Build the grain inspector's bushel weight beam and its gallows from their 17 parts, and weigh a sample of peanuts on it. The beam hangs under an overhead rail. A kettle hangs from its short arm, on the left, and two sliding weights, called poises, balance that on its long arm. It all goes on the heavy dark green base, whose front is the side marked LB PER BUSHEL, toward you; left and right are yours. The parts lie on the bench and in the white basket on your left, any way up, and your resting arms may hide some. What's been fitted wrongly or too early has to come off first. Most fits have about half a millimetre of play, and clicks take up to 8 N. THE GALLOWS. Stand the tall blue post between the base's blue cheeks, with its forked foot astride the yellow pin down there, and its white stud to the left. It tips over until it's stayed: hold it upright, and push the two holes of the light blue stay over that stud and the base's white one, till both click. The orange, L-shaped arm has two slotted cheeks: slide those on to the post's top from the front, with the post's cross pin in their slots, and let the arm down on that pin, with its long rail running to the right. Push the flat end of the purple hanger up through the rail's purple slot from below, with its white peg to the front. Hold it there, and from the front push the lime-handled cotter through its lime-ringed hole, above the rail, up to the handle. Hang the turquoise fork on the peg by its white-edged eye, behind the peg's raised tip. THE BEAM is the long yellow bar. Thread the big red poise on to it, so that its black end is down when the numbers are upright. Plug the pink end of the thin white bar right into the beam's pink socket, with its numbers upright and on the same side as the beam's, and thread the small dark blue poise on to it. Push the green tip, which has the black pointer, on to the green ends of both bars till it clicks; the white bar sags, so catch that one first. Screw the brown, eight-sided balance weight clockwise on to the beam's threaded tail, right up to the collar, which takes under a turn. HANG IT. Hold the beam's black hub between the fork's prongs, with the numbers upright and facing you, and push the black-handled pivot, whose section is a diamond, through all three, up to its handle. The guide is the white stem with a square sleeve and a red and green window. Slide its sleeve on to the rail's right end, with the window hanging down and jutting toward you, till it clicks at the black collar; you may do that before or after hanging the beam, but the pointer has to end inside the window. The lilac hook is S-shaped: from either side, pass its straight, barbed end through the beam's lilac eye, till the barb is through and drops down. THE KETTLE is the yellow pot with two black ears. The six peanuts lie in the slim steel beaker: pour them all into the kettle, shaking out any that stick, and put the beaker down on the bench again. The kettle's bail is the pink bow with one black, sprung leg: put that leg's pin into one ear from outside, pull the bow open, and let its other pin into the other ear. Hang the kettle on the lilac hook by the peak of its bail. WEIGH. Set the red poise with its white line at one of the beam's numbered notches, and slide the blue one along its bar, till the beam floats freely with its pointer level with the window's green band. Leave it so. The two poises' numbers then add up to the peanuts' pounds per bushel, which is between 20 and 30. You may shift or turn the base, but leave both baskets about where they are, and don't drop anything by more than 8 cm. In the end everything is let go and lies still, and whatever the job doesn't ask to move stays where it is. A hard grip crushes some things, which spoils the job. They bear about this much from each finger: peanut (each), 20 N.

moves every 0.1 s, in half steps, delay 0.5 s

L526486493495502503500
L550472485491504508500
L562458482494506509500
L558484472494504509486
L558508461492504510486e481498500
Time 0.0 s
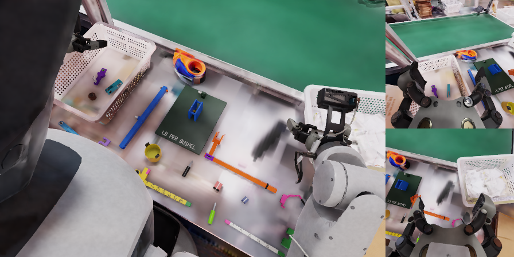C565 R580636319519558579597498477121e543649213 L428632399567527569572498431121e385659291

L556520455491504508491e472498494
L545534452492504510481
L540542451491502508482
L538546452489502509489e482500471
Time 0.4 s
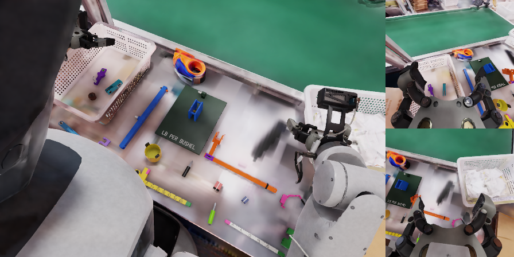C565 R580636319519558579597498477121e543649213 L436629396566535566571498430119e386659295

L535550451491502508481e475498471
L530556455492500510482
L528558454491498508489
L526556455493498507480
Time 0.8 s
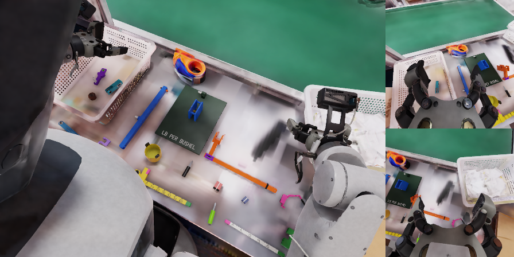C565 R580636319519558579597498477121e543649213 L446633388565543563571498429097e383659293

L524560456491496508482e487496461
L523560457490496506489e487496465
L521562458493496507484
L516568462491492508485
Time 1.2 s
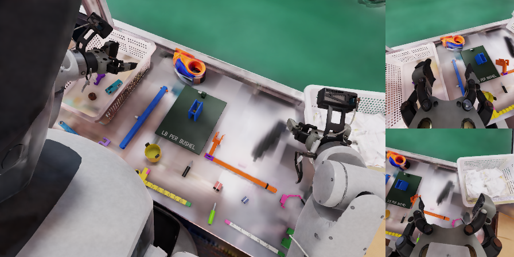C565 R580636319519558579597498477121e543649213 L453645378560552561572498430073e381659286

L518568460490494506491
L514568465492492505495
L507572470492490505500
L508572471492490505500
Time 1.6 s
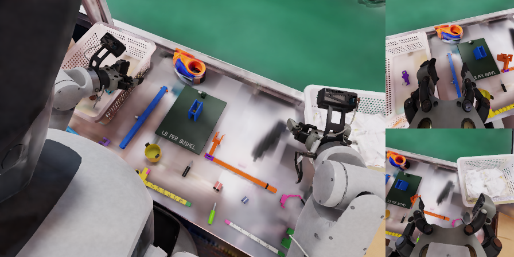C565 R580636319519558579597498477121e543649213 L456655371556557560574498433053e379658279

L502572480492488505500
L498570485492490505500
L495562492492490505500
L496546493495492503500
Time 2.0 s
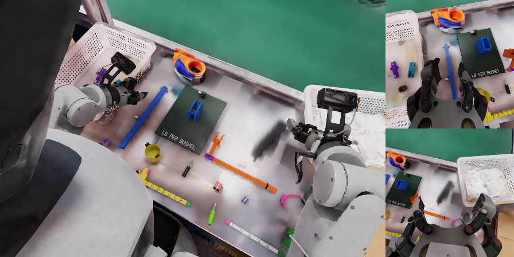C565 R580636319519558579597498477121e543649213 L459670365548563561579499439039e380657271

L497536499497496502500
L495532503497496502500
L495526508
L497518507498496501500
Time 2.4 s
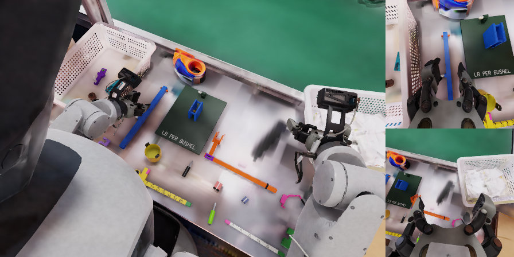C565 R580636319519558579597498477121e543649213 L458682362541568561583499445039e380656266

L497516507
L497512507
L497512507500496500500
L496514505
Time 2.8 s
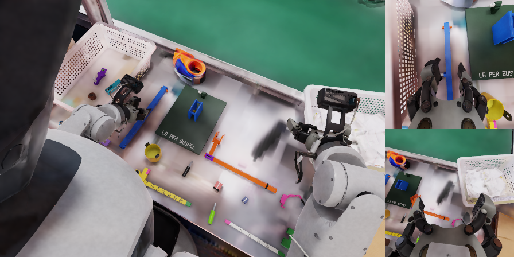C565 R580636319519558579597498477121e543649213 L457690362538570561585499448039e381656265

L498512504
L499506503
hold
hold
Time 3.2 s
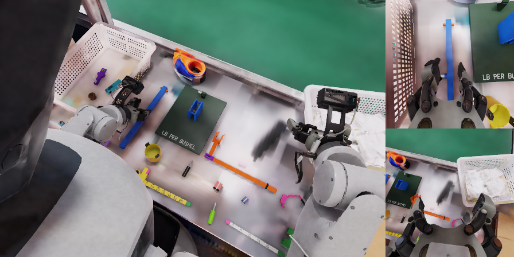C565 R580636319519558579597498477121e543649213 L457693364536571561586499450039e382656265

hold
L504510507498498501500
L505518511
L503514508
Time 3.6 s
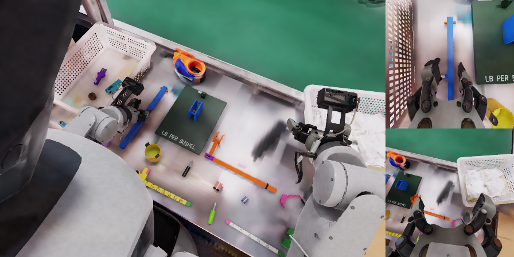C565 R580636319519558579597498477121e543649213 L456695364536571561587499450039e382657265

L502512506
L503512505
L503512505
L503512505
L503512505
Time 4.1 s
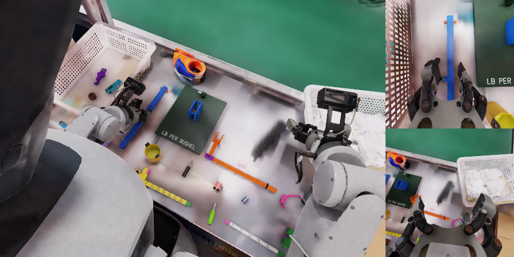C565 R580636319519558579597498477121e543649213 L457697365535571561587499451039e383657266

L503512505
L502508503500500500486
L499504503500500500486
L500500500500500500467
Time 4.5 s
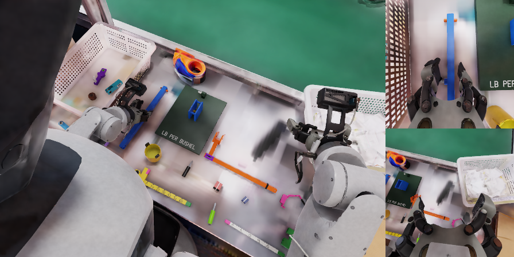C565 R580636319519558579597498477121e543649213 L458700366535571561587499451039e384657267

L500500500500500500474
L500500500500500500477
L500500500500500500481
L500500500500500500481
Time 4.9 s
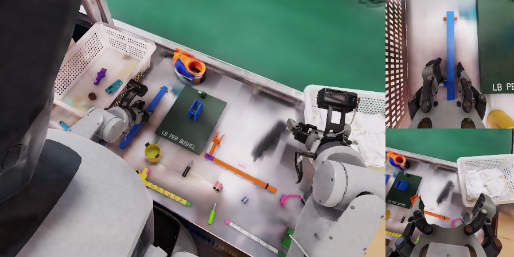C565 R580636319519558579597498477121e543649213 L458702367535571561587500451030e384657268

L500500500500500500481
hold
hold
hold
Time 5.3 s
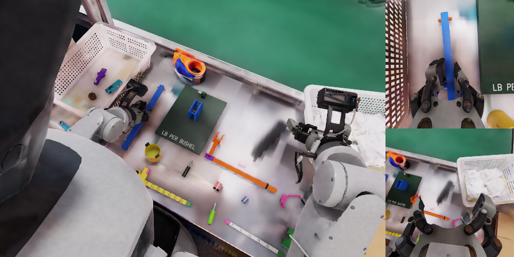C565 R580636319519558579597498477121e543649213 L458701367535571561587500451020e384657268

hold
R471508507504496510500 L502480499
R441516511505492518500 L502460499501502497490
R428520513507492522500e492498472 L506446501504502495490
R428522513507492522476e498492463 L510444496507506488490
R431528511503490519476 L517440489509512485490
R428524513504490521484 L516440488510512482490
R427522516507490522474e484506486 L522444486510512482490
R428522517507490522476e487502483 L526450481510512482490
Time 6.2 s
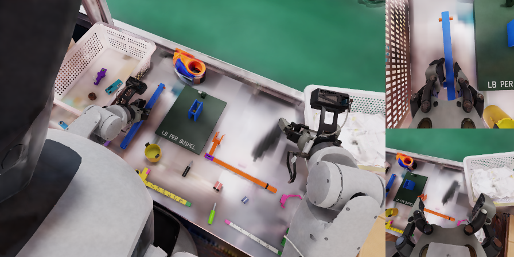C565 R573637321512557581598507480121e541651213 L458697366536571561587499450020e384657267

R430526513504490521485 L532450480510514482490
R428522517504490521473 L536454475510514482490
R427522520505492523476 L539456475510514482490
R427520520507492522485 L541458474509514480490
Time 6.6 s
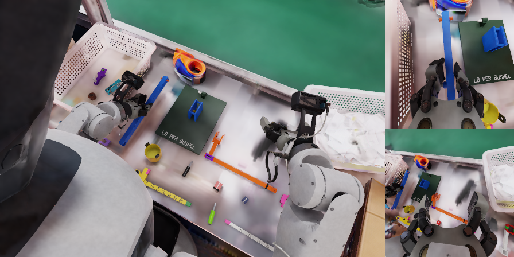C565 R558641323498554584597523487094e538651209 L462685364548562561582492444020e381656266

R427522520507490522485 L543460475509512480490
R429522522506490525488 L546466471510514482490
R432524524506490525492 L550468471510514482490
R434524530505490523500 L551474472508514483490
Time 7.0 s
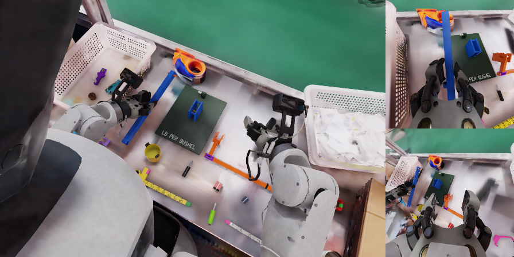C565 R545646327485549586593537495060e534653207 L469674360562550560575486435020e378655264

R436524534505492523500 L556476472509514480490
R435520536507492522500 L555476475509514480490
R446520539505492518500 L561484473509514480490
R460516537504494514500 L562488475510514479490
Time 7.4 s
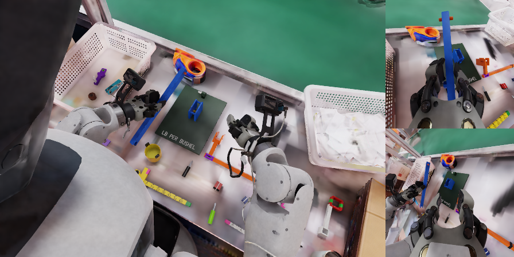C565 R531650331472542587586552503040e527657209 L479666356574536557566481427020e378655263

R469510534505496511500 L556496476508514483490
R481506519502498506500 L532498487504508491490
R494502509 L526500493504506491490
L531502492505506490490
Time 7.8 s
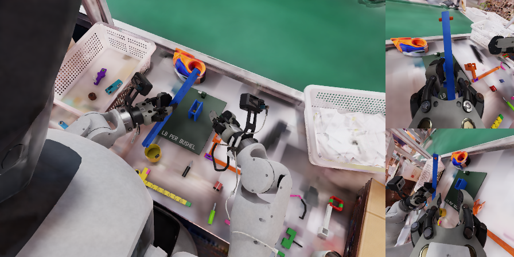C565 R517655339460533586576565511039e521660213 L491661350584520550554477419020e379656264

L530506491505506492490
L523502492503506493490
L520500494503504493490
L517500496503502493490
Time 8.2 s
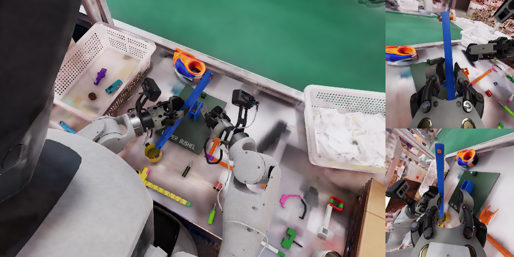C565 R513657343457529586572568513039e519662217 L498661347588511545547476415020e382657267

L516500495502504496490
L514500496502504496490
L514498496501502494490
L513500494501502494490
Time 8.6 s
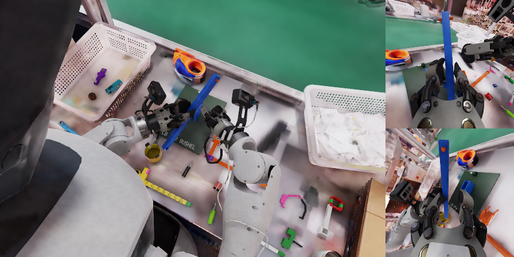C565 R513657343457529586572568513039e519662217 L504662345591504542542476412020e384658269

L508498495
L503498498
L502496499
L502496499
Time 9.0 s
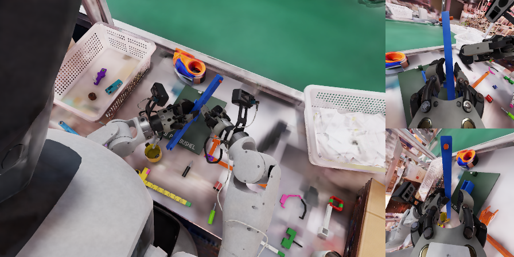C565 R513657344457529586572568513039e519662217 L506663345591501541540476411020e385658270

L502496499
hold
hold
hold
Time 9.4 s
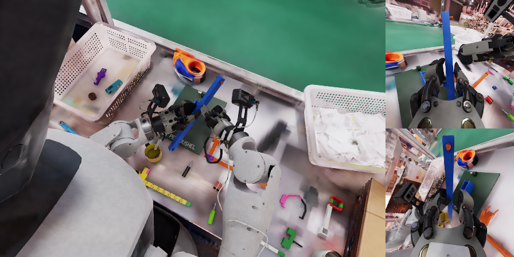C565 R513657344457529586572568513039e519662217 L507663344592500540539476411020e386658271

R495504510498504497500
R488506519497506495500
R485500514
R489500512
R494504513
R494504513500502500500
R495502508
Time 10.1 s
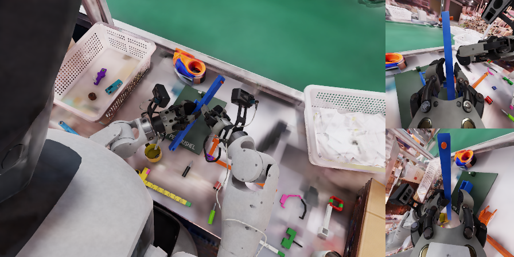C565 R513658345460531586574567510039e518662218 L507663344592499540538476411019e386658271

R494502506
R495502508
R495502510
R495502510
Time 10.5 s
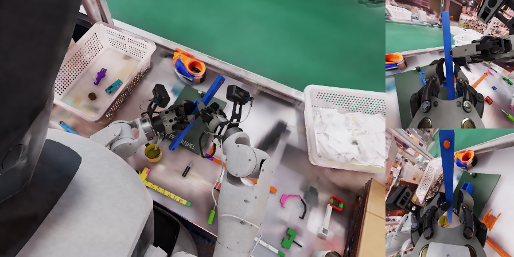C565 R511658348461531587574566509039e518662220 L507662344592499540538476411019e386658271

R497502507
hold
hold
R500500500500500500461
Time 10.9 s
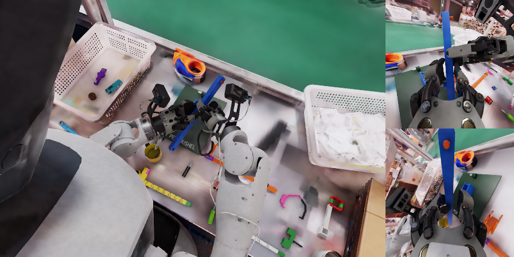C565 R510659350461531587574566509039e517662221 L507662344592499540538476411019e386658271

R500500500500500500461
R500500500500500500475
R500500500500500500481
R500500500500500500481
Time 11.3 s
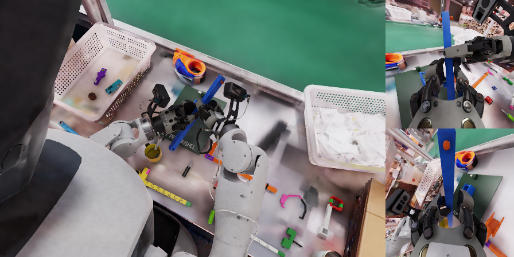C565 R509659350461531587574566509039e517663222 L507662344592499540538476411019e386658271

R500500500500500500481
hold
hold
hold
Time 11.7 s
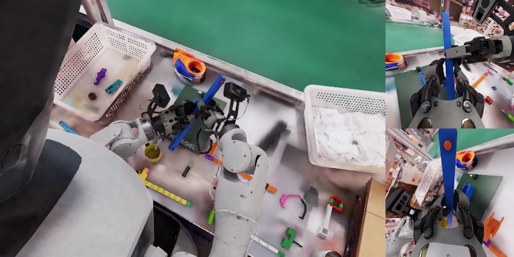C565 R510659350461531587574566509020e517663222 L507662344592499540538476411019e386658271

hold
L500500500500500500514
L500498500
L500498500500500500517
L500502500501500502509
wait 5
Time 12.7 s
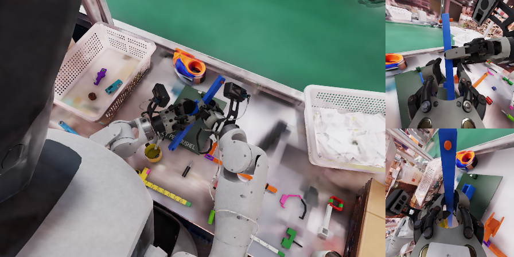C565 R509659350461532587574566509020e517663222 L507662344592499540538476411037e386658271

L487500494
L474500488
L464504485
L463504486
R498486501508492495490 L452504473502506506500
R498472501516484492490 L442504461505510511500
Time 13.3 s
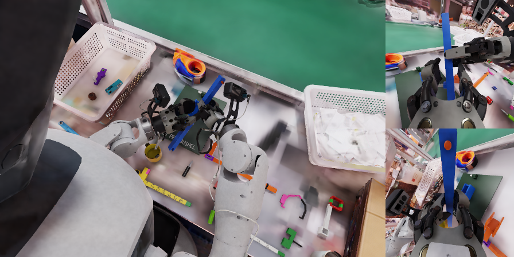C565 R509659350461532587574566509020e517663222 L507662344592499540538477411038e385658270

R503472501516484492490 L444506464506510513500
R504476502515486493490 L442508465507512515500
R502474503516484492490 L436506467508514516500
R502472503516484492490 L434508466507514519500
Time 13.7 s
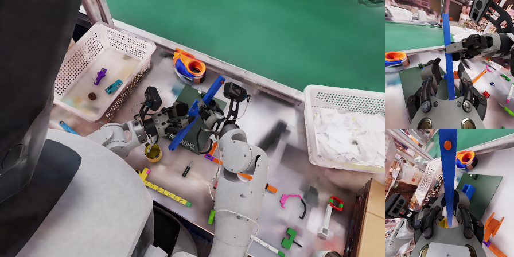C565 R509659350460531586575566511020e517662222 L501662340592500539538477410038e379656268

R504484502508490495490 L458504479505508511500
R502486503508490495490 L456504483505508511500
R499478506515486493490 L441508478508514516500
R499472506516484492490 L429510478510516520500
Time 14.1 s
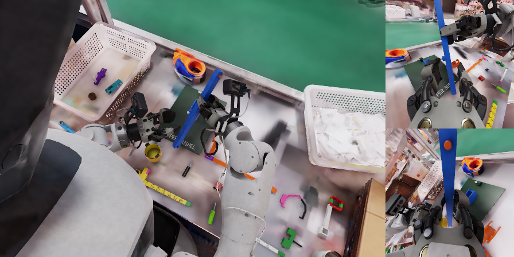C565 R508653351451522584576559528020e521662224 L489663333595507531532485406038e366652266

R500484504510490496490 L455506488505508511500
R500486507510490496490 L453506490505508511500
R495480508515486493490 L438508485508512516500
R496474509516484492490 L427510485508514521500
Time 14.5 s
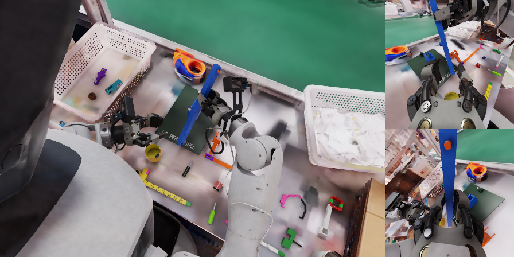C565 R508648351445517581575552540020e525661227 L479664328596515523525492403038e355646266

R499484506508490495490 L456506490505510511500
R500486507508490495490 L454508494505510511495
R495480510515484493490 L437512490508512516495
R497476514516484492490 L426512492510514520500
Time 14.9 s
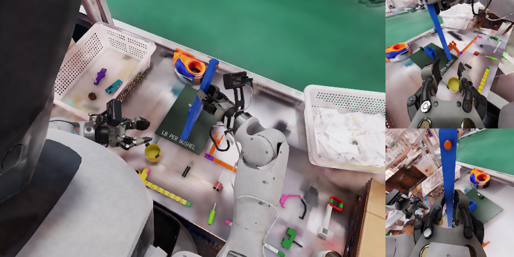C565 R507643353437511577572544553020e528659231 L466665325595526516516501401038e344637268

R499484510510492496490 L455508493505510511500
R498484511510490496490 L453508497505508511500
R491482513515484493490 L437510495505512516500
R493476519516484492490 L424514496508516521500
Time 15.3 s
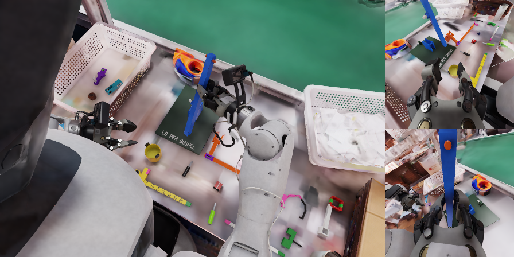C565 R507640354431508572569536562020e531658235 L457667323594533510509505401036e337629269

R496486512510490496490 L454508498506510513500
R495486515511490495490e521480525 L453510501506508513500
R492486517515486493490e524474534 L438512499507514515500e477440517
R494484520516484492490 L426514502509514518500e476428522
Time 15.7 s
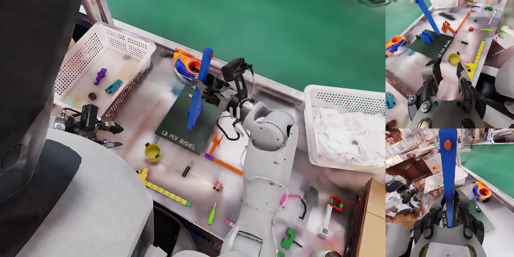C565 R506636356425505566564527571020e533656241 L446668321591542504500511401034e331619270

R497490514510490496490 L452512500504508514500
R501502513508490490490 L452512500504508514495
R495494518512486490490 L437514502506514517495
R501500521515482483490e612306550 L425518509507514519500e493458504
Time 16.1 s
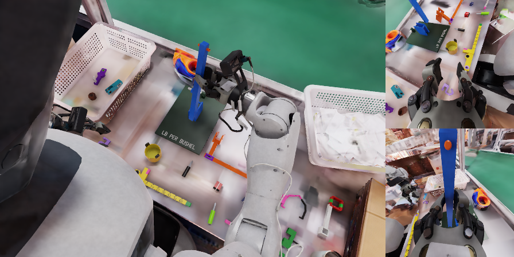C565 R504632359418501558557515581020e539650247 L433670321586552498488516402034e327609270

R516508514509490485490e571352540 L455510507505508511500e494470509
R523510507504496488490e538406523 L454512506505510511500
R521510503499500491490 L439516508508514516500
R506502501 L424522515508514521500
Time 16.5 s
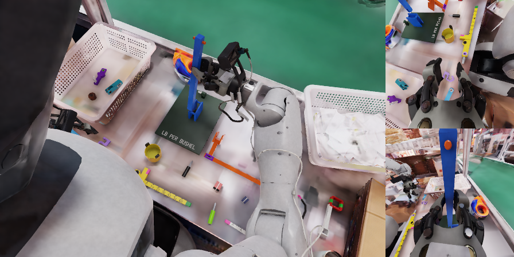C565 R501629362414496552551509585020e549640251 L423673321580560494479518404031e324601272

L456512509505508511500
L458514512505508511500
Re507480503 L445520518505512516500
Re508476505 L431526525507514519500
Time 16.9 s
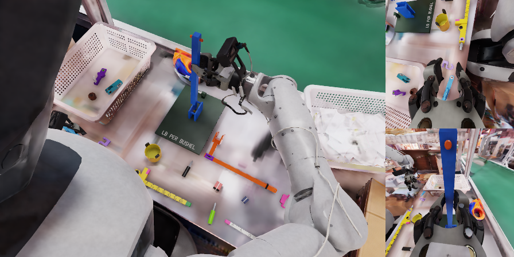C565 R502629364411500546546501589020e562618257 L410676323572569491468521408029e323595273

L459514514505508511500e501504502
L469520522506508513500e500514514
L470526535507512515500
L467528538507514515500
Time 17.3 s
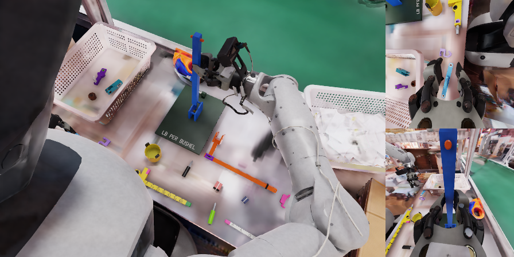C565 R502629364411499546546501589020e562617257 L400679326563576489458521412029e323593275

Re505478504 L476520525505510511500
Re505476504 L490520518503506508500
L499522517502506506500e501516523
L502518515503504505500e502516522
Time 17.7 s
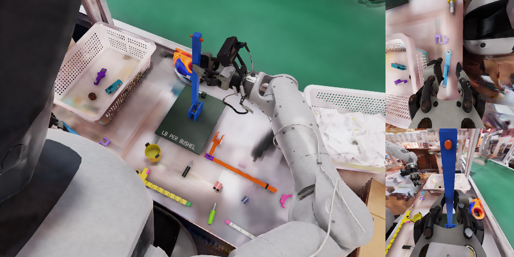C565 R502629364411500546546501589020e563614258 L391684331554583488449521416029e323592279

L504514514502502503500
L504512510501504502500
Re505478504 L503510508
Re503476505 L502510506500502504500
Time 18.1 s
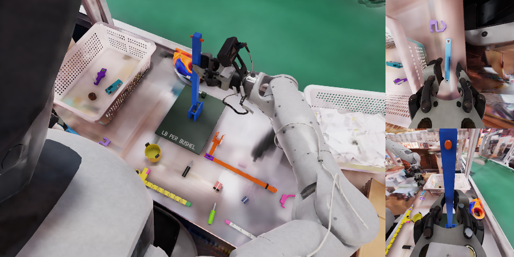C565 R502629364411500546546501589020e563612258 L388689336547587487443519420029e322593286

L501510509
L503508508501502502500
L500508504
hold
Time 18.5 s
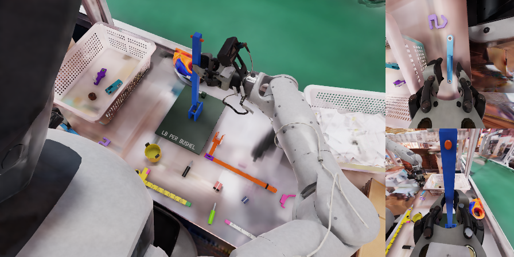C565 R502629364411499546546501589020e563612258 L389691338546588488441520422029e323594290

Re502484503
Re502486503
hold
hold
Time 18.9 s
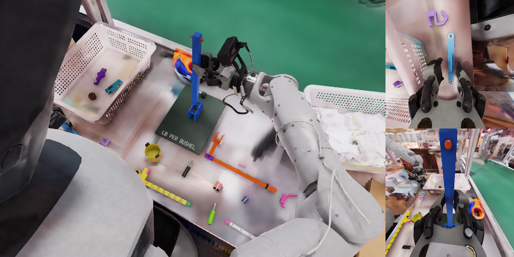C565 R502629364411500546546501589020e564609259 L389693340544589488440519422029e323595293

hold
hold
hold
hold
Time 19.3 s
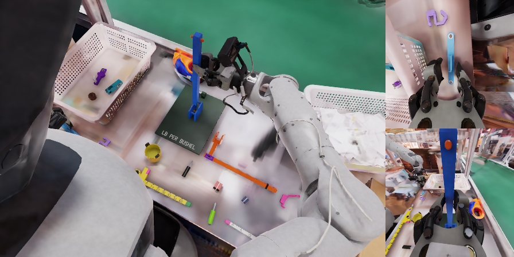C565 R502629364411500546546501589020e564608259 L389693340544589488440519422029e323595293

hold
hold
L503512498498502501500
L507520496
L507518493
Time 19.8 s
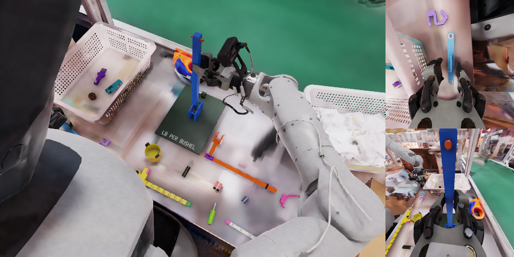C565 R502629364411500546546501589020e564608259 L389693340544589488440519422029e323595293

L506516494
L503516498
L502514499
L503514498
L503514498
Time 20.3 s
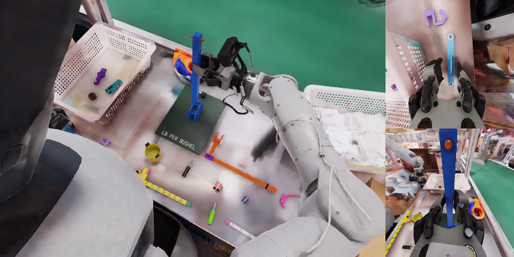C565 R502629364411500546546501589020e564608259 L390696339543589487439518423029e323595295

L503514498
L502508499
L499502498498500501485
L500500500500500500485
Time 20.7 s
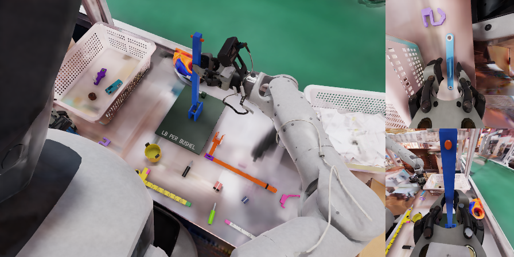C565 R502629364411500546546501589020e564608259 L391699339543589487439518423029e324595298

L500500500500500500491
hold
hold
hold
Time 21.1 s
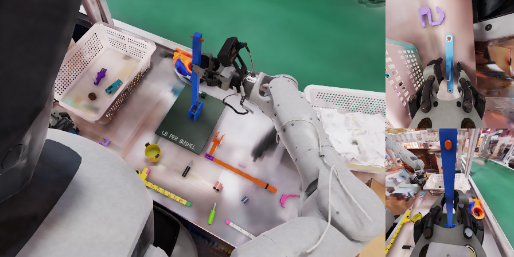C565 R502629364411500546546501589020e564608259 L391701339543589487439518423027e324595300

hold
L500500500500500500485
L500500500500500500485
L500500500500500500494
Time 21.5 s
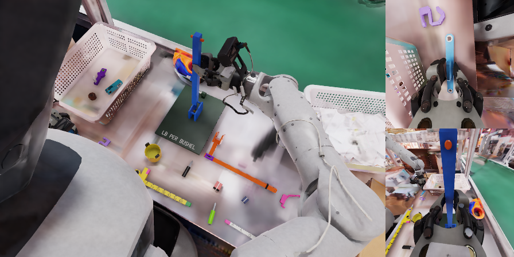C565 R502629364411500546546501589020e564608259 L391701339543589487439518423015e324595300

L500500500500500500494
L500500500500500500494
hold
hold
hold
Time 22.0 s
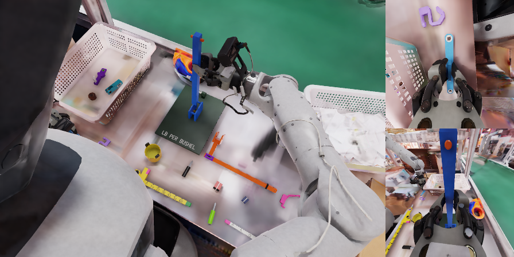C565 R502629364411500546546501589020e564608259 L391701339543589487439518423007e324595299

hold
L504472495499498498494
L510442489500496496494
L535432466498488482494
L553436442496480474494
L563442431493476471494
L565444438492474469494
L562454451490476473494
L559464462489478479494e509500454
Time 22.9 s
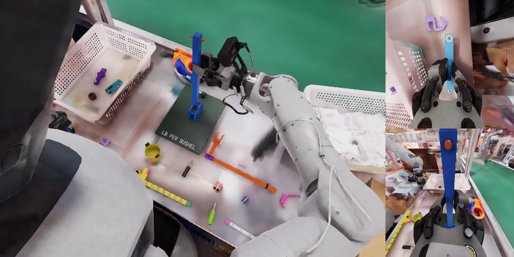C565 R502629364411500546546501589020e564608259 L394692336548587488443520420007e323596290

L546474475492484484494e506498472
L549478483490484485494
L561478492487478483494
L554480496490484485494
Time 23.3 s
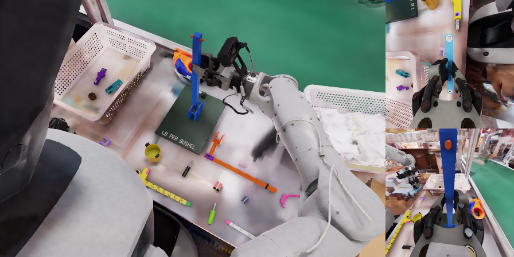C565 R502629364411500546546501589020e564608259 L407681323566574493463524411007e324597273

L554486506489486486494e498518523
L563488517486482485494e496522543
L555490512488486489494
L555492520487486491494
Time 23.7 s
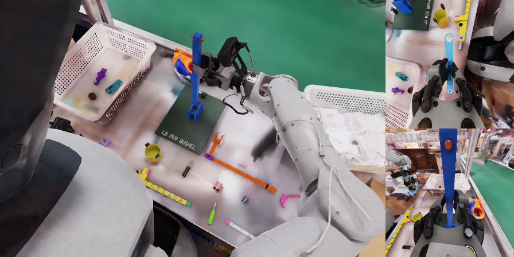C565 R502629364411500546546501589020e564608259 L418676320575566497478521405007e325599268

L561492530485484491494
L563492531485486491494
L561492537484484494494
L560492542485484495494
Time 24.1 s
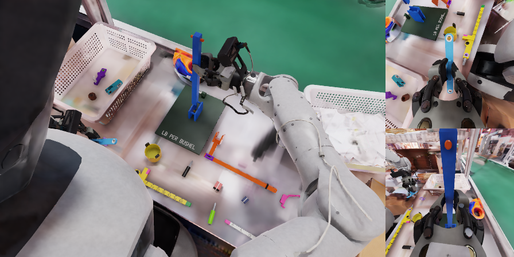C565 R502629364411500546546501589020e564608259 L428674322581559501490514402007e325604272

L560490542486484497494
L539492527492490498494
L542490528492490498494
L549494540485484502494
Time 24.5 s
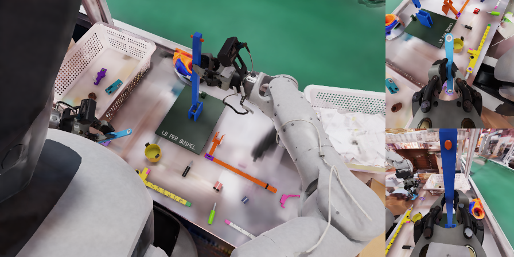C565 R502629364411500546546501589020e564608259 L440673328583555504503503400007e327612280

L558488546485482502494
L559486548486480504494
L560486550485478507494
L547486537489484505494
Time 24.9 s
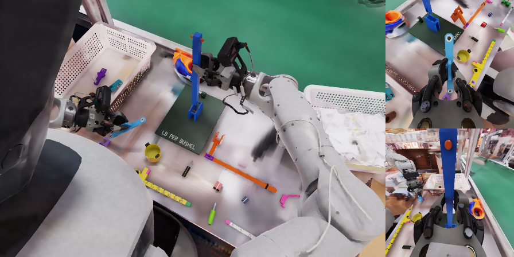C565 R502629364411500546546501589020e564608259 L450672335583555508514493401007e331621290

L541488531489484509494
L536500534485476517494
L527506528487476520494
L515516519491478523494
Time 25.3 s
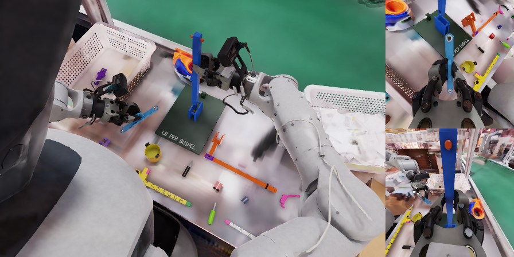C565 R502629364411500546546501589020e564608259 L461671345578561514531482407007e341634299

L494534509493478526494
L478550500494480528494
L466558491496484524494
L464558488498486520494
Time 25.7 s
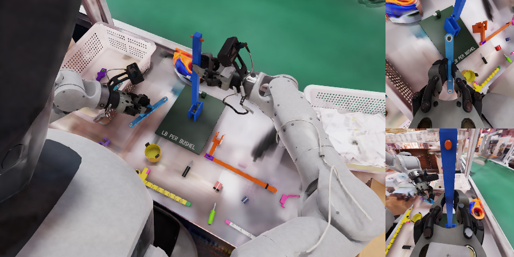C565 R502629364411500546546501589020e564608259 L467672352567572519548478415007e353642307

L457562485497486521494
L457560485498488520494e486490504
L463552486500490514494e484488505
L467544490500492512494
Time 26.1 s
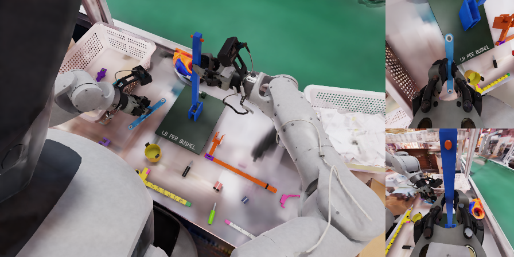C565 R502629364411500546546501589020e564608259 L463681353549583525564486424007e359645311

L473536491499492510494
L479530492499494510494
L487526494499498506494
L497522495e496494505
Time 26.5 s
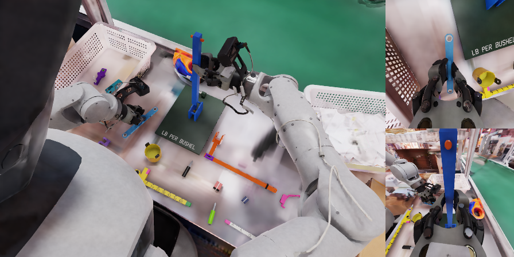C565 R502629364411500546546501589020e564608259 L455693351535589529572494430007e357645310

L500520496e495494508
L497510502
L497504502500498500514
L498502501500498500513
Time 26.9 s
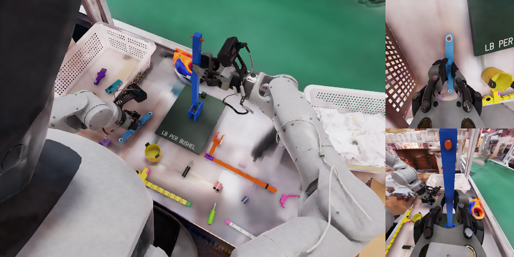C565 R502629364411500546546501589020e564608259 L451699350529591530574499433007e356644310

L498500501500500500510
hold
hold
hold
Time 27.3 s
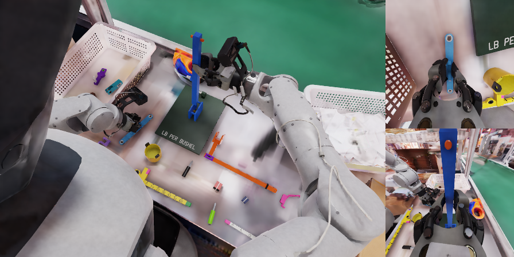C565 R502629364411500546546501589020e564608259 L451701349529591530574498433008e356643310

hold
L499498498511498491500
L497498495521498484500
L489502486523500483500
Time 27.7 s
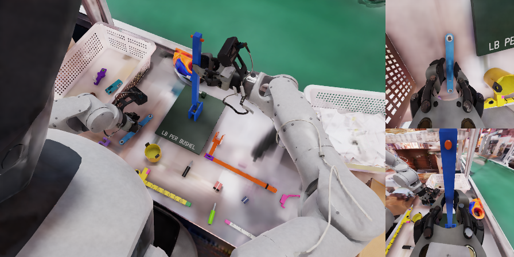C565 R502629364411500546546501589020e564608259 L450701349529591530574498433019e354643309

L490500488521500482500
L490502488521500482500
L491502489521498482500
L491504489511500491495
L491506494502500499495
hold
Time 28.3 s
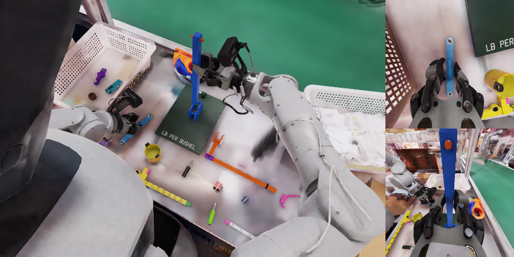C565 R502629364411500546546501589020e564608259 L450700349541579545575499433019e348641302

hold
hold
hold
L500502500500500500486
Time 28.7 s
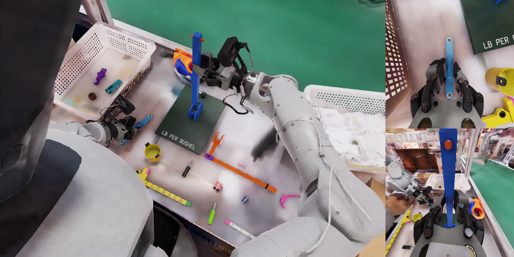C565 R502629364411500546546501589020e564608259 L449700348547571552575500434015e344638296

L500500500500500500486
L499500498500500500494
L501500497500500500494
L502500499500500500494
hold
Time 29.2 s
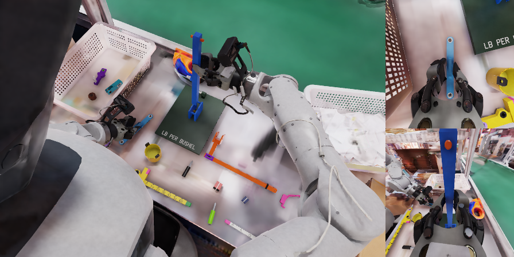C565 R502629364411500546546501589020e564608259 L449700348547571553575500434007e344638296

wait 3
R500512500 L507472503497500499494
R500524500502502499490 L512442507493502497494
R500520500 L510450512
R500506500 L524460523490504495494
L539464527477506493494
Re503482505 L541452543485504491494
Re502478506 L540456541480502491494
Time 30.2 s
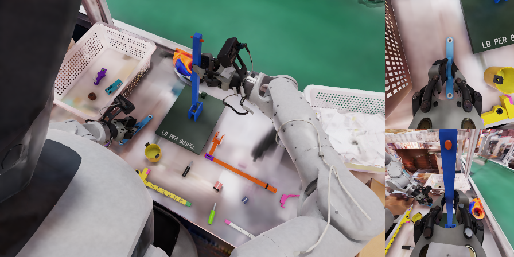C565 R502631364411500546546500589020e564608259 L450695347547573550575497434007e344638298

L545456540473502491494
L536458541483502492494
L532460546482500490494
L536460546470498490494e558520539
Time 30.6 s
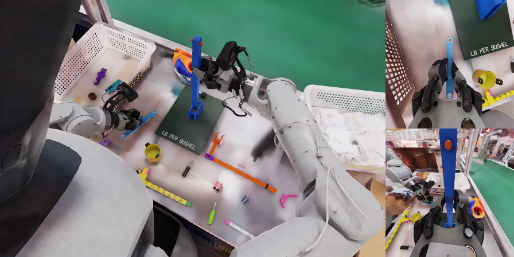C565 R502632364412499547547500588020e564609259 L455689350551576540572487432007e347639303

L526466541483496492494e544514529
Re502478506 L522466543483496492494
Re502476506 L525466546469494492494
L526456567466490488494
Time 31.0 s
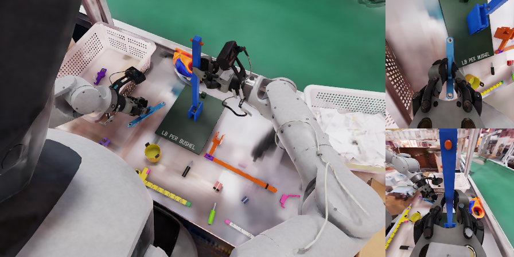C565 R502632364412500547547500588020e564607260 L463682356556580522569469434007e356643311

L522460564468488487494
L529466557468490487494e539478554
L539468554468494483494e540472555
L552478541473496484494
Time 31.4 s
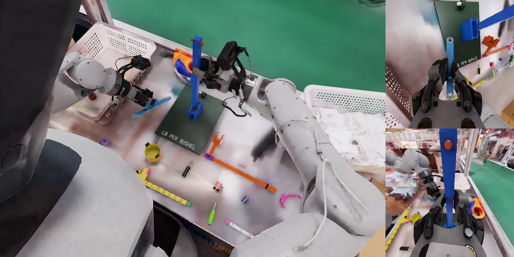C565 R502632364411500547547500589020e564605260 L469676364560580508569454444007e365644318

Re500480507 L566486522474498486494
Re500478507 L565490506480502487494
L563498505477492491494e543490520
L568508499470484493494e544494513
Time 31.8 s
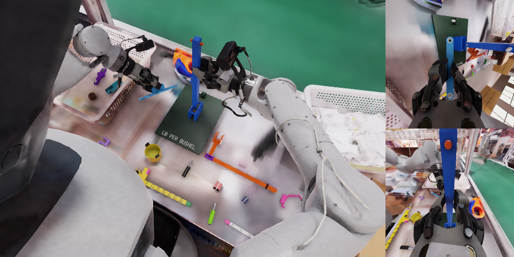C565 R502632364412500547547500588020e564604261 L475669374568573492565435462007e376643327

L553518497470480498494
L538518500472476501494
L521518503475472502494
Re499480506 L514520503475472502494
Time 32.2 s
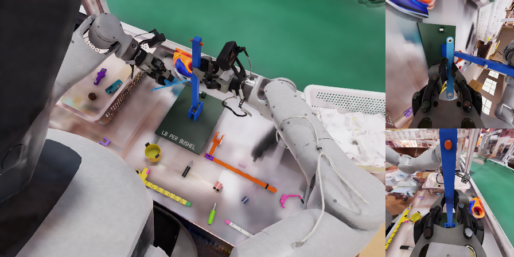C565 R502632364412500547547500588020e564602262 L486667377574565483560425474007e385641332

Re498480508 L507522503475472502494
L506520506475472502494
L502522506475470502494
L500520507475470502494
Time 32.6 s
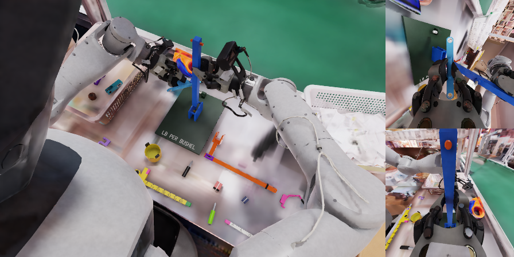C565 R502632364412500547547500588020e564601262 L496671377577561482562422503007e393643331

L497520507477470501494
L497520507477470501494
Re497482507 L498512501486482500494
Re497480507 L498510504489484498494
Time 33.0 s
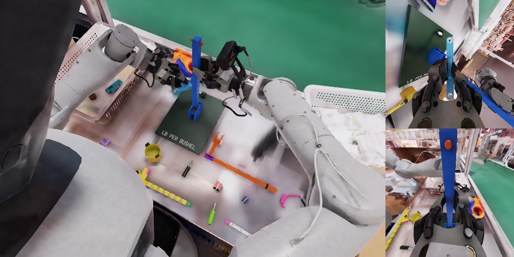C565 R502632364412500547547500588020e563599263 L497676378579560488560426530007e396647326

L495510508487482499494
L496514505486482500494
L495510503489486502494e436478538
L489516502490486506494e447482532
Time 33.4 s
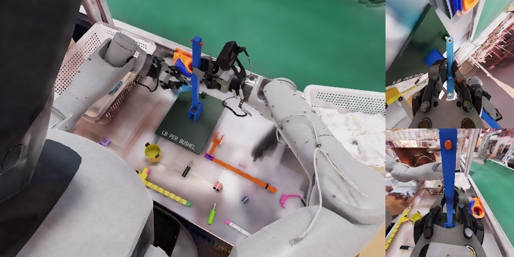C565 R502632364412500547547500588020e563599263 L497679379580560493554433550007e398650321

L490518504489486505494
Re497484507 L496514505489486502494
Re497482507 L497512502491488501494
L497510499497494502494
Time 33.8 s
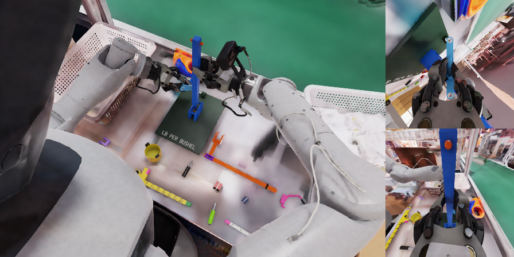C565 R502632364412500547547500588020e563597264 L497680380582557497546436561007e396651319

L497504499
hold
hold
hold
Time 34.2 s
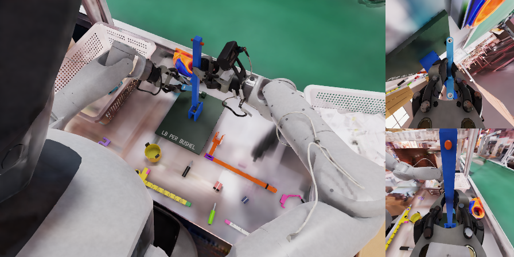C565 R502632364412500547547500588020e563596264 L496683381581558501540443571007e391649322

hold
hold
hold
hold
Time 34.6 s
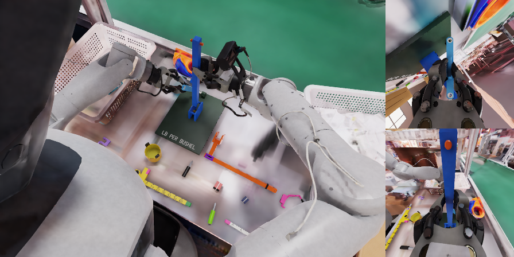C565 R502632364412500547547500588020e563595265 L496683381581559502540443572007e390649322

R502510499
R502518499499502498490
R501524497
R499518498
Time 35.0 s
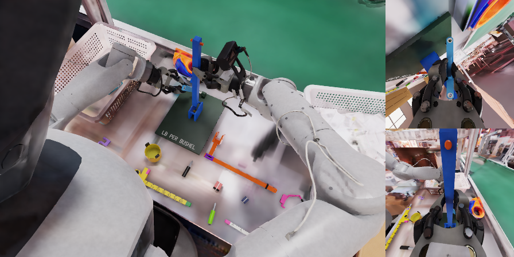C565 R502632364412500547547500588020e563595265 L496684380581559502540443572007e390650322

R501520497
R500522500
R500530500
R499536498
R499536498
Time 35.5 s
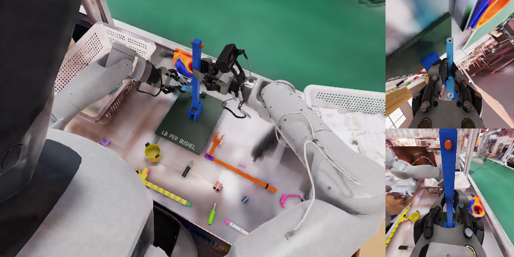C565 R502634364412500547547500588020e562596265 L496684380581559502540443572007e390650322

R499530498e491506513
R500524500e491502513
R499516498
R500512500
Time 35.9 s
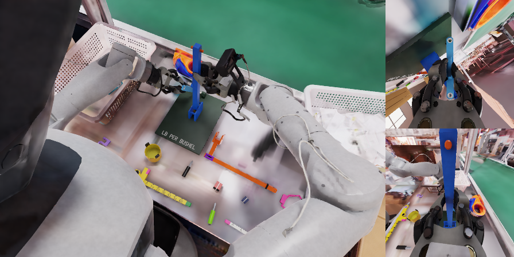C565 R503640364412500548548500588020e561599266 L496684381581559502540443572007e390650322

R499514498
R499516498
R499516498
R499518498
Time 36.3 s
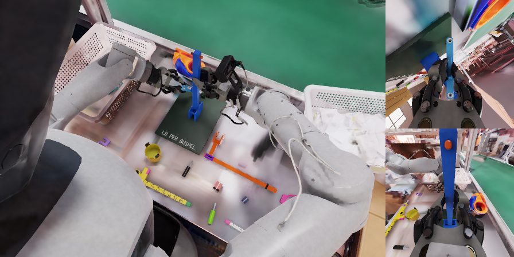C565 R503644364412500548548500588020e560600268 L496684381581559502540443572007e390650322

R499514498
R499510498e494494509
R501508497e495492508
R499506498
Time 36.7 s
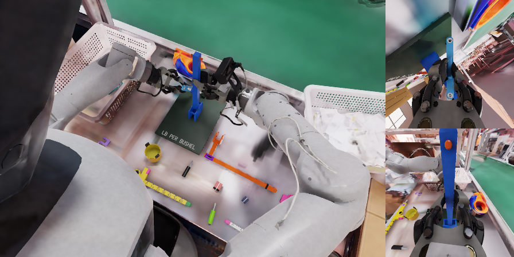C565 R503646364412500548548500588020e560601269 L496684381581559502540443572007e390650322

R501504497
R501504497
R502504499
R502504499
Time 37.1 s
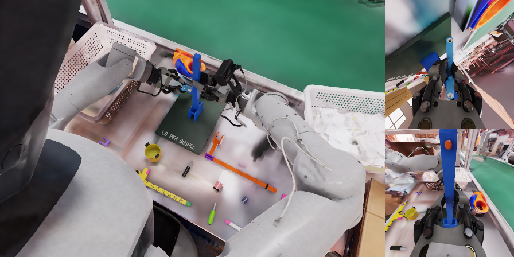C565 R502647364412500548548500588020e559601269 L496684381581559502540443572007e390650322

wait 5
L505500497501498497494
L510498494500496496494
L512498492
L508498495e490496506
L504498500e488494510
hold
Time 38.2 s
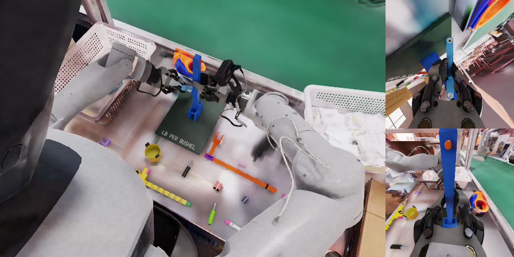C565 R503647364412501548548500588020e559601270 L496684381581559502540443572007e390650322

hold
hold
hold
hold
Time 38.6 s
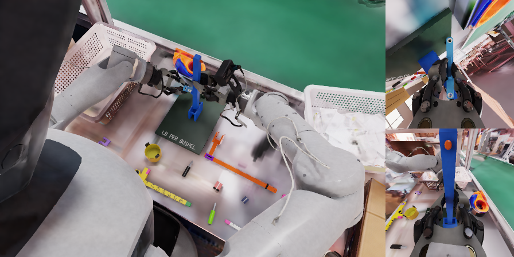C565 R503647364412501547547500588020e559601270 L497684380582557503537443573007e390650321

hold
hold
hold
hold
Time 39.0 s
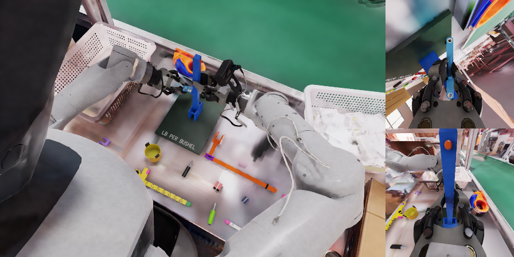C565 R503647364412501547547500588020e559601270 L497684380582558503538442573007e389650321

L502500499
L505500497502500499494
L510500494
L511502491e490490514
L511502491e487488517
L507502496
L511498495
L513496494
L516498492e494488516
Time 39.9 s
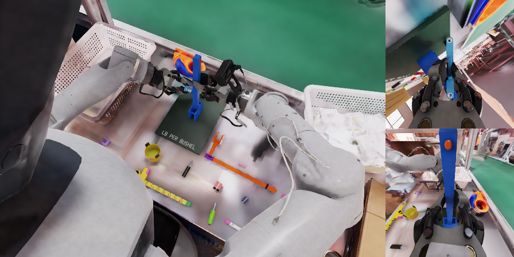C565 R503647364412501547547500588020e559601270 L500683379583556504536442573007e389649322

L520498490e494486520
L523498488
L526498486
L515498493
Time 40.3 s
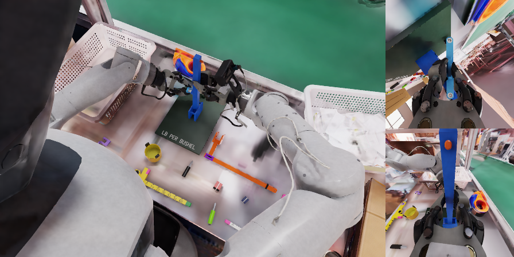C565 R503647364412501548548500588020e559601270 L500684378582558504538442572007e388648324

L508498495e498494508
L508498495e498494508
L508498495
L508498495
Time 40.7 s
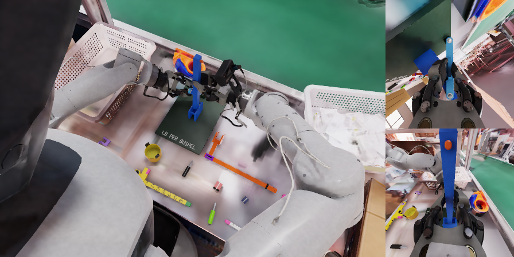C565 R503647364412501548548500588020e559601270 L503684377582557504537442572007e388646326

L508498495
L508498495
L508498495
L508498495
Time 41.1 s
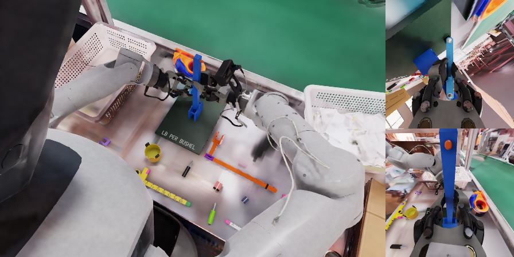C565 R503648364412501548548500588020e559601270 L503684377582558504537442572007e387646327

L508498495
L508498495
L508498495
L508498495
R499500498500500500514 L505500497500500500514
L500500500
R501500502500500500517 L500500500499500498519
R505498504501502502508 L498500501500500500511e492492510
R504496502 L497502499500500500506e494492509
R504498502 L497502502
R504496502
hold
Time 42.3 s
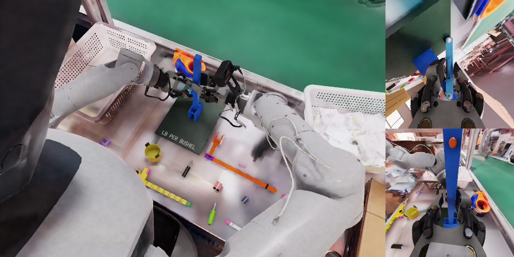C565 R502648363412501547547500588034e559601270 L503683377582557504537442572022e387646327

hold
R497484495 L485490498
R494470487 L470480498
R496478490 L462476500
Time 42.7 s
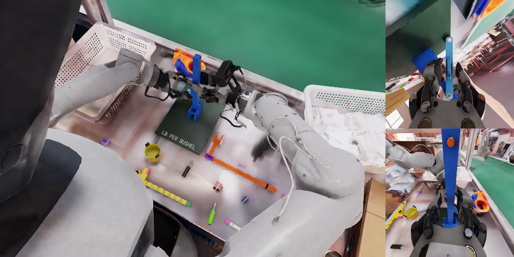C565 R503648364412501547547500588037e559601270 L503683377582557504537442573028e387645328

R501492497 L462478500e454480513
R525492494500502486500 L477488501e465476520
R548482486503506475500 L491500501
R556494469504508473500
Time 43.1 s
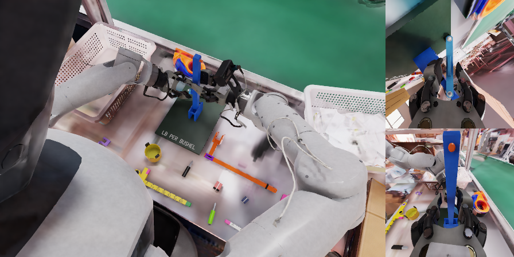C565 R502645363412500548548500588037e560600269 L501681377582557504537442572028e384644328

R545520452504506476500
R537536443500506478500 Le490480518
R533536444500506478500 Le488476522
R529538441502506477500 L496502500
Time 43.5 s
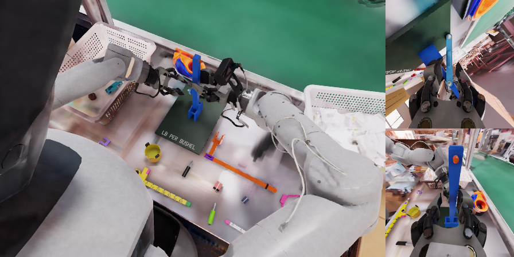C565 R504643361413506548548497588037e562596265 L496679377582557504537442573028e378642330

R527538442502506477500
R517522463500504488500
R515522464500504488494 Le492480517
R518536453503504482494 Le490478518
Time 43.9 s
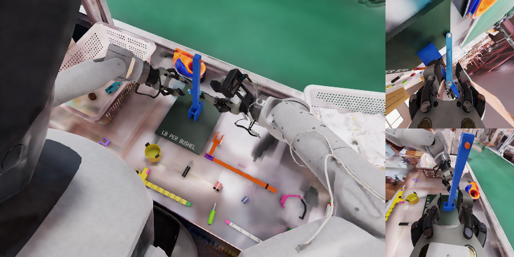C565 R513649351418521553551485585037e568590253 L496679377582557504537442572028e377640331

R522544441502504480495 L497502502
R515526464501504487500
R514524465501504487500
R516538454502504480500
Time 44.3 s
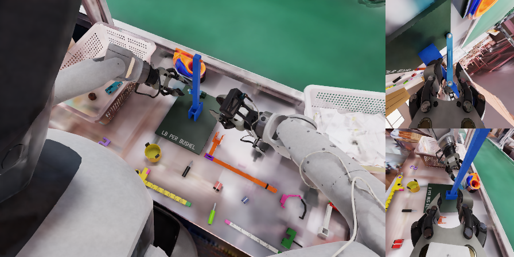C565 R517655342423531556551478583036e571588243 L496678376582556504536442573028e376639332

R518548443500506478500e503516434 Le494482513
R511526465500504488500e502516454 Le494482516
R510526467501506490500
R514540458503504482500
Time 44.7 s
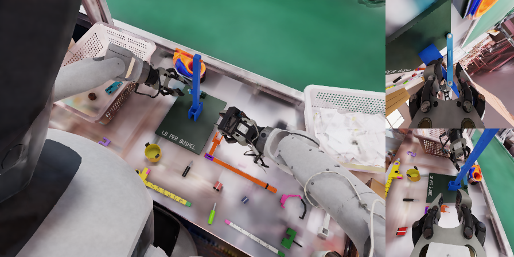C565 R520662333428539558550470581031e572588234 L496679376582557504537442572028e375637334

R514550444502506480500
R509528466501504487500
R507532470500504488500
R510544467503504482500
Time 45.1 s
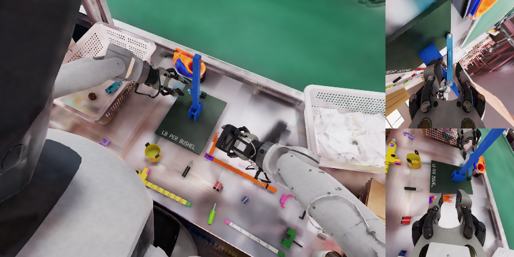C565 R523669325436547561548463579031e573590225 L496679377582557504537442572028e375635335

R505552459499504484500 Le498486511
R503540467500504488500 Le498486511
R500534481501502490500
R496532490500502493500
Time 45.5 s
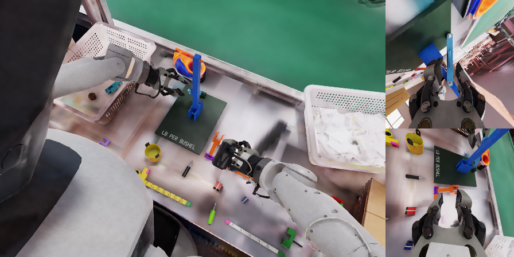C565 R526677317444553563546456577031e572592218 L496679376582557504537442572028e375634336

R494530494498500494500
R496526493e502512506
R498522494500500496500e499512503
R500518496
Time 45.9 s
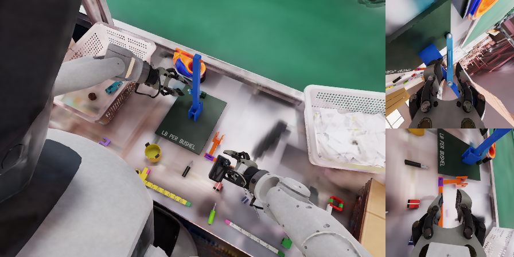C565 R527685312452558565543451576031e572594215 L496679377582557504537442572028e374633337

R500516496500502496500
R500516496
R497514495
R498514497499500498500 Le498490508
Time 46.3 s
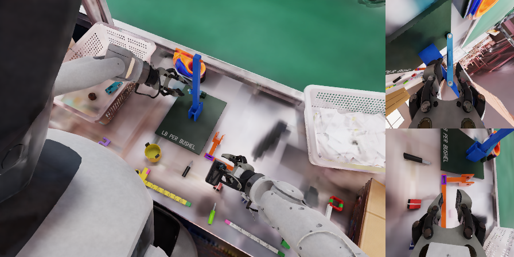C565 R526690311454560566542449575031e572595217 L496679376582557504537442573028e374633337

R499508498 Le498490508
R498504497
hold
hold
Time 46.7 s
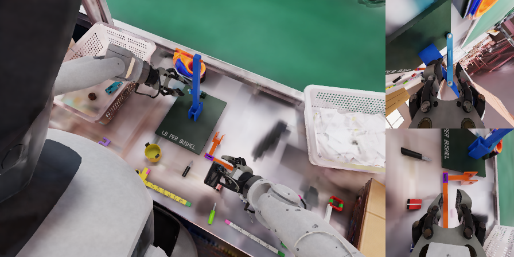C565 R526692311456560566542449575031e572596218 L496679376582557504537442572028e374633337

hold
hold
hold
hold
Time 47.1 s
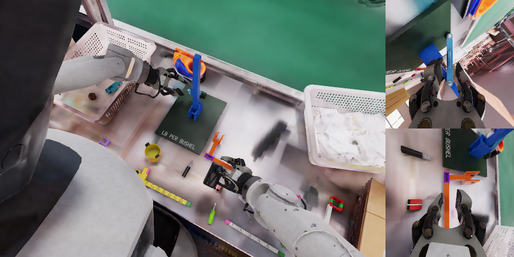C565 R526693310456561566542448575031e572596218 L496679377582557504537442572028e374632338

hold
R499512506
R498520511
R496516509
R495514508
R495514508
R496510505
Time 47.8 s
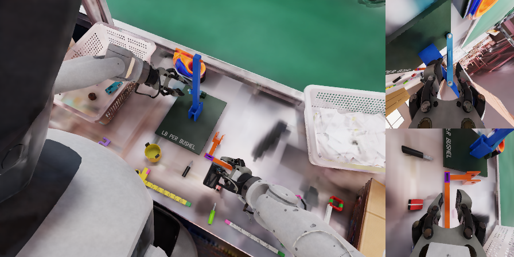C565 R526694310456561566542448575031e572597219 L496679376582557504537442572028e374632338

R496508505
R497510507
R494510506
R496508505
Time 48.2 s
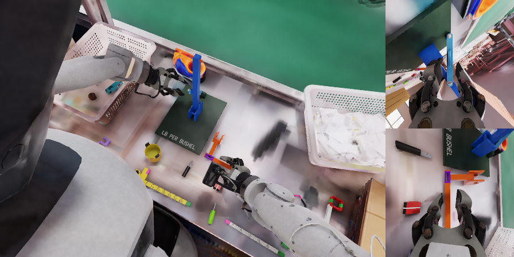C565 R526698312456561566541448575031e573598223 L496679376582557504537442572028e374632338

R498508504502500499489
R499508503502500499489
R500506500500498500473
R500502500500498500479
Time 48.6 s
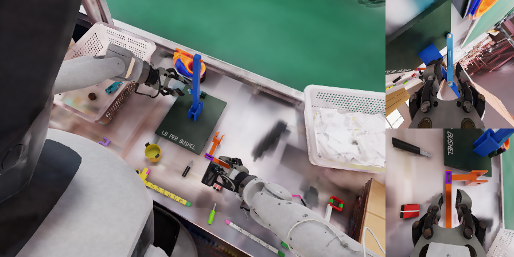C565 R525699313456561566541448575031e573599226 L496679376582557504537442572028e374632338

R500500500500500500486
R498500501500500500486
R498500501500500500486
hold
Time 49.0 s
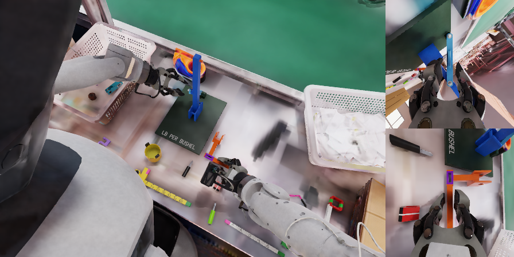C565 R525701313456561566541448575015e573599227 L496679376582557504537442572028e374632338

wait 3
R499468503498500501490
R502436506497500502490
R500400526493500507490
R496386538485502510490
R482374547488500510490
R471374540488498510490e499482484
R464378533485498510490e498484494
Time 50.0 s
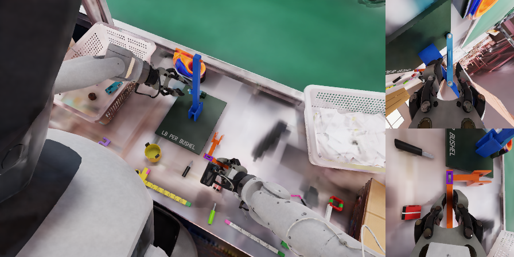C565 R524698313456562565541450576015e573598226 L496679376582557504537442572028e374632338

R460380530486500511490
R457384525486498509490
R453384523486496509490
R451384524485496510490
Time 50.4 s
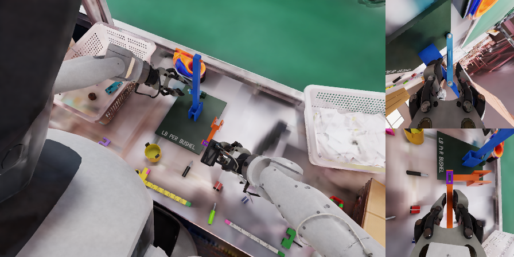C565 R520674319450567555544466583015e573590220 L496679376582557504537442572028e374632338

R451386524484498508490
R453388527485498507490e492456550
R454390529484496508490e487458554
R471414540488498508490
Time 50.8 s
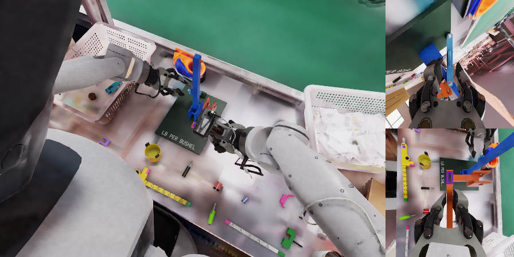C565 R511651323444569545547482586015e572584223 L496679376582557504537442572028e374632338

R490440547493498504490
R499470529
R501488513
hold
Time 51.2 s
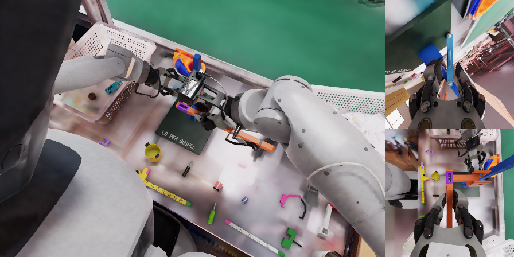C565 R502632326439571536547496588015e571576231 L496679376582557504537442572028e374632338

hold
hold
R503496508
R505496516502500499490
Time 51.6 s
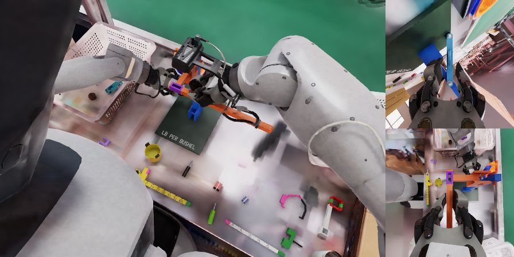C565 R500622333436570531546502589015e568570239 L496679376582557504537442572028e374632338

R506498517
R504500514
R506500513
R506500513
R507500515
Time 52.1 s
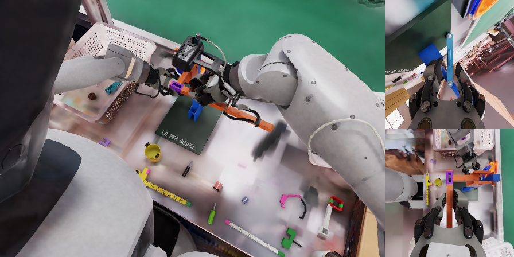C565 R500622334436570531546502589015e568570240 L496679376582557504537442572028e374632338

R508500516
R508500516
R507500515
R505500511e502514511
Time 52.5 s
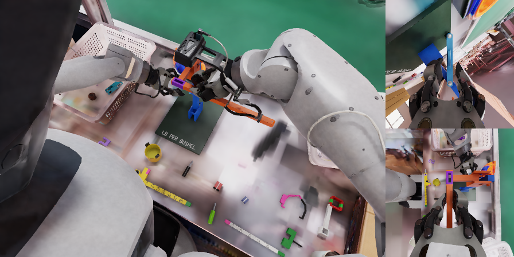C565 R501621336437571532546502589015e568570242 L496679376582557504537442572028e374632338

R505500511e502514511
R505500511
R508500512
R504500507
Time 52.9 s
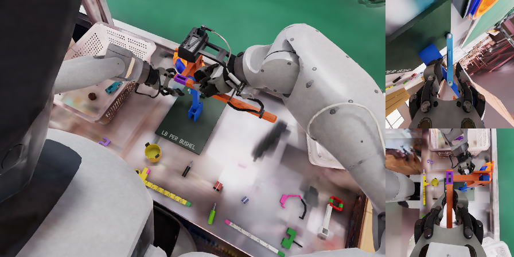C565 R503621339437571532546502589015e567570244 L496679376582557504537442572028e374632338

R502502503
hold
hold
R501500502497500499490
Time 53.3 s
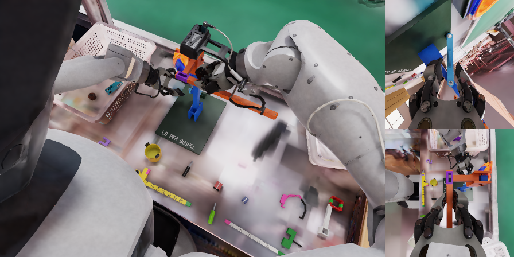C565 R504621341436570532546502589015e567571246 L496679376582557504537442572028e374632338

R501498502495500503490
R502498503
R503498505
R503500505
R504500507
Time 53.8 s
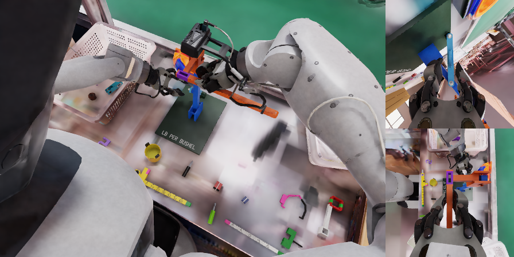C565 R504621342436571531546502589015e567571246 L496679376582557504537442572028e374632338

R504500507
R503500508
R500500504e502512506
Re502512503
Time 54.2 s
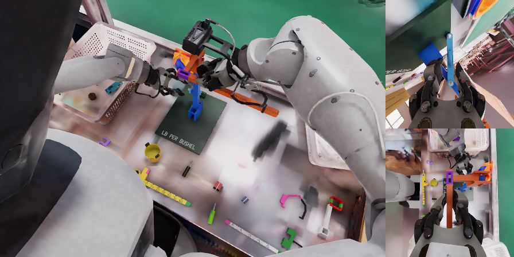C565 R505621342436570530546504589015e567571248 L496679376582557504537442572028e374632338

hold
hold
hold
R500500496
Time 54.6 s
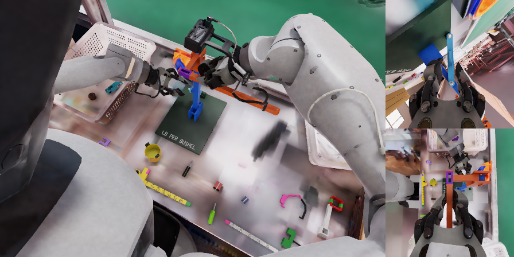C565 R505621344436570530546504589015e567571249 L496679376582557504537442572028e374632338

R496502490502500499490
R495506489
R495506492
R497508495
R498512497
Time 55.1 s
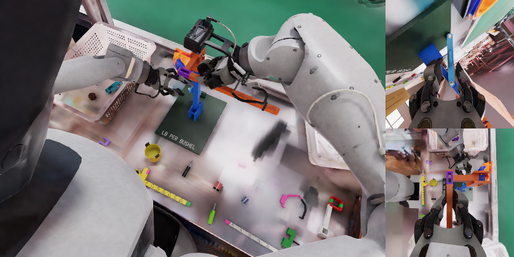C565 R505621344435570530546504589015e567573248 L496679376582557504537442572028e374632338

R500510500
R500510500
R500516500
R501514497e504518502
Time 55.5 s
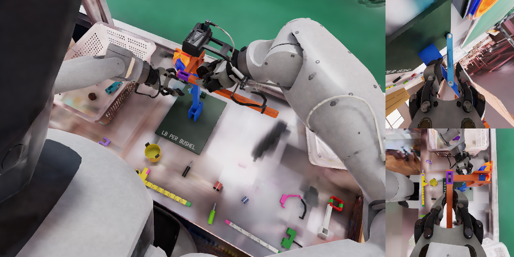C565 R504622342436570531546503589015e567573247 L496679376582557504537442572028e374632338

R501508497e504516500
hold
hold
hold
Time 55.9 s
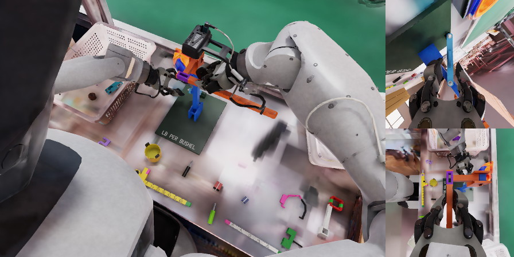C565 R504623342436570531546503589015e568574247 L496679376582557504537442572028e374632338

hold
R500502500500500500514
R500500500
R500500500500500500518
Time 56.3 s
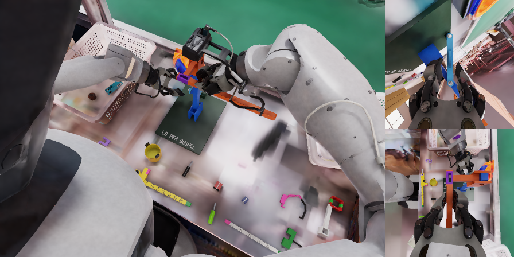C565 R504625342436570531546503589015e568576247 L496679376582557504537442572028e374632338

R498498501500500500509
hold
hold
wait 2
R508488495
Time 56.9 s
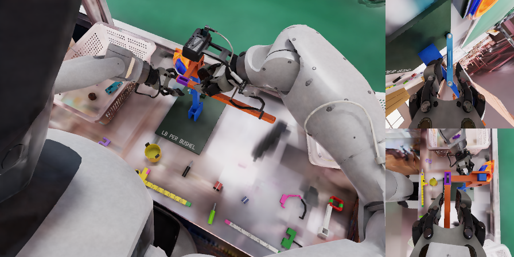C565 R504625342436570531546503589031e568576247 L496679376582557504537442572028e374632338

R520478490
R527474490
R527474490
R503478472509492492500 L495484492506512501500
R484484456516484485500e511512465 L490468480511526502500
R463498445519478481500e512522466 L493460481514532503500
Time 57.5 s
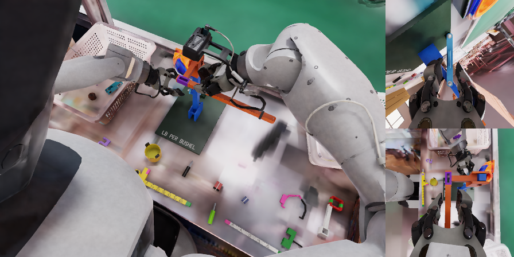C565 R506623341436570530545503589033e568575246 L496679376582557504537442572028e374632338

R456514445520476480500 L496464479515534505500
R467514464511484488500 L500478488511520502500
R473524469511484491500 L496480490509518504500
R473542465515480486500 L493478481511526502500e499458524
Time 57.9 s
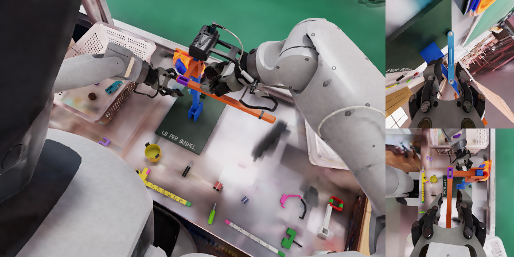C565 R507618336438572531540495591033e569575241 L495676374582558498544440567028e373629339

R473540461511482488500 L494476490510522501500e499458524
R479544466508484490500 L486484492509520504500
R483556470510482489500 L485482488511522502500
R480566465510480489500 L486480490512522504500
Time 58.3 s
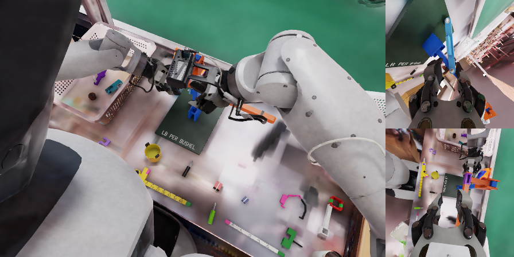C565 R501621328442575531528482594034e571578237 L494671371579560489555437554028e373624343

R485568465508478490500 L484480489511524502500
R490568466505478490500 L482480490511524502500
R495570465504480491500 L478484495511522502500
R494548475501486494500 L486488497506514501500
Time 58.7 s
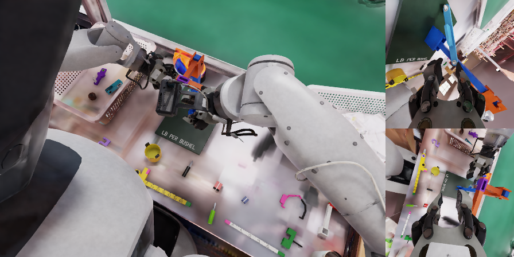C565 R496631322446578531512470595034e572582235 L492666367575562479565434537028e373617347

R500548474500484496500 L483492499507514503500e498470508
R505558471502478492500 L475490494511522502500e496464509
R505566466501478490500 L473486498513522501500
R507564462499474491500 L470486498511524502500
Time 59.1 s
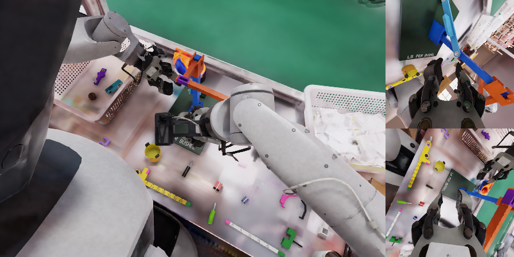C565 R494645316449581528494464593034e573588234 L489662364570565471571433520028e373611349

R511564458497470492500 L465488496512528504500
R513550468497480492500 L472490501511522502500
R515546464497478492500e500490500 L471490502511522502500
R520550457496470490500e501484502 L462492500513528501500
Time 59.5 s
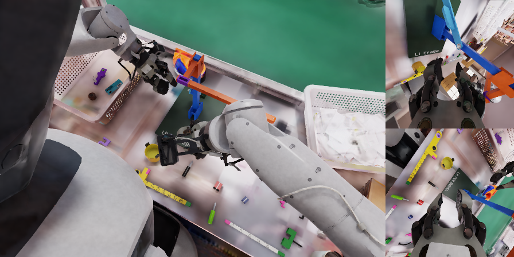C565 R495654312450583524481463591034e573592233 L485660363566567467573432508028e372607350

R520536468497478492500 L472492504510520501500
R521532465497478492500 L468494506511520502500
R526540455497470492500 L459494502514528503500
R520532464497480495500e499474506 L470496505510520501500
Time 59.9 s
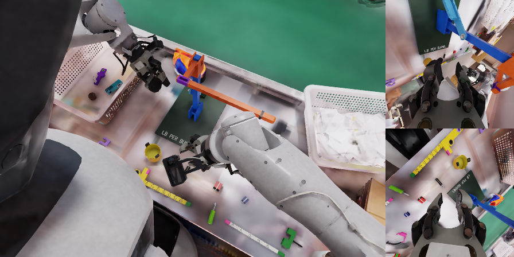C565 R497665305452586515462464586034e573596232 L479658362558571460574434489028e372602351

R521528463497480495500e499466506 L470498505510520501500
R531532452498470489500 L458498505513526501500
R524526459497478492500 L467496507510520501500
R520524457500478496500 L469498508508520502500
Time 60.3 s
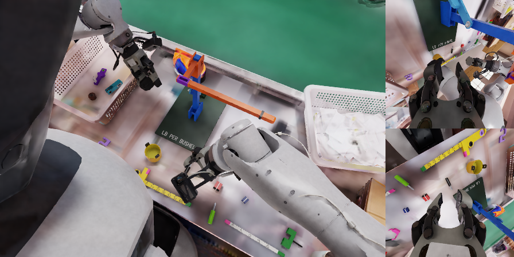C565 R502673297455589504444468576034e573594232 L472657362550575457571436470028e371598352

R526530448500472496500e499478491 L461500506511524502500
R524528449498478497500e498476494 L465500508511520502500
R524528449500478496500 L465500508511520502500
R525530442501474494500 L462502507513524501500e493472500
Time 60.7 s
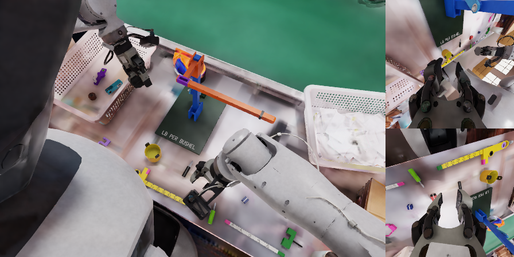C565 R506680288460591495430472565034e573589232 L465656363542579455564439454028e370596352

R524530440501474497500 L462502507512522500500e492470498
R518536443502478499500 L455504512513524501505
R520544445501480497500 L448506514514528503505
R511532458499486498500 L461504510510520501500
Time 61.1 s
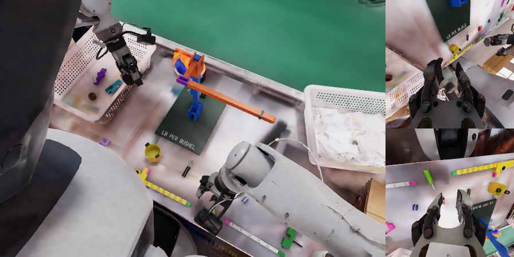C565 R511685279464593489418474552034e573586230 L457656364534583455557444440028e369594352

R503514479 L456506513512522500500
R500504493 L441510519515532502500e483476492
R500502496 L432514524518532503500e479472490
L433516526520530502500
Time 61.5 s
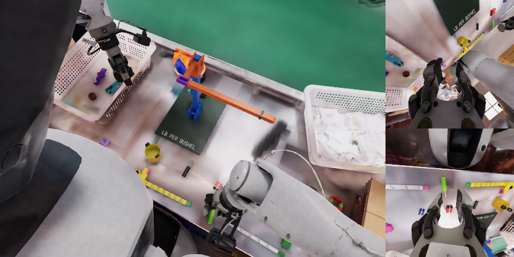C565 R516693268469594485410476535034e573586226 L449657366525587457544450425031e367590351

L456510516510518501500
L459512517510518501500
L446520527514524500500
L450518522513518501500e481482488
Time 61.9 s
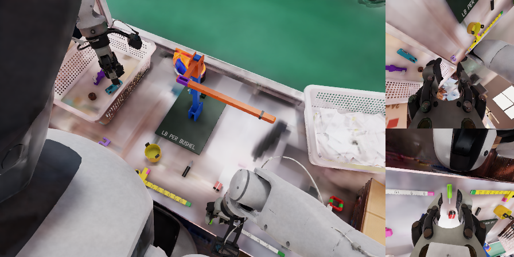C565 R517695264470594483408476532034e573587225 L436659370515592463525460412033e363587349

L453522523511516502500e485482491
L447526532515522502500
L443530534514520500500
L448534533513518501500
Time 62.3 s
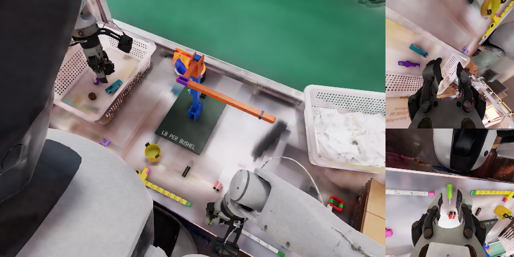C565 R517696264470594483408476532034e573587225 L427661374510595469511468406033e359585347

L452540536513516501500
L453540537513516501500
L467528526508510502500
L474530531508508502500
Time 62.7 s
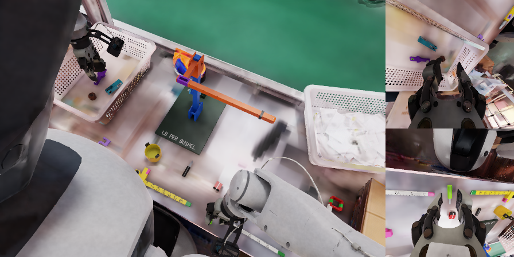C565 R517696264470594483408476531034e573587225 L416667381506598479495480402033e355584345

L475540539510512501500
L474544538508512502500
L482536528508510502500
L491530523506506501500
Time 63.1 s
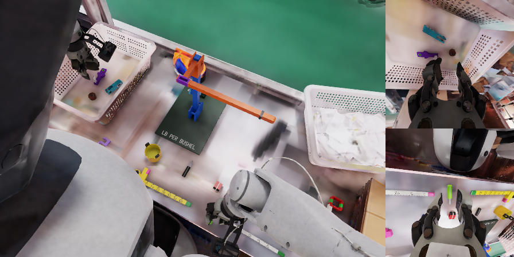C565 R517696264470594483408476531034e573587225 L407674387503599487484488402033e353586343

L496528517504506502500
L498524515504504502500
L499520510503504501500e513494509
L499516510e513490509
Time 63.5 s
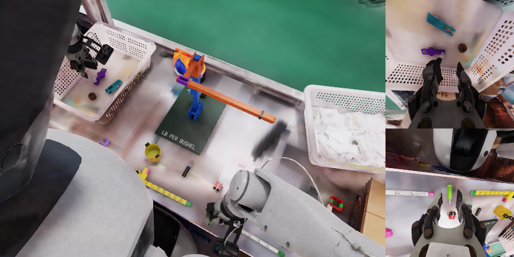C565 R517696264470594483408476531034e573587225 L402682396501600495476495403033e353590344

L496512509
L499510510503502501500
L500512507
L500512504503502501500
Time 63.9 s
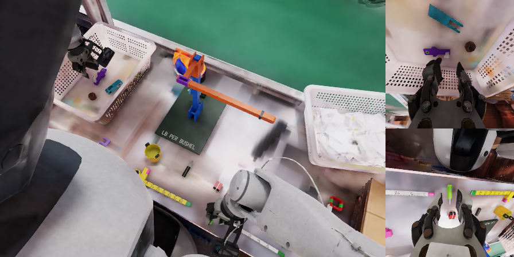C565 R517696264470594483408476531034e573587225 L401686398500600497473497404033e355591345

L502512506
L502508503e509492506
Le509490506
hold
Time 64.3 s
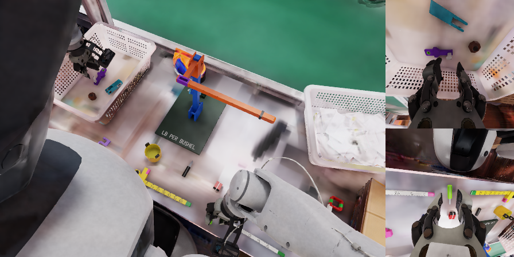C565 R517696264470594483408476531034e573587225 L400688400500600499472499404033e356590346

hold
hold
hold
hold
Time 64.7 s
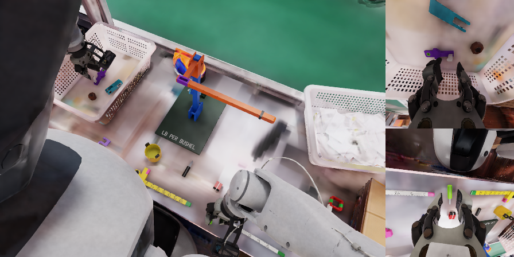C565 R517696264470594483408476531034e573587225 L400690401500600499471499404033e357591346

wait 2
R494508502 L503510498
R491516501 L505522497498502501500
R494514502 L501520494
R497514499 L497518495
R498514501 L496518498
R498510501 L496516498e512492507
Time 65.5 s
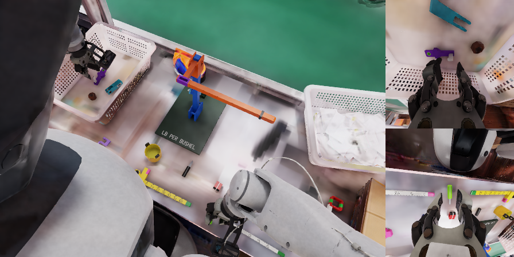C565 R517696264470594483408476531034e573587226 L401690401500600500472500404033e358590347

R498508501 L498514497e512488507
R499510503 L496510500
R499512503 L498512501
R501508502 L497510499
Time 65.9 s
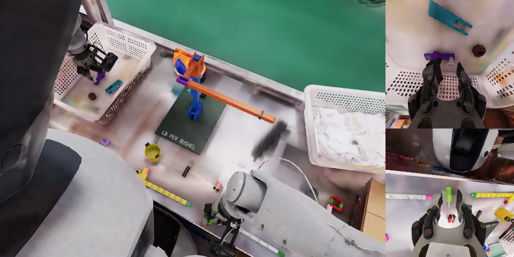C565 R516699264470594483408476531034e573588228 L401694401500600499471499404033e360591347

R500508500500502500486 L498508497500500500489
R501510502500502500486 L498504497500500500489
R501506502500502500471 L498502497498500501471e508488505
R500502504502500499478 L496502498498500501477e508488505
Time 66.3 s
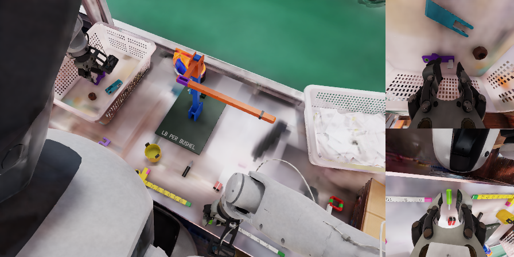C565 R515701264470594483408476531034e573589229 L401696401500600499471499404033e361590348

R500500504502500499489 L497500502500500500486
R501500502500500500489 L498500501500500500486
R501500502500500500489 L497502499500500500486
hold
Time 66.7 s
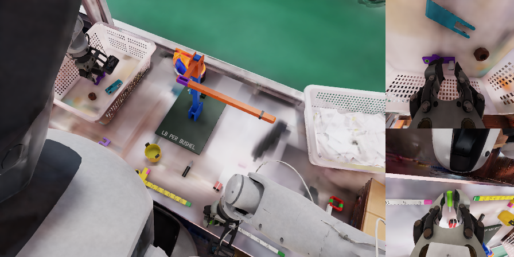C565 R515702263470594483408476532017e573590230 L401697401500600499471499404019e362590349

hold
hold
hold
hold
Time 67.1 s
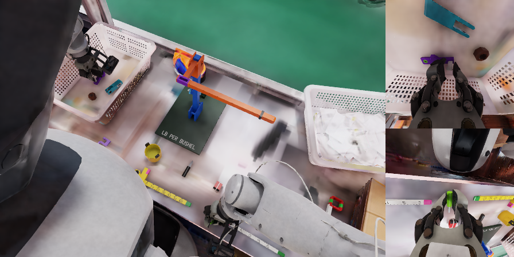C565 R515703264470594483408476532012e573590230 L401697401500600499470499404015e363589349

L502470496
L507442493500498500490
L536420482504488495490
L558416468507480493490
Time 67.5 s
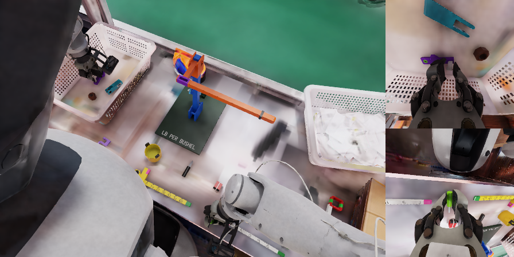C565 R515703264470594483408476532012e573590230 L401697401500600499470499404015e362589349

L569414456507480493490
L566414455507480493490
L565414454506478494490
L565414454505476497490
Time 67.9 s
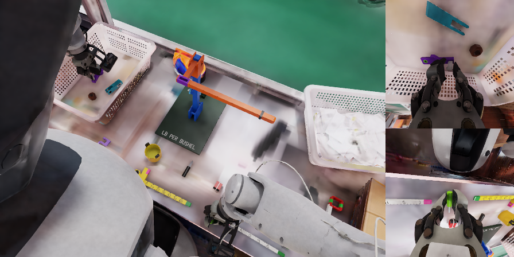C565 R515703264470594483408476532012e573590230 L403688399499600500475500403015e359585347

L571422448504474500490
L575430443503472501490
L570454446502480499490
L564476452502486499490
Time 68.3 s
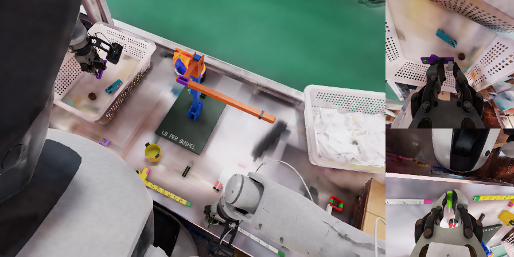C565 R515703264470594483408476532012e573590230 L416672389502600504493505400015e356579345

L558488454500486500490
L539490473499494498490
L538500474501494497490
L548510464501488497490
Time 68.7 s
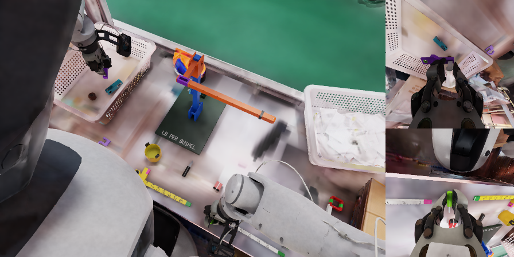C565 R515703264470594483408476532012e573590230 L427660380500600506512506401015e358574345

L562512451500490496490
L538506471
L536516470500494496490
L546528464498486494490
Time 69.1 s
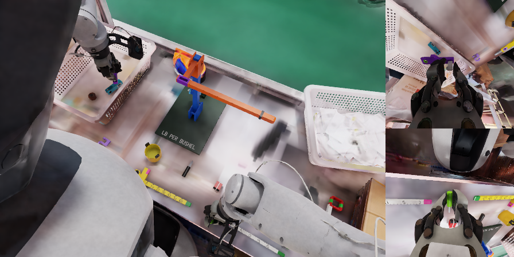C565 R515703264470594483408476532012e573590230 L438658372500600507524507403015e365572348

L552534451497488495490
L531518471498494497490
L523530473498492497490
L525548472498484497490
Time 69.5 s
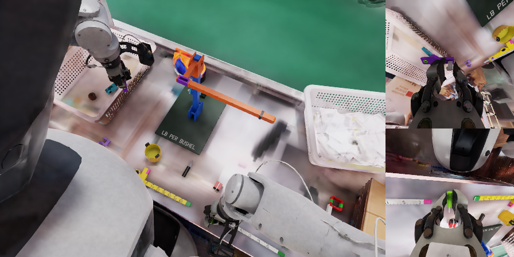C565 R515703264470594483408476532012e573590230 L447661366502600508531507405015e372572351

L526560460494482499490
L517534475496490498490
L506538480494490499490
L503556482494482499490
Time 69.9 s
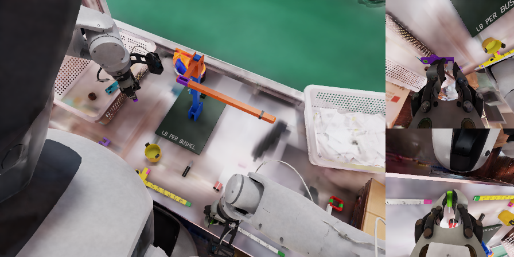C565 R515703264470594483408476532012e573590230 L453666359504600507538505408015e377575353

L498570475494482502490
L498542482496490500490
L495536489496490500490e497536499
L496538493496488500490e497538499
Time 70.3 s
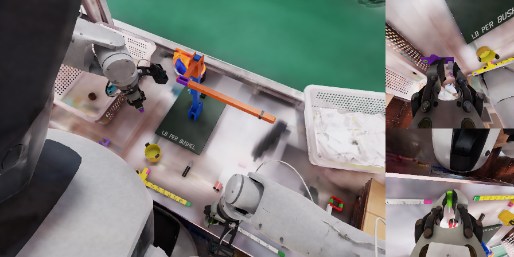C565 R515703264470594483408476532012e573590230 L457675354505600505548503412015e382580355

L492540491496490500490
L496532493497492499490
L498526494496492500490
L498520494497494499490
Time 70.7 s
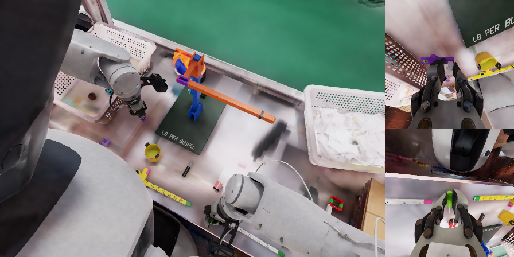C565 R515703264470594483408476532012e573590230 L456686351504600503557500418015e383587355

L501514497500496500490
L501512497
L504512500
L502514499
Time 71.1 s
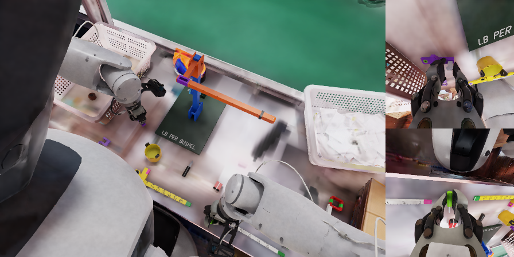C565 R515703264470594483408476532012e573590230 L455693349503600501563499422015e383593355

L502514499
L502508499499500498514
L503502501499500498513
L502500499499500498510
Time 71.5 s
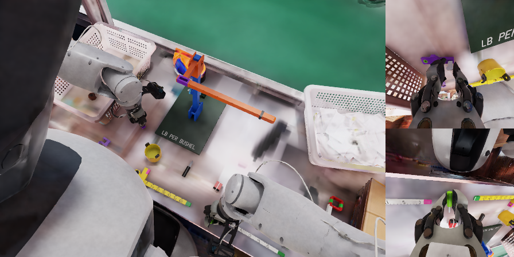C565 R515703264470594483408476532012e573590230 L454697349502600500565499424015e384595355

hold
hold
hold
hold
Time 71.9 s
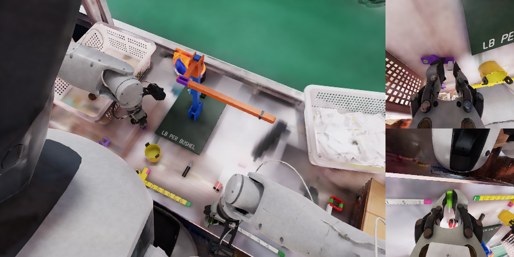C565 R515703264470594483408476532012e573590230 L454699349502600500565499424025e384596355

L503500501511500488500
L503500501520500475500
L497500495522500472500
L496500498523500473500
L496500493523500473500
L496502493522500472500
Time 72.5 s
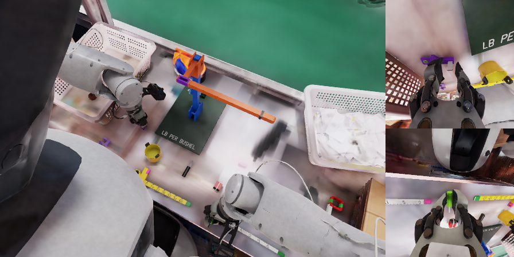C565 R515703264470594483408476532012e573590230 L455698350507600504565499424026e381597354

L493504493521500473500
L491506494522498474500
L493506493522500474500
L492506491522500474500
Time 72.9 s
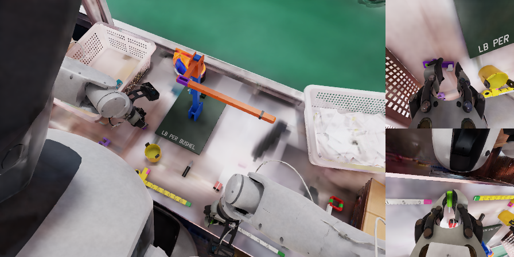C565 R515703264470594483408476532012e573590230 L456697351528593522564499424026e371600351

L491506494523500473500
L493508493523500473500
L491510494511498488495e481528477
L491510494500498500495e489514486
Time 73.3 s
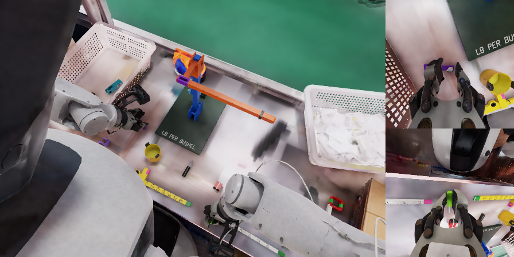C565 R515703264470594483408476532012e573590230 L457697351547580538564499423026e362606346

hold
hold
hold
hold
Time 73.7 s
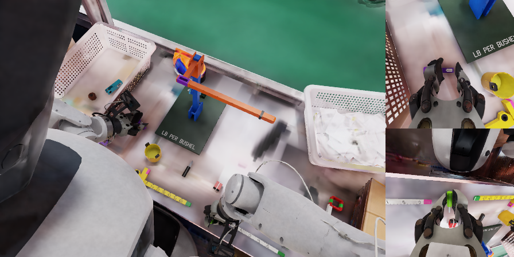C565 R515703264470594483408476532012e573590230 L456697350559565548564499423025e357611342

L500500500500500500478
L500500500500500500478
L500500500500500500486
L500500500500500500486
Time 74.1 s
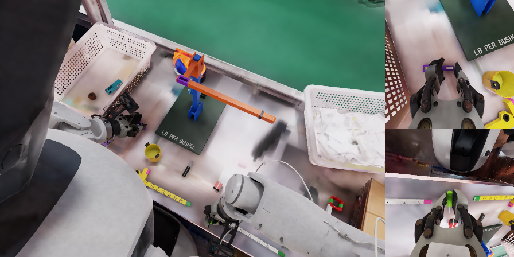C565 R515703264470594483408476532012e573590230 L456697350559565549564499423022e356612340

L500500500500500500486
hold
hold
hold
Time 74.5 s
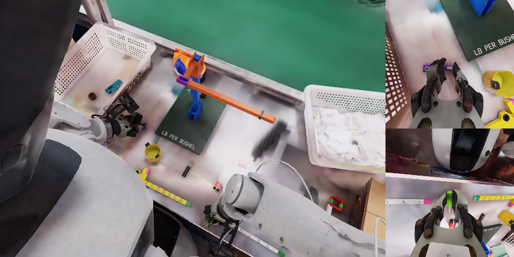C565 R515703264470594483408476532012e573589230 L456697350559565549564499423015e355611341

hold
R494470509 L500472500504502500490
R486442516500502500490 L503444501507504500490
R471444537500504500490 L507446500513508501490
R463458550498506501490 L508464502520512502490
R456466554498504501490 L506476498520512502490
R470480535 L505486497513508501490e498504497
R472476534500500500490 L511486495513508501490e502508499
R468464539497504499490 L512484497517508501490
R464458551498504501490 L517480494518512503490
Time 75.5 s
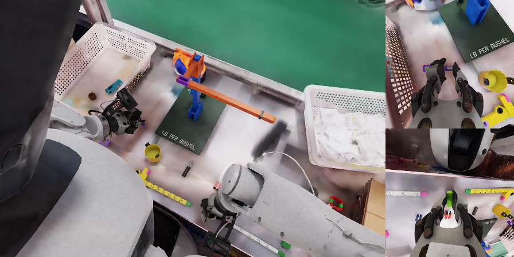C565 R511693270469594483410477536012e573587232 L457688350561560552560507420015e354608341

R475472535e487474544 L515486493513510501490
R479468535501502502490e486466537 L516486495514508500490e495520489
R480456539500504500490 L517488494518510503490e492528484
R477448550 L516486495518510503490
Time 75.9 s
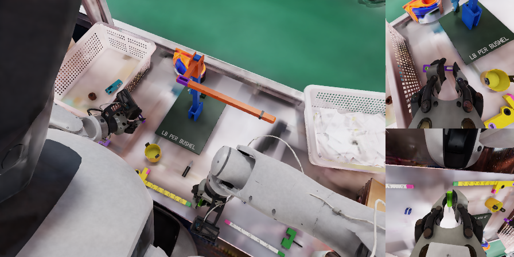C565 R505688277469593482411477539012e572586240 L458685350563555554556516419015e355608341

R482464535501502502490 L511492498513506501490
R483462532e482458523 L516492495513508501490
R482450535500504504490e479448523 L518490495515510502490
R487442546 L522486493520510502490e507518496
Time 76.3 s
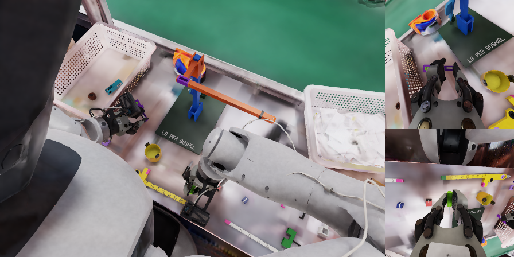C565 R499679286467593482413477542012e569581249 L462681349567549556548529417015e356610341

R492460531503502501490 L514490496514508500490e499518491
R490458530505502504490 L515494493511508502490
R490446533503502508490e482454502 L518490495518510503490
R491436541505502508490e476446503 L525486494520512502490e506520494
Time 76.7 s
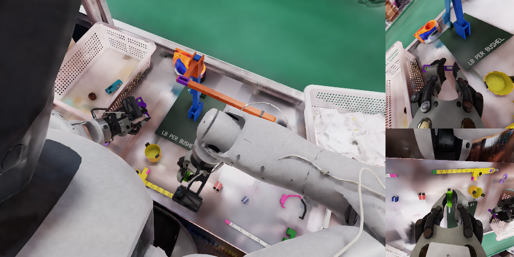C565 R495670293464592483414474544012e566576253 L465679348570543557542539418015e356613340

R500458531 L517492496513508501490e492522484
R498458527505500504490 L513494499513506501490
R496444531505500508490 L517492496518508503490
R496434538506502510490e489468490 L522490491520510502490
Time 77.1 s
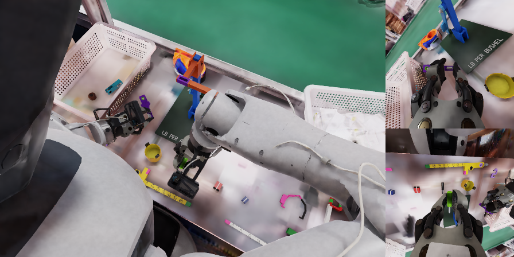C565 R492662299461591485416471545012e564570255 L467676347573538557537548420015e357615340

R498454527504502507490e487470494 L517492494513508501490e492520484
R503456527506500506490 L516494495513510501490e486522478
R503444531508500512490 L513492499515508502490
R504434540510500512490 L519490497518510503490
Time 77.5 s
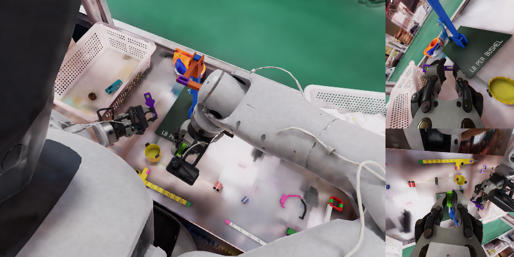C565 R492652305457590488417466545012e561563254 L471674346576532557532558425015e357618339

R504454528507500507490 L518490495514508500490
R506456527506500510490 L517492496514508500490e498516489
R509446532509498514490 L520492494518510503490e499516487
R512436542511498514490 L522488493518510503490
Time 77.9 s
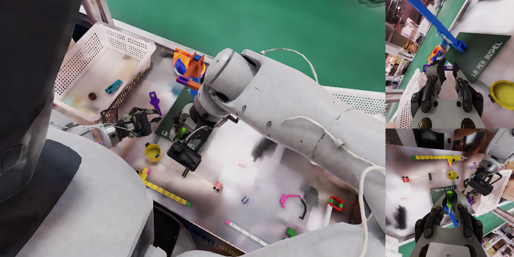C565 R491641311451587492420459544012e559559253 L475672345579527555526567430015e358621337

R507456529508500509490 L516492495513508501490
R512466537508500512490 L517490496514508500490
R516462547509498518490 L522490493518510503490
R520460558511498517490 L526486493520512502490
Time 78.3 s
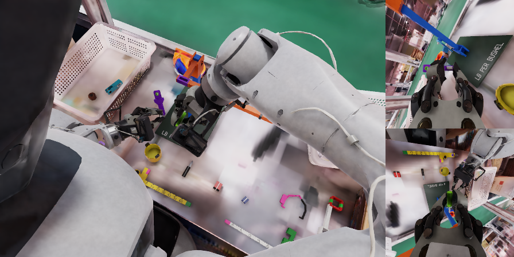C565 R492631318444583496423451541012e559558251 L478670344583521552520575437015e358622337

R512474537506498510490 L517490496512508500490e502508496
R511504536505498508490 L520488494517512501490e503506498
R512526542508498512490 L528482492528516503490
R508524528503500508490 L533476493533518503490
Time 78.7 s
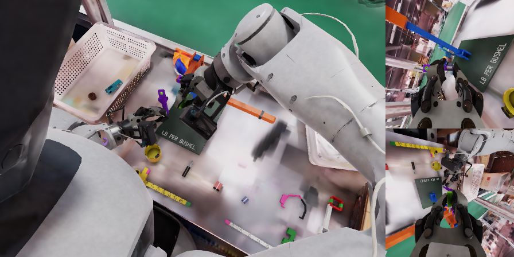C565 R494621325437577500428441536012e559558252 L481668343586517549515583446015e359624336

R502512506 L534472490533518503490
L530472491533518503490
L530468491533518503490
L525468494531518504490
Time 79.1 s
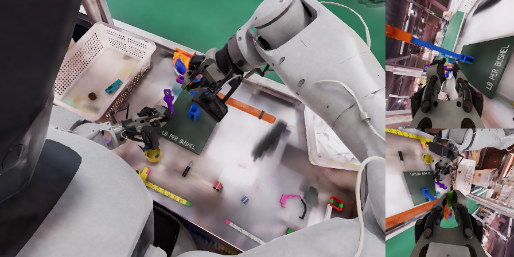C565 R497618335430571504433433531012e559561255 L486665342589511543510590457015e361624337

L518468495527516502490
L509476499520512502490
L504484500511506502490
L503484501507504500490
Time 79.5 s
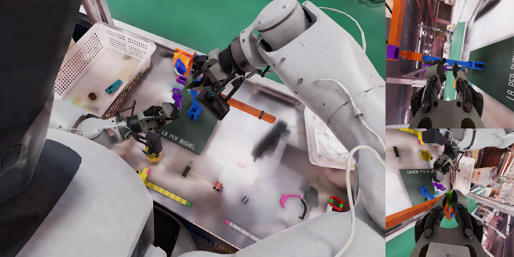C565 R498620337429570505435431531012e559563258 L492660340594505533503598479015e363623339

L503484498504504500490
L502486499504502500490
L502484499504502500490
L501484502506502501490
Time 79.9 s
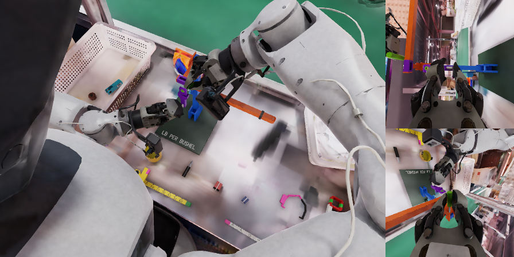C565 R498620337428570505435431531012e559563258 L495655339597501525500600495015e364620341

L503486501
L503490501e495502496
L503494501
L500500500
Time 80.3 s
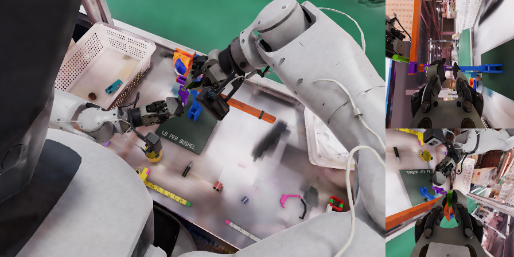C565 R498620337428570504435431531012e559563258 L495652339597501523500600498015e363618342

hold
hold
R501504502502500503490 L499492498500502500490
R500510504506502506490 L496486498
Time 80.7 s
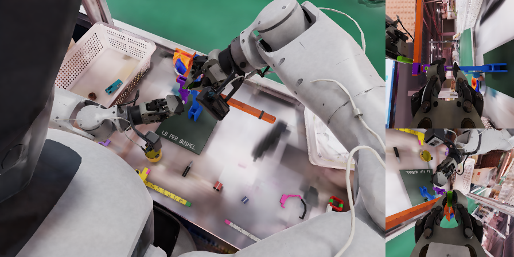C565 R498620337428570504435431531012e559563258 L495650339598501522499600501015e363618342

R500514504505504508490 L498482501
R499512503505502508490 L501482502
R501508502503502505490 L501482502
L501482502
L501482502
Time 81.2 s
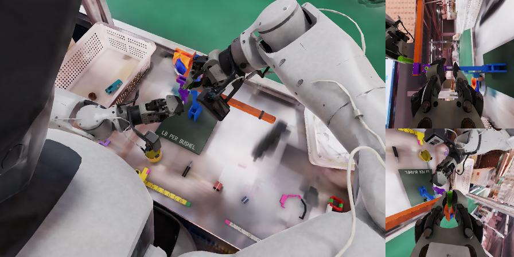C565 R498621337427568506436429530012e560564257 L495649338598501521499600500015e362617342

L500478504
L502478503
L501480502
L501484502
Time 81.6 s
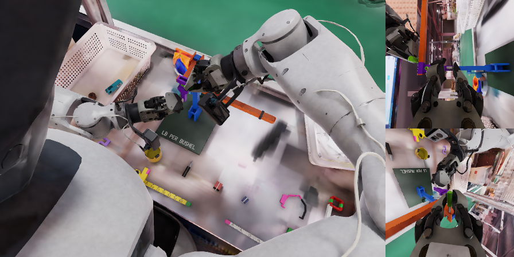C565 R498623337425565508439426528012e562566256 L495646339598501521499600500015e361616342

L499486503
L499486503
L501484502
L501488502
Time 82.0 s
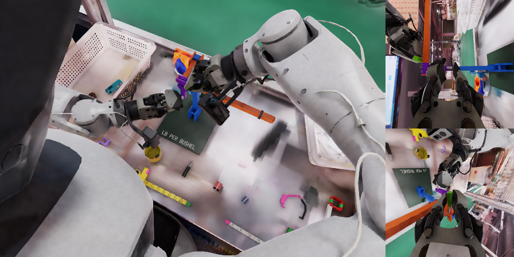C565 R498623337425565509439426528012e562566256 L495643339598501521499600500015e360615342

L501494502
L501494502
L501494502
L501494502
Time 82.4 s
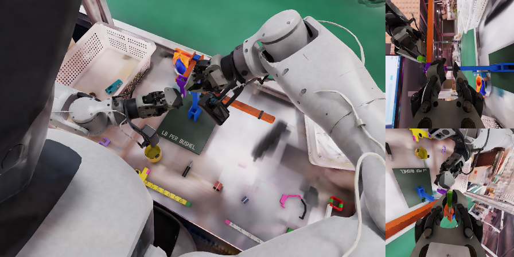C565 R498623337425565509439426529012e562566256 L495640339598501521499600500015e360614342

L501494502
L501496502
L501496502
L501496502
L501496502
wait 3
R495496492502500503490
R490492485503500508490
R483494473
R479496466
R475498461
R476496466
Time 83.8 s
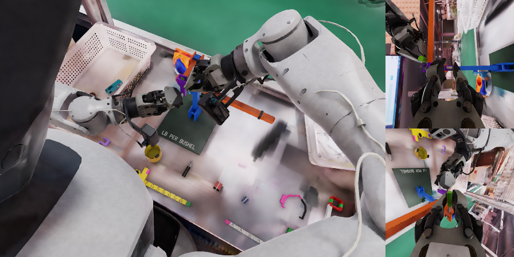C565 R498623337424565509440426528012e562566256 L495640339598501521499600500015e360613342

R484494479 L500506496
R485496488 L501504497
R481498493 L499506498
R481498493 L499506498
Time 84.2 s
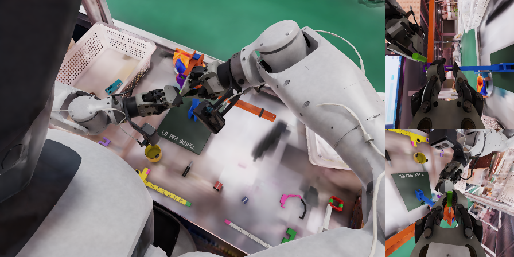C565 R494622332423563510442424528012e564567251 L495639339598500522499600501015e360613342

R488496496 L499506498
R490496504 L499504498
R490496506 L499504498
R488498508
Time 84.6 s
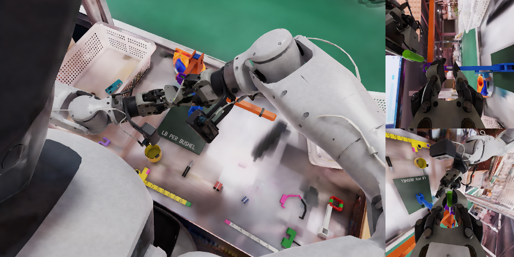C565 R491623328423563509441424528012e565567249 L495639339598500522500600501015e360613342

R486498509
R486498509
R492498505
R496496505
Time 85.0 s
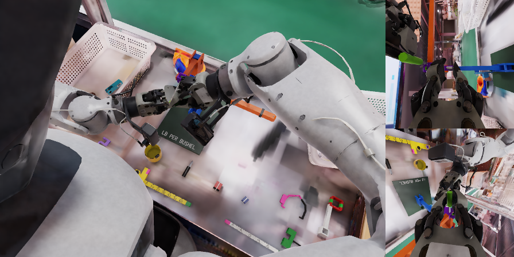C565 R488624327423563509441424528012e565567249 L495639339598500521499600501015e360613342

R498494504
R498494504
R498494504
R498494504
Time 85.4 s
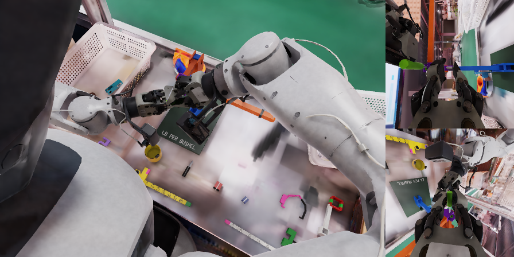C565 R486624328423563509441424528012e564567250 L495639339598501521499600501015e360613342

R499496503
hold
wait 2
R501498502503500505490
R503496505506500510490
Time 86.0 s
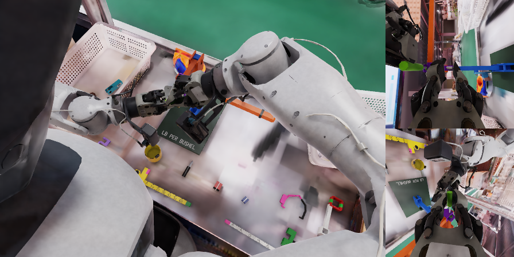C565 R486624328423563509442424528012e564567251 L495639339598501521499600500015e360613342

R506498506506500513490
R507498507506500513490
R505500504503502508490
hold
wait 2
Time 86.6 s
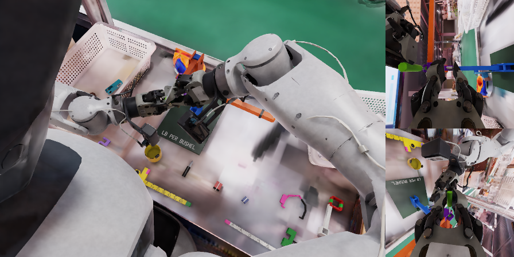C565 R486623329420558511445420525012e565568250 L495639339598501521499600500015e360613342

hold
hold
R501500502501498502490
R503500505
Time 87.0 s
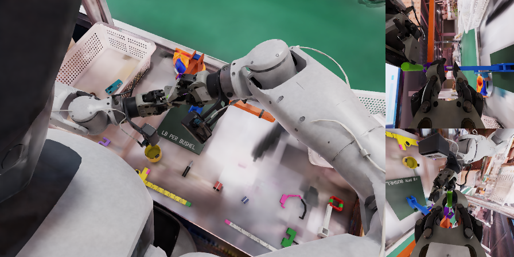C565 R487623330417554513449417524012e566570249 L495639339598501521499600500015e360613342

R506502510
R505500511
R505500511
R506500513
R507500515
R508500516
R510502515
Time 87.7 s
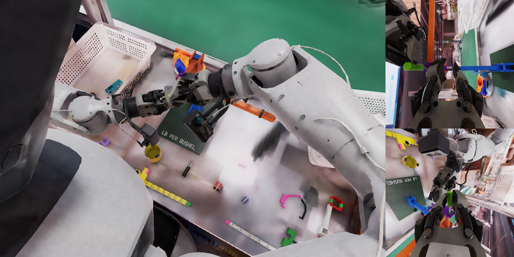C565 R488623331417554513450417523012e566571250 L495639339598501521499600500015e360613342

R506500510
R506500510
R508502512
R506502513
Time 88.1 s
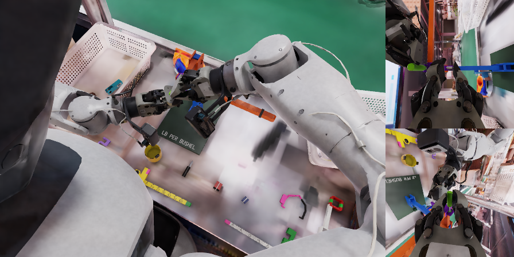C565 R489623334417554512450417524012e565571252 L495639339598501521499600500015e360613342

R504500507
R503502505
R503502505
R503502505
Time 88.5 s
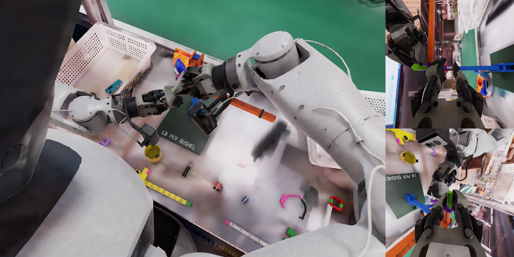C565 R490623335416554512450417523012e565571254 L495639339598501521499600500015e360613342

R503502505
R503502505
R504502502
R504502502
R503502505
R503502505
R502500503
R502500503
R502502503
R501500502500502500514 L500500500500502500514
R500500500
R500500500500500500506 L498500504500498500519
R498498497 L498496508502496499510
R498500497 L499496503502500499505
R497500495
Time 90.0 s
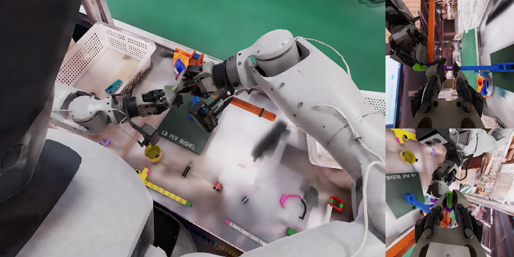C565 R490623336416553512450417523013e564571254 L495639339598501521499600500016e360613342

R497500495 L500498504
R498500497 L500498504
R510492496 L486498500
R521486496 L471498495
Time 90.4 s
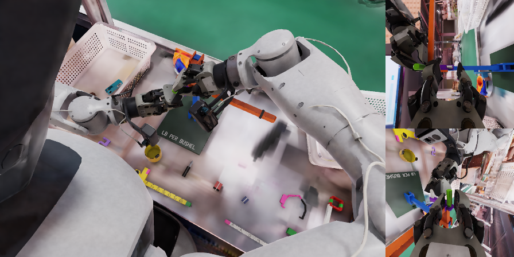C565 R491623337417554513450417523021e564571254 L495640339598501521499600501035e360613342

R528482499 L463504490
R529484498 L464504488
R519490500 L456500513490494504500
R508496502 L450498537482486509500
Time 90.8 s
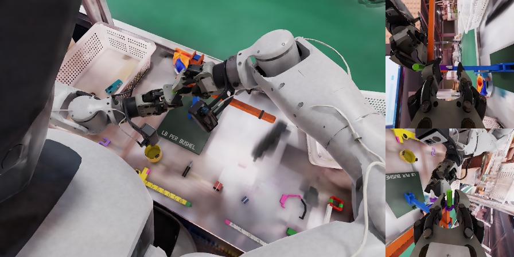C565 R491622336416553511450417523021e564571254 L494639339598500521500600501035e358612342

L461494536488488508500
L470488538487490506500
L465492553482486509500
L466488555485484507500
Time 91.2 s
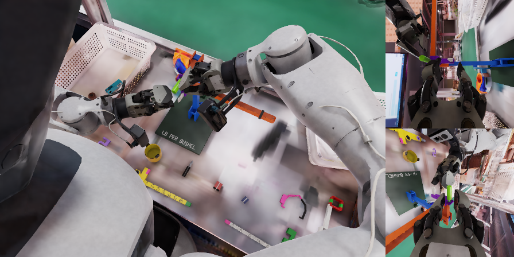C565 R495620335416553512450417523021e565570252 L487639339598501522499600500035e353609339

L466490555485484507500
L464494559482484509500
L467490556486484509500
L469492555486484509500
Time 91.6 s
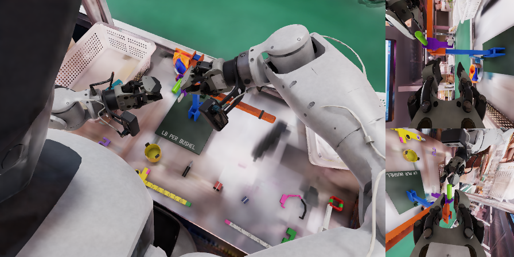C565 R495619335416553512450417523021e565570252 L478639349594512532493599485035e345602335

L465496558484482508500
L467494556485484507500
L467496559485484507500
L464498563484482508500
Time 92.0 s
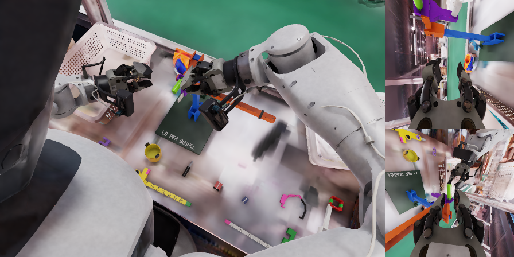C565 R495619335416554512450417523021e565570252 L471638360589522541489595472035e340596331

L467500556486482509500
L468500558486482509500
L466506562484480508500
L468502558487482506500
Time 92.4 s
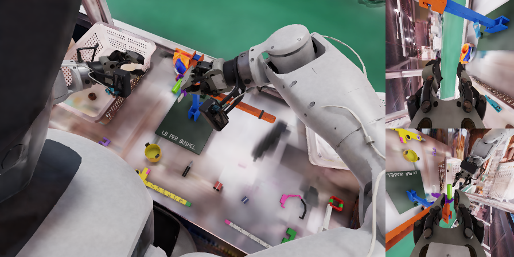C565 R495619335416554512450417523021e565570252 L464638371582533547488590458035e338593329

L471506554485482507500
L468510558483480506500
L474506552486484504500
L472510553487484506500
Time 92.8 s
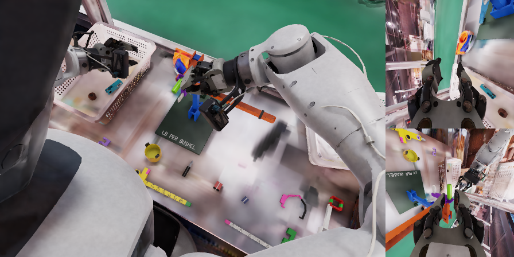C565 R495619335416554512450417523021e565570252 L456640384572545553489583445035e337591328

L470516557484480508500e514518515
L475514549485482507500e514520515
L475522547483482504500
L468530551482478505500
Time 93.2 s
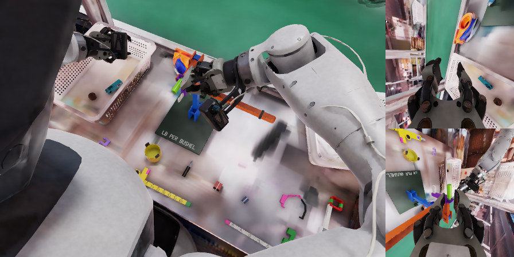C565 R496619335416554512450417523021e565570252 L450642394562555556493575435035e339591330

L472524546484482505500
L477522543484484505500
L473530550484478505500
L477526543486482504500
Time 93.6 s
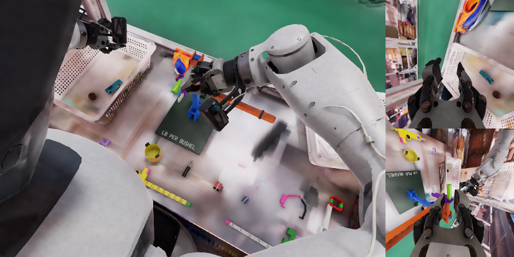C565 R496619335416554512450417523021e565570252 L444645404553563557498568427035e341593332

L478532536483482504500
L471540540482478505500
L477534531486482504500
L477542524485482502500
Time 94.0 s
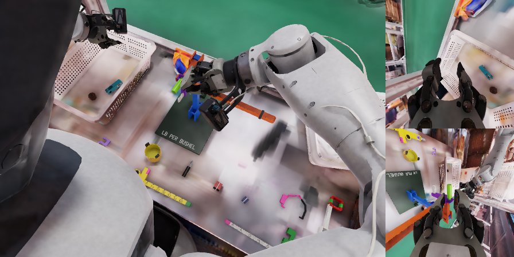C565 R496619335416554512450417523021e565570252 L436653415539573555508557418035e345596337

L473554522481478503500
L475548516484482505500
L479552501484482505500
L475562490479478504500
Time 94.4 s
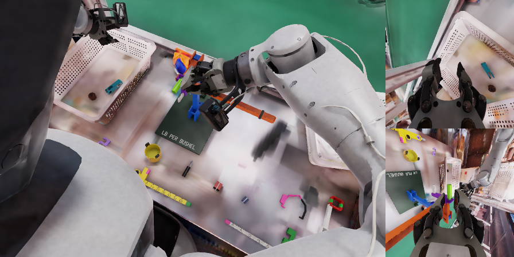C565 R496619335416554512450417523021e565570252 L431659421531580552517549414035e350598340

L481554488483484504500e517528504
L483548477483484504500e512526500
L485552462479478501500
L487542468485482502500
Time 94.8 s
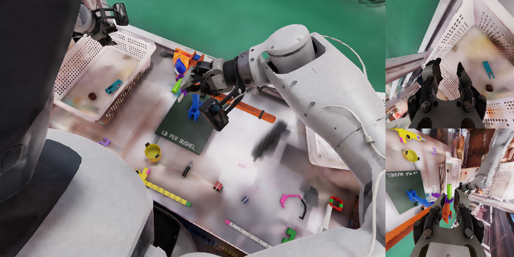C565 R496619335416554512450417523021e565570252 L426667425522586546528540413035e355601343

L491536460483484504500
L491538444478478502500
L494532454484484501500
L496526453485486502500
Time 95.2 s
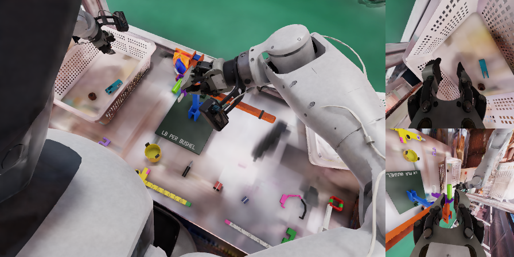C565 R496619335416554512450417523021e565570252 L421678422513592537540529413035e357605344

L494526438479480504500
L497520450482484502500
L500516455486486500500
L499514453486484500500
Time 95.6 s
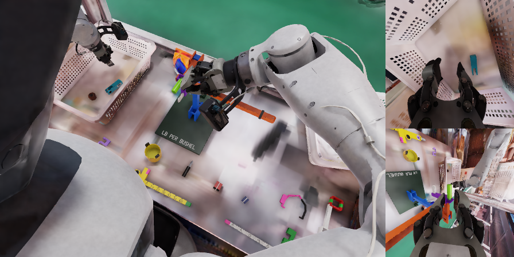C565 R496619335416554512450417523021e565570252 L418685413507596526552519417035e358607344

L496514453485488502500
L496510467489490502500
L498510475491492501500
L498512478493494500500
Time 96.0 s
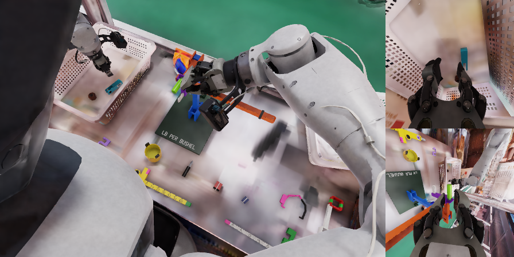C565 R496619335416554512450417523021e565570252 L417690402503599514564509423035e358609343

L498514482496494500500
L499512484496496500500e500490504
L500510486496498500500e502486506
L497506492498498501500
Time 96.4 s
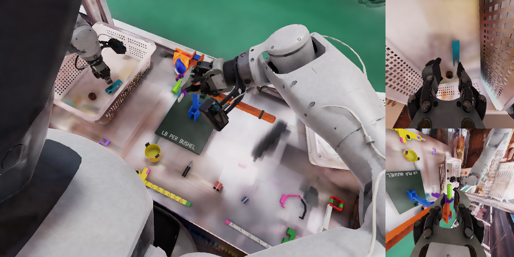C565 R496619335416554512450417523021e565570252 L416692395501600506569503428035e357609342

L497506492497496499500
L499506491496496500500
L497506492
L501506494
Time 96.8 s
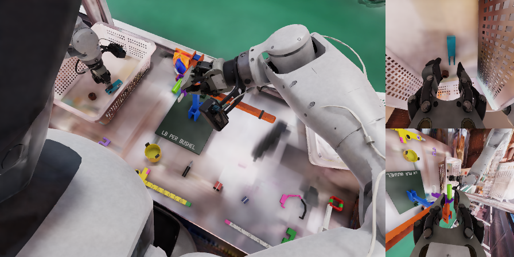C565 R496619335416554512450417523021e565570252 L416694391501600501572500430035e357609342

L501504494
L502504496
L502504496
L501504497
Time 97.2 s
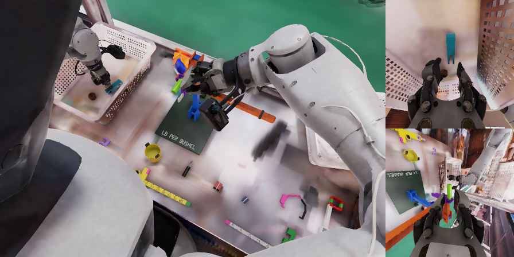C565 R496619335416554512450417523021e565570252 L416695390501600500573499432035e357608343

hold
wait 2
L502512499
L503522498
L501520497
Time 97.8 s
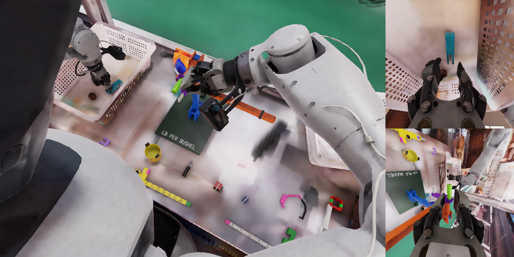C565 R496619335416554512450417523021e565570252 L416695390500600499574499432035e357609343

L499516498
L498514501
L499512498
L500512500
L498514501
L498514501e506494506
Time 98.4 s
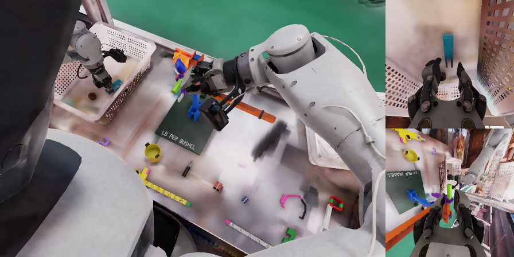C565 R496619335416554512450417523021e565570252 L416699389501600499574499432035e358610343

L498510501500498500489e504490507
L499502503500498500489
L499500503500500500469
L501500502500500500474
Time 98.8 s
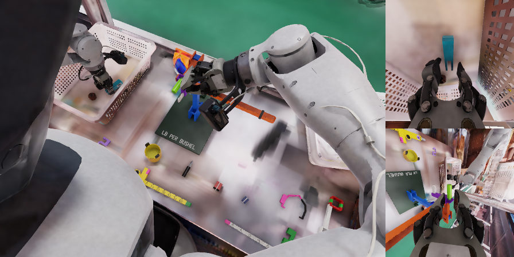C565 R496619335416554512450417523021e565570252 L416701389501600499574499432035e359610343

L501500502500500500482
L501500502500500500482
L501500502501500502482
hold
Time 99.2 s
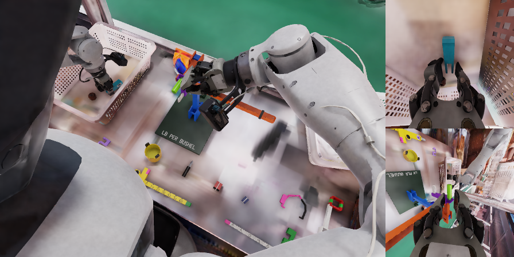C565 R496619335416554512450417523021e565570252 L416703389501600499574499433023e359610344

hold
hold
hold
L497468499501502497490
L494436499501504494490
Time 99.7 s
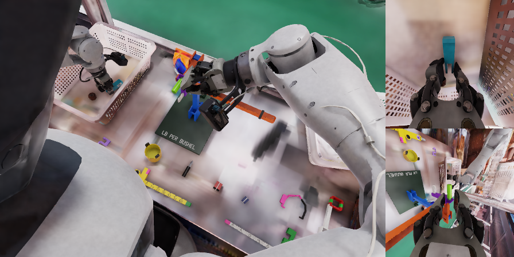C565 R496619335416554512450417523021e565570252 L416703389500600499574499433019e359609343

L488414500506510480490
L485410495508518469490
L487414480508518469490
L500420467507518470490
L517428456506520468490
L525432453507518467490
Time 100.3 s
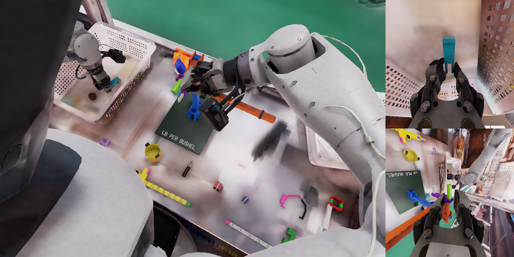C565 R496619335416554512450417523021e565570252 L416693388507600499570495429019e353605341

L532440446506518468490
L537444446507520470490
L541452448508518471490
L538458452506516472490
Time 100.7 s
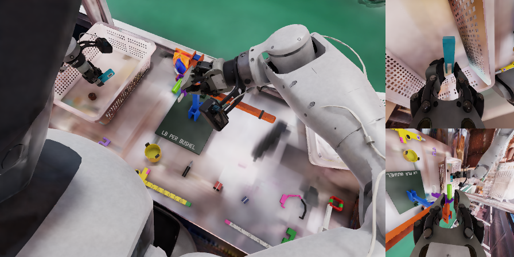C565 R496619335416554512450417523021e565570252 L417677381531595501556483419019e340595331

L527472461502512480490
L529476463503512482490
L539470456504514476490
L531476464504512481490
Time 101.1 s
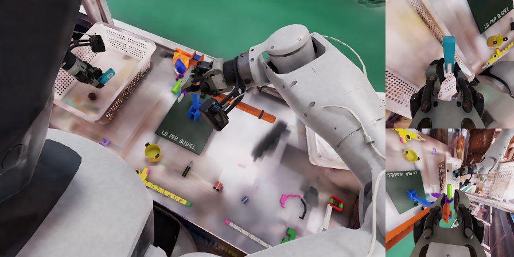C565 R496619335416554512450417523021e565570252 L425666370552586500540476411019e334589324

L531480464504512481490
L543476456504516476490
L535482461503512482490
L537484465504512481490
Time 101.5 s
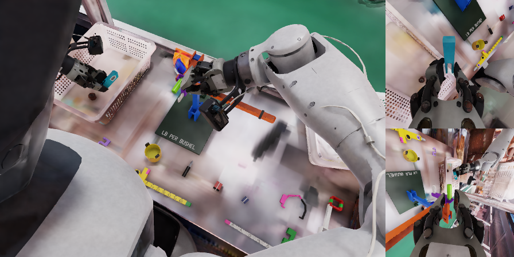C565 R496619335416554512450417523021e565570252 L432660363564577496528473408019e332586320

L546480457506516475490
L539484461502514480490
L542486462502514480490
L552482460506516475490
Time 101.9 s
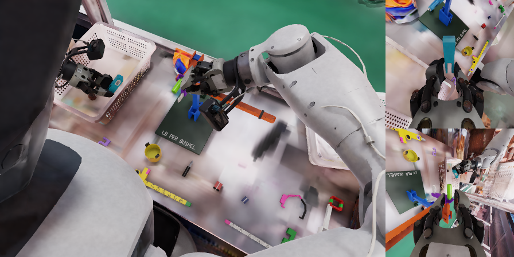C565 R496619335416554512450417523021e565570252 L441655354575565492513473405019e331585319

L542488462502514480490
L543490463502512480490
L553488464504514476490
L545490467503514479490
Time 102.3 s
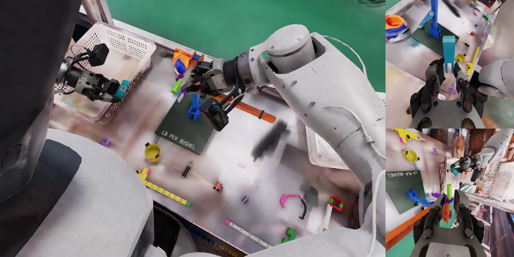C565 R496619335416554512450417523021e565570252 L448651348583555486501475403019e332587321

L547494470503514479490
L556496469504514476490
L548496472502512480490e526556519
L549500476502512480490e531566516
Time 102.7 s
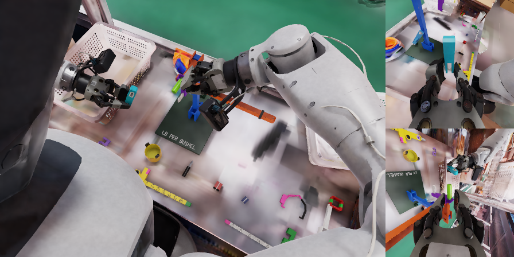C565 R496619335416554512450417523021e565570252 L460648339589539478485480403019e335592326

L560502479504514476490
L552502481503512479490
L548506493503512482490
L547512499503512482490
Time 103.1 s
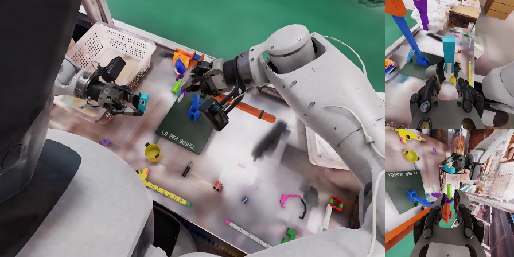C565 R496619335416554512450417523021e565570252 L469647332592526469473485405019e342601331

L545510500503510482490
L535510499501508487490
L517506501500502493490
L512502507501502494490
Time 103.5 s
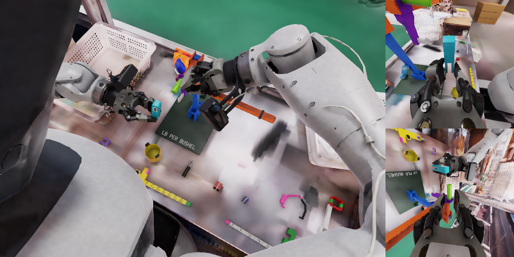C565 R496619335416554512450417523021e565570252 L480648329591513461462493408019e350613335

L515504512
L516502514501502494490
L514500510
L513500513501502497490
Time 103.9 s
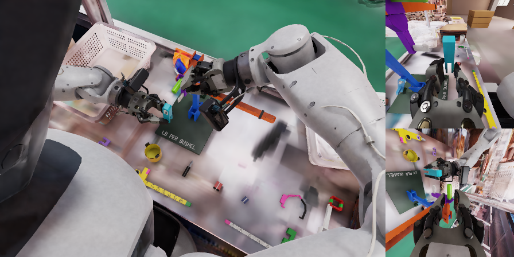C565 R496619335416554512450417523021e565570252 L487650328590505456456498410019e358621337

L512498511501502494490
L513500513
L510500508
L503496505
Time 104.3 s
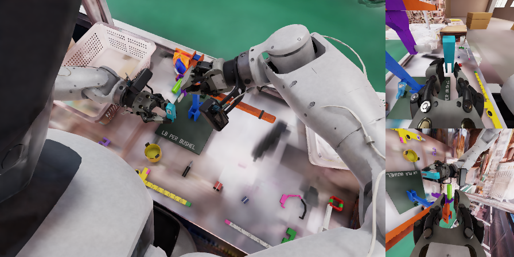C565 R496619335416554512450417523021e565570252 L489651329589503455455500411019e361623338

L500496504
L500496504
L500496504
L499496503
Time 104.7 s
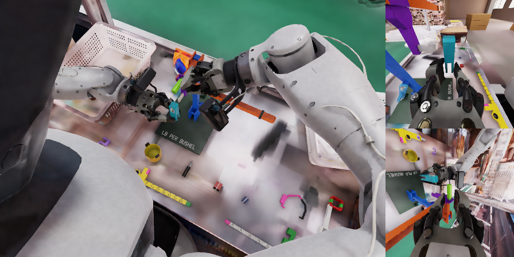C565 R496619335416554512450417523021e565570252 L491652331589501454454501411019e364624339

L501496502
hold
hold
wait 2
L502500506500504500490
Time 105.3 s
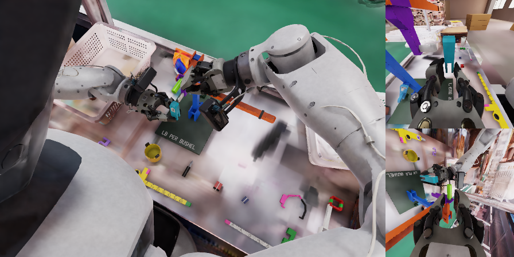C565 R496619335416554512450417523021e565570252 L492652331589501454454501411019e364625339

L505500511497506499490
L510500515
L508500512
L508500512
L509500514e511488514
L510498515e514486515
L507502515
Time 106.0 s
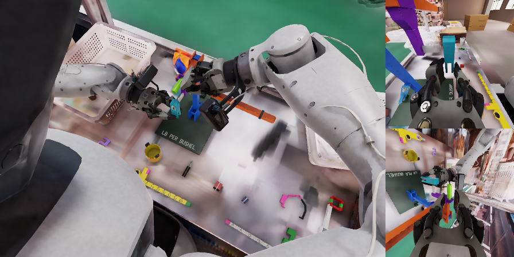C565 R496619335416554512450417523021e565570252 L492651333588501452452500412019e366625340

L509502514
L508502512
L505500508
L506500510e510488512
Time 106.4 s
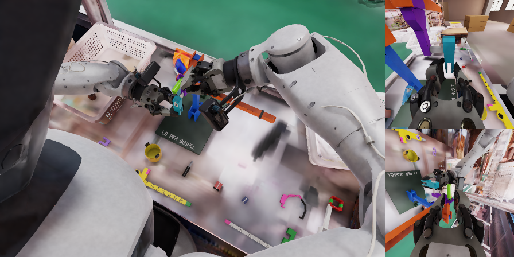C565 R496619335416554512450417523021e565570252 L494651336588500452452501412019e368624341

L508500512e513486513
L506502510
L502502503
hold
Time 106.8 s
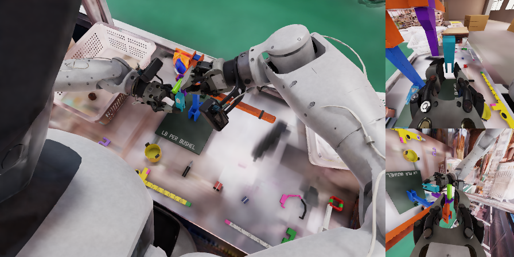C565 R496619335416554512450417523021e565570252 L495651339588501452452501412019e371623343

hold
hold
L499504498501502502490
L497508499
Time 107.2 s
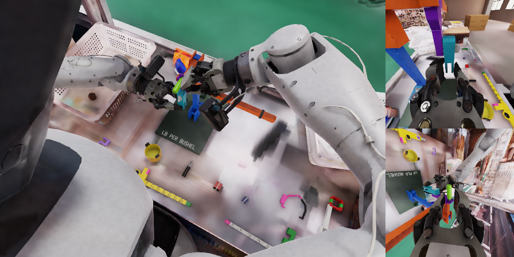C565 R496619335416554512450417523021e565570252 L496651341588501452452501412019e372622344

L498506501501502502514
L499504498
L502502499501500502496
L500502500501500502490
L499500498500500500493
hold
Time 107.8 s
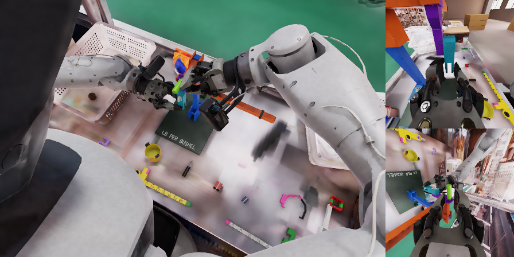C565 R496619335416554512450417523021e565570252 L496652340587501451451501413020e373622344

hold
hold
L500502500500500500519
L500502500500500500519
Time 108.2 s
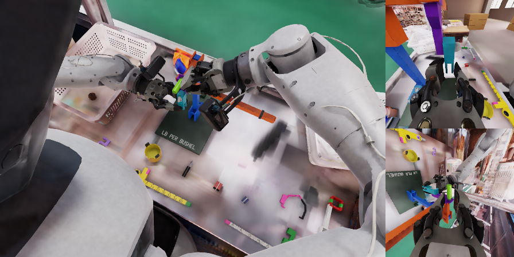C565 R496619335416554512450417523021e565570252 L496652340587502451451501413020e373622344

L500502500500500500512
hold
hold
hold
hold
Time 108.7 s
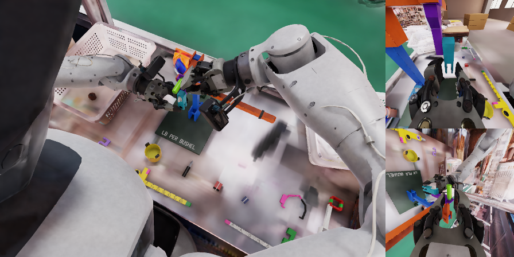C565 R496619335416554512450417523021e565570252 L496652340587502451451501413031e373622344

L487500506
L474500514
L466500521e482478505
L466500521e483474506
R497486481492510495500 L454500529499492510500
R496472460485518491500 L442500535496486519500
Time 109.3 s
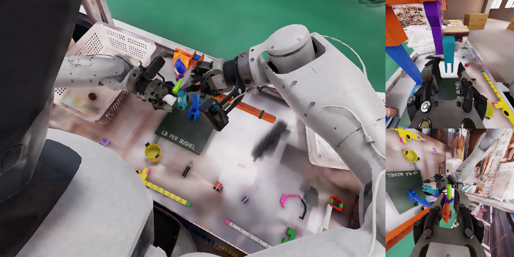C565 R496619335416554512450417523021e565570252 L496652340587502450450501413038e372621344

R486496452485520491500 L439498534495482522500
R480532454485522491500 L444498528495482522500
R480540458486518492500 L460496519495488518500
R482542464486518492500 L460496519495488518500
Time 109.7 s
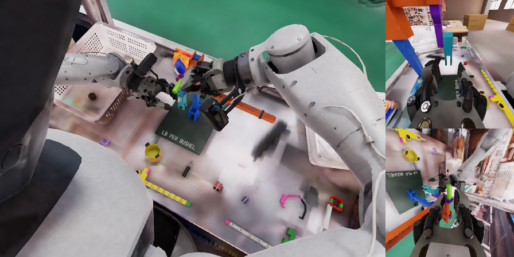C565 R495619335417554513450417525021e565570251 L489652344587502451451499413038e368618344

R481554467485522491500 L454498520494484520500
R482550469487516494500e509520485 L458498520497486518500
R483550470485518495505e510524489 L457498518497486518500
R482556471484524494505 L450498522494484520500
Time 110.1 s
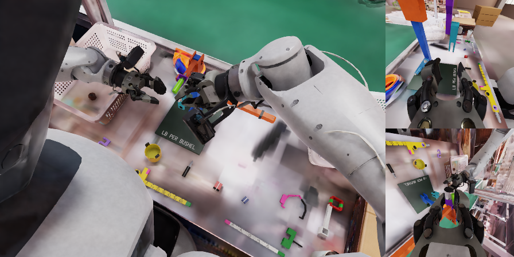C565 R493621326423562518450425543021e567568242 L478653350591514462463489408038e357610342

R483548470487516494500 L458500520495486518500
R483550470485518495500 L459500521495486518500
R483560473481526493500 L450502522493484523500
R485548472485516495500 L458500520496486517500
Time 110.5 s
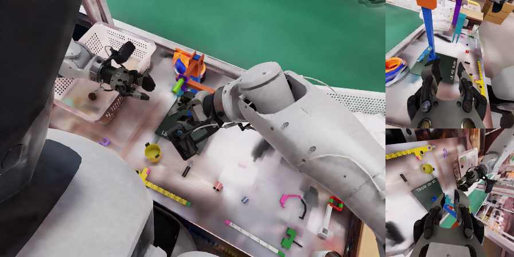C565 R489633321431569523454434559022e569570238 L469653354592527471476480405038e348603338

R483548473487516494505 L459498517496486517500
R483558473484526494505 L449504521493482523500
R482546471485516495500 L462498519496486517500
R483546473485518495500 L461500517496486517506
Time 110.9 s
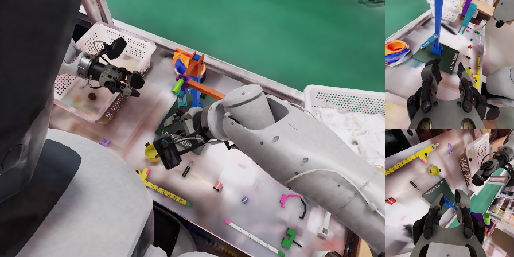C565 R486644316439575527462443573025e569573238 L459655359589540480491472404038e342597333

R482558476482526495500 L448504523493482523506
R483544473486514497500e498518527 L462500519498488515500
R484544475485516495500e496522531 L462500519498488515500
R482556476481528496500 L447508524493482523500
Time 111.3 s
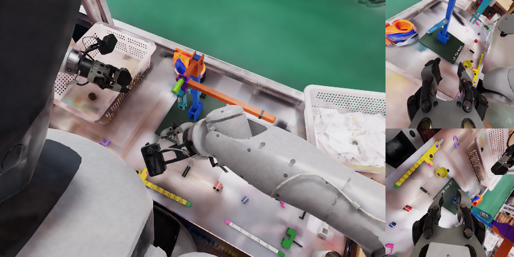C565 R484652312445579528471451582029e569574241 L451656362586550487504468405038e337592328

R474566467478530495500 L437508531493478526500
R475566464478530495500 L440510529493478526500
R474564462478528495500 L442514528494478528500
R472564463476528496500 L441514526494478528500
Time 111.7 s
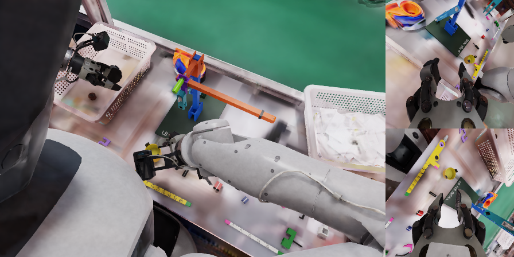C565 R481662308454584528485461591030e568576248 L442658366578563494520466408043e334589324

R471560466476530496500e478560552 L442518525493480526505
R471558469479530497500e477568546 L443522527491480527505
R464554466477530498500 L446526527491478527500
R463552464477530498500 L451528524493478526500
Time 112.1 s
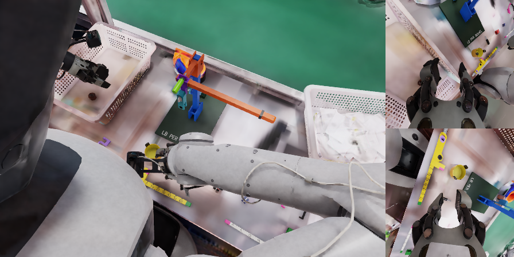C565 R477675303463589526507475597030e565583259 L428662372563577501542467416043e332587321

R463552471480524498500 L453536523493480526500
R464554473483520499500 L456542521491480527500
R477532486490512499500 L460552516490478530500
R489510490 L467556511491480527500
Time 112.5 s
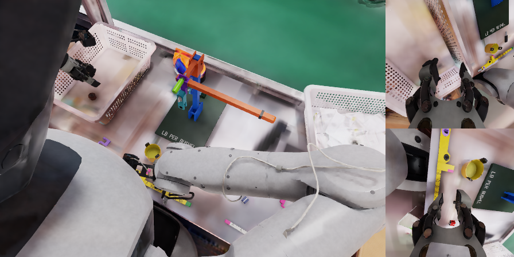C565 R473687297472594519530490595030e560593269 L415668376545589504562472426048e333587322

L483534504495490515500
L489532502495490515500
L488538503495486518500
L493542500494488516500e523534521
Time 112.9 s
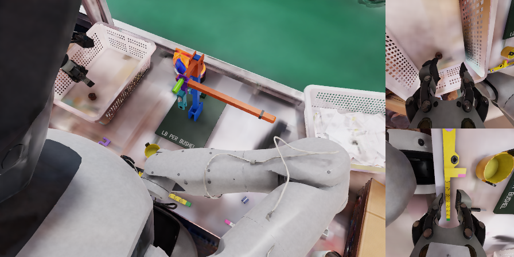C565 R467696292475596512543500590030e555602275 L405677381525597505578483439048e335590326

L493524500496494509500e512526511
L502520499496496505500
L498520501496496505500
L501520502498496504500
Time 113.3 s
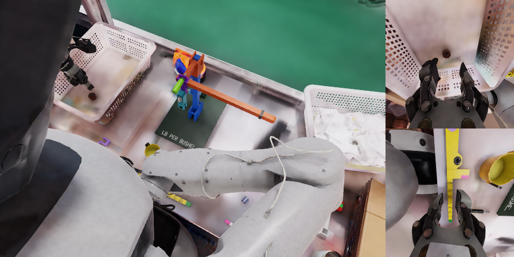C565 R466696292475596512543500590030e554603275 L402684382513599504584491447048e339593330

L497516499499496506500
L499514498
L501512497499498503500
L500512500498498504500
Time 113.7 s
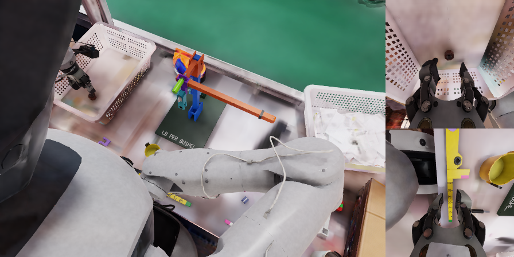C565 R466696292475596512543500590030e554603275 L401690383506600501587495452048e342597333

L500512500498498504500
L500510500
L500506500
hold
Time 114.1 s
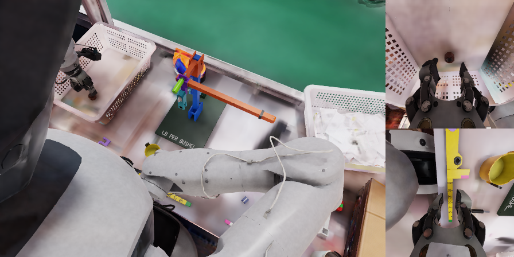C565 R466696292475596512543500590030e554603275 L400693383503600500589498454048e344599334

hold
hold
hold
R498512501 L502512499
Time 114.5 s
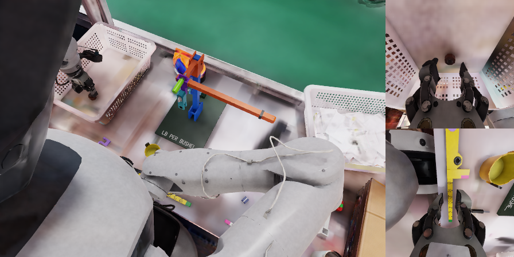C565 R466696292475596512543500590030e554603275 L400695383501600500589499455048e345600335

R498520504503500501500 L501522497
R498518501 L500518496
R499516498 L499514498
R498514501 L500514500
R498512501 L499514498
R497512499 L500512500
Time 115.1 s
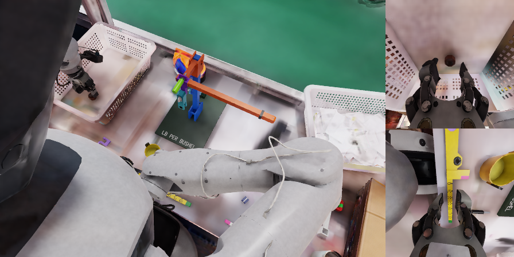C565 R466697293475596512544500590030e553604276 L400697383501600500589499455048e345601336

R497512499 L500510500
R500512500 L502512499
R500510500 L500510500
R500508500500498500490 L499506498500502500486
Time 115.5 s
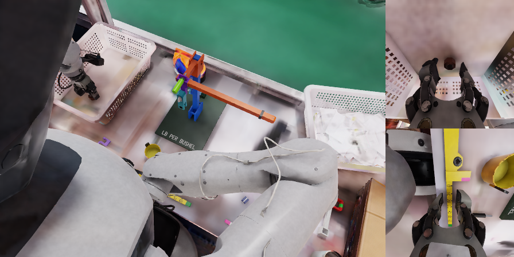C565 R466700293475596513544499590030e553606276 L400700382501600500589499455048e346602336

R499506498500498500490 L500502500500500500486
R500504500500500500474 L500500500500500500460
R500502500500500500479 L500500500500500500464
R500500500500500500487 L500500500500500500472
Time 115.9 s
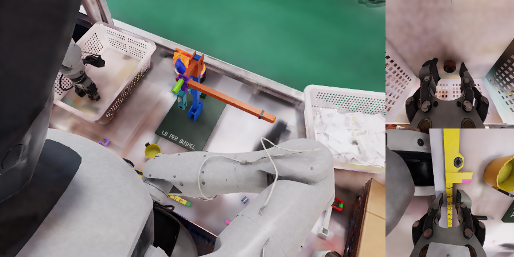C565 R466702293475596513544499590030e552607276 L400702382501600500589499455048e346603336

R500500500500500500487 L500500500500500500472
R500500500500500500487 L500500500500500500472
hold
hold
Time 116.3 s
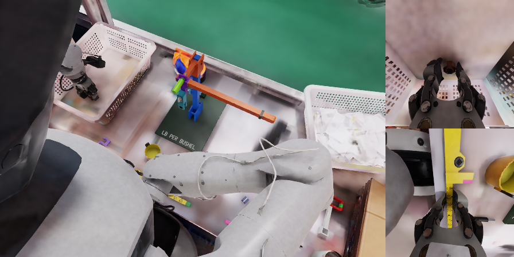C565 R466703293475596513543500590014e552607276 L400703382501600500589499455030e346603336

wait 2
R504470500 L502468499498498501490
R509440499499502503490 L501436497496496500490
R537420505498506508490 L508412502486486497490
R566416503494508513490 L510408501477476498490
R579434509496510512490e574460389 L517422504480476498490
R576452511498510508490e556476394 L522436500485482498490
R571464504499510506490 L522444493485484498490
R545476504500508504490 L516462499492490498490
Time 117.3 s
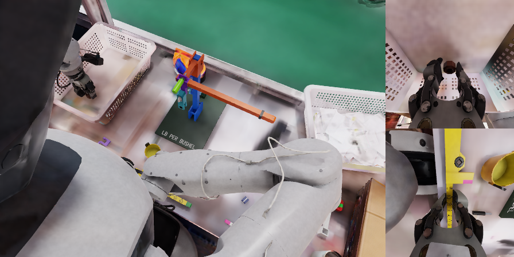C565 R467696292473596511544502590014e555603273 L400695380500600495590498457030e346601336

R547482503500506504490 L518466495491490496490
R559480500499504506490 L524458485485484498490
R574478505499508503490 L529450486483482499490e517454520
R552486507501508502490 L517466494490490499490
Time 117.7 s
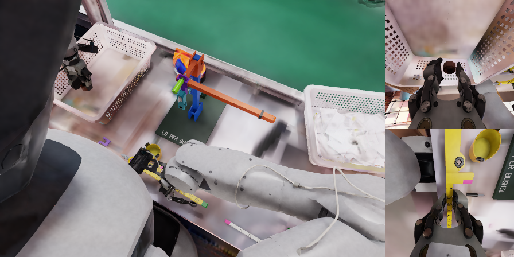C565 R483683292466594509548509587014e568595253 L403679378503597478596492474030e347598338

R553490504503506501490e506504439 L518470495491490501490
R562488501 L529466482486486500490
R576488504504506500490 L534460479484486501490
R551492506504506500490 L521472489491490501490
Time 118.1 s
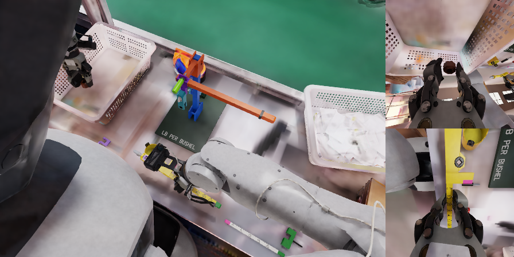C565 R493679292463593509550512586014e572593239 L408672375507594467598488485030e349595340

R552494503504504500490 L523476488490490499490
R565494501508500497490 L533474477485486498490
R579494504508504495490 L538470474483484499490
R550494501505504497490 L524478485490490499490
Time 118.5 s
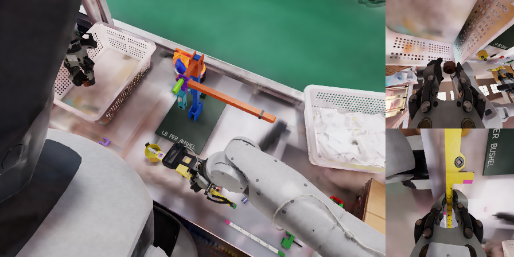C565 R505677293463592511551511585014e573593227 L413666371510591459599487496030e352589343

R552496503507502496490 L525482484491490501490
R565496501512498492490 L536478475484486501490e517482508
R578496503514500491490 L543476470483486499490e518480510
R549496502510502496490 L524486485491490501490
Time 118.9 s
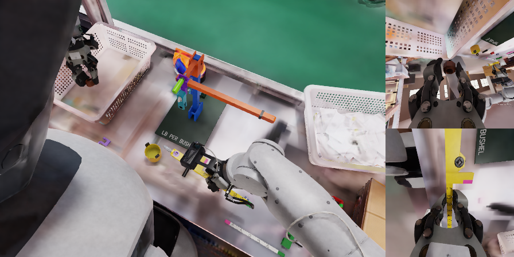C565 R515676293464592515552507585014e572593218 L418661368514587452599486505030e355585344

R550496501510502494490 L526488481490490499490
R564496500517496489490 L538484474483486499490
R577496501519498488490 L545482467480484498490e514492508
R549496499510500494490 L529490479490490499490e512484504
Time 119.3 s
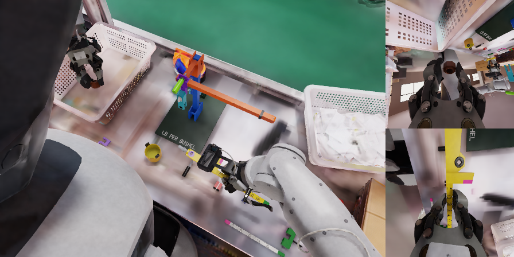C565 R529676293468592521551498586014e570594208 L426657362520581444598488518030e357583346

R549496499512498490490 L527490478489490502490
R565494501519494485490 L543486470483484499490
R569496497520498487490 L543488468483486499490
R571492495522496486490 L544488465481484500490
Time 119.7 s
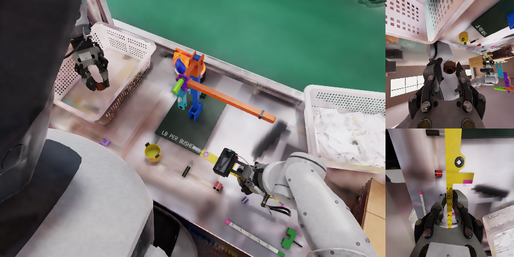C565 R541675293473592530549486586014e567596199 L433654357527574438595489529030e359581347

R571492493523494483490e473496458 L552488460478480502490e533466507
R557494492517498487490e481490470 L539492468482486502490e528474506
R546492483516496488490 L539494468484486501490
R546482483521492484490 L552494462481480500490
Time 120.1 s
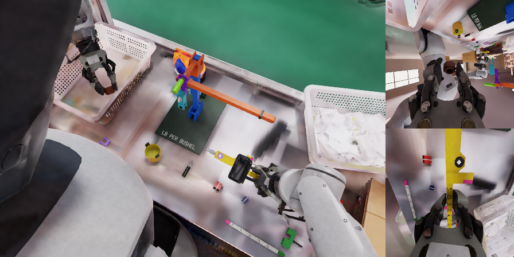C565 R550675293479590538545474585014e564597193 L439652352533568434592492538030e363577348

R541482486517496487490 L543494463483486499490
R520472483517496487490 L541496464481486500490e529486508
R504458481523494483490 L552496460478482500490e537482510
R500464481519496488490e461484461 L537500465482488502490
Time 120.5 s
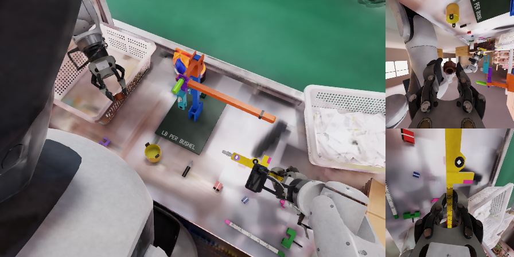C565 R563673293486585551538457582014e559598185 L449650345542558430587498550030e368573350

R487466483516496488490e458480463 L540500465481486500490
R471462481520492483490 L554502461478480500490e536492508
R469468484517492487490 L540502463481486500490e538488507
R487488487507498496490 L539504464482486502490
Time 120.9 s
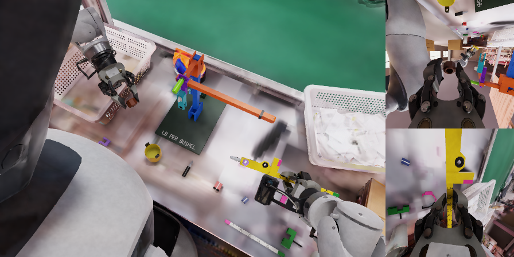C565 R569666290493576564526439575014e551597177 L461649337553546429578507562030e372572351

R497498495 L552502462478480500490
L540504463481486500490
L540506463481486500490
L554504461478482500490
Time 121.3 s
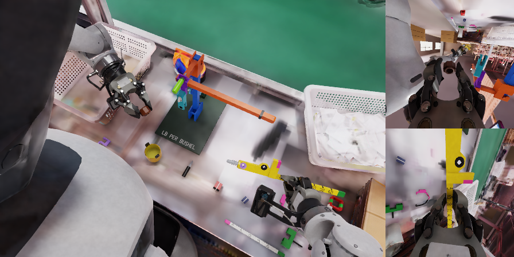C565 R565660288497568573517428568014e544595170 L469648331561537430571515569030e377571352

L542504462481488500490
L543506463483486499490
L554508461478480500490
L541506460481486500490
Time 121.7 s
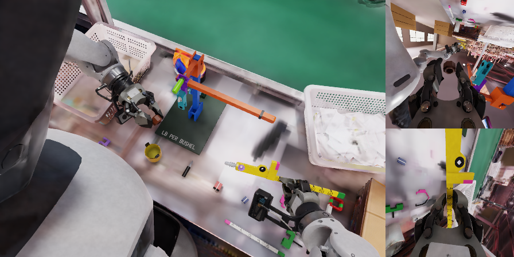C565 R564659287497567574516427567014e541595168 L479649325570527434561524575030e383573354

L542506462481486500490e506554506
L554508461477482498490e454622498
L544504465479486497490
L545502474478480495490
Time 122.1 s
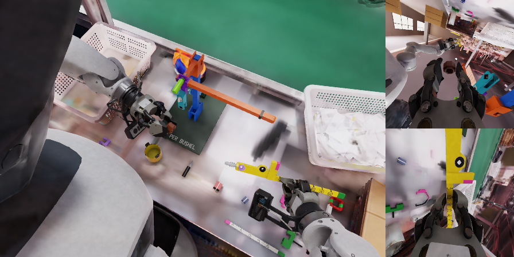C565 R564659287497567574516427567014e541595168 L490650317580517442550536579030e388580355

L556506469476478496490
L543508470477484498490
L543510475480484498490e498592463
L545512478480482498490e506586461
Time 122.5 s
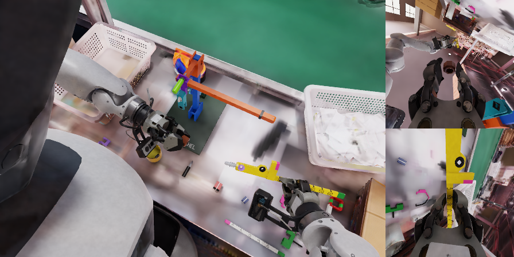C565 R564659287497567574516427567014e541595168 L499653309585510448542547578029e386596355

L539510475482486497490
L528508485487490499490
L524506489490492499490e502548470
L523506492493494500490e499550465
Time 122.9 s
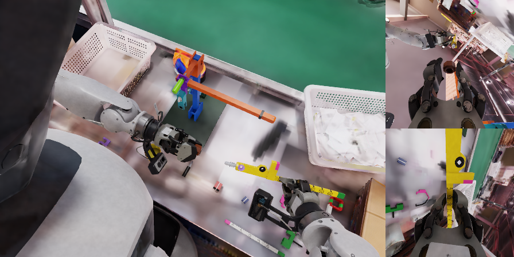C565 R564659287497567574516427567014e541595168 L509655305591503460532556576029e383616349

L520504494494494499490
L517502496494494499490
L514502496496496498490e499532472
L512500497497496499490e493538467
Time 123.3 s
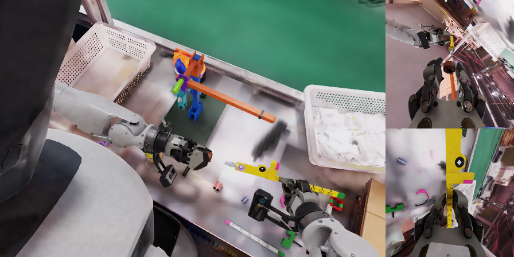C565 R564659287497567574516427567014e541595168 L515657301594499466527563573029e385627344

L512500500494496499490
L513500499494496499490
L512502497e498528471
L506498498e494524473
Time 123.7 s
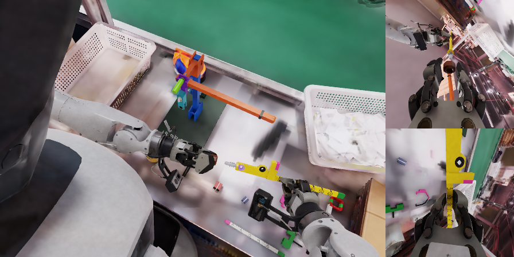C565 R564659287497567574516427567014e541595168 L519659299595498469524566571029e386634339

L502496503
L502496503
hold
hold
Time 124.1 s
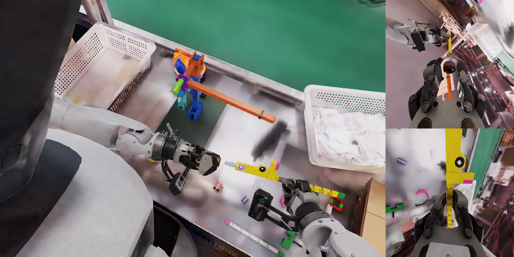C565 R564659287497567574516427567014e541595168 L521660298596498471523567570029e385639335

hold
hold
hold
L506498501500500500508
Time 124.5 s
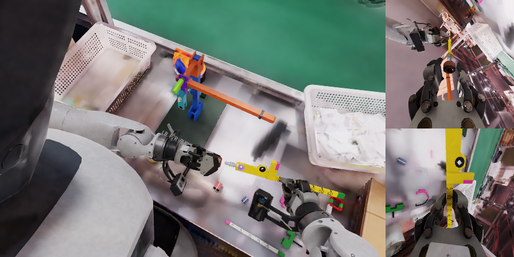C565 R564659287497567574516427567014e541595168 L521659298596497472522568570029e385642331

L510496501
L513496499e504520476
L516498499e504526469
L518498498
L518498495
L518498495e512520474
L517500496e508524469
L513498499
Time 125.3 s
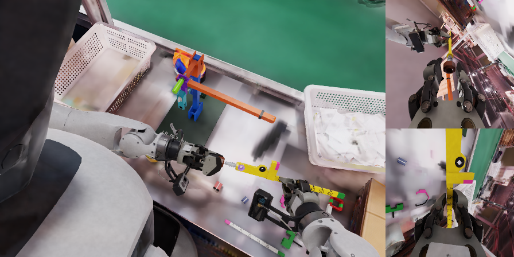C565 R564659287497567574516427567014e541595168 L523659298596497471523567570030e386643330

L513498499
R494498502 L517496496
R490498504 L517494494e513518473
R486498504 L513492494e507520467
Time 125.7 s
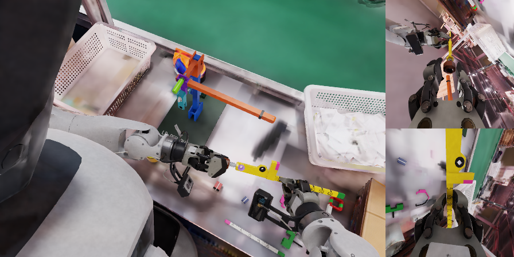C565 R564659286497567574516427567014e541595168 L527659297596498471523567570030e388647326

R490500504 L505494497
R495500503
R497500502
R496500500
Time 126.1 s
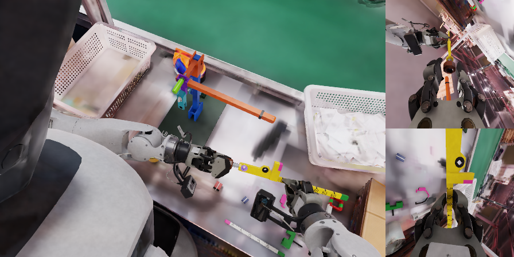C565 R566659286499567574516427567014e541595168 L529660296596498472522568570030e390649323

R496500500
R496500500
R496500500
R496500500
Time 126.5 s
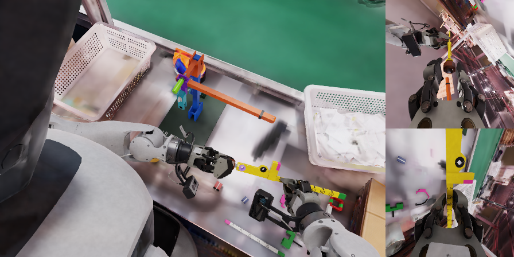C565 R565659286498567574516427567014e541595168 L530659296596497472522568570030e391651320

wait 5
L502498499544500487500
R498500501 L502498499587498473500
R496500500 L499498498601498469500
R494500502 L499498498601498469500
R494500502 L499500498602498471500e504490517
R496500500 L499500498602498471500e503490512
R496500500 L499498498599496470500
R494500502 L499498498599498470500
R494500502 L499500498599498470500
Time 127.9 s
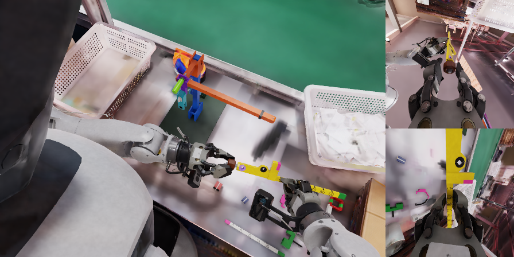C565 R565659286498567574516427567014e541595168 L531659296596496472528501596030e392648324

R496500500 L499500498602498471500e508484521
R494500499 L499500498602498471500e505486516
R496500500 L499498498599498470500
R496500500 L499500498601498469500
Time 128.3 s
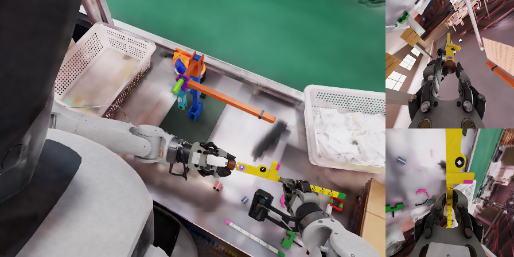C565 R564659286498567574516427567014e541595168 L531659297596496472517429569030e393645328

R494500502 L497500499602498471500
R494500502 L499500498600498472500e504490510
R497500502 L500498500601498469500e502494506
R497500502 L500498500598496468500
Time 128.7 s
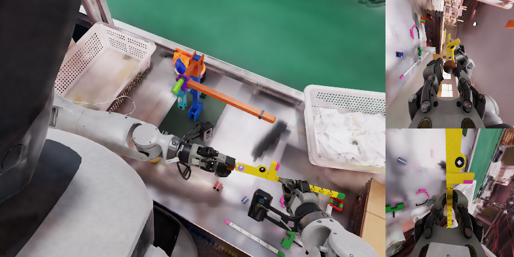C565 R564659286498567574516427567014e541595168 L531658296596496472496400500030e395641333

L500498500599496470500
L499496498601498469500
L498498497601498469500e510482515
L501498497558500482500e502494503
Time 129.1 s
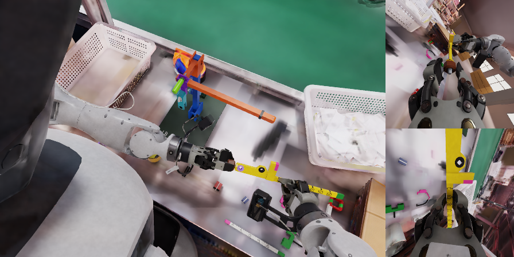C565 R564659286498567574516427567014e541595168 L530658296596496471476432431030e397637337

L501498497512500497500
hold
hold
hold
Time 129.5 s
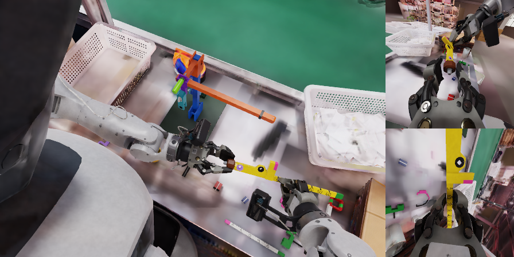C565 R563659287497567574516427567014e541595168 L530658296596497471471505404030e399634340

hold
hold
hold
hold
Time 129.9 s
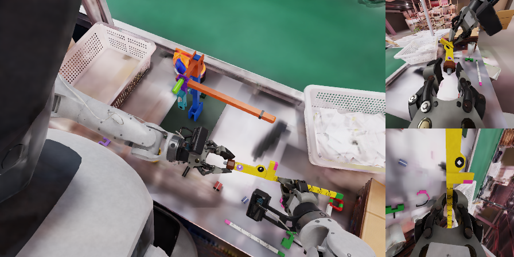C565 R563659287497567574516427567014e541595168 L530658296596497471471510405030e400633341

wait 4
R500496500499500498490 L499498498523500492500
R499492498500500496490 L499498498547500484500
R499494498 L502496499556500483500
R501498497500502500490 L502498499556498483500
L501498497532500491500e505494504
L501500497508502497500e496504498
hold
hold
hold
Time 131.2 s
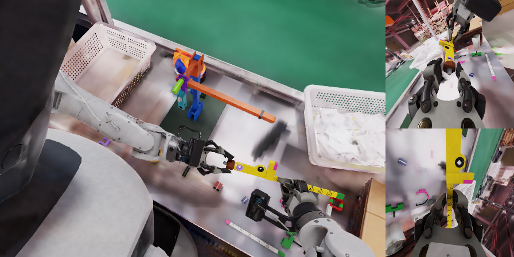C565 R563658286498567574515427567014e540595167 L530658296596497471475543413030e401631342

hold
L500498500500500500514
hold
R508500497 L500500500500500500514
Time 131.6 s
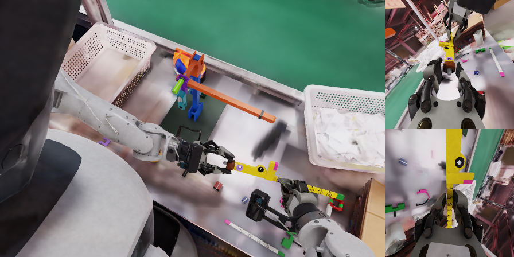C565 R563658286499568574516427567014e540595167 L530658296595497471476551418030e402630342

R512502497 L498502501500500500507
R511500498
R506500498
hold
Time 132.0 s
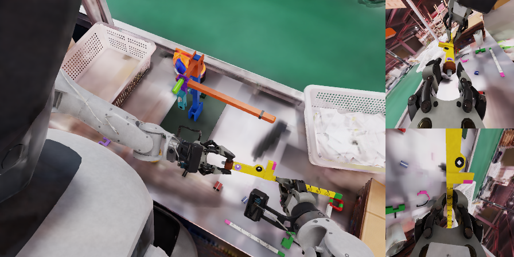C565 R562658287497567574516427567014e540595167 L530658296595497470476551418038e402630342

hold
L483502506
L467502511
L458504512
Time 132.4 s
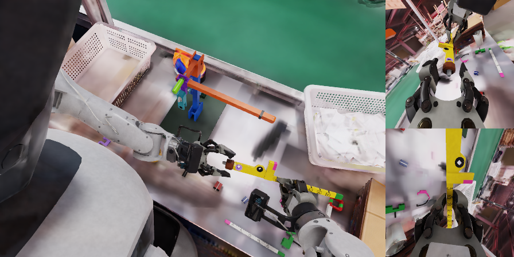C565 R562658286498567574516427567014e540595167 L530658296595496470476551418048e401630343

L458502512
R529508498511506495490 L464502504488498503500
R559516496522514491490 L469502496474496504500
R543520489513512494490 L480500491481498503500
R510516512514512496490 L487500491477498505500
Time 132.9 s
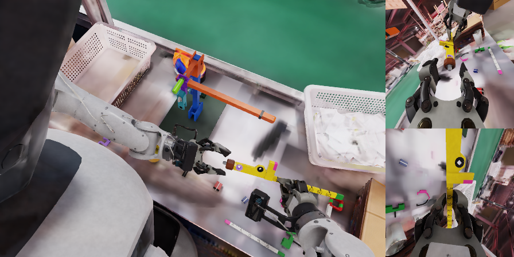C565 R563658286498567574516427567014e540595167 L525658297595496470476552418048e397629343

R494510539523516492490 L490498488465496505500
R471512544525516491490 L487500483461496506500e476532473
R457506541523516492490e534504523 L485500481462496507500e475532471
R449504532525516494490e540502529 L488498484462494507500
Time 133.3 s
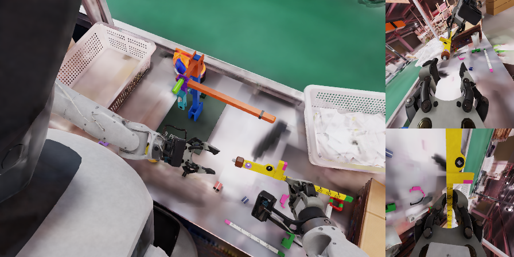C565 R571660286507560580516420558014e539596167 L519659297596495472477542412048e391630342

R445508525523516492490 L488498481461496506500
R450514511522516493490 L495498489461496506500
R452510502522514493490 L502500496462496507500
R467512485522516493490 L509496504462496507500
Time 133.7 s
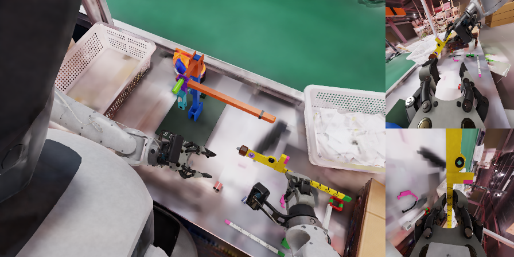C565 R570660294524542588515409539014e543598169 L517659295597493476478517404048e387635339

R475514476521516492490 L516494506461496506500
R485516484510508496490e554500570 L518494510461494506500e500524474
R484512501e525496536 L517498513461494506500e497524473
R492502503 L516500514461496506500
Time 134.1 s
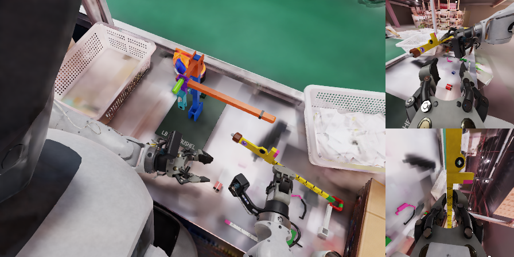C565 R563660296540523589512403520014e552599178 L516659293598493481481488403048e384639334

R496502500 L517500515462496507500
L519498514464496506500
L517496513464496506500
L517498513462496507500
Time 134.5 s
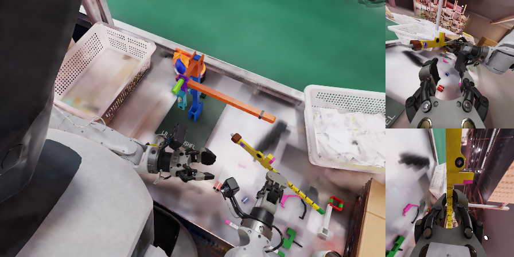C565 R560662293547513587510401509014e561600188 L518658295599493486484463408048e384642331

L516496511461496506500e502520473
L517498513461496506500e502522470
L516500514461494506500
L517498513462494507500
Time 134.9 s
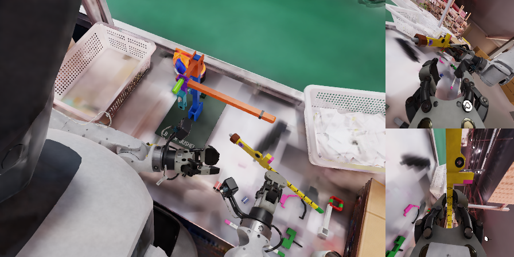C565 R560662293547513587510401510014e561600189 L521659298599495491490439422048e384645327

Re494506490 L516498511462496507500
Re492506488 L517494513463496505500
R504498500 L519496514463496505500
L519500512462496507500
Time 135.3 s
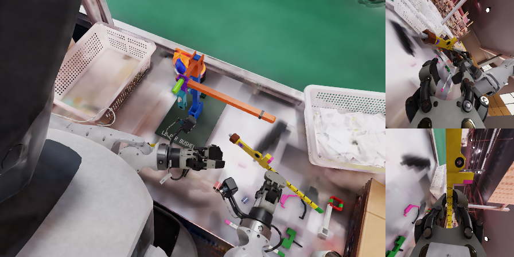C565 R559662293546513588510401510014e561600189 L525659301600498495495419442048e385648323

L519500512462496507500
L518496510461496506500e514518465
L518498510464496506500e514518465
L512498507478496502500
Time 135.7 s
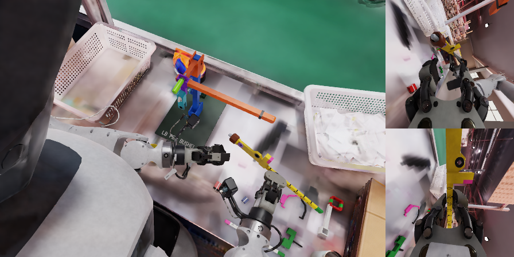C565 R559662293546513588510401510014e561600188 L528659304600502498501406467048e387651319

L511498502489498502500
L512500500491500501500
L514498500491500501500
L514500500491498501500
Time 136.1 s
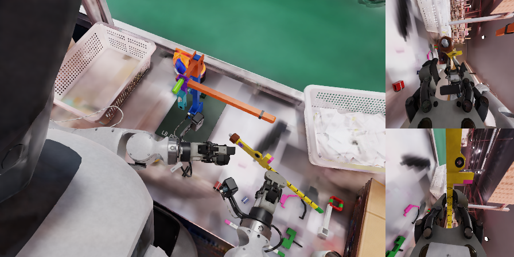C565 R560662293546513588510401510014e560601188 L532659307600508500508400497048e389653314

Re492508491 L514498500491500501500
Re491508489 L512498500494500502500
L507498500
L504496500
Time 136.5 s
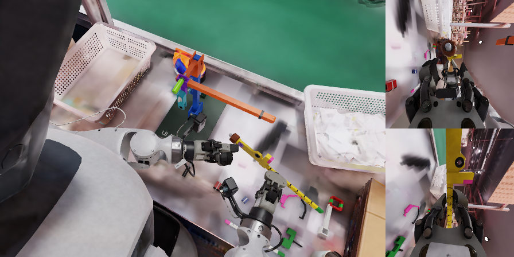C565 R560662293546513588510401510014e560601187 L534659307600509500509400503048e391655312

L503498501
L503496501
L503496501
hold
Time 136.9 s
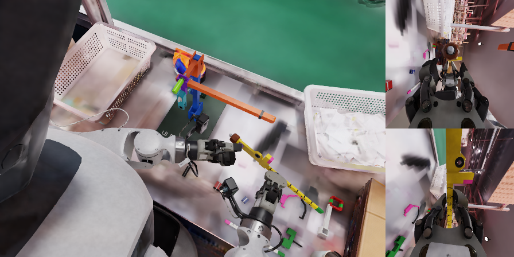C565 R560662293547513588510401510014e559601186 L536660307600510500510401508048e393655311

hold
hold
L513500501
L523500502498498501500
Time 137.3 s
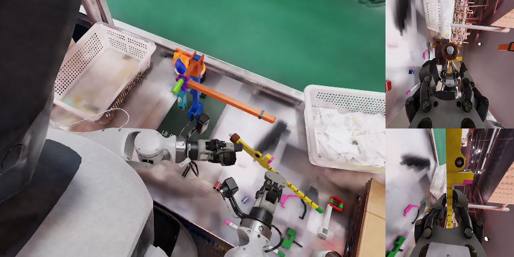C565 R560662293547513588510401510014e559601186 L536660307600510500510401508048e394655311

L519498500
L514500500
L514502500
L514502500
L513500499
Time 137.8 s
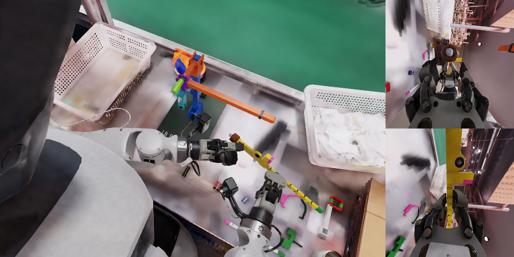C565 R560662293546513588510401510014e559601186 L538660308599510501510401509048e395655311

L513502499
L515500498
L511500498
L505500497
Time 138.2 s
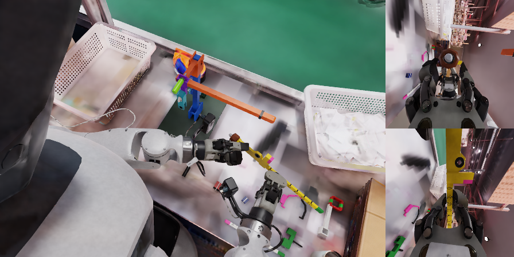C565 R560662293546513588510401510014e559601186 L541660308599511501510401509048e398655310

hold
L501500497502502499460
L500498496502502499460
L501500497500500500465
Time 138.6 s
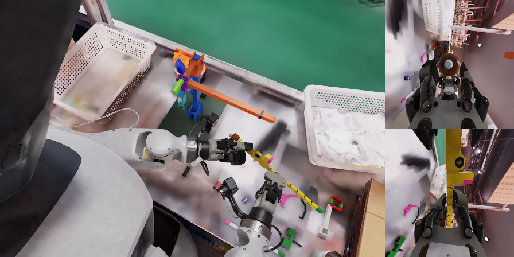C565 R560662293546513588510401510014e559601186 L544660308599511502510401509048e401655310

L501500497500500500475
L501500497500500500475
L499500498500500500475
hold
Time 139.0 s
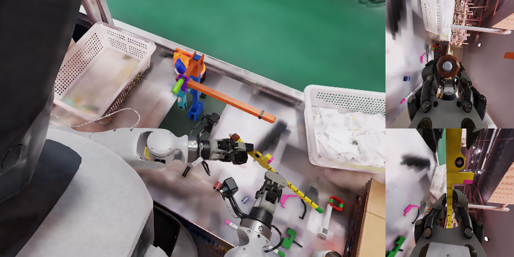C565 R560662293546513588510401510014e559601186 L544660308599510501510401509031e402655310

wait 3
R500500500500500500514
hold
R500500500500500500519
R500500500500500500510
R500500500500500500505
hold
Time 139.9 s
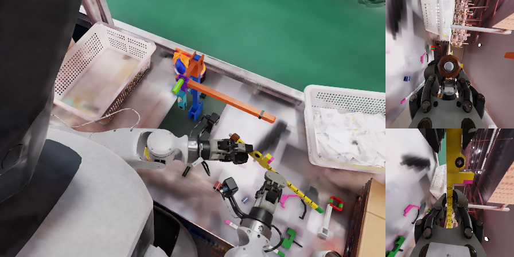C565 R560662293546513588510401510014e559601186 L544660308599510502510401509026e402655310

hold
hold
R492498488
R486496474
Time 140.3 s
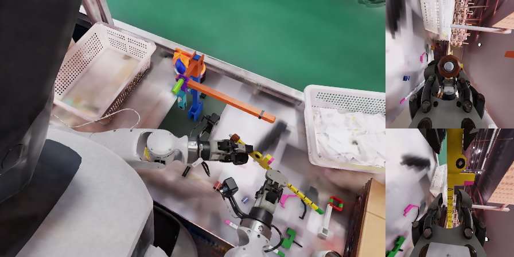C565 R560662293546513588510401510033e558601185 L544660307599510501510401509026e402655310

R483496466
R485496465
R499508472492496491500 L505490511491486501490
R514520481485490481500 L509482522482474502490
R532534501479488475500 L512470516477470501490
R538542519476488473500 L512470519477468501490
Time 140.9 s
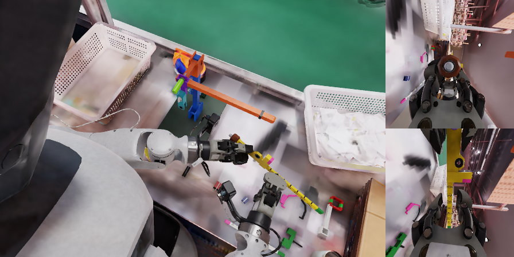C565 R557661289546513588509401510033e555601181 L544660308599510501510401509026e402655309

R529540541477488472500 L511470517477470501490
R519538556479488475500 L511474517478472500490
R504524547488488484500 L508480512486482500490
R486520542487484483500 L506492501493494500490
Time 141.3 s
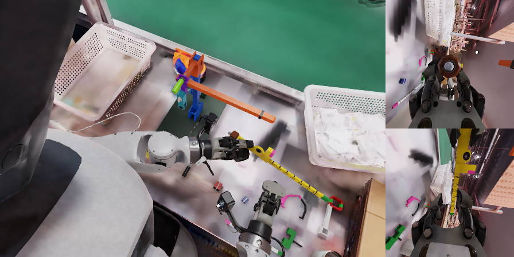C565 R558664286543516589500402517033e552599178 L545659312598513513510402518026e403656305

R475530539479482478500 L502496499
R465526539478476476500 L501496497
R460522530479474478500 L501496497
R461518520480474480500 L502496499
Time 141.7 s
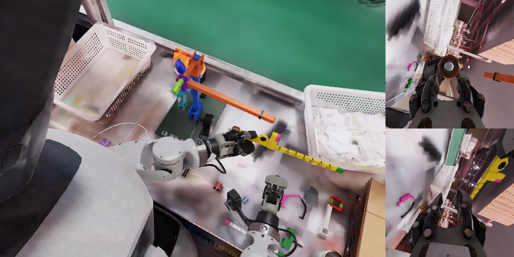C565 R564673292540523589481407532033e561600189 L547654316593517531506406534026e409658296

R459514517480474480500e498502494 L502496499
R461510510481474481505e494504483 L502496499
R464510506481476481505
R467508507483476480505
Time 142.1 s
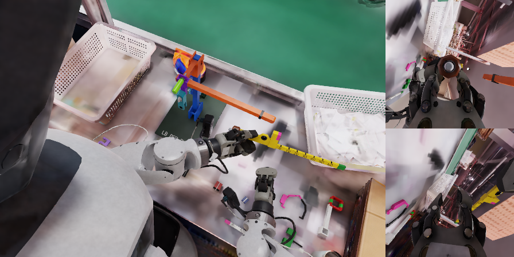C565 R559678299532530590462417542033e568599201 L547654316593518533505407536026e410658294

R462506507484472482500
R465508501482472483500e486506471
R469506500482474483500
R471506499484474482500
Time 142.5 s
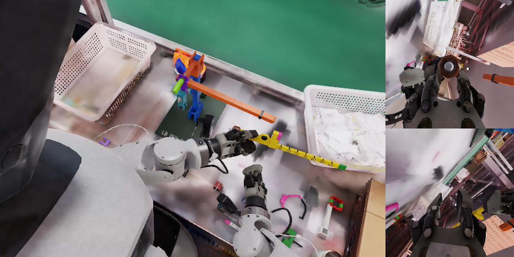C565 R551683302520541589442432544036e568598201 L547654316593518533505407536026e410658294

R468504499485472484500
R471502499485470484500
R472506504486476485500
R484502505494486490500
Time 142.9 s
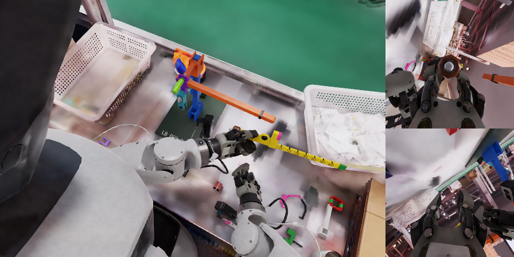C565 R543685302508552585425447539040e566599198 L547654316593518533505407536026e410658294

R491494501500490496500
R490496495495480492505
R482494497491470486505e531420589
R484496501490464480505e528412608 Le499498513
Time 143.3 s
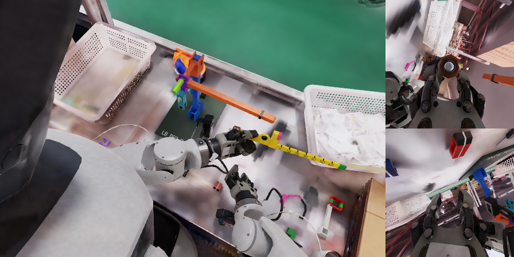C565 R537688301498562578412462528040e565599196 L547653316593518533505407536026e410658294

R474506493485460481500 Le499498513
R476508489485464484500
R479504492489464486500e498438594 L499504498
R480504494491462486500e490432608 L499504498
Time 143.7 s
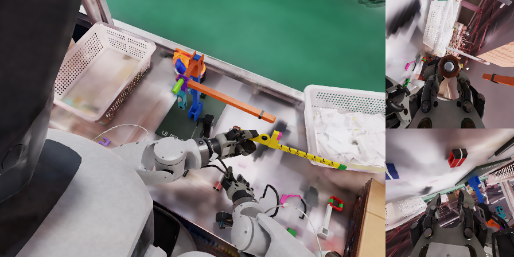C565 R534689300493566575408467520042e568594203 L547653316593518533505407536026e410658294

R484510486489460483500 L499504498
R486510485490462485500
R488506489492464488500e470452588
R492506491494462487500e455446612
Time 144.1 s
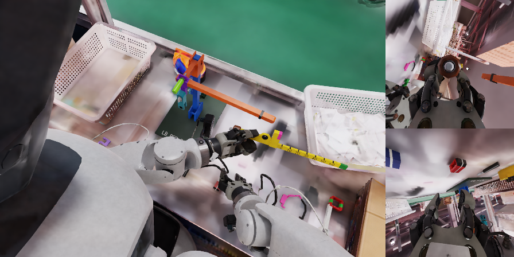C565 R529689299482574565402480496046e571579222 L547653316593517533505407536026e410657295

R494508487493460485500
R495508484494460487500
R498508485495460489500e412470630
R498510482495458489500e393482634
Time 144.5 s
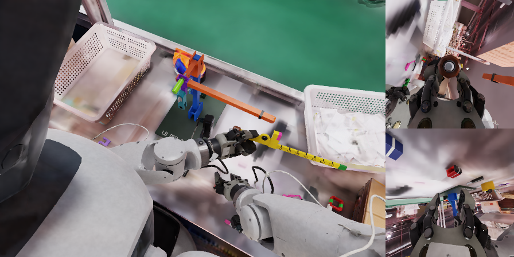C565 R525690297473579554405488471046e567569240 L547653316593518533505407536026e410657296

R501512483497458488500
R503510482498458489500
R503508482498458489500e375532601
R502514485496470490500e404534573
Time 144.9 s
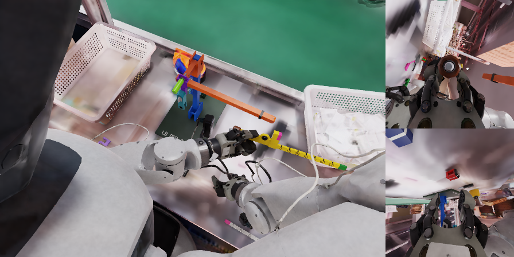C565 R524691295465583544416494446046e555562262 L547653316593518533505407536026e410657296

R501516490497480492500
R498514494500486496500
R498512497501488497500e462530526
R498510497500490500500e456534528
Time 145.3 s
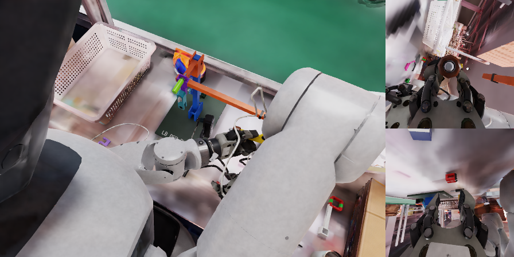C565 R524692293460585535432498427046e538562281 L547653316593517533505407536026e410657296

R500508493497492499500
R502504496
hold
hold
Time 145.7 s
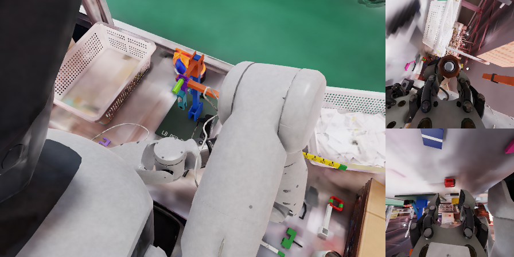C565 R524694292459586529442501418046e526566290 L547653316593518533505407536026e410657296

hold
R497510502
R493518507
R493516507e481522512
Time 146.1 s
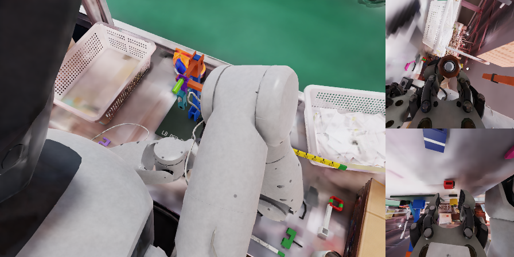C565 R524696291458587527445500416046e521571293 L547653316593518533505407536026e410657296

R495514503e480524513
R497516499
R498514501
R498512501
R497512502
R497512502
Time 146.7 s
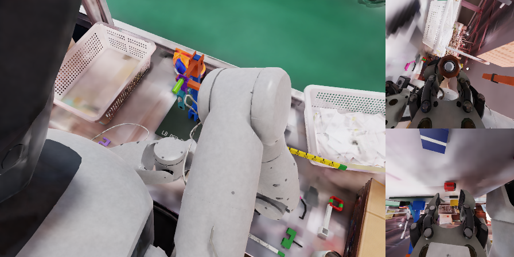C565 R523698292458586528445500416046e520573294 L547653316593518533505407536026e410657296

R497510502e492514505
R498506501502500499488e489512505
R500504500502498499488
R502502499500500500460
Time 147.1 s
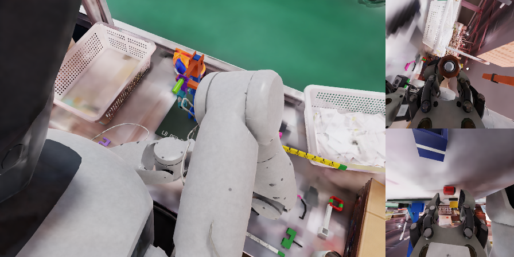C565 R522701292458587527446500416046e519576295 L547653316593518533505407536026e410657296

R500500500500500500464
R500500500500500500472
R500500500500500500472
R500500500500500500472
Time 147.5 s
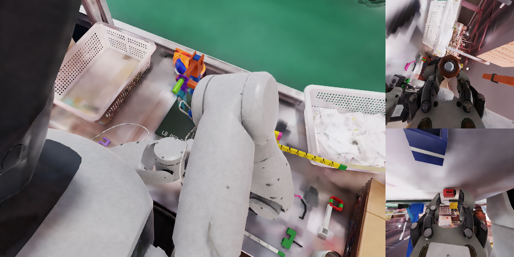C565 R522702293458587527446501416039e518578296 L547653316593518533505407536026e410657296

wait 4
R503468501502502499490
R506438498
R531414500514512496490
R554404499525524494490
R576410492526530493490
R589418491526528493490
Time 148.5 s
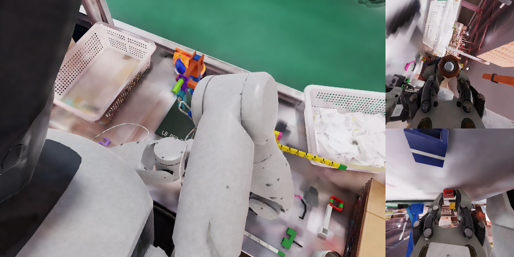C565 R522701292458586528446501416029e518575295 L547653316593518533505407536026e410657296

R597428488526528496490
R601434488526528496490
R587448487523524495490e551488468
R575460491518520495490e541494471
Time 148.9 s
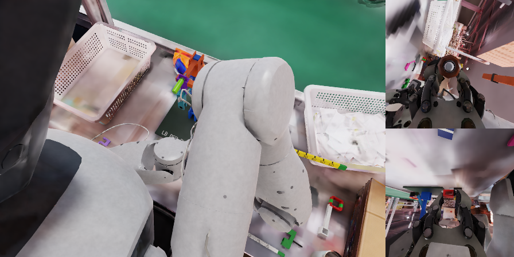C565 R529685292464583541438511422029e520566291 L547653316593518533505407536026e410657296

R569468489516518495490
R546478494512512497490
R519490497497538533490
R504498500485566566490
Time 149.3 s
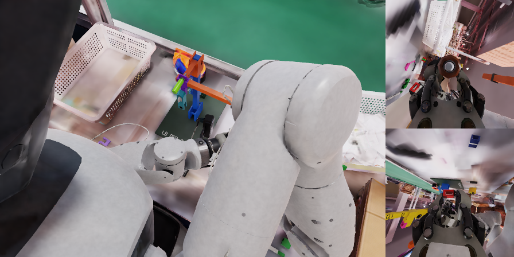C565 R549669290478573564425529441029e532559283 L547653316593517533505407536026e410657296

R502498503483574575490e524464452
R499498503486574575490e526464448
R500492507489576576490
R499496503484574576490
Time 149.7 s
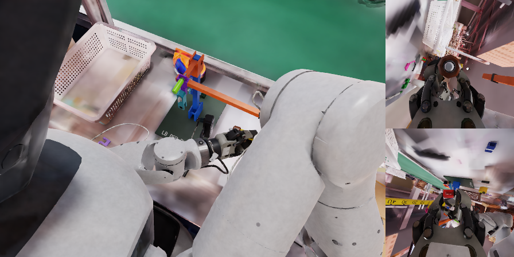C565 R558665288484569570417529453029e538557278 L547653316593517533505407536026e410657296

R498498501484572576490
R499502498483572575490e549448376
R495490510488584586490e553448355
R488484515489596602490e552458336
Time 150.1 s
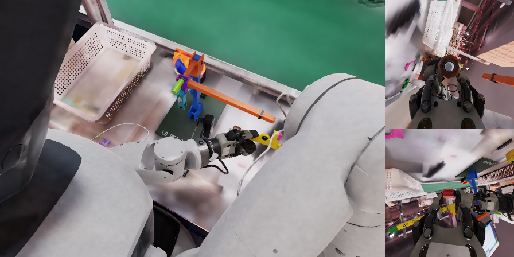C565 R558665288485569571407467512029e542552270 L547653316593517533505407536026e410657296

R481482519489608616490e550470321
R473476524490618630490e546484319
R464468533495626641490e538496332
R459462540499630643490e530506353
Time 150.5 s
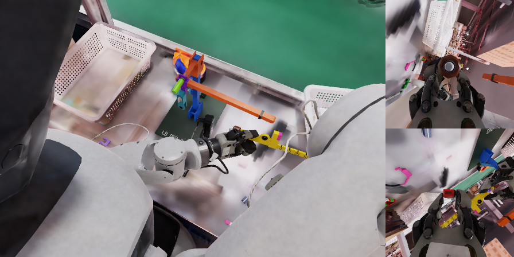C565 R560667286488572568440440553029e546548260 L547653316593517533505407536026e410657296

R463460542501628639490e522512382
R471464540501620628490e516514409
R483472530495608612490e510514437
R492482517490594596490
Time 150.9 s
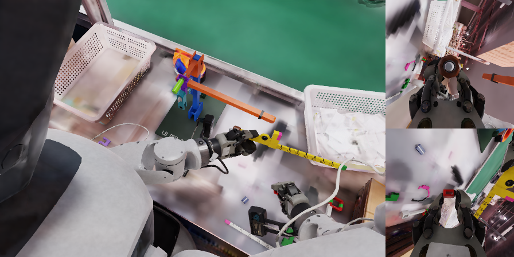C565 R562669284491576564493436576029e551544243 L547653316593517533505407536026e410657296

R498492508488578581490
R499498503486574575490
R503498501483574575490
R500498500484572576490
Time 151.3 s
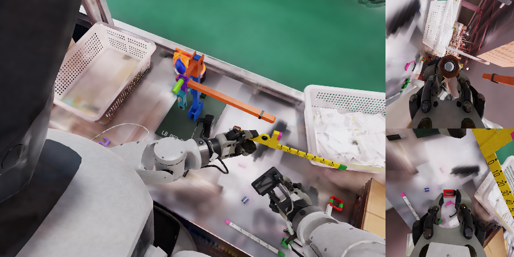C565 R558666287485571569585474545029e555545225 L547653316593517533505407536026e410657296

R500500500484572576490
R500502500483572575490e497494525
R524492485494546551490e501500502
R546484468507520526490
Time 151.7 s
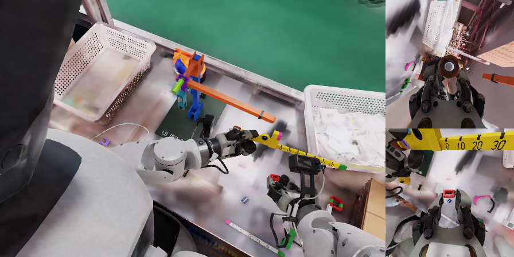C565 R558664289485569571588542478029e556546221 L547653316593517533505407536026e410657296

R564484462510514512490
R568484473511512510490
R572482483512510511490e512530440
R571484488511510510490e512536433
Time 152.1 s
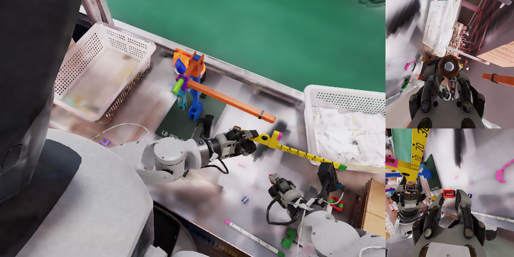C565 R559663288483567572540572443029e556546222 L547653316593517533505407536026e410657296

R573480496514512510490
R574478498512510511490
R572482497512510511490
R572482502512510511490e514546463
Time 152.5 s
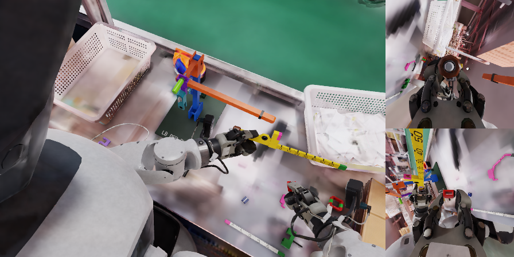C565 R572660282483560578528579446029e557550216 L547653316593517533505407536026e410657296

R573484503512510511490e514552463
R573480506514510510490
R568480514514510510490
R561482518511510510490
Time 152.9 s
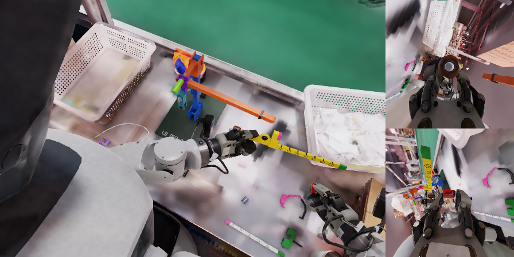C565 R586656281483552584518585451029e560557207 L547653316593517533505407536026e410657296

R550484518510508508490
R540488515509506506490
R525492510506504506490
R512494516505504504490
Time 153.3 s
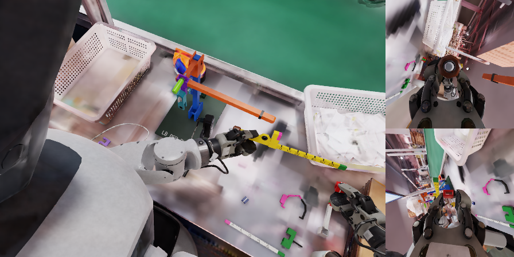C565 R600653282485544589507590457029e562566201 L547653316593517533505407536026e410657296

R507496522505504504490
R504496521505502504490
R504498517505502504490
R502498515
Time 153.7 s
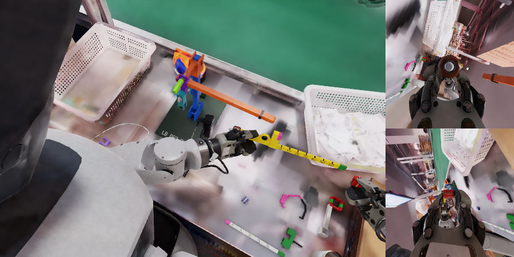C565 R608650284487538591500592461029e564573200 L547653316593517533505407536026e410657296

R501500513502502503490
R503498512
R503498512502502503490
R502498511
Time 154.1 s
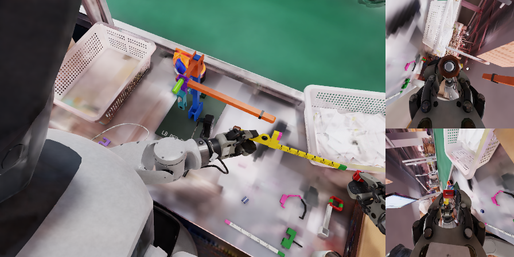C565 R609650288487535593497593464029e565576199 L547653316593517533505407536026e410657296

R500500504
hold
hold
hold
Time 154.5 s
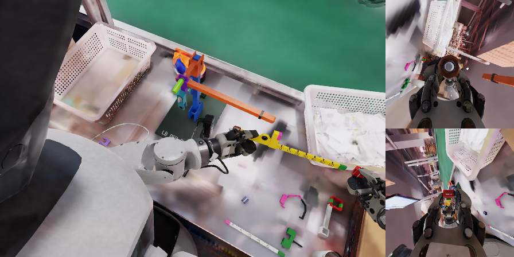C565 R609649290488534593495594465029e565577199 L547653316593517533505407536026e410657296

R494502499
R490500499
R487498499501500502490
R488496500
R487500499
R488498500
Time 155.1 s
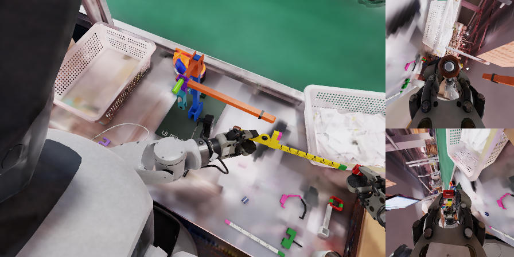C565 R609649291488533594495594466029e566578199 L547653316593517533505407536026e410657296

R491498501503500501490
R496498500
hold
hold
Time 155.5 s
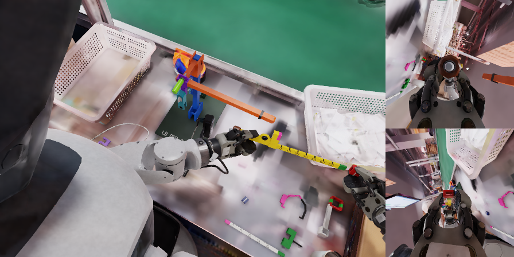C565 R606650291488533594494594466029e565576199 L547653316593517533505407536026e410657296

hold
hold
hold
hold
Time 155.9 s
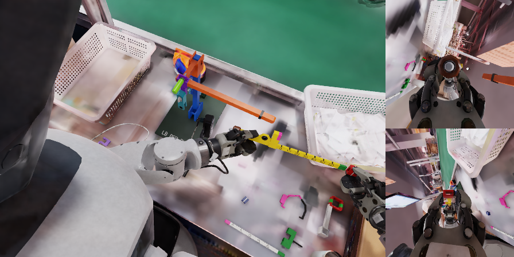C565 R605650291488532594494594467029e565576199 L547653316593517533505407536026e410657296

R498498501
R498500501
R495500503
R492500505
R487502506
R488502503
R489502502
R490500504
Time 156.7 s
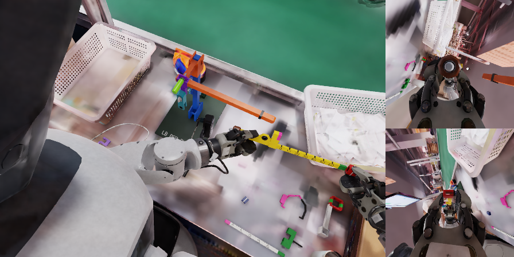C565 R604649291488531594494594468029e565575199 L547653316593517533505407536026e410657296

R490500504
R489500505
R492502503
hold
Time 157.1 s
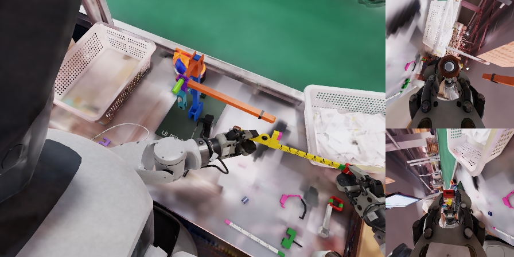C565 R602650292488531594493594468029e565574199 L547653316593518533505407536026e410657296

hold
hold
R483502506
R465502515
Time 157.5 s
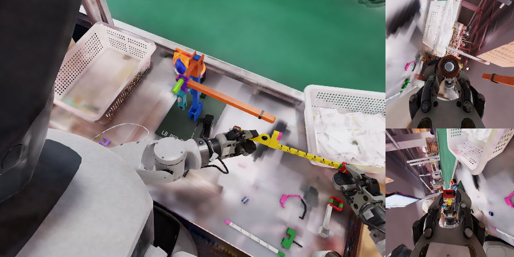C565 R601650293488531594493594468029e565574200 L547653316593517533505407536026e410657296

R452504518
R452504518
R454504517498500501490
R454504517
R454504517
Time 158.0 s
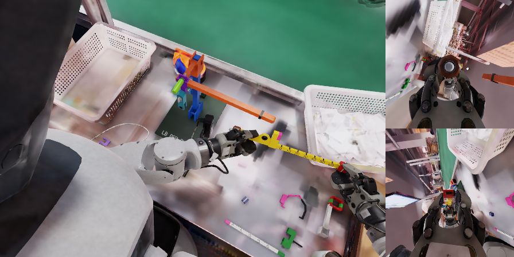C565 R598650294488531594494594468029e564573200 L547653316593517533505407536026e410657296

R452504518e501484516
R452504518e501484516
R452506518
R452504518
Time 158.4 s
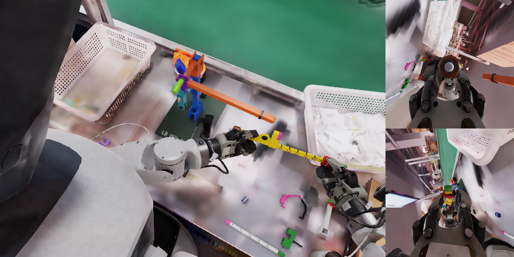C565 R588651298489532594494594467029e564569201 L547653316593517533505407536026e410657296

R457502518500500500490
R471502511
R478502509
R478502509
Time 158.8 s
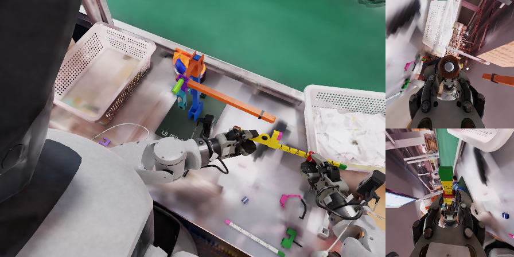C565 R580652302489532594494594467029e564567203 L547653316593518533505407536026e410657296

R478502509
R481502507
R485500507
R490500504
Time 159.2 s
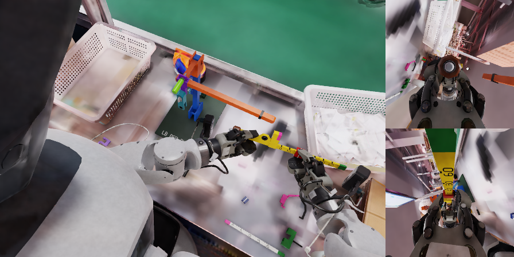C565 R573652304489532594494594467029e564567204 L547653316593518533505407536026e410657296

R490500504
R489502505
R487502506
R489502505
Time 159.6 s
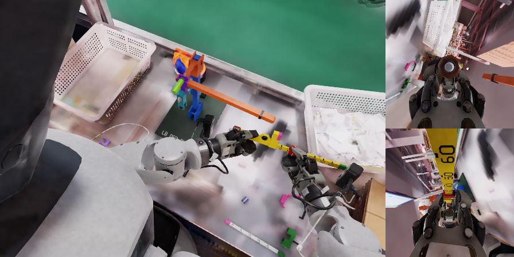C565 R570652306489532594494594467029e564567204 L547653316593518533505407536026e410657296

R492500503
Re499506491
Re499506491
hold
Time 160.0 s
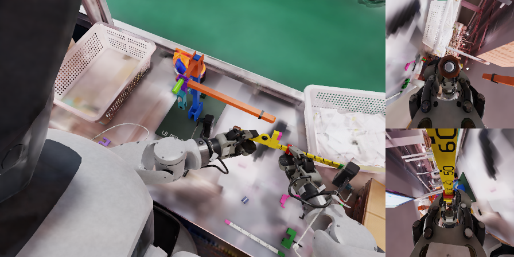C565 R568652307489532594494594467029e564567204 L547653316593517533505407536026e410657296

hold
hold
R502500499
R505500497
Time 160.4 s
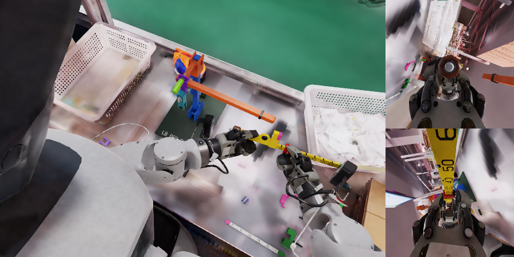C565 R567653307489532594494594467029e564567204 L547653316593517533505407536026e410657296

R505500497
R504500500
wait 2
R503500501499500498514
R500500500
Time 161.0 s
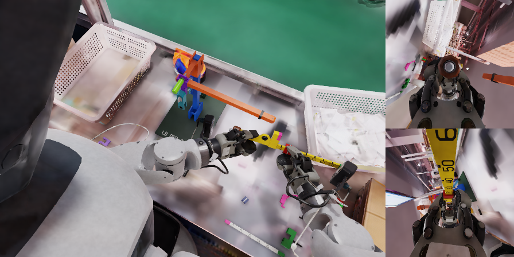C565 R567653307488532594494594467029e564567203 L547653316593517532505407536026e410657296

R500500500500500500518
R497500499500500500509
R500500500500500500505
hold
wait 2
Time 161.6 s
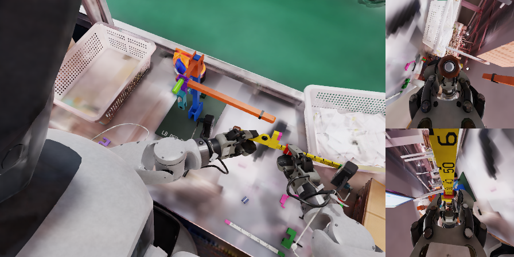C565 R568653307488532594494594467043e564567203 L547653316593518533505407536026e410657296

R502496485
R503490472
R506490465
R506488465
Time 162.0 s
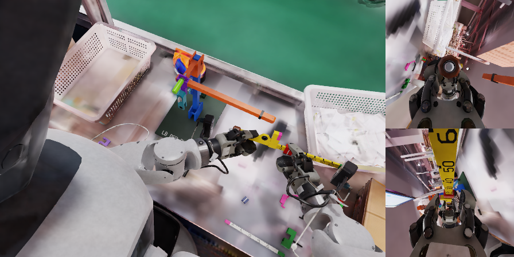C565 R568652307488532594494594467048e564566203 L547653316593518533505407536026e410657296

R504494457491504501500 L487526501498498501490
R501498450482508502500 L472554504495496503490
R500498452482506502500e468454494 L469562500494496506490
R496510457478508502500e472460497 L470560498494496506490
R493522459476510503500 L468562499493496504490
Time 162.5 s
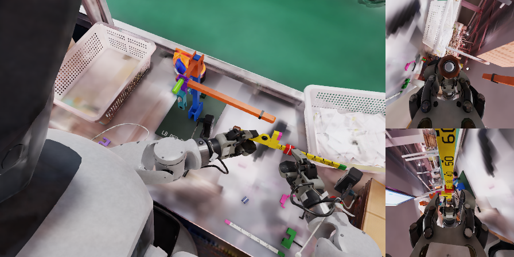C565 R568650301488532594494594467048e561561203 L547653316593518533505407536026e409658295

R490522466478508502500 L470562498492496505490
R490528466476508503496 L470560498492496505490
R486536466473510503500 L469560500493494504490
R486534471476510503500 L471560502494494506490e478504473
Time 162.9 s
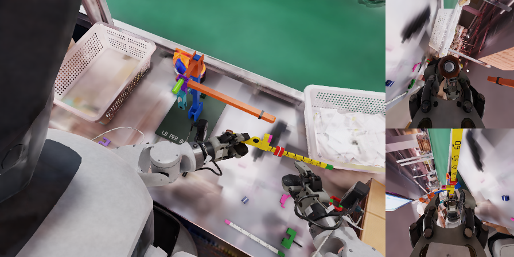C565 R569651292492542590490590457048e557554204 L542662317592520535506408538026e405659294

R481540470473510506495 L485534498e489502479
R477550465467512504500 L496508498
R472554463465512505494e500486545 L502496499
R470554464464512506500e504490547 L502496499
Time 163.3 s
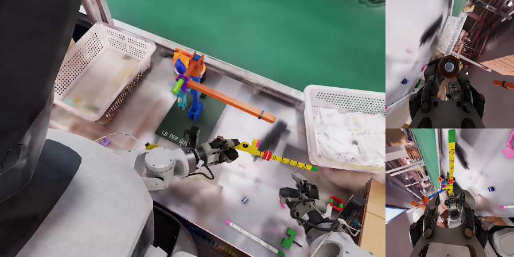C565 R567657284498559581484579441045e553548206 L535675317589525537507410544026e400660291

R471556462464510506494 L501496497
R469554463464510506500 L501496497
R469552463464512506495
R467550464467512507500
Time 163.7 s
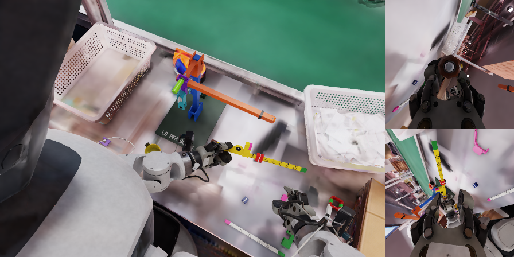C565 R563667277502575566475564428039e552545212 L533680317588528538508411545026e398660289

R465550460467512507500
R465548460467512507500e526526541
R476530477480506506500e515516531
R481524477482504505500
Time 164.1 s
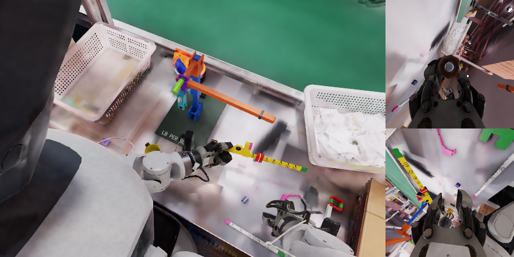C565 R559677270504589546467544417034e554545218 L533680317588527538508411545026e398660289

R485526472478508502500
R481526474481508503500
R487518483488504503500
R490516488492502503500
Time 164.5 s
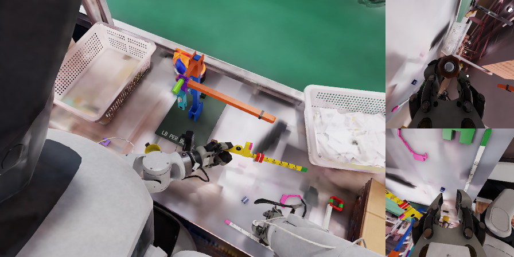C565 R552687262503597523457521412032e559550225 L533679317588527538508411545026e398660289

R492518488491502501500
R492516488492504503500
R495514492494502502500
R496512493496502500500
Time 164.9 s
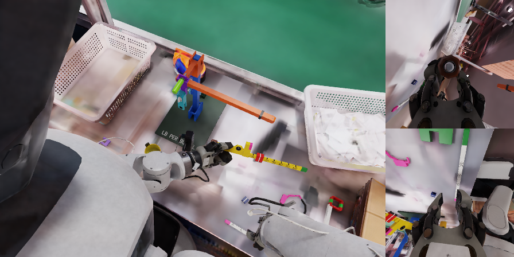C565 R550691257502600509453509412032e561553228 L533679317588527538508411545026e398660289

R493512493496502500500
R495510492494502502500
R496510493
R498508497
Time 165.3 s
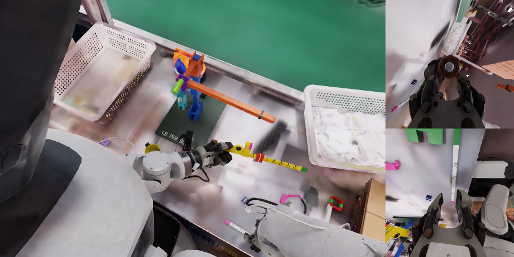C565 R549694255501600504451504413032e563556230 L533679317588527538508411545026e398660289

R499504498
hold
hold
hold
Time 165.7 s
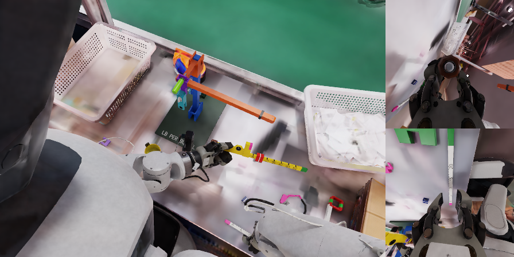C565 R548696253501600501450501414032e564558230 L533679317588527538508411545026e398660289

R500512500
R498522501
R497516499
R497514499
R500516500
R499512498
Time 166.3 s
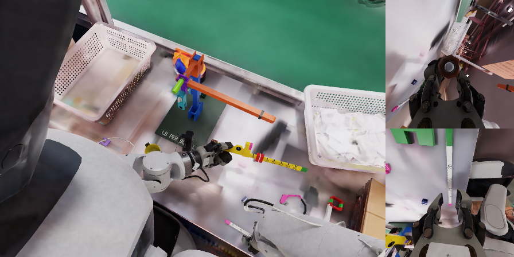C565 R548697253501600501450501413032e565560231 L533679317588527538508411545026e398660289

R499510498
R500512500
R500514500
R500510500
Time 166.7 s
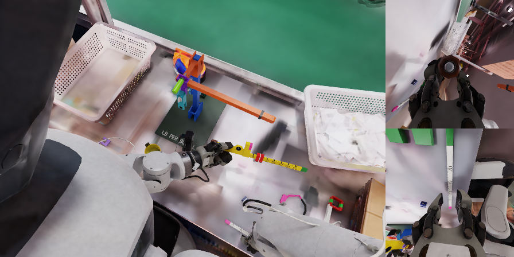C565 R548701253501600501450501413031e567563231 L533679317588527538508411545026e398660289

R500506500498500501485
R500506500498500501485
R500504500500500500474
R499502498500500500482
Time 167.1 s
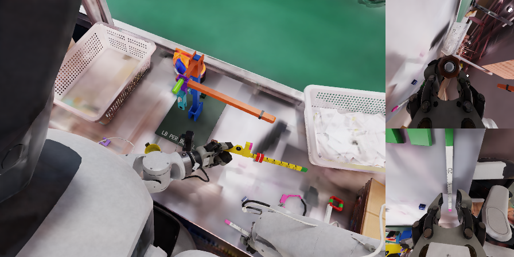C565 R548703253501600501450501414031e568566231 L533679317588527538508411545026e398660289

R499502498500500500492
R498502497500500500492
R498502497500500500492
hold
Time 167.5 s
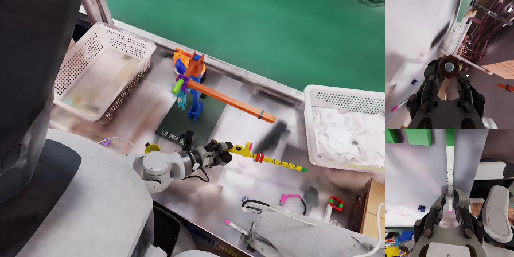C565 R548704253500600501450501413009e568567232 L533679317588527538508411545026e398660289

hold
hold
hold
hold
hold
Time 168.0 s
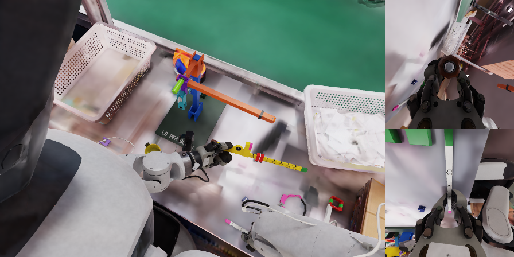C565 R548704254501600501450501413009e568566231 L533679317588527538508411545026e398660289

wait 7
R503470505502502499492
R508440512506502498492
R532432546521502489492
R551438569531504482492
R554438574535504480492
R555436572534502479492
R554436570532500480492e474462486
R556434569532498480492e476468489
R555434564531496478492
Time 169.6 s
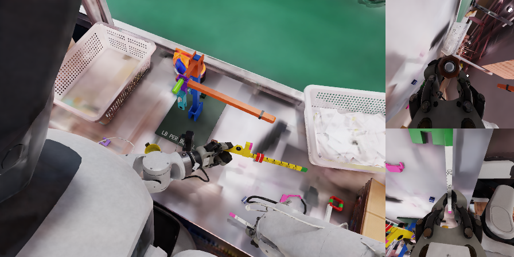C565 R553692261507599514449515416009e563557228 L533679317588527538508411545026e398660289

R554436566534494479492
R549438566532490480492
R551440565529490479492
R541454564529488482492
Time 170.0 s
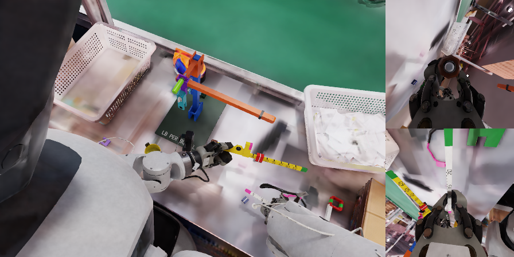C565 R563681275520592535452540422009e559550224 L533679317588527538508411545026e398660289

R531466563527488483492
R519482545519492488492e513514513
R501506539518490491492e525532524
R490522540517486489492
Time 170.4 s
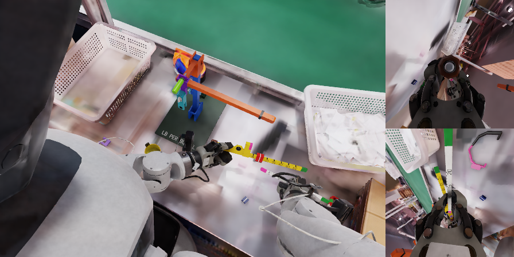C565 R574668289530577556464564432009e557548221 L533679317588527538508411545026e398660289

R486532530515490493492
R492522517510496496492
R488520508506498498492
R483518506505496497492e518536491
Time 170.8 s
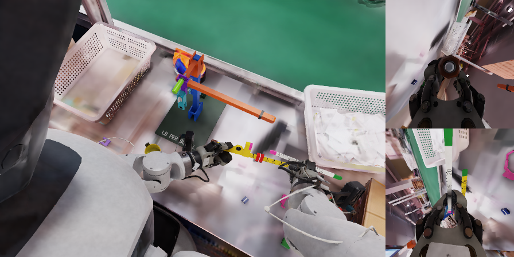C565 R579661301533561572478579443009e559551222 L533679317588527538508411545026e398660289

R483520504503496498492e517538482
R488514503504498500492
R490510504504498500492
R492510503
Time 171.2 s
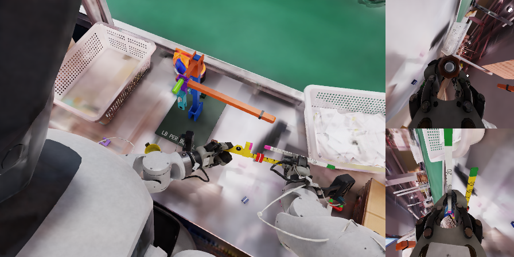C565 R577665307532551580486586450009e565560225 L533679317588527538508411545026e398660289

R492510503503498498492e510528482
R490510504e510532475
R494510502503500501492
R496504500
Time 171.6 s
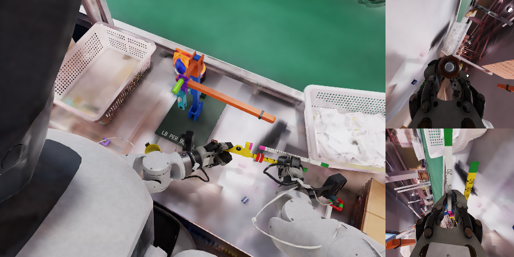C565 R574668308530548582489587453009e568566224 L533679317588527538508411545026e398660289

hold
hold
hold
R492502503
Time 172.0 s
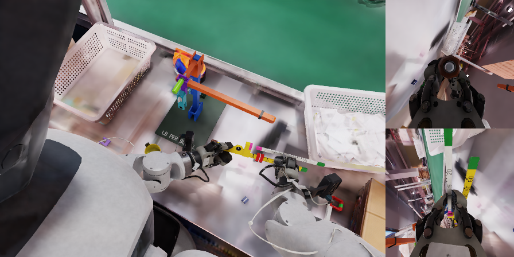C565 R573670309530546583491588454009e569570222 L533679317588527538508411545026e398660289

R487504506503500501492
R484504505
R488504503
R486500504e503512486
R486500504e502512485
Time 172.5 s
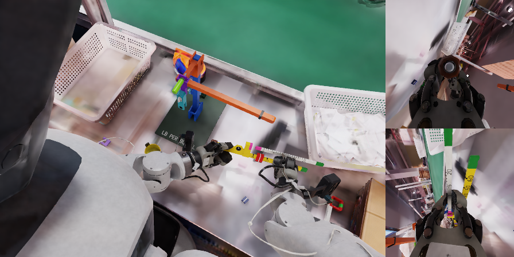C565 R572670309530546583491589454009e570571221 L533679317588527538508411545026e398660289

R489498505
R486500504
R484500505
R484500505
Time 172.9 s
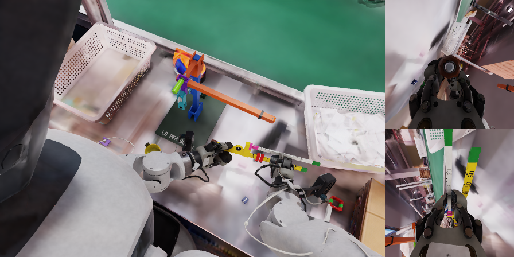C565 R570670310530546584491589455009e570573221 L533679317588527538508411545026e398660289

R486500504
R486500504
R490500504
R495500503
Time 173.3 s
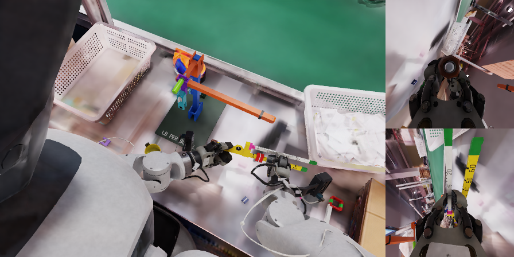C565 R568670310530545584491589455009e570575220 L533679317588527538508411545026e398660289

R497500502
R496500500
R496500500
R496500500
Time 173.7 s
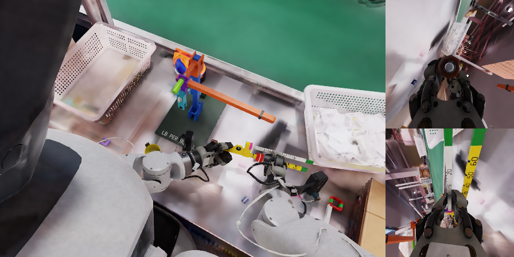C565 R566670311530545584491589455009e571576221 L533679317588527538508411545026e398660289

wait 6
R498500501500500500514
R500500500
R502500499500500500519
R511500498499502498511
R511500498499504498506
R511500498
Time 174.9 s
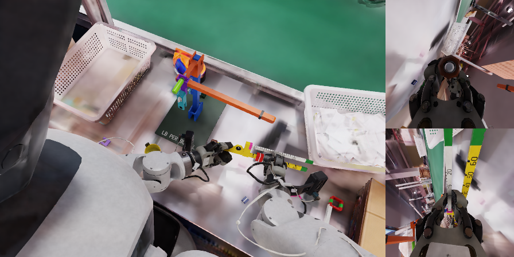C565 R565670311530545584491589455011e571576221 L533679317588527538508411545026e398660289

R509500499
R507500500
R507500500
R499494487
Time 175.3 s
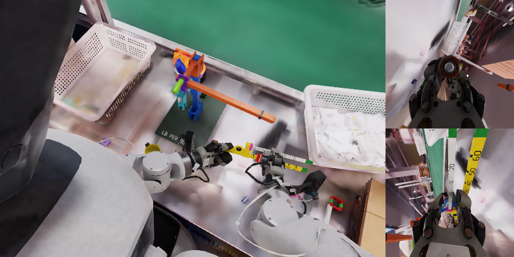C565 R564670311529545584491589455030e571576221 L533679317589527538508411545026e398660289

R493488474
R488482470
R489480471
R495486482494502509500e489468486 L476502518495500503490
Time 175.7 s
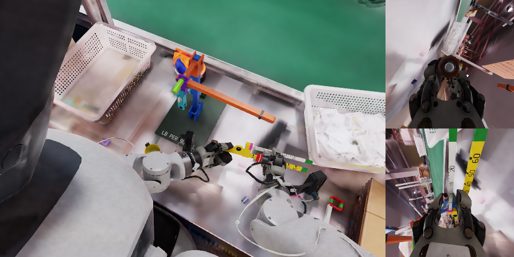C565 R565670311530545584491589455030e571576221 L533679317588527538508411545026e398660289

R500492493486506516500e484460486 L452504536492498505490
R505488504490506511500 L456504535493496504490
R494500494490506514500 L457504530492496505490
R485514481482510521500 L449502535490496506490
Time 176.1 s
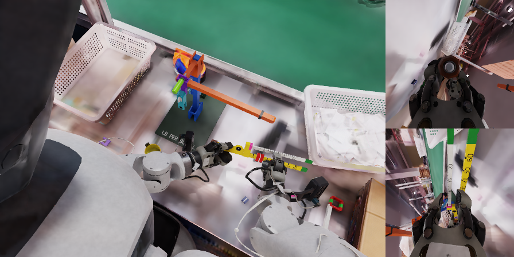C565 R564668305530546584490589455030e569571219 L533679317588527538508411545026e397660289

R488510484486506516500 L456502535493496504490
R485510484487506517500 L479500516
R481524470480512525500 L496502500e498500489
R474524467478512526505 Le501500490
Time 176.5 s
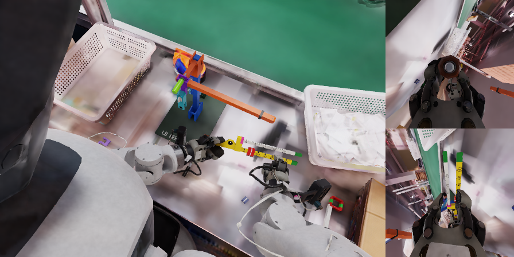C565 R564668304529555578480583448030e567566218 L526680322587532537510414550026e392660290

R475524468478512526505
R475526468477512527505
R477524472478512526500
R478524473480512525500
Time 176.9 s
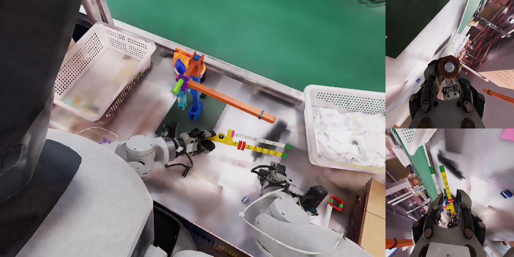C565 R561672299524569568464572440030e566563216 L520680327585536538511416553026e387660291

R477528472479512527500e503502508
R478530473478512528500e505508511
R482534471476510525500
R483534477479510523500
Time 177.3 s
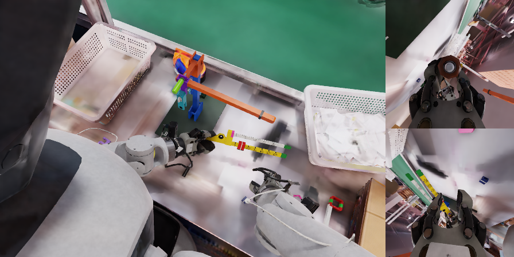C565 R555678291515584552446551433035e565562215 L520680327585536538511416554026e387660290

R487532483482510521500
R490526488486510516500
R493522493490506511500
R493520497494504509500
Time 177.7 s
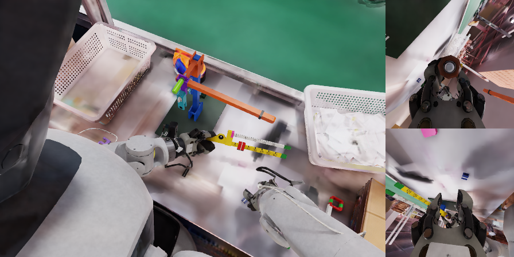C565 R549685283499594534431524432036e566563216 L520680327585536538511416554026e387660289

R497518499496504505500
R496516498496502505500
R496514498496502505500
R497514499496502505500
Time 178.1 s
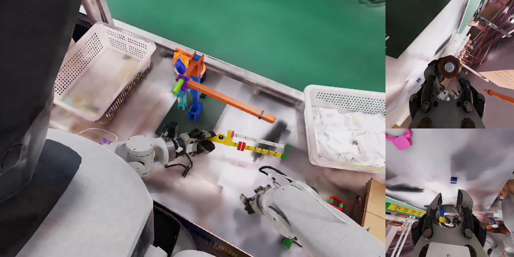C565 R547691280489596525425508434036e568568217 L520680327586536538511416554026e387660289

R497512499
R497512499498502504500
R497506499
hold
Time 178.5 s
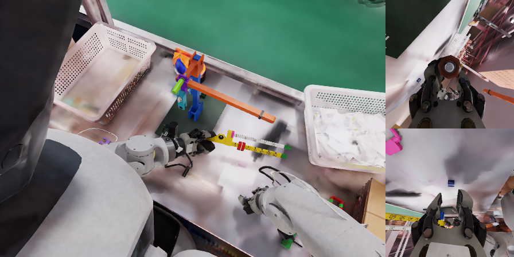C565 R546694280486597522424504435036e569571218 L520680327586536538511416554026e387660289

hold
hold
R497512502500498500500
R496520505500496500500
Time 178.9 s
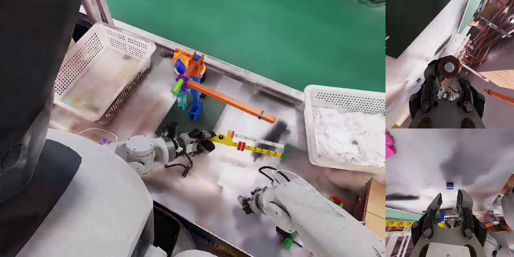C565 R546696280484597520423501436036e570573220 L520680327586536538511416554026e387660289

R498518501
R500516500
R500514500
R498512501
R498512501
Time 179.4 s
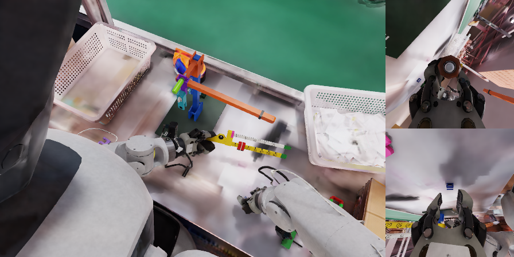C565 R546697280484597520424501435036e570574220 L520680327586536538511416554026e387660289

R501512502
R500514500
R501510502
R500506500500498500488
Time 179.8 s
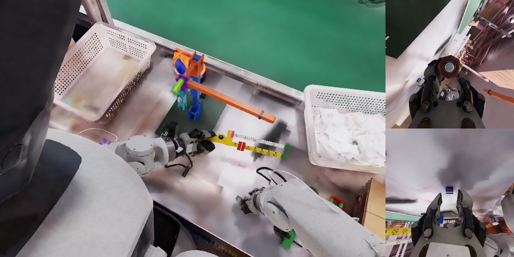C565 R545700281483597520424500435036e571576222 L520680327586536538511416554026e387660289

R501504502500498500488
R500502500500500500468
R500500500500500500474
R500500500500500500483
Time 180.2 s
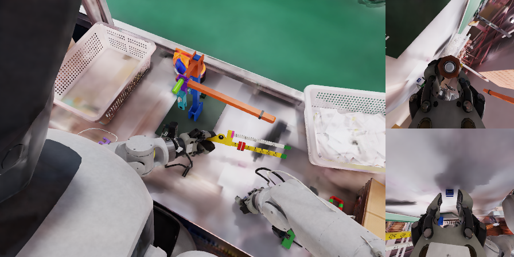C565 R545703281483597520424500435036e571578224 L520680327586536538511416554026e387660289

R500500500500500500483
R500500500500500500483
hold
hold
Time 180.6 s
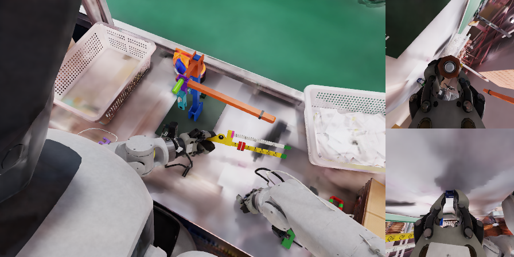C565 R545703281483596520424500435018e571578224 L520680327586536538511416554026e387660289

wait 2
R503470501503498498490
R507438503505496497490
R525428517517490489490
R543434527529486482490
R552448529531484482490
R557456530529484482490
R543474520516492488490
R545480519517490489490
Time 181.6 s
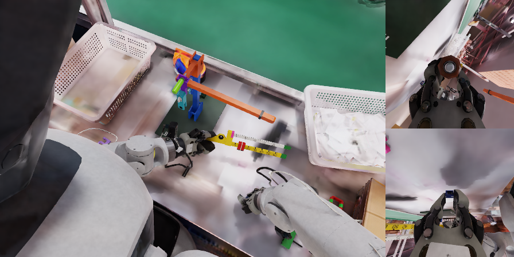C565 R546696281484596522426504432018e570574220 L520680327586536538511416554026e387660289

R555478527524484485490
R547484518516492488490
R544484521517492489490
R554480532525486484490
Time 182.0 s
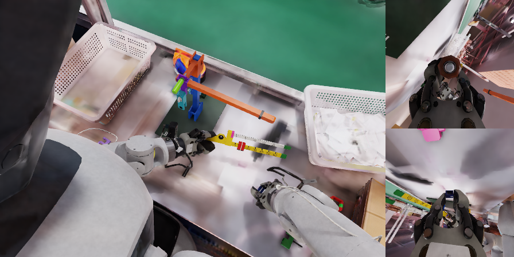C565 R556686287492591540436526428018e566567213 L520680327586536538511416554026e387660289

R544488521517492487490
R541490519517490489490e504506502
R553484531525484487490e507514503
R545492519514492489490
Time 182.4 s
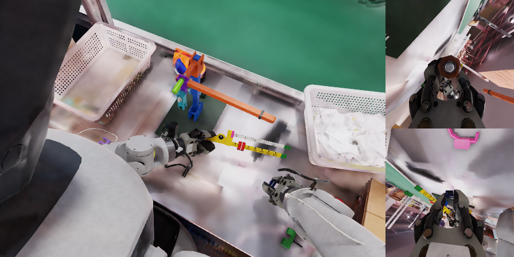C565 R565682292495585553446542427018e566565211 L520680327586536538511416554026e387660289

R543494523516492488490
R548488534524486485490
R541492524518492491490
R529494524515492493490
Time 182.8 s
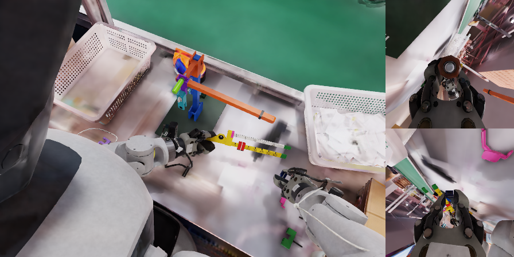C565 R575678298497575566459559431018e566568210 L520680327586536538511416554026e387660289

R525492529517490489490
R527492528515492490490
R518496521510494494490
R507496519510496494490
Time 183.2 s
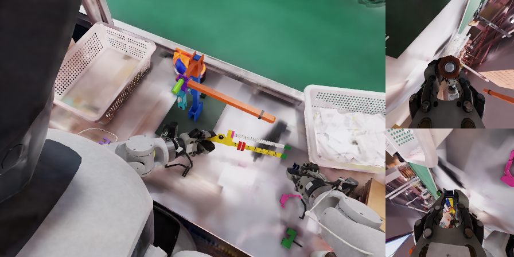C565 R584676303499567575468570437018e568573210 L520680327586536538511416554026e387660289

R495498515510496496490
R493500512506496498490
R495500510505498497490
R495498510505498497490
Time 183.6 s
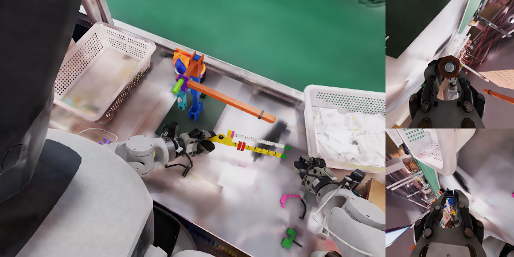C565 R588674309497559581478578442018e569578208 L520680327586536538511416554026e387660289

R492500510503498498490
R493498512505496497490
R494500509
hold
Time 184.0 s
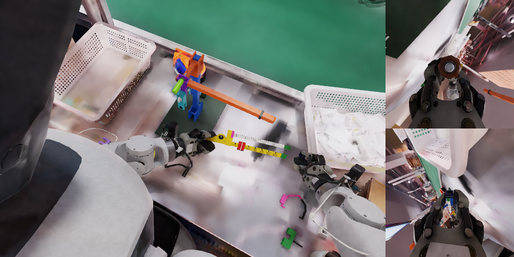C565 R587674311497555583481582445018e569581208 L520680327586536538511416554026e387660289

hold
hold
hold
R495500503
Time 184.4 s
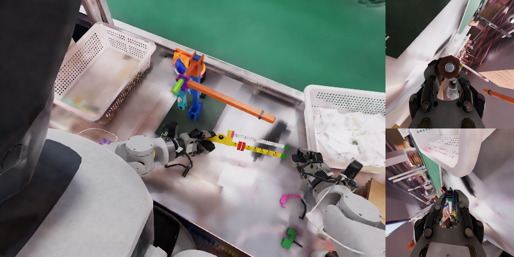C565 R586674313496552585484584448018e570583208 L520680327586536538511416554026e387660289

R492502505
R487502506501498502490
R487504506
R487504506501496502490
R487504506
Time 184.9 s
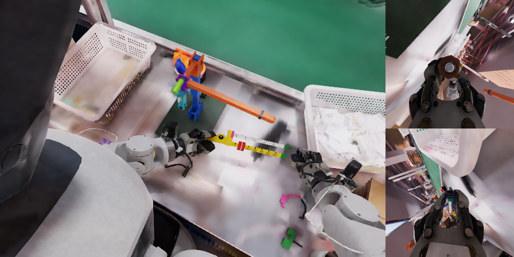C565 R586674314496552585484584448018e570583209 L520680327586536538511416554026e387660289

R493502504
R497502502
hold
hold
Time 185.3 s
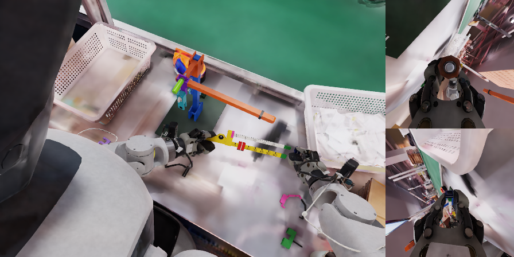C565 R583674315495551586484584448018e570584209 L520680327586536538511416554026e387660289

hold
hold
R497498502
R497498502501500502490
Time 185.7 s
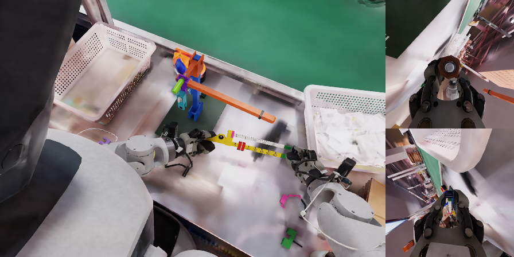C565 R583675315494551586484584448018e570584210 L520680327586536538511416554026e387660289

R492498503
R489500502
R488500503
R488500503
R489500502
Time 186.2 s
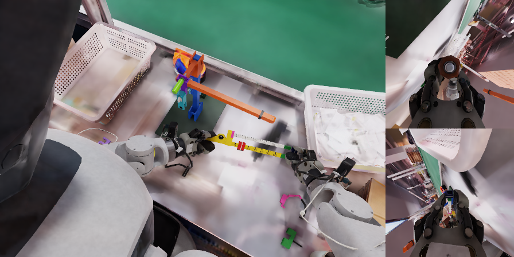C565 R582674316494551586484584448018e570584210 L520680327586536538511416554026e387660289

R489500502
R488500503
R488500503
R491500501
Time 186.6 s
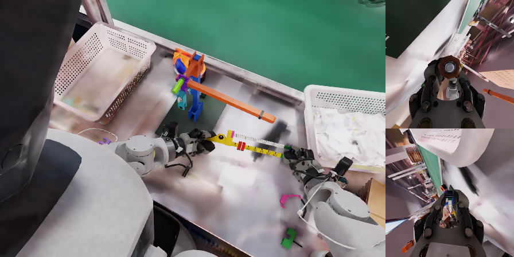C565 R580674316494551586483584449018e570584210 L520680327586536538511416554026e387660289

hold
hold
hold
hold
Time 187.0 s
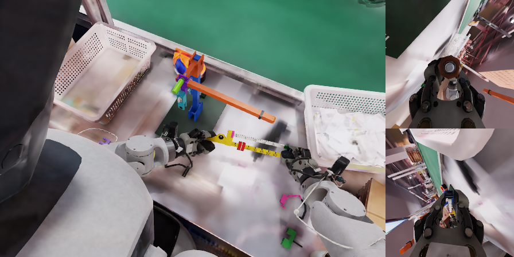C565 R578674317494551586483584449018e570584210 L520680327586536538511416554026e387660289

R482500505
R463500509
R451498512
R453498511
R454498513
R457500511
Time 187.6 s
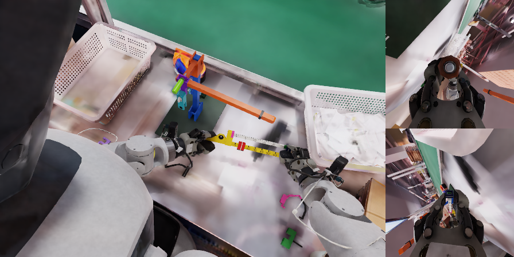C565 R577674317494551586483584449018e570584210 L520680327586536538511416554026e387660289

R469500508e500508500
R475500506e501510497
R480500506
R479500504503498501490
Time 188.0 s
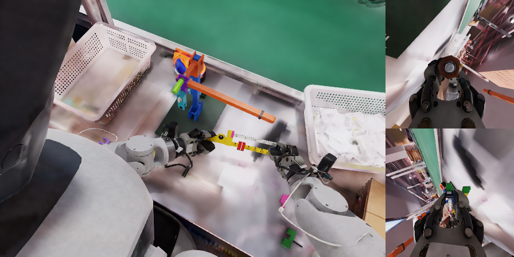C565 R568674320494551586483584449018e571584212 L520680327586536538511416554026e387660289

R483500504
R485502502
R488500503
R489500502
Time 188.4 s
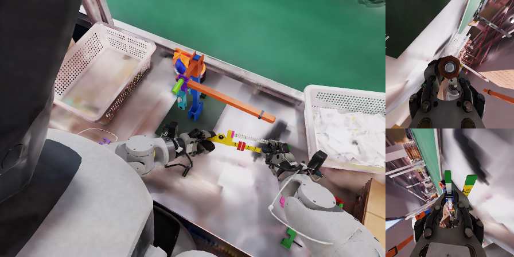C565 R563674321494551586483584449018e571584212 L520680327586536538511416554025e387660289

R489500502
R488500503
R490500504
R496500500
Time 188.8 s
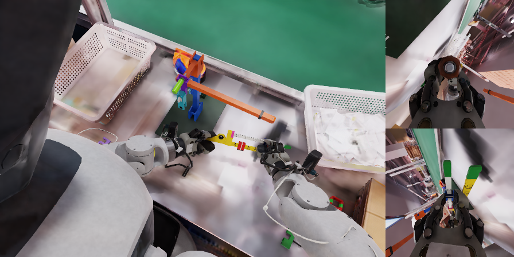C565 R560674322493550586484585450018e571584213 L520680327586536538511416554026e387660289

hold
hold
hold
R500500500500500500514
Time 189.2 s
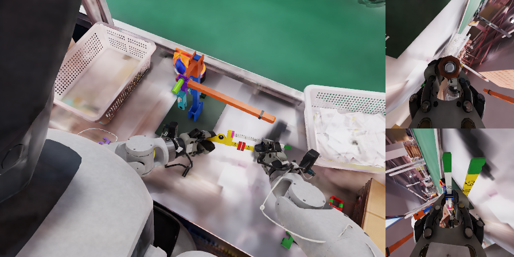C565 R558674322493550586484585450018e571584214 L520680327586536538511416554025e387660289

hold
R500500500500500500506
hold
hold
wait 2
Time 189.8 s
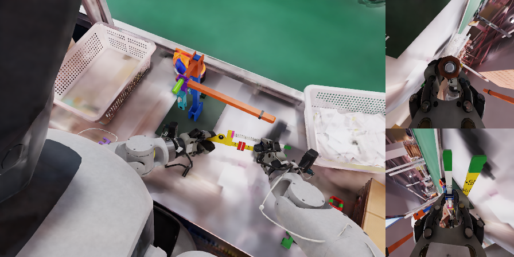C565 R558674322493550586484585450023e571584214 L520680327586536538511416554026e387660289

hold
R501492487
R503484475
R503478472
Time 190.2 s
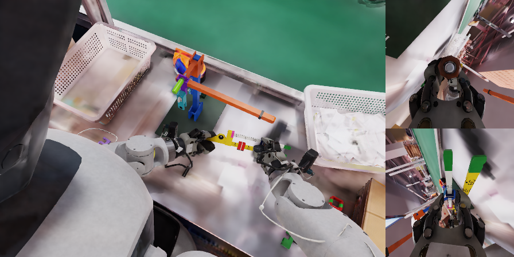C565 R558674322493550586484585450026e571584213 L520680327586536538511416554026e387660289

R504476473
R515474460492506498500 L502496496511510498490
R529474446478512495500 L506494494521518496490
R535480440471514492500 L504496495526522496490
R536492437469516492500 L506496494523522495490
R531504433467516493513 L506496494523522495490
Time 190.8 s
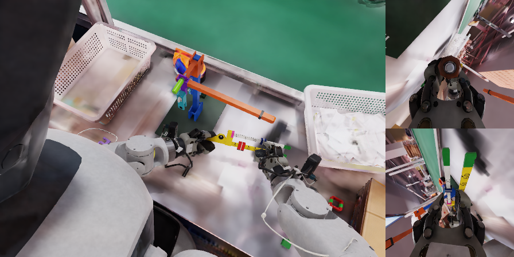C565 R558672317493550586484585449026e569582208 L520680327586536538511416554026e387659290

R528510432465516494513 L506496494526522496490
R528514432465518494519 L502500499515512498490
R526516433467518493512
R522520434467516493517
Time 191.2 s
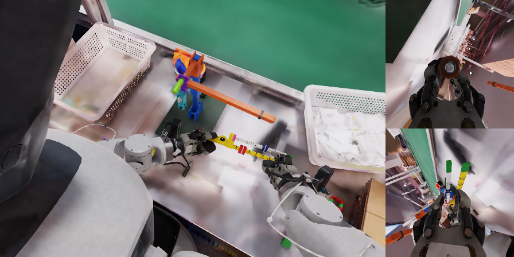C565 R564669304503566575479574436026e564564210 L521678325592527529514409538026e384658296

R519522433465516494512e486470535
R518526434466518495517e491478539
R518528434466516495512
R515530434466516495514
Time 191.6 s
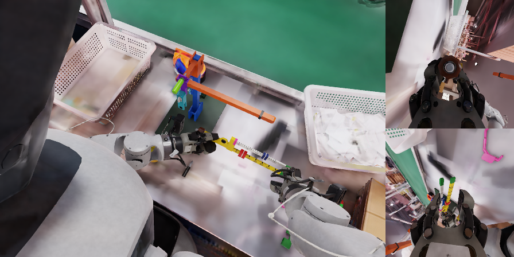C565 R569672290515582555472557423047e560553213 L522678325595522523515405527026e383657301

R515532438467518493509
R512536438466518495506
R509538440467516497500
R506524465482508497500
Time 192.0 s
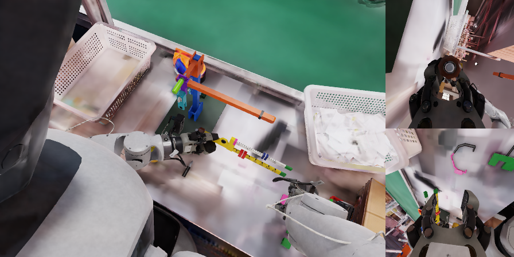C565 R573677276523592531464538415068e558550219 L522678325595522523515405527025e383657301

R501524471483508499500
R503528467479512497500
R501530468480510498500
R499520479487506499500
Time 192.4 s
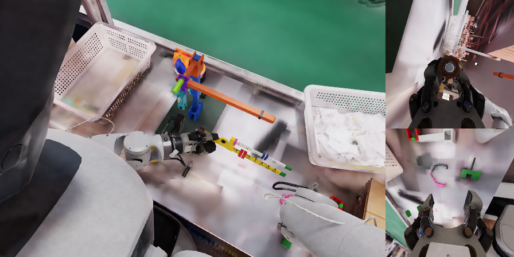C565 R576684262530595504453518414077e560552226 L522678325595522523515405527025e383657301

R500518486492504498500
R500518488493504500500
R501518487493504500500
R502516492494504499500
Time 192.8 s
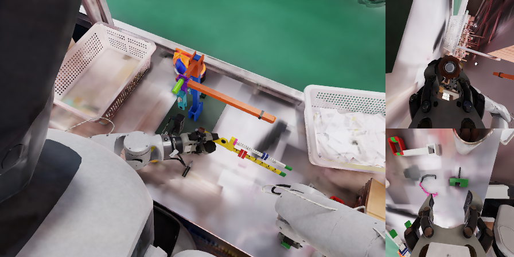C565 R576689256531595490448508415077e563556231 L522678325595522523515405527025e383657301

R500514493
R500512493497502499500
R502510492494504499500e502508518
R501512494494504499500e502510518
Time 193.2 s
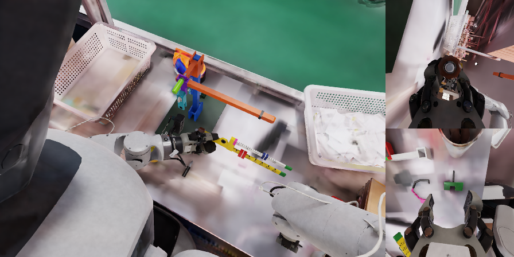C565 R576692254531594484446504416077e565559234 L522678325595522523515405527025e383657301

R502508496
R501504497
hold
hold
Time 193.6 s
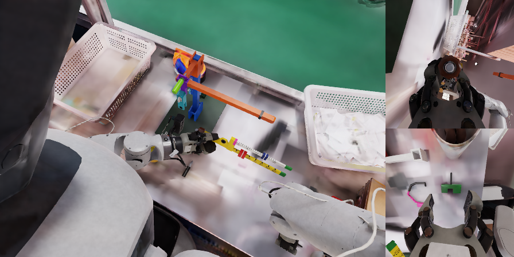C565 R576694252531593481444502417077e566562236 L522678325595522523515405527025e383657301

hold
R503512498
R503522498
R501520497
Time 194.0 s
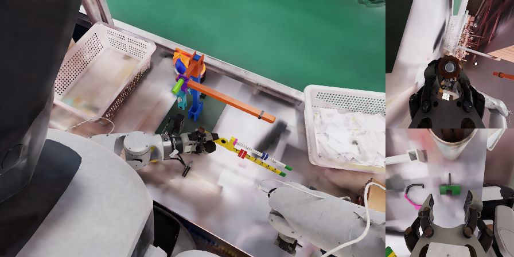C565 R576695252532592479444500417077e566564238 L522678325595522523515405527025e383657301

R499518498
R500516500
R502514499
R502512499
R502512499
R501514502
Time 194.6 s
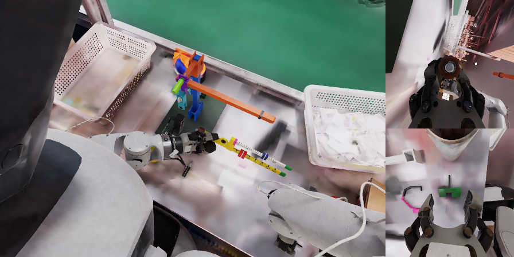C565 R577699251532592479443501418077e567566239 L522678325595522523515405527025e383657301

R501510502
R500506500501498502487
R500502500501500502487
R500500500500500500491
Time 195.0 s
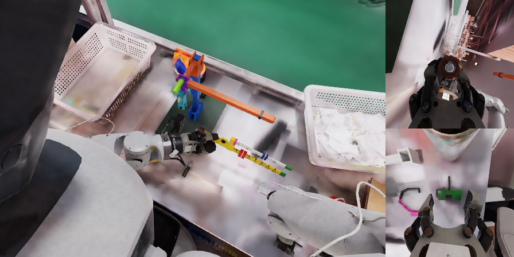C565 R577702250532592479443500418077e568569240 L522678325595522523515405527025e383657301

hold
hold
hold
hold
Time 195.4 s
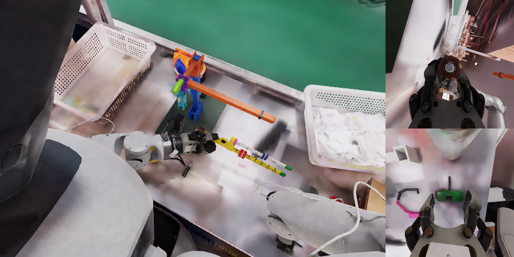C565 R577703251532593479444500417070e568570240 L522678325595522523515405527025e383657301

R500500500500500500460
R500500500500500500460
R500500500500500500460
R500500500500500500460
R500500500500500500460
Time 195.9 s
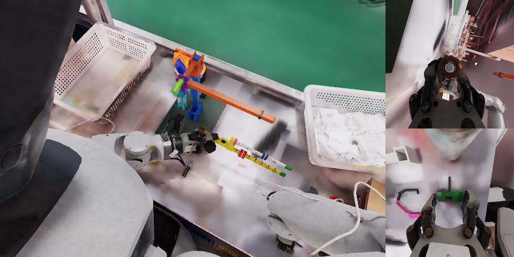C565 R577703251532593479444501417064e568570240 L522678325595522523515405527025e383657301

hold
hold
hold
hold
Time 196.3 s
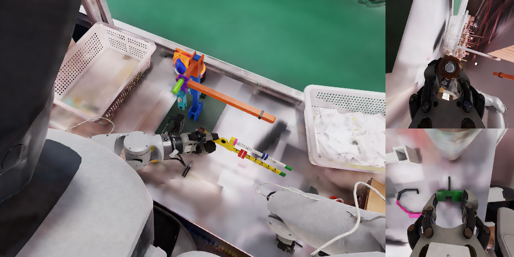C565 R577703251532593479444501417059e568569240 L522678325595522523515405527025e383657301

R501472502 L490500506492494505490
R501444502503500498490 L478500514482490509490
R506430520518496491490 L473494517479486508490
R506430532527494487490 L473496517479486508490
R501454521518498491490 L484496508486492504490
R504464533520496490490 L485496510488492503490
R509462551527494487490 L478498514482488509490
R504474536518496491490 L486496511487490506490
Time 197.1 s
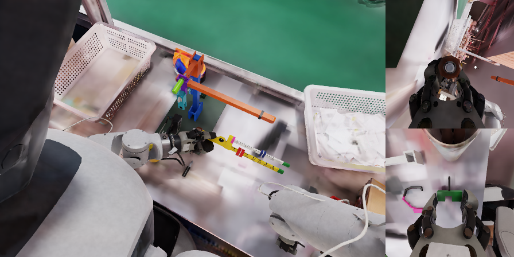C565 R578695252534593484445506417059e566563236 L519678327592529526518409537025e382657300

R502480541518496491490 L498492504
R504478559526494488490
R502486544519496493490
R501490542518498491490
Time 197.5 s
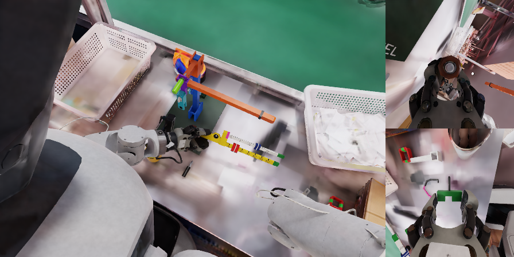C565 R579687259541591499449522417059e563556231 L515679329589536528520414547025e380658297

R504486562525496487490
R497494544517496494490
R496498543517496494490
R501492561525494487490
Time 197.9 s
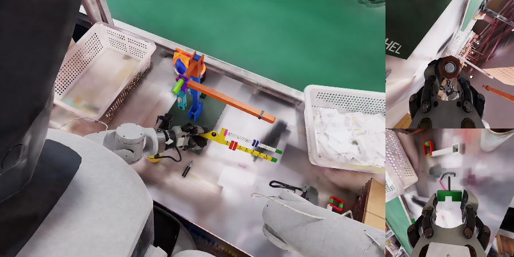C565 R580682269548586516454540420059e563556229 L514678330588538529520416551025e380658295

R499498543518496491490
R498502542517496494490
R500496559524494489490
R499500543516496492490
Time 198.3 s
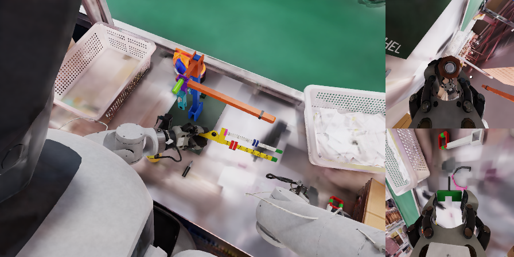C565 R580679279553580528460553426059e564559230 L514678330588538530519416551025e380658295

R498504534515498493490
R498500542518496491490
R496504538515496493490
R498504527510498494490
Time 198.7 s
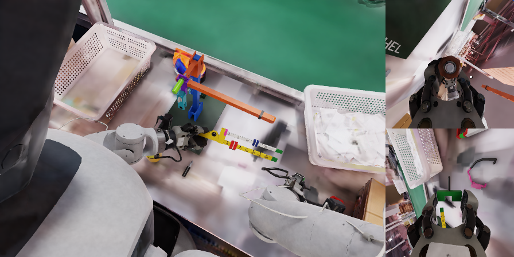C565 R581677292559567545469570436059e567565234 L514678330588538530519416551025e380658295

R496502524508498495490e508530502
R494502520507498496490e511530491
R496502512
R495502510503500498490
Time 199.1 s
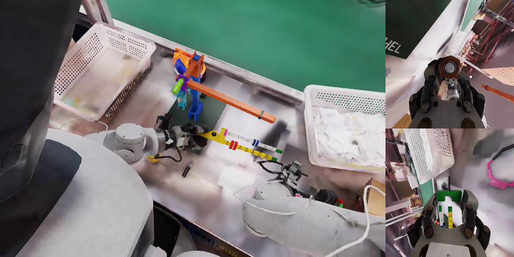C565 R580677299561559553473578443059e569570238 L514678330588538530519416551025e380658295

R496500512505498497490
R498502511e508522486
R498500511503500498490e509524480
R500500507
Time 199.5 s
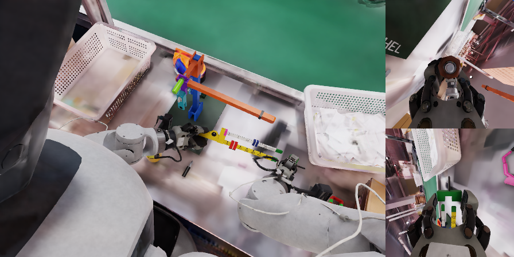C565 R579677304562554557477582448059e570575240 L514678330588538530519416551025e380658295

R499502503
hold
hold
hold
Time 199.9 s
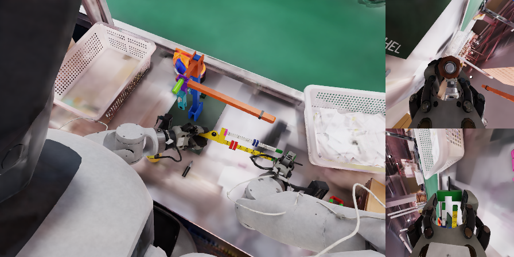C565 R578677307562550560480584450059e570578240 L514678330588538530519416551025e380658295

R497508507501500502490
R489516512
R485512510
R484506505e505516492
R492498503e506512480
R496496498
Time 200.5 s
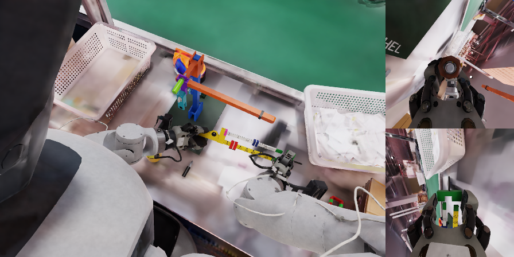C565 R578677308562550560479585451059e571580240 L514678330588538530519416551025e380658295

R498492497
R496490498
R494494499
R490498504e503504493
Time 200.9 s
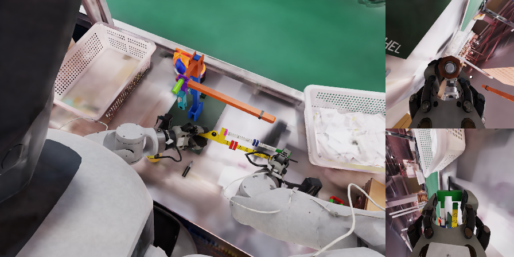C565 R576679309562550560479585451059e571583241 L514678330588538530519416551025e380658295

R487500506e502508496
R486502504
R486500504
R486500504
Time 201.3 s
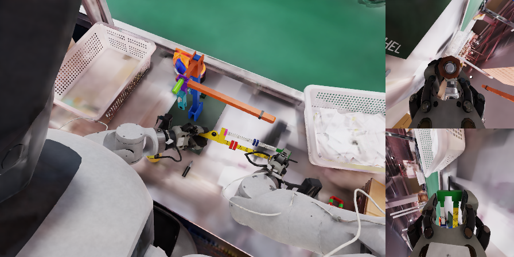C565 R575677309562550560478585451059e571583239 L514678330588538530519416551025e380658295

R486500504
R485500507
R487500506
R487500506
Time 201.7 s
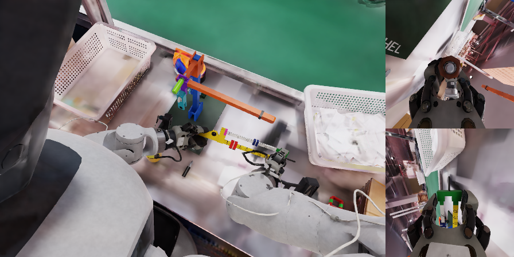C565 R573677310562550560479585451059e571584240 L514678330587538530519416551025e380658295

R488500503
R490500504e502504496
R490500504e502502492
R492498505
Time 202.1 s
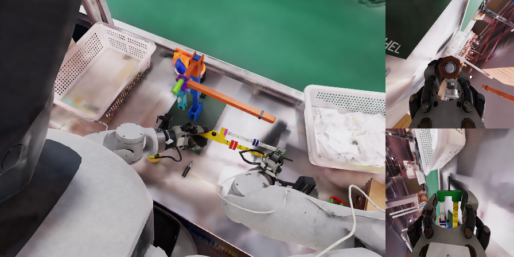C565 R571677310562550560479585451059e571585242 L514678330588538530519416551025e380658295

R492498505
R492498505
R492498505
R492498505
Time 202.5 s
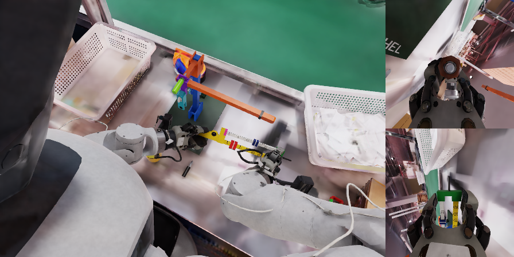C565 R570677310563550559479584451059e571585242 L514678330587538530519416551025e380658295

R492498503
R492498503
R493500504
R493500504
R493500504
R493498504
R493498504
R497500502500498500514
R498500501
R500500500500500500517
R507500496499502498508
R505500497
R505502497
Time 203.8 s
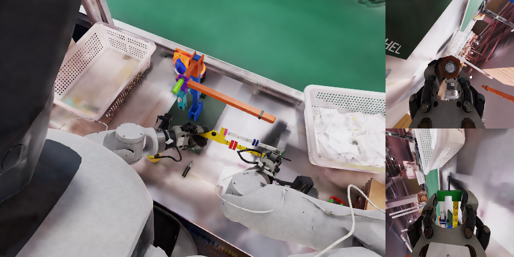C565 R570677310563550559478584451060e571586242 L514678330587538530519416551025e380658295

R505502497
R505502497
R497494488
R485486481
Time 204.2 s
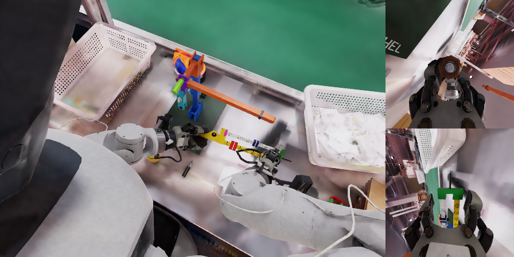C565 R569677311562550560479585451076e571586242 L514678329588538529520416551025e380658295

R477482479
R476480477
R484486482496492498500e504492473 L473504517508502495490
R491492486491484496500e505486466 L450508534516504492490
R499494487490486495500 L438522540518502495490
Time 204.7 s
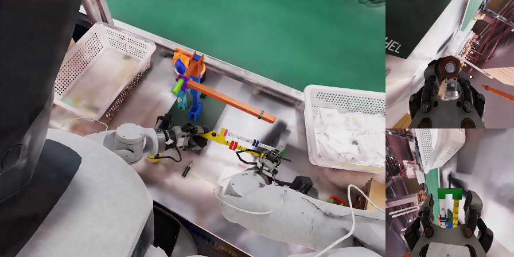C565 R569676310563550559479584451077e571585242 L514678329588538529520416551025e380658295

R503494493488482493500 L441506538519506493490
R503498498486476492500 L439498539521510492490
R508496497490482492500 L450496537519506493490
R508496497489480490500 L457488525522506493490e462480503
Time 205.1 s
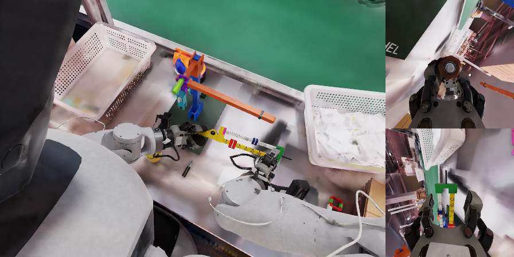C565 R564674306560552562484583446077e571583238 L509678333589533530516413546025e375656297

R505500497485472488500 L456476521526508488490e461478501
R508498497484468486500e490462485 L461476520529504486490
R510498496485468484500e489460490 L468486513530502488490
R510496496487468483500 L479480511529506489490
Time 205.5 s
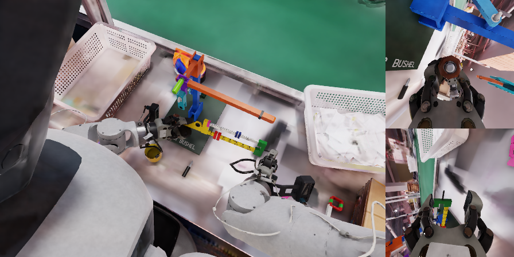C565 R564673305554554565495579439077e571578234 L500676339593523530512407534025e365652301

R507498496487468483500 L485472517529508489490
R507498496487468483500 L491480515517504494490
R507500496488468484500 L495498508
R504500495487468483500
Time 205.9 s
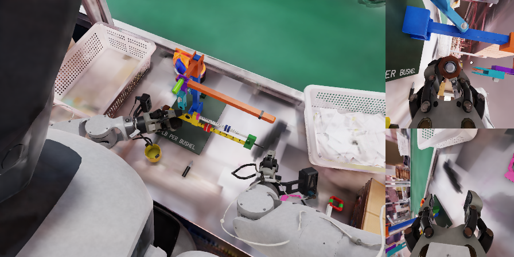C565 R564673304543557570518570431077e569570233 L492670344595505529501401512025e358648302

R504502495488468481500
R500502496490466480494
R500502493488468481494
R497504492488468481493
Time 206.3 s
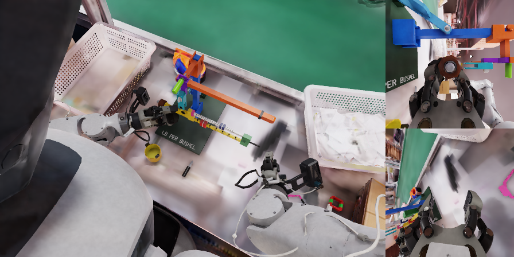C565 R564674304531560574542561433077e566563235 L490666346596496526496400500025e357647303

R497502495490466480500
R496504493491466482495
R494506494491468482500
R493506493490468480495
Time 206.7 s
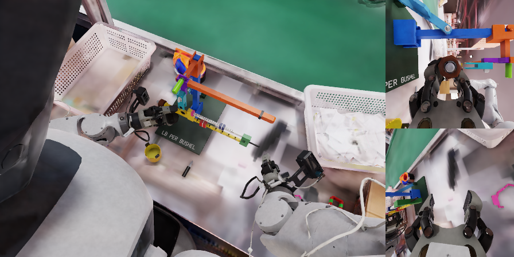C565 R563674303521563575564549441072e563558241 L490666346596497526497400500025e357647304

R488506493492468479500
R488506493492468479500e488494519
R487508491493466481500e487494517
R486506492493468481495
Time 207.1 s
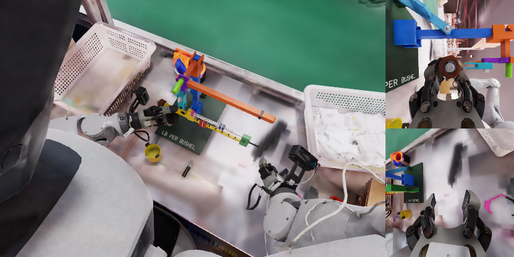C565 R561674302511565575583536457066e559555246 L490666346596497526497400500025e357647304

R486506492492468479495
R482506495493468481494
R485506495493474485500
R490504495495480489500
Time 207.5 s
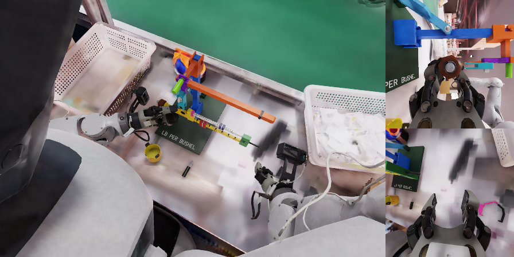C565 R558675301503568573594523475063e557553250 L490666346596497526497400500025e357647304

R491504496495484489500
R491504496496484490500
R486504497497484492500e495498508
R491504496496484490500
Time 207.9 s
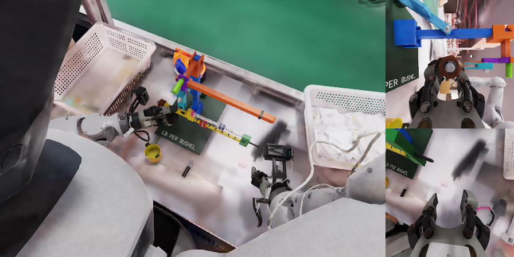C565 R555677300496572570600509496057e554552256 L490666346596497526497400500025e357647304

R492504498498490494500
R496502500
hold
hold
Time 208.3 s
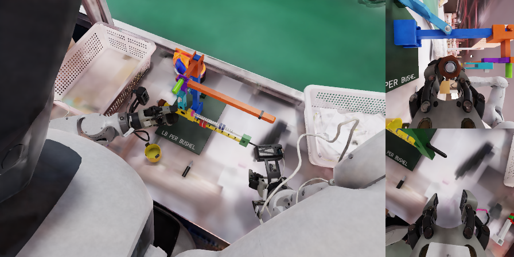C565 R552677299493574567599501510056e551552259 L490666346596497526497400500025e357647304

hold
R487502499497484492495
R478506495492470484495
R473508496493466481494
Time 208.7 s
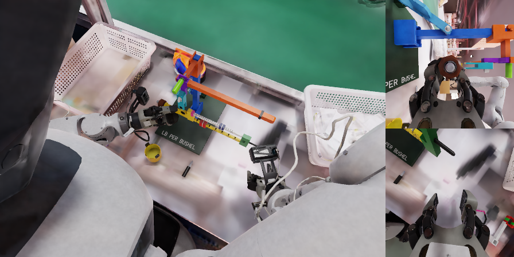C565 R551678299492575566599498514056e550551261 L490666346596497526497400500025e357647304

R472510494493466481500
R471510495493468481495
R471510495493466481500
R469510496492466484500
R472512497491466482500e468498525
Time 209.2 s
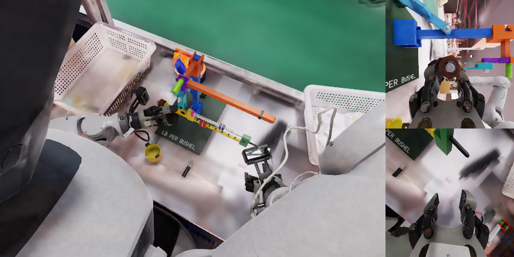C565 R548679298488578562594490531050e547551264 L490666346596497526497400500025e357647304

R470512498493464481495e468498525
R469510500494466483495
R471512499494466483494
R471512499494466483500
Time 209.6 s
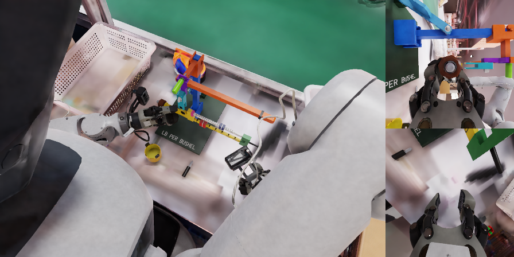C565 R542681297484583554582480553046e540551271 L490666346596497526497400500025e357647304

R471512499491466482495
R471512502493464481500
R472512504494464483500
R473514503494464483500e468502513
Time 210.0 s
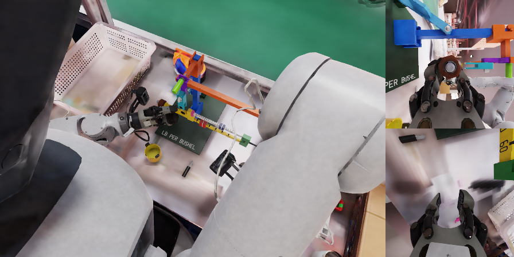C565 R536683297483587547566474571041e533550276 L490666346596497526497400500025e357647304

R475514506494464483500e477500508
R477510512495466484500
R478510514496464483500
R480512513496464483500e480500506
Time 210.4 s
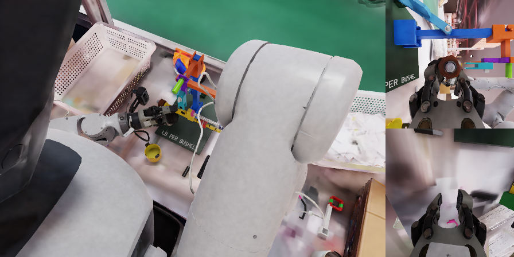C565 R531685297484591539542471586036e523551282 L490666346596497526497400500025e357647304

R480514510496464483500e493498500
R479510516499466484500
R479510516498466482500
R478510514498464482500e483502504
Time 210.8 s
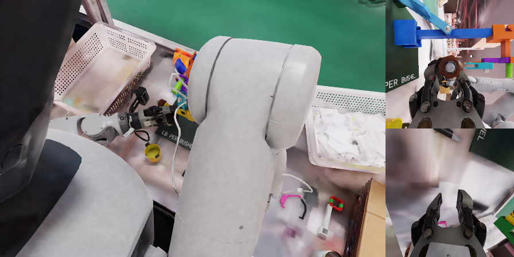C565 R525688298487595530512472595036e516552285 L490666346596497526497400500025e357647304

R477510512498464482500e499498498
R473506517500466486500
R472506515499464484500
R473506513498464482500e481500503
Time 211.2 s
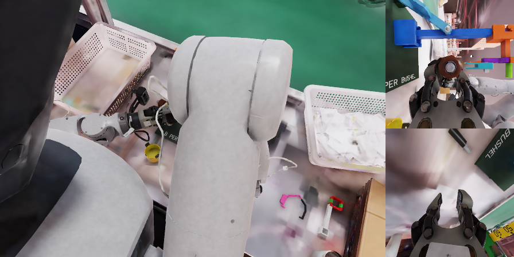C565 R522691300491596525488474596036e511552286 L490666346596497526497400500025e357647304

R466504510498464482500e494498499
R457500511502468485500
R452500507502466485500
R450500499499462484500e481500500
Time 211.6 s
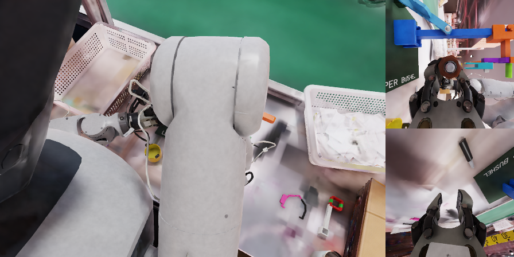C565 R516693302498598522457479588036e505553287 L490666346596497526497400500025e357647304

R452500500498468485500e503498498
R452498500499478491500
R461498501500480493500
R477498501500484493500e521502503
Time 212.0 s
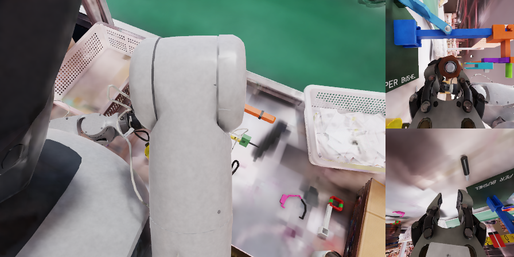C565 R509694304505597522434487574036e500553288 L490666346596497526497400500025e357647304

R483502499498490494500e540508508
R480508498499494498500
R482508502500494500500
R488506500501494497500e531514508
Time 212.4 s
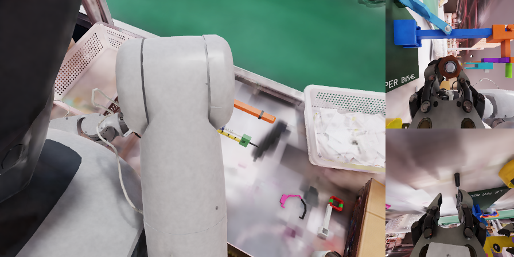C565 R501694303509597522421494561036e498553288 L490666346596497526497400500025e357647304

R489506502500494496500e546518509
R483508499498496501500
R484506501500494500500
R494502502e537516505
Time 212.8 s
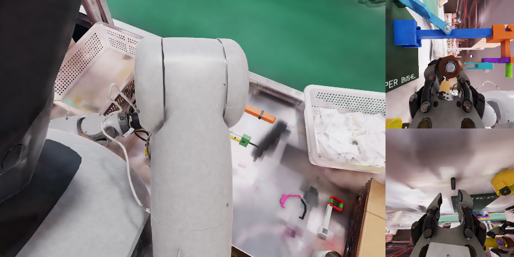C565 R497694303511597522416497554036e501555289 L490666346596497526497400500025e357647304

Re540514503
hold
hold
hold
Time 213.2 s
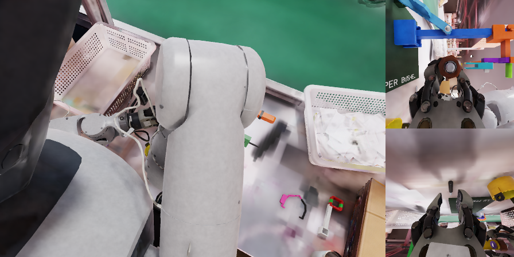C565 R495696303512597522414499550036e506558290 L490666346596497526497400500025e357647304

hold
hold
hold
hold
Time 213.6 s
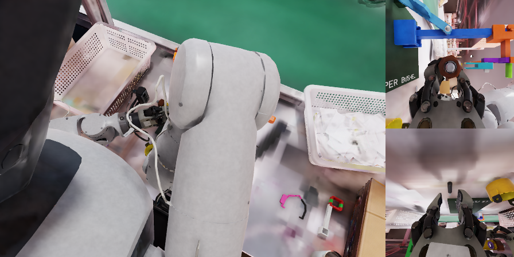C565 R494696303512597523413500549036e510559291 L490666346596497526497400500025e357647304

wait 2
R500512500
R500522500
R501518497e540534510
R499516498e554536506
R494516499
R496514498
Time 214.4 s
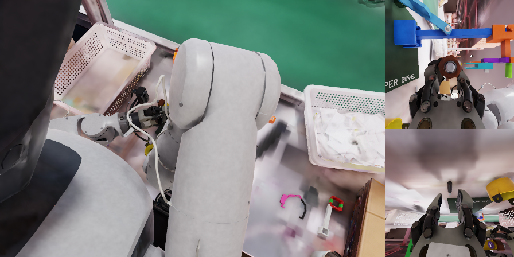C565 R495696303513597523413500550036e510560291 L490666346596497526497400500025e357647304

R502512499e532526501
R502512499e539530501
R496514498
R496510498
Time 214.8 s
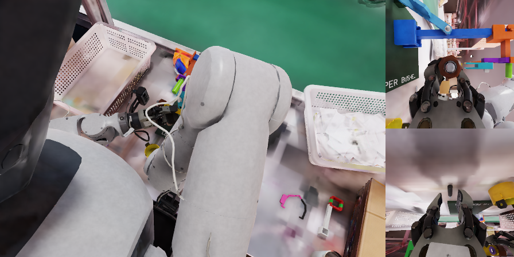C565 R495699303513596523413500550036e516565292 L490666346596497526497400500025e357647304

R500506500500500500484
R500504500500500500484e521516499
R500502500500500500470e521514499
R497502499500502500478
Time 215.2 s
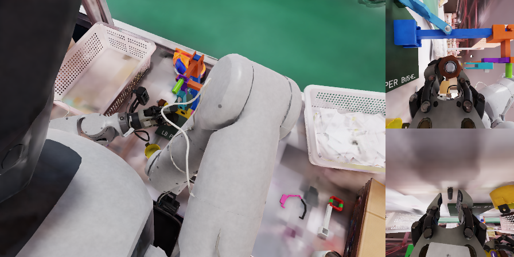C565 R495702303513597523413500550036e521570293 L490666346596497526497400500025e357647304

R500500500500500500489
R499500498500500500489
R500500500500500500489
hold
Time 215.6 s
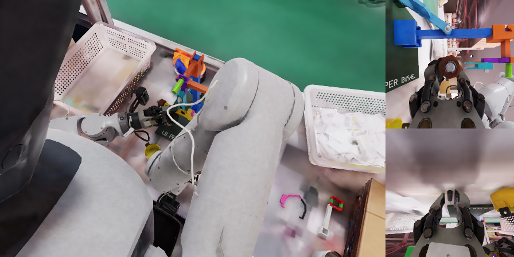C565 R495703303513597523413500550017e523572293 L490666346596497526497400500025e357647304

hold
hold
hold
R501472502502500503490 L500488500499502498490
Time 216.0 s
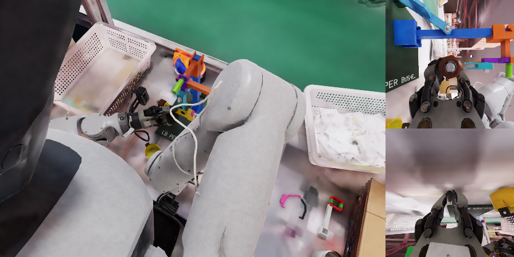C565 R495703303513597523413500550012e525571292 L490666346596497526497400500025e356646304

R500442504505500508490 L500478500
R504440517513500520490 L499480503
R504452526519500530490 L499490503
R510458520519502533490 L499496503
R508460516519502533490e579484438 L499496503
R506460517519502533490e575490436 L499496503
R502460518517502534490 L501498502
R502458518519502533490
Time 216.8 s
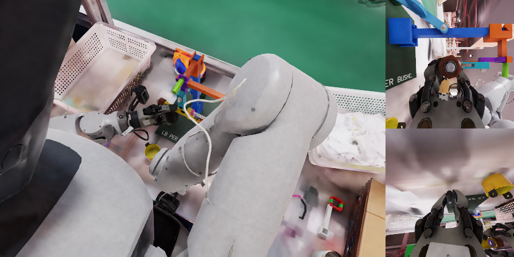C565 R494694305502596529413487548012e530565287 L490664345597496525496400500025e356646304

R499460517519502533490
R497462514519502533490
R496462517519502533490
R496462517518502531490
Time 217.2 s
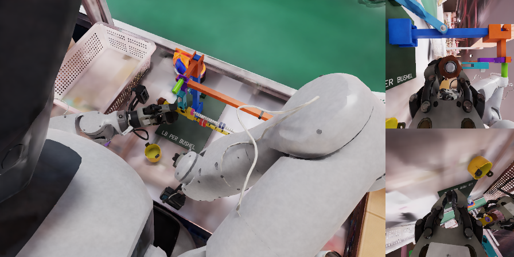C565 R493685310475587543421456543012e546561274 L490663345597496525496400500025e356646304

R495462518519502533490
R492462517517502534490e541540457
R494466516517502534490e538544459
R490462518520502535490
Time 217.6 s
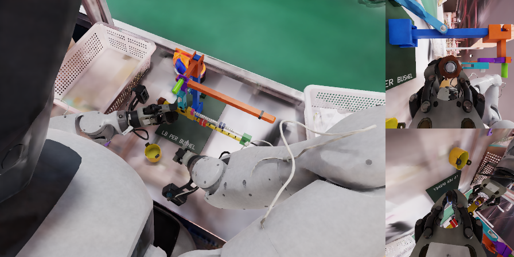C565 R491676313455571554435432534012e555563264 L490663346597496525496400500025e356646304

R491464515519500533490
R488464515517500534490
R489466516517500534490
R492482510510500520490
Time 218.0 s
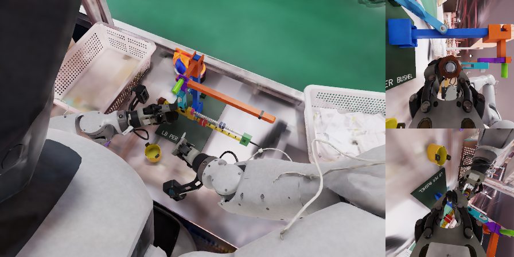C565 R488667317439549563454414523012e562569257 L490663346597496525496400500025e356646304

R495486510508500516490e517548475
R491476513513500520490e518556469
R500478514511504521490
R498490508506502513490
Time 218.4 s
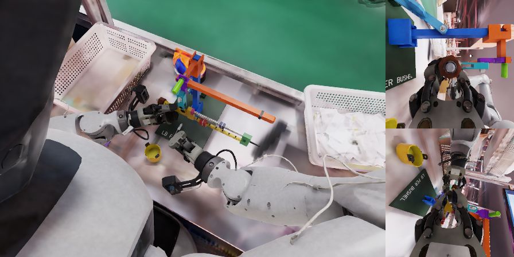C565 R485659320430523567478403510012e567579253 L490663346597496525496400500025e356646304

R501496509504500507490e507532481
R500494512504500507490e508536476
R506492513504502510490
R503494512504500510490
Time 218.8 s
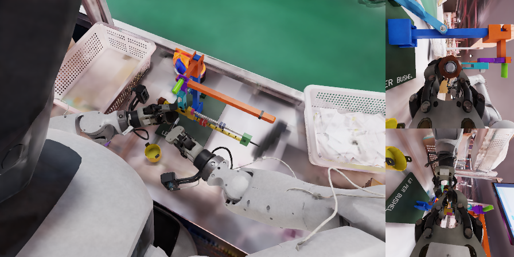C565 R484656322428511568488401504012e569586250 L490663346597496525496400500025e356646304

R502494511504500507490
R499494510503500505490e504530481
R500494507503500505490e506534472
R506496506
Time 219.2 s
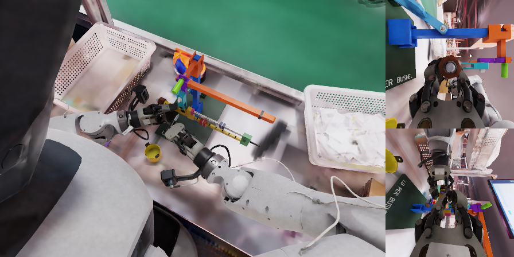C565 R484654324427503569496400500012e570593247 L490663346597496525496400500025e356646304

hold
hold
hold
L498496501
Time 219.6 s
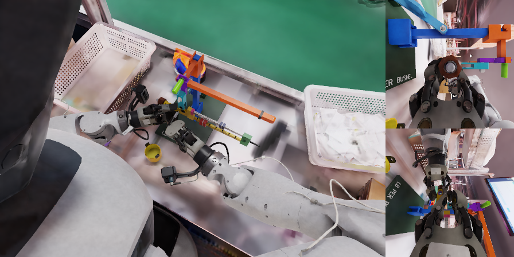C565 R484652326427498569500400497012e571596246 L490663346597496525496400500025e356646304

L497492499
L496488500
L497488502
L497488502
L497488499
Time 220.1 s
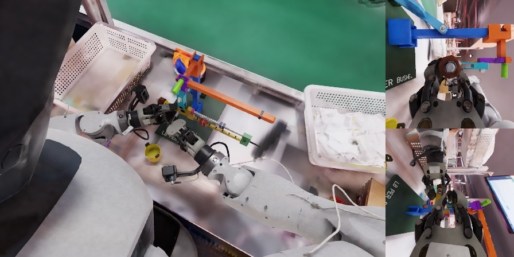C565 R484653326427498569500400497012e571598244 L490663345597496525496400500025e356646304

L497486499
L496486500
L496484500
L496484500
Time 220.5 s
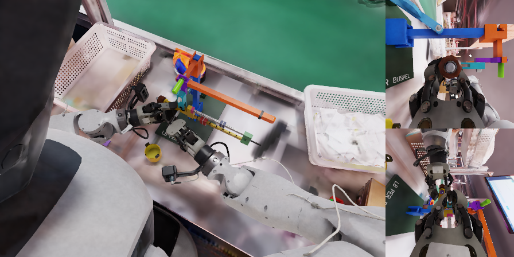C565 R484653326427498569500400497012e571598244 L490660345597496525496400500025e355645305

L497492499
hold
L498504501
L498504501
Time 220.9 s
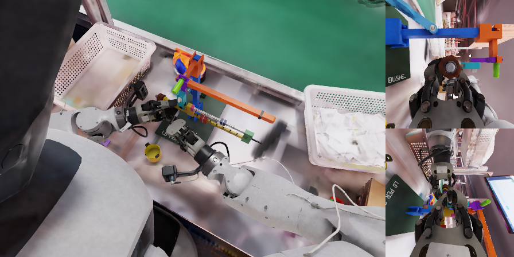C565 R484652326427498569500400497012e571598244 L490656345597496525496400500025e354644305

L498504501
L498504501
hold
hold
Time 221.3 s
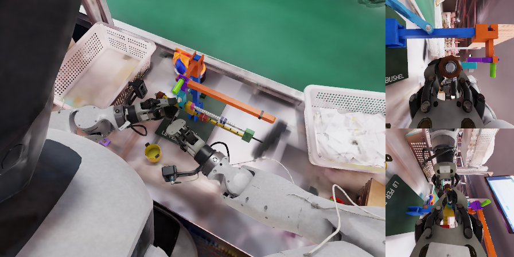C565 R484652326427498569500400497012e571598244 L490655345597496525496400500025e354644305

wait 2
R502502506502500499490
R503502512504500500490
R504502514
R505502511e502520485
R505500511e503522479
R510500512
R510502512
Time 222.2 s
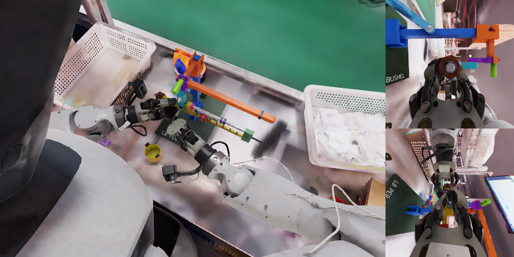C565 R485652327427497569500400496012e571598244 L490655345597496525496400500025e354644305

R508502512
R507498515e501514490
R507498515e500516488
R509498511
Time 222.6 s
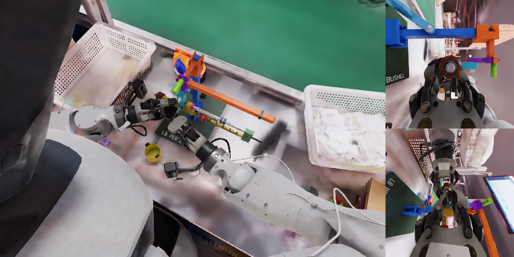C565 R486653329427496568500400495012e571601243 L490655345597496525496400500025e354644305

R506500510
R508500512
R508500512
R506500510e499514491
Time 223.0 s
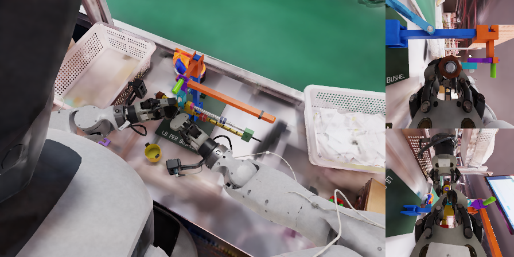C565 R487653332427497568500400495012e571602243 L490655346597496526496400500025e354644305

R508500512e501516490
R506500510
R505500508
R504500507
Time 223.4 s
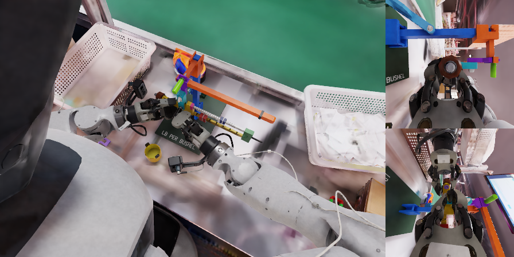C565 R488653333427496568500400495012e571603242 L490655345597496525496400500025e354644305

R504500507
R504500507
R506500506
R506500506
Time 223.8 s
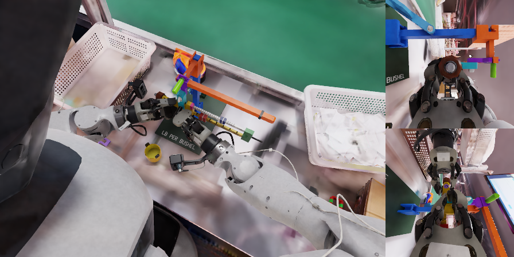C565 R489653334427496568500400495012e571605241 L490655346597496526496400500025e354644305

R505500504
R505500504
R505500504
R505500504
R504500502
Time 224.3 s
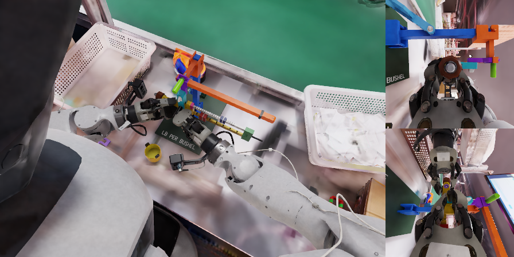C565 R489653335427496568500400495012e571605241 L490655346597496526496400500025e354644305

R504500502
R504500502
R504500502
R504500502
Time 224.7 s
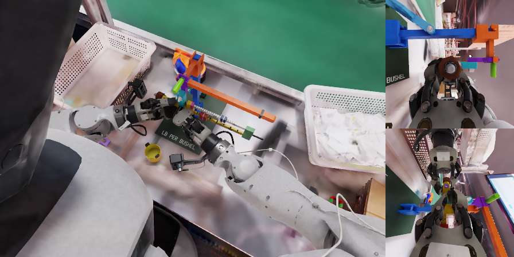C565 R489652335427496568500400495012e571605242 L490655346597496526496400500025e354644305

R504500502
R504500502
R501500502500502500514
hold
R500500500500500500519
R496500493500496500511 L497500507
R497500495500498500506 L497498507
R495500496 L497498507
R495500496 L499498506
R494500494 L498500504
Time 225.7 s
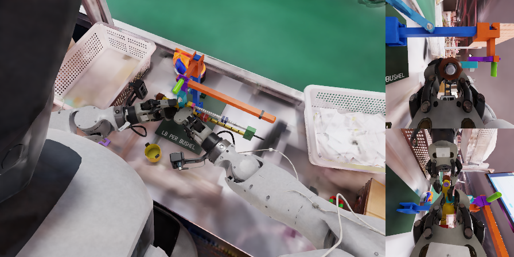C565 R490653336428497569500400495027e571605242 L490655345597496525496400501026e354644305

R495500496
R509502487
R522502479
R529502475
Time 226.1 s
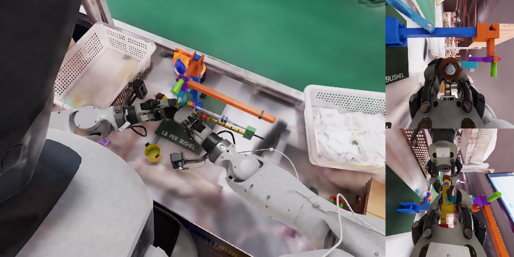C565 R490652336428497569500400495033e571605241 L490655345597496525496400501026e354644305

R530500476e504506455
R541504467493498493500e507494436
R557508459487498487500
R550500471491500489500
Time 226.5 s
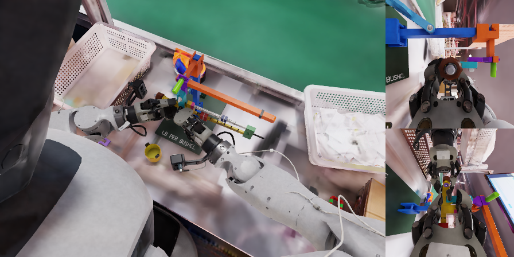C565 R490653334427496568500400495033e571605240 L490655345597496525496400500026e354644305

R551502472487498487500
R556508465481496481500
R554504473485498484500
R552504474485498484500
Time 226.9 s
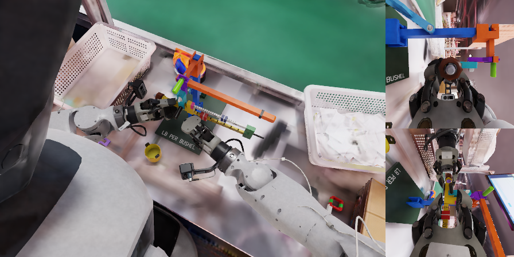C565 R498654326425504566495400500033e572603229 L489655345597496525496400500026e354644305

R557508466483496480500
R552504474487498483500
R553504476485498484500
R558508468483494480500
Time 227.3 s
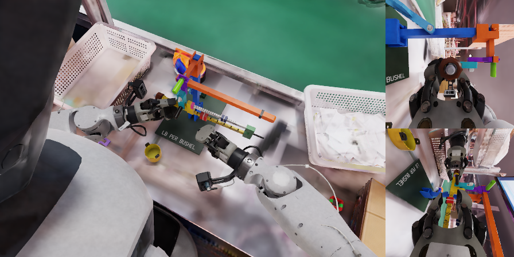C565 R508656319425519563484402512033e572599217 L489655345597496525496400500026e354644305

R553504476487498483500
R554504477487498483505
R558510468483496480505
R554508477485498484500
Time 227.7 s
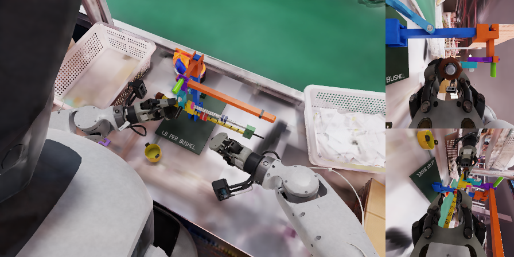C565 R517659312426537556471407524033e570597208 L489655345597496525496400500026e354644305

R552506477485496484500
R559512470483494480500
R552508477487498483500
R550508475485498484500
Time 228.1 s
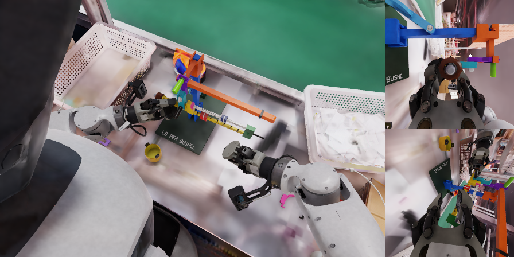C565 R527661306429552548460415533035e569596204 L489655345597496525496400500026e354644305

R558512468481494481500
R552510477485496484500
R549508476485496484506
R556512469482494479506
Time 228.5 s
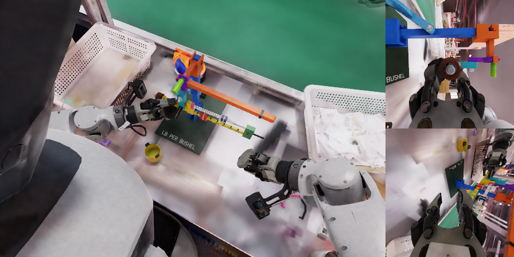C565 R538664300435566538448425542037e568596202 L489655345597496525496400500026e354644305

R550510478487496483500
R549510476485496484500
R557516466480496480500
R548512474485496484500
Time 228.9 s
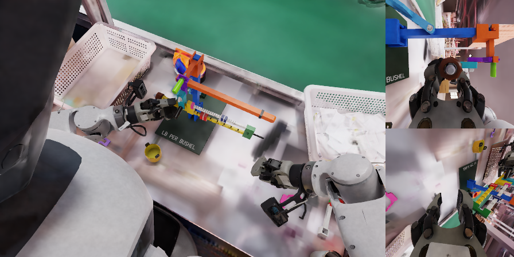C565 R549667292444579525437440549039e568595202 L489655345597496525496400500026e354644305

R546512475483496485500
R555516467481494481500
R546514475485494484500e503506512
R547516473483496485500e504506514
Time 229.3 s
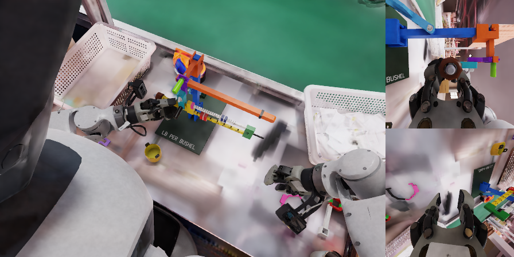C565 R560670285455589512427457553043e569594204 L489655345597496525496400500026e354644305

R552522467479496482500
R544518472482496483500
R544516472482494483500
R552520467481494481500
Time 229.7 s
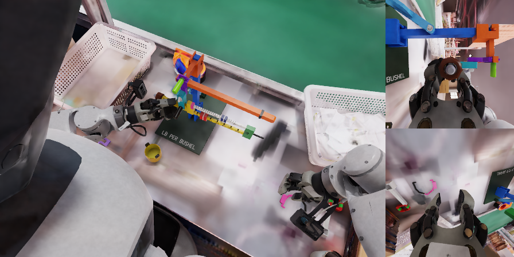C565 R569673280465594501422470555043e570593207 L489655345597496525496400500026e354644305

R545518474483496485500
R543522470483496485500
R552526467480494480500e506468536
R547518473482494483500
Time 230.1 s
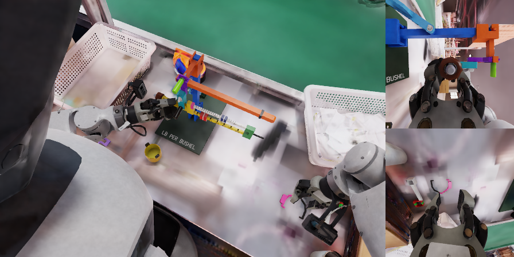C565 R580677273479597485417490554043e571594210 L489655345597496525496400500026e354644305

R544516477482494483500
R543524475484494482500
R538524474485496484500
R525514484489496490500
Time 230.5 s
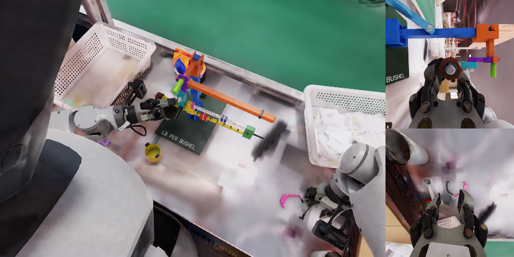C565 R590682266492596472415508552043e572592215 L489655345597496525496400500026e354644305

R517516489493498493500
R514520491493498493500e500484533
R511520488494498494500e499480536
R514510491494498494500
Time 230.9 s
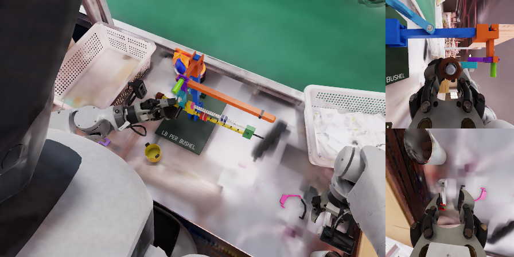C565 R598686261502592462415522547043e573588221 L489655345597496525496400500026e354644305

R510508494495498496500
R505510497
R504512495498500497500e498484530
R507510496498500497500e495480537
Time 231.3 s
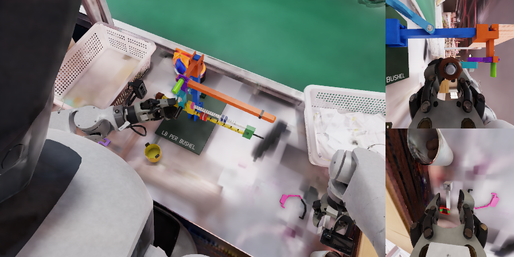C565 R601690259507590457415528545043e573586226 L489655345597496525496400500026e354644305

R511504495495498496500
R507502500
hold
Re497490514
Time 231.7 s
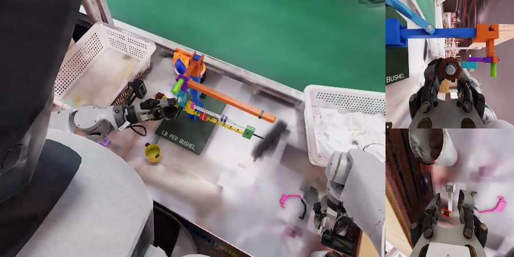C565 R602692257510589455416531544043e572585230 L489655345597496525496400500026e354644305

Re497490514
R503498501
hold
hold
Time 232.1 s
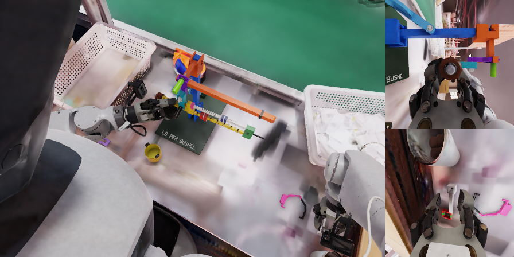C565 R603693257511588454416533543043e572583235 L489655345597496525496400500026e354644305

hold
hold
hold
hold
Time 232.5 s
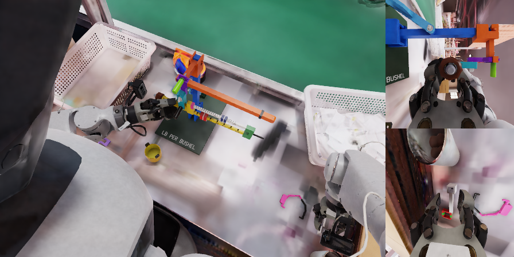C565 R603693257512588454416534542043e572582236 L489655345597496525496400500026e354644305

R500512496
R500520493
R500518493499498498500
R501514494e494494525
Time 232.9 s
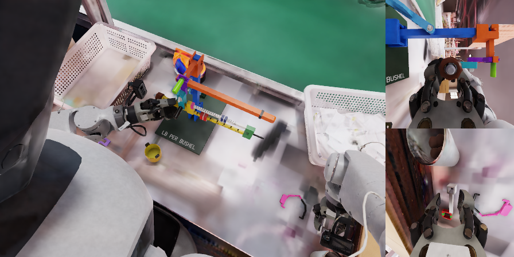C565 R603693257511588454416533543043e572582236 L489655345597496525496400500026e354644305

R501514494e495492529
R506510494
R503510498
R500512496
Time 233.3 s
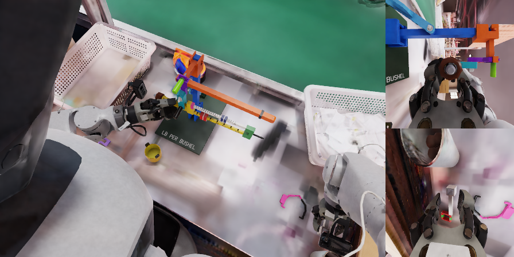C565 R603696256512588454416534542043e572582237 L489655345597496525496400500026e354644305

R501512497
R501510497
R500506500501500502490e496498517
R501506502501500502490e496496517
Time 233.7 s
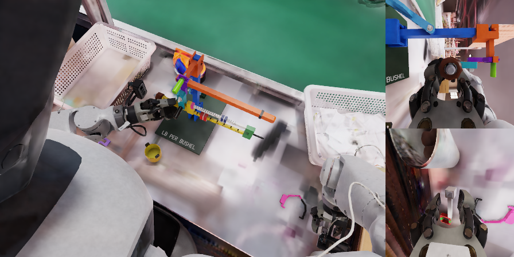C565 R604699255513588454416534542043e571582241 L489655345597496525496400500026e354644305

R506500498499500498461
R502500499499500498466
R499500498500500500475
R499502498498500501475
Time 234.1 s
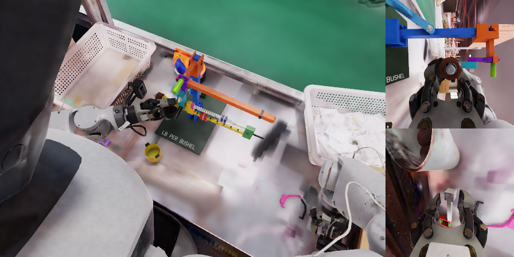C565 R603701255512588454416534542041e571583241 L489655345597496525496400500026e354644305

R501502497498500501475
R500502500
R499502498
hold
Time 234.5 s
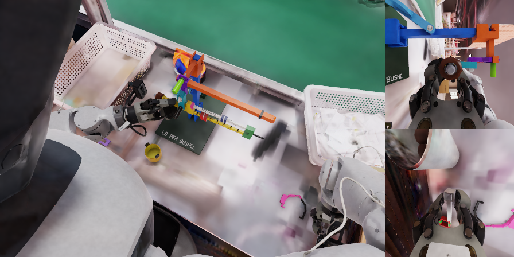C565 R604701255512588454416534542026e571582243 L489655345597496525496400500026e354644305

hold
R498474501500504500490
R495446503500508500490
R490446518502520499490
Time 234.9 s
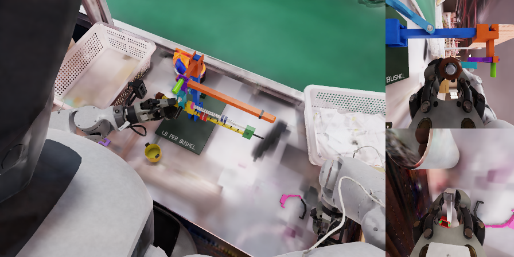C565 R604701255512588453416534542026e570582243 L489655345597496525496400500026e354644305

R484462527503532501490
R477480534503536501490
R473490536502536499490
R464500530500534500490
R462504526500534500490
R458510515501536502490
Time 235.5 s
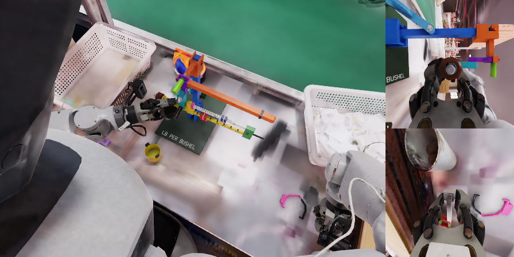C565 R601693256506588452421534551026e570578242 L489655345597496525496400500026e354644305

R457514506501536502490
R459516491501536502490
R459518484499536503490
R465518475499536503490e506504472
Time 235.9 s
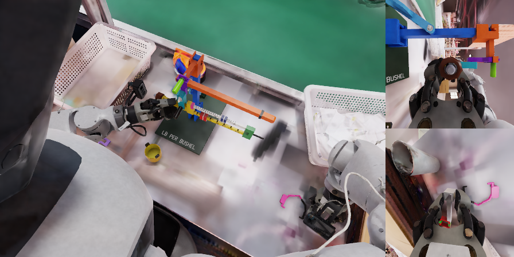C565 R594691263492588453440533572026e570580243 L489655345597496525496400500026e354644305

R467516471501536502490e506502465
R476514466500532500490
R479512471501526502490
R483510477501522502490
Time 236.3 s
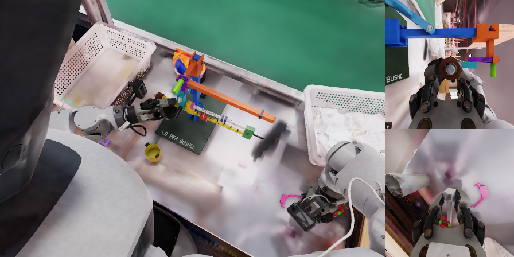C565 R585694262480588457461533586026e571582240 L489655345597496525496400500026e354644305

R489504490501514502490e500490496
R496508498e497488518
R503510498
R502512499
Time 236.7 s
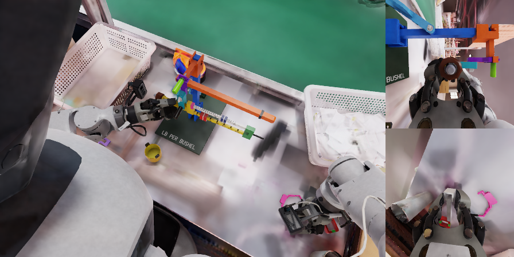C565 R580697256470588463481533593026e572583234 L489655345597496525496400500026e354644305

R500512500
R499506503500500500514e497494518
R501502502500500500513e496490517
R502500499500500500511
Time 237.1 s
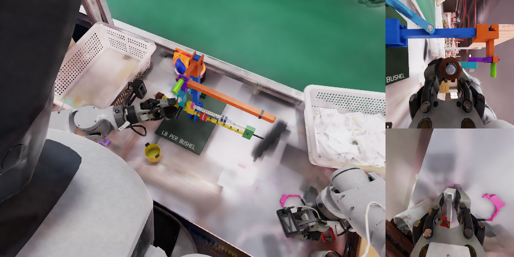C565 R579699255467588465487532594026e572583233 L489655345597496525496400500026e354644305

hold
hold
hold
hold
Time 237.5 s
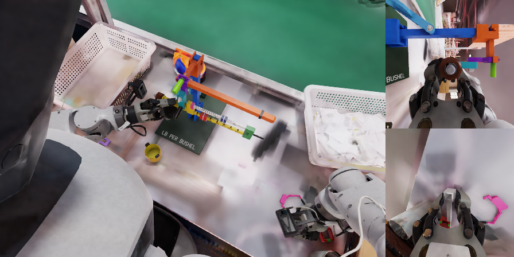C565 R578701255467588465487532594031e572584235 L489655345597496525496400500026e354644305

R501500502509498485500
R503502501517496470500
R490500504519496471500e496478427
R489502505521496473500e494482435
R494500502518494469500
R492500503518496469500
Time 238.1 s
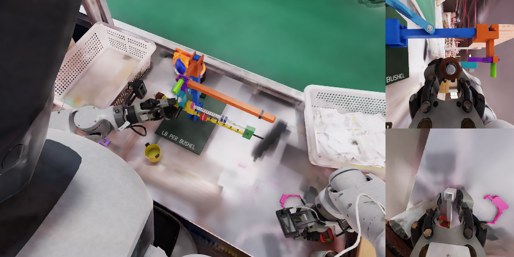C565 R580701255473590466488531594038e572582232 L489655345597496525496400500026e354644305

R487502506522496472500e489504441
R487502506522496472500e490492466
R494498499517496468500
R495500503518496469500
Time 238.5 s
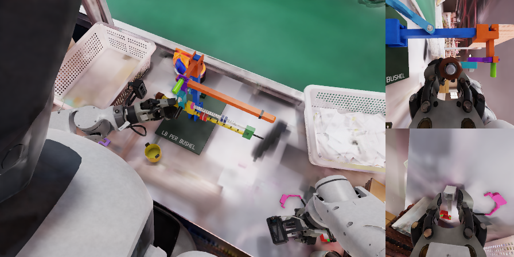C565 R581702254498598478490522597038e571580219 L489655345597496525496400500025e354644305

R491504501518494469500e500498500
R492504498517494470500e503504505
R489504490506496484490
R488506493501500497490
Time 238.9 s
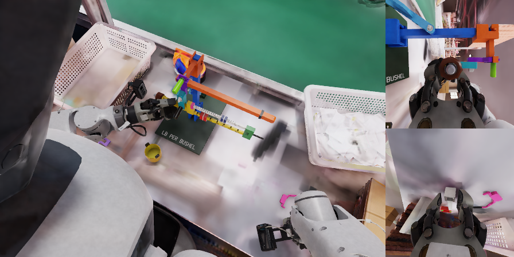C565 R581702255519598491491510599038e570581209 L489655345597496525496400500025e354644305

R497502499500500500465
R498502501500500500470
R498500501500500500476
R498500501500500500476
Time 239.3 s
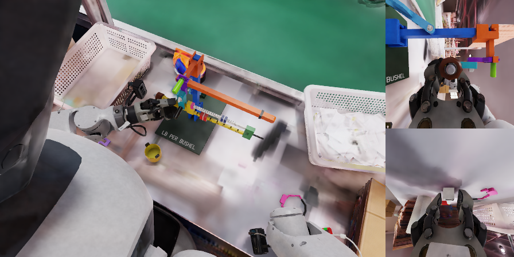C565 R581703256540592504489500599037e569582207 L489655345597496525496400500025e354644305

R500500500500500500476
hold
hold
hold
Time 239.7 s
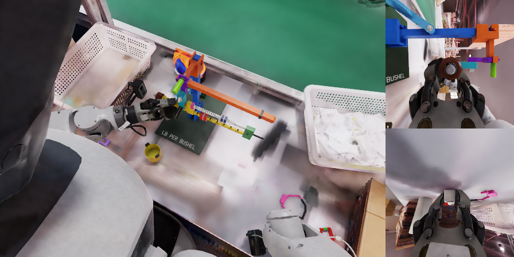C565 R580703255541591505490500599025e569581207 L489655345597496525496400500025e354644305

hold
R497472502500500504490
R495442503502500506490 L500500500497502499490
R496426519503502512490 L500500500497504499490
R488428529505508523490 L500498500
R497450525505506516490e476436515 L500498500500502500490
R501450528505506516490e475442513 L499500498498504501490
R489444531504508526490
R504454528505506516490
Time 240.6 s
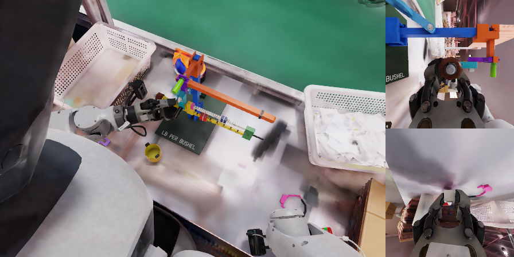C565 R577695256533594504492498600025e567571210 L489655345597496524496400502025e354644305

R505454530505506516490
R491446534506510525490
R503454531507506515490
R503454531506506517490e486478504
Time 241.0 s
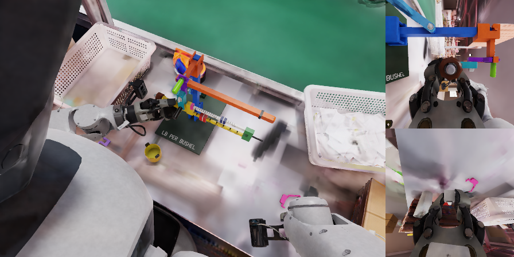C565 R573685262515599506498494600025e563559212 L489655345597497523496400502025e353643306

R494446535506510527490
R507458529504506514490
R506460532505506516490
R494448539506510527490
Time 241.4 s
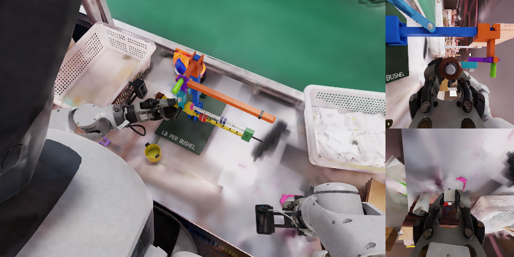C565 R572676267502600510504490599025e559553211 L489655345597497523496400502025e353643306

R503460534506508517490e492482524
R502462532506506517490e493480533
R497452533503508527490
R505462530504508517490
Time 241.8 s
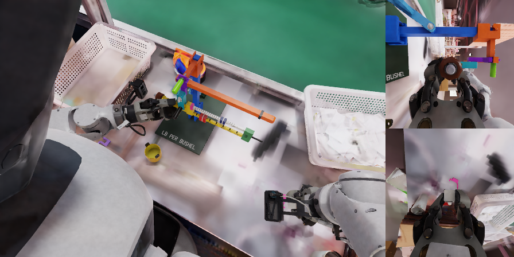C565 R569668273485598512511489599025e557550213 L489655345597497523496400502025e353643306

R504464533505508518490e498490530
R492452540506510527490e499490543
R505466530502506515490
R502468529504506517490
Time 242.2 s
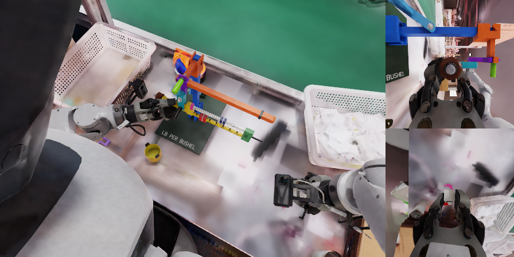C565 R568658280468593518519488597025e557549217 L489655345597497522496400502025e353643306

R495454541506508527490
R501466535505506518490e496492545
R501468535505508518490e492488555
R496460538502510525490
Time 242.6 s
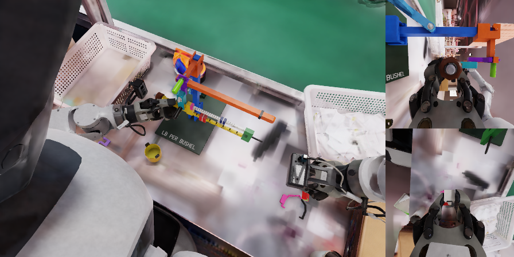C565 R567650287457587523526488596025e557548221 L489655345597497522496400502025e353643306

R499470529502506518490
R494470535505506518490
R488460545506508527490e501508539
R492470536505506518490e499504539
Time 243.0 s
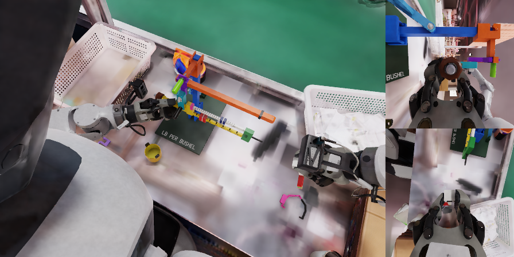C565 R566642294445578529533489594025e558549227 L489655345597497522496400502025e353643306

R490486525501506513490
R482482528503506519490
R481480529503506519490
R486486523503504512490
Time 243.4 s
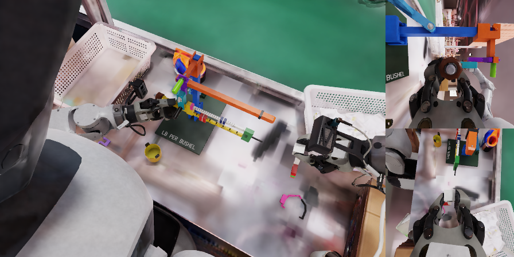C565 R563633303432564536541493591025e559550233 L489655345597497522496400502025e353643306

R487492517503502508490
R485494514502502506490
R486496511
R486498509499500503490
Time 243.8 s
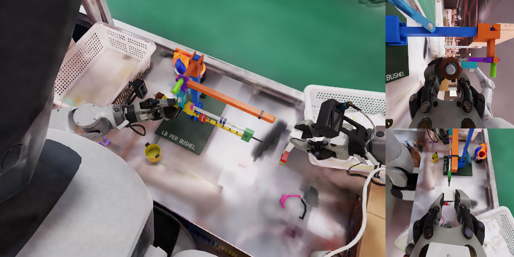C565 R561630308427556539545496589025e559551238 L489655345597497522496400502025e353643306

R489496509
R490498506499502503490
R490496506
R490496506502500503490
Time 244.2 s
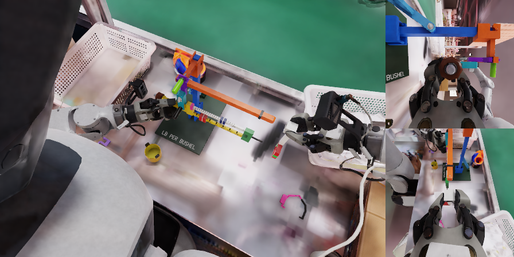C565 R558628311425551541547498588025e559552239 L489655345597497522496400502025e353643306

R496498505
hold
hold
hold
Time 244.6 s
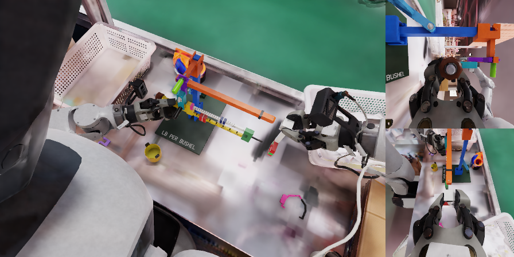C565 R556628313424550542547499588025e559552239 L489655345597497522496400502025e353643306

hold
R492498503
R483498504
R482498505
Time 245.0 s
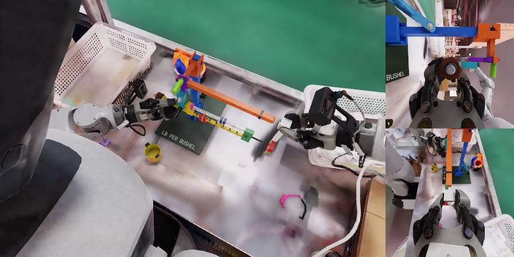C565 R555627313423549542547498588025e559552240 L489655345597497522496400502025e353643306

R487500506
R489500505
R487500506
R487498506
R487498506e487488513
R488498508e486488516
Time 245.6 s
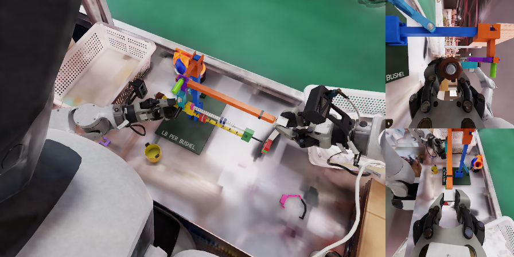C565 R553627314423548542547498588025e558551240 L489655345597497522496400502025e353643306

R487502506
R486502504
R486500504
R487500506
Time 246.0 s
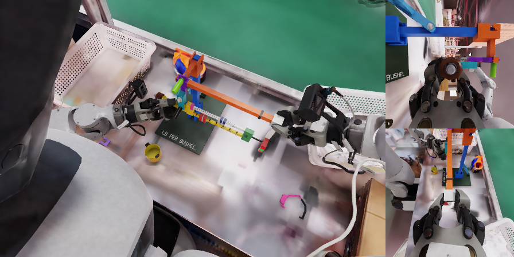C565 R550627316423548543548498588025e557550241 L489655345597497522496400502025e353643306

R487500506
R487500506
R487500506
R490500504
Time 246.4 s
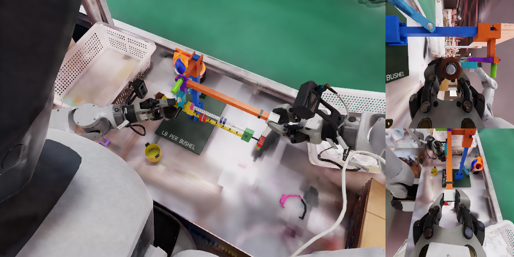C565 R548627317423548542547498588025e556548243 L489655345597497522496400502025e353643306

R490500504
R490500506e487490513
R492498505e487490513
R494500502
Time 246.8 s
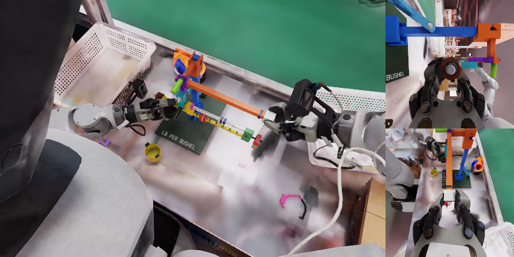C565 R546627318423548542548498588025e555548244 L489655345597497522496400502025e353643306

R493500500
R493500500
R493500500
R494500502
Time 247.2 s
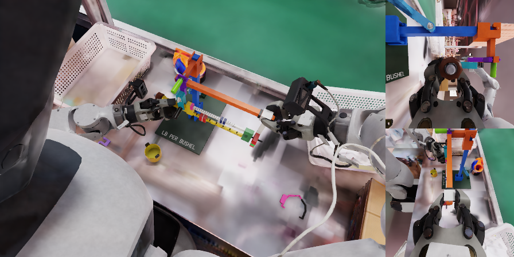C565 R545627319424549542547498588025e554547245 L489655345597497522496400502025e353643306

R494500502
R493500500
R493500500
R494500502
R494500502
R494500502
R494500502
R494500502
R496500500500500500514
R498500501
R500500500500500500517
R502500499500500500508
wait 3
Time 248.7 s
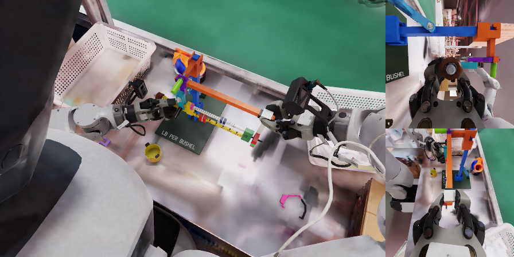C565 R544627319424549543548498588030e553546246 L489655345597497522496400502025e353643306

hold
R508494495
R517490489
R521488492
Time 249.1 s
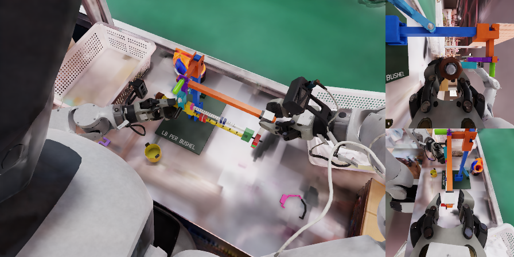C565 R544627319424549543548498588042e553546245 L489655345597497522496400502025e353643306

R516490492
R513492494
R511492495
R511492495
R511494495
R510494496
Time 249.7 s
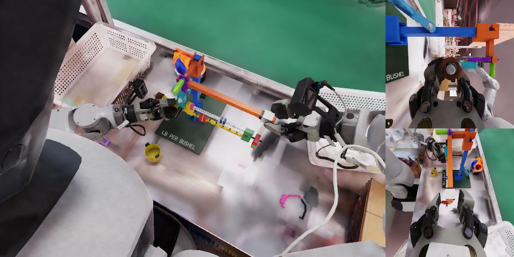C565 R547625317424549542547498588042e554546244 L489655345597497522496400502025e353643306

R505496497 L500500500500502504490
L499500498502502506490
hold
hold
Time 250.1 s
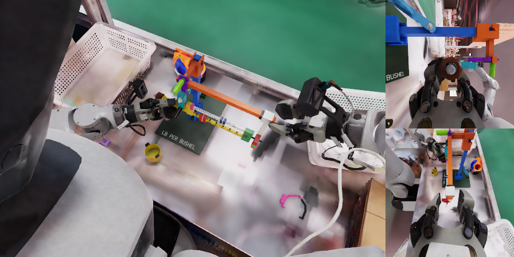C565 R549624316424549542547498588042e554547243 L489655345597497522496400502025e353643306

hold
hold
hold
hold
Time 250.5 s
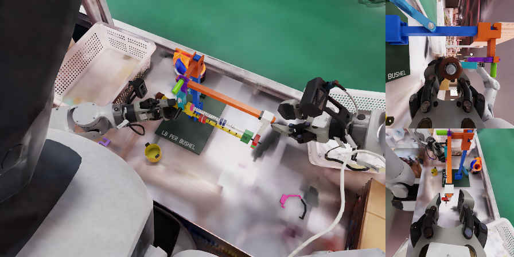C565 R550623316424549543548498588042e554547242 L489655345598499522499400502025e353643307

hold
L500500500500500500514
hold
L500500500500500500517
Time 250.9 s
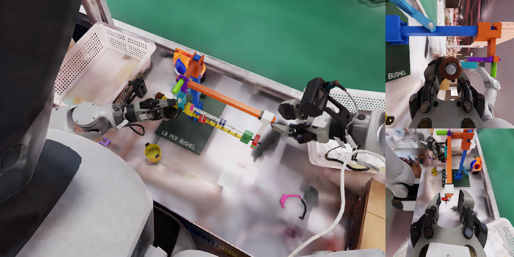C565 R550623316424549543548498588042e554547242 L489656345598499522499400502025e353643307

L500502500500500500509
hold
hold
hold
hold
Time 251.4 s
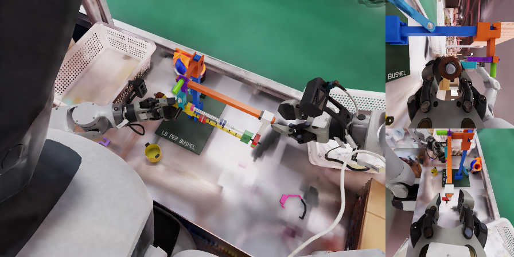C565 R550623316424549543548498588042e554547242 L489655345598499522499400502040e353642307

hold
L488502496
L480500494
L477502493
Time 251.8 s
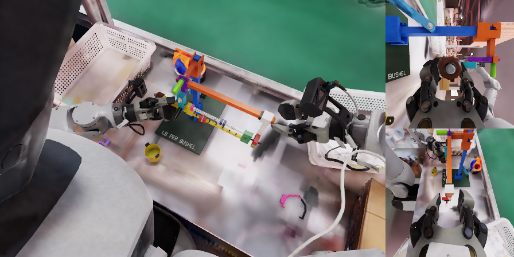C565 R550623316424549543548498588042e554547242 L489655345598499522499400502044e352642307

L486502497
L487502499
L486500497
L483502496
L483502496
L483502496
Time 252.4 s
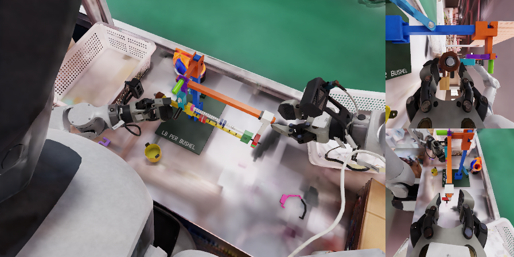C565 R550623316424549543548498588042e554547242 L486655344598499521499400501044e350640306

L492500498
L496502500
hold
hold
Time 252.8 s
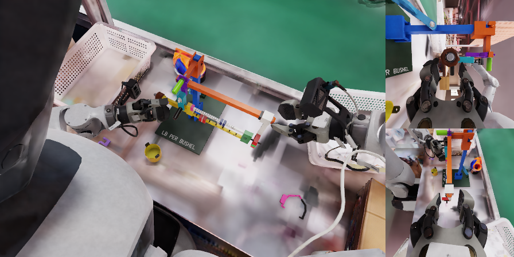C565 R550623316424549543548498588042e554547242 L484655343598499521499400501044e348639306

hold
L485504491507508507500
L471506481515514516500
L472508478520518520500
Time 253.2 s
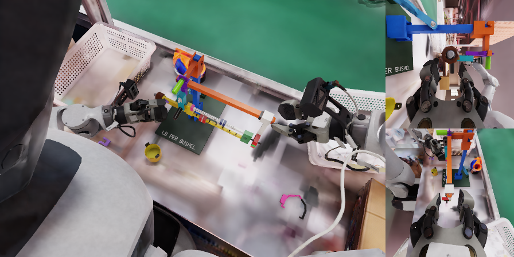C565 R550623316424549543548498588042e554547242 L482655343598499521499400501044e346637306

L478508476521522522500
L480508480521522522500
L481506481523522521500
L481510481523524521500
L480510484523522521500
L480510484521522522500
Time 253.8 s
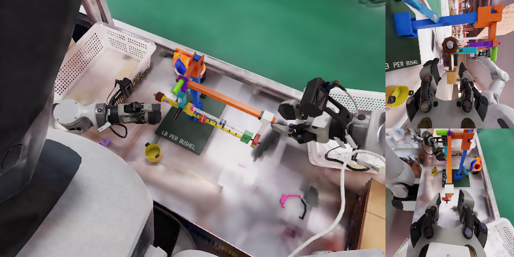C565 R550623316424549543548498588042e554547242 L477658338599511509512401489044e341629310

L479510482521524522500
L479512485521524522500
L479514485519524523500
L480514484519524523500
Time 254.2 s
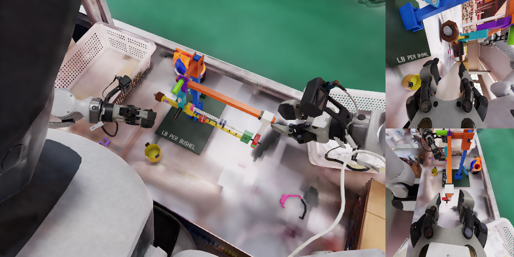C565 R550623316424549543548498588042e554547242 L473660334597526496524407470044e338622315

L479514485520524520500
L479514485520524520500
L478518488518524521500
L478516488517526520500
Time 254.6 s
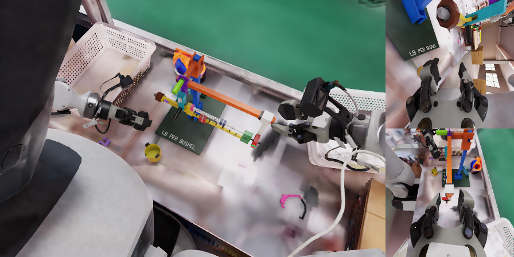C565 R550623316424549543548498588042e554547242 L468663331589543484532418453044e338616319

L479516490517526520500
L479518490517524520500e516516511
L479518490517526520500e519520512
L480518491517526520500
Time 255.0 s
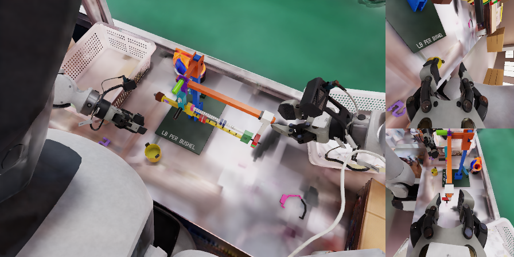C565 R550623316424549543548498588042e554547242 L463667327577560477534431436044e339615322

L480518494516526518500
L479520492516528518500
L476522496516528518500
L476520496515528516496
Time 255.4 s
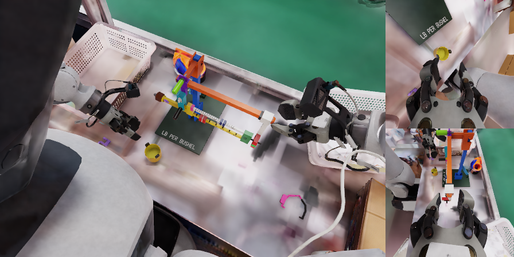C565 R550623316424549543548498588042e554547242 L457672325561574472530445422044e342616325

L475522497515528516500
L475524497515530516500
L474524500513530517500
L473524503515530516500
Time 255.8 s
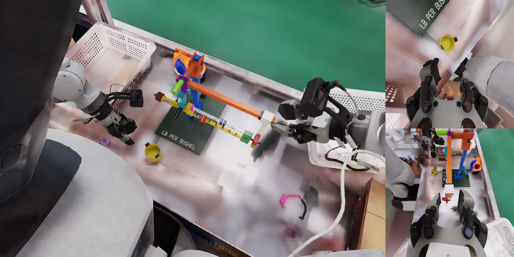C565 R550623316424549543548498588042e554547242 L452677324544585471520459411044e346619328

L472524504516530514500e516484525
L469522503514532515500e514476526
L463522509517532515500
L467522511517532513500
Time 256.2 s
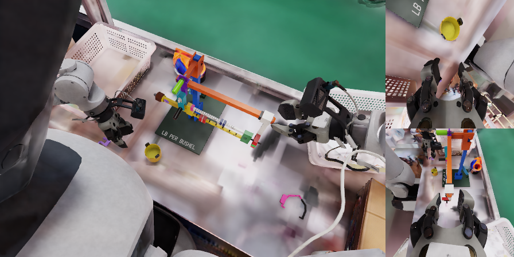C565 R550623316424549543548498588042e554547242 L446681324528592473507470405041e350620331

L467522507515532512500
L466520510514532510500e505478516
L466520510515532509500e502472518
L464516518518530510500
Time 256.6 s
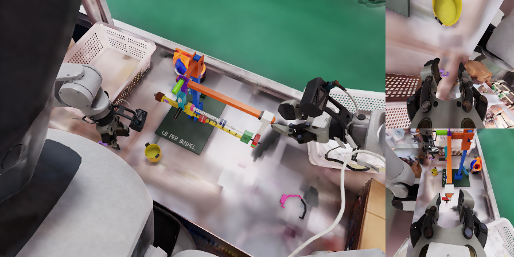C565 R550623316424549543548498588042e554547242 L439686325512597479488480403041e353619335

L470512512514526508500
L476510511510520505500
L481510507508512505500e498480508
L486512504505508504500e502478511
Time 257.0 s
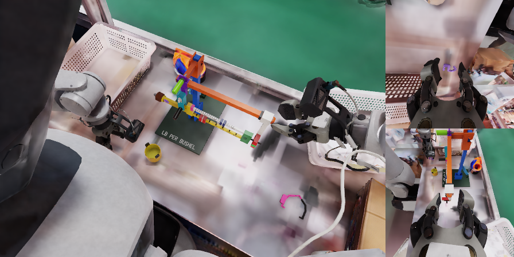C565 R550623316424549543548498588042e554547242 L431691328499600491464491407041e354617337

L488510508506508501500
L490510506506508501500
L488510503504506502500
L488510500502506503500e503486508
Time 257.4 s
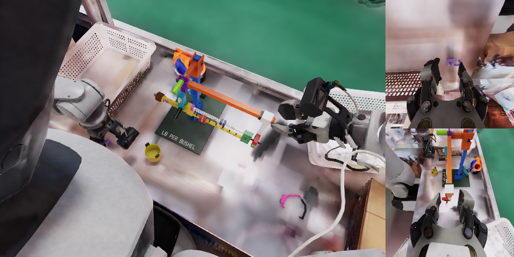C565 R550623316424549543548498588042e554547242 L426694330494600499451497413041e353614338

L493508500e504482510
L498502504
hold
hold
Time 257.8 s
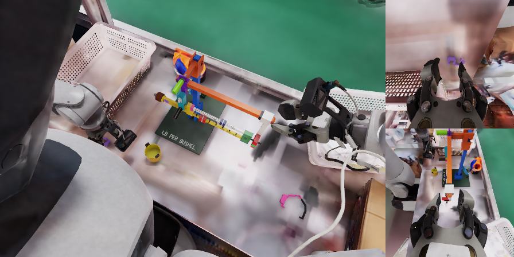C565 R550623316424549543548498588042e554547242 L424696332493600504446500416041e353611339

hold
L498510501
L496520500
L493518497
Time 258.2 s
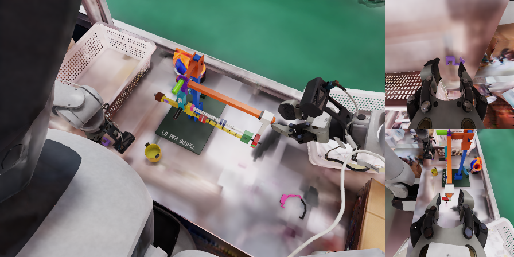C565 R550623316424549543548498588042e554547242 L423697331492600504445499417041e354610340

L495516496
L496516498
L496514498e505492508
L496514498e508490509
L499512503
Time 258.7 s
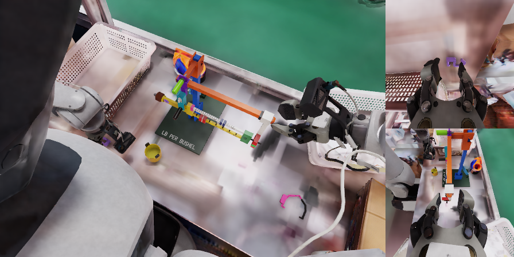C565 R550623316424549543548498588042e554547242 L423699332493600505445500417041e354610340

L498512501
L500510500500502500491
L499510498500502500491
L498506497500502500463
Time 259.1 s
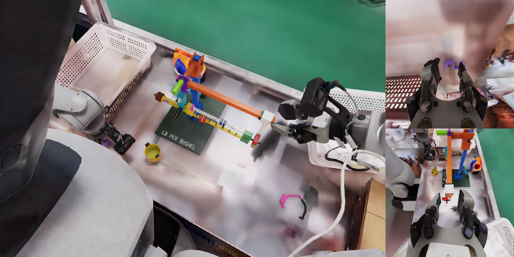C565 R550623316424549543548498588042e554547242 L422702332492600504445499417041e354610340

L498504497498500501467
L500502496498500501477
L500502496498500501477
L500502496500500500477
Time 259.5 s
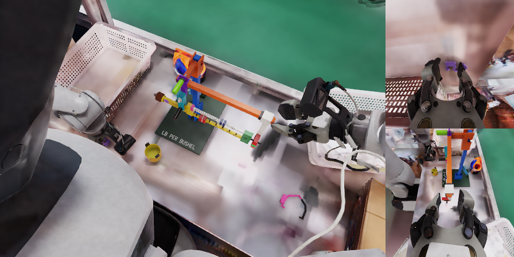C565 R550623316424549543548498588042e554547242 L422704332493600505444500417035e355610341

hold
hold
hold
hold
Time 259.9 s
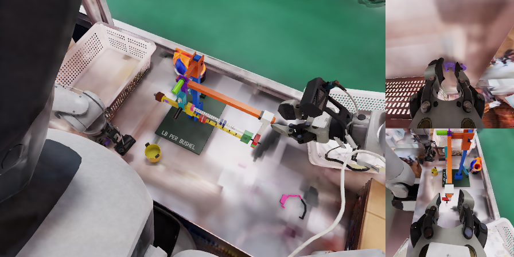C565 R550623316424549543548498588042e554547242 L422704332493600505444500417024e355610341

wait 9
L505484492
L509464487
L526448486
L536444482
L527464487
L513486499e508490509
L503496505e504488507
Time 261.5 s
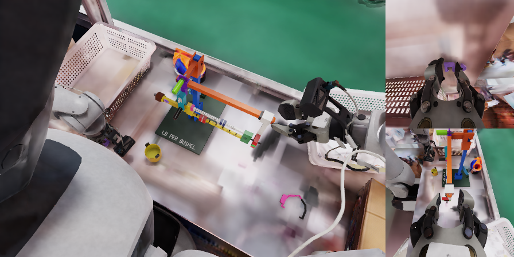C565 R550623316424549543548498588042e554547242 L422701330492600504444498417024e356610341

L502498503
L502498503
L502498503
hold
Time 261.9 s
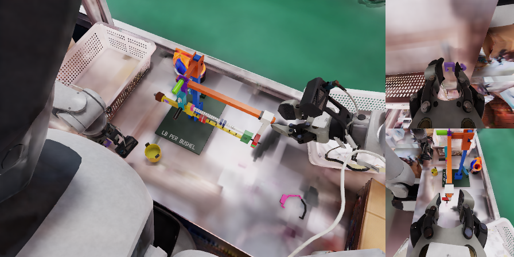C565 R550623316424549543548498588042e554547242 L426695327492600504444499417024e358610343

L510490501493488493490
L519482500484474486490
L520478506483470485490
L520478506483470485490
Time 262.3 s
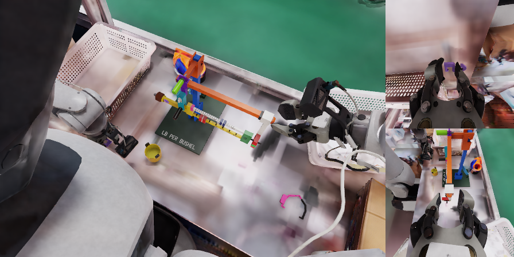C565 R550623316424549543548498588042e554547242 L426694327492600504444499417024e358608343

L519480504483468485490
L519480504485468484490
L518480503483470485490
L517482501481470486490
L518482503483470485490
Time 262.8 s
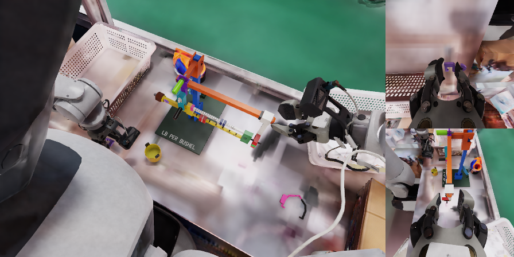C565 R550623316424549543548498588042e554547242 L430691326502600492458494409024e354606342

L518482503483470485490
L518482503481468486490
L518482503481468486490
L517484501483470485490
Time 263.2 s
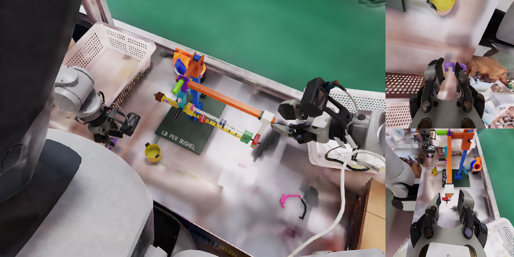C565 R550623316424549543548498588042e554547242 L435687326517597481478485404024e349603339

L517484501483470485490
L519484500481470486490
L519484500481470486490
L519484500481470486490
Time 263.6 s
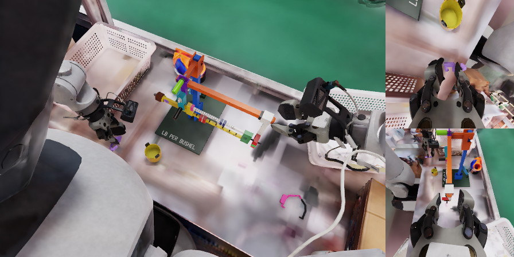C565 R550623316424549543548498588042e554547242 L441682326535590474499472404024e344600335

L519484500481470486490
R506502472504506510500 L519484500481470486490
R511506443510510520500 L518484498481470486490
R512506455507508515500e530526439 L508494497489482490490
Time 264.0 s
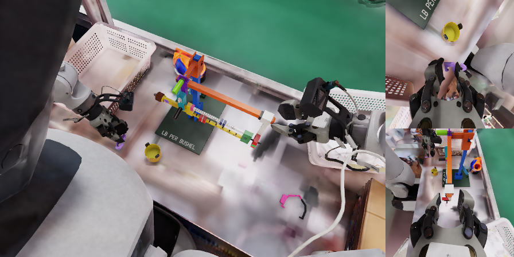C565 R550623316424549543548498588042e554547242 L445678326549582472514461409024e341598332

R490518466506510517500e529530441 L507496496490486492490
R472526463513512525500 L514490496486480490490
R473532461509512522500 L511492495487482491490
R468534473507512522500 L510494496488482493490
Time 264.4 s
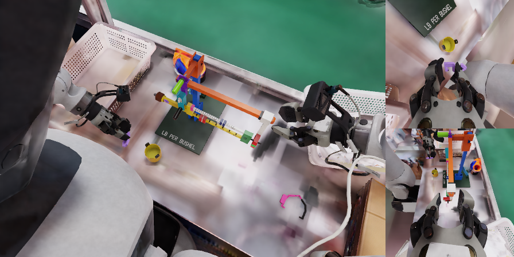C565 R551624310422542546550498586042e556548238 L451673326566571475529445422024e338596329

R458538479509512522500 L513494499487480491490
R454546477508512523500e528558454 L511494495486480490490
R450544482505512523494e527564452 L511494495487482491490
R446542489508512523494 L511494495487482491490
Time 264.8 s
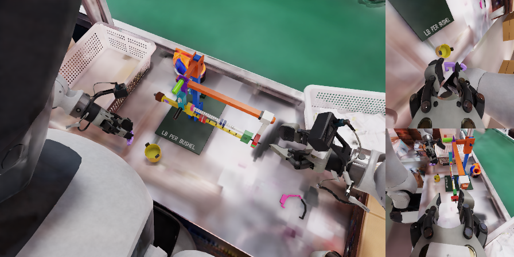C565 R548628304421531553556500583042e561554228 L453672326573565477533438429024e337596328

R443544489508512523500 L514494496486482490490
R464530492504508517500 L508498495490488495490
R462528496501508513500 L508498495490488495490
R451536501504512514500 L514494496490484492490
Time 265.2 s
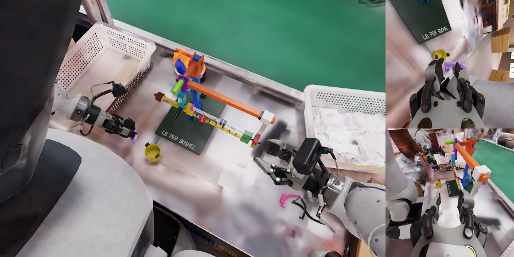C565 R540636299422517561562503578042e566562221 L456670326580558483537430439024e336596327

R438542496503512519500e508584460 L515496493487482491490
R460528497501508513500 L510498494491488494490
R461526501502510511492 L510500494491488494490
R448534507501512509492 L514498496487484491490
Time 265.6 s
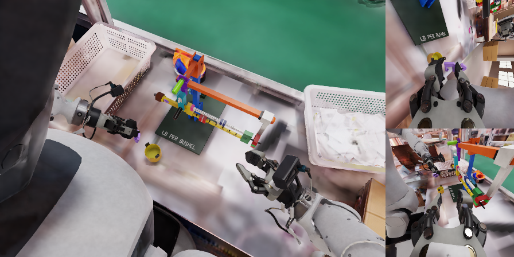C565 R531644298426504567567508574037e569574215 L459668327585552488540424449024e336596326

R437540502500512514495 L516498492486484490490
R456530497498506511500 L510498494491488494490
R448534500494504509500 L512502492490488495490
R443532510497510507500 L514502496487484491490
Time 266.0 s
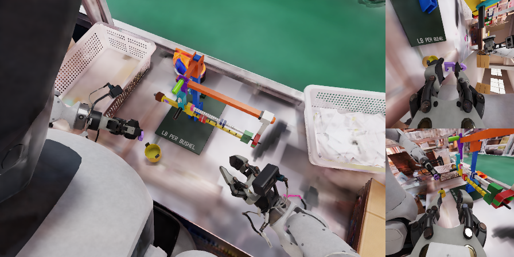C565 R522650298431496572571513569036e571586210 L462667327589546495540419458024e337598327

R426536507495508508500 L516504495486482490490
R447526503496504505500 L508506495491488494490
R446522508496504505500 L508510495491488494490
R442524520497510502500 L511512498490484492490
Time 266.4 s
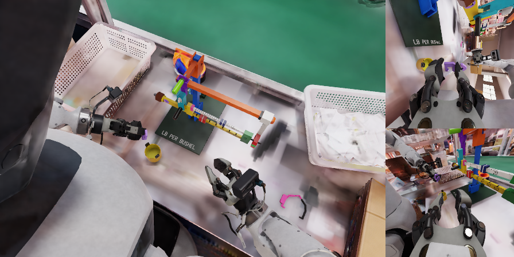C565 R512657300438492578577517562030e572595216 L465666327592540503539413470024e338601328

R426524518496508505500e489558542 L513514494487482491490e509540492
R447516510496504505500e491542523 L508512495490488495490e504530491
R451510517495506503500 L505512497488488493490
R446510527494508499500 L504514502489484490490
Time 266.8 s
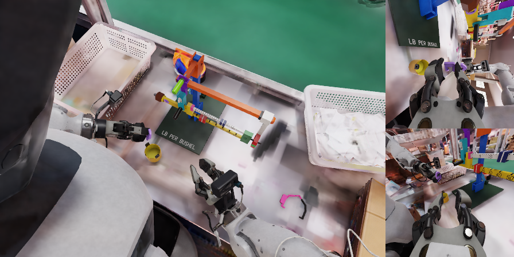C565 R502663303444492582580520556030e572602227 L468666327593534510536409479024e340606328

R439504527497506499500 L503518498490484492490
R447504522498506501500 L503518493491488496490
R467502511e489526509 L501510494493494497490
R476498511498502501500e492518503 L501510497495494496490
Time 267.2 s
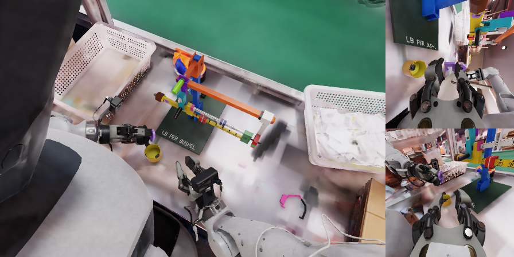C565 R492667307450494586584522550030e570611235 L470668326594530518532406490024e341612327

R485498517 L499512498495490496490
R480496517 L500512496492492495490
R483498513498502501500 L500512496493494497490
R486500511 L497510499496494498490
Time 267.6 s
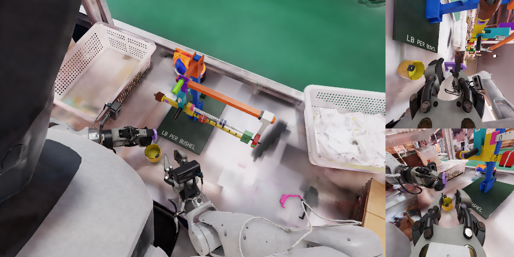C565 R482668311453495588586522547030e568617241 L471670326593527524528404498024e343616327

R486498509 L499508498496494498490
R489498509499502498500 L499508498496494498490
R490500511 L501508497496496498490
R489498509 L498508497496496498490
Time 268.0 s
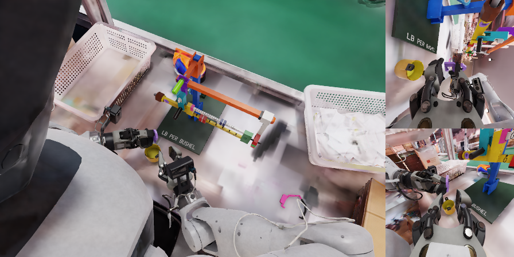C565 R479667314455496589587522545030e566619242 L471672327592525529525403503024e344619326

R492500505 L499506498
R497502502 L498506497
hold
hold
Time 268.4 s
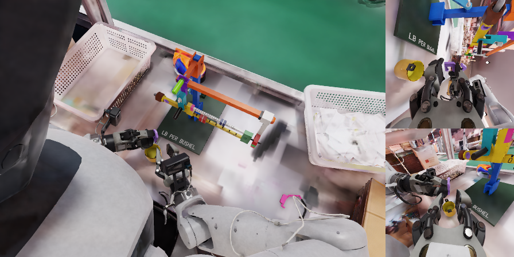C565 R477667316456497590587522544030e565620244 L471673327592524532523403505024e345621325

hold
hold
hold
hold
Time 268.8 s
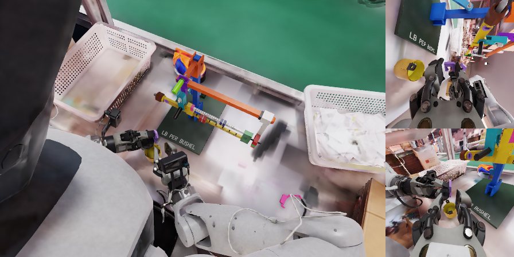C565 R476667317456497590587522544030e565621245 L471674326592523533522403507024e345622325

R494498513500502500487
R491498523502504499487
R490496518503502501492
R491498513
R492498514
R492498514
R495498508
R495498508
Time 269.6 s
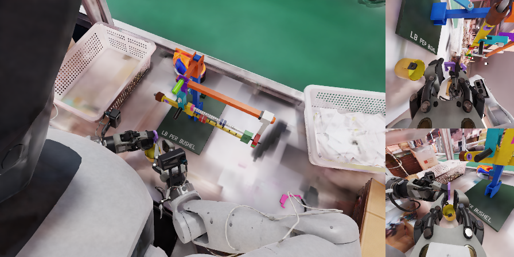C565 R475667320457496590588522542018e564622247 L470674326592523533522403507024e345622325

R495500510
R495498510
R495500510
R497500507
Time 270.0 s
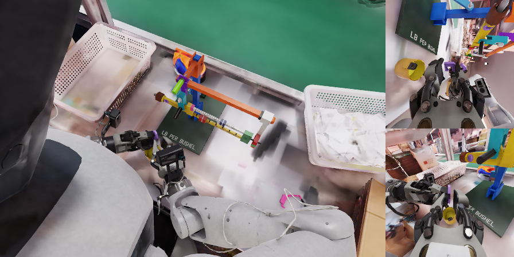C565 R474667322458496590588522542017e563623249 L470674326592523533522403507024e345622325

hold
hold
R500500500500500500483
R500500500500500500483
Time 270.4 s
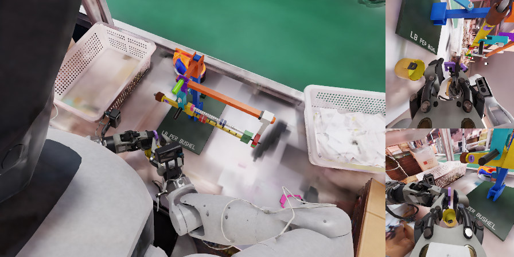C565 R473667324458496590588522542017e562623250 L470674326592523533522403507024e345622325

R500500500500500500493
R500500500500500500495
R500500500500500500495
R500500500500500500495
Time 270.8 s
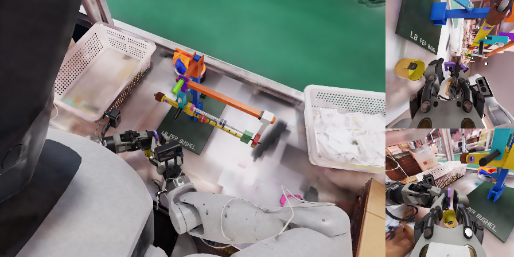C565 R473667325458496590588522542013e562624250 L470674326592523533522403507024e345622325

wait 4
L500500500500500500514
hold
L500500500500500500505
hold
hold
hold
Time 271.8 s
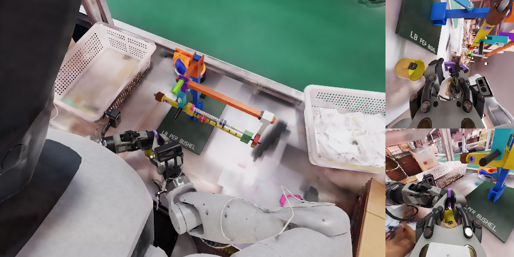C565 R473667325457496590588522542005e562624250 L470674326592523533522403507025e345622325

hold
hold
L488496496
L473492491
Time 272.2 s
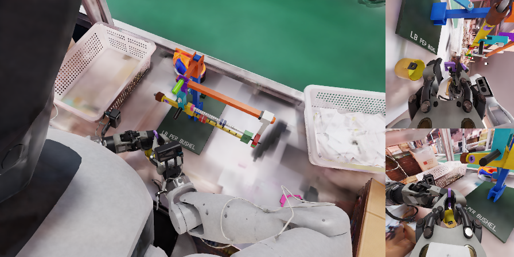C565 R473667325457496590588522542005e562624250 L470674326592523533522403507031e345621325

L465492486
L465492486
R498490497490496511495 L467492485509508499500
R495482496479492523495 L469492484521516499500
R500472496477490527495 L473496487526518500500
R502470496478490526495 L481498488528520499500
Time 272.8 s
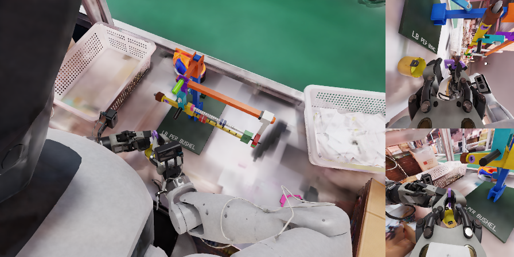C565 R473667325457496590588522542005e562623250 L467673325592523533522403507031e343619324

R510470496477490524496 L485496488529522498500
R511470495477490524495 L486496490532522498500
R516472495476488522496e521466451 L488494489532522498500
R517476494476488522495e521468447 L488494489529520498500
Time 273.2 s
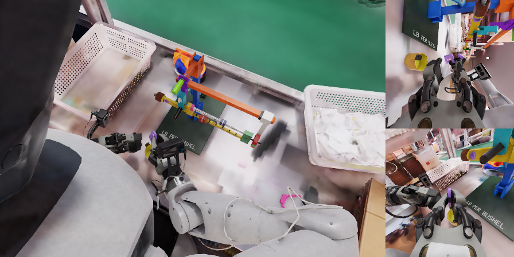C565 R471665324454501589583536543005e564621249 L461670322594519528521402495031e339613323

R527476494475490521495 L488494489529520498506
R526480493474488519495 L490494488531522497506
R527484490475488516495 L491492489531522497507
R526490486473488517495 L494492490532520498500
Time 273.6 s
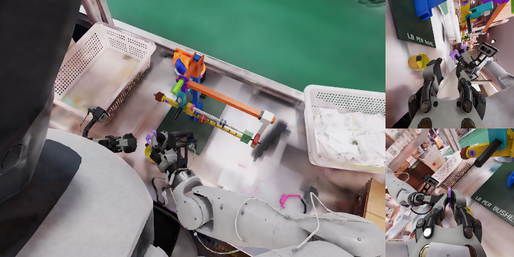C565 R472660322445508583570558541005e568613243 L458669319598512515516406471031e337610323

R520496480471488514495 L494490490532520498500
R518502479471488511495 L494490490531522497500
R507504477469488510495 L495492489531522497505
R499510477467490507495e501494483 L497492488531520497505
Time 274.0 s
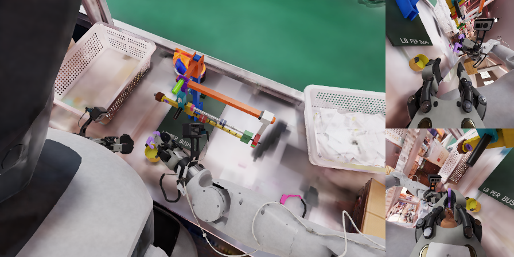C565 R475657320435515575556576533005e571607234 L456668315600508502508414449036e337607323

R489510476467490504496e499498491 L497492488531520497505
R483508477467490504495 L497492488531522497500
R480506480466492503495 L499490487533522496500
R478506481467492500495 L501490487533522496500
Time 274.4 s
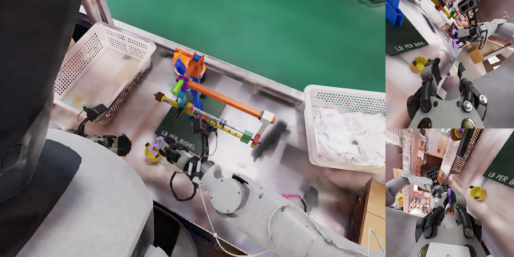C565 R478658314425525562543589516005e572601227 L454666311599508486495430429041e336604324

R475504480467492500495 L503492486531522497500
R474504481466494498495 L505490485531522497500
R475504483467496497495 L508492486528520496500
R477502486473498498495 L511494491526516496500
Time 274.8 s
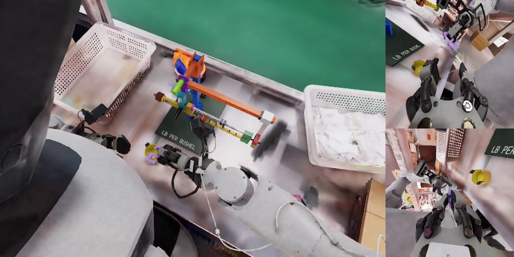C565 R476661310421536550540592497005e573600227 L453665307596510474483446418045e336603324

R482500490480498498495e497506518 L510494494519514497500
R490498495490498499495e498508508 L513494494513508499500
R494498499 L515498493510506496500e501514497
L515498493508506497500e502518496
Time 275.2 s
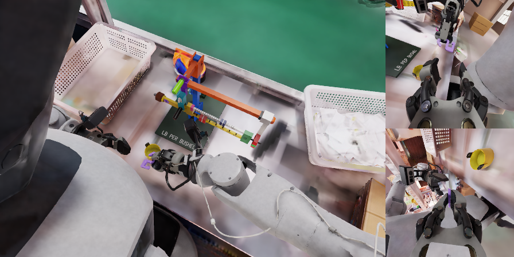C565 R471664305420549534541586472005e573598233 L453664303590516460467468412045e336602325

L513500494506504498500
L512498492506504498500
L512500492504504500500
L508498497
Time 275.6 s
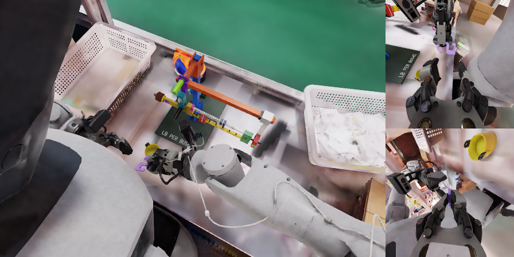C565 R469664304420553529542583464005e572599236 L455664302587520455460478411045e337603326

L506496501
L503496501
L503496501
L503496501
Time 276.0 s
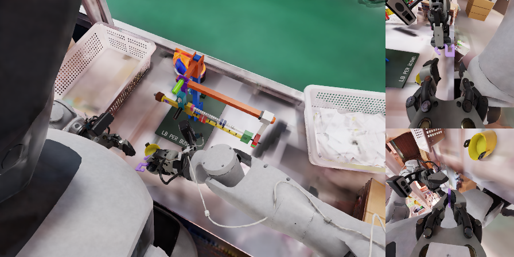C565 R469664304420553529542583464005e572599236 L456665300586521454457481412045e337605325

L504498502
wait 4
L511502495500500500491
L520504490500500500491
L516500492499500498494
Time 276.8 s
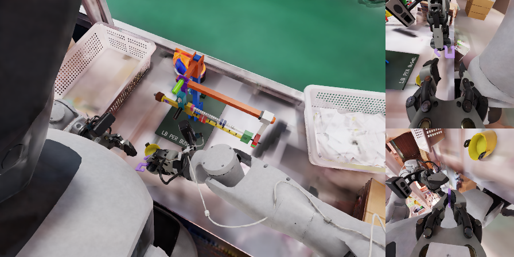C565 R469664304420553529542583464005e572599236 L457664300586521453457482412045e338606326

L514500491
L514504491
L514504491
L512504492
L512504492
L512504492
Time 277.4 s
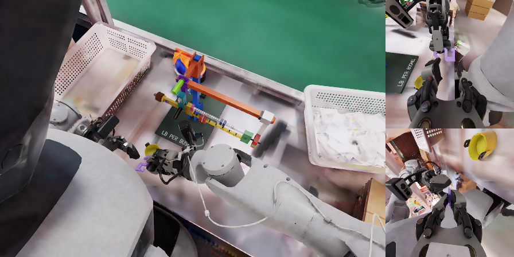C565 R469664304420553529542583464005e572599236 L460665299586521453456482412037e339608326

L507504493
L502502496
hold
L499502498500500500464
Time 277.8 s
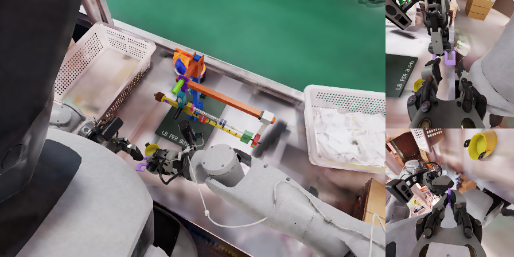C565 R469664304420553529542583464005e572599236 L463665297586521453456482412037e341611327

L499502498500500500464
L500502500500500500476
L500502500500500500476
L500502500500500500476
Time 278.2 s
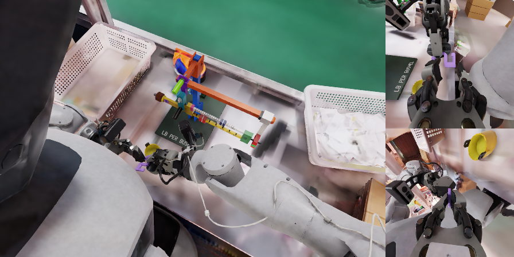C565 R469664304420553529542583464005e572599236 L464666297586521453456482412037e341612327

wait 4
R500500500500500500514
hold
R501500502500500500519
R501500502500500500510
R502500503500502500505
hold
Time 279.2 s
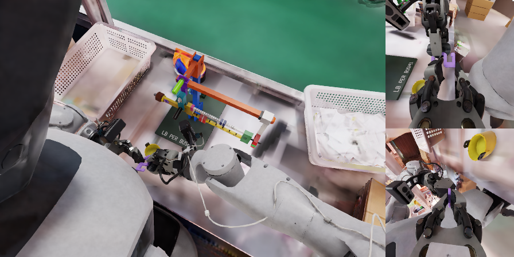C565 R469664304420553529542583464006e572599236 L464666297586521453456482412025e342612327

hold
hold
R514494496
R525486491
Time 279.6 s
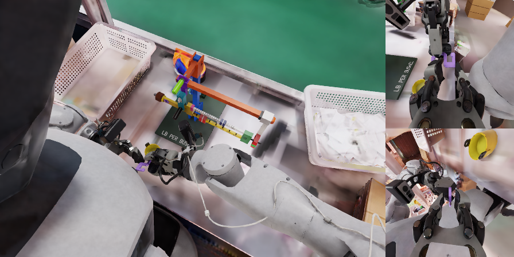C565 R469664304420553528542583464025e572599236 L464666297586521453456482412025e342612327

R531482490
R531480490
R540470484504500495500 L497496499490494499490
R550460478506502494500 L493492500479488501490
R548460482507504496500 L490496499479488501490
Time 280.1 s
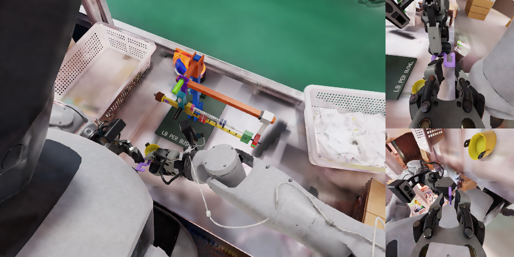C565 R471662303420552529542583464025e573598233 L464666297586521453456482412025e342612327

R554470480507504493500 L495496508481488500490
R559474474508504490500 L499496517479488501490
R565474475509506492500 L501496523479488501490
R542482488507504496500 L500500514488492500490
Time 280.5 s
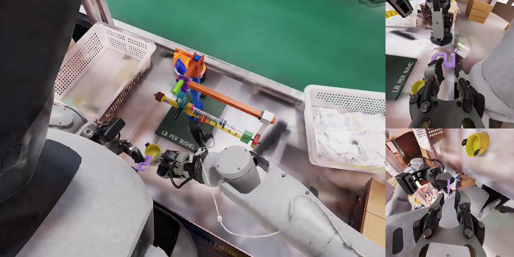C565 R477658300421554529543583465025e573596224 L464665297587518455459478412025e341612327

R546490487506506494507 L501500516488492500490
R558492475506504491507 L504496521482490502490
R569490475506506491505 L506496525479488501490
R544494487506504494500 L504498514488492500490
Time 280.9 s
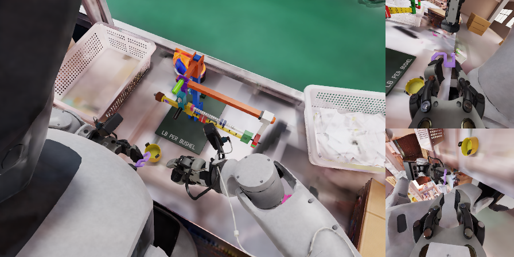C565 R488652294424556532547582468025e570595206 L464663299591511460466464413025e340612326

R546496487506506494507 L504498514488492500490
R558498475506504491507 L507496522483490499490
R572498475507508488505e456494445 L506496525480488498490
R545498485505506492500e474488467 L505498516487492499490
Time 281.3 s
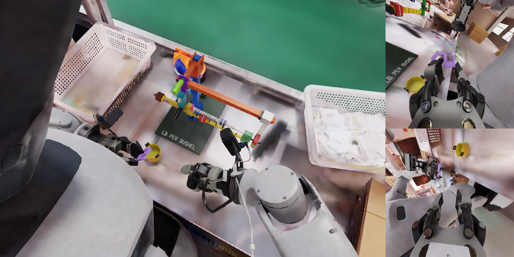C565 R498649289427559535551581471032e563598192 L465662303594507466473454415025e340612326

R544504479502506492507 L504498514488492500490
R557504473504506488507 L507496522483490499490
R572504471506508487505 L508496523480488498490
R546502483504506491500 L505500516488492500490
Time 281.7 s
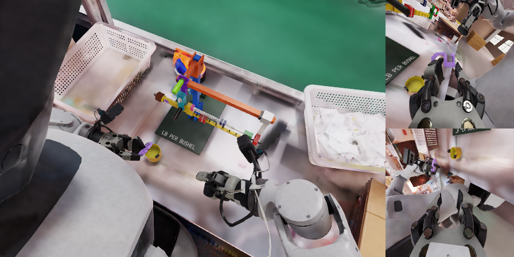C565 R509648285431561540555579473038e557600183 L466661306596503472478445419025e340613325

R546504483502508489507 L505500516488492500490
R557506473505506485507 L507498522481490500490
R571506469506508484505 L508496523478488500490
R545504481504506491500e477486482 L504498514488494500490
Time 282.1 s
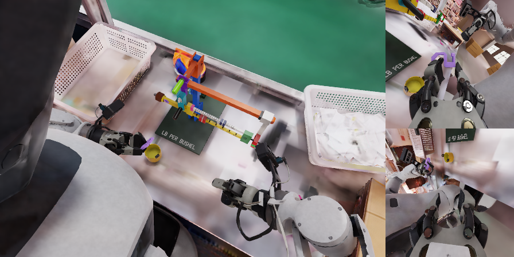C565 R521649280438565544560576474046e549599175 L467660311598499479484435426025e341614325

R544504479502508489507e478480483 L505498516488492500490
R556508469502508485507 L508498521483488499490
R570512465503510479505 L509496522480488498490
R544506479501506487500 L506498513488494500490
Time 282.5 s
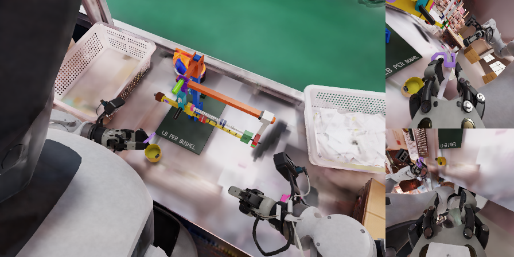C565 R530649276445568548565571474052e544599170 L469660314599498485488427432025e341615325

R541506479501508487507 L505498516488494500490
R556510472504508481507 L509498522483488499490
R568510466505510478500e465484482 L511496524480488498490e501514490
R541506479501508487500e482484490 L506498513487494499490
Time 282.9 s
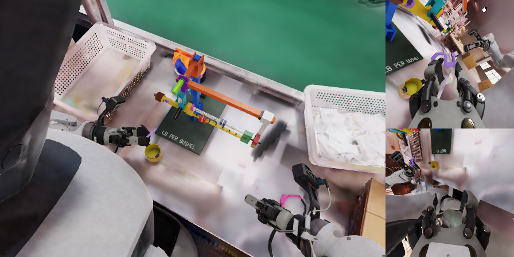C565 R542651270456573553572563473059e537597166 L470659319600496494493419442025e342616325

R539510475500508486500 L505496516487492499490
R554512470503508479500 L509498522481488500490
R558512465503510479500 L509496522481488500490
R557512464504510476500 L509496522478488500490
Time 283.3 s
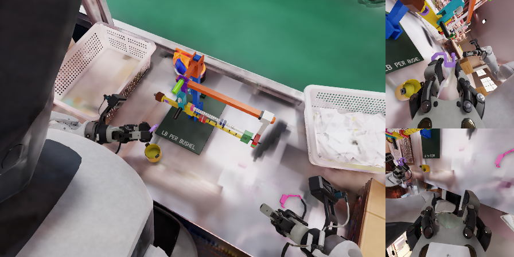C565 R551652266466575556577556471066e532597163 L471659322600496500496414450025e342617325

R559514462503510475500 L512496526476486499490
R550514466503510479500 L511496521480488498490
R547514466503510479500e465496489 L512496523480488498490
R551518458503510475500e460498490 L513498527477486498490
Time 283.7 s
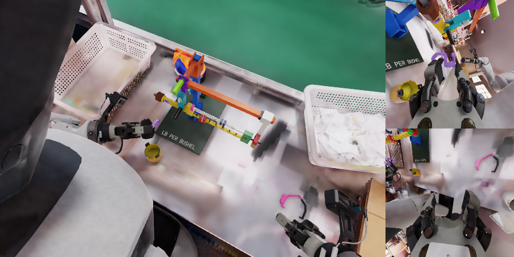C565 R561654260479578559583546468066e527595161 L473658326600496508499408460025e343619324

R541518460500508478500 L511496521483488499490
R529518460502510480500 L511496521484490501490
R527518461503508479500 L512496523483490499490
R521518463503508482500 L512496523487492499490
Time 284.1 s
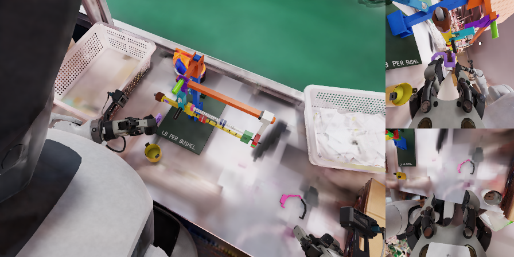C565 R573657253499578562588530463066e519597158 L475658332598498519502402478025e344621324

R513512475502506489500 L510496515494494499490
R502510480504504491500 L505496508
R496510479502504489500 L502498503
R492510479501504490500
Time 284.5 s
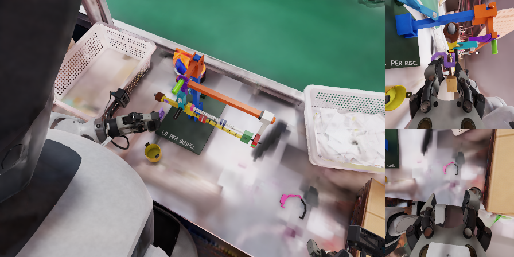C565 R580660245514577562590517459066e512597157 L477658336597501526503401490025e345623324

R495508484502504492500
R495508489501502494500
R495506489501502494500
R496506490501502494500
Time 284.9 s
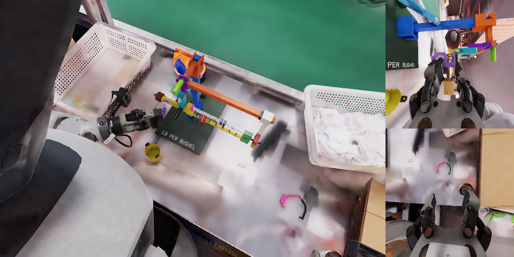C565 R583662240524574563589509456066e504600156 L479658338596501529503400495025e346624324

R496506490501502494500
R495506492501502494500
R497504495
Re497494499
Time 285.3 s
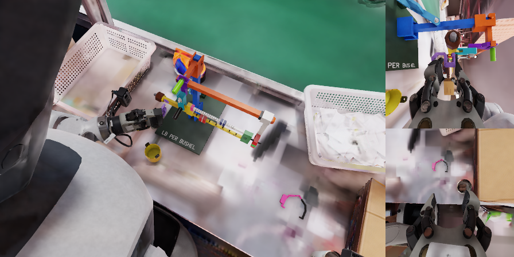C565 R582664237529572563589504454066e498602156 L479658338596501529503400495025e346624324

hold
hold
hold
hold
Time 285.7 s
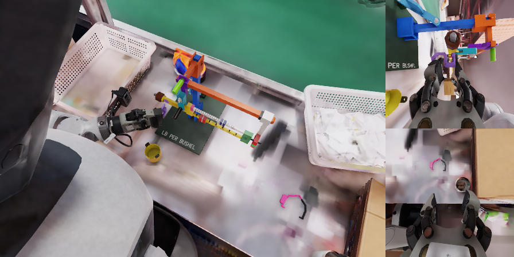C565 R581665234533571563588500453066e494603157 L479658338596501529503400495025e346624324

L502500506
L506502513499500503490
L506500513
L505498508
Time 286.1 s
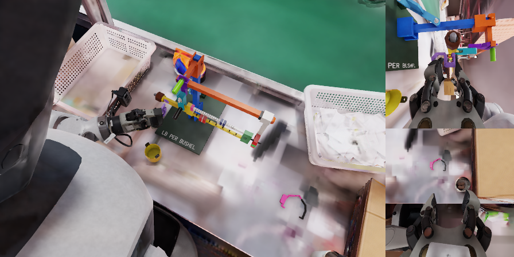C565 R581665234533570563588500453066e494602157 L479658338596501529503400495025e346624324

L504500507
L504500507
L505500508
L505502508
L505500508
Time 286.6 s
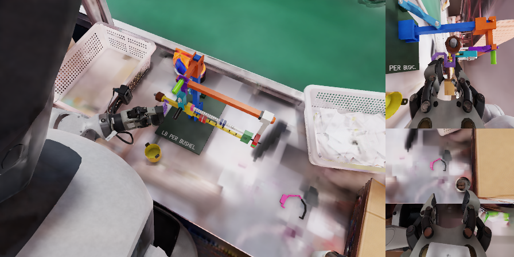C565 R581665235533570563588500453066e494602157 L480658340596502530504400495025e347624325

L504496507
L503498508
L504504507
L504500507
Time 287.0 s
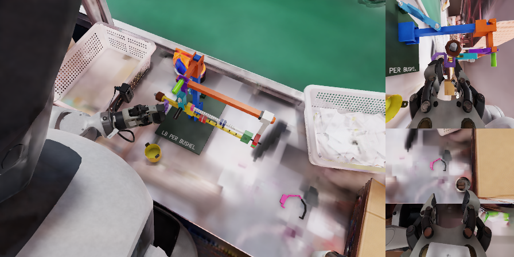C565 R581665235533570563588500453066e494602157 L481658342596502530504400495025e347624325

L504496507
L503498505
L502500503
L502502503
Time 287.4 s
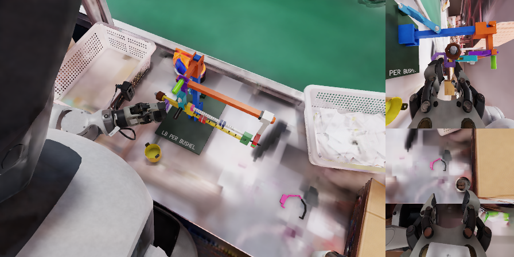C565 R581665235533570563588500453066e494602157 L481658344596502530504400495025e348625326

L502502503
hold
hold
hold
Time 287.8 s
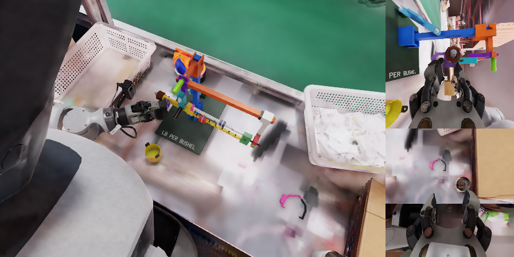C565 R581665235533570563588500453066e494602157 L482657345595502530504400495025e348625326

hold
L499500498497500499490
L498500497494502502490
L498500497496502500514
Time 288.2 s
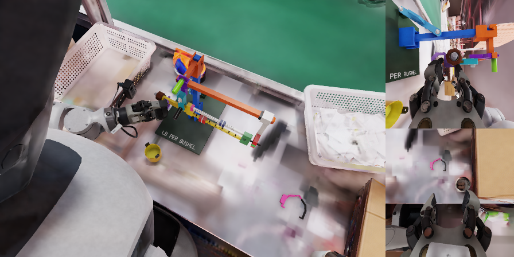C565 R581665235533570563588500453066e494602157 L482658345596503529504400495025e349625326

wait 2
L498502501499500503492
L498502501499500503490
L500500500500500500493
hold
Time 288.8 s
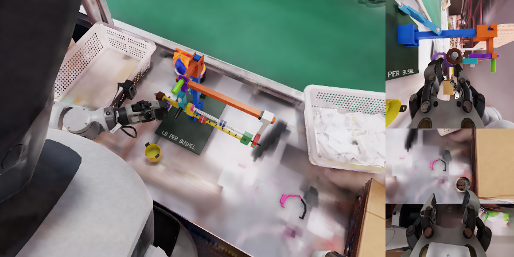C565 R581665235533570563588500453066e494602157 L482658345596503529504400497035e348625326

hold
hold
hold
L499500498500500500506
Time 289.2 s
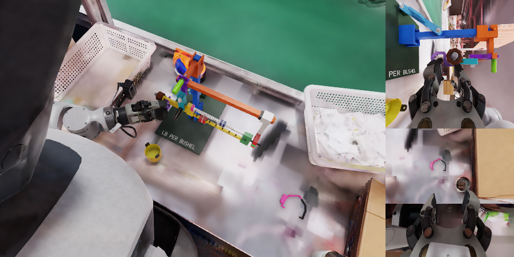C565 R581665235533570563588500453066e494602157 L482658345596504529505400497029e348625326

L499500498500500500506
hold
hold
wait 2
L485500495
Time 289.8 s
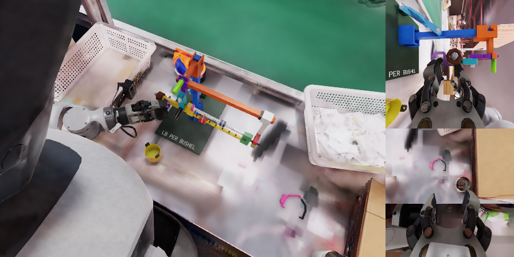C565 R581665235533570563588500453066e494602157 L482658345596504529505400497031e348624326

L471500492
L465502489
L465500489
R493514493507512493500 L466488488512504504500
R485528484514526484500 L466476488524508508500
R481540486518534484500 L474470488530512510500
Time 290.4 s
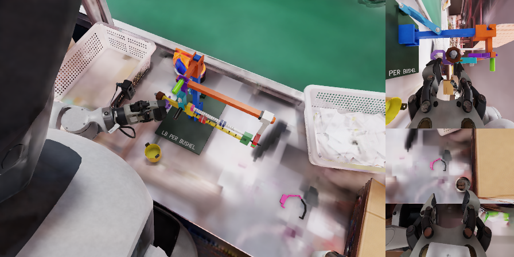C565 R581665235533570563588500453066e493602157 L479657344596503529504400497033e346623326

R488544493519534485500 L480468491533514510500
R496546498521532484500 L484472486534514509507
R502546499521532484500 L483478480534514509507
R503550501519534485500 L486498474534514512511
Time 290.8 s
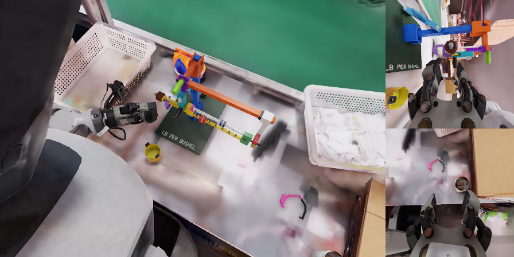C565 R581668233543566562584496446066e487606159 L473655341597504526507401489033e342616325

R504550502519532485500 L487512473534514512508
R506550506519532485500e473552548 L493524474533514510511
R509550504519532485500e483550544 L495532477533514510508
R508550509519530485500 L496536479533512510511
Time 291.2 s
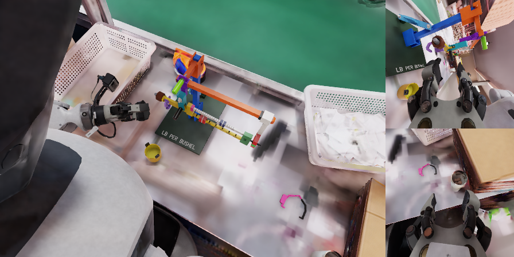C565 R580675231562553558571494430066e472616166 L469651338598505518511406467037e338609324

R512552507518532484500 L499536479533514510508
R532542517514520491500 L500536481533514510511
R553532528506506498500e556546502 L501538483533514510508
R542508518e548522486 L501536483533514510511
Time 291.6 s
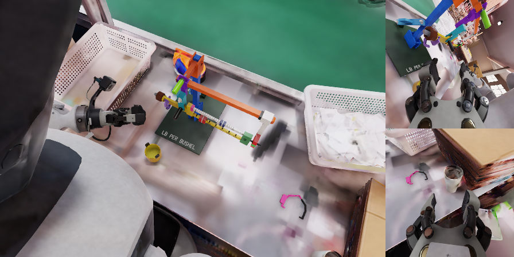C565 R582685231582535546550496413066e464629178 L467654332599510508513421441052e337606324

R515500512 L502536485533512510508
L503536486533514510508
L503536486533514510505
L504538491534514509500e504520495
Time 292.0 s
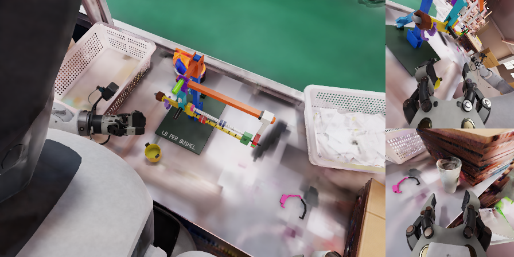C565 R589694233590525535536500407066e465638185 L467662327599517501511439422065e338608324

L504538488533514510500e506522494
L502538492533512510500
L504538491533514510500
Re506496491 L503542493533514510500
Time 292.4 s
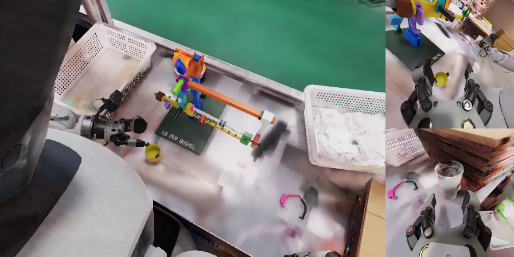C565 R590694234590525536537500407066e470640184 L467668324597524497507458410075e339610325

Re507494488 L503538498531512508500
L502524499519506507500
L503520501507502503500
L503520501
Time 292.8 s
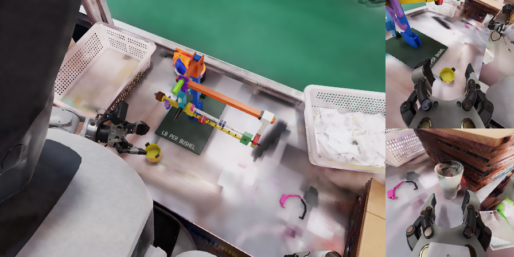C565 R591694235590525536537500407066e470640184 L467677321595532494500482402076e340614324

L501522502
L500518500
L502516499
L502514499
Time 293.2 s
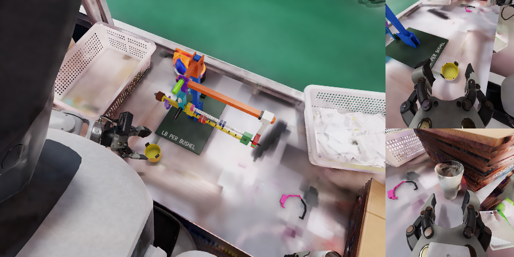C565 R591694235590525536537500407066e471640183 L467683320592539493493499400076e341616325

L502514499
L500514500
L501512497
L501508497
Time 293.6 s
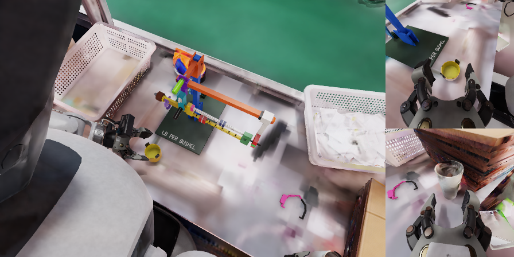C565 R591694235590525536537500407066e471640183 L467687320592539494493500400076e343619324

hold
hold
hold
R509502504 L500512500
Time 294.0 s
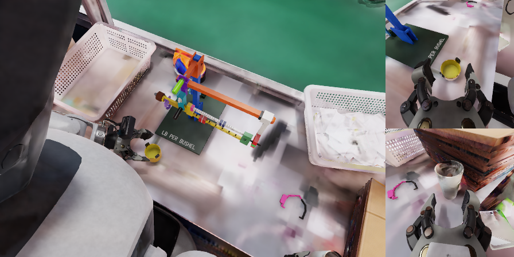C565 R591694235590525536537500407066e471640183 L467689320592539494493500400076e343620324

R519504507 L500522500
R519502507 L500520500499502498500
R518502505 L502516499
R517504504 L500516500
R515502505 L499514498
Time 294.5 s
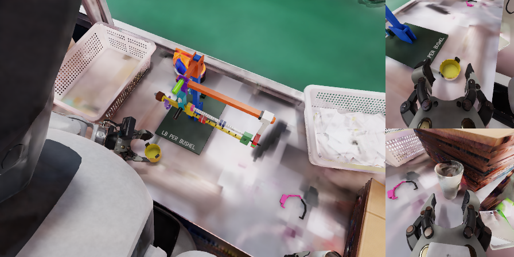C565 R591694235590525536537500407066e471640183 L468690320592538494493500400076e344621324

R512502504 L499512498
R512502504 L500512500
R514502503 L502512499
R511500502 L500510500
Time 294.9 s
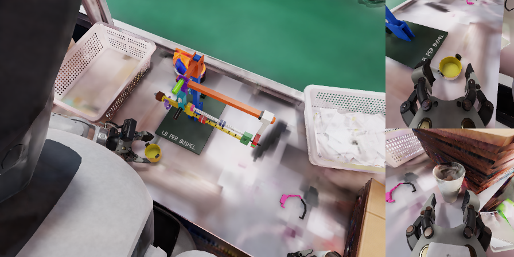C565 R594695236590525536537500407066e474642183 L468694320592538493492500400076e345623324

R506500501500502500488 L499506498500500500486
R503500501500502500488 L500502500500500500486
R501500502501500502492 L502500499500500500491
hold
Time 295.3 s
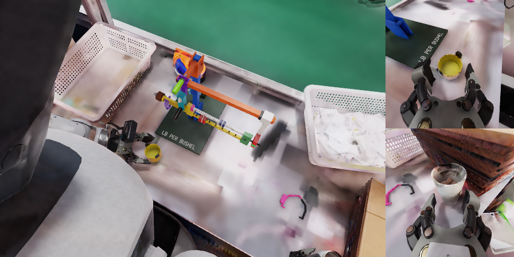C565 R596696237590525536537500407066e476644184 L468697320592538493492500400076e346624324

hold
hold
hold
R500500500500500500460 L500500500500500500460
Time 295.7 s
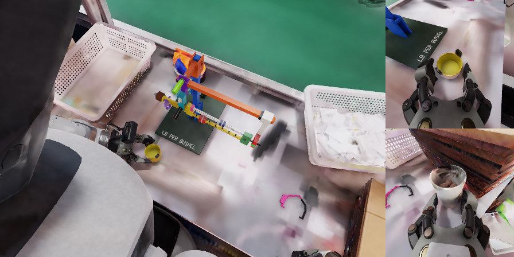C565 R597696237590525535536501407055e477644184 L467697320592538493492499400063e346625324

R500500500500500500460 L500500500500500500460
R500500500500500500460 L500500500500500500460
R500500500500500500460 L500500500500500500460
R500500500500500500460 L500500500500500500460
hold
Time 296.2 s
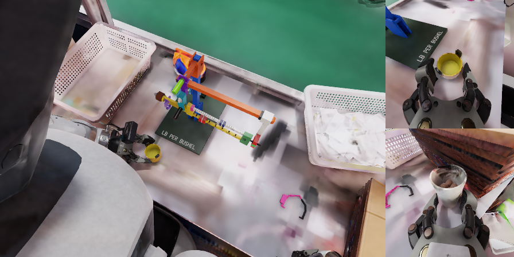C565 R597696237590525535536501407053e477644184 L467697320592538493492499400061e346625324

hold
hold
hold
R489476505 L506472494
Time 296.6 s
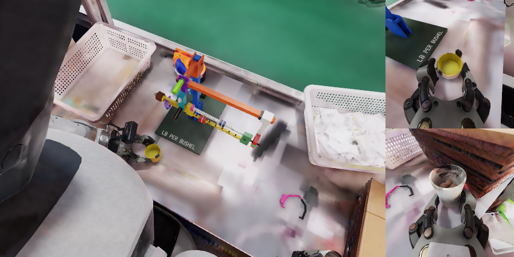C565 R597696237590525536537501407050e476643183 L467698320592538493492499400058e346624324

R477450512 L513442487500504500490
R466454521500490504490 L523430476500514500490
R459476529500482512490 L527436468502520499490
R457486525497482514490 L530440465501522497490
R473488517498488508490 L519462481501514497490
R474490519501488509490 L529464486502514496490
R466492524500482512490 L544460477502520499490
R461490527499480513490 L557446473501522497490
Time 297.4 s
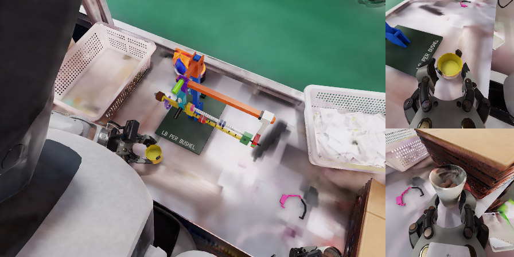C565 R591689241586529541542503409050e473639181 L471687314591539485484499401058e345622325

R476494515498488508490 L536464486501514497490
R471492521499486510490 L542490492501516497490e539534509
R454492532501478516490 L558512487502526499490e565550513
R459490529499480513490 L558506491501522497490
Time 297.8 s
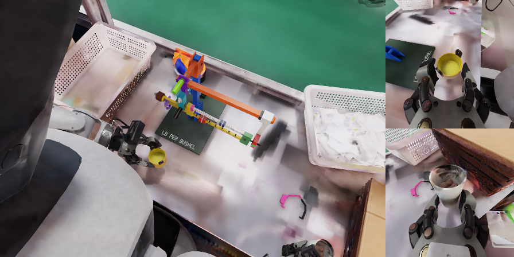C565 R585687245580535548550506413050e472635177 L475681309589539475473499404058e348622328

R465494523498482511490 L530530502501518497490
R459496526499482513490 L508558505502520499490
R458496527500480514490 L500578507501522502490
R473496517501488509490e520480480 L503544505500514500490
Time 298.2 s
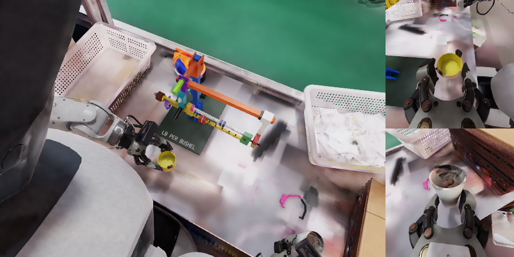C565 R577686251568543559561512421050e473630173 L486677304583538459456498410058e357628331

R468498520499484510490e527478478 L504516507
R443502534499474517490
R458498527500480512490
R456500523500482514490
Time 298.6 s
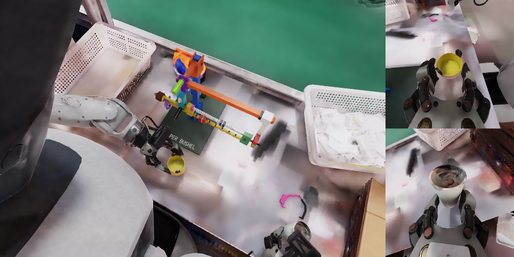C565 R569685256555550567569518430050e475625169 L489687304576537446442500418058e366633333

R441504530498476520490
R458500524500482512490
R455502522501482513490
R438504525501474521490
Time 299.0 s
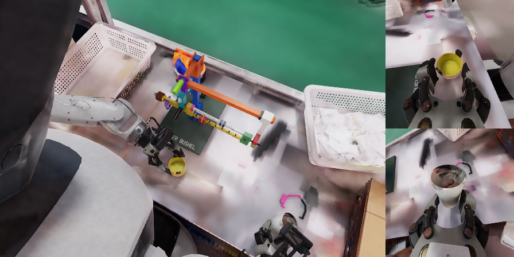C565 R562685260543554572575523438050e479622166 L490689304575538446442499419058e369635333

R455502519499480513490e536488486
R456500516499482513490
R435500520501476521490
R455498515501482513490
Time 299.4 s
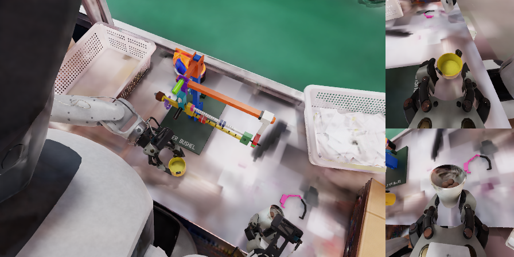C565 R551686265525558577580533449050e485620163 L490689304575537446441500419058e369635333

R455498512499482513490
R437496516500476519490
R452494514501480513490
R452494514501482513490e543494496
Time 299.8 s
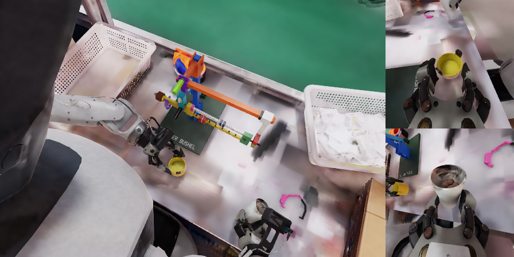C565 R540686269505560580582543462050e491619161 L490689304575537445441500419058e369635333

R438492518500476519490
R446494513500480514490
R450492515500480512490
R435490517501476516490
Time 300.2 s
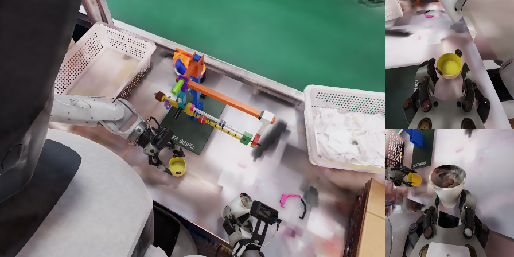C565 R530685272488560579582551473050e498618160 L490689304575537445441500419058e369635333

R445488518501478513490
R444488519500480512490
R436488522501478513490
R437488521501478513490
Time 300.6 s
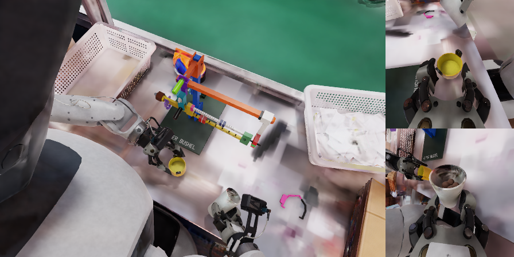C565 R519684274471558576578560484050e506618161 L490689304575537445441500419058e369635333

R440490521501478513490e557516523
R434488523501478513490e561522530
R437490521500478512490
R437488521500478512490
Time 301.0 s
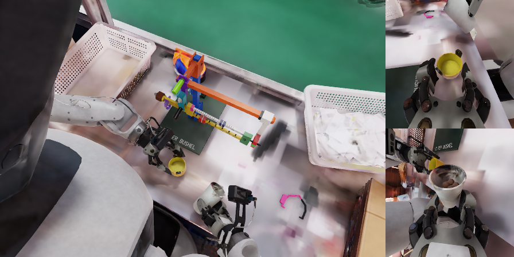C565 R507682278454553571573568496050e514621163 L490689304575537445441500419058e369635333

R440490521500478512490
R446490520500482512490
R461492517501486509490
R468498513502488506490
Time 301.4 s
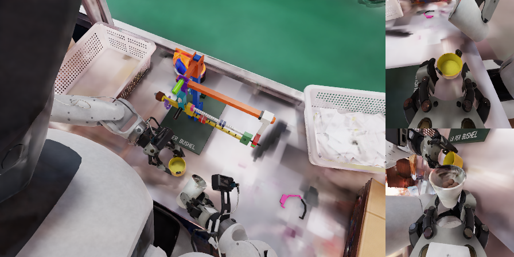C565 R494680282439548563566575507050e524626168 L490689304575537445441500419058e369635333

R474502512500492504490
R478504509499494503490
R481504507499494503490 Le500492507
R485502507499494503490 Le500492507
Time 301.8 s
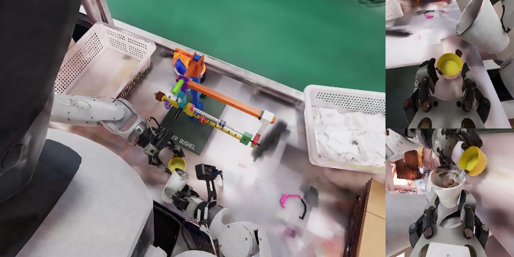C565 R484678286429544555560579514050e529632174 L490689304575537445441500419058e369635333

R487502506
R487502506500498504490
R488502503500496504490
R489502505
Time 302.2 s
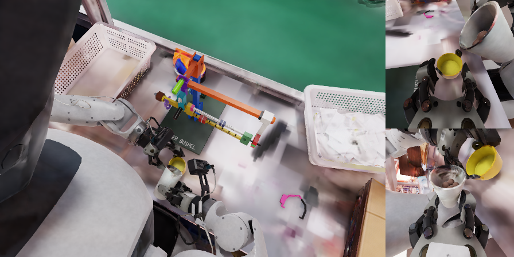C565 R479678288424542550556581518050e531636179 L490689304575537445441500419058e369635333

R492500505
R497500502
hold
hold
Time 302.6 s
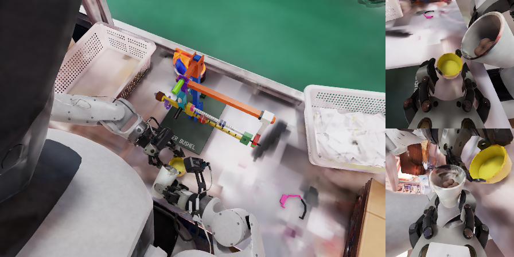C565 R477679289422540548554582520050e531639181 L490689304575537445441500419058e370634334

hold
R500508500488498510490
R498514501475498521490
R502506506472500520490
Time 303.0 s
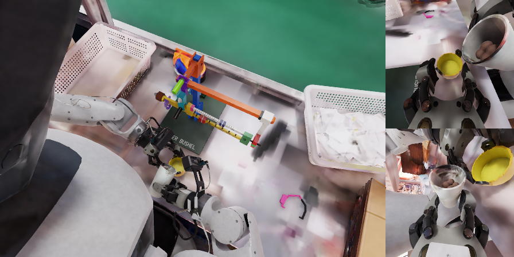C565 R476679289421539548554582521050e531640183 L490689304575537445441500419058e370634334

R502492506472502520490
R504486507472500520490
R504486507472500520490
R505484511472500520490
R505482511472500520490
R508482512472500520490
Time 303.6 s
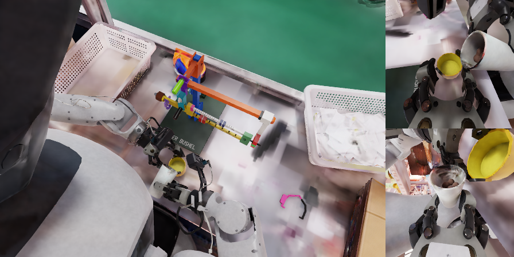C565 R476680289416536540540591503050e532643187 L490689304575537445441500419058e370634334

R506482510472500520490
R506484513472500520490
R506484513472500520490e522502527
R505488511481502515490e526494519
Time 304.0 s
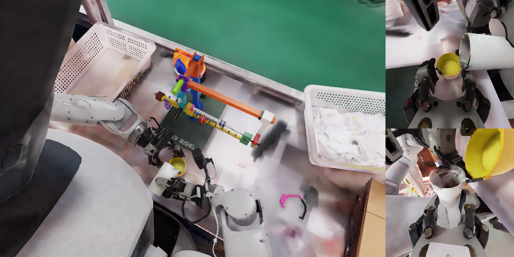C565 R476677290410531532526595482050e533646192 L490689304575537445441500419058e370634334

R506498506486500509490
R504498502488500508490
R502496503490500506490
R502494503492500505490e518492510
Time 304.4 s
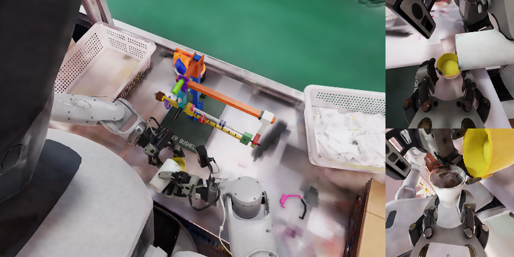C565 R477673293406522527511592463050e535648197 L490689304575537445441500419058e370634334

R502496503493500507490e523490509
R504500502492498505490
R504500502492500505490
R502496503492500505490
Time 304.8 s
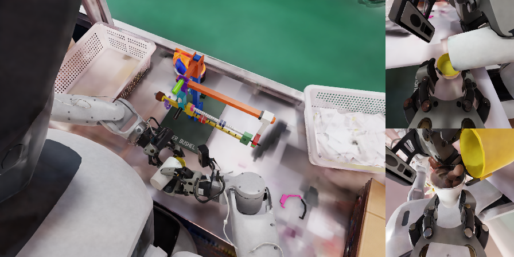C565 R478673293405520525507589455050e538648200 L490689304575537445441500419058e370634334

R502496503490500506490
R500496504491500508490e516494511
R500496504491500508490e519492512
R504500502490498504490
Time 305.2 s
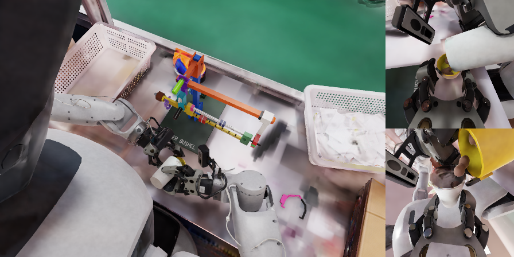C565 R479672294404517524503586450050e540647202 L490689304575537445441500419058e370634334

R505500504490500504490
R505498504492500505490
R502496503491500508490
R500496504491500508490
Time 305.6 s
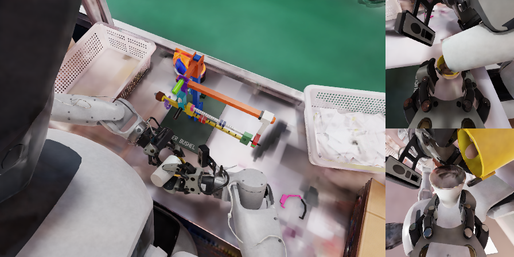C565 R479671295404513523498583444050e542647203 L490689304575537445441500419058e370634334

R500498504492500505490e514494510
R503496505492500505490e516492511
R507500503492500505490
R505500504490500506490
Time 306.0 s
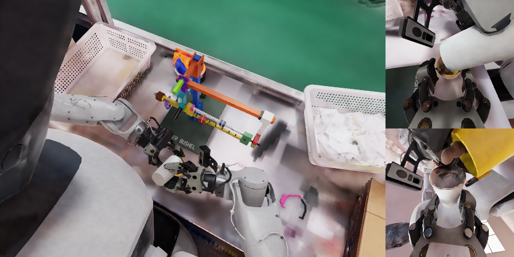C565 R480670296403511522495579438050e543646205 L490689304575537445441500419058e370634334

R502498503490500506490
R500496504493500507490
R500498504493500507490e510496512
R502498503493500504490e511494510
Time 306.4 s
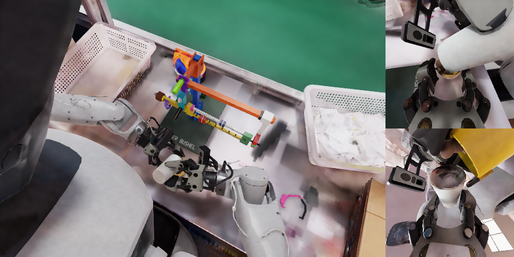C565 R481670297403508522491574434050e544646207 L490689304575537445441500419058e370634334

R503502501
hold
hold
hold
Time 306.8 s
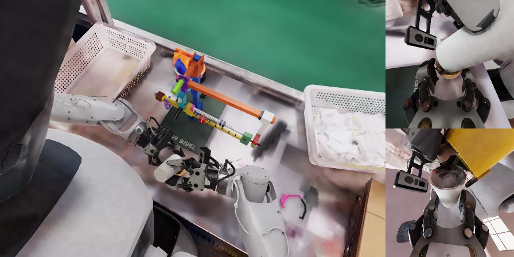C565 R481669297402505521488570430050e544647208 L490689304575537445441500419058e370634334

R496504493514500491490
R491506486529500482490
R491508482531498478490
R491510482529498479490
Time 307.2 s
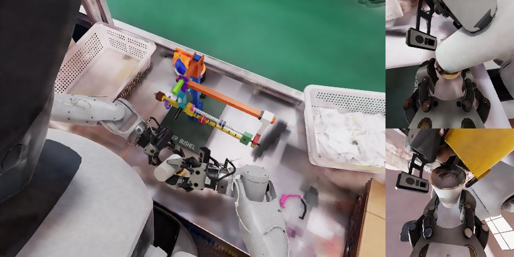C565 R481669298402505521488568428050e546645208 L490689304575537445441500419058e370634334

R490512485531500478490
R489512483531500478490
R491512482531500478490
R492514484529500479490
R492516484529498479490
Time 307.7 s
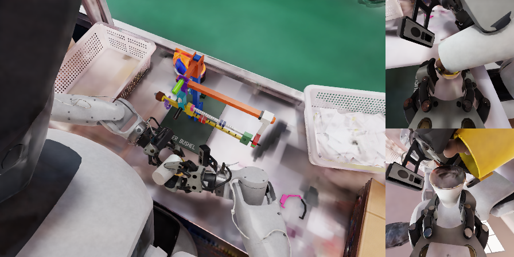C565 R480671295404514523499583445050e547643204 L490689304575537445441500419058e370634334

R491518486531498478490e490492473
R492518488531500478490e488492470
R491516489529502479490
R492516488529500479490
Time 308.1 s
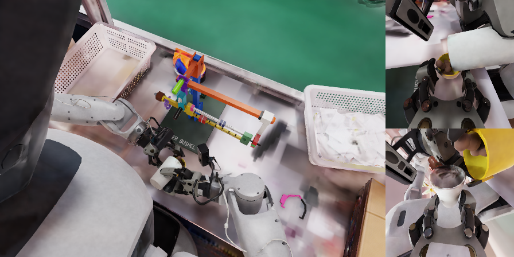C565 R478673293407523527512592463050e547641200 L490689304575537445441500419058e370634334

R492516488529498479490
R494514490529500479490
R495512492529500479490
R498510489529498479490e486488471
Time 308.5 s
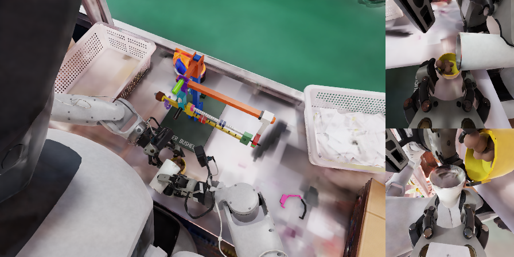C565 R477677291412532535529595488050e546638195 L490689304575537445441500419058e370634334

R502506489529498479490e485488472
R506500491529498479490
R510496489529496479490
R513496487530496476490
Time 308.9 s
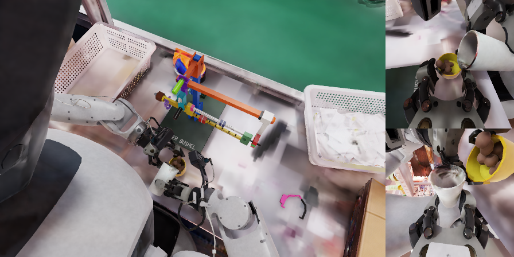C565 R476680290417537543545589509050e546634190 L490689304575537445441500419058e370634334

R513496487528496477490
R512496485528494477490
R513496487528494477490e490476473
R513494487528496477490e485478472
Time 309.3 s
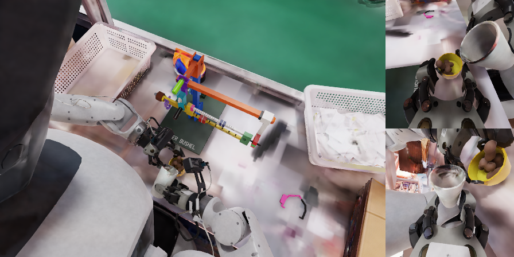C565 R478681289423540550558576529050e545630185 L490689304575537445441500419058e370634334

R512492490528498477490
R505496490514498489490
R504498491512496490490
R508496495519496485490
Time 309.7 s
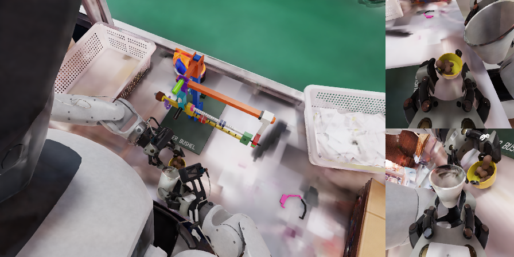C565 R481680287428541556568559544050e545625181 L490689304575537445441500419058e370634334

R507496493517498487490
R507496493517498487490
R507494493517498487490
R509496492517498487490
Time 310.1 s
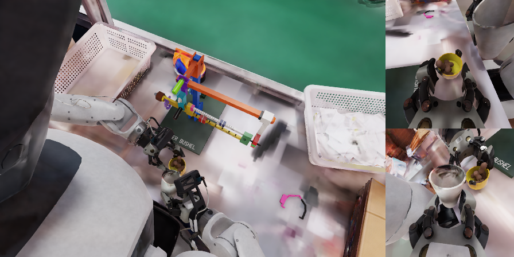C565 R483679286432541561574539555050e543621176 L490689304575537445441500419058e370634334

R506498494512498492490
R501500497
hold
hold
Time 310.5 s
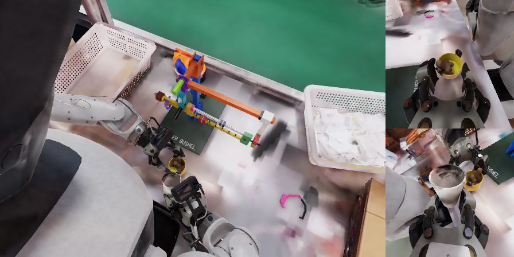C565 R485678285436539566576523561050e542618174 L490689304575537445441500419058e370634334

hold
R528494496502506499490
R558488494503510498490
R573490492503512498490
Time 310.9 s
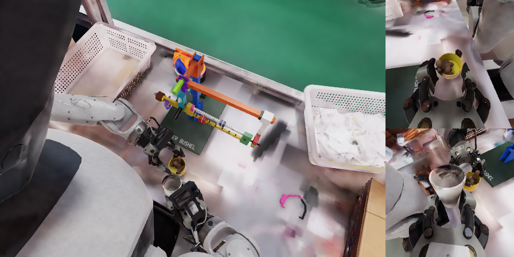C565 R486678284437538567576517562050e540616172 L490689304575537445441500419058e370634334

R546496494501508497490
R547502489501510497490 L500500500506500498490
R559502481502512499490 L500502500512500497490
R573508477503514498490 L499502498515500498490
R548506486502510499490 L498502497509500499490
R547508484501510497490e493482493 L497502495507500500490
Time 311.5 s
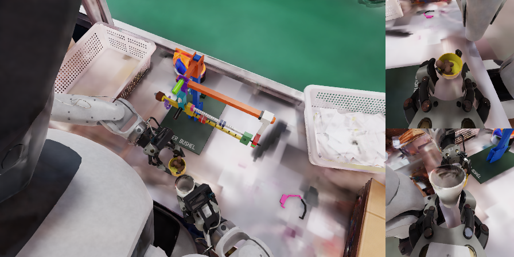C565 R496676283441537572580514558050e539612170 L490689304575537445441500419058e370634334

R559506477503512498490e492480491 L497506499511500498490
R572512471501514497490 L498504497512502497490
R545510481499508498490 L498504497509500499490
R545508481502508499490 L498502497507500500490
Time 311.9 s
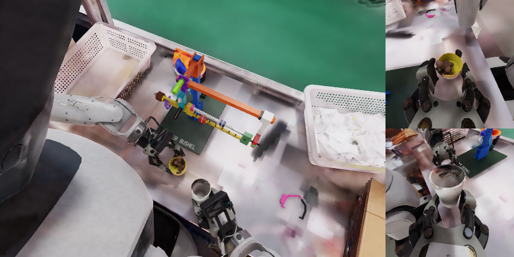C565 R508676280448536577585512551050e535608166 L490689305576540449442508419058e369633334

R558508475504512500490 L498504497509500499490
R571514469502514496490 L498504497512500497490
R544510479501508497490e507486500 L498504497507500500490
R545510481502510499490e511486502 L498504497506500501490
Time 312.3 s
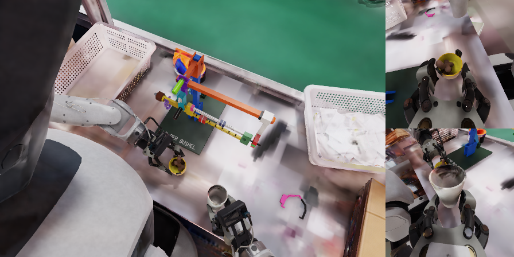C565 R519677276454535582589511545050e532606164 L490689305577543452442515420058e368633334

R554510473502510499490 L499502498509500499490
R568516466502514496490 L498502497511500498490
R544510479502508499490 L498504497506500498490
R544510479502508499490e512494504 L498504497504502500490
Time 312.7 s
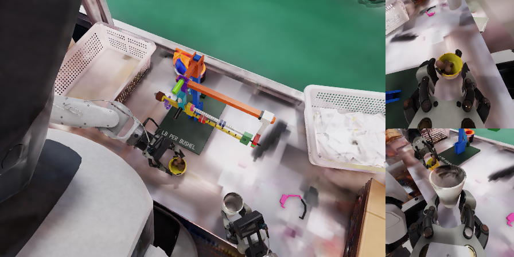C565 R530678272461533586592508539050e530605163 L490690305577545455442521421058e367633334

R557510473503512498490e513494506 L499504498506500498490
R566518465502514496490 L499502498509500499490
R543512478502508499490 L498502497
R540512477502508499490 L498502497504500500490
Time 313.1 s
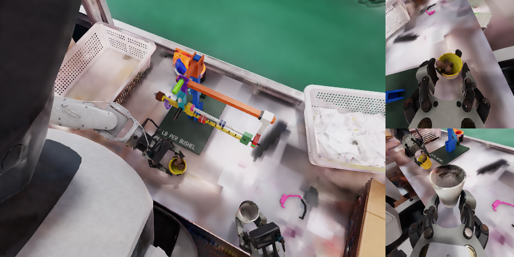C565 R540681266467532589594507532050e531604163 L490690305578547458442526422058e366632334

R553512471503510498490 L500502500508500497490
R564518462503512498490 L499504498509500499490
R540512477502508499490e515502509 L498504497
R537516476502508499490e515502509 L498502497504500500490
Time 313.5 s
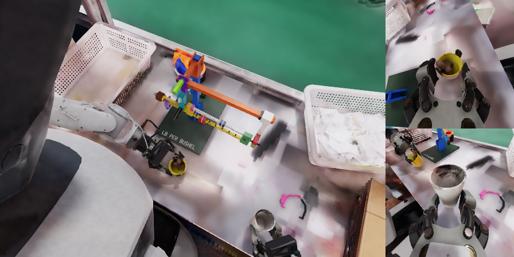C565 R550682262474530592597505525050e532604164 L490690304578548460442529424058e366632334

R542516469503510498490 L497502499
R544520465501510497490 L498504497504500500490
R535514473502508499490 L499504498
R524508485 L498502497503500501490
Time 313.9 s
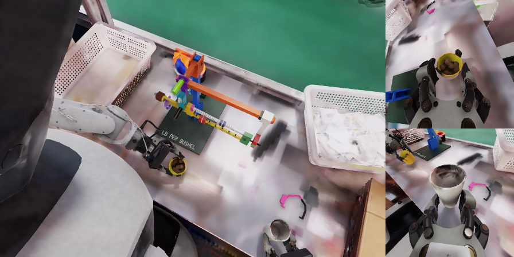C565 R560685256481528594598504519050e533606165 L490690305578549462443534425058e366632334

R516510488500504500490 L499502498504500500490
R511512488
R510516486502502499490 L499502498504500500490
R511512491
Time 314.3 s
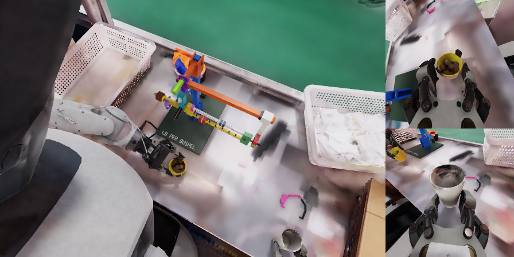C565 R569688249488526596599502512050e535608166 L490691305579550464443537426058e366632334

R510510494500502500490
R508506495500502500490 L500502500
R507506493 L500502500504500500490
R507508493502502499490
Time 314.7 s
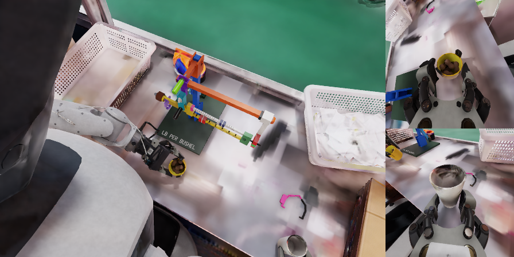C565 R571690247490526596600502510050e535609167 L490691304579551465443538427058e365632334

R506508494
R503504498
hold
hold
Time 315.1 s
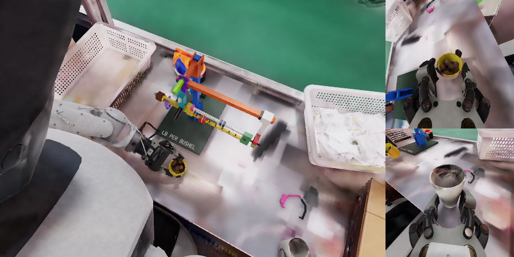C565 R573692245492525596600502508050e536611168 L490691304579551466443540428058e365632333

hold
hold
R500506500500502500490 L518504495487496501490
R500512500498504501490 L537508491472492504490
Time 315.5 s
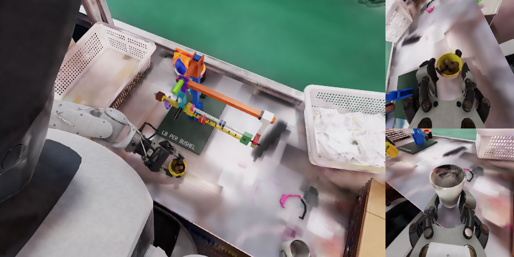C565 R573693245492525597600502508050e536612168 L490691304579551466443540428058e366633333

R500516500499506503490 L550508489464492504490
R501514502501506502490 L551506491463492502490
R501508502 L550506492464490504490
L548508491464490504490
R501502497498500501514 L542510492472492501490
L533512496479494501490
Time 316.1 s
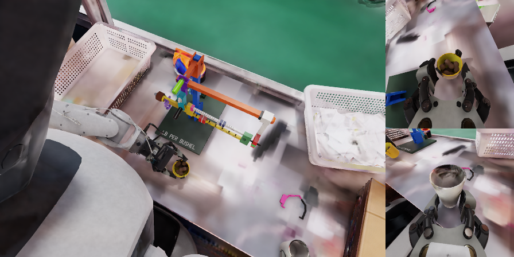C565 R573695245494525597600503506050e536613168 L495692303579547461446526420058e370636332

R501502497500500500517 L518514498488498500490
R500500500500500500508 L509516499
R499488491 L503510501
R501476483 L502502496
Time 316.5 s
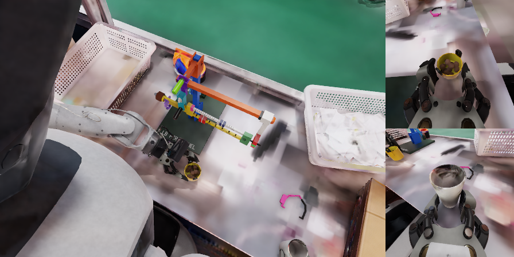C565 R573696245495525597600503504050e535615168 L505694301581539456451505413058e378641330

R502472477 L502498496498500501514
R499470477
R491466460494498499500 L501498497500500500517
R485462446486494497500 L502498499500500500508
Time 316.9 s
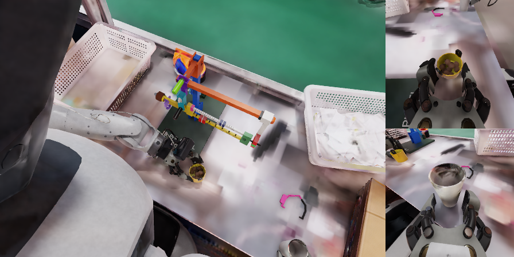C565 R573695244495525597600503504067e535613168 L507697301581537455452500412058e382643329

R482470450486494497500
R494456480483494496500 L495490503
R504440502481490496500 L490480506
R508436512484490494500e500424500 L488480510
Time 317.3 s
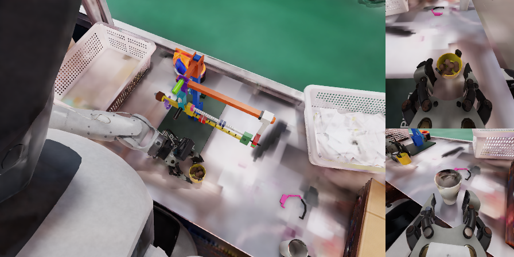C565 R574690240495526597600502505067e534608166 L507697301581537455452500412070e382643329

R513452527482492495500e513436509 L488482510
R516464544481490496500 L488480510e482496497
R519462556485490495500 L488478510e482496497
R522464557485490495500 L493488507
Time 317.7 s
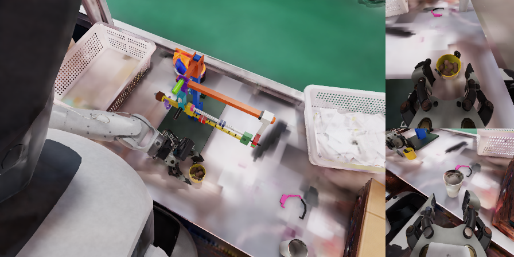C565 R572680234490538592599501510067e531595163 L506695300581537455452499412076e381643329

R524466560484490494500e538462526 L496498505
R524468563484490494500e544462531
R520484561481488496500
R524490563481488496500
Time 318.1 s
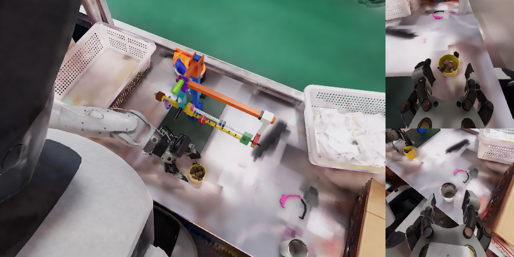C565 R576671242487550586599499515067e534584164 L504691302581537455452500412076e378642329

R521490560484488494500
R522514553481488493487e553500542
R526540548480488494487e562508553
R520546539481488496492
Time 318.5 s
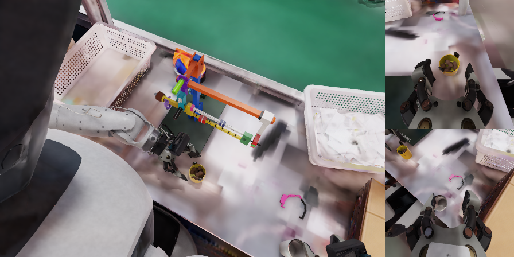C565 R581666252485560579598497521067e539579168 L503691302581537455452500412076e377642329

R519548538481488496479
R519552540480488494480
R516546540482490495487
R512548537482490495488
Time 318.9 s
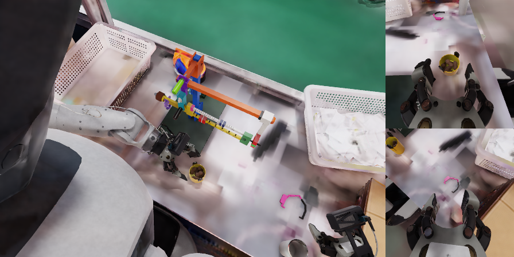C565 R587669264482572567595496529057e549580176 L503691302581537455452500412076e377642329

R513550535481490496490
R507544533485490498494
R506530525492494498500
R502526515493496497500
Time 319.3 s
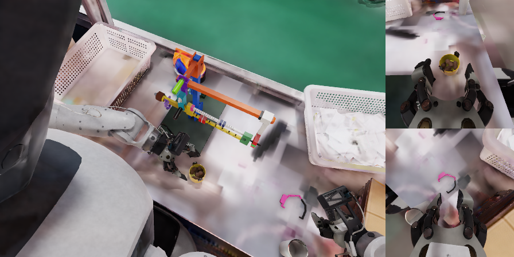C565 R591679271481582553593497537036e559587185 L503691302581537455452500412076e377642329

R502526511493496497500
R499524510494496499500
R500520507
R500516504497498499500
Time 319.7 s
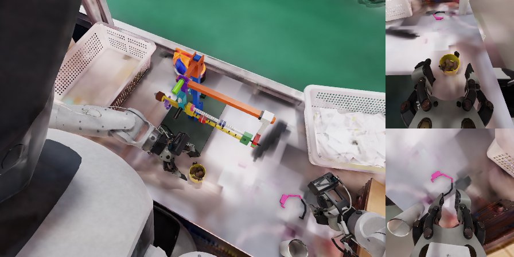C565 R593687276481588543591499542027e564593193 L503691302581537455452500412076e377642329

R502514503494498499500
R500514504
R500510507
R500512504497498499500
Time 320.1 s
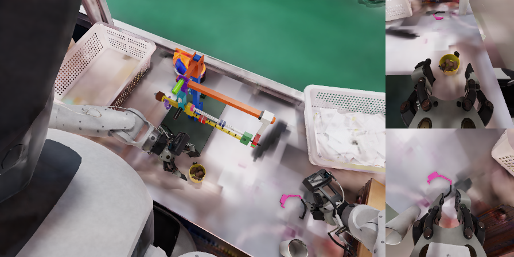C565 R594692278481590539590500544027e566597197 L503691303581537455452500412076e377642329

R501510502
R498506501
hold
hold
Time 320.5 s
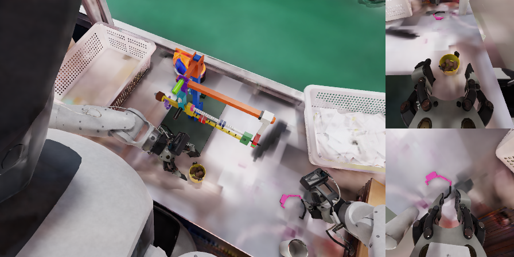C565 R594694279481591537589500545027e567598199 L503691303581537455452500412076e377642329

hold
R499512503
R499520506
R498516504
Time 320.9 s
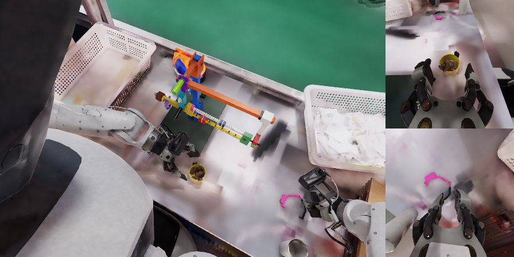C565 R594696279481592535589501546027e567599200 L503691303581537455452500412076e377642329

R498514504
R499516503
R497514502
R498512501
R498512501
R498514501
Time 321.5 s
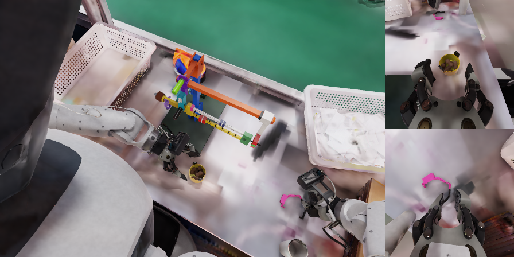C565 R594699280481592535589500546027e568600201 L503691303581537455452500412076e377642329

R498510501
R498508501501500502485
R500508500501500502485
R499506498498500501479
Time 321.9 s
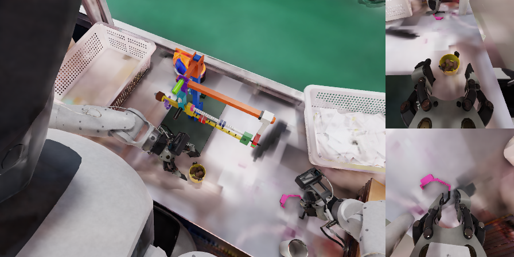C565 R593701280481592535589501546027e568601202 L503691303581537455452500412076e377642329

R499504498498500501486
hold
hold
hold
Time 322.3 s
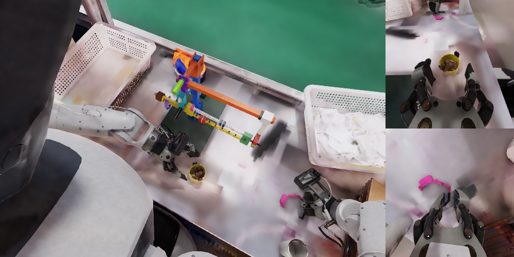C565 R593703280481591536589501546014e568602203 L503691303581537455452500412076e377642329

hold
hold
hold
hold
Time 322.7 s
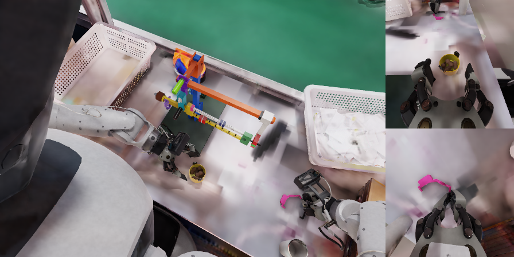C565 R593703280480592535589502546005e568602202 L503691303581537455452500412076e376641330

R497472502502498499496 L488484500494496509500
R492444503503498498496 L475466502488490519500
R474434507515496498496 L476462496487488520489
R454444506523492495496 L480472487487490520489
R450458499521492496496 L483480485488492519493
R443472496519492497496 L484480486489492516485
R435478499521492496496 L483482485489490516486
R428482498519492497496 L484484482488490519491
R428486498519492497496 L484484479488490519484
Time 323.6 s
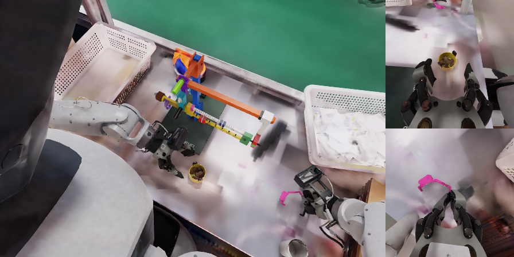C565 R588693282481588543587495549005e566597197 L498686302578546458460484410066e372639330

R426488500521490496496 L484482479488490519485
R426492500519492497496 L484484479487492517491
R426492500519492497496 L486486478489492516490e498508489
R423492502521490499496 L486488478488490519491e501512487
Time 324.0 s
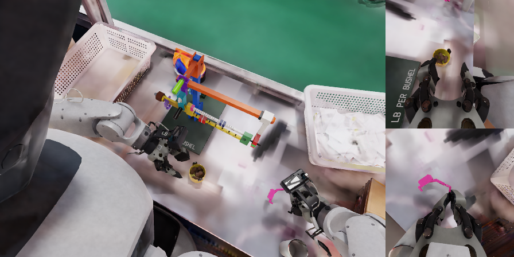C565 R577688283481582554584486552005e562591190 L495683300575552459469473409053e370638330

R425494501521492499496 L489486471487490517494
R426496502521492499496 L493488471487490517500
R423496502521490499496e506494510 L495494470487490517500
R423496502519490497496e509498514 L496494472487492517500
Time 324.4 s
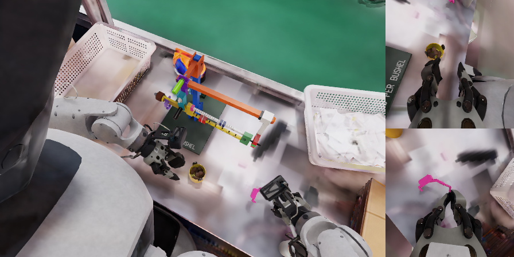C565 R563685284480573565581474553005e560587186 L492681296569560460480462410036e369638330

R420500501518490498496 L502502473490494514500
R419498504521490499496 L513508475492494510500
R422498504521492499496 L513516475493494512500
R421498503522492500496 L508510483496498505500
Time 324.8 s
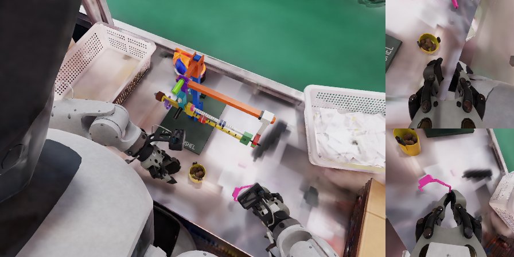C565 R547683286477560577576462553005e559586186 L489680291563567460496451413029e371640328

R419498504522490500496 L504502491
R426500502519490500496
R451500501510494501496
R461502501507496500496
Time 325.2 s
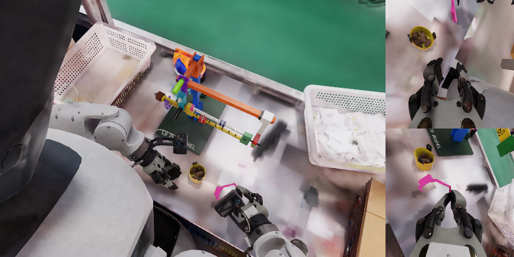C565 R534683287475550583572452551005e561588188 L490681288558570459505446416029e374642328

R464500504511496498496
R462500500510494501496
R471502499507496500496
R477500501506498498496
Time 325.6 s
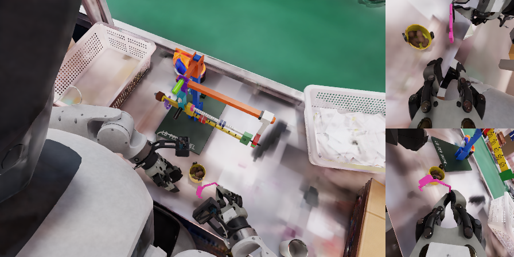C565 R520682288470538587568444548005e564594192 L490682286558570458506445416029e376643327

R479500501504498500496
R484500501504498500496
R487500501
R488502500503498501496
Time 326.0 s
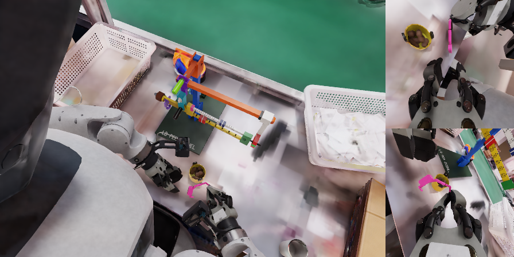C565 R513682288468532589566440545005e565599195 L490682286558570458506445416029e376643327

R487498501504498500496
R488500500
R493500500
R497498499
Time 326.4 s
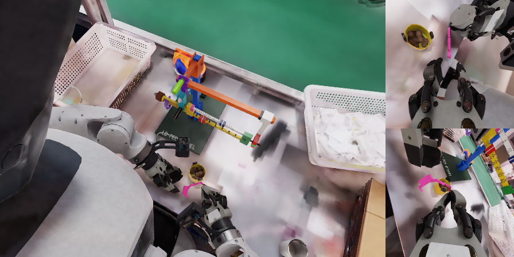C565 R510682289467530590565438544005e565602196 L490682286558570458506445416029e376643327

hold
hold
hold
hold
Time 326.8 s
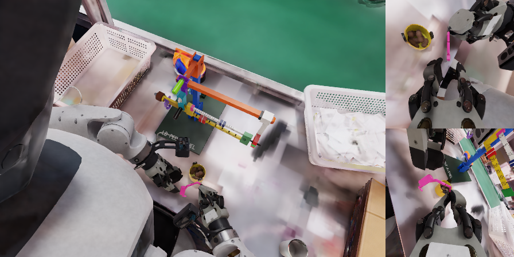C565 R508682289467528590564437543005e565603197 L490682286558570458506445416029e376643327

L508510497
L513518494499504498500
L508516495
L508514497
L508512495
L508512495
L508512495
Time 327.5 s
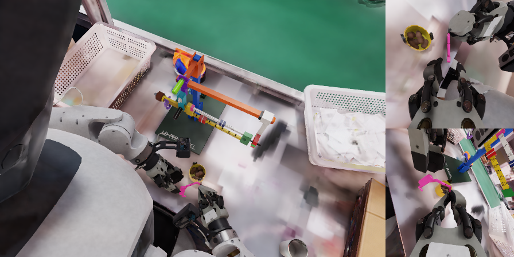C565 R508682289467528590564437543005e565603197 L491683285558570458505445416029e377644327

L508512495
L507512493
L505508497
L502504499
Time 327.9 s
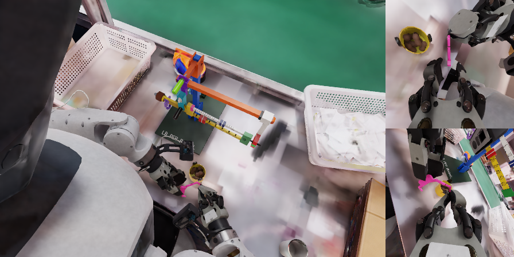C565 R508682289467528590564437543005e565603197 L493685284558569457504445417029e379645326

hold
L500502500500500500471
L500502500500500500471
L500502500500500500484
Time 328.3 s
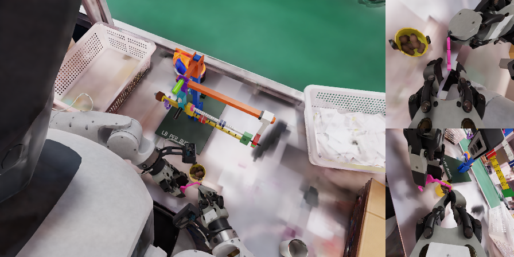C565 R508682289467528590564437543005e565603197 L495688283558569457504445417029e380646325

L500500500500500500493
L500500500500500500493
L500500500500500500493
hold
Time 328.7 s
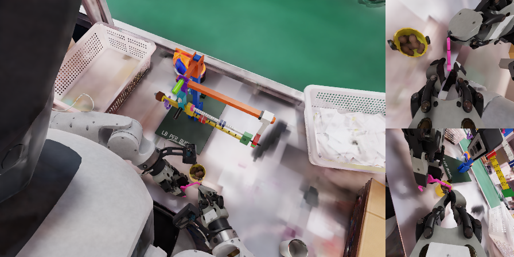C565 R508682289467528590564437543005e565603197 L495688283558569457504445417012e380646325

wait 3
R500500500501500502514
R500500500501500502505
R500502500500500500519
R500502500500500500514
R499500498500500500510
hold
hold
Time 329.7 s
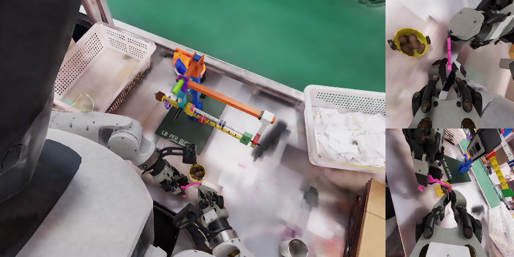C565 R508682289466527590565437543012e565603197 L495688283558569457504445417008e380646325

hold
hold
R504496488
R509492473
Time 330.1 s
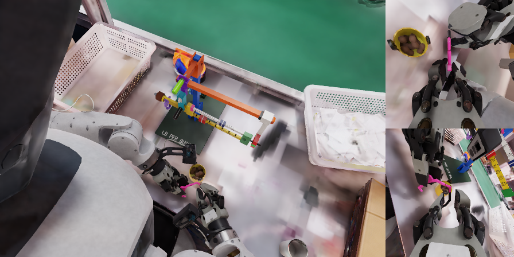C565 R508682289467528590565437543025e565603197 L495688283558569457504445417008e380646325

R514492465
R514492465
R514500470496504509500 L483494518508508495493
R514510474492508521500 L468486535520518490493
R510524489491510527516 L462484548526520488493
R502530503489510528516 L461482546526520486493
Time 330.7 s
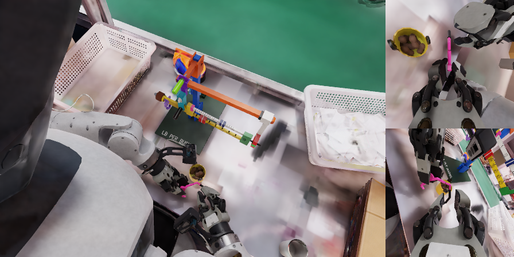C565 R509681285466527590565437543025e565601196 L495688283558569457504445417008e380646325

R494530516490510530526 L461484546526520486493
R493528519492510531518 L461486546526520488493
R492528521492510531526 L461484546526520488493
R493528523492510531517 L461482546525520487493
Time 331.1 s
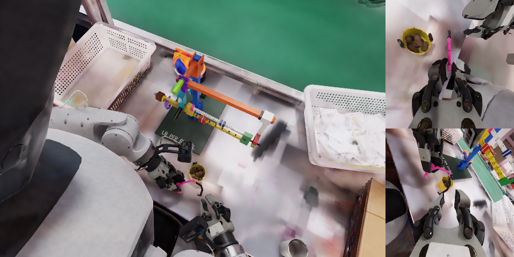C565 R512682280468526591574448542030e565599195 L490685288558570458491454412008e375642328

R491524527492510531514 L462482548525518487493e452464502
R491522527492510531506 L463482550525518487494e451464498
R489518528494508528500 L463484542523518488494
R489516528495506522500 L467488538520514490493
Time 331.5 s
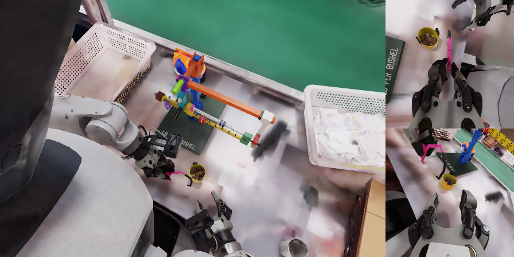C565 R511687283469526591586467539058e565605197 L483683295558571461475470408008e368635332

R490510525495506518500 L475488532516510492494
R492508524496504509500 L488492519510506496493
R493506523 L498496508
R495504522 L500498504
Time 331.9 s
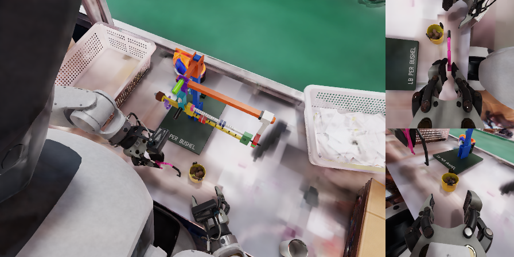C565 R510692287470525592594490533075e565611201 L475679303560572465459490409008e359627333

R496502519 L500498504
R496502517 L500498504
R498502515 L500498504
R500504514
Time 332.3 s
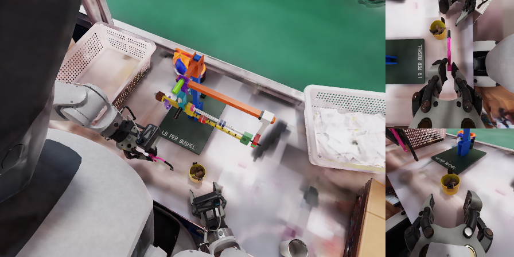C565 R508694292471525592595500530075e565616204 L471678308561572467452499412008e354623333

R498504515
R499502513
R500500507
R502500503
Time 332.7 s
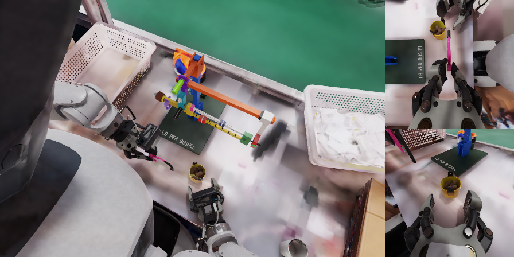C565 R507695295471525592595500530075e565618206 L471678308561572467452500412008e354622333

R502500503
hold
hold
hold
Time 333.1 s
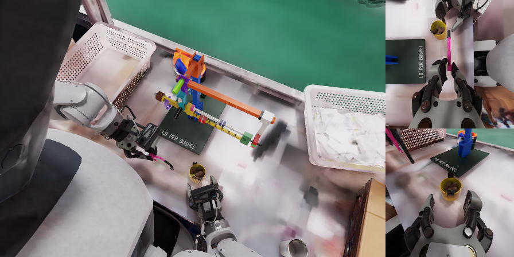C565 R506695297471525592595500530075e565619207 L471678308561572467452500412008e354622333

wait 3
R498502511
R497504521
R496502519
R495502515
R494502513
R496502512
R496502512
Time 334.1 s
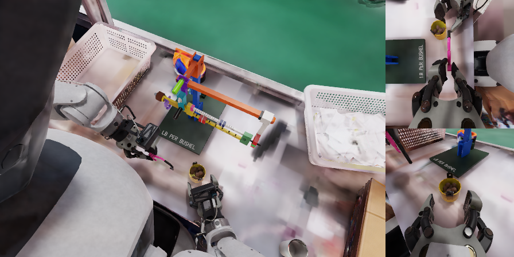C565 R507696299471525592595500530075e565620208 L471678308561572467452500412008e354622333

R496504512
R496502512
R496502509
R498500504502500499487
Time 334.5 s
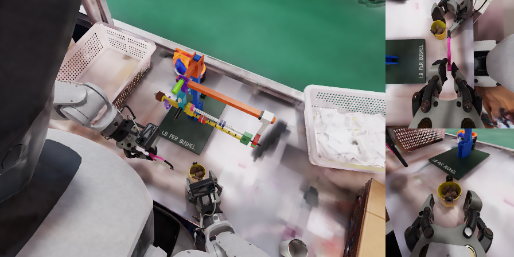C565 R506696302471525592595500530075e564622210 L471678308561572467452500412008e354622333

R498500501502500499487
R499500498500500500460
R499500498500500500460
R499500498500500500460
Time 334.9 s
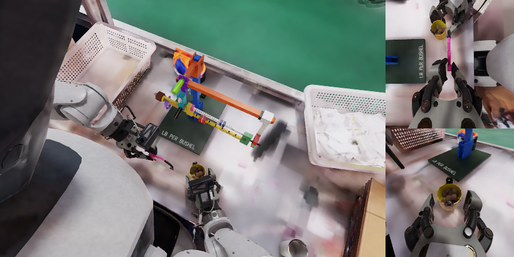C565 R505697304471525592595500530075e564623211 L471678308561572467452500412008e354622333

R499500498500498500460
R499500498500498500460
hold
hold
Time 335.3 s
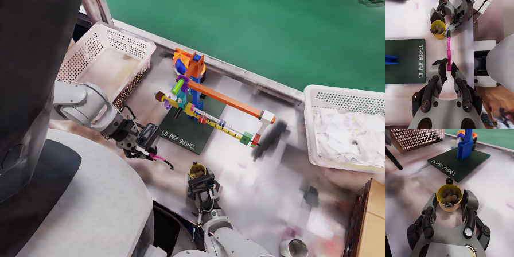C565 R505697305471525593595500530060e564623211 L471678308561572467452500412008e354622333

hold
hold
R487488501500494500490
R474474504500488500490
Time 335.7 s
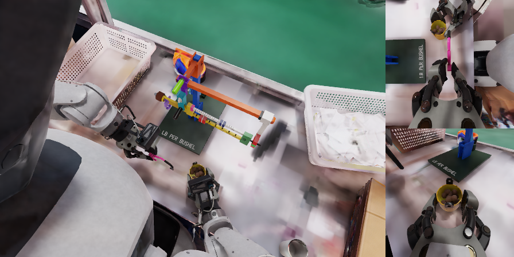C565 R505697304471525592595500530060e564623211 L471678308561572467452500412008e354622333

R454478510501476502490
R441490511501468502490
R438498514503468501490
R437496516503468501490
R436498515501468502490
R443496515501472502490
R460498511503480501490
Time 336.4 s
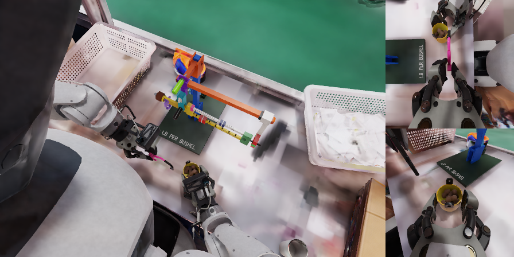C565 R496694305456525586589500545060e565622213 L471678308561572467452500412008e354622333

R469496510503484501490
R469496508501484502490
R471494507501486502490
R475496506500488500490e495510508
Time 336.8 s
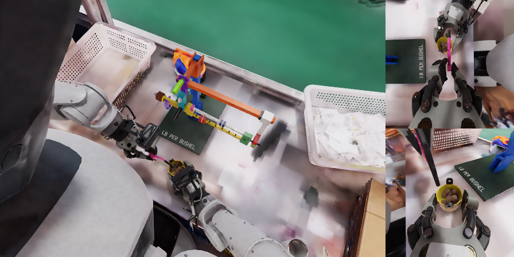C565 R484694307438524574577501564060e565625219 L471678308561572467452500412008e354622333

R480496506500490500490
R489496505
R494486502
R494476502
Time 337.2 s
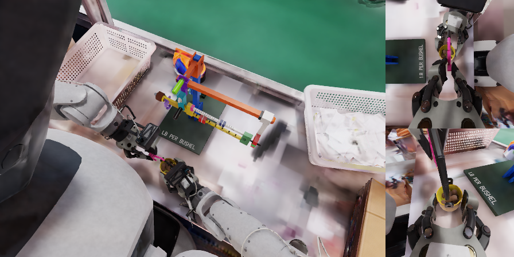C565 R478694309430523567569501572060e564627223 L471678308561572467452500412008e354622333

R497478502
R499490503
hold
hold
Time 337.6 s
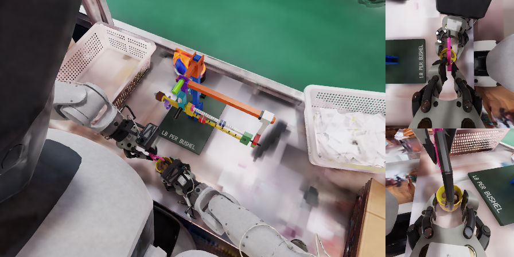C565 R475693309427524564566501575060e564628224 L471678308561572467452500412008e354622333

hold
hold
hold
hold
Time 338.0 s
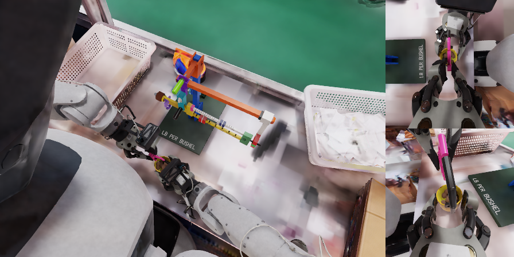C565 R475691309427523564566501575060e564627223 L471678308561572467452500412008e354622333

hold
L500508500
L500516500
L499522498
L498522494
L495514496
L493508500
L490504504
L490504504
L489504505
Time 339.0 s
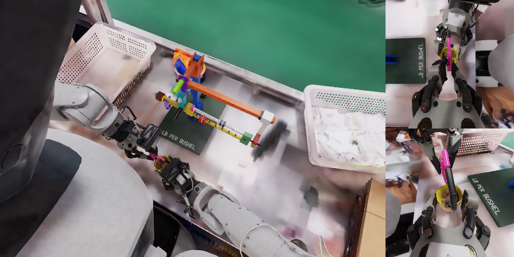C565 R475691309427524564566501575060e564627223 L471680309561572467452501412008e354623333

L490502506
L490504506
L488508508
L489508509501504502493
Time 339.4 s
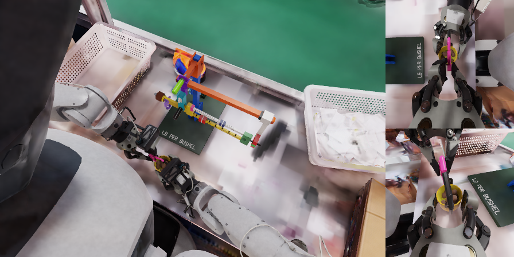C565 R475690309427523564566501575060e564627223 L470681309561572467452500412008e353622333

L490508511502506503494
L498506511503510505494
L503502512503514505494
L508500512503518505494
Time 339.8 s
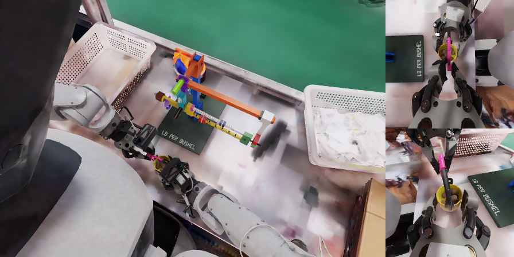C565 R475690309427523564566501575060e564627224 L468681309561572467452500412008e352621332

L508502512503518505494
L508500512503516505494
L506502513503516505494
L504502510502510503494
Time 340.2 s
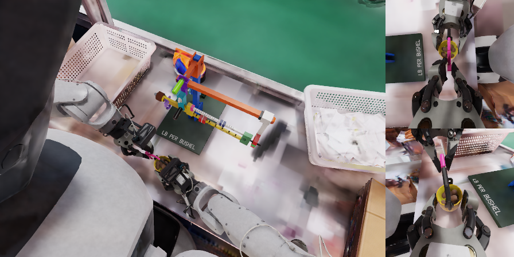C565 R475690309427523564566501575060e564627224 L467682311557573463445500416008e354621334

L500504504
L499504503
L499504503
L499504503
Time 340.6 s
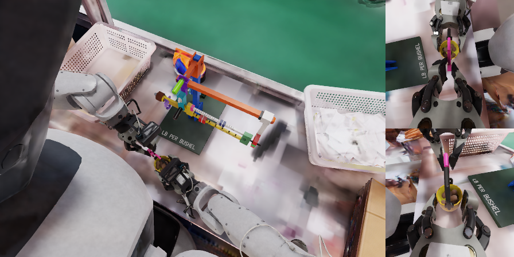C565 R475690309427523564566501575060e564627224 L469681313550575458436500423008e358622337

L497506502
L498504501
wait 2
L500500500497500502494
L503498501494502502494
L504498500494502499494
L505498497495500496494
L504500495495500496494
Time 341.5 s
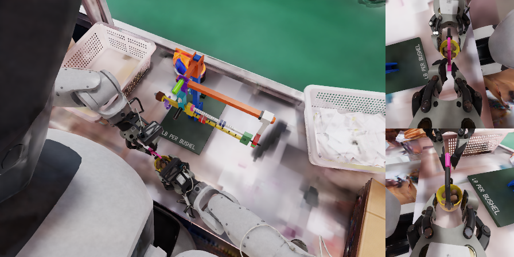C565 R475691309427523564566501575060e564627223 L469681314548576457434500425008e360622338

L504500495495500496494e499492506
L505500497e500490507
L500500500
hold
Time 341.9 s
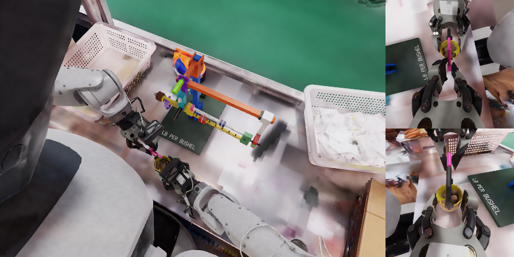C565 R475691309427523564566501575060e564627223 L470681313548575454433497426008e361622338

hold
hold
L501498497
L504498495501498502494
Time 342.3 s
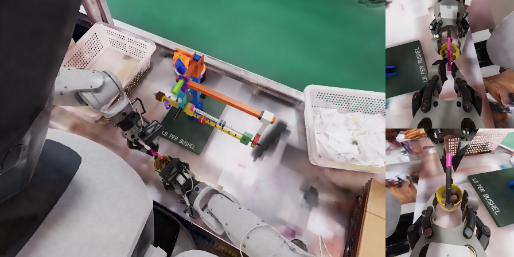C565 R475691309427523564566501575060e564627223 L470681313550573453433497426008e361622339

R500500500500498500508 L504498495
L502498496
R500498500502500499516 L502498496
R500498500502500499516 L502498496
R500502500500500500511 L504496495
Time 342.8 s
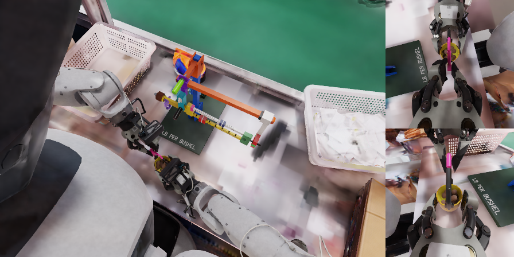C565 R475691309427523564566501575060e564627223 L470681313550573453434497425008e361622339

L504496495
L502496496
L502496496e502492506
L503498498
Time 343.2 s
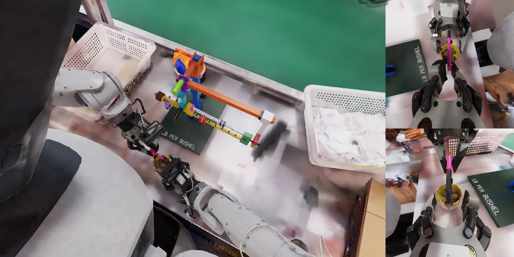C565 R475690309427523564566500575074e564627224 L470682313549574454434497425008e361622339

R510496489
R521492482
R529492475
R530492476
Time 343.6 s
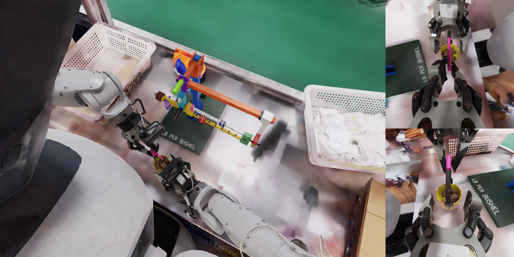C565 R475690309427523564566500575076e564627223 L471681312549573453434497425008e361622339

R543488470500502500500
R558484465500504500500
R560486467499506498500 Le501486509
R561484473499508498500 L499496517500496500494e496480509
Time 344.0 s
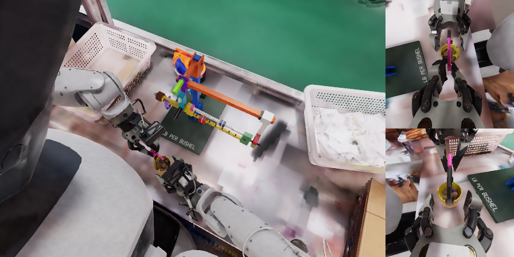C565 R478689306427523564566500575076e565624220 L471681312549573453434497425008e362621340

R564478474500508500500 L495492534500494500494
R569478475499508498500 L498490542500492500494
R546488483 L500492526
R546486487501506497500 L500492526502494499494
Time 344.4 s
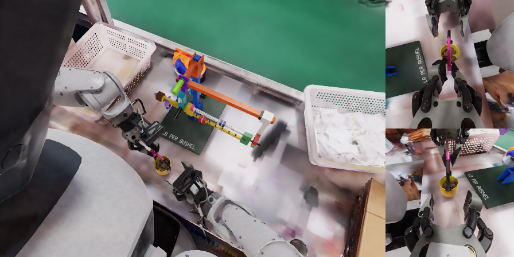C565 R486687301427523565567501574076e567618214 L471681312549573453434497425008e362621340

R558478482502506499500 L500492533499494498494
R573476480502508499500 L501488542499492498494
R550486489 L501492528502494499494
R548488491501506497500 L500492526502494499494
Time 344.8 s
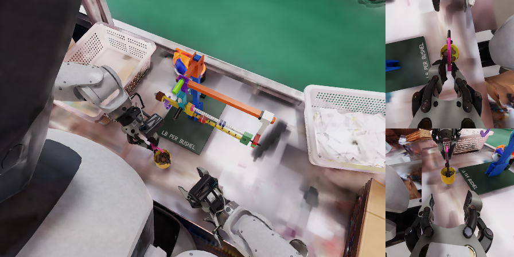C565 R499683295431523568571501571076e567609205 L470680318551573456437497422008e361617341

R560480486500506500500 L500490533500492500493
R574478482499508498500 L501488542502492499494
R550486489501506497500 L501492528
R550484492501506497500 L500492526499494498494e497480507
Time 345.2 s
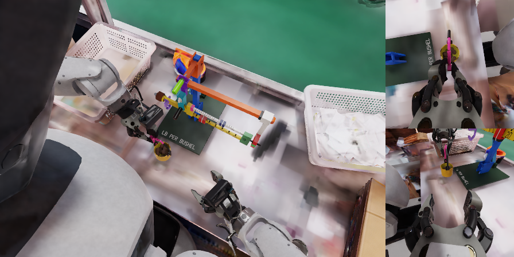C565 R509679292434523571573501568076e566603199 L470679324553573458440497420008e359616341

R561478487500506500500 L500490533499492498494e497478507
R576476485501508497500 L497490544502490499494
R550486489501506497500 L500492526
R548486491501506497500 L502492525500496500494
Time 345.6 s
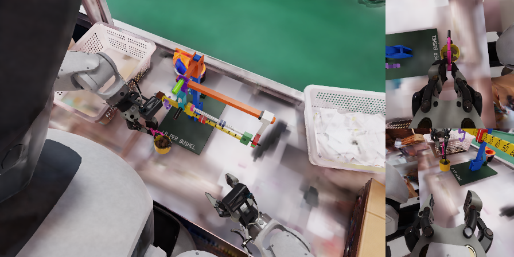C565 R519676289436523573575501566076e565598195 L470677330555573460444497417008e359614341

R558480487500506500500 L505492530500496500493
R570478487501508497500 L505492535502494499494
R550484492501506497500 L505492523
R541486493501504497500e500484500 L507494515
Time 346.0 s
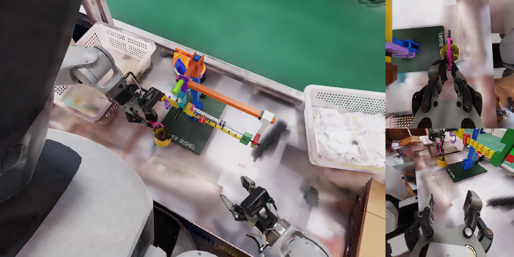C565 R531672286439523576578501562076e563593191 L469676337558573463448498414008e358612342

R538486493500504500500e501484502 L509496511
R536492489 L510496508
R528494492500504500500 L510496508
R523492495 L507496507e505486508
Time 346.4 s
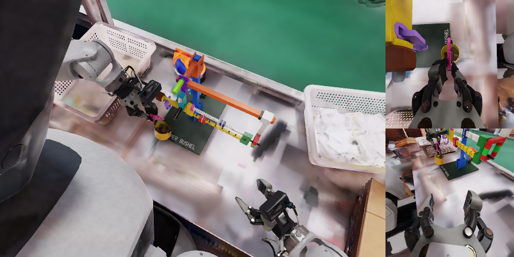C565 R540668284442523578580501560076e562591189 L469675342558573465451498413008e358611343

R518494495 L506496506e505484508
R517494496 L503498505
R515494498499502498500 L502498503
R513494499 L504498502
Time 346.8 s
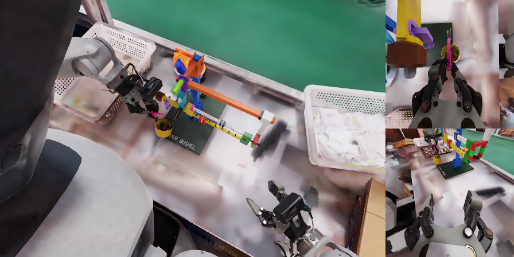C565 R547666282444523580582501558076e562589189 L470675345559573465451498413008e360611343

R513494499 L504500502
R513494499 L506498501
R509496499 L504498500
R504498500 L503498498
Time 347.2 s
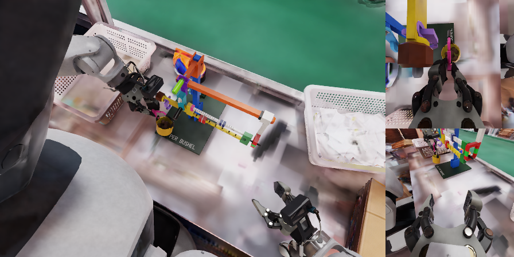C565 R550665282444523580582501557076e561588189 L471674346559573465451498413008e360610344

hold
hold
hold
hold
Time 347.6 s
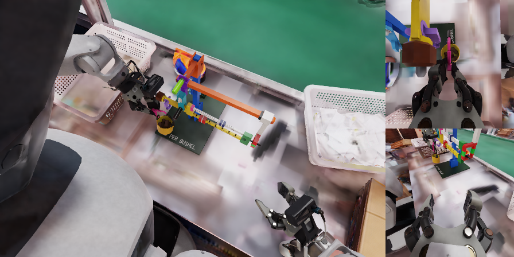C565 R552664281445523580583501556076e561587188 L471674346559573466451498413008e361610344

hold
hold
hold
hold
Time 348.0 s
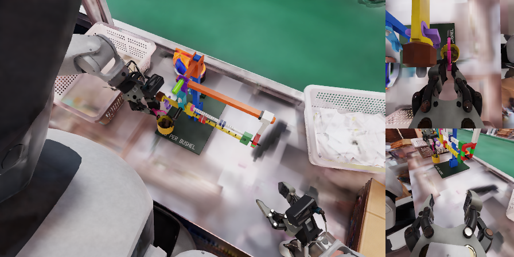C565 R552664281445523580583501556076e561587188 L471674346559573465451498413008e361610345

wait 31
L505502508501498497494
L512504519501498494494
L509506522
L507504519
L508500516
L509498518
L509500518
L508502516e514488510
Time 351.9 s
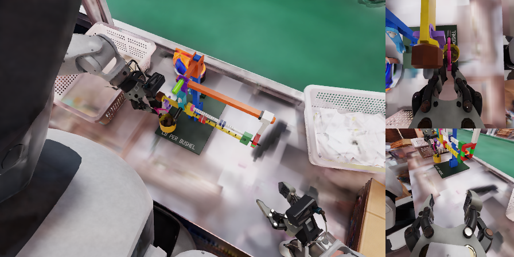C565 R552664281445523580583501556076e561587188 L473674348561572466451500413008e362610345

L505502511e508486509
L498508508
L498512504
L498516501
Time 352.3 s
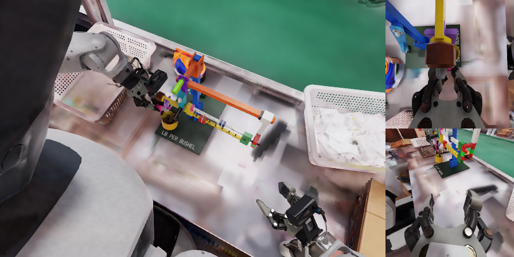C565 R552664281445523580583501556076e561587188 L475675351561572466452500413008e364610346

L497520499
L497514499
L498506501e502492503
Le502492503
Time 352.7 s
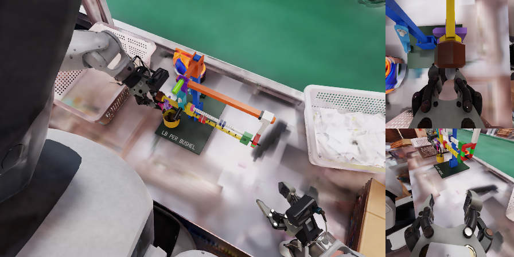C565 R552664281445523580583501556076e561587188 L476675353561571466452500413008e366610347

L497502502
L497502502
L497502502
hold
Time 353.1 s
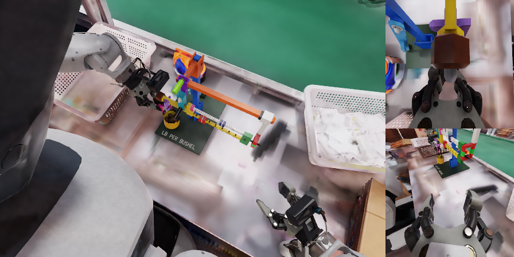C565 R552664281445523580583501556076e561587188 L476678352561571466452500413008e366610347

hold
hold
hold
hold
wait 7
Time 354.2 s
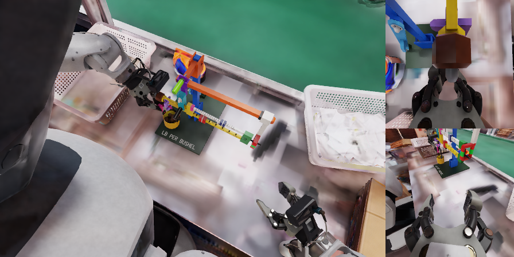C565 R552664281445523580583501556076e561587188 L475678353561572466452500412008e366609347

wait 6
L502500499500500500514
hold
L502500499500500500518
L502500499500500500510
L502498499499500498505
hold
hold
hold
L492488505
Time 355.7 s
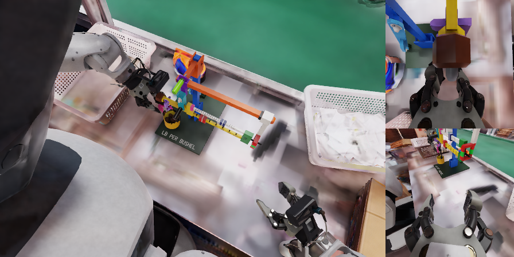C565 R552664281445523580583501556076e561587188 L475678353561572466452500412027e366609347

L483478511
L477470517
L479468516
L488480510e491476501
L497490507e498484504
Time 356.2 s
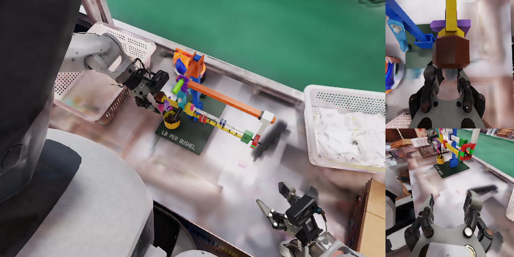C565 R552664281445523580583501556076e561587188 L475678353561571466452500413027e366609347

L498498501
hold
hold
L477494498500500500512
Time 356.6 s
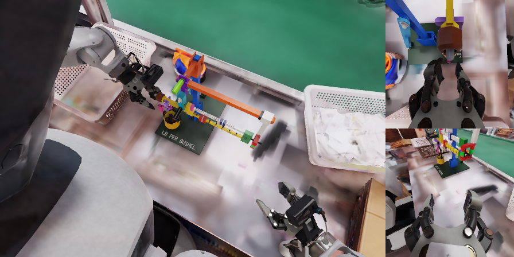C565 R552664281445523580583501556076e561587188 L471673355561571466452500412027e363606347

L458492498500500500512
L455494500501500502507
L476496499
L482496497500500500512
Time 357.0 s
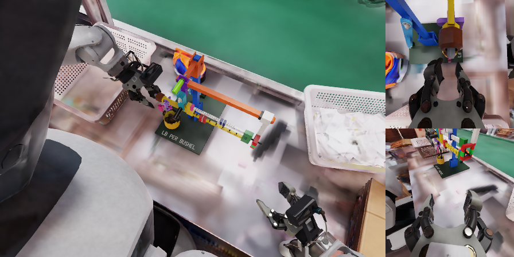C565 R552664281445523580583501556076e561587188 L471672355561571466452500413027e361604346

L477496498499500498512
L476496499500500500507
L481498500e488482496
L486498500e491482496
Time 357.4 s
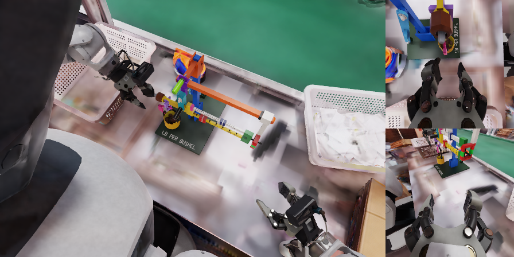C565 R552664281445523580583501556076e561587188 L464671355561572466452500412038e357602344

L485498502
L486496500
L485496498
L490498499
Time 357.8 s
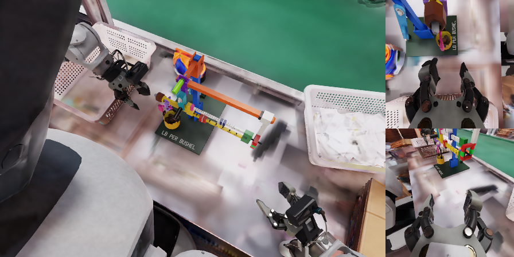C565 R552664281445523580583501556076e561587188 L460670355561571466452500413050e354601343

hold
hold
hold
hold
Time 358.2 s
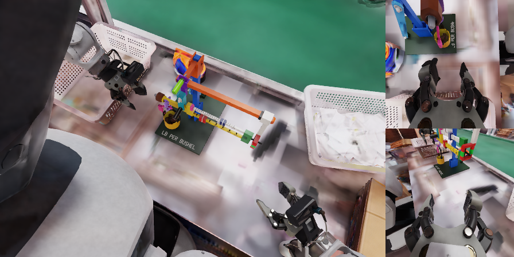C565 R552664281445523580583501556076e561587188 L457670355561572466452500413050e352599342

hold
hold
hold
hold
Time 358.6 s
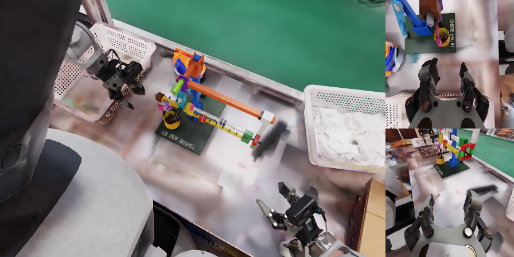C565 R552664281445523580583501556076e561587188 L456670355561572466452500413050e352599342

hold
hold
hold
hold
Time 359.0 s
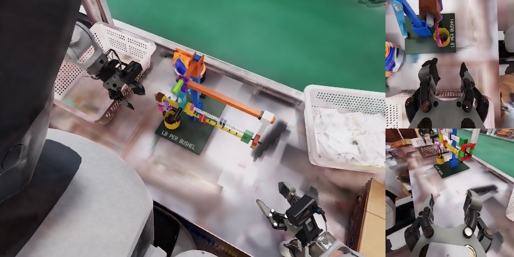C565 R552664281445523580583501556076e561587188 L456670355561572466451500413050e352599342

hold
hold
hold
hold
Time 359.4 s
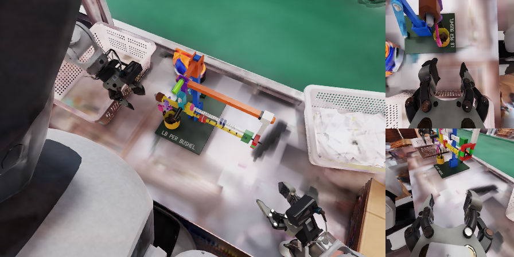C565 R552664281445523580583501556076e561587188 L456670355561572466451500413050e352599342

done
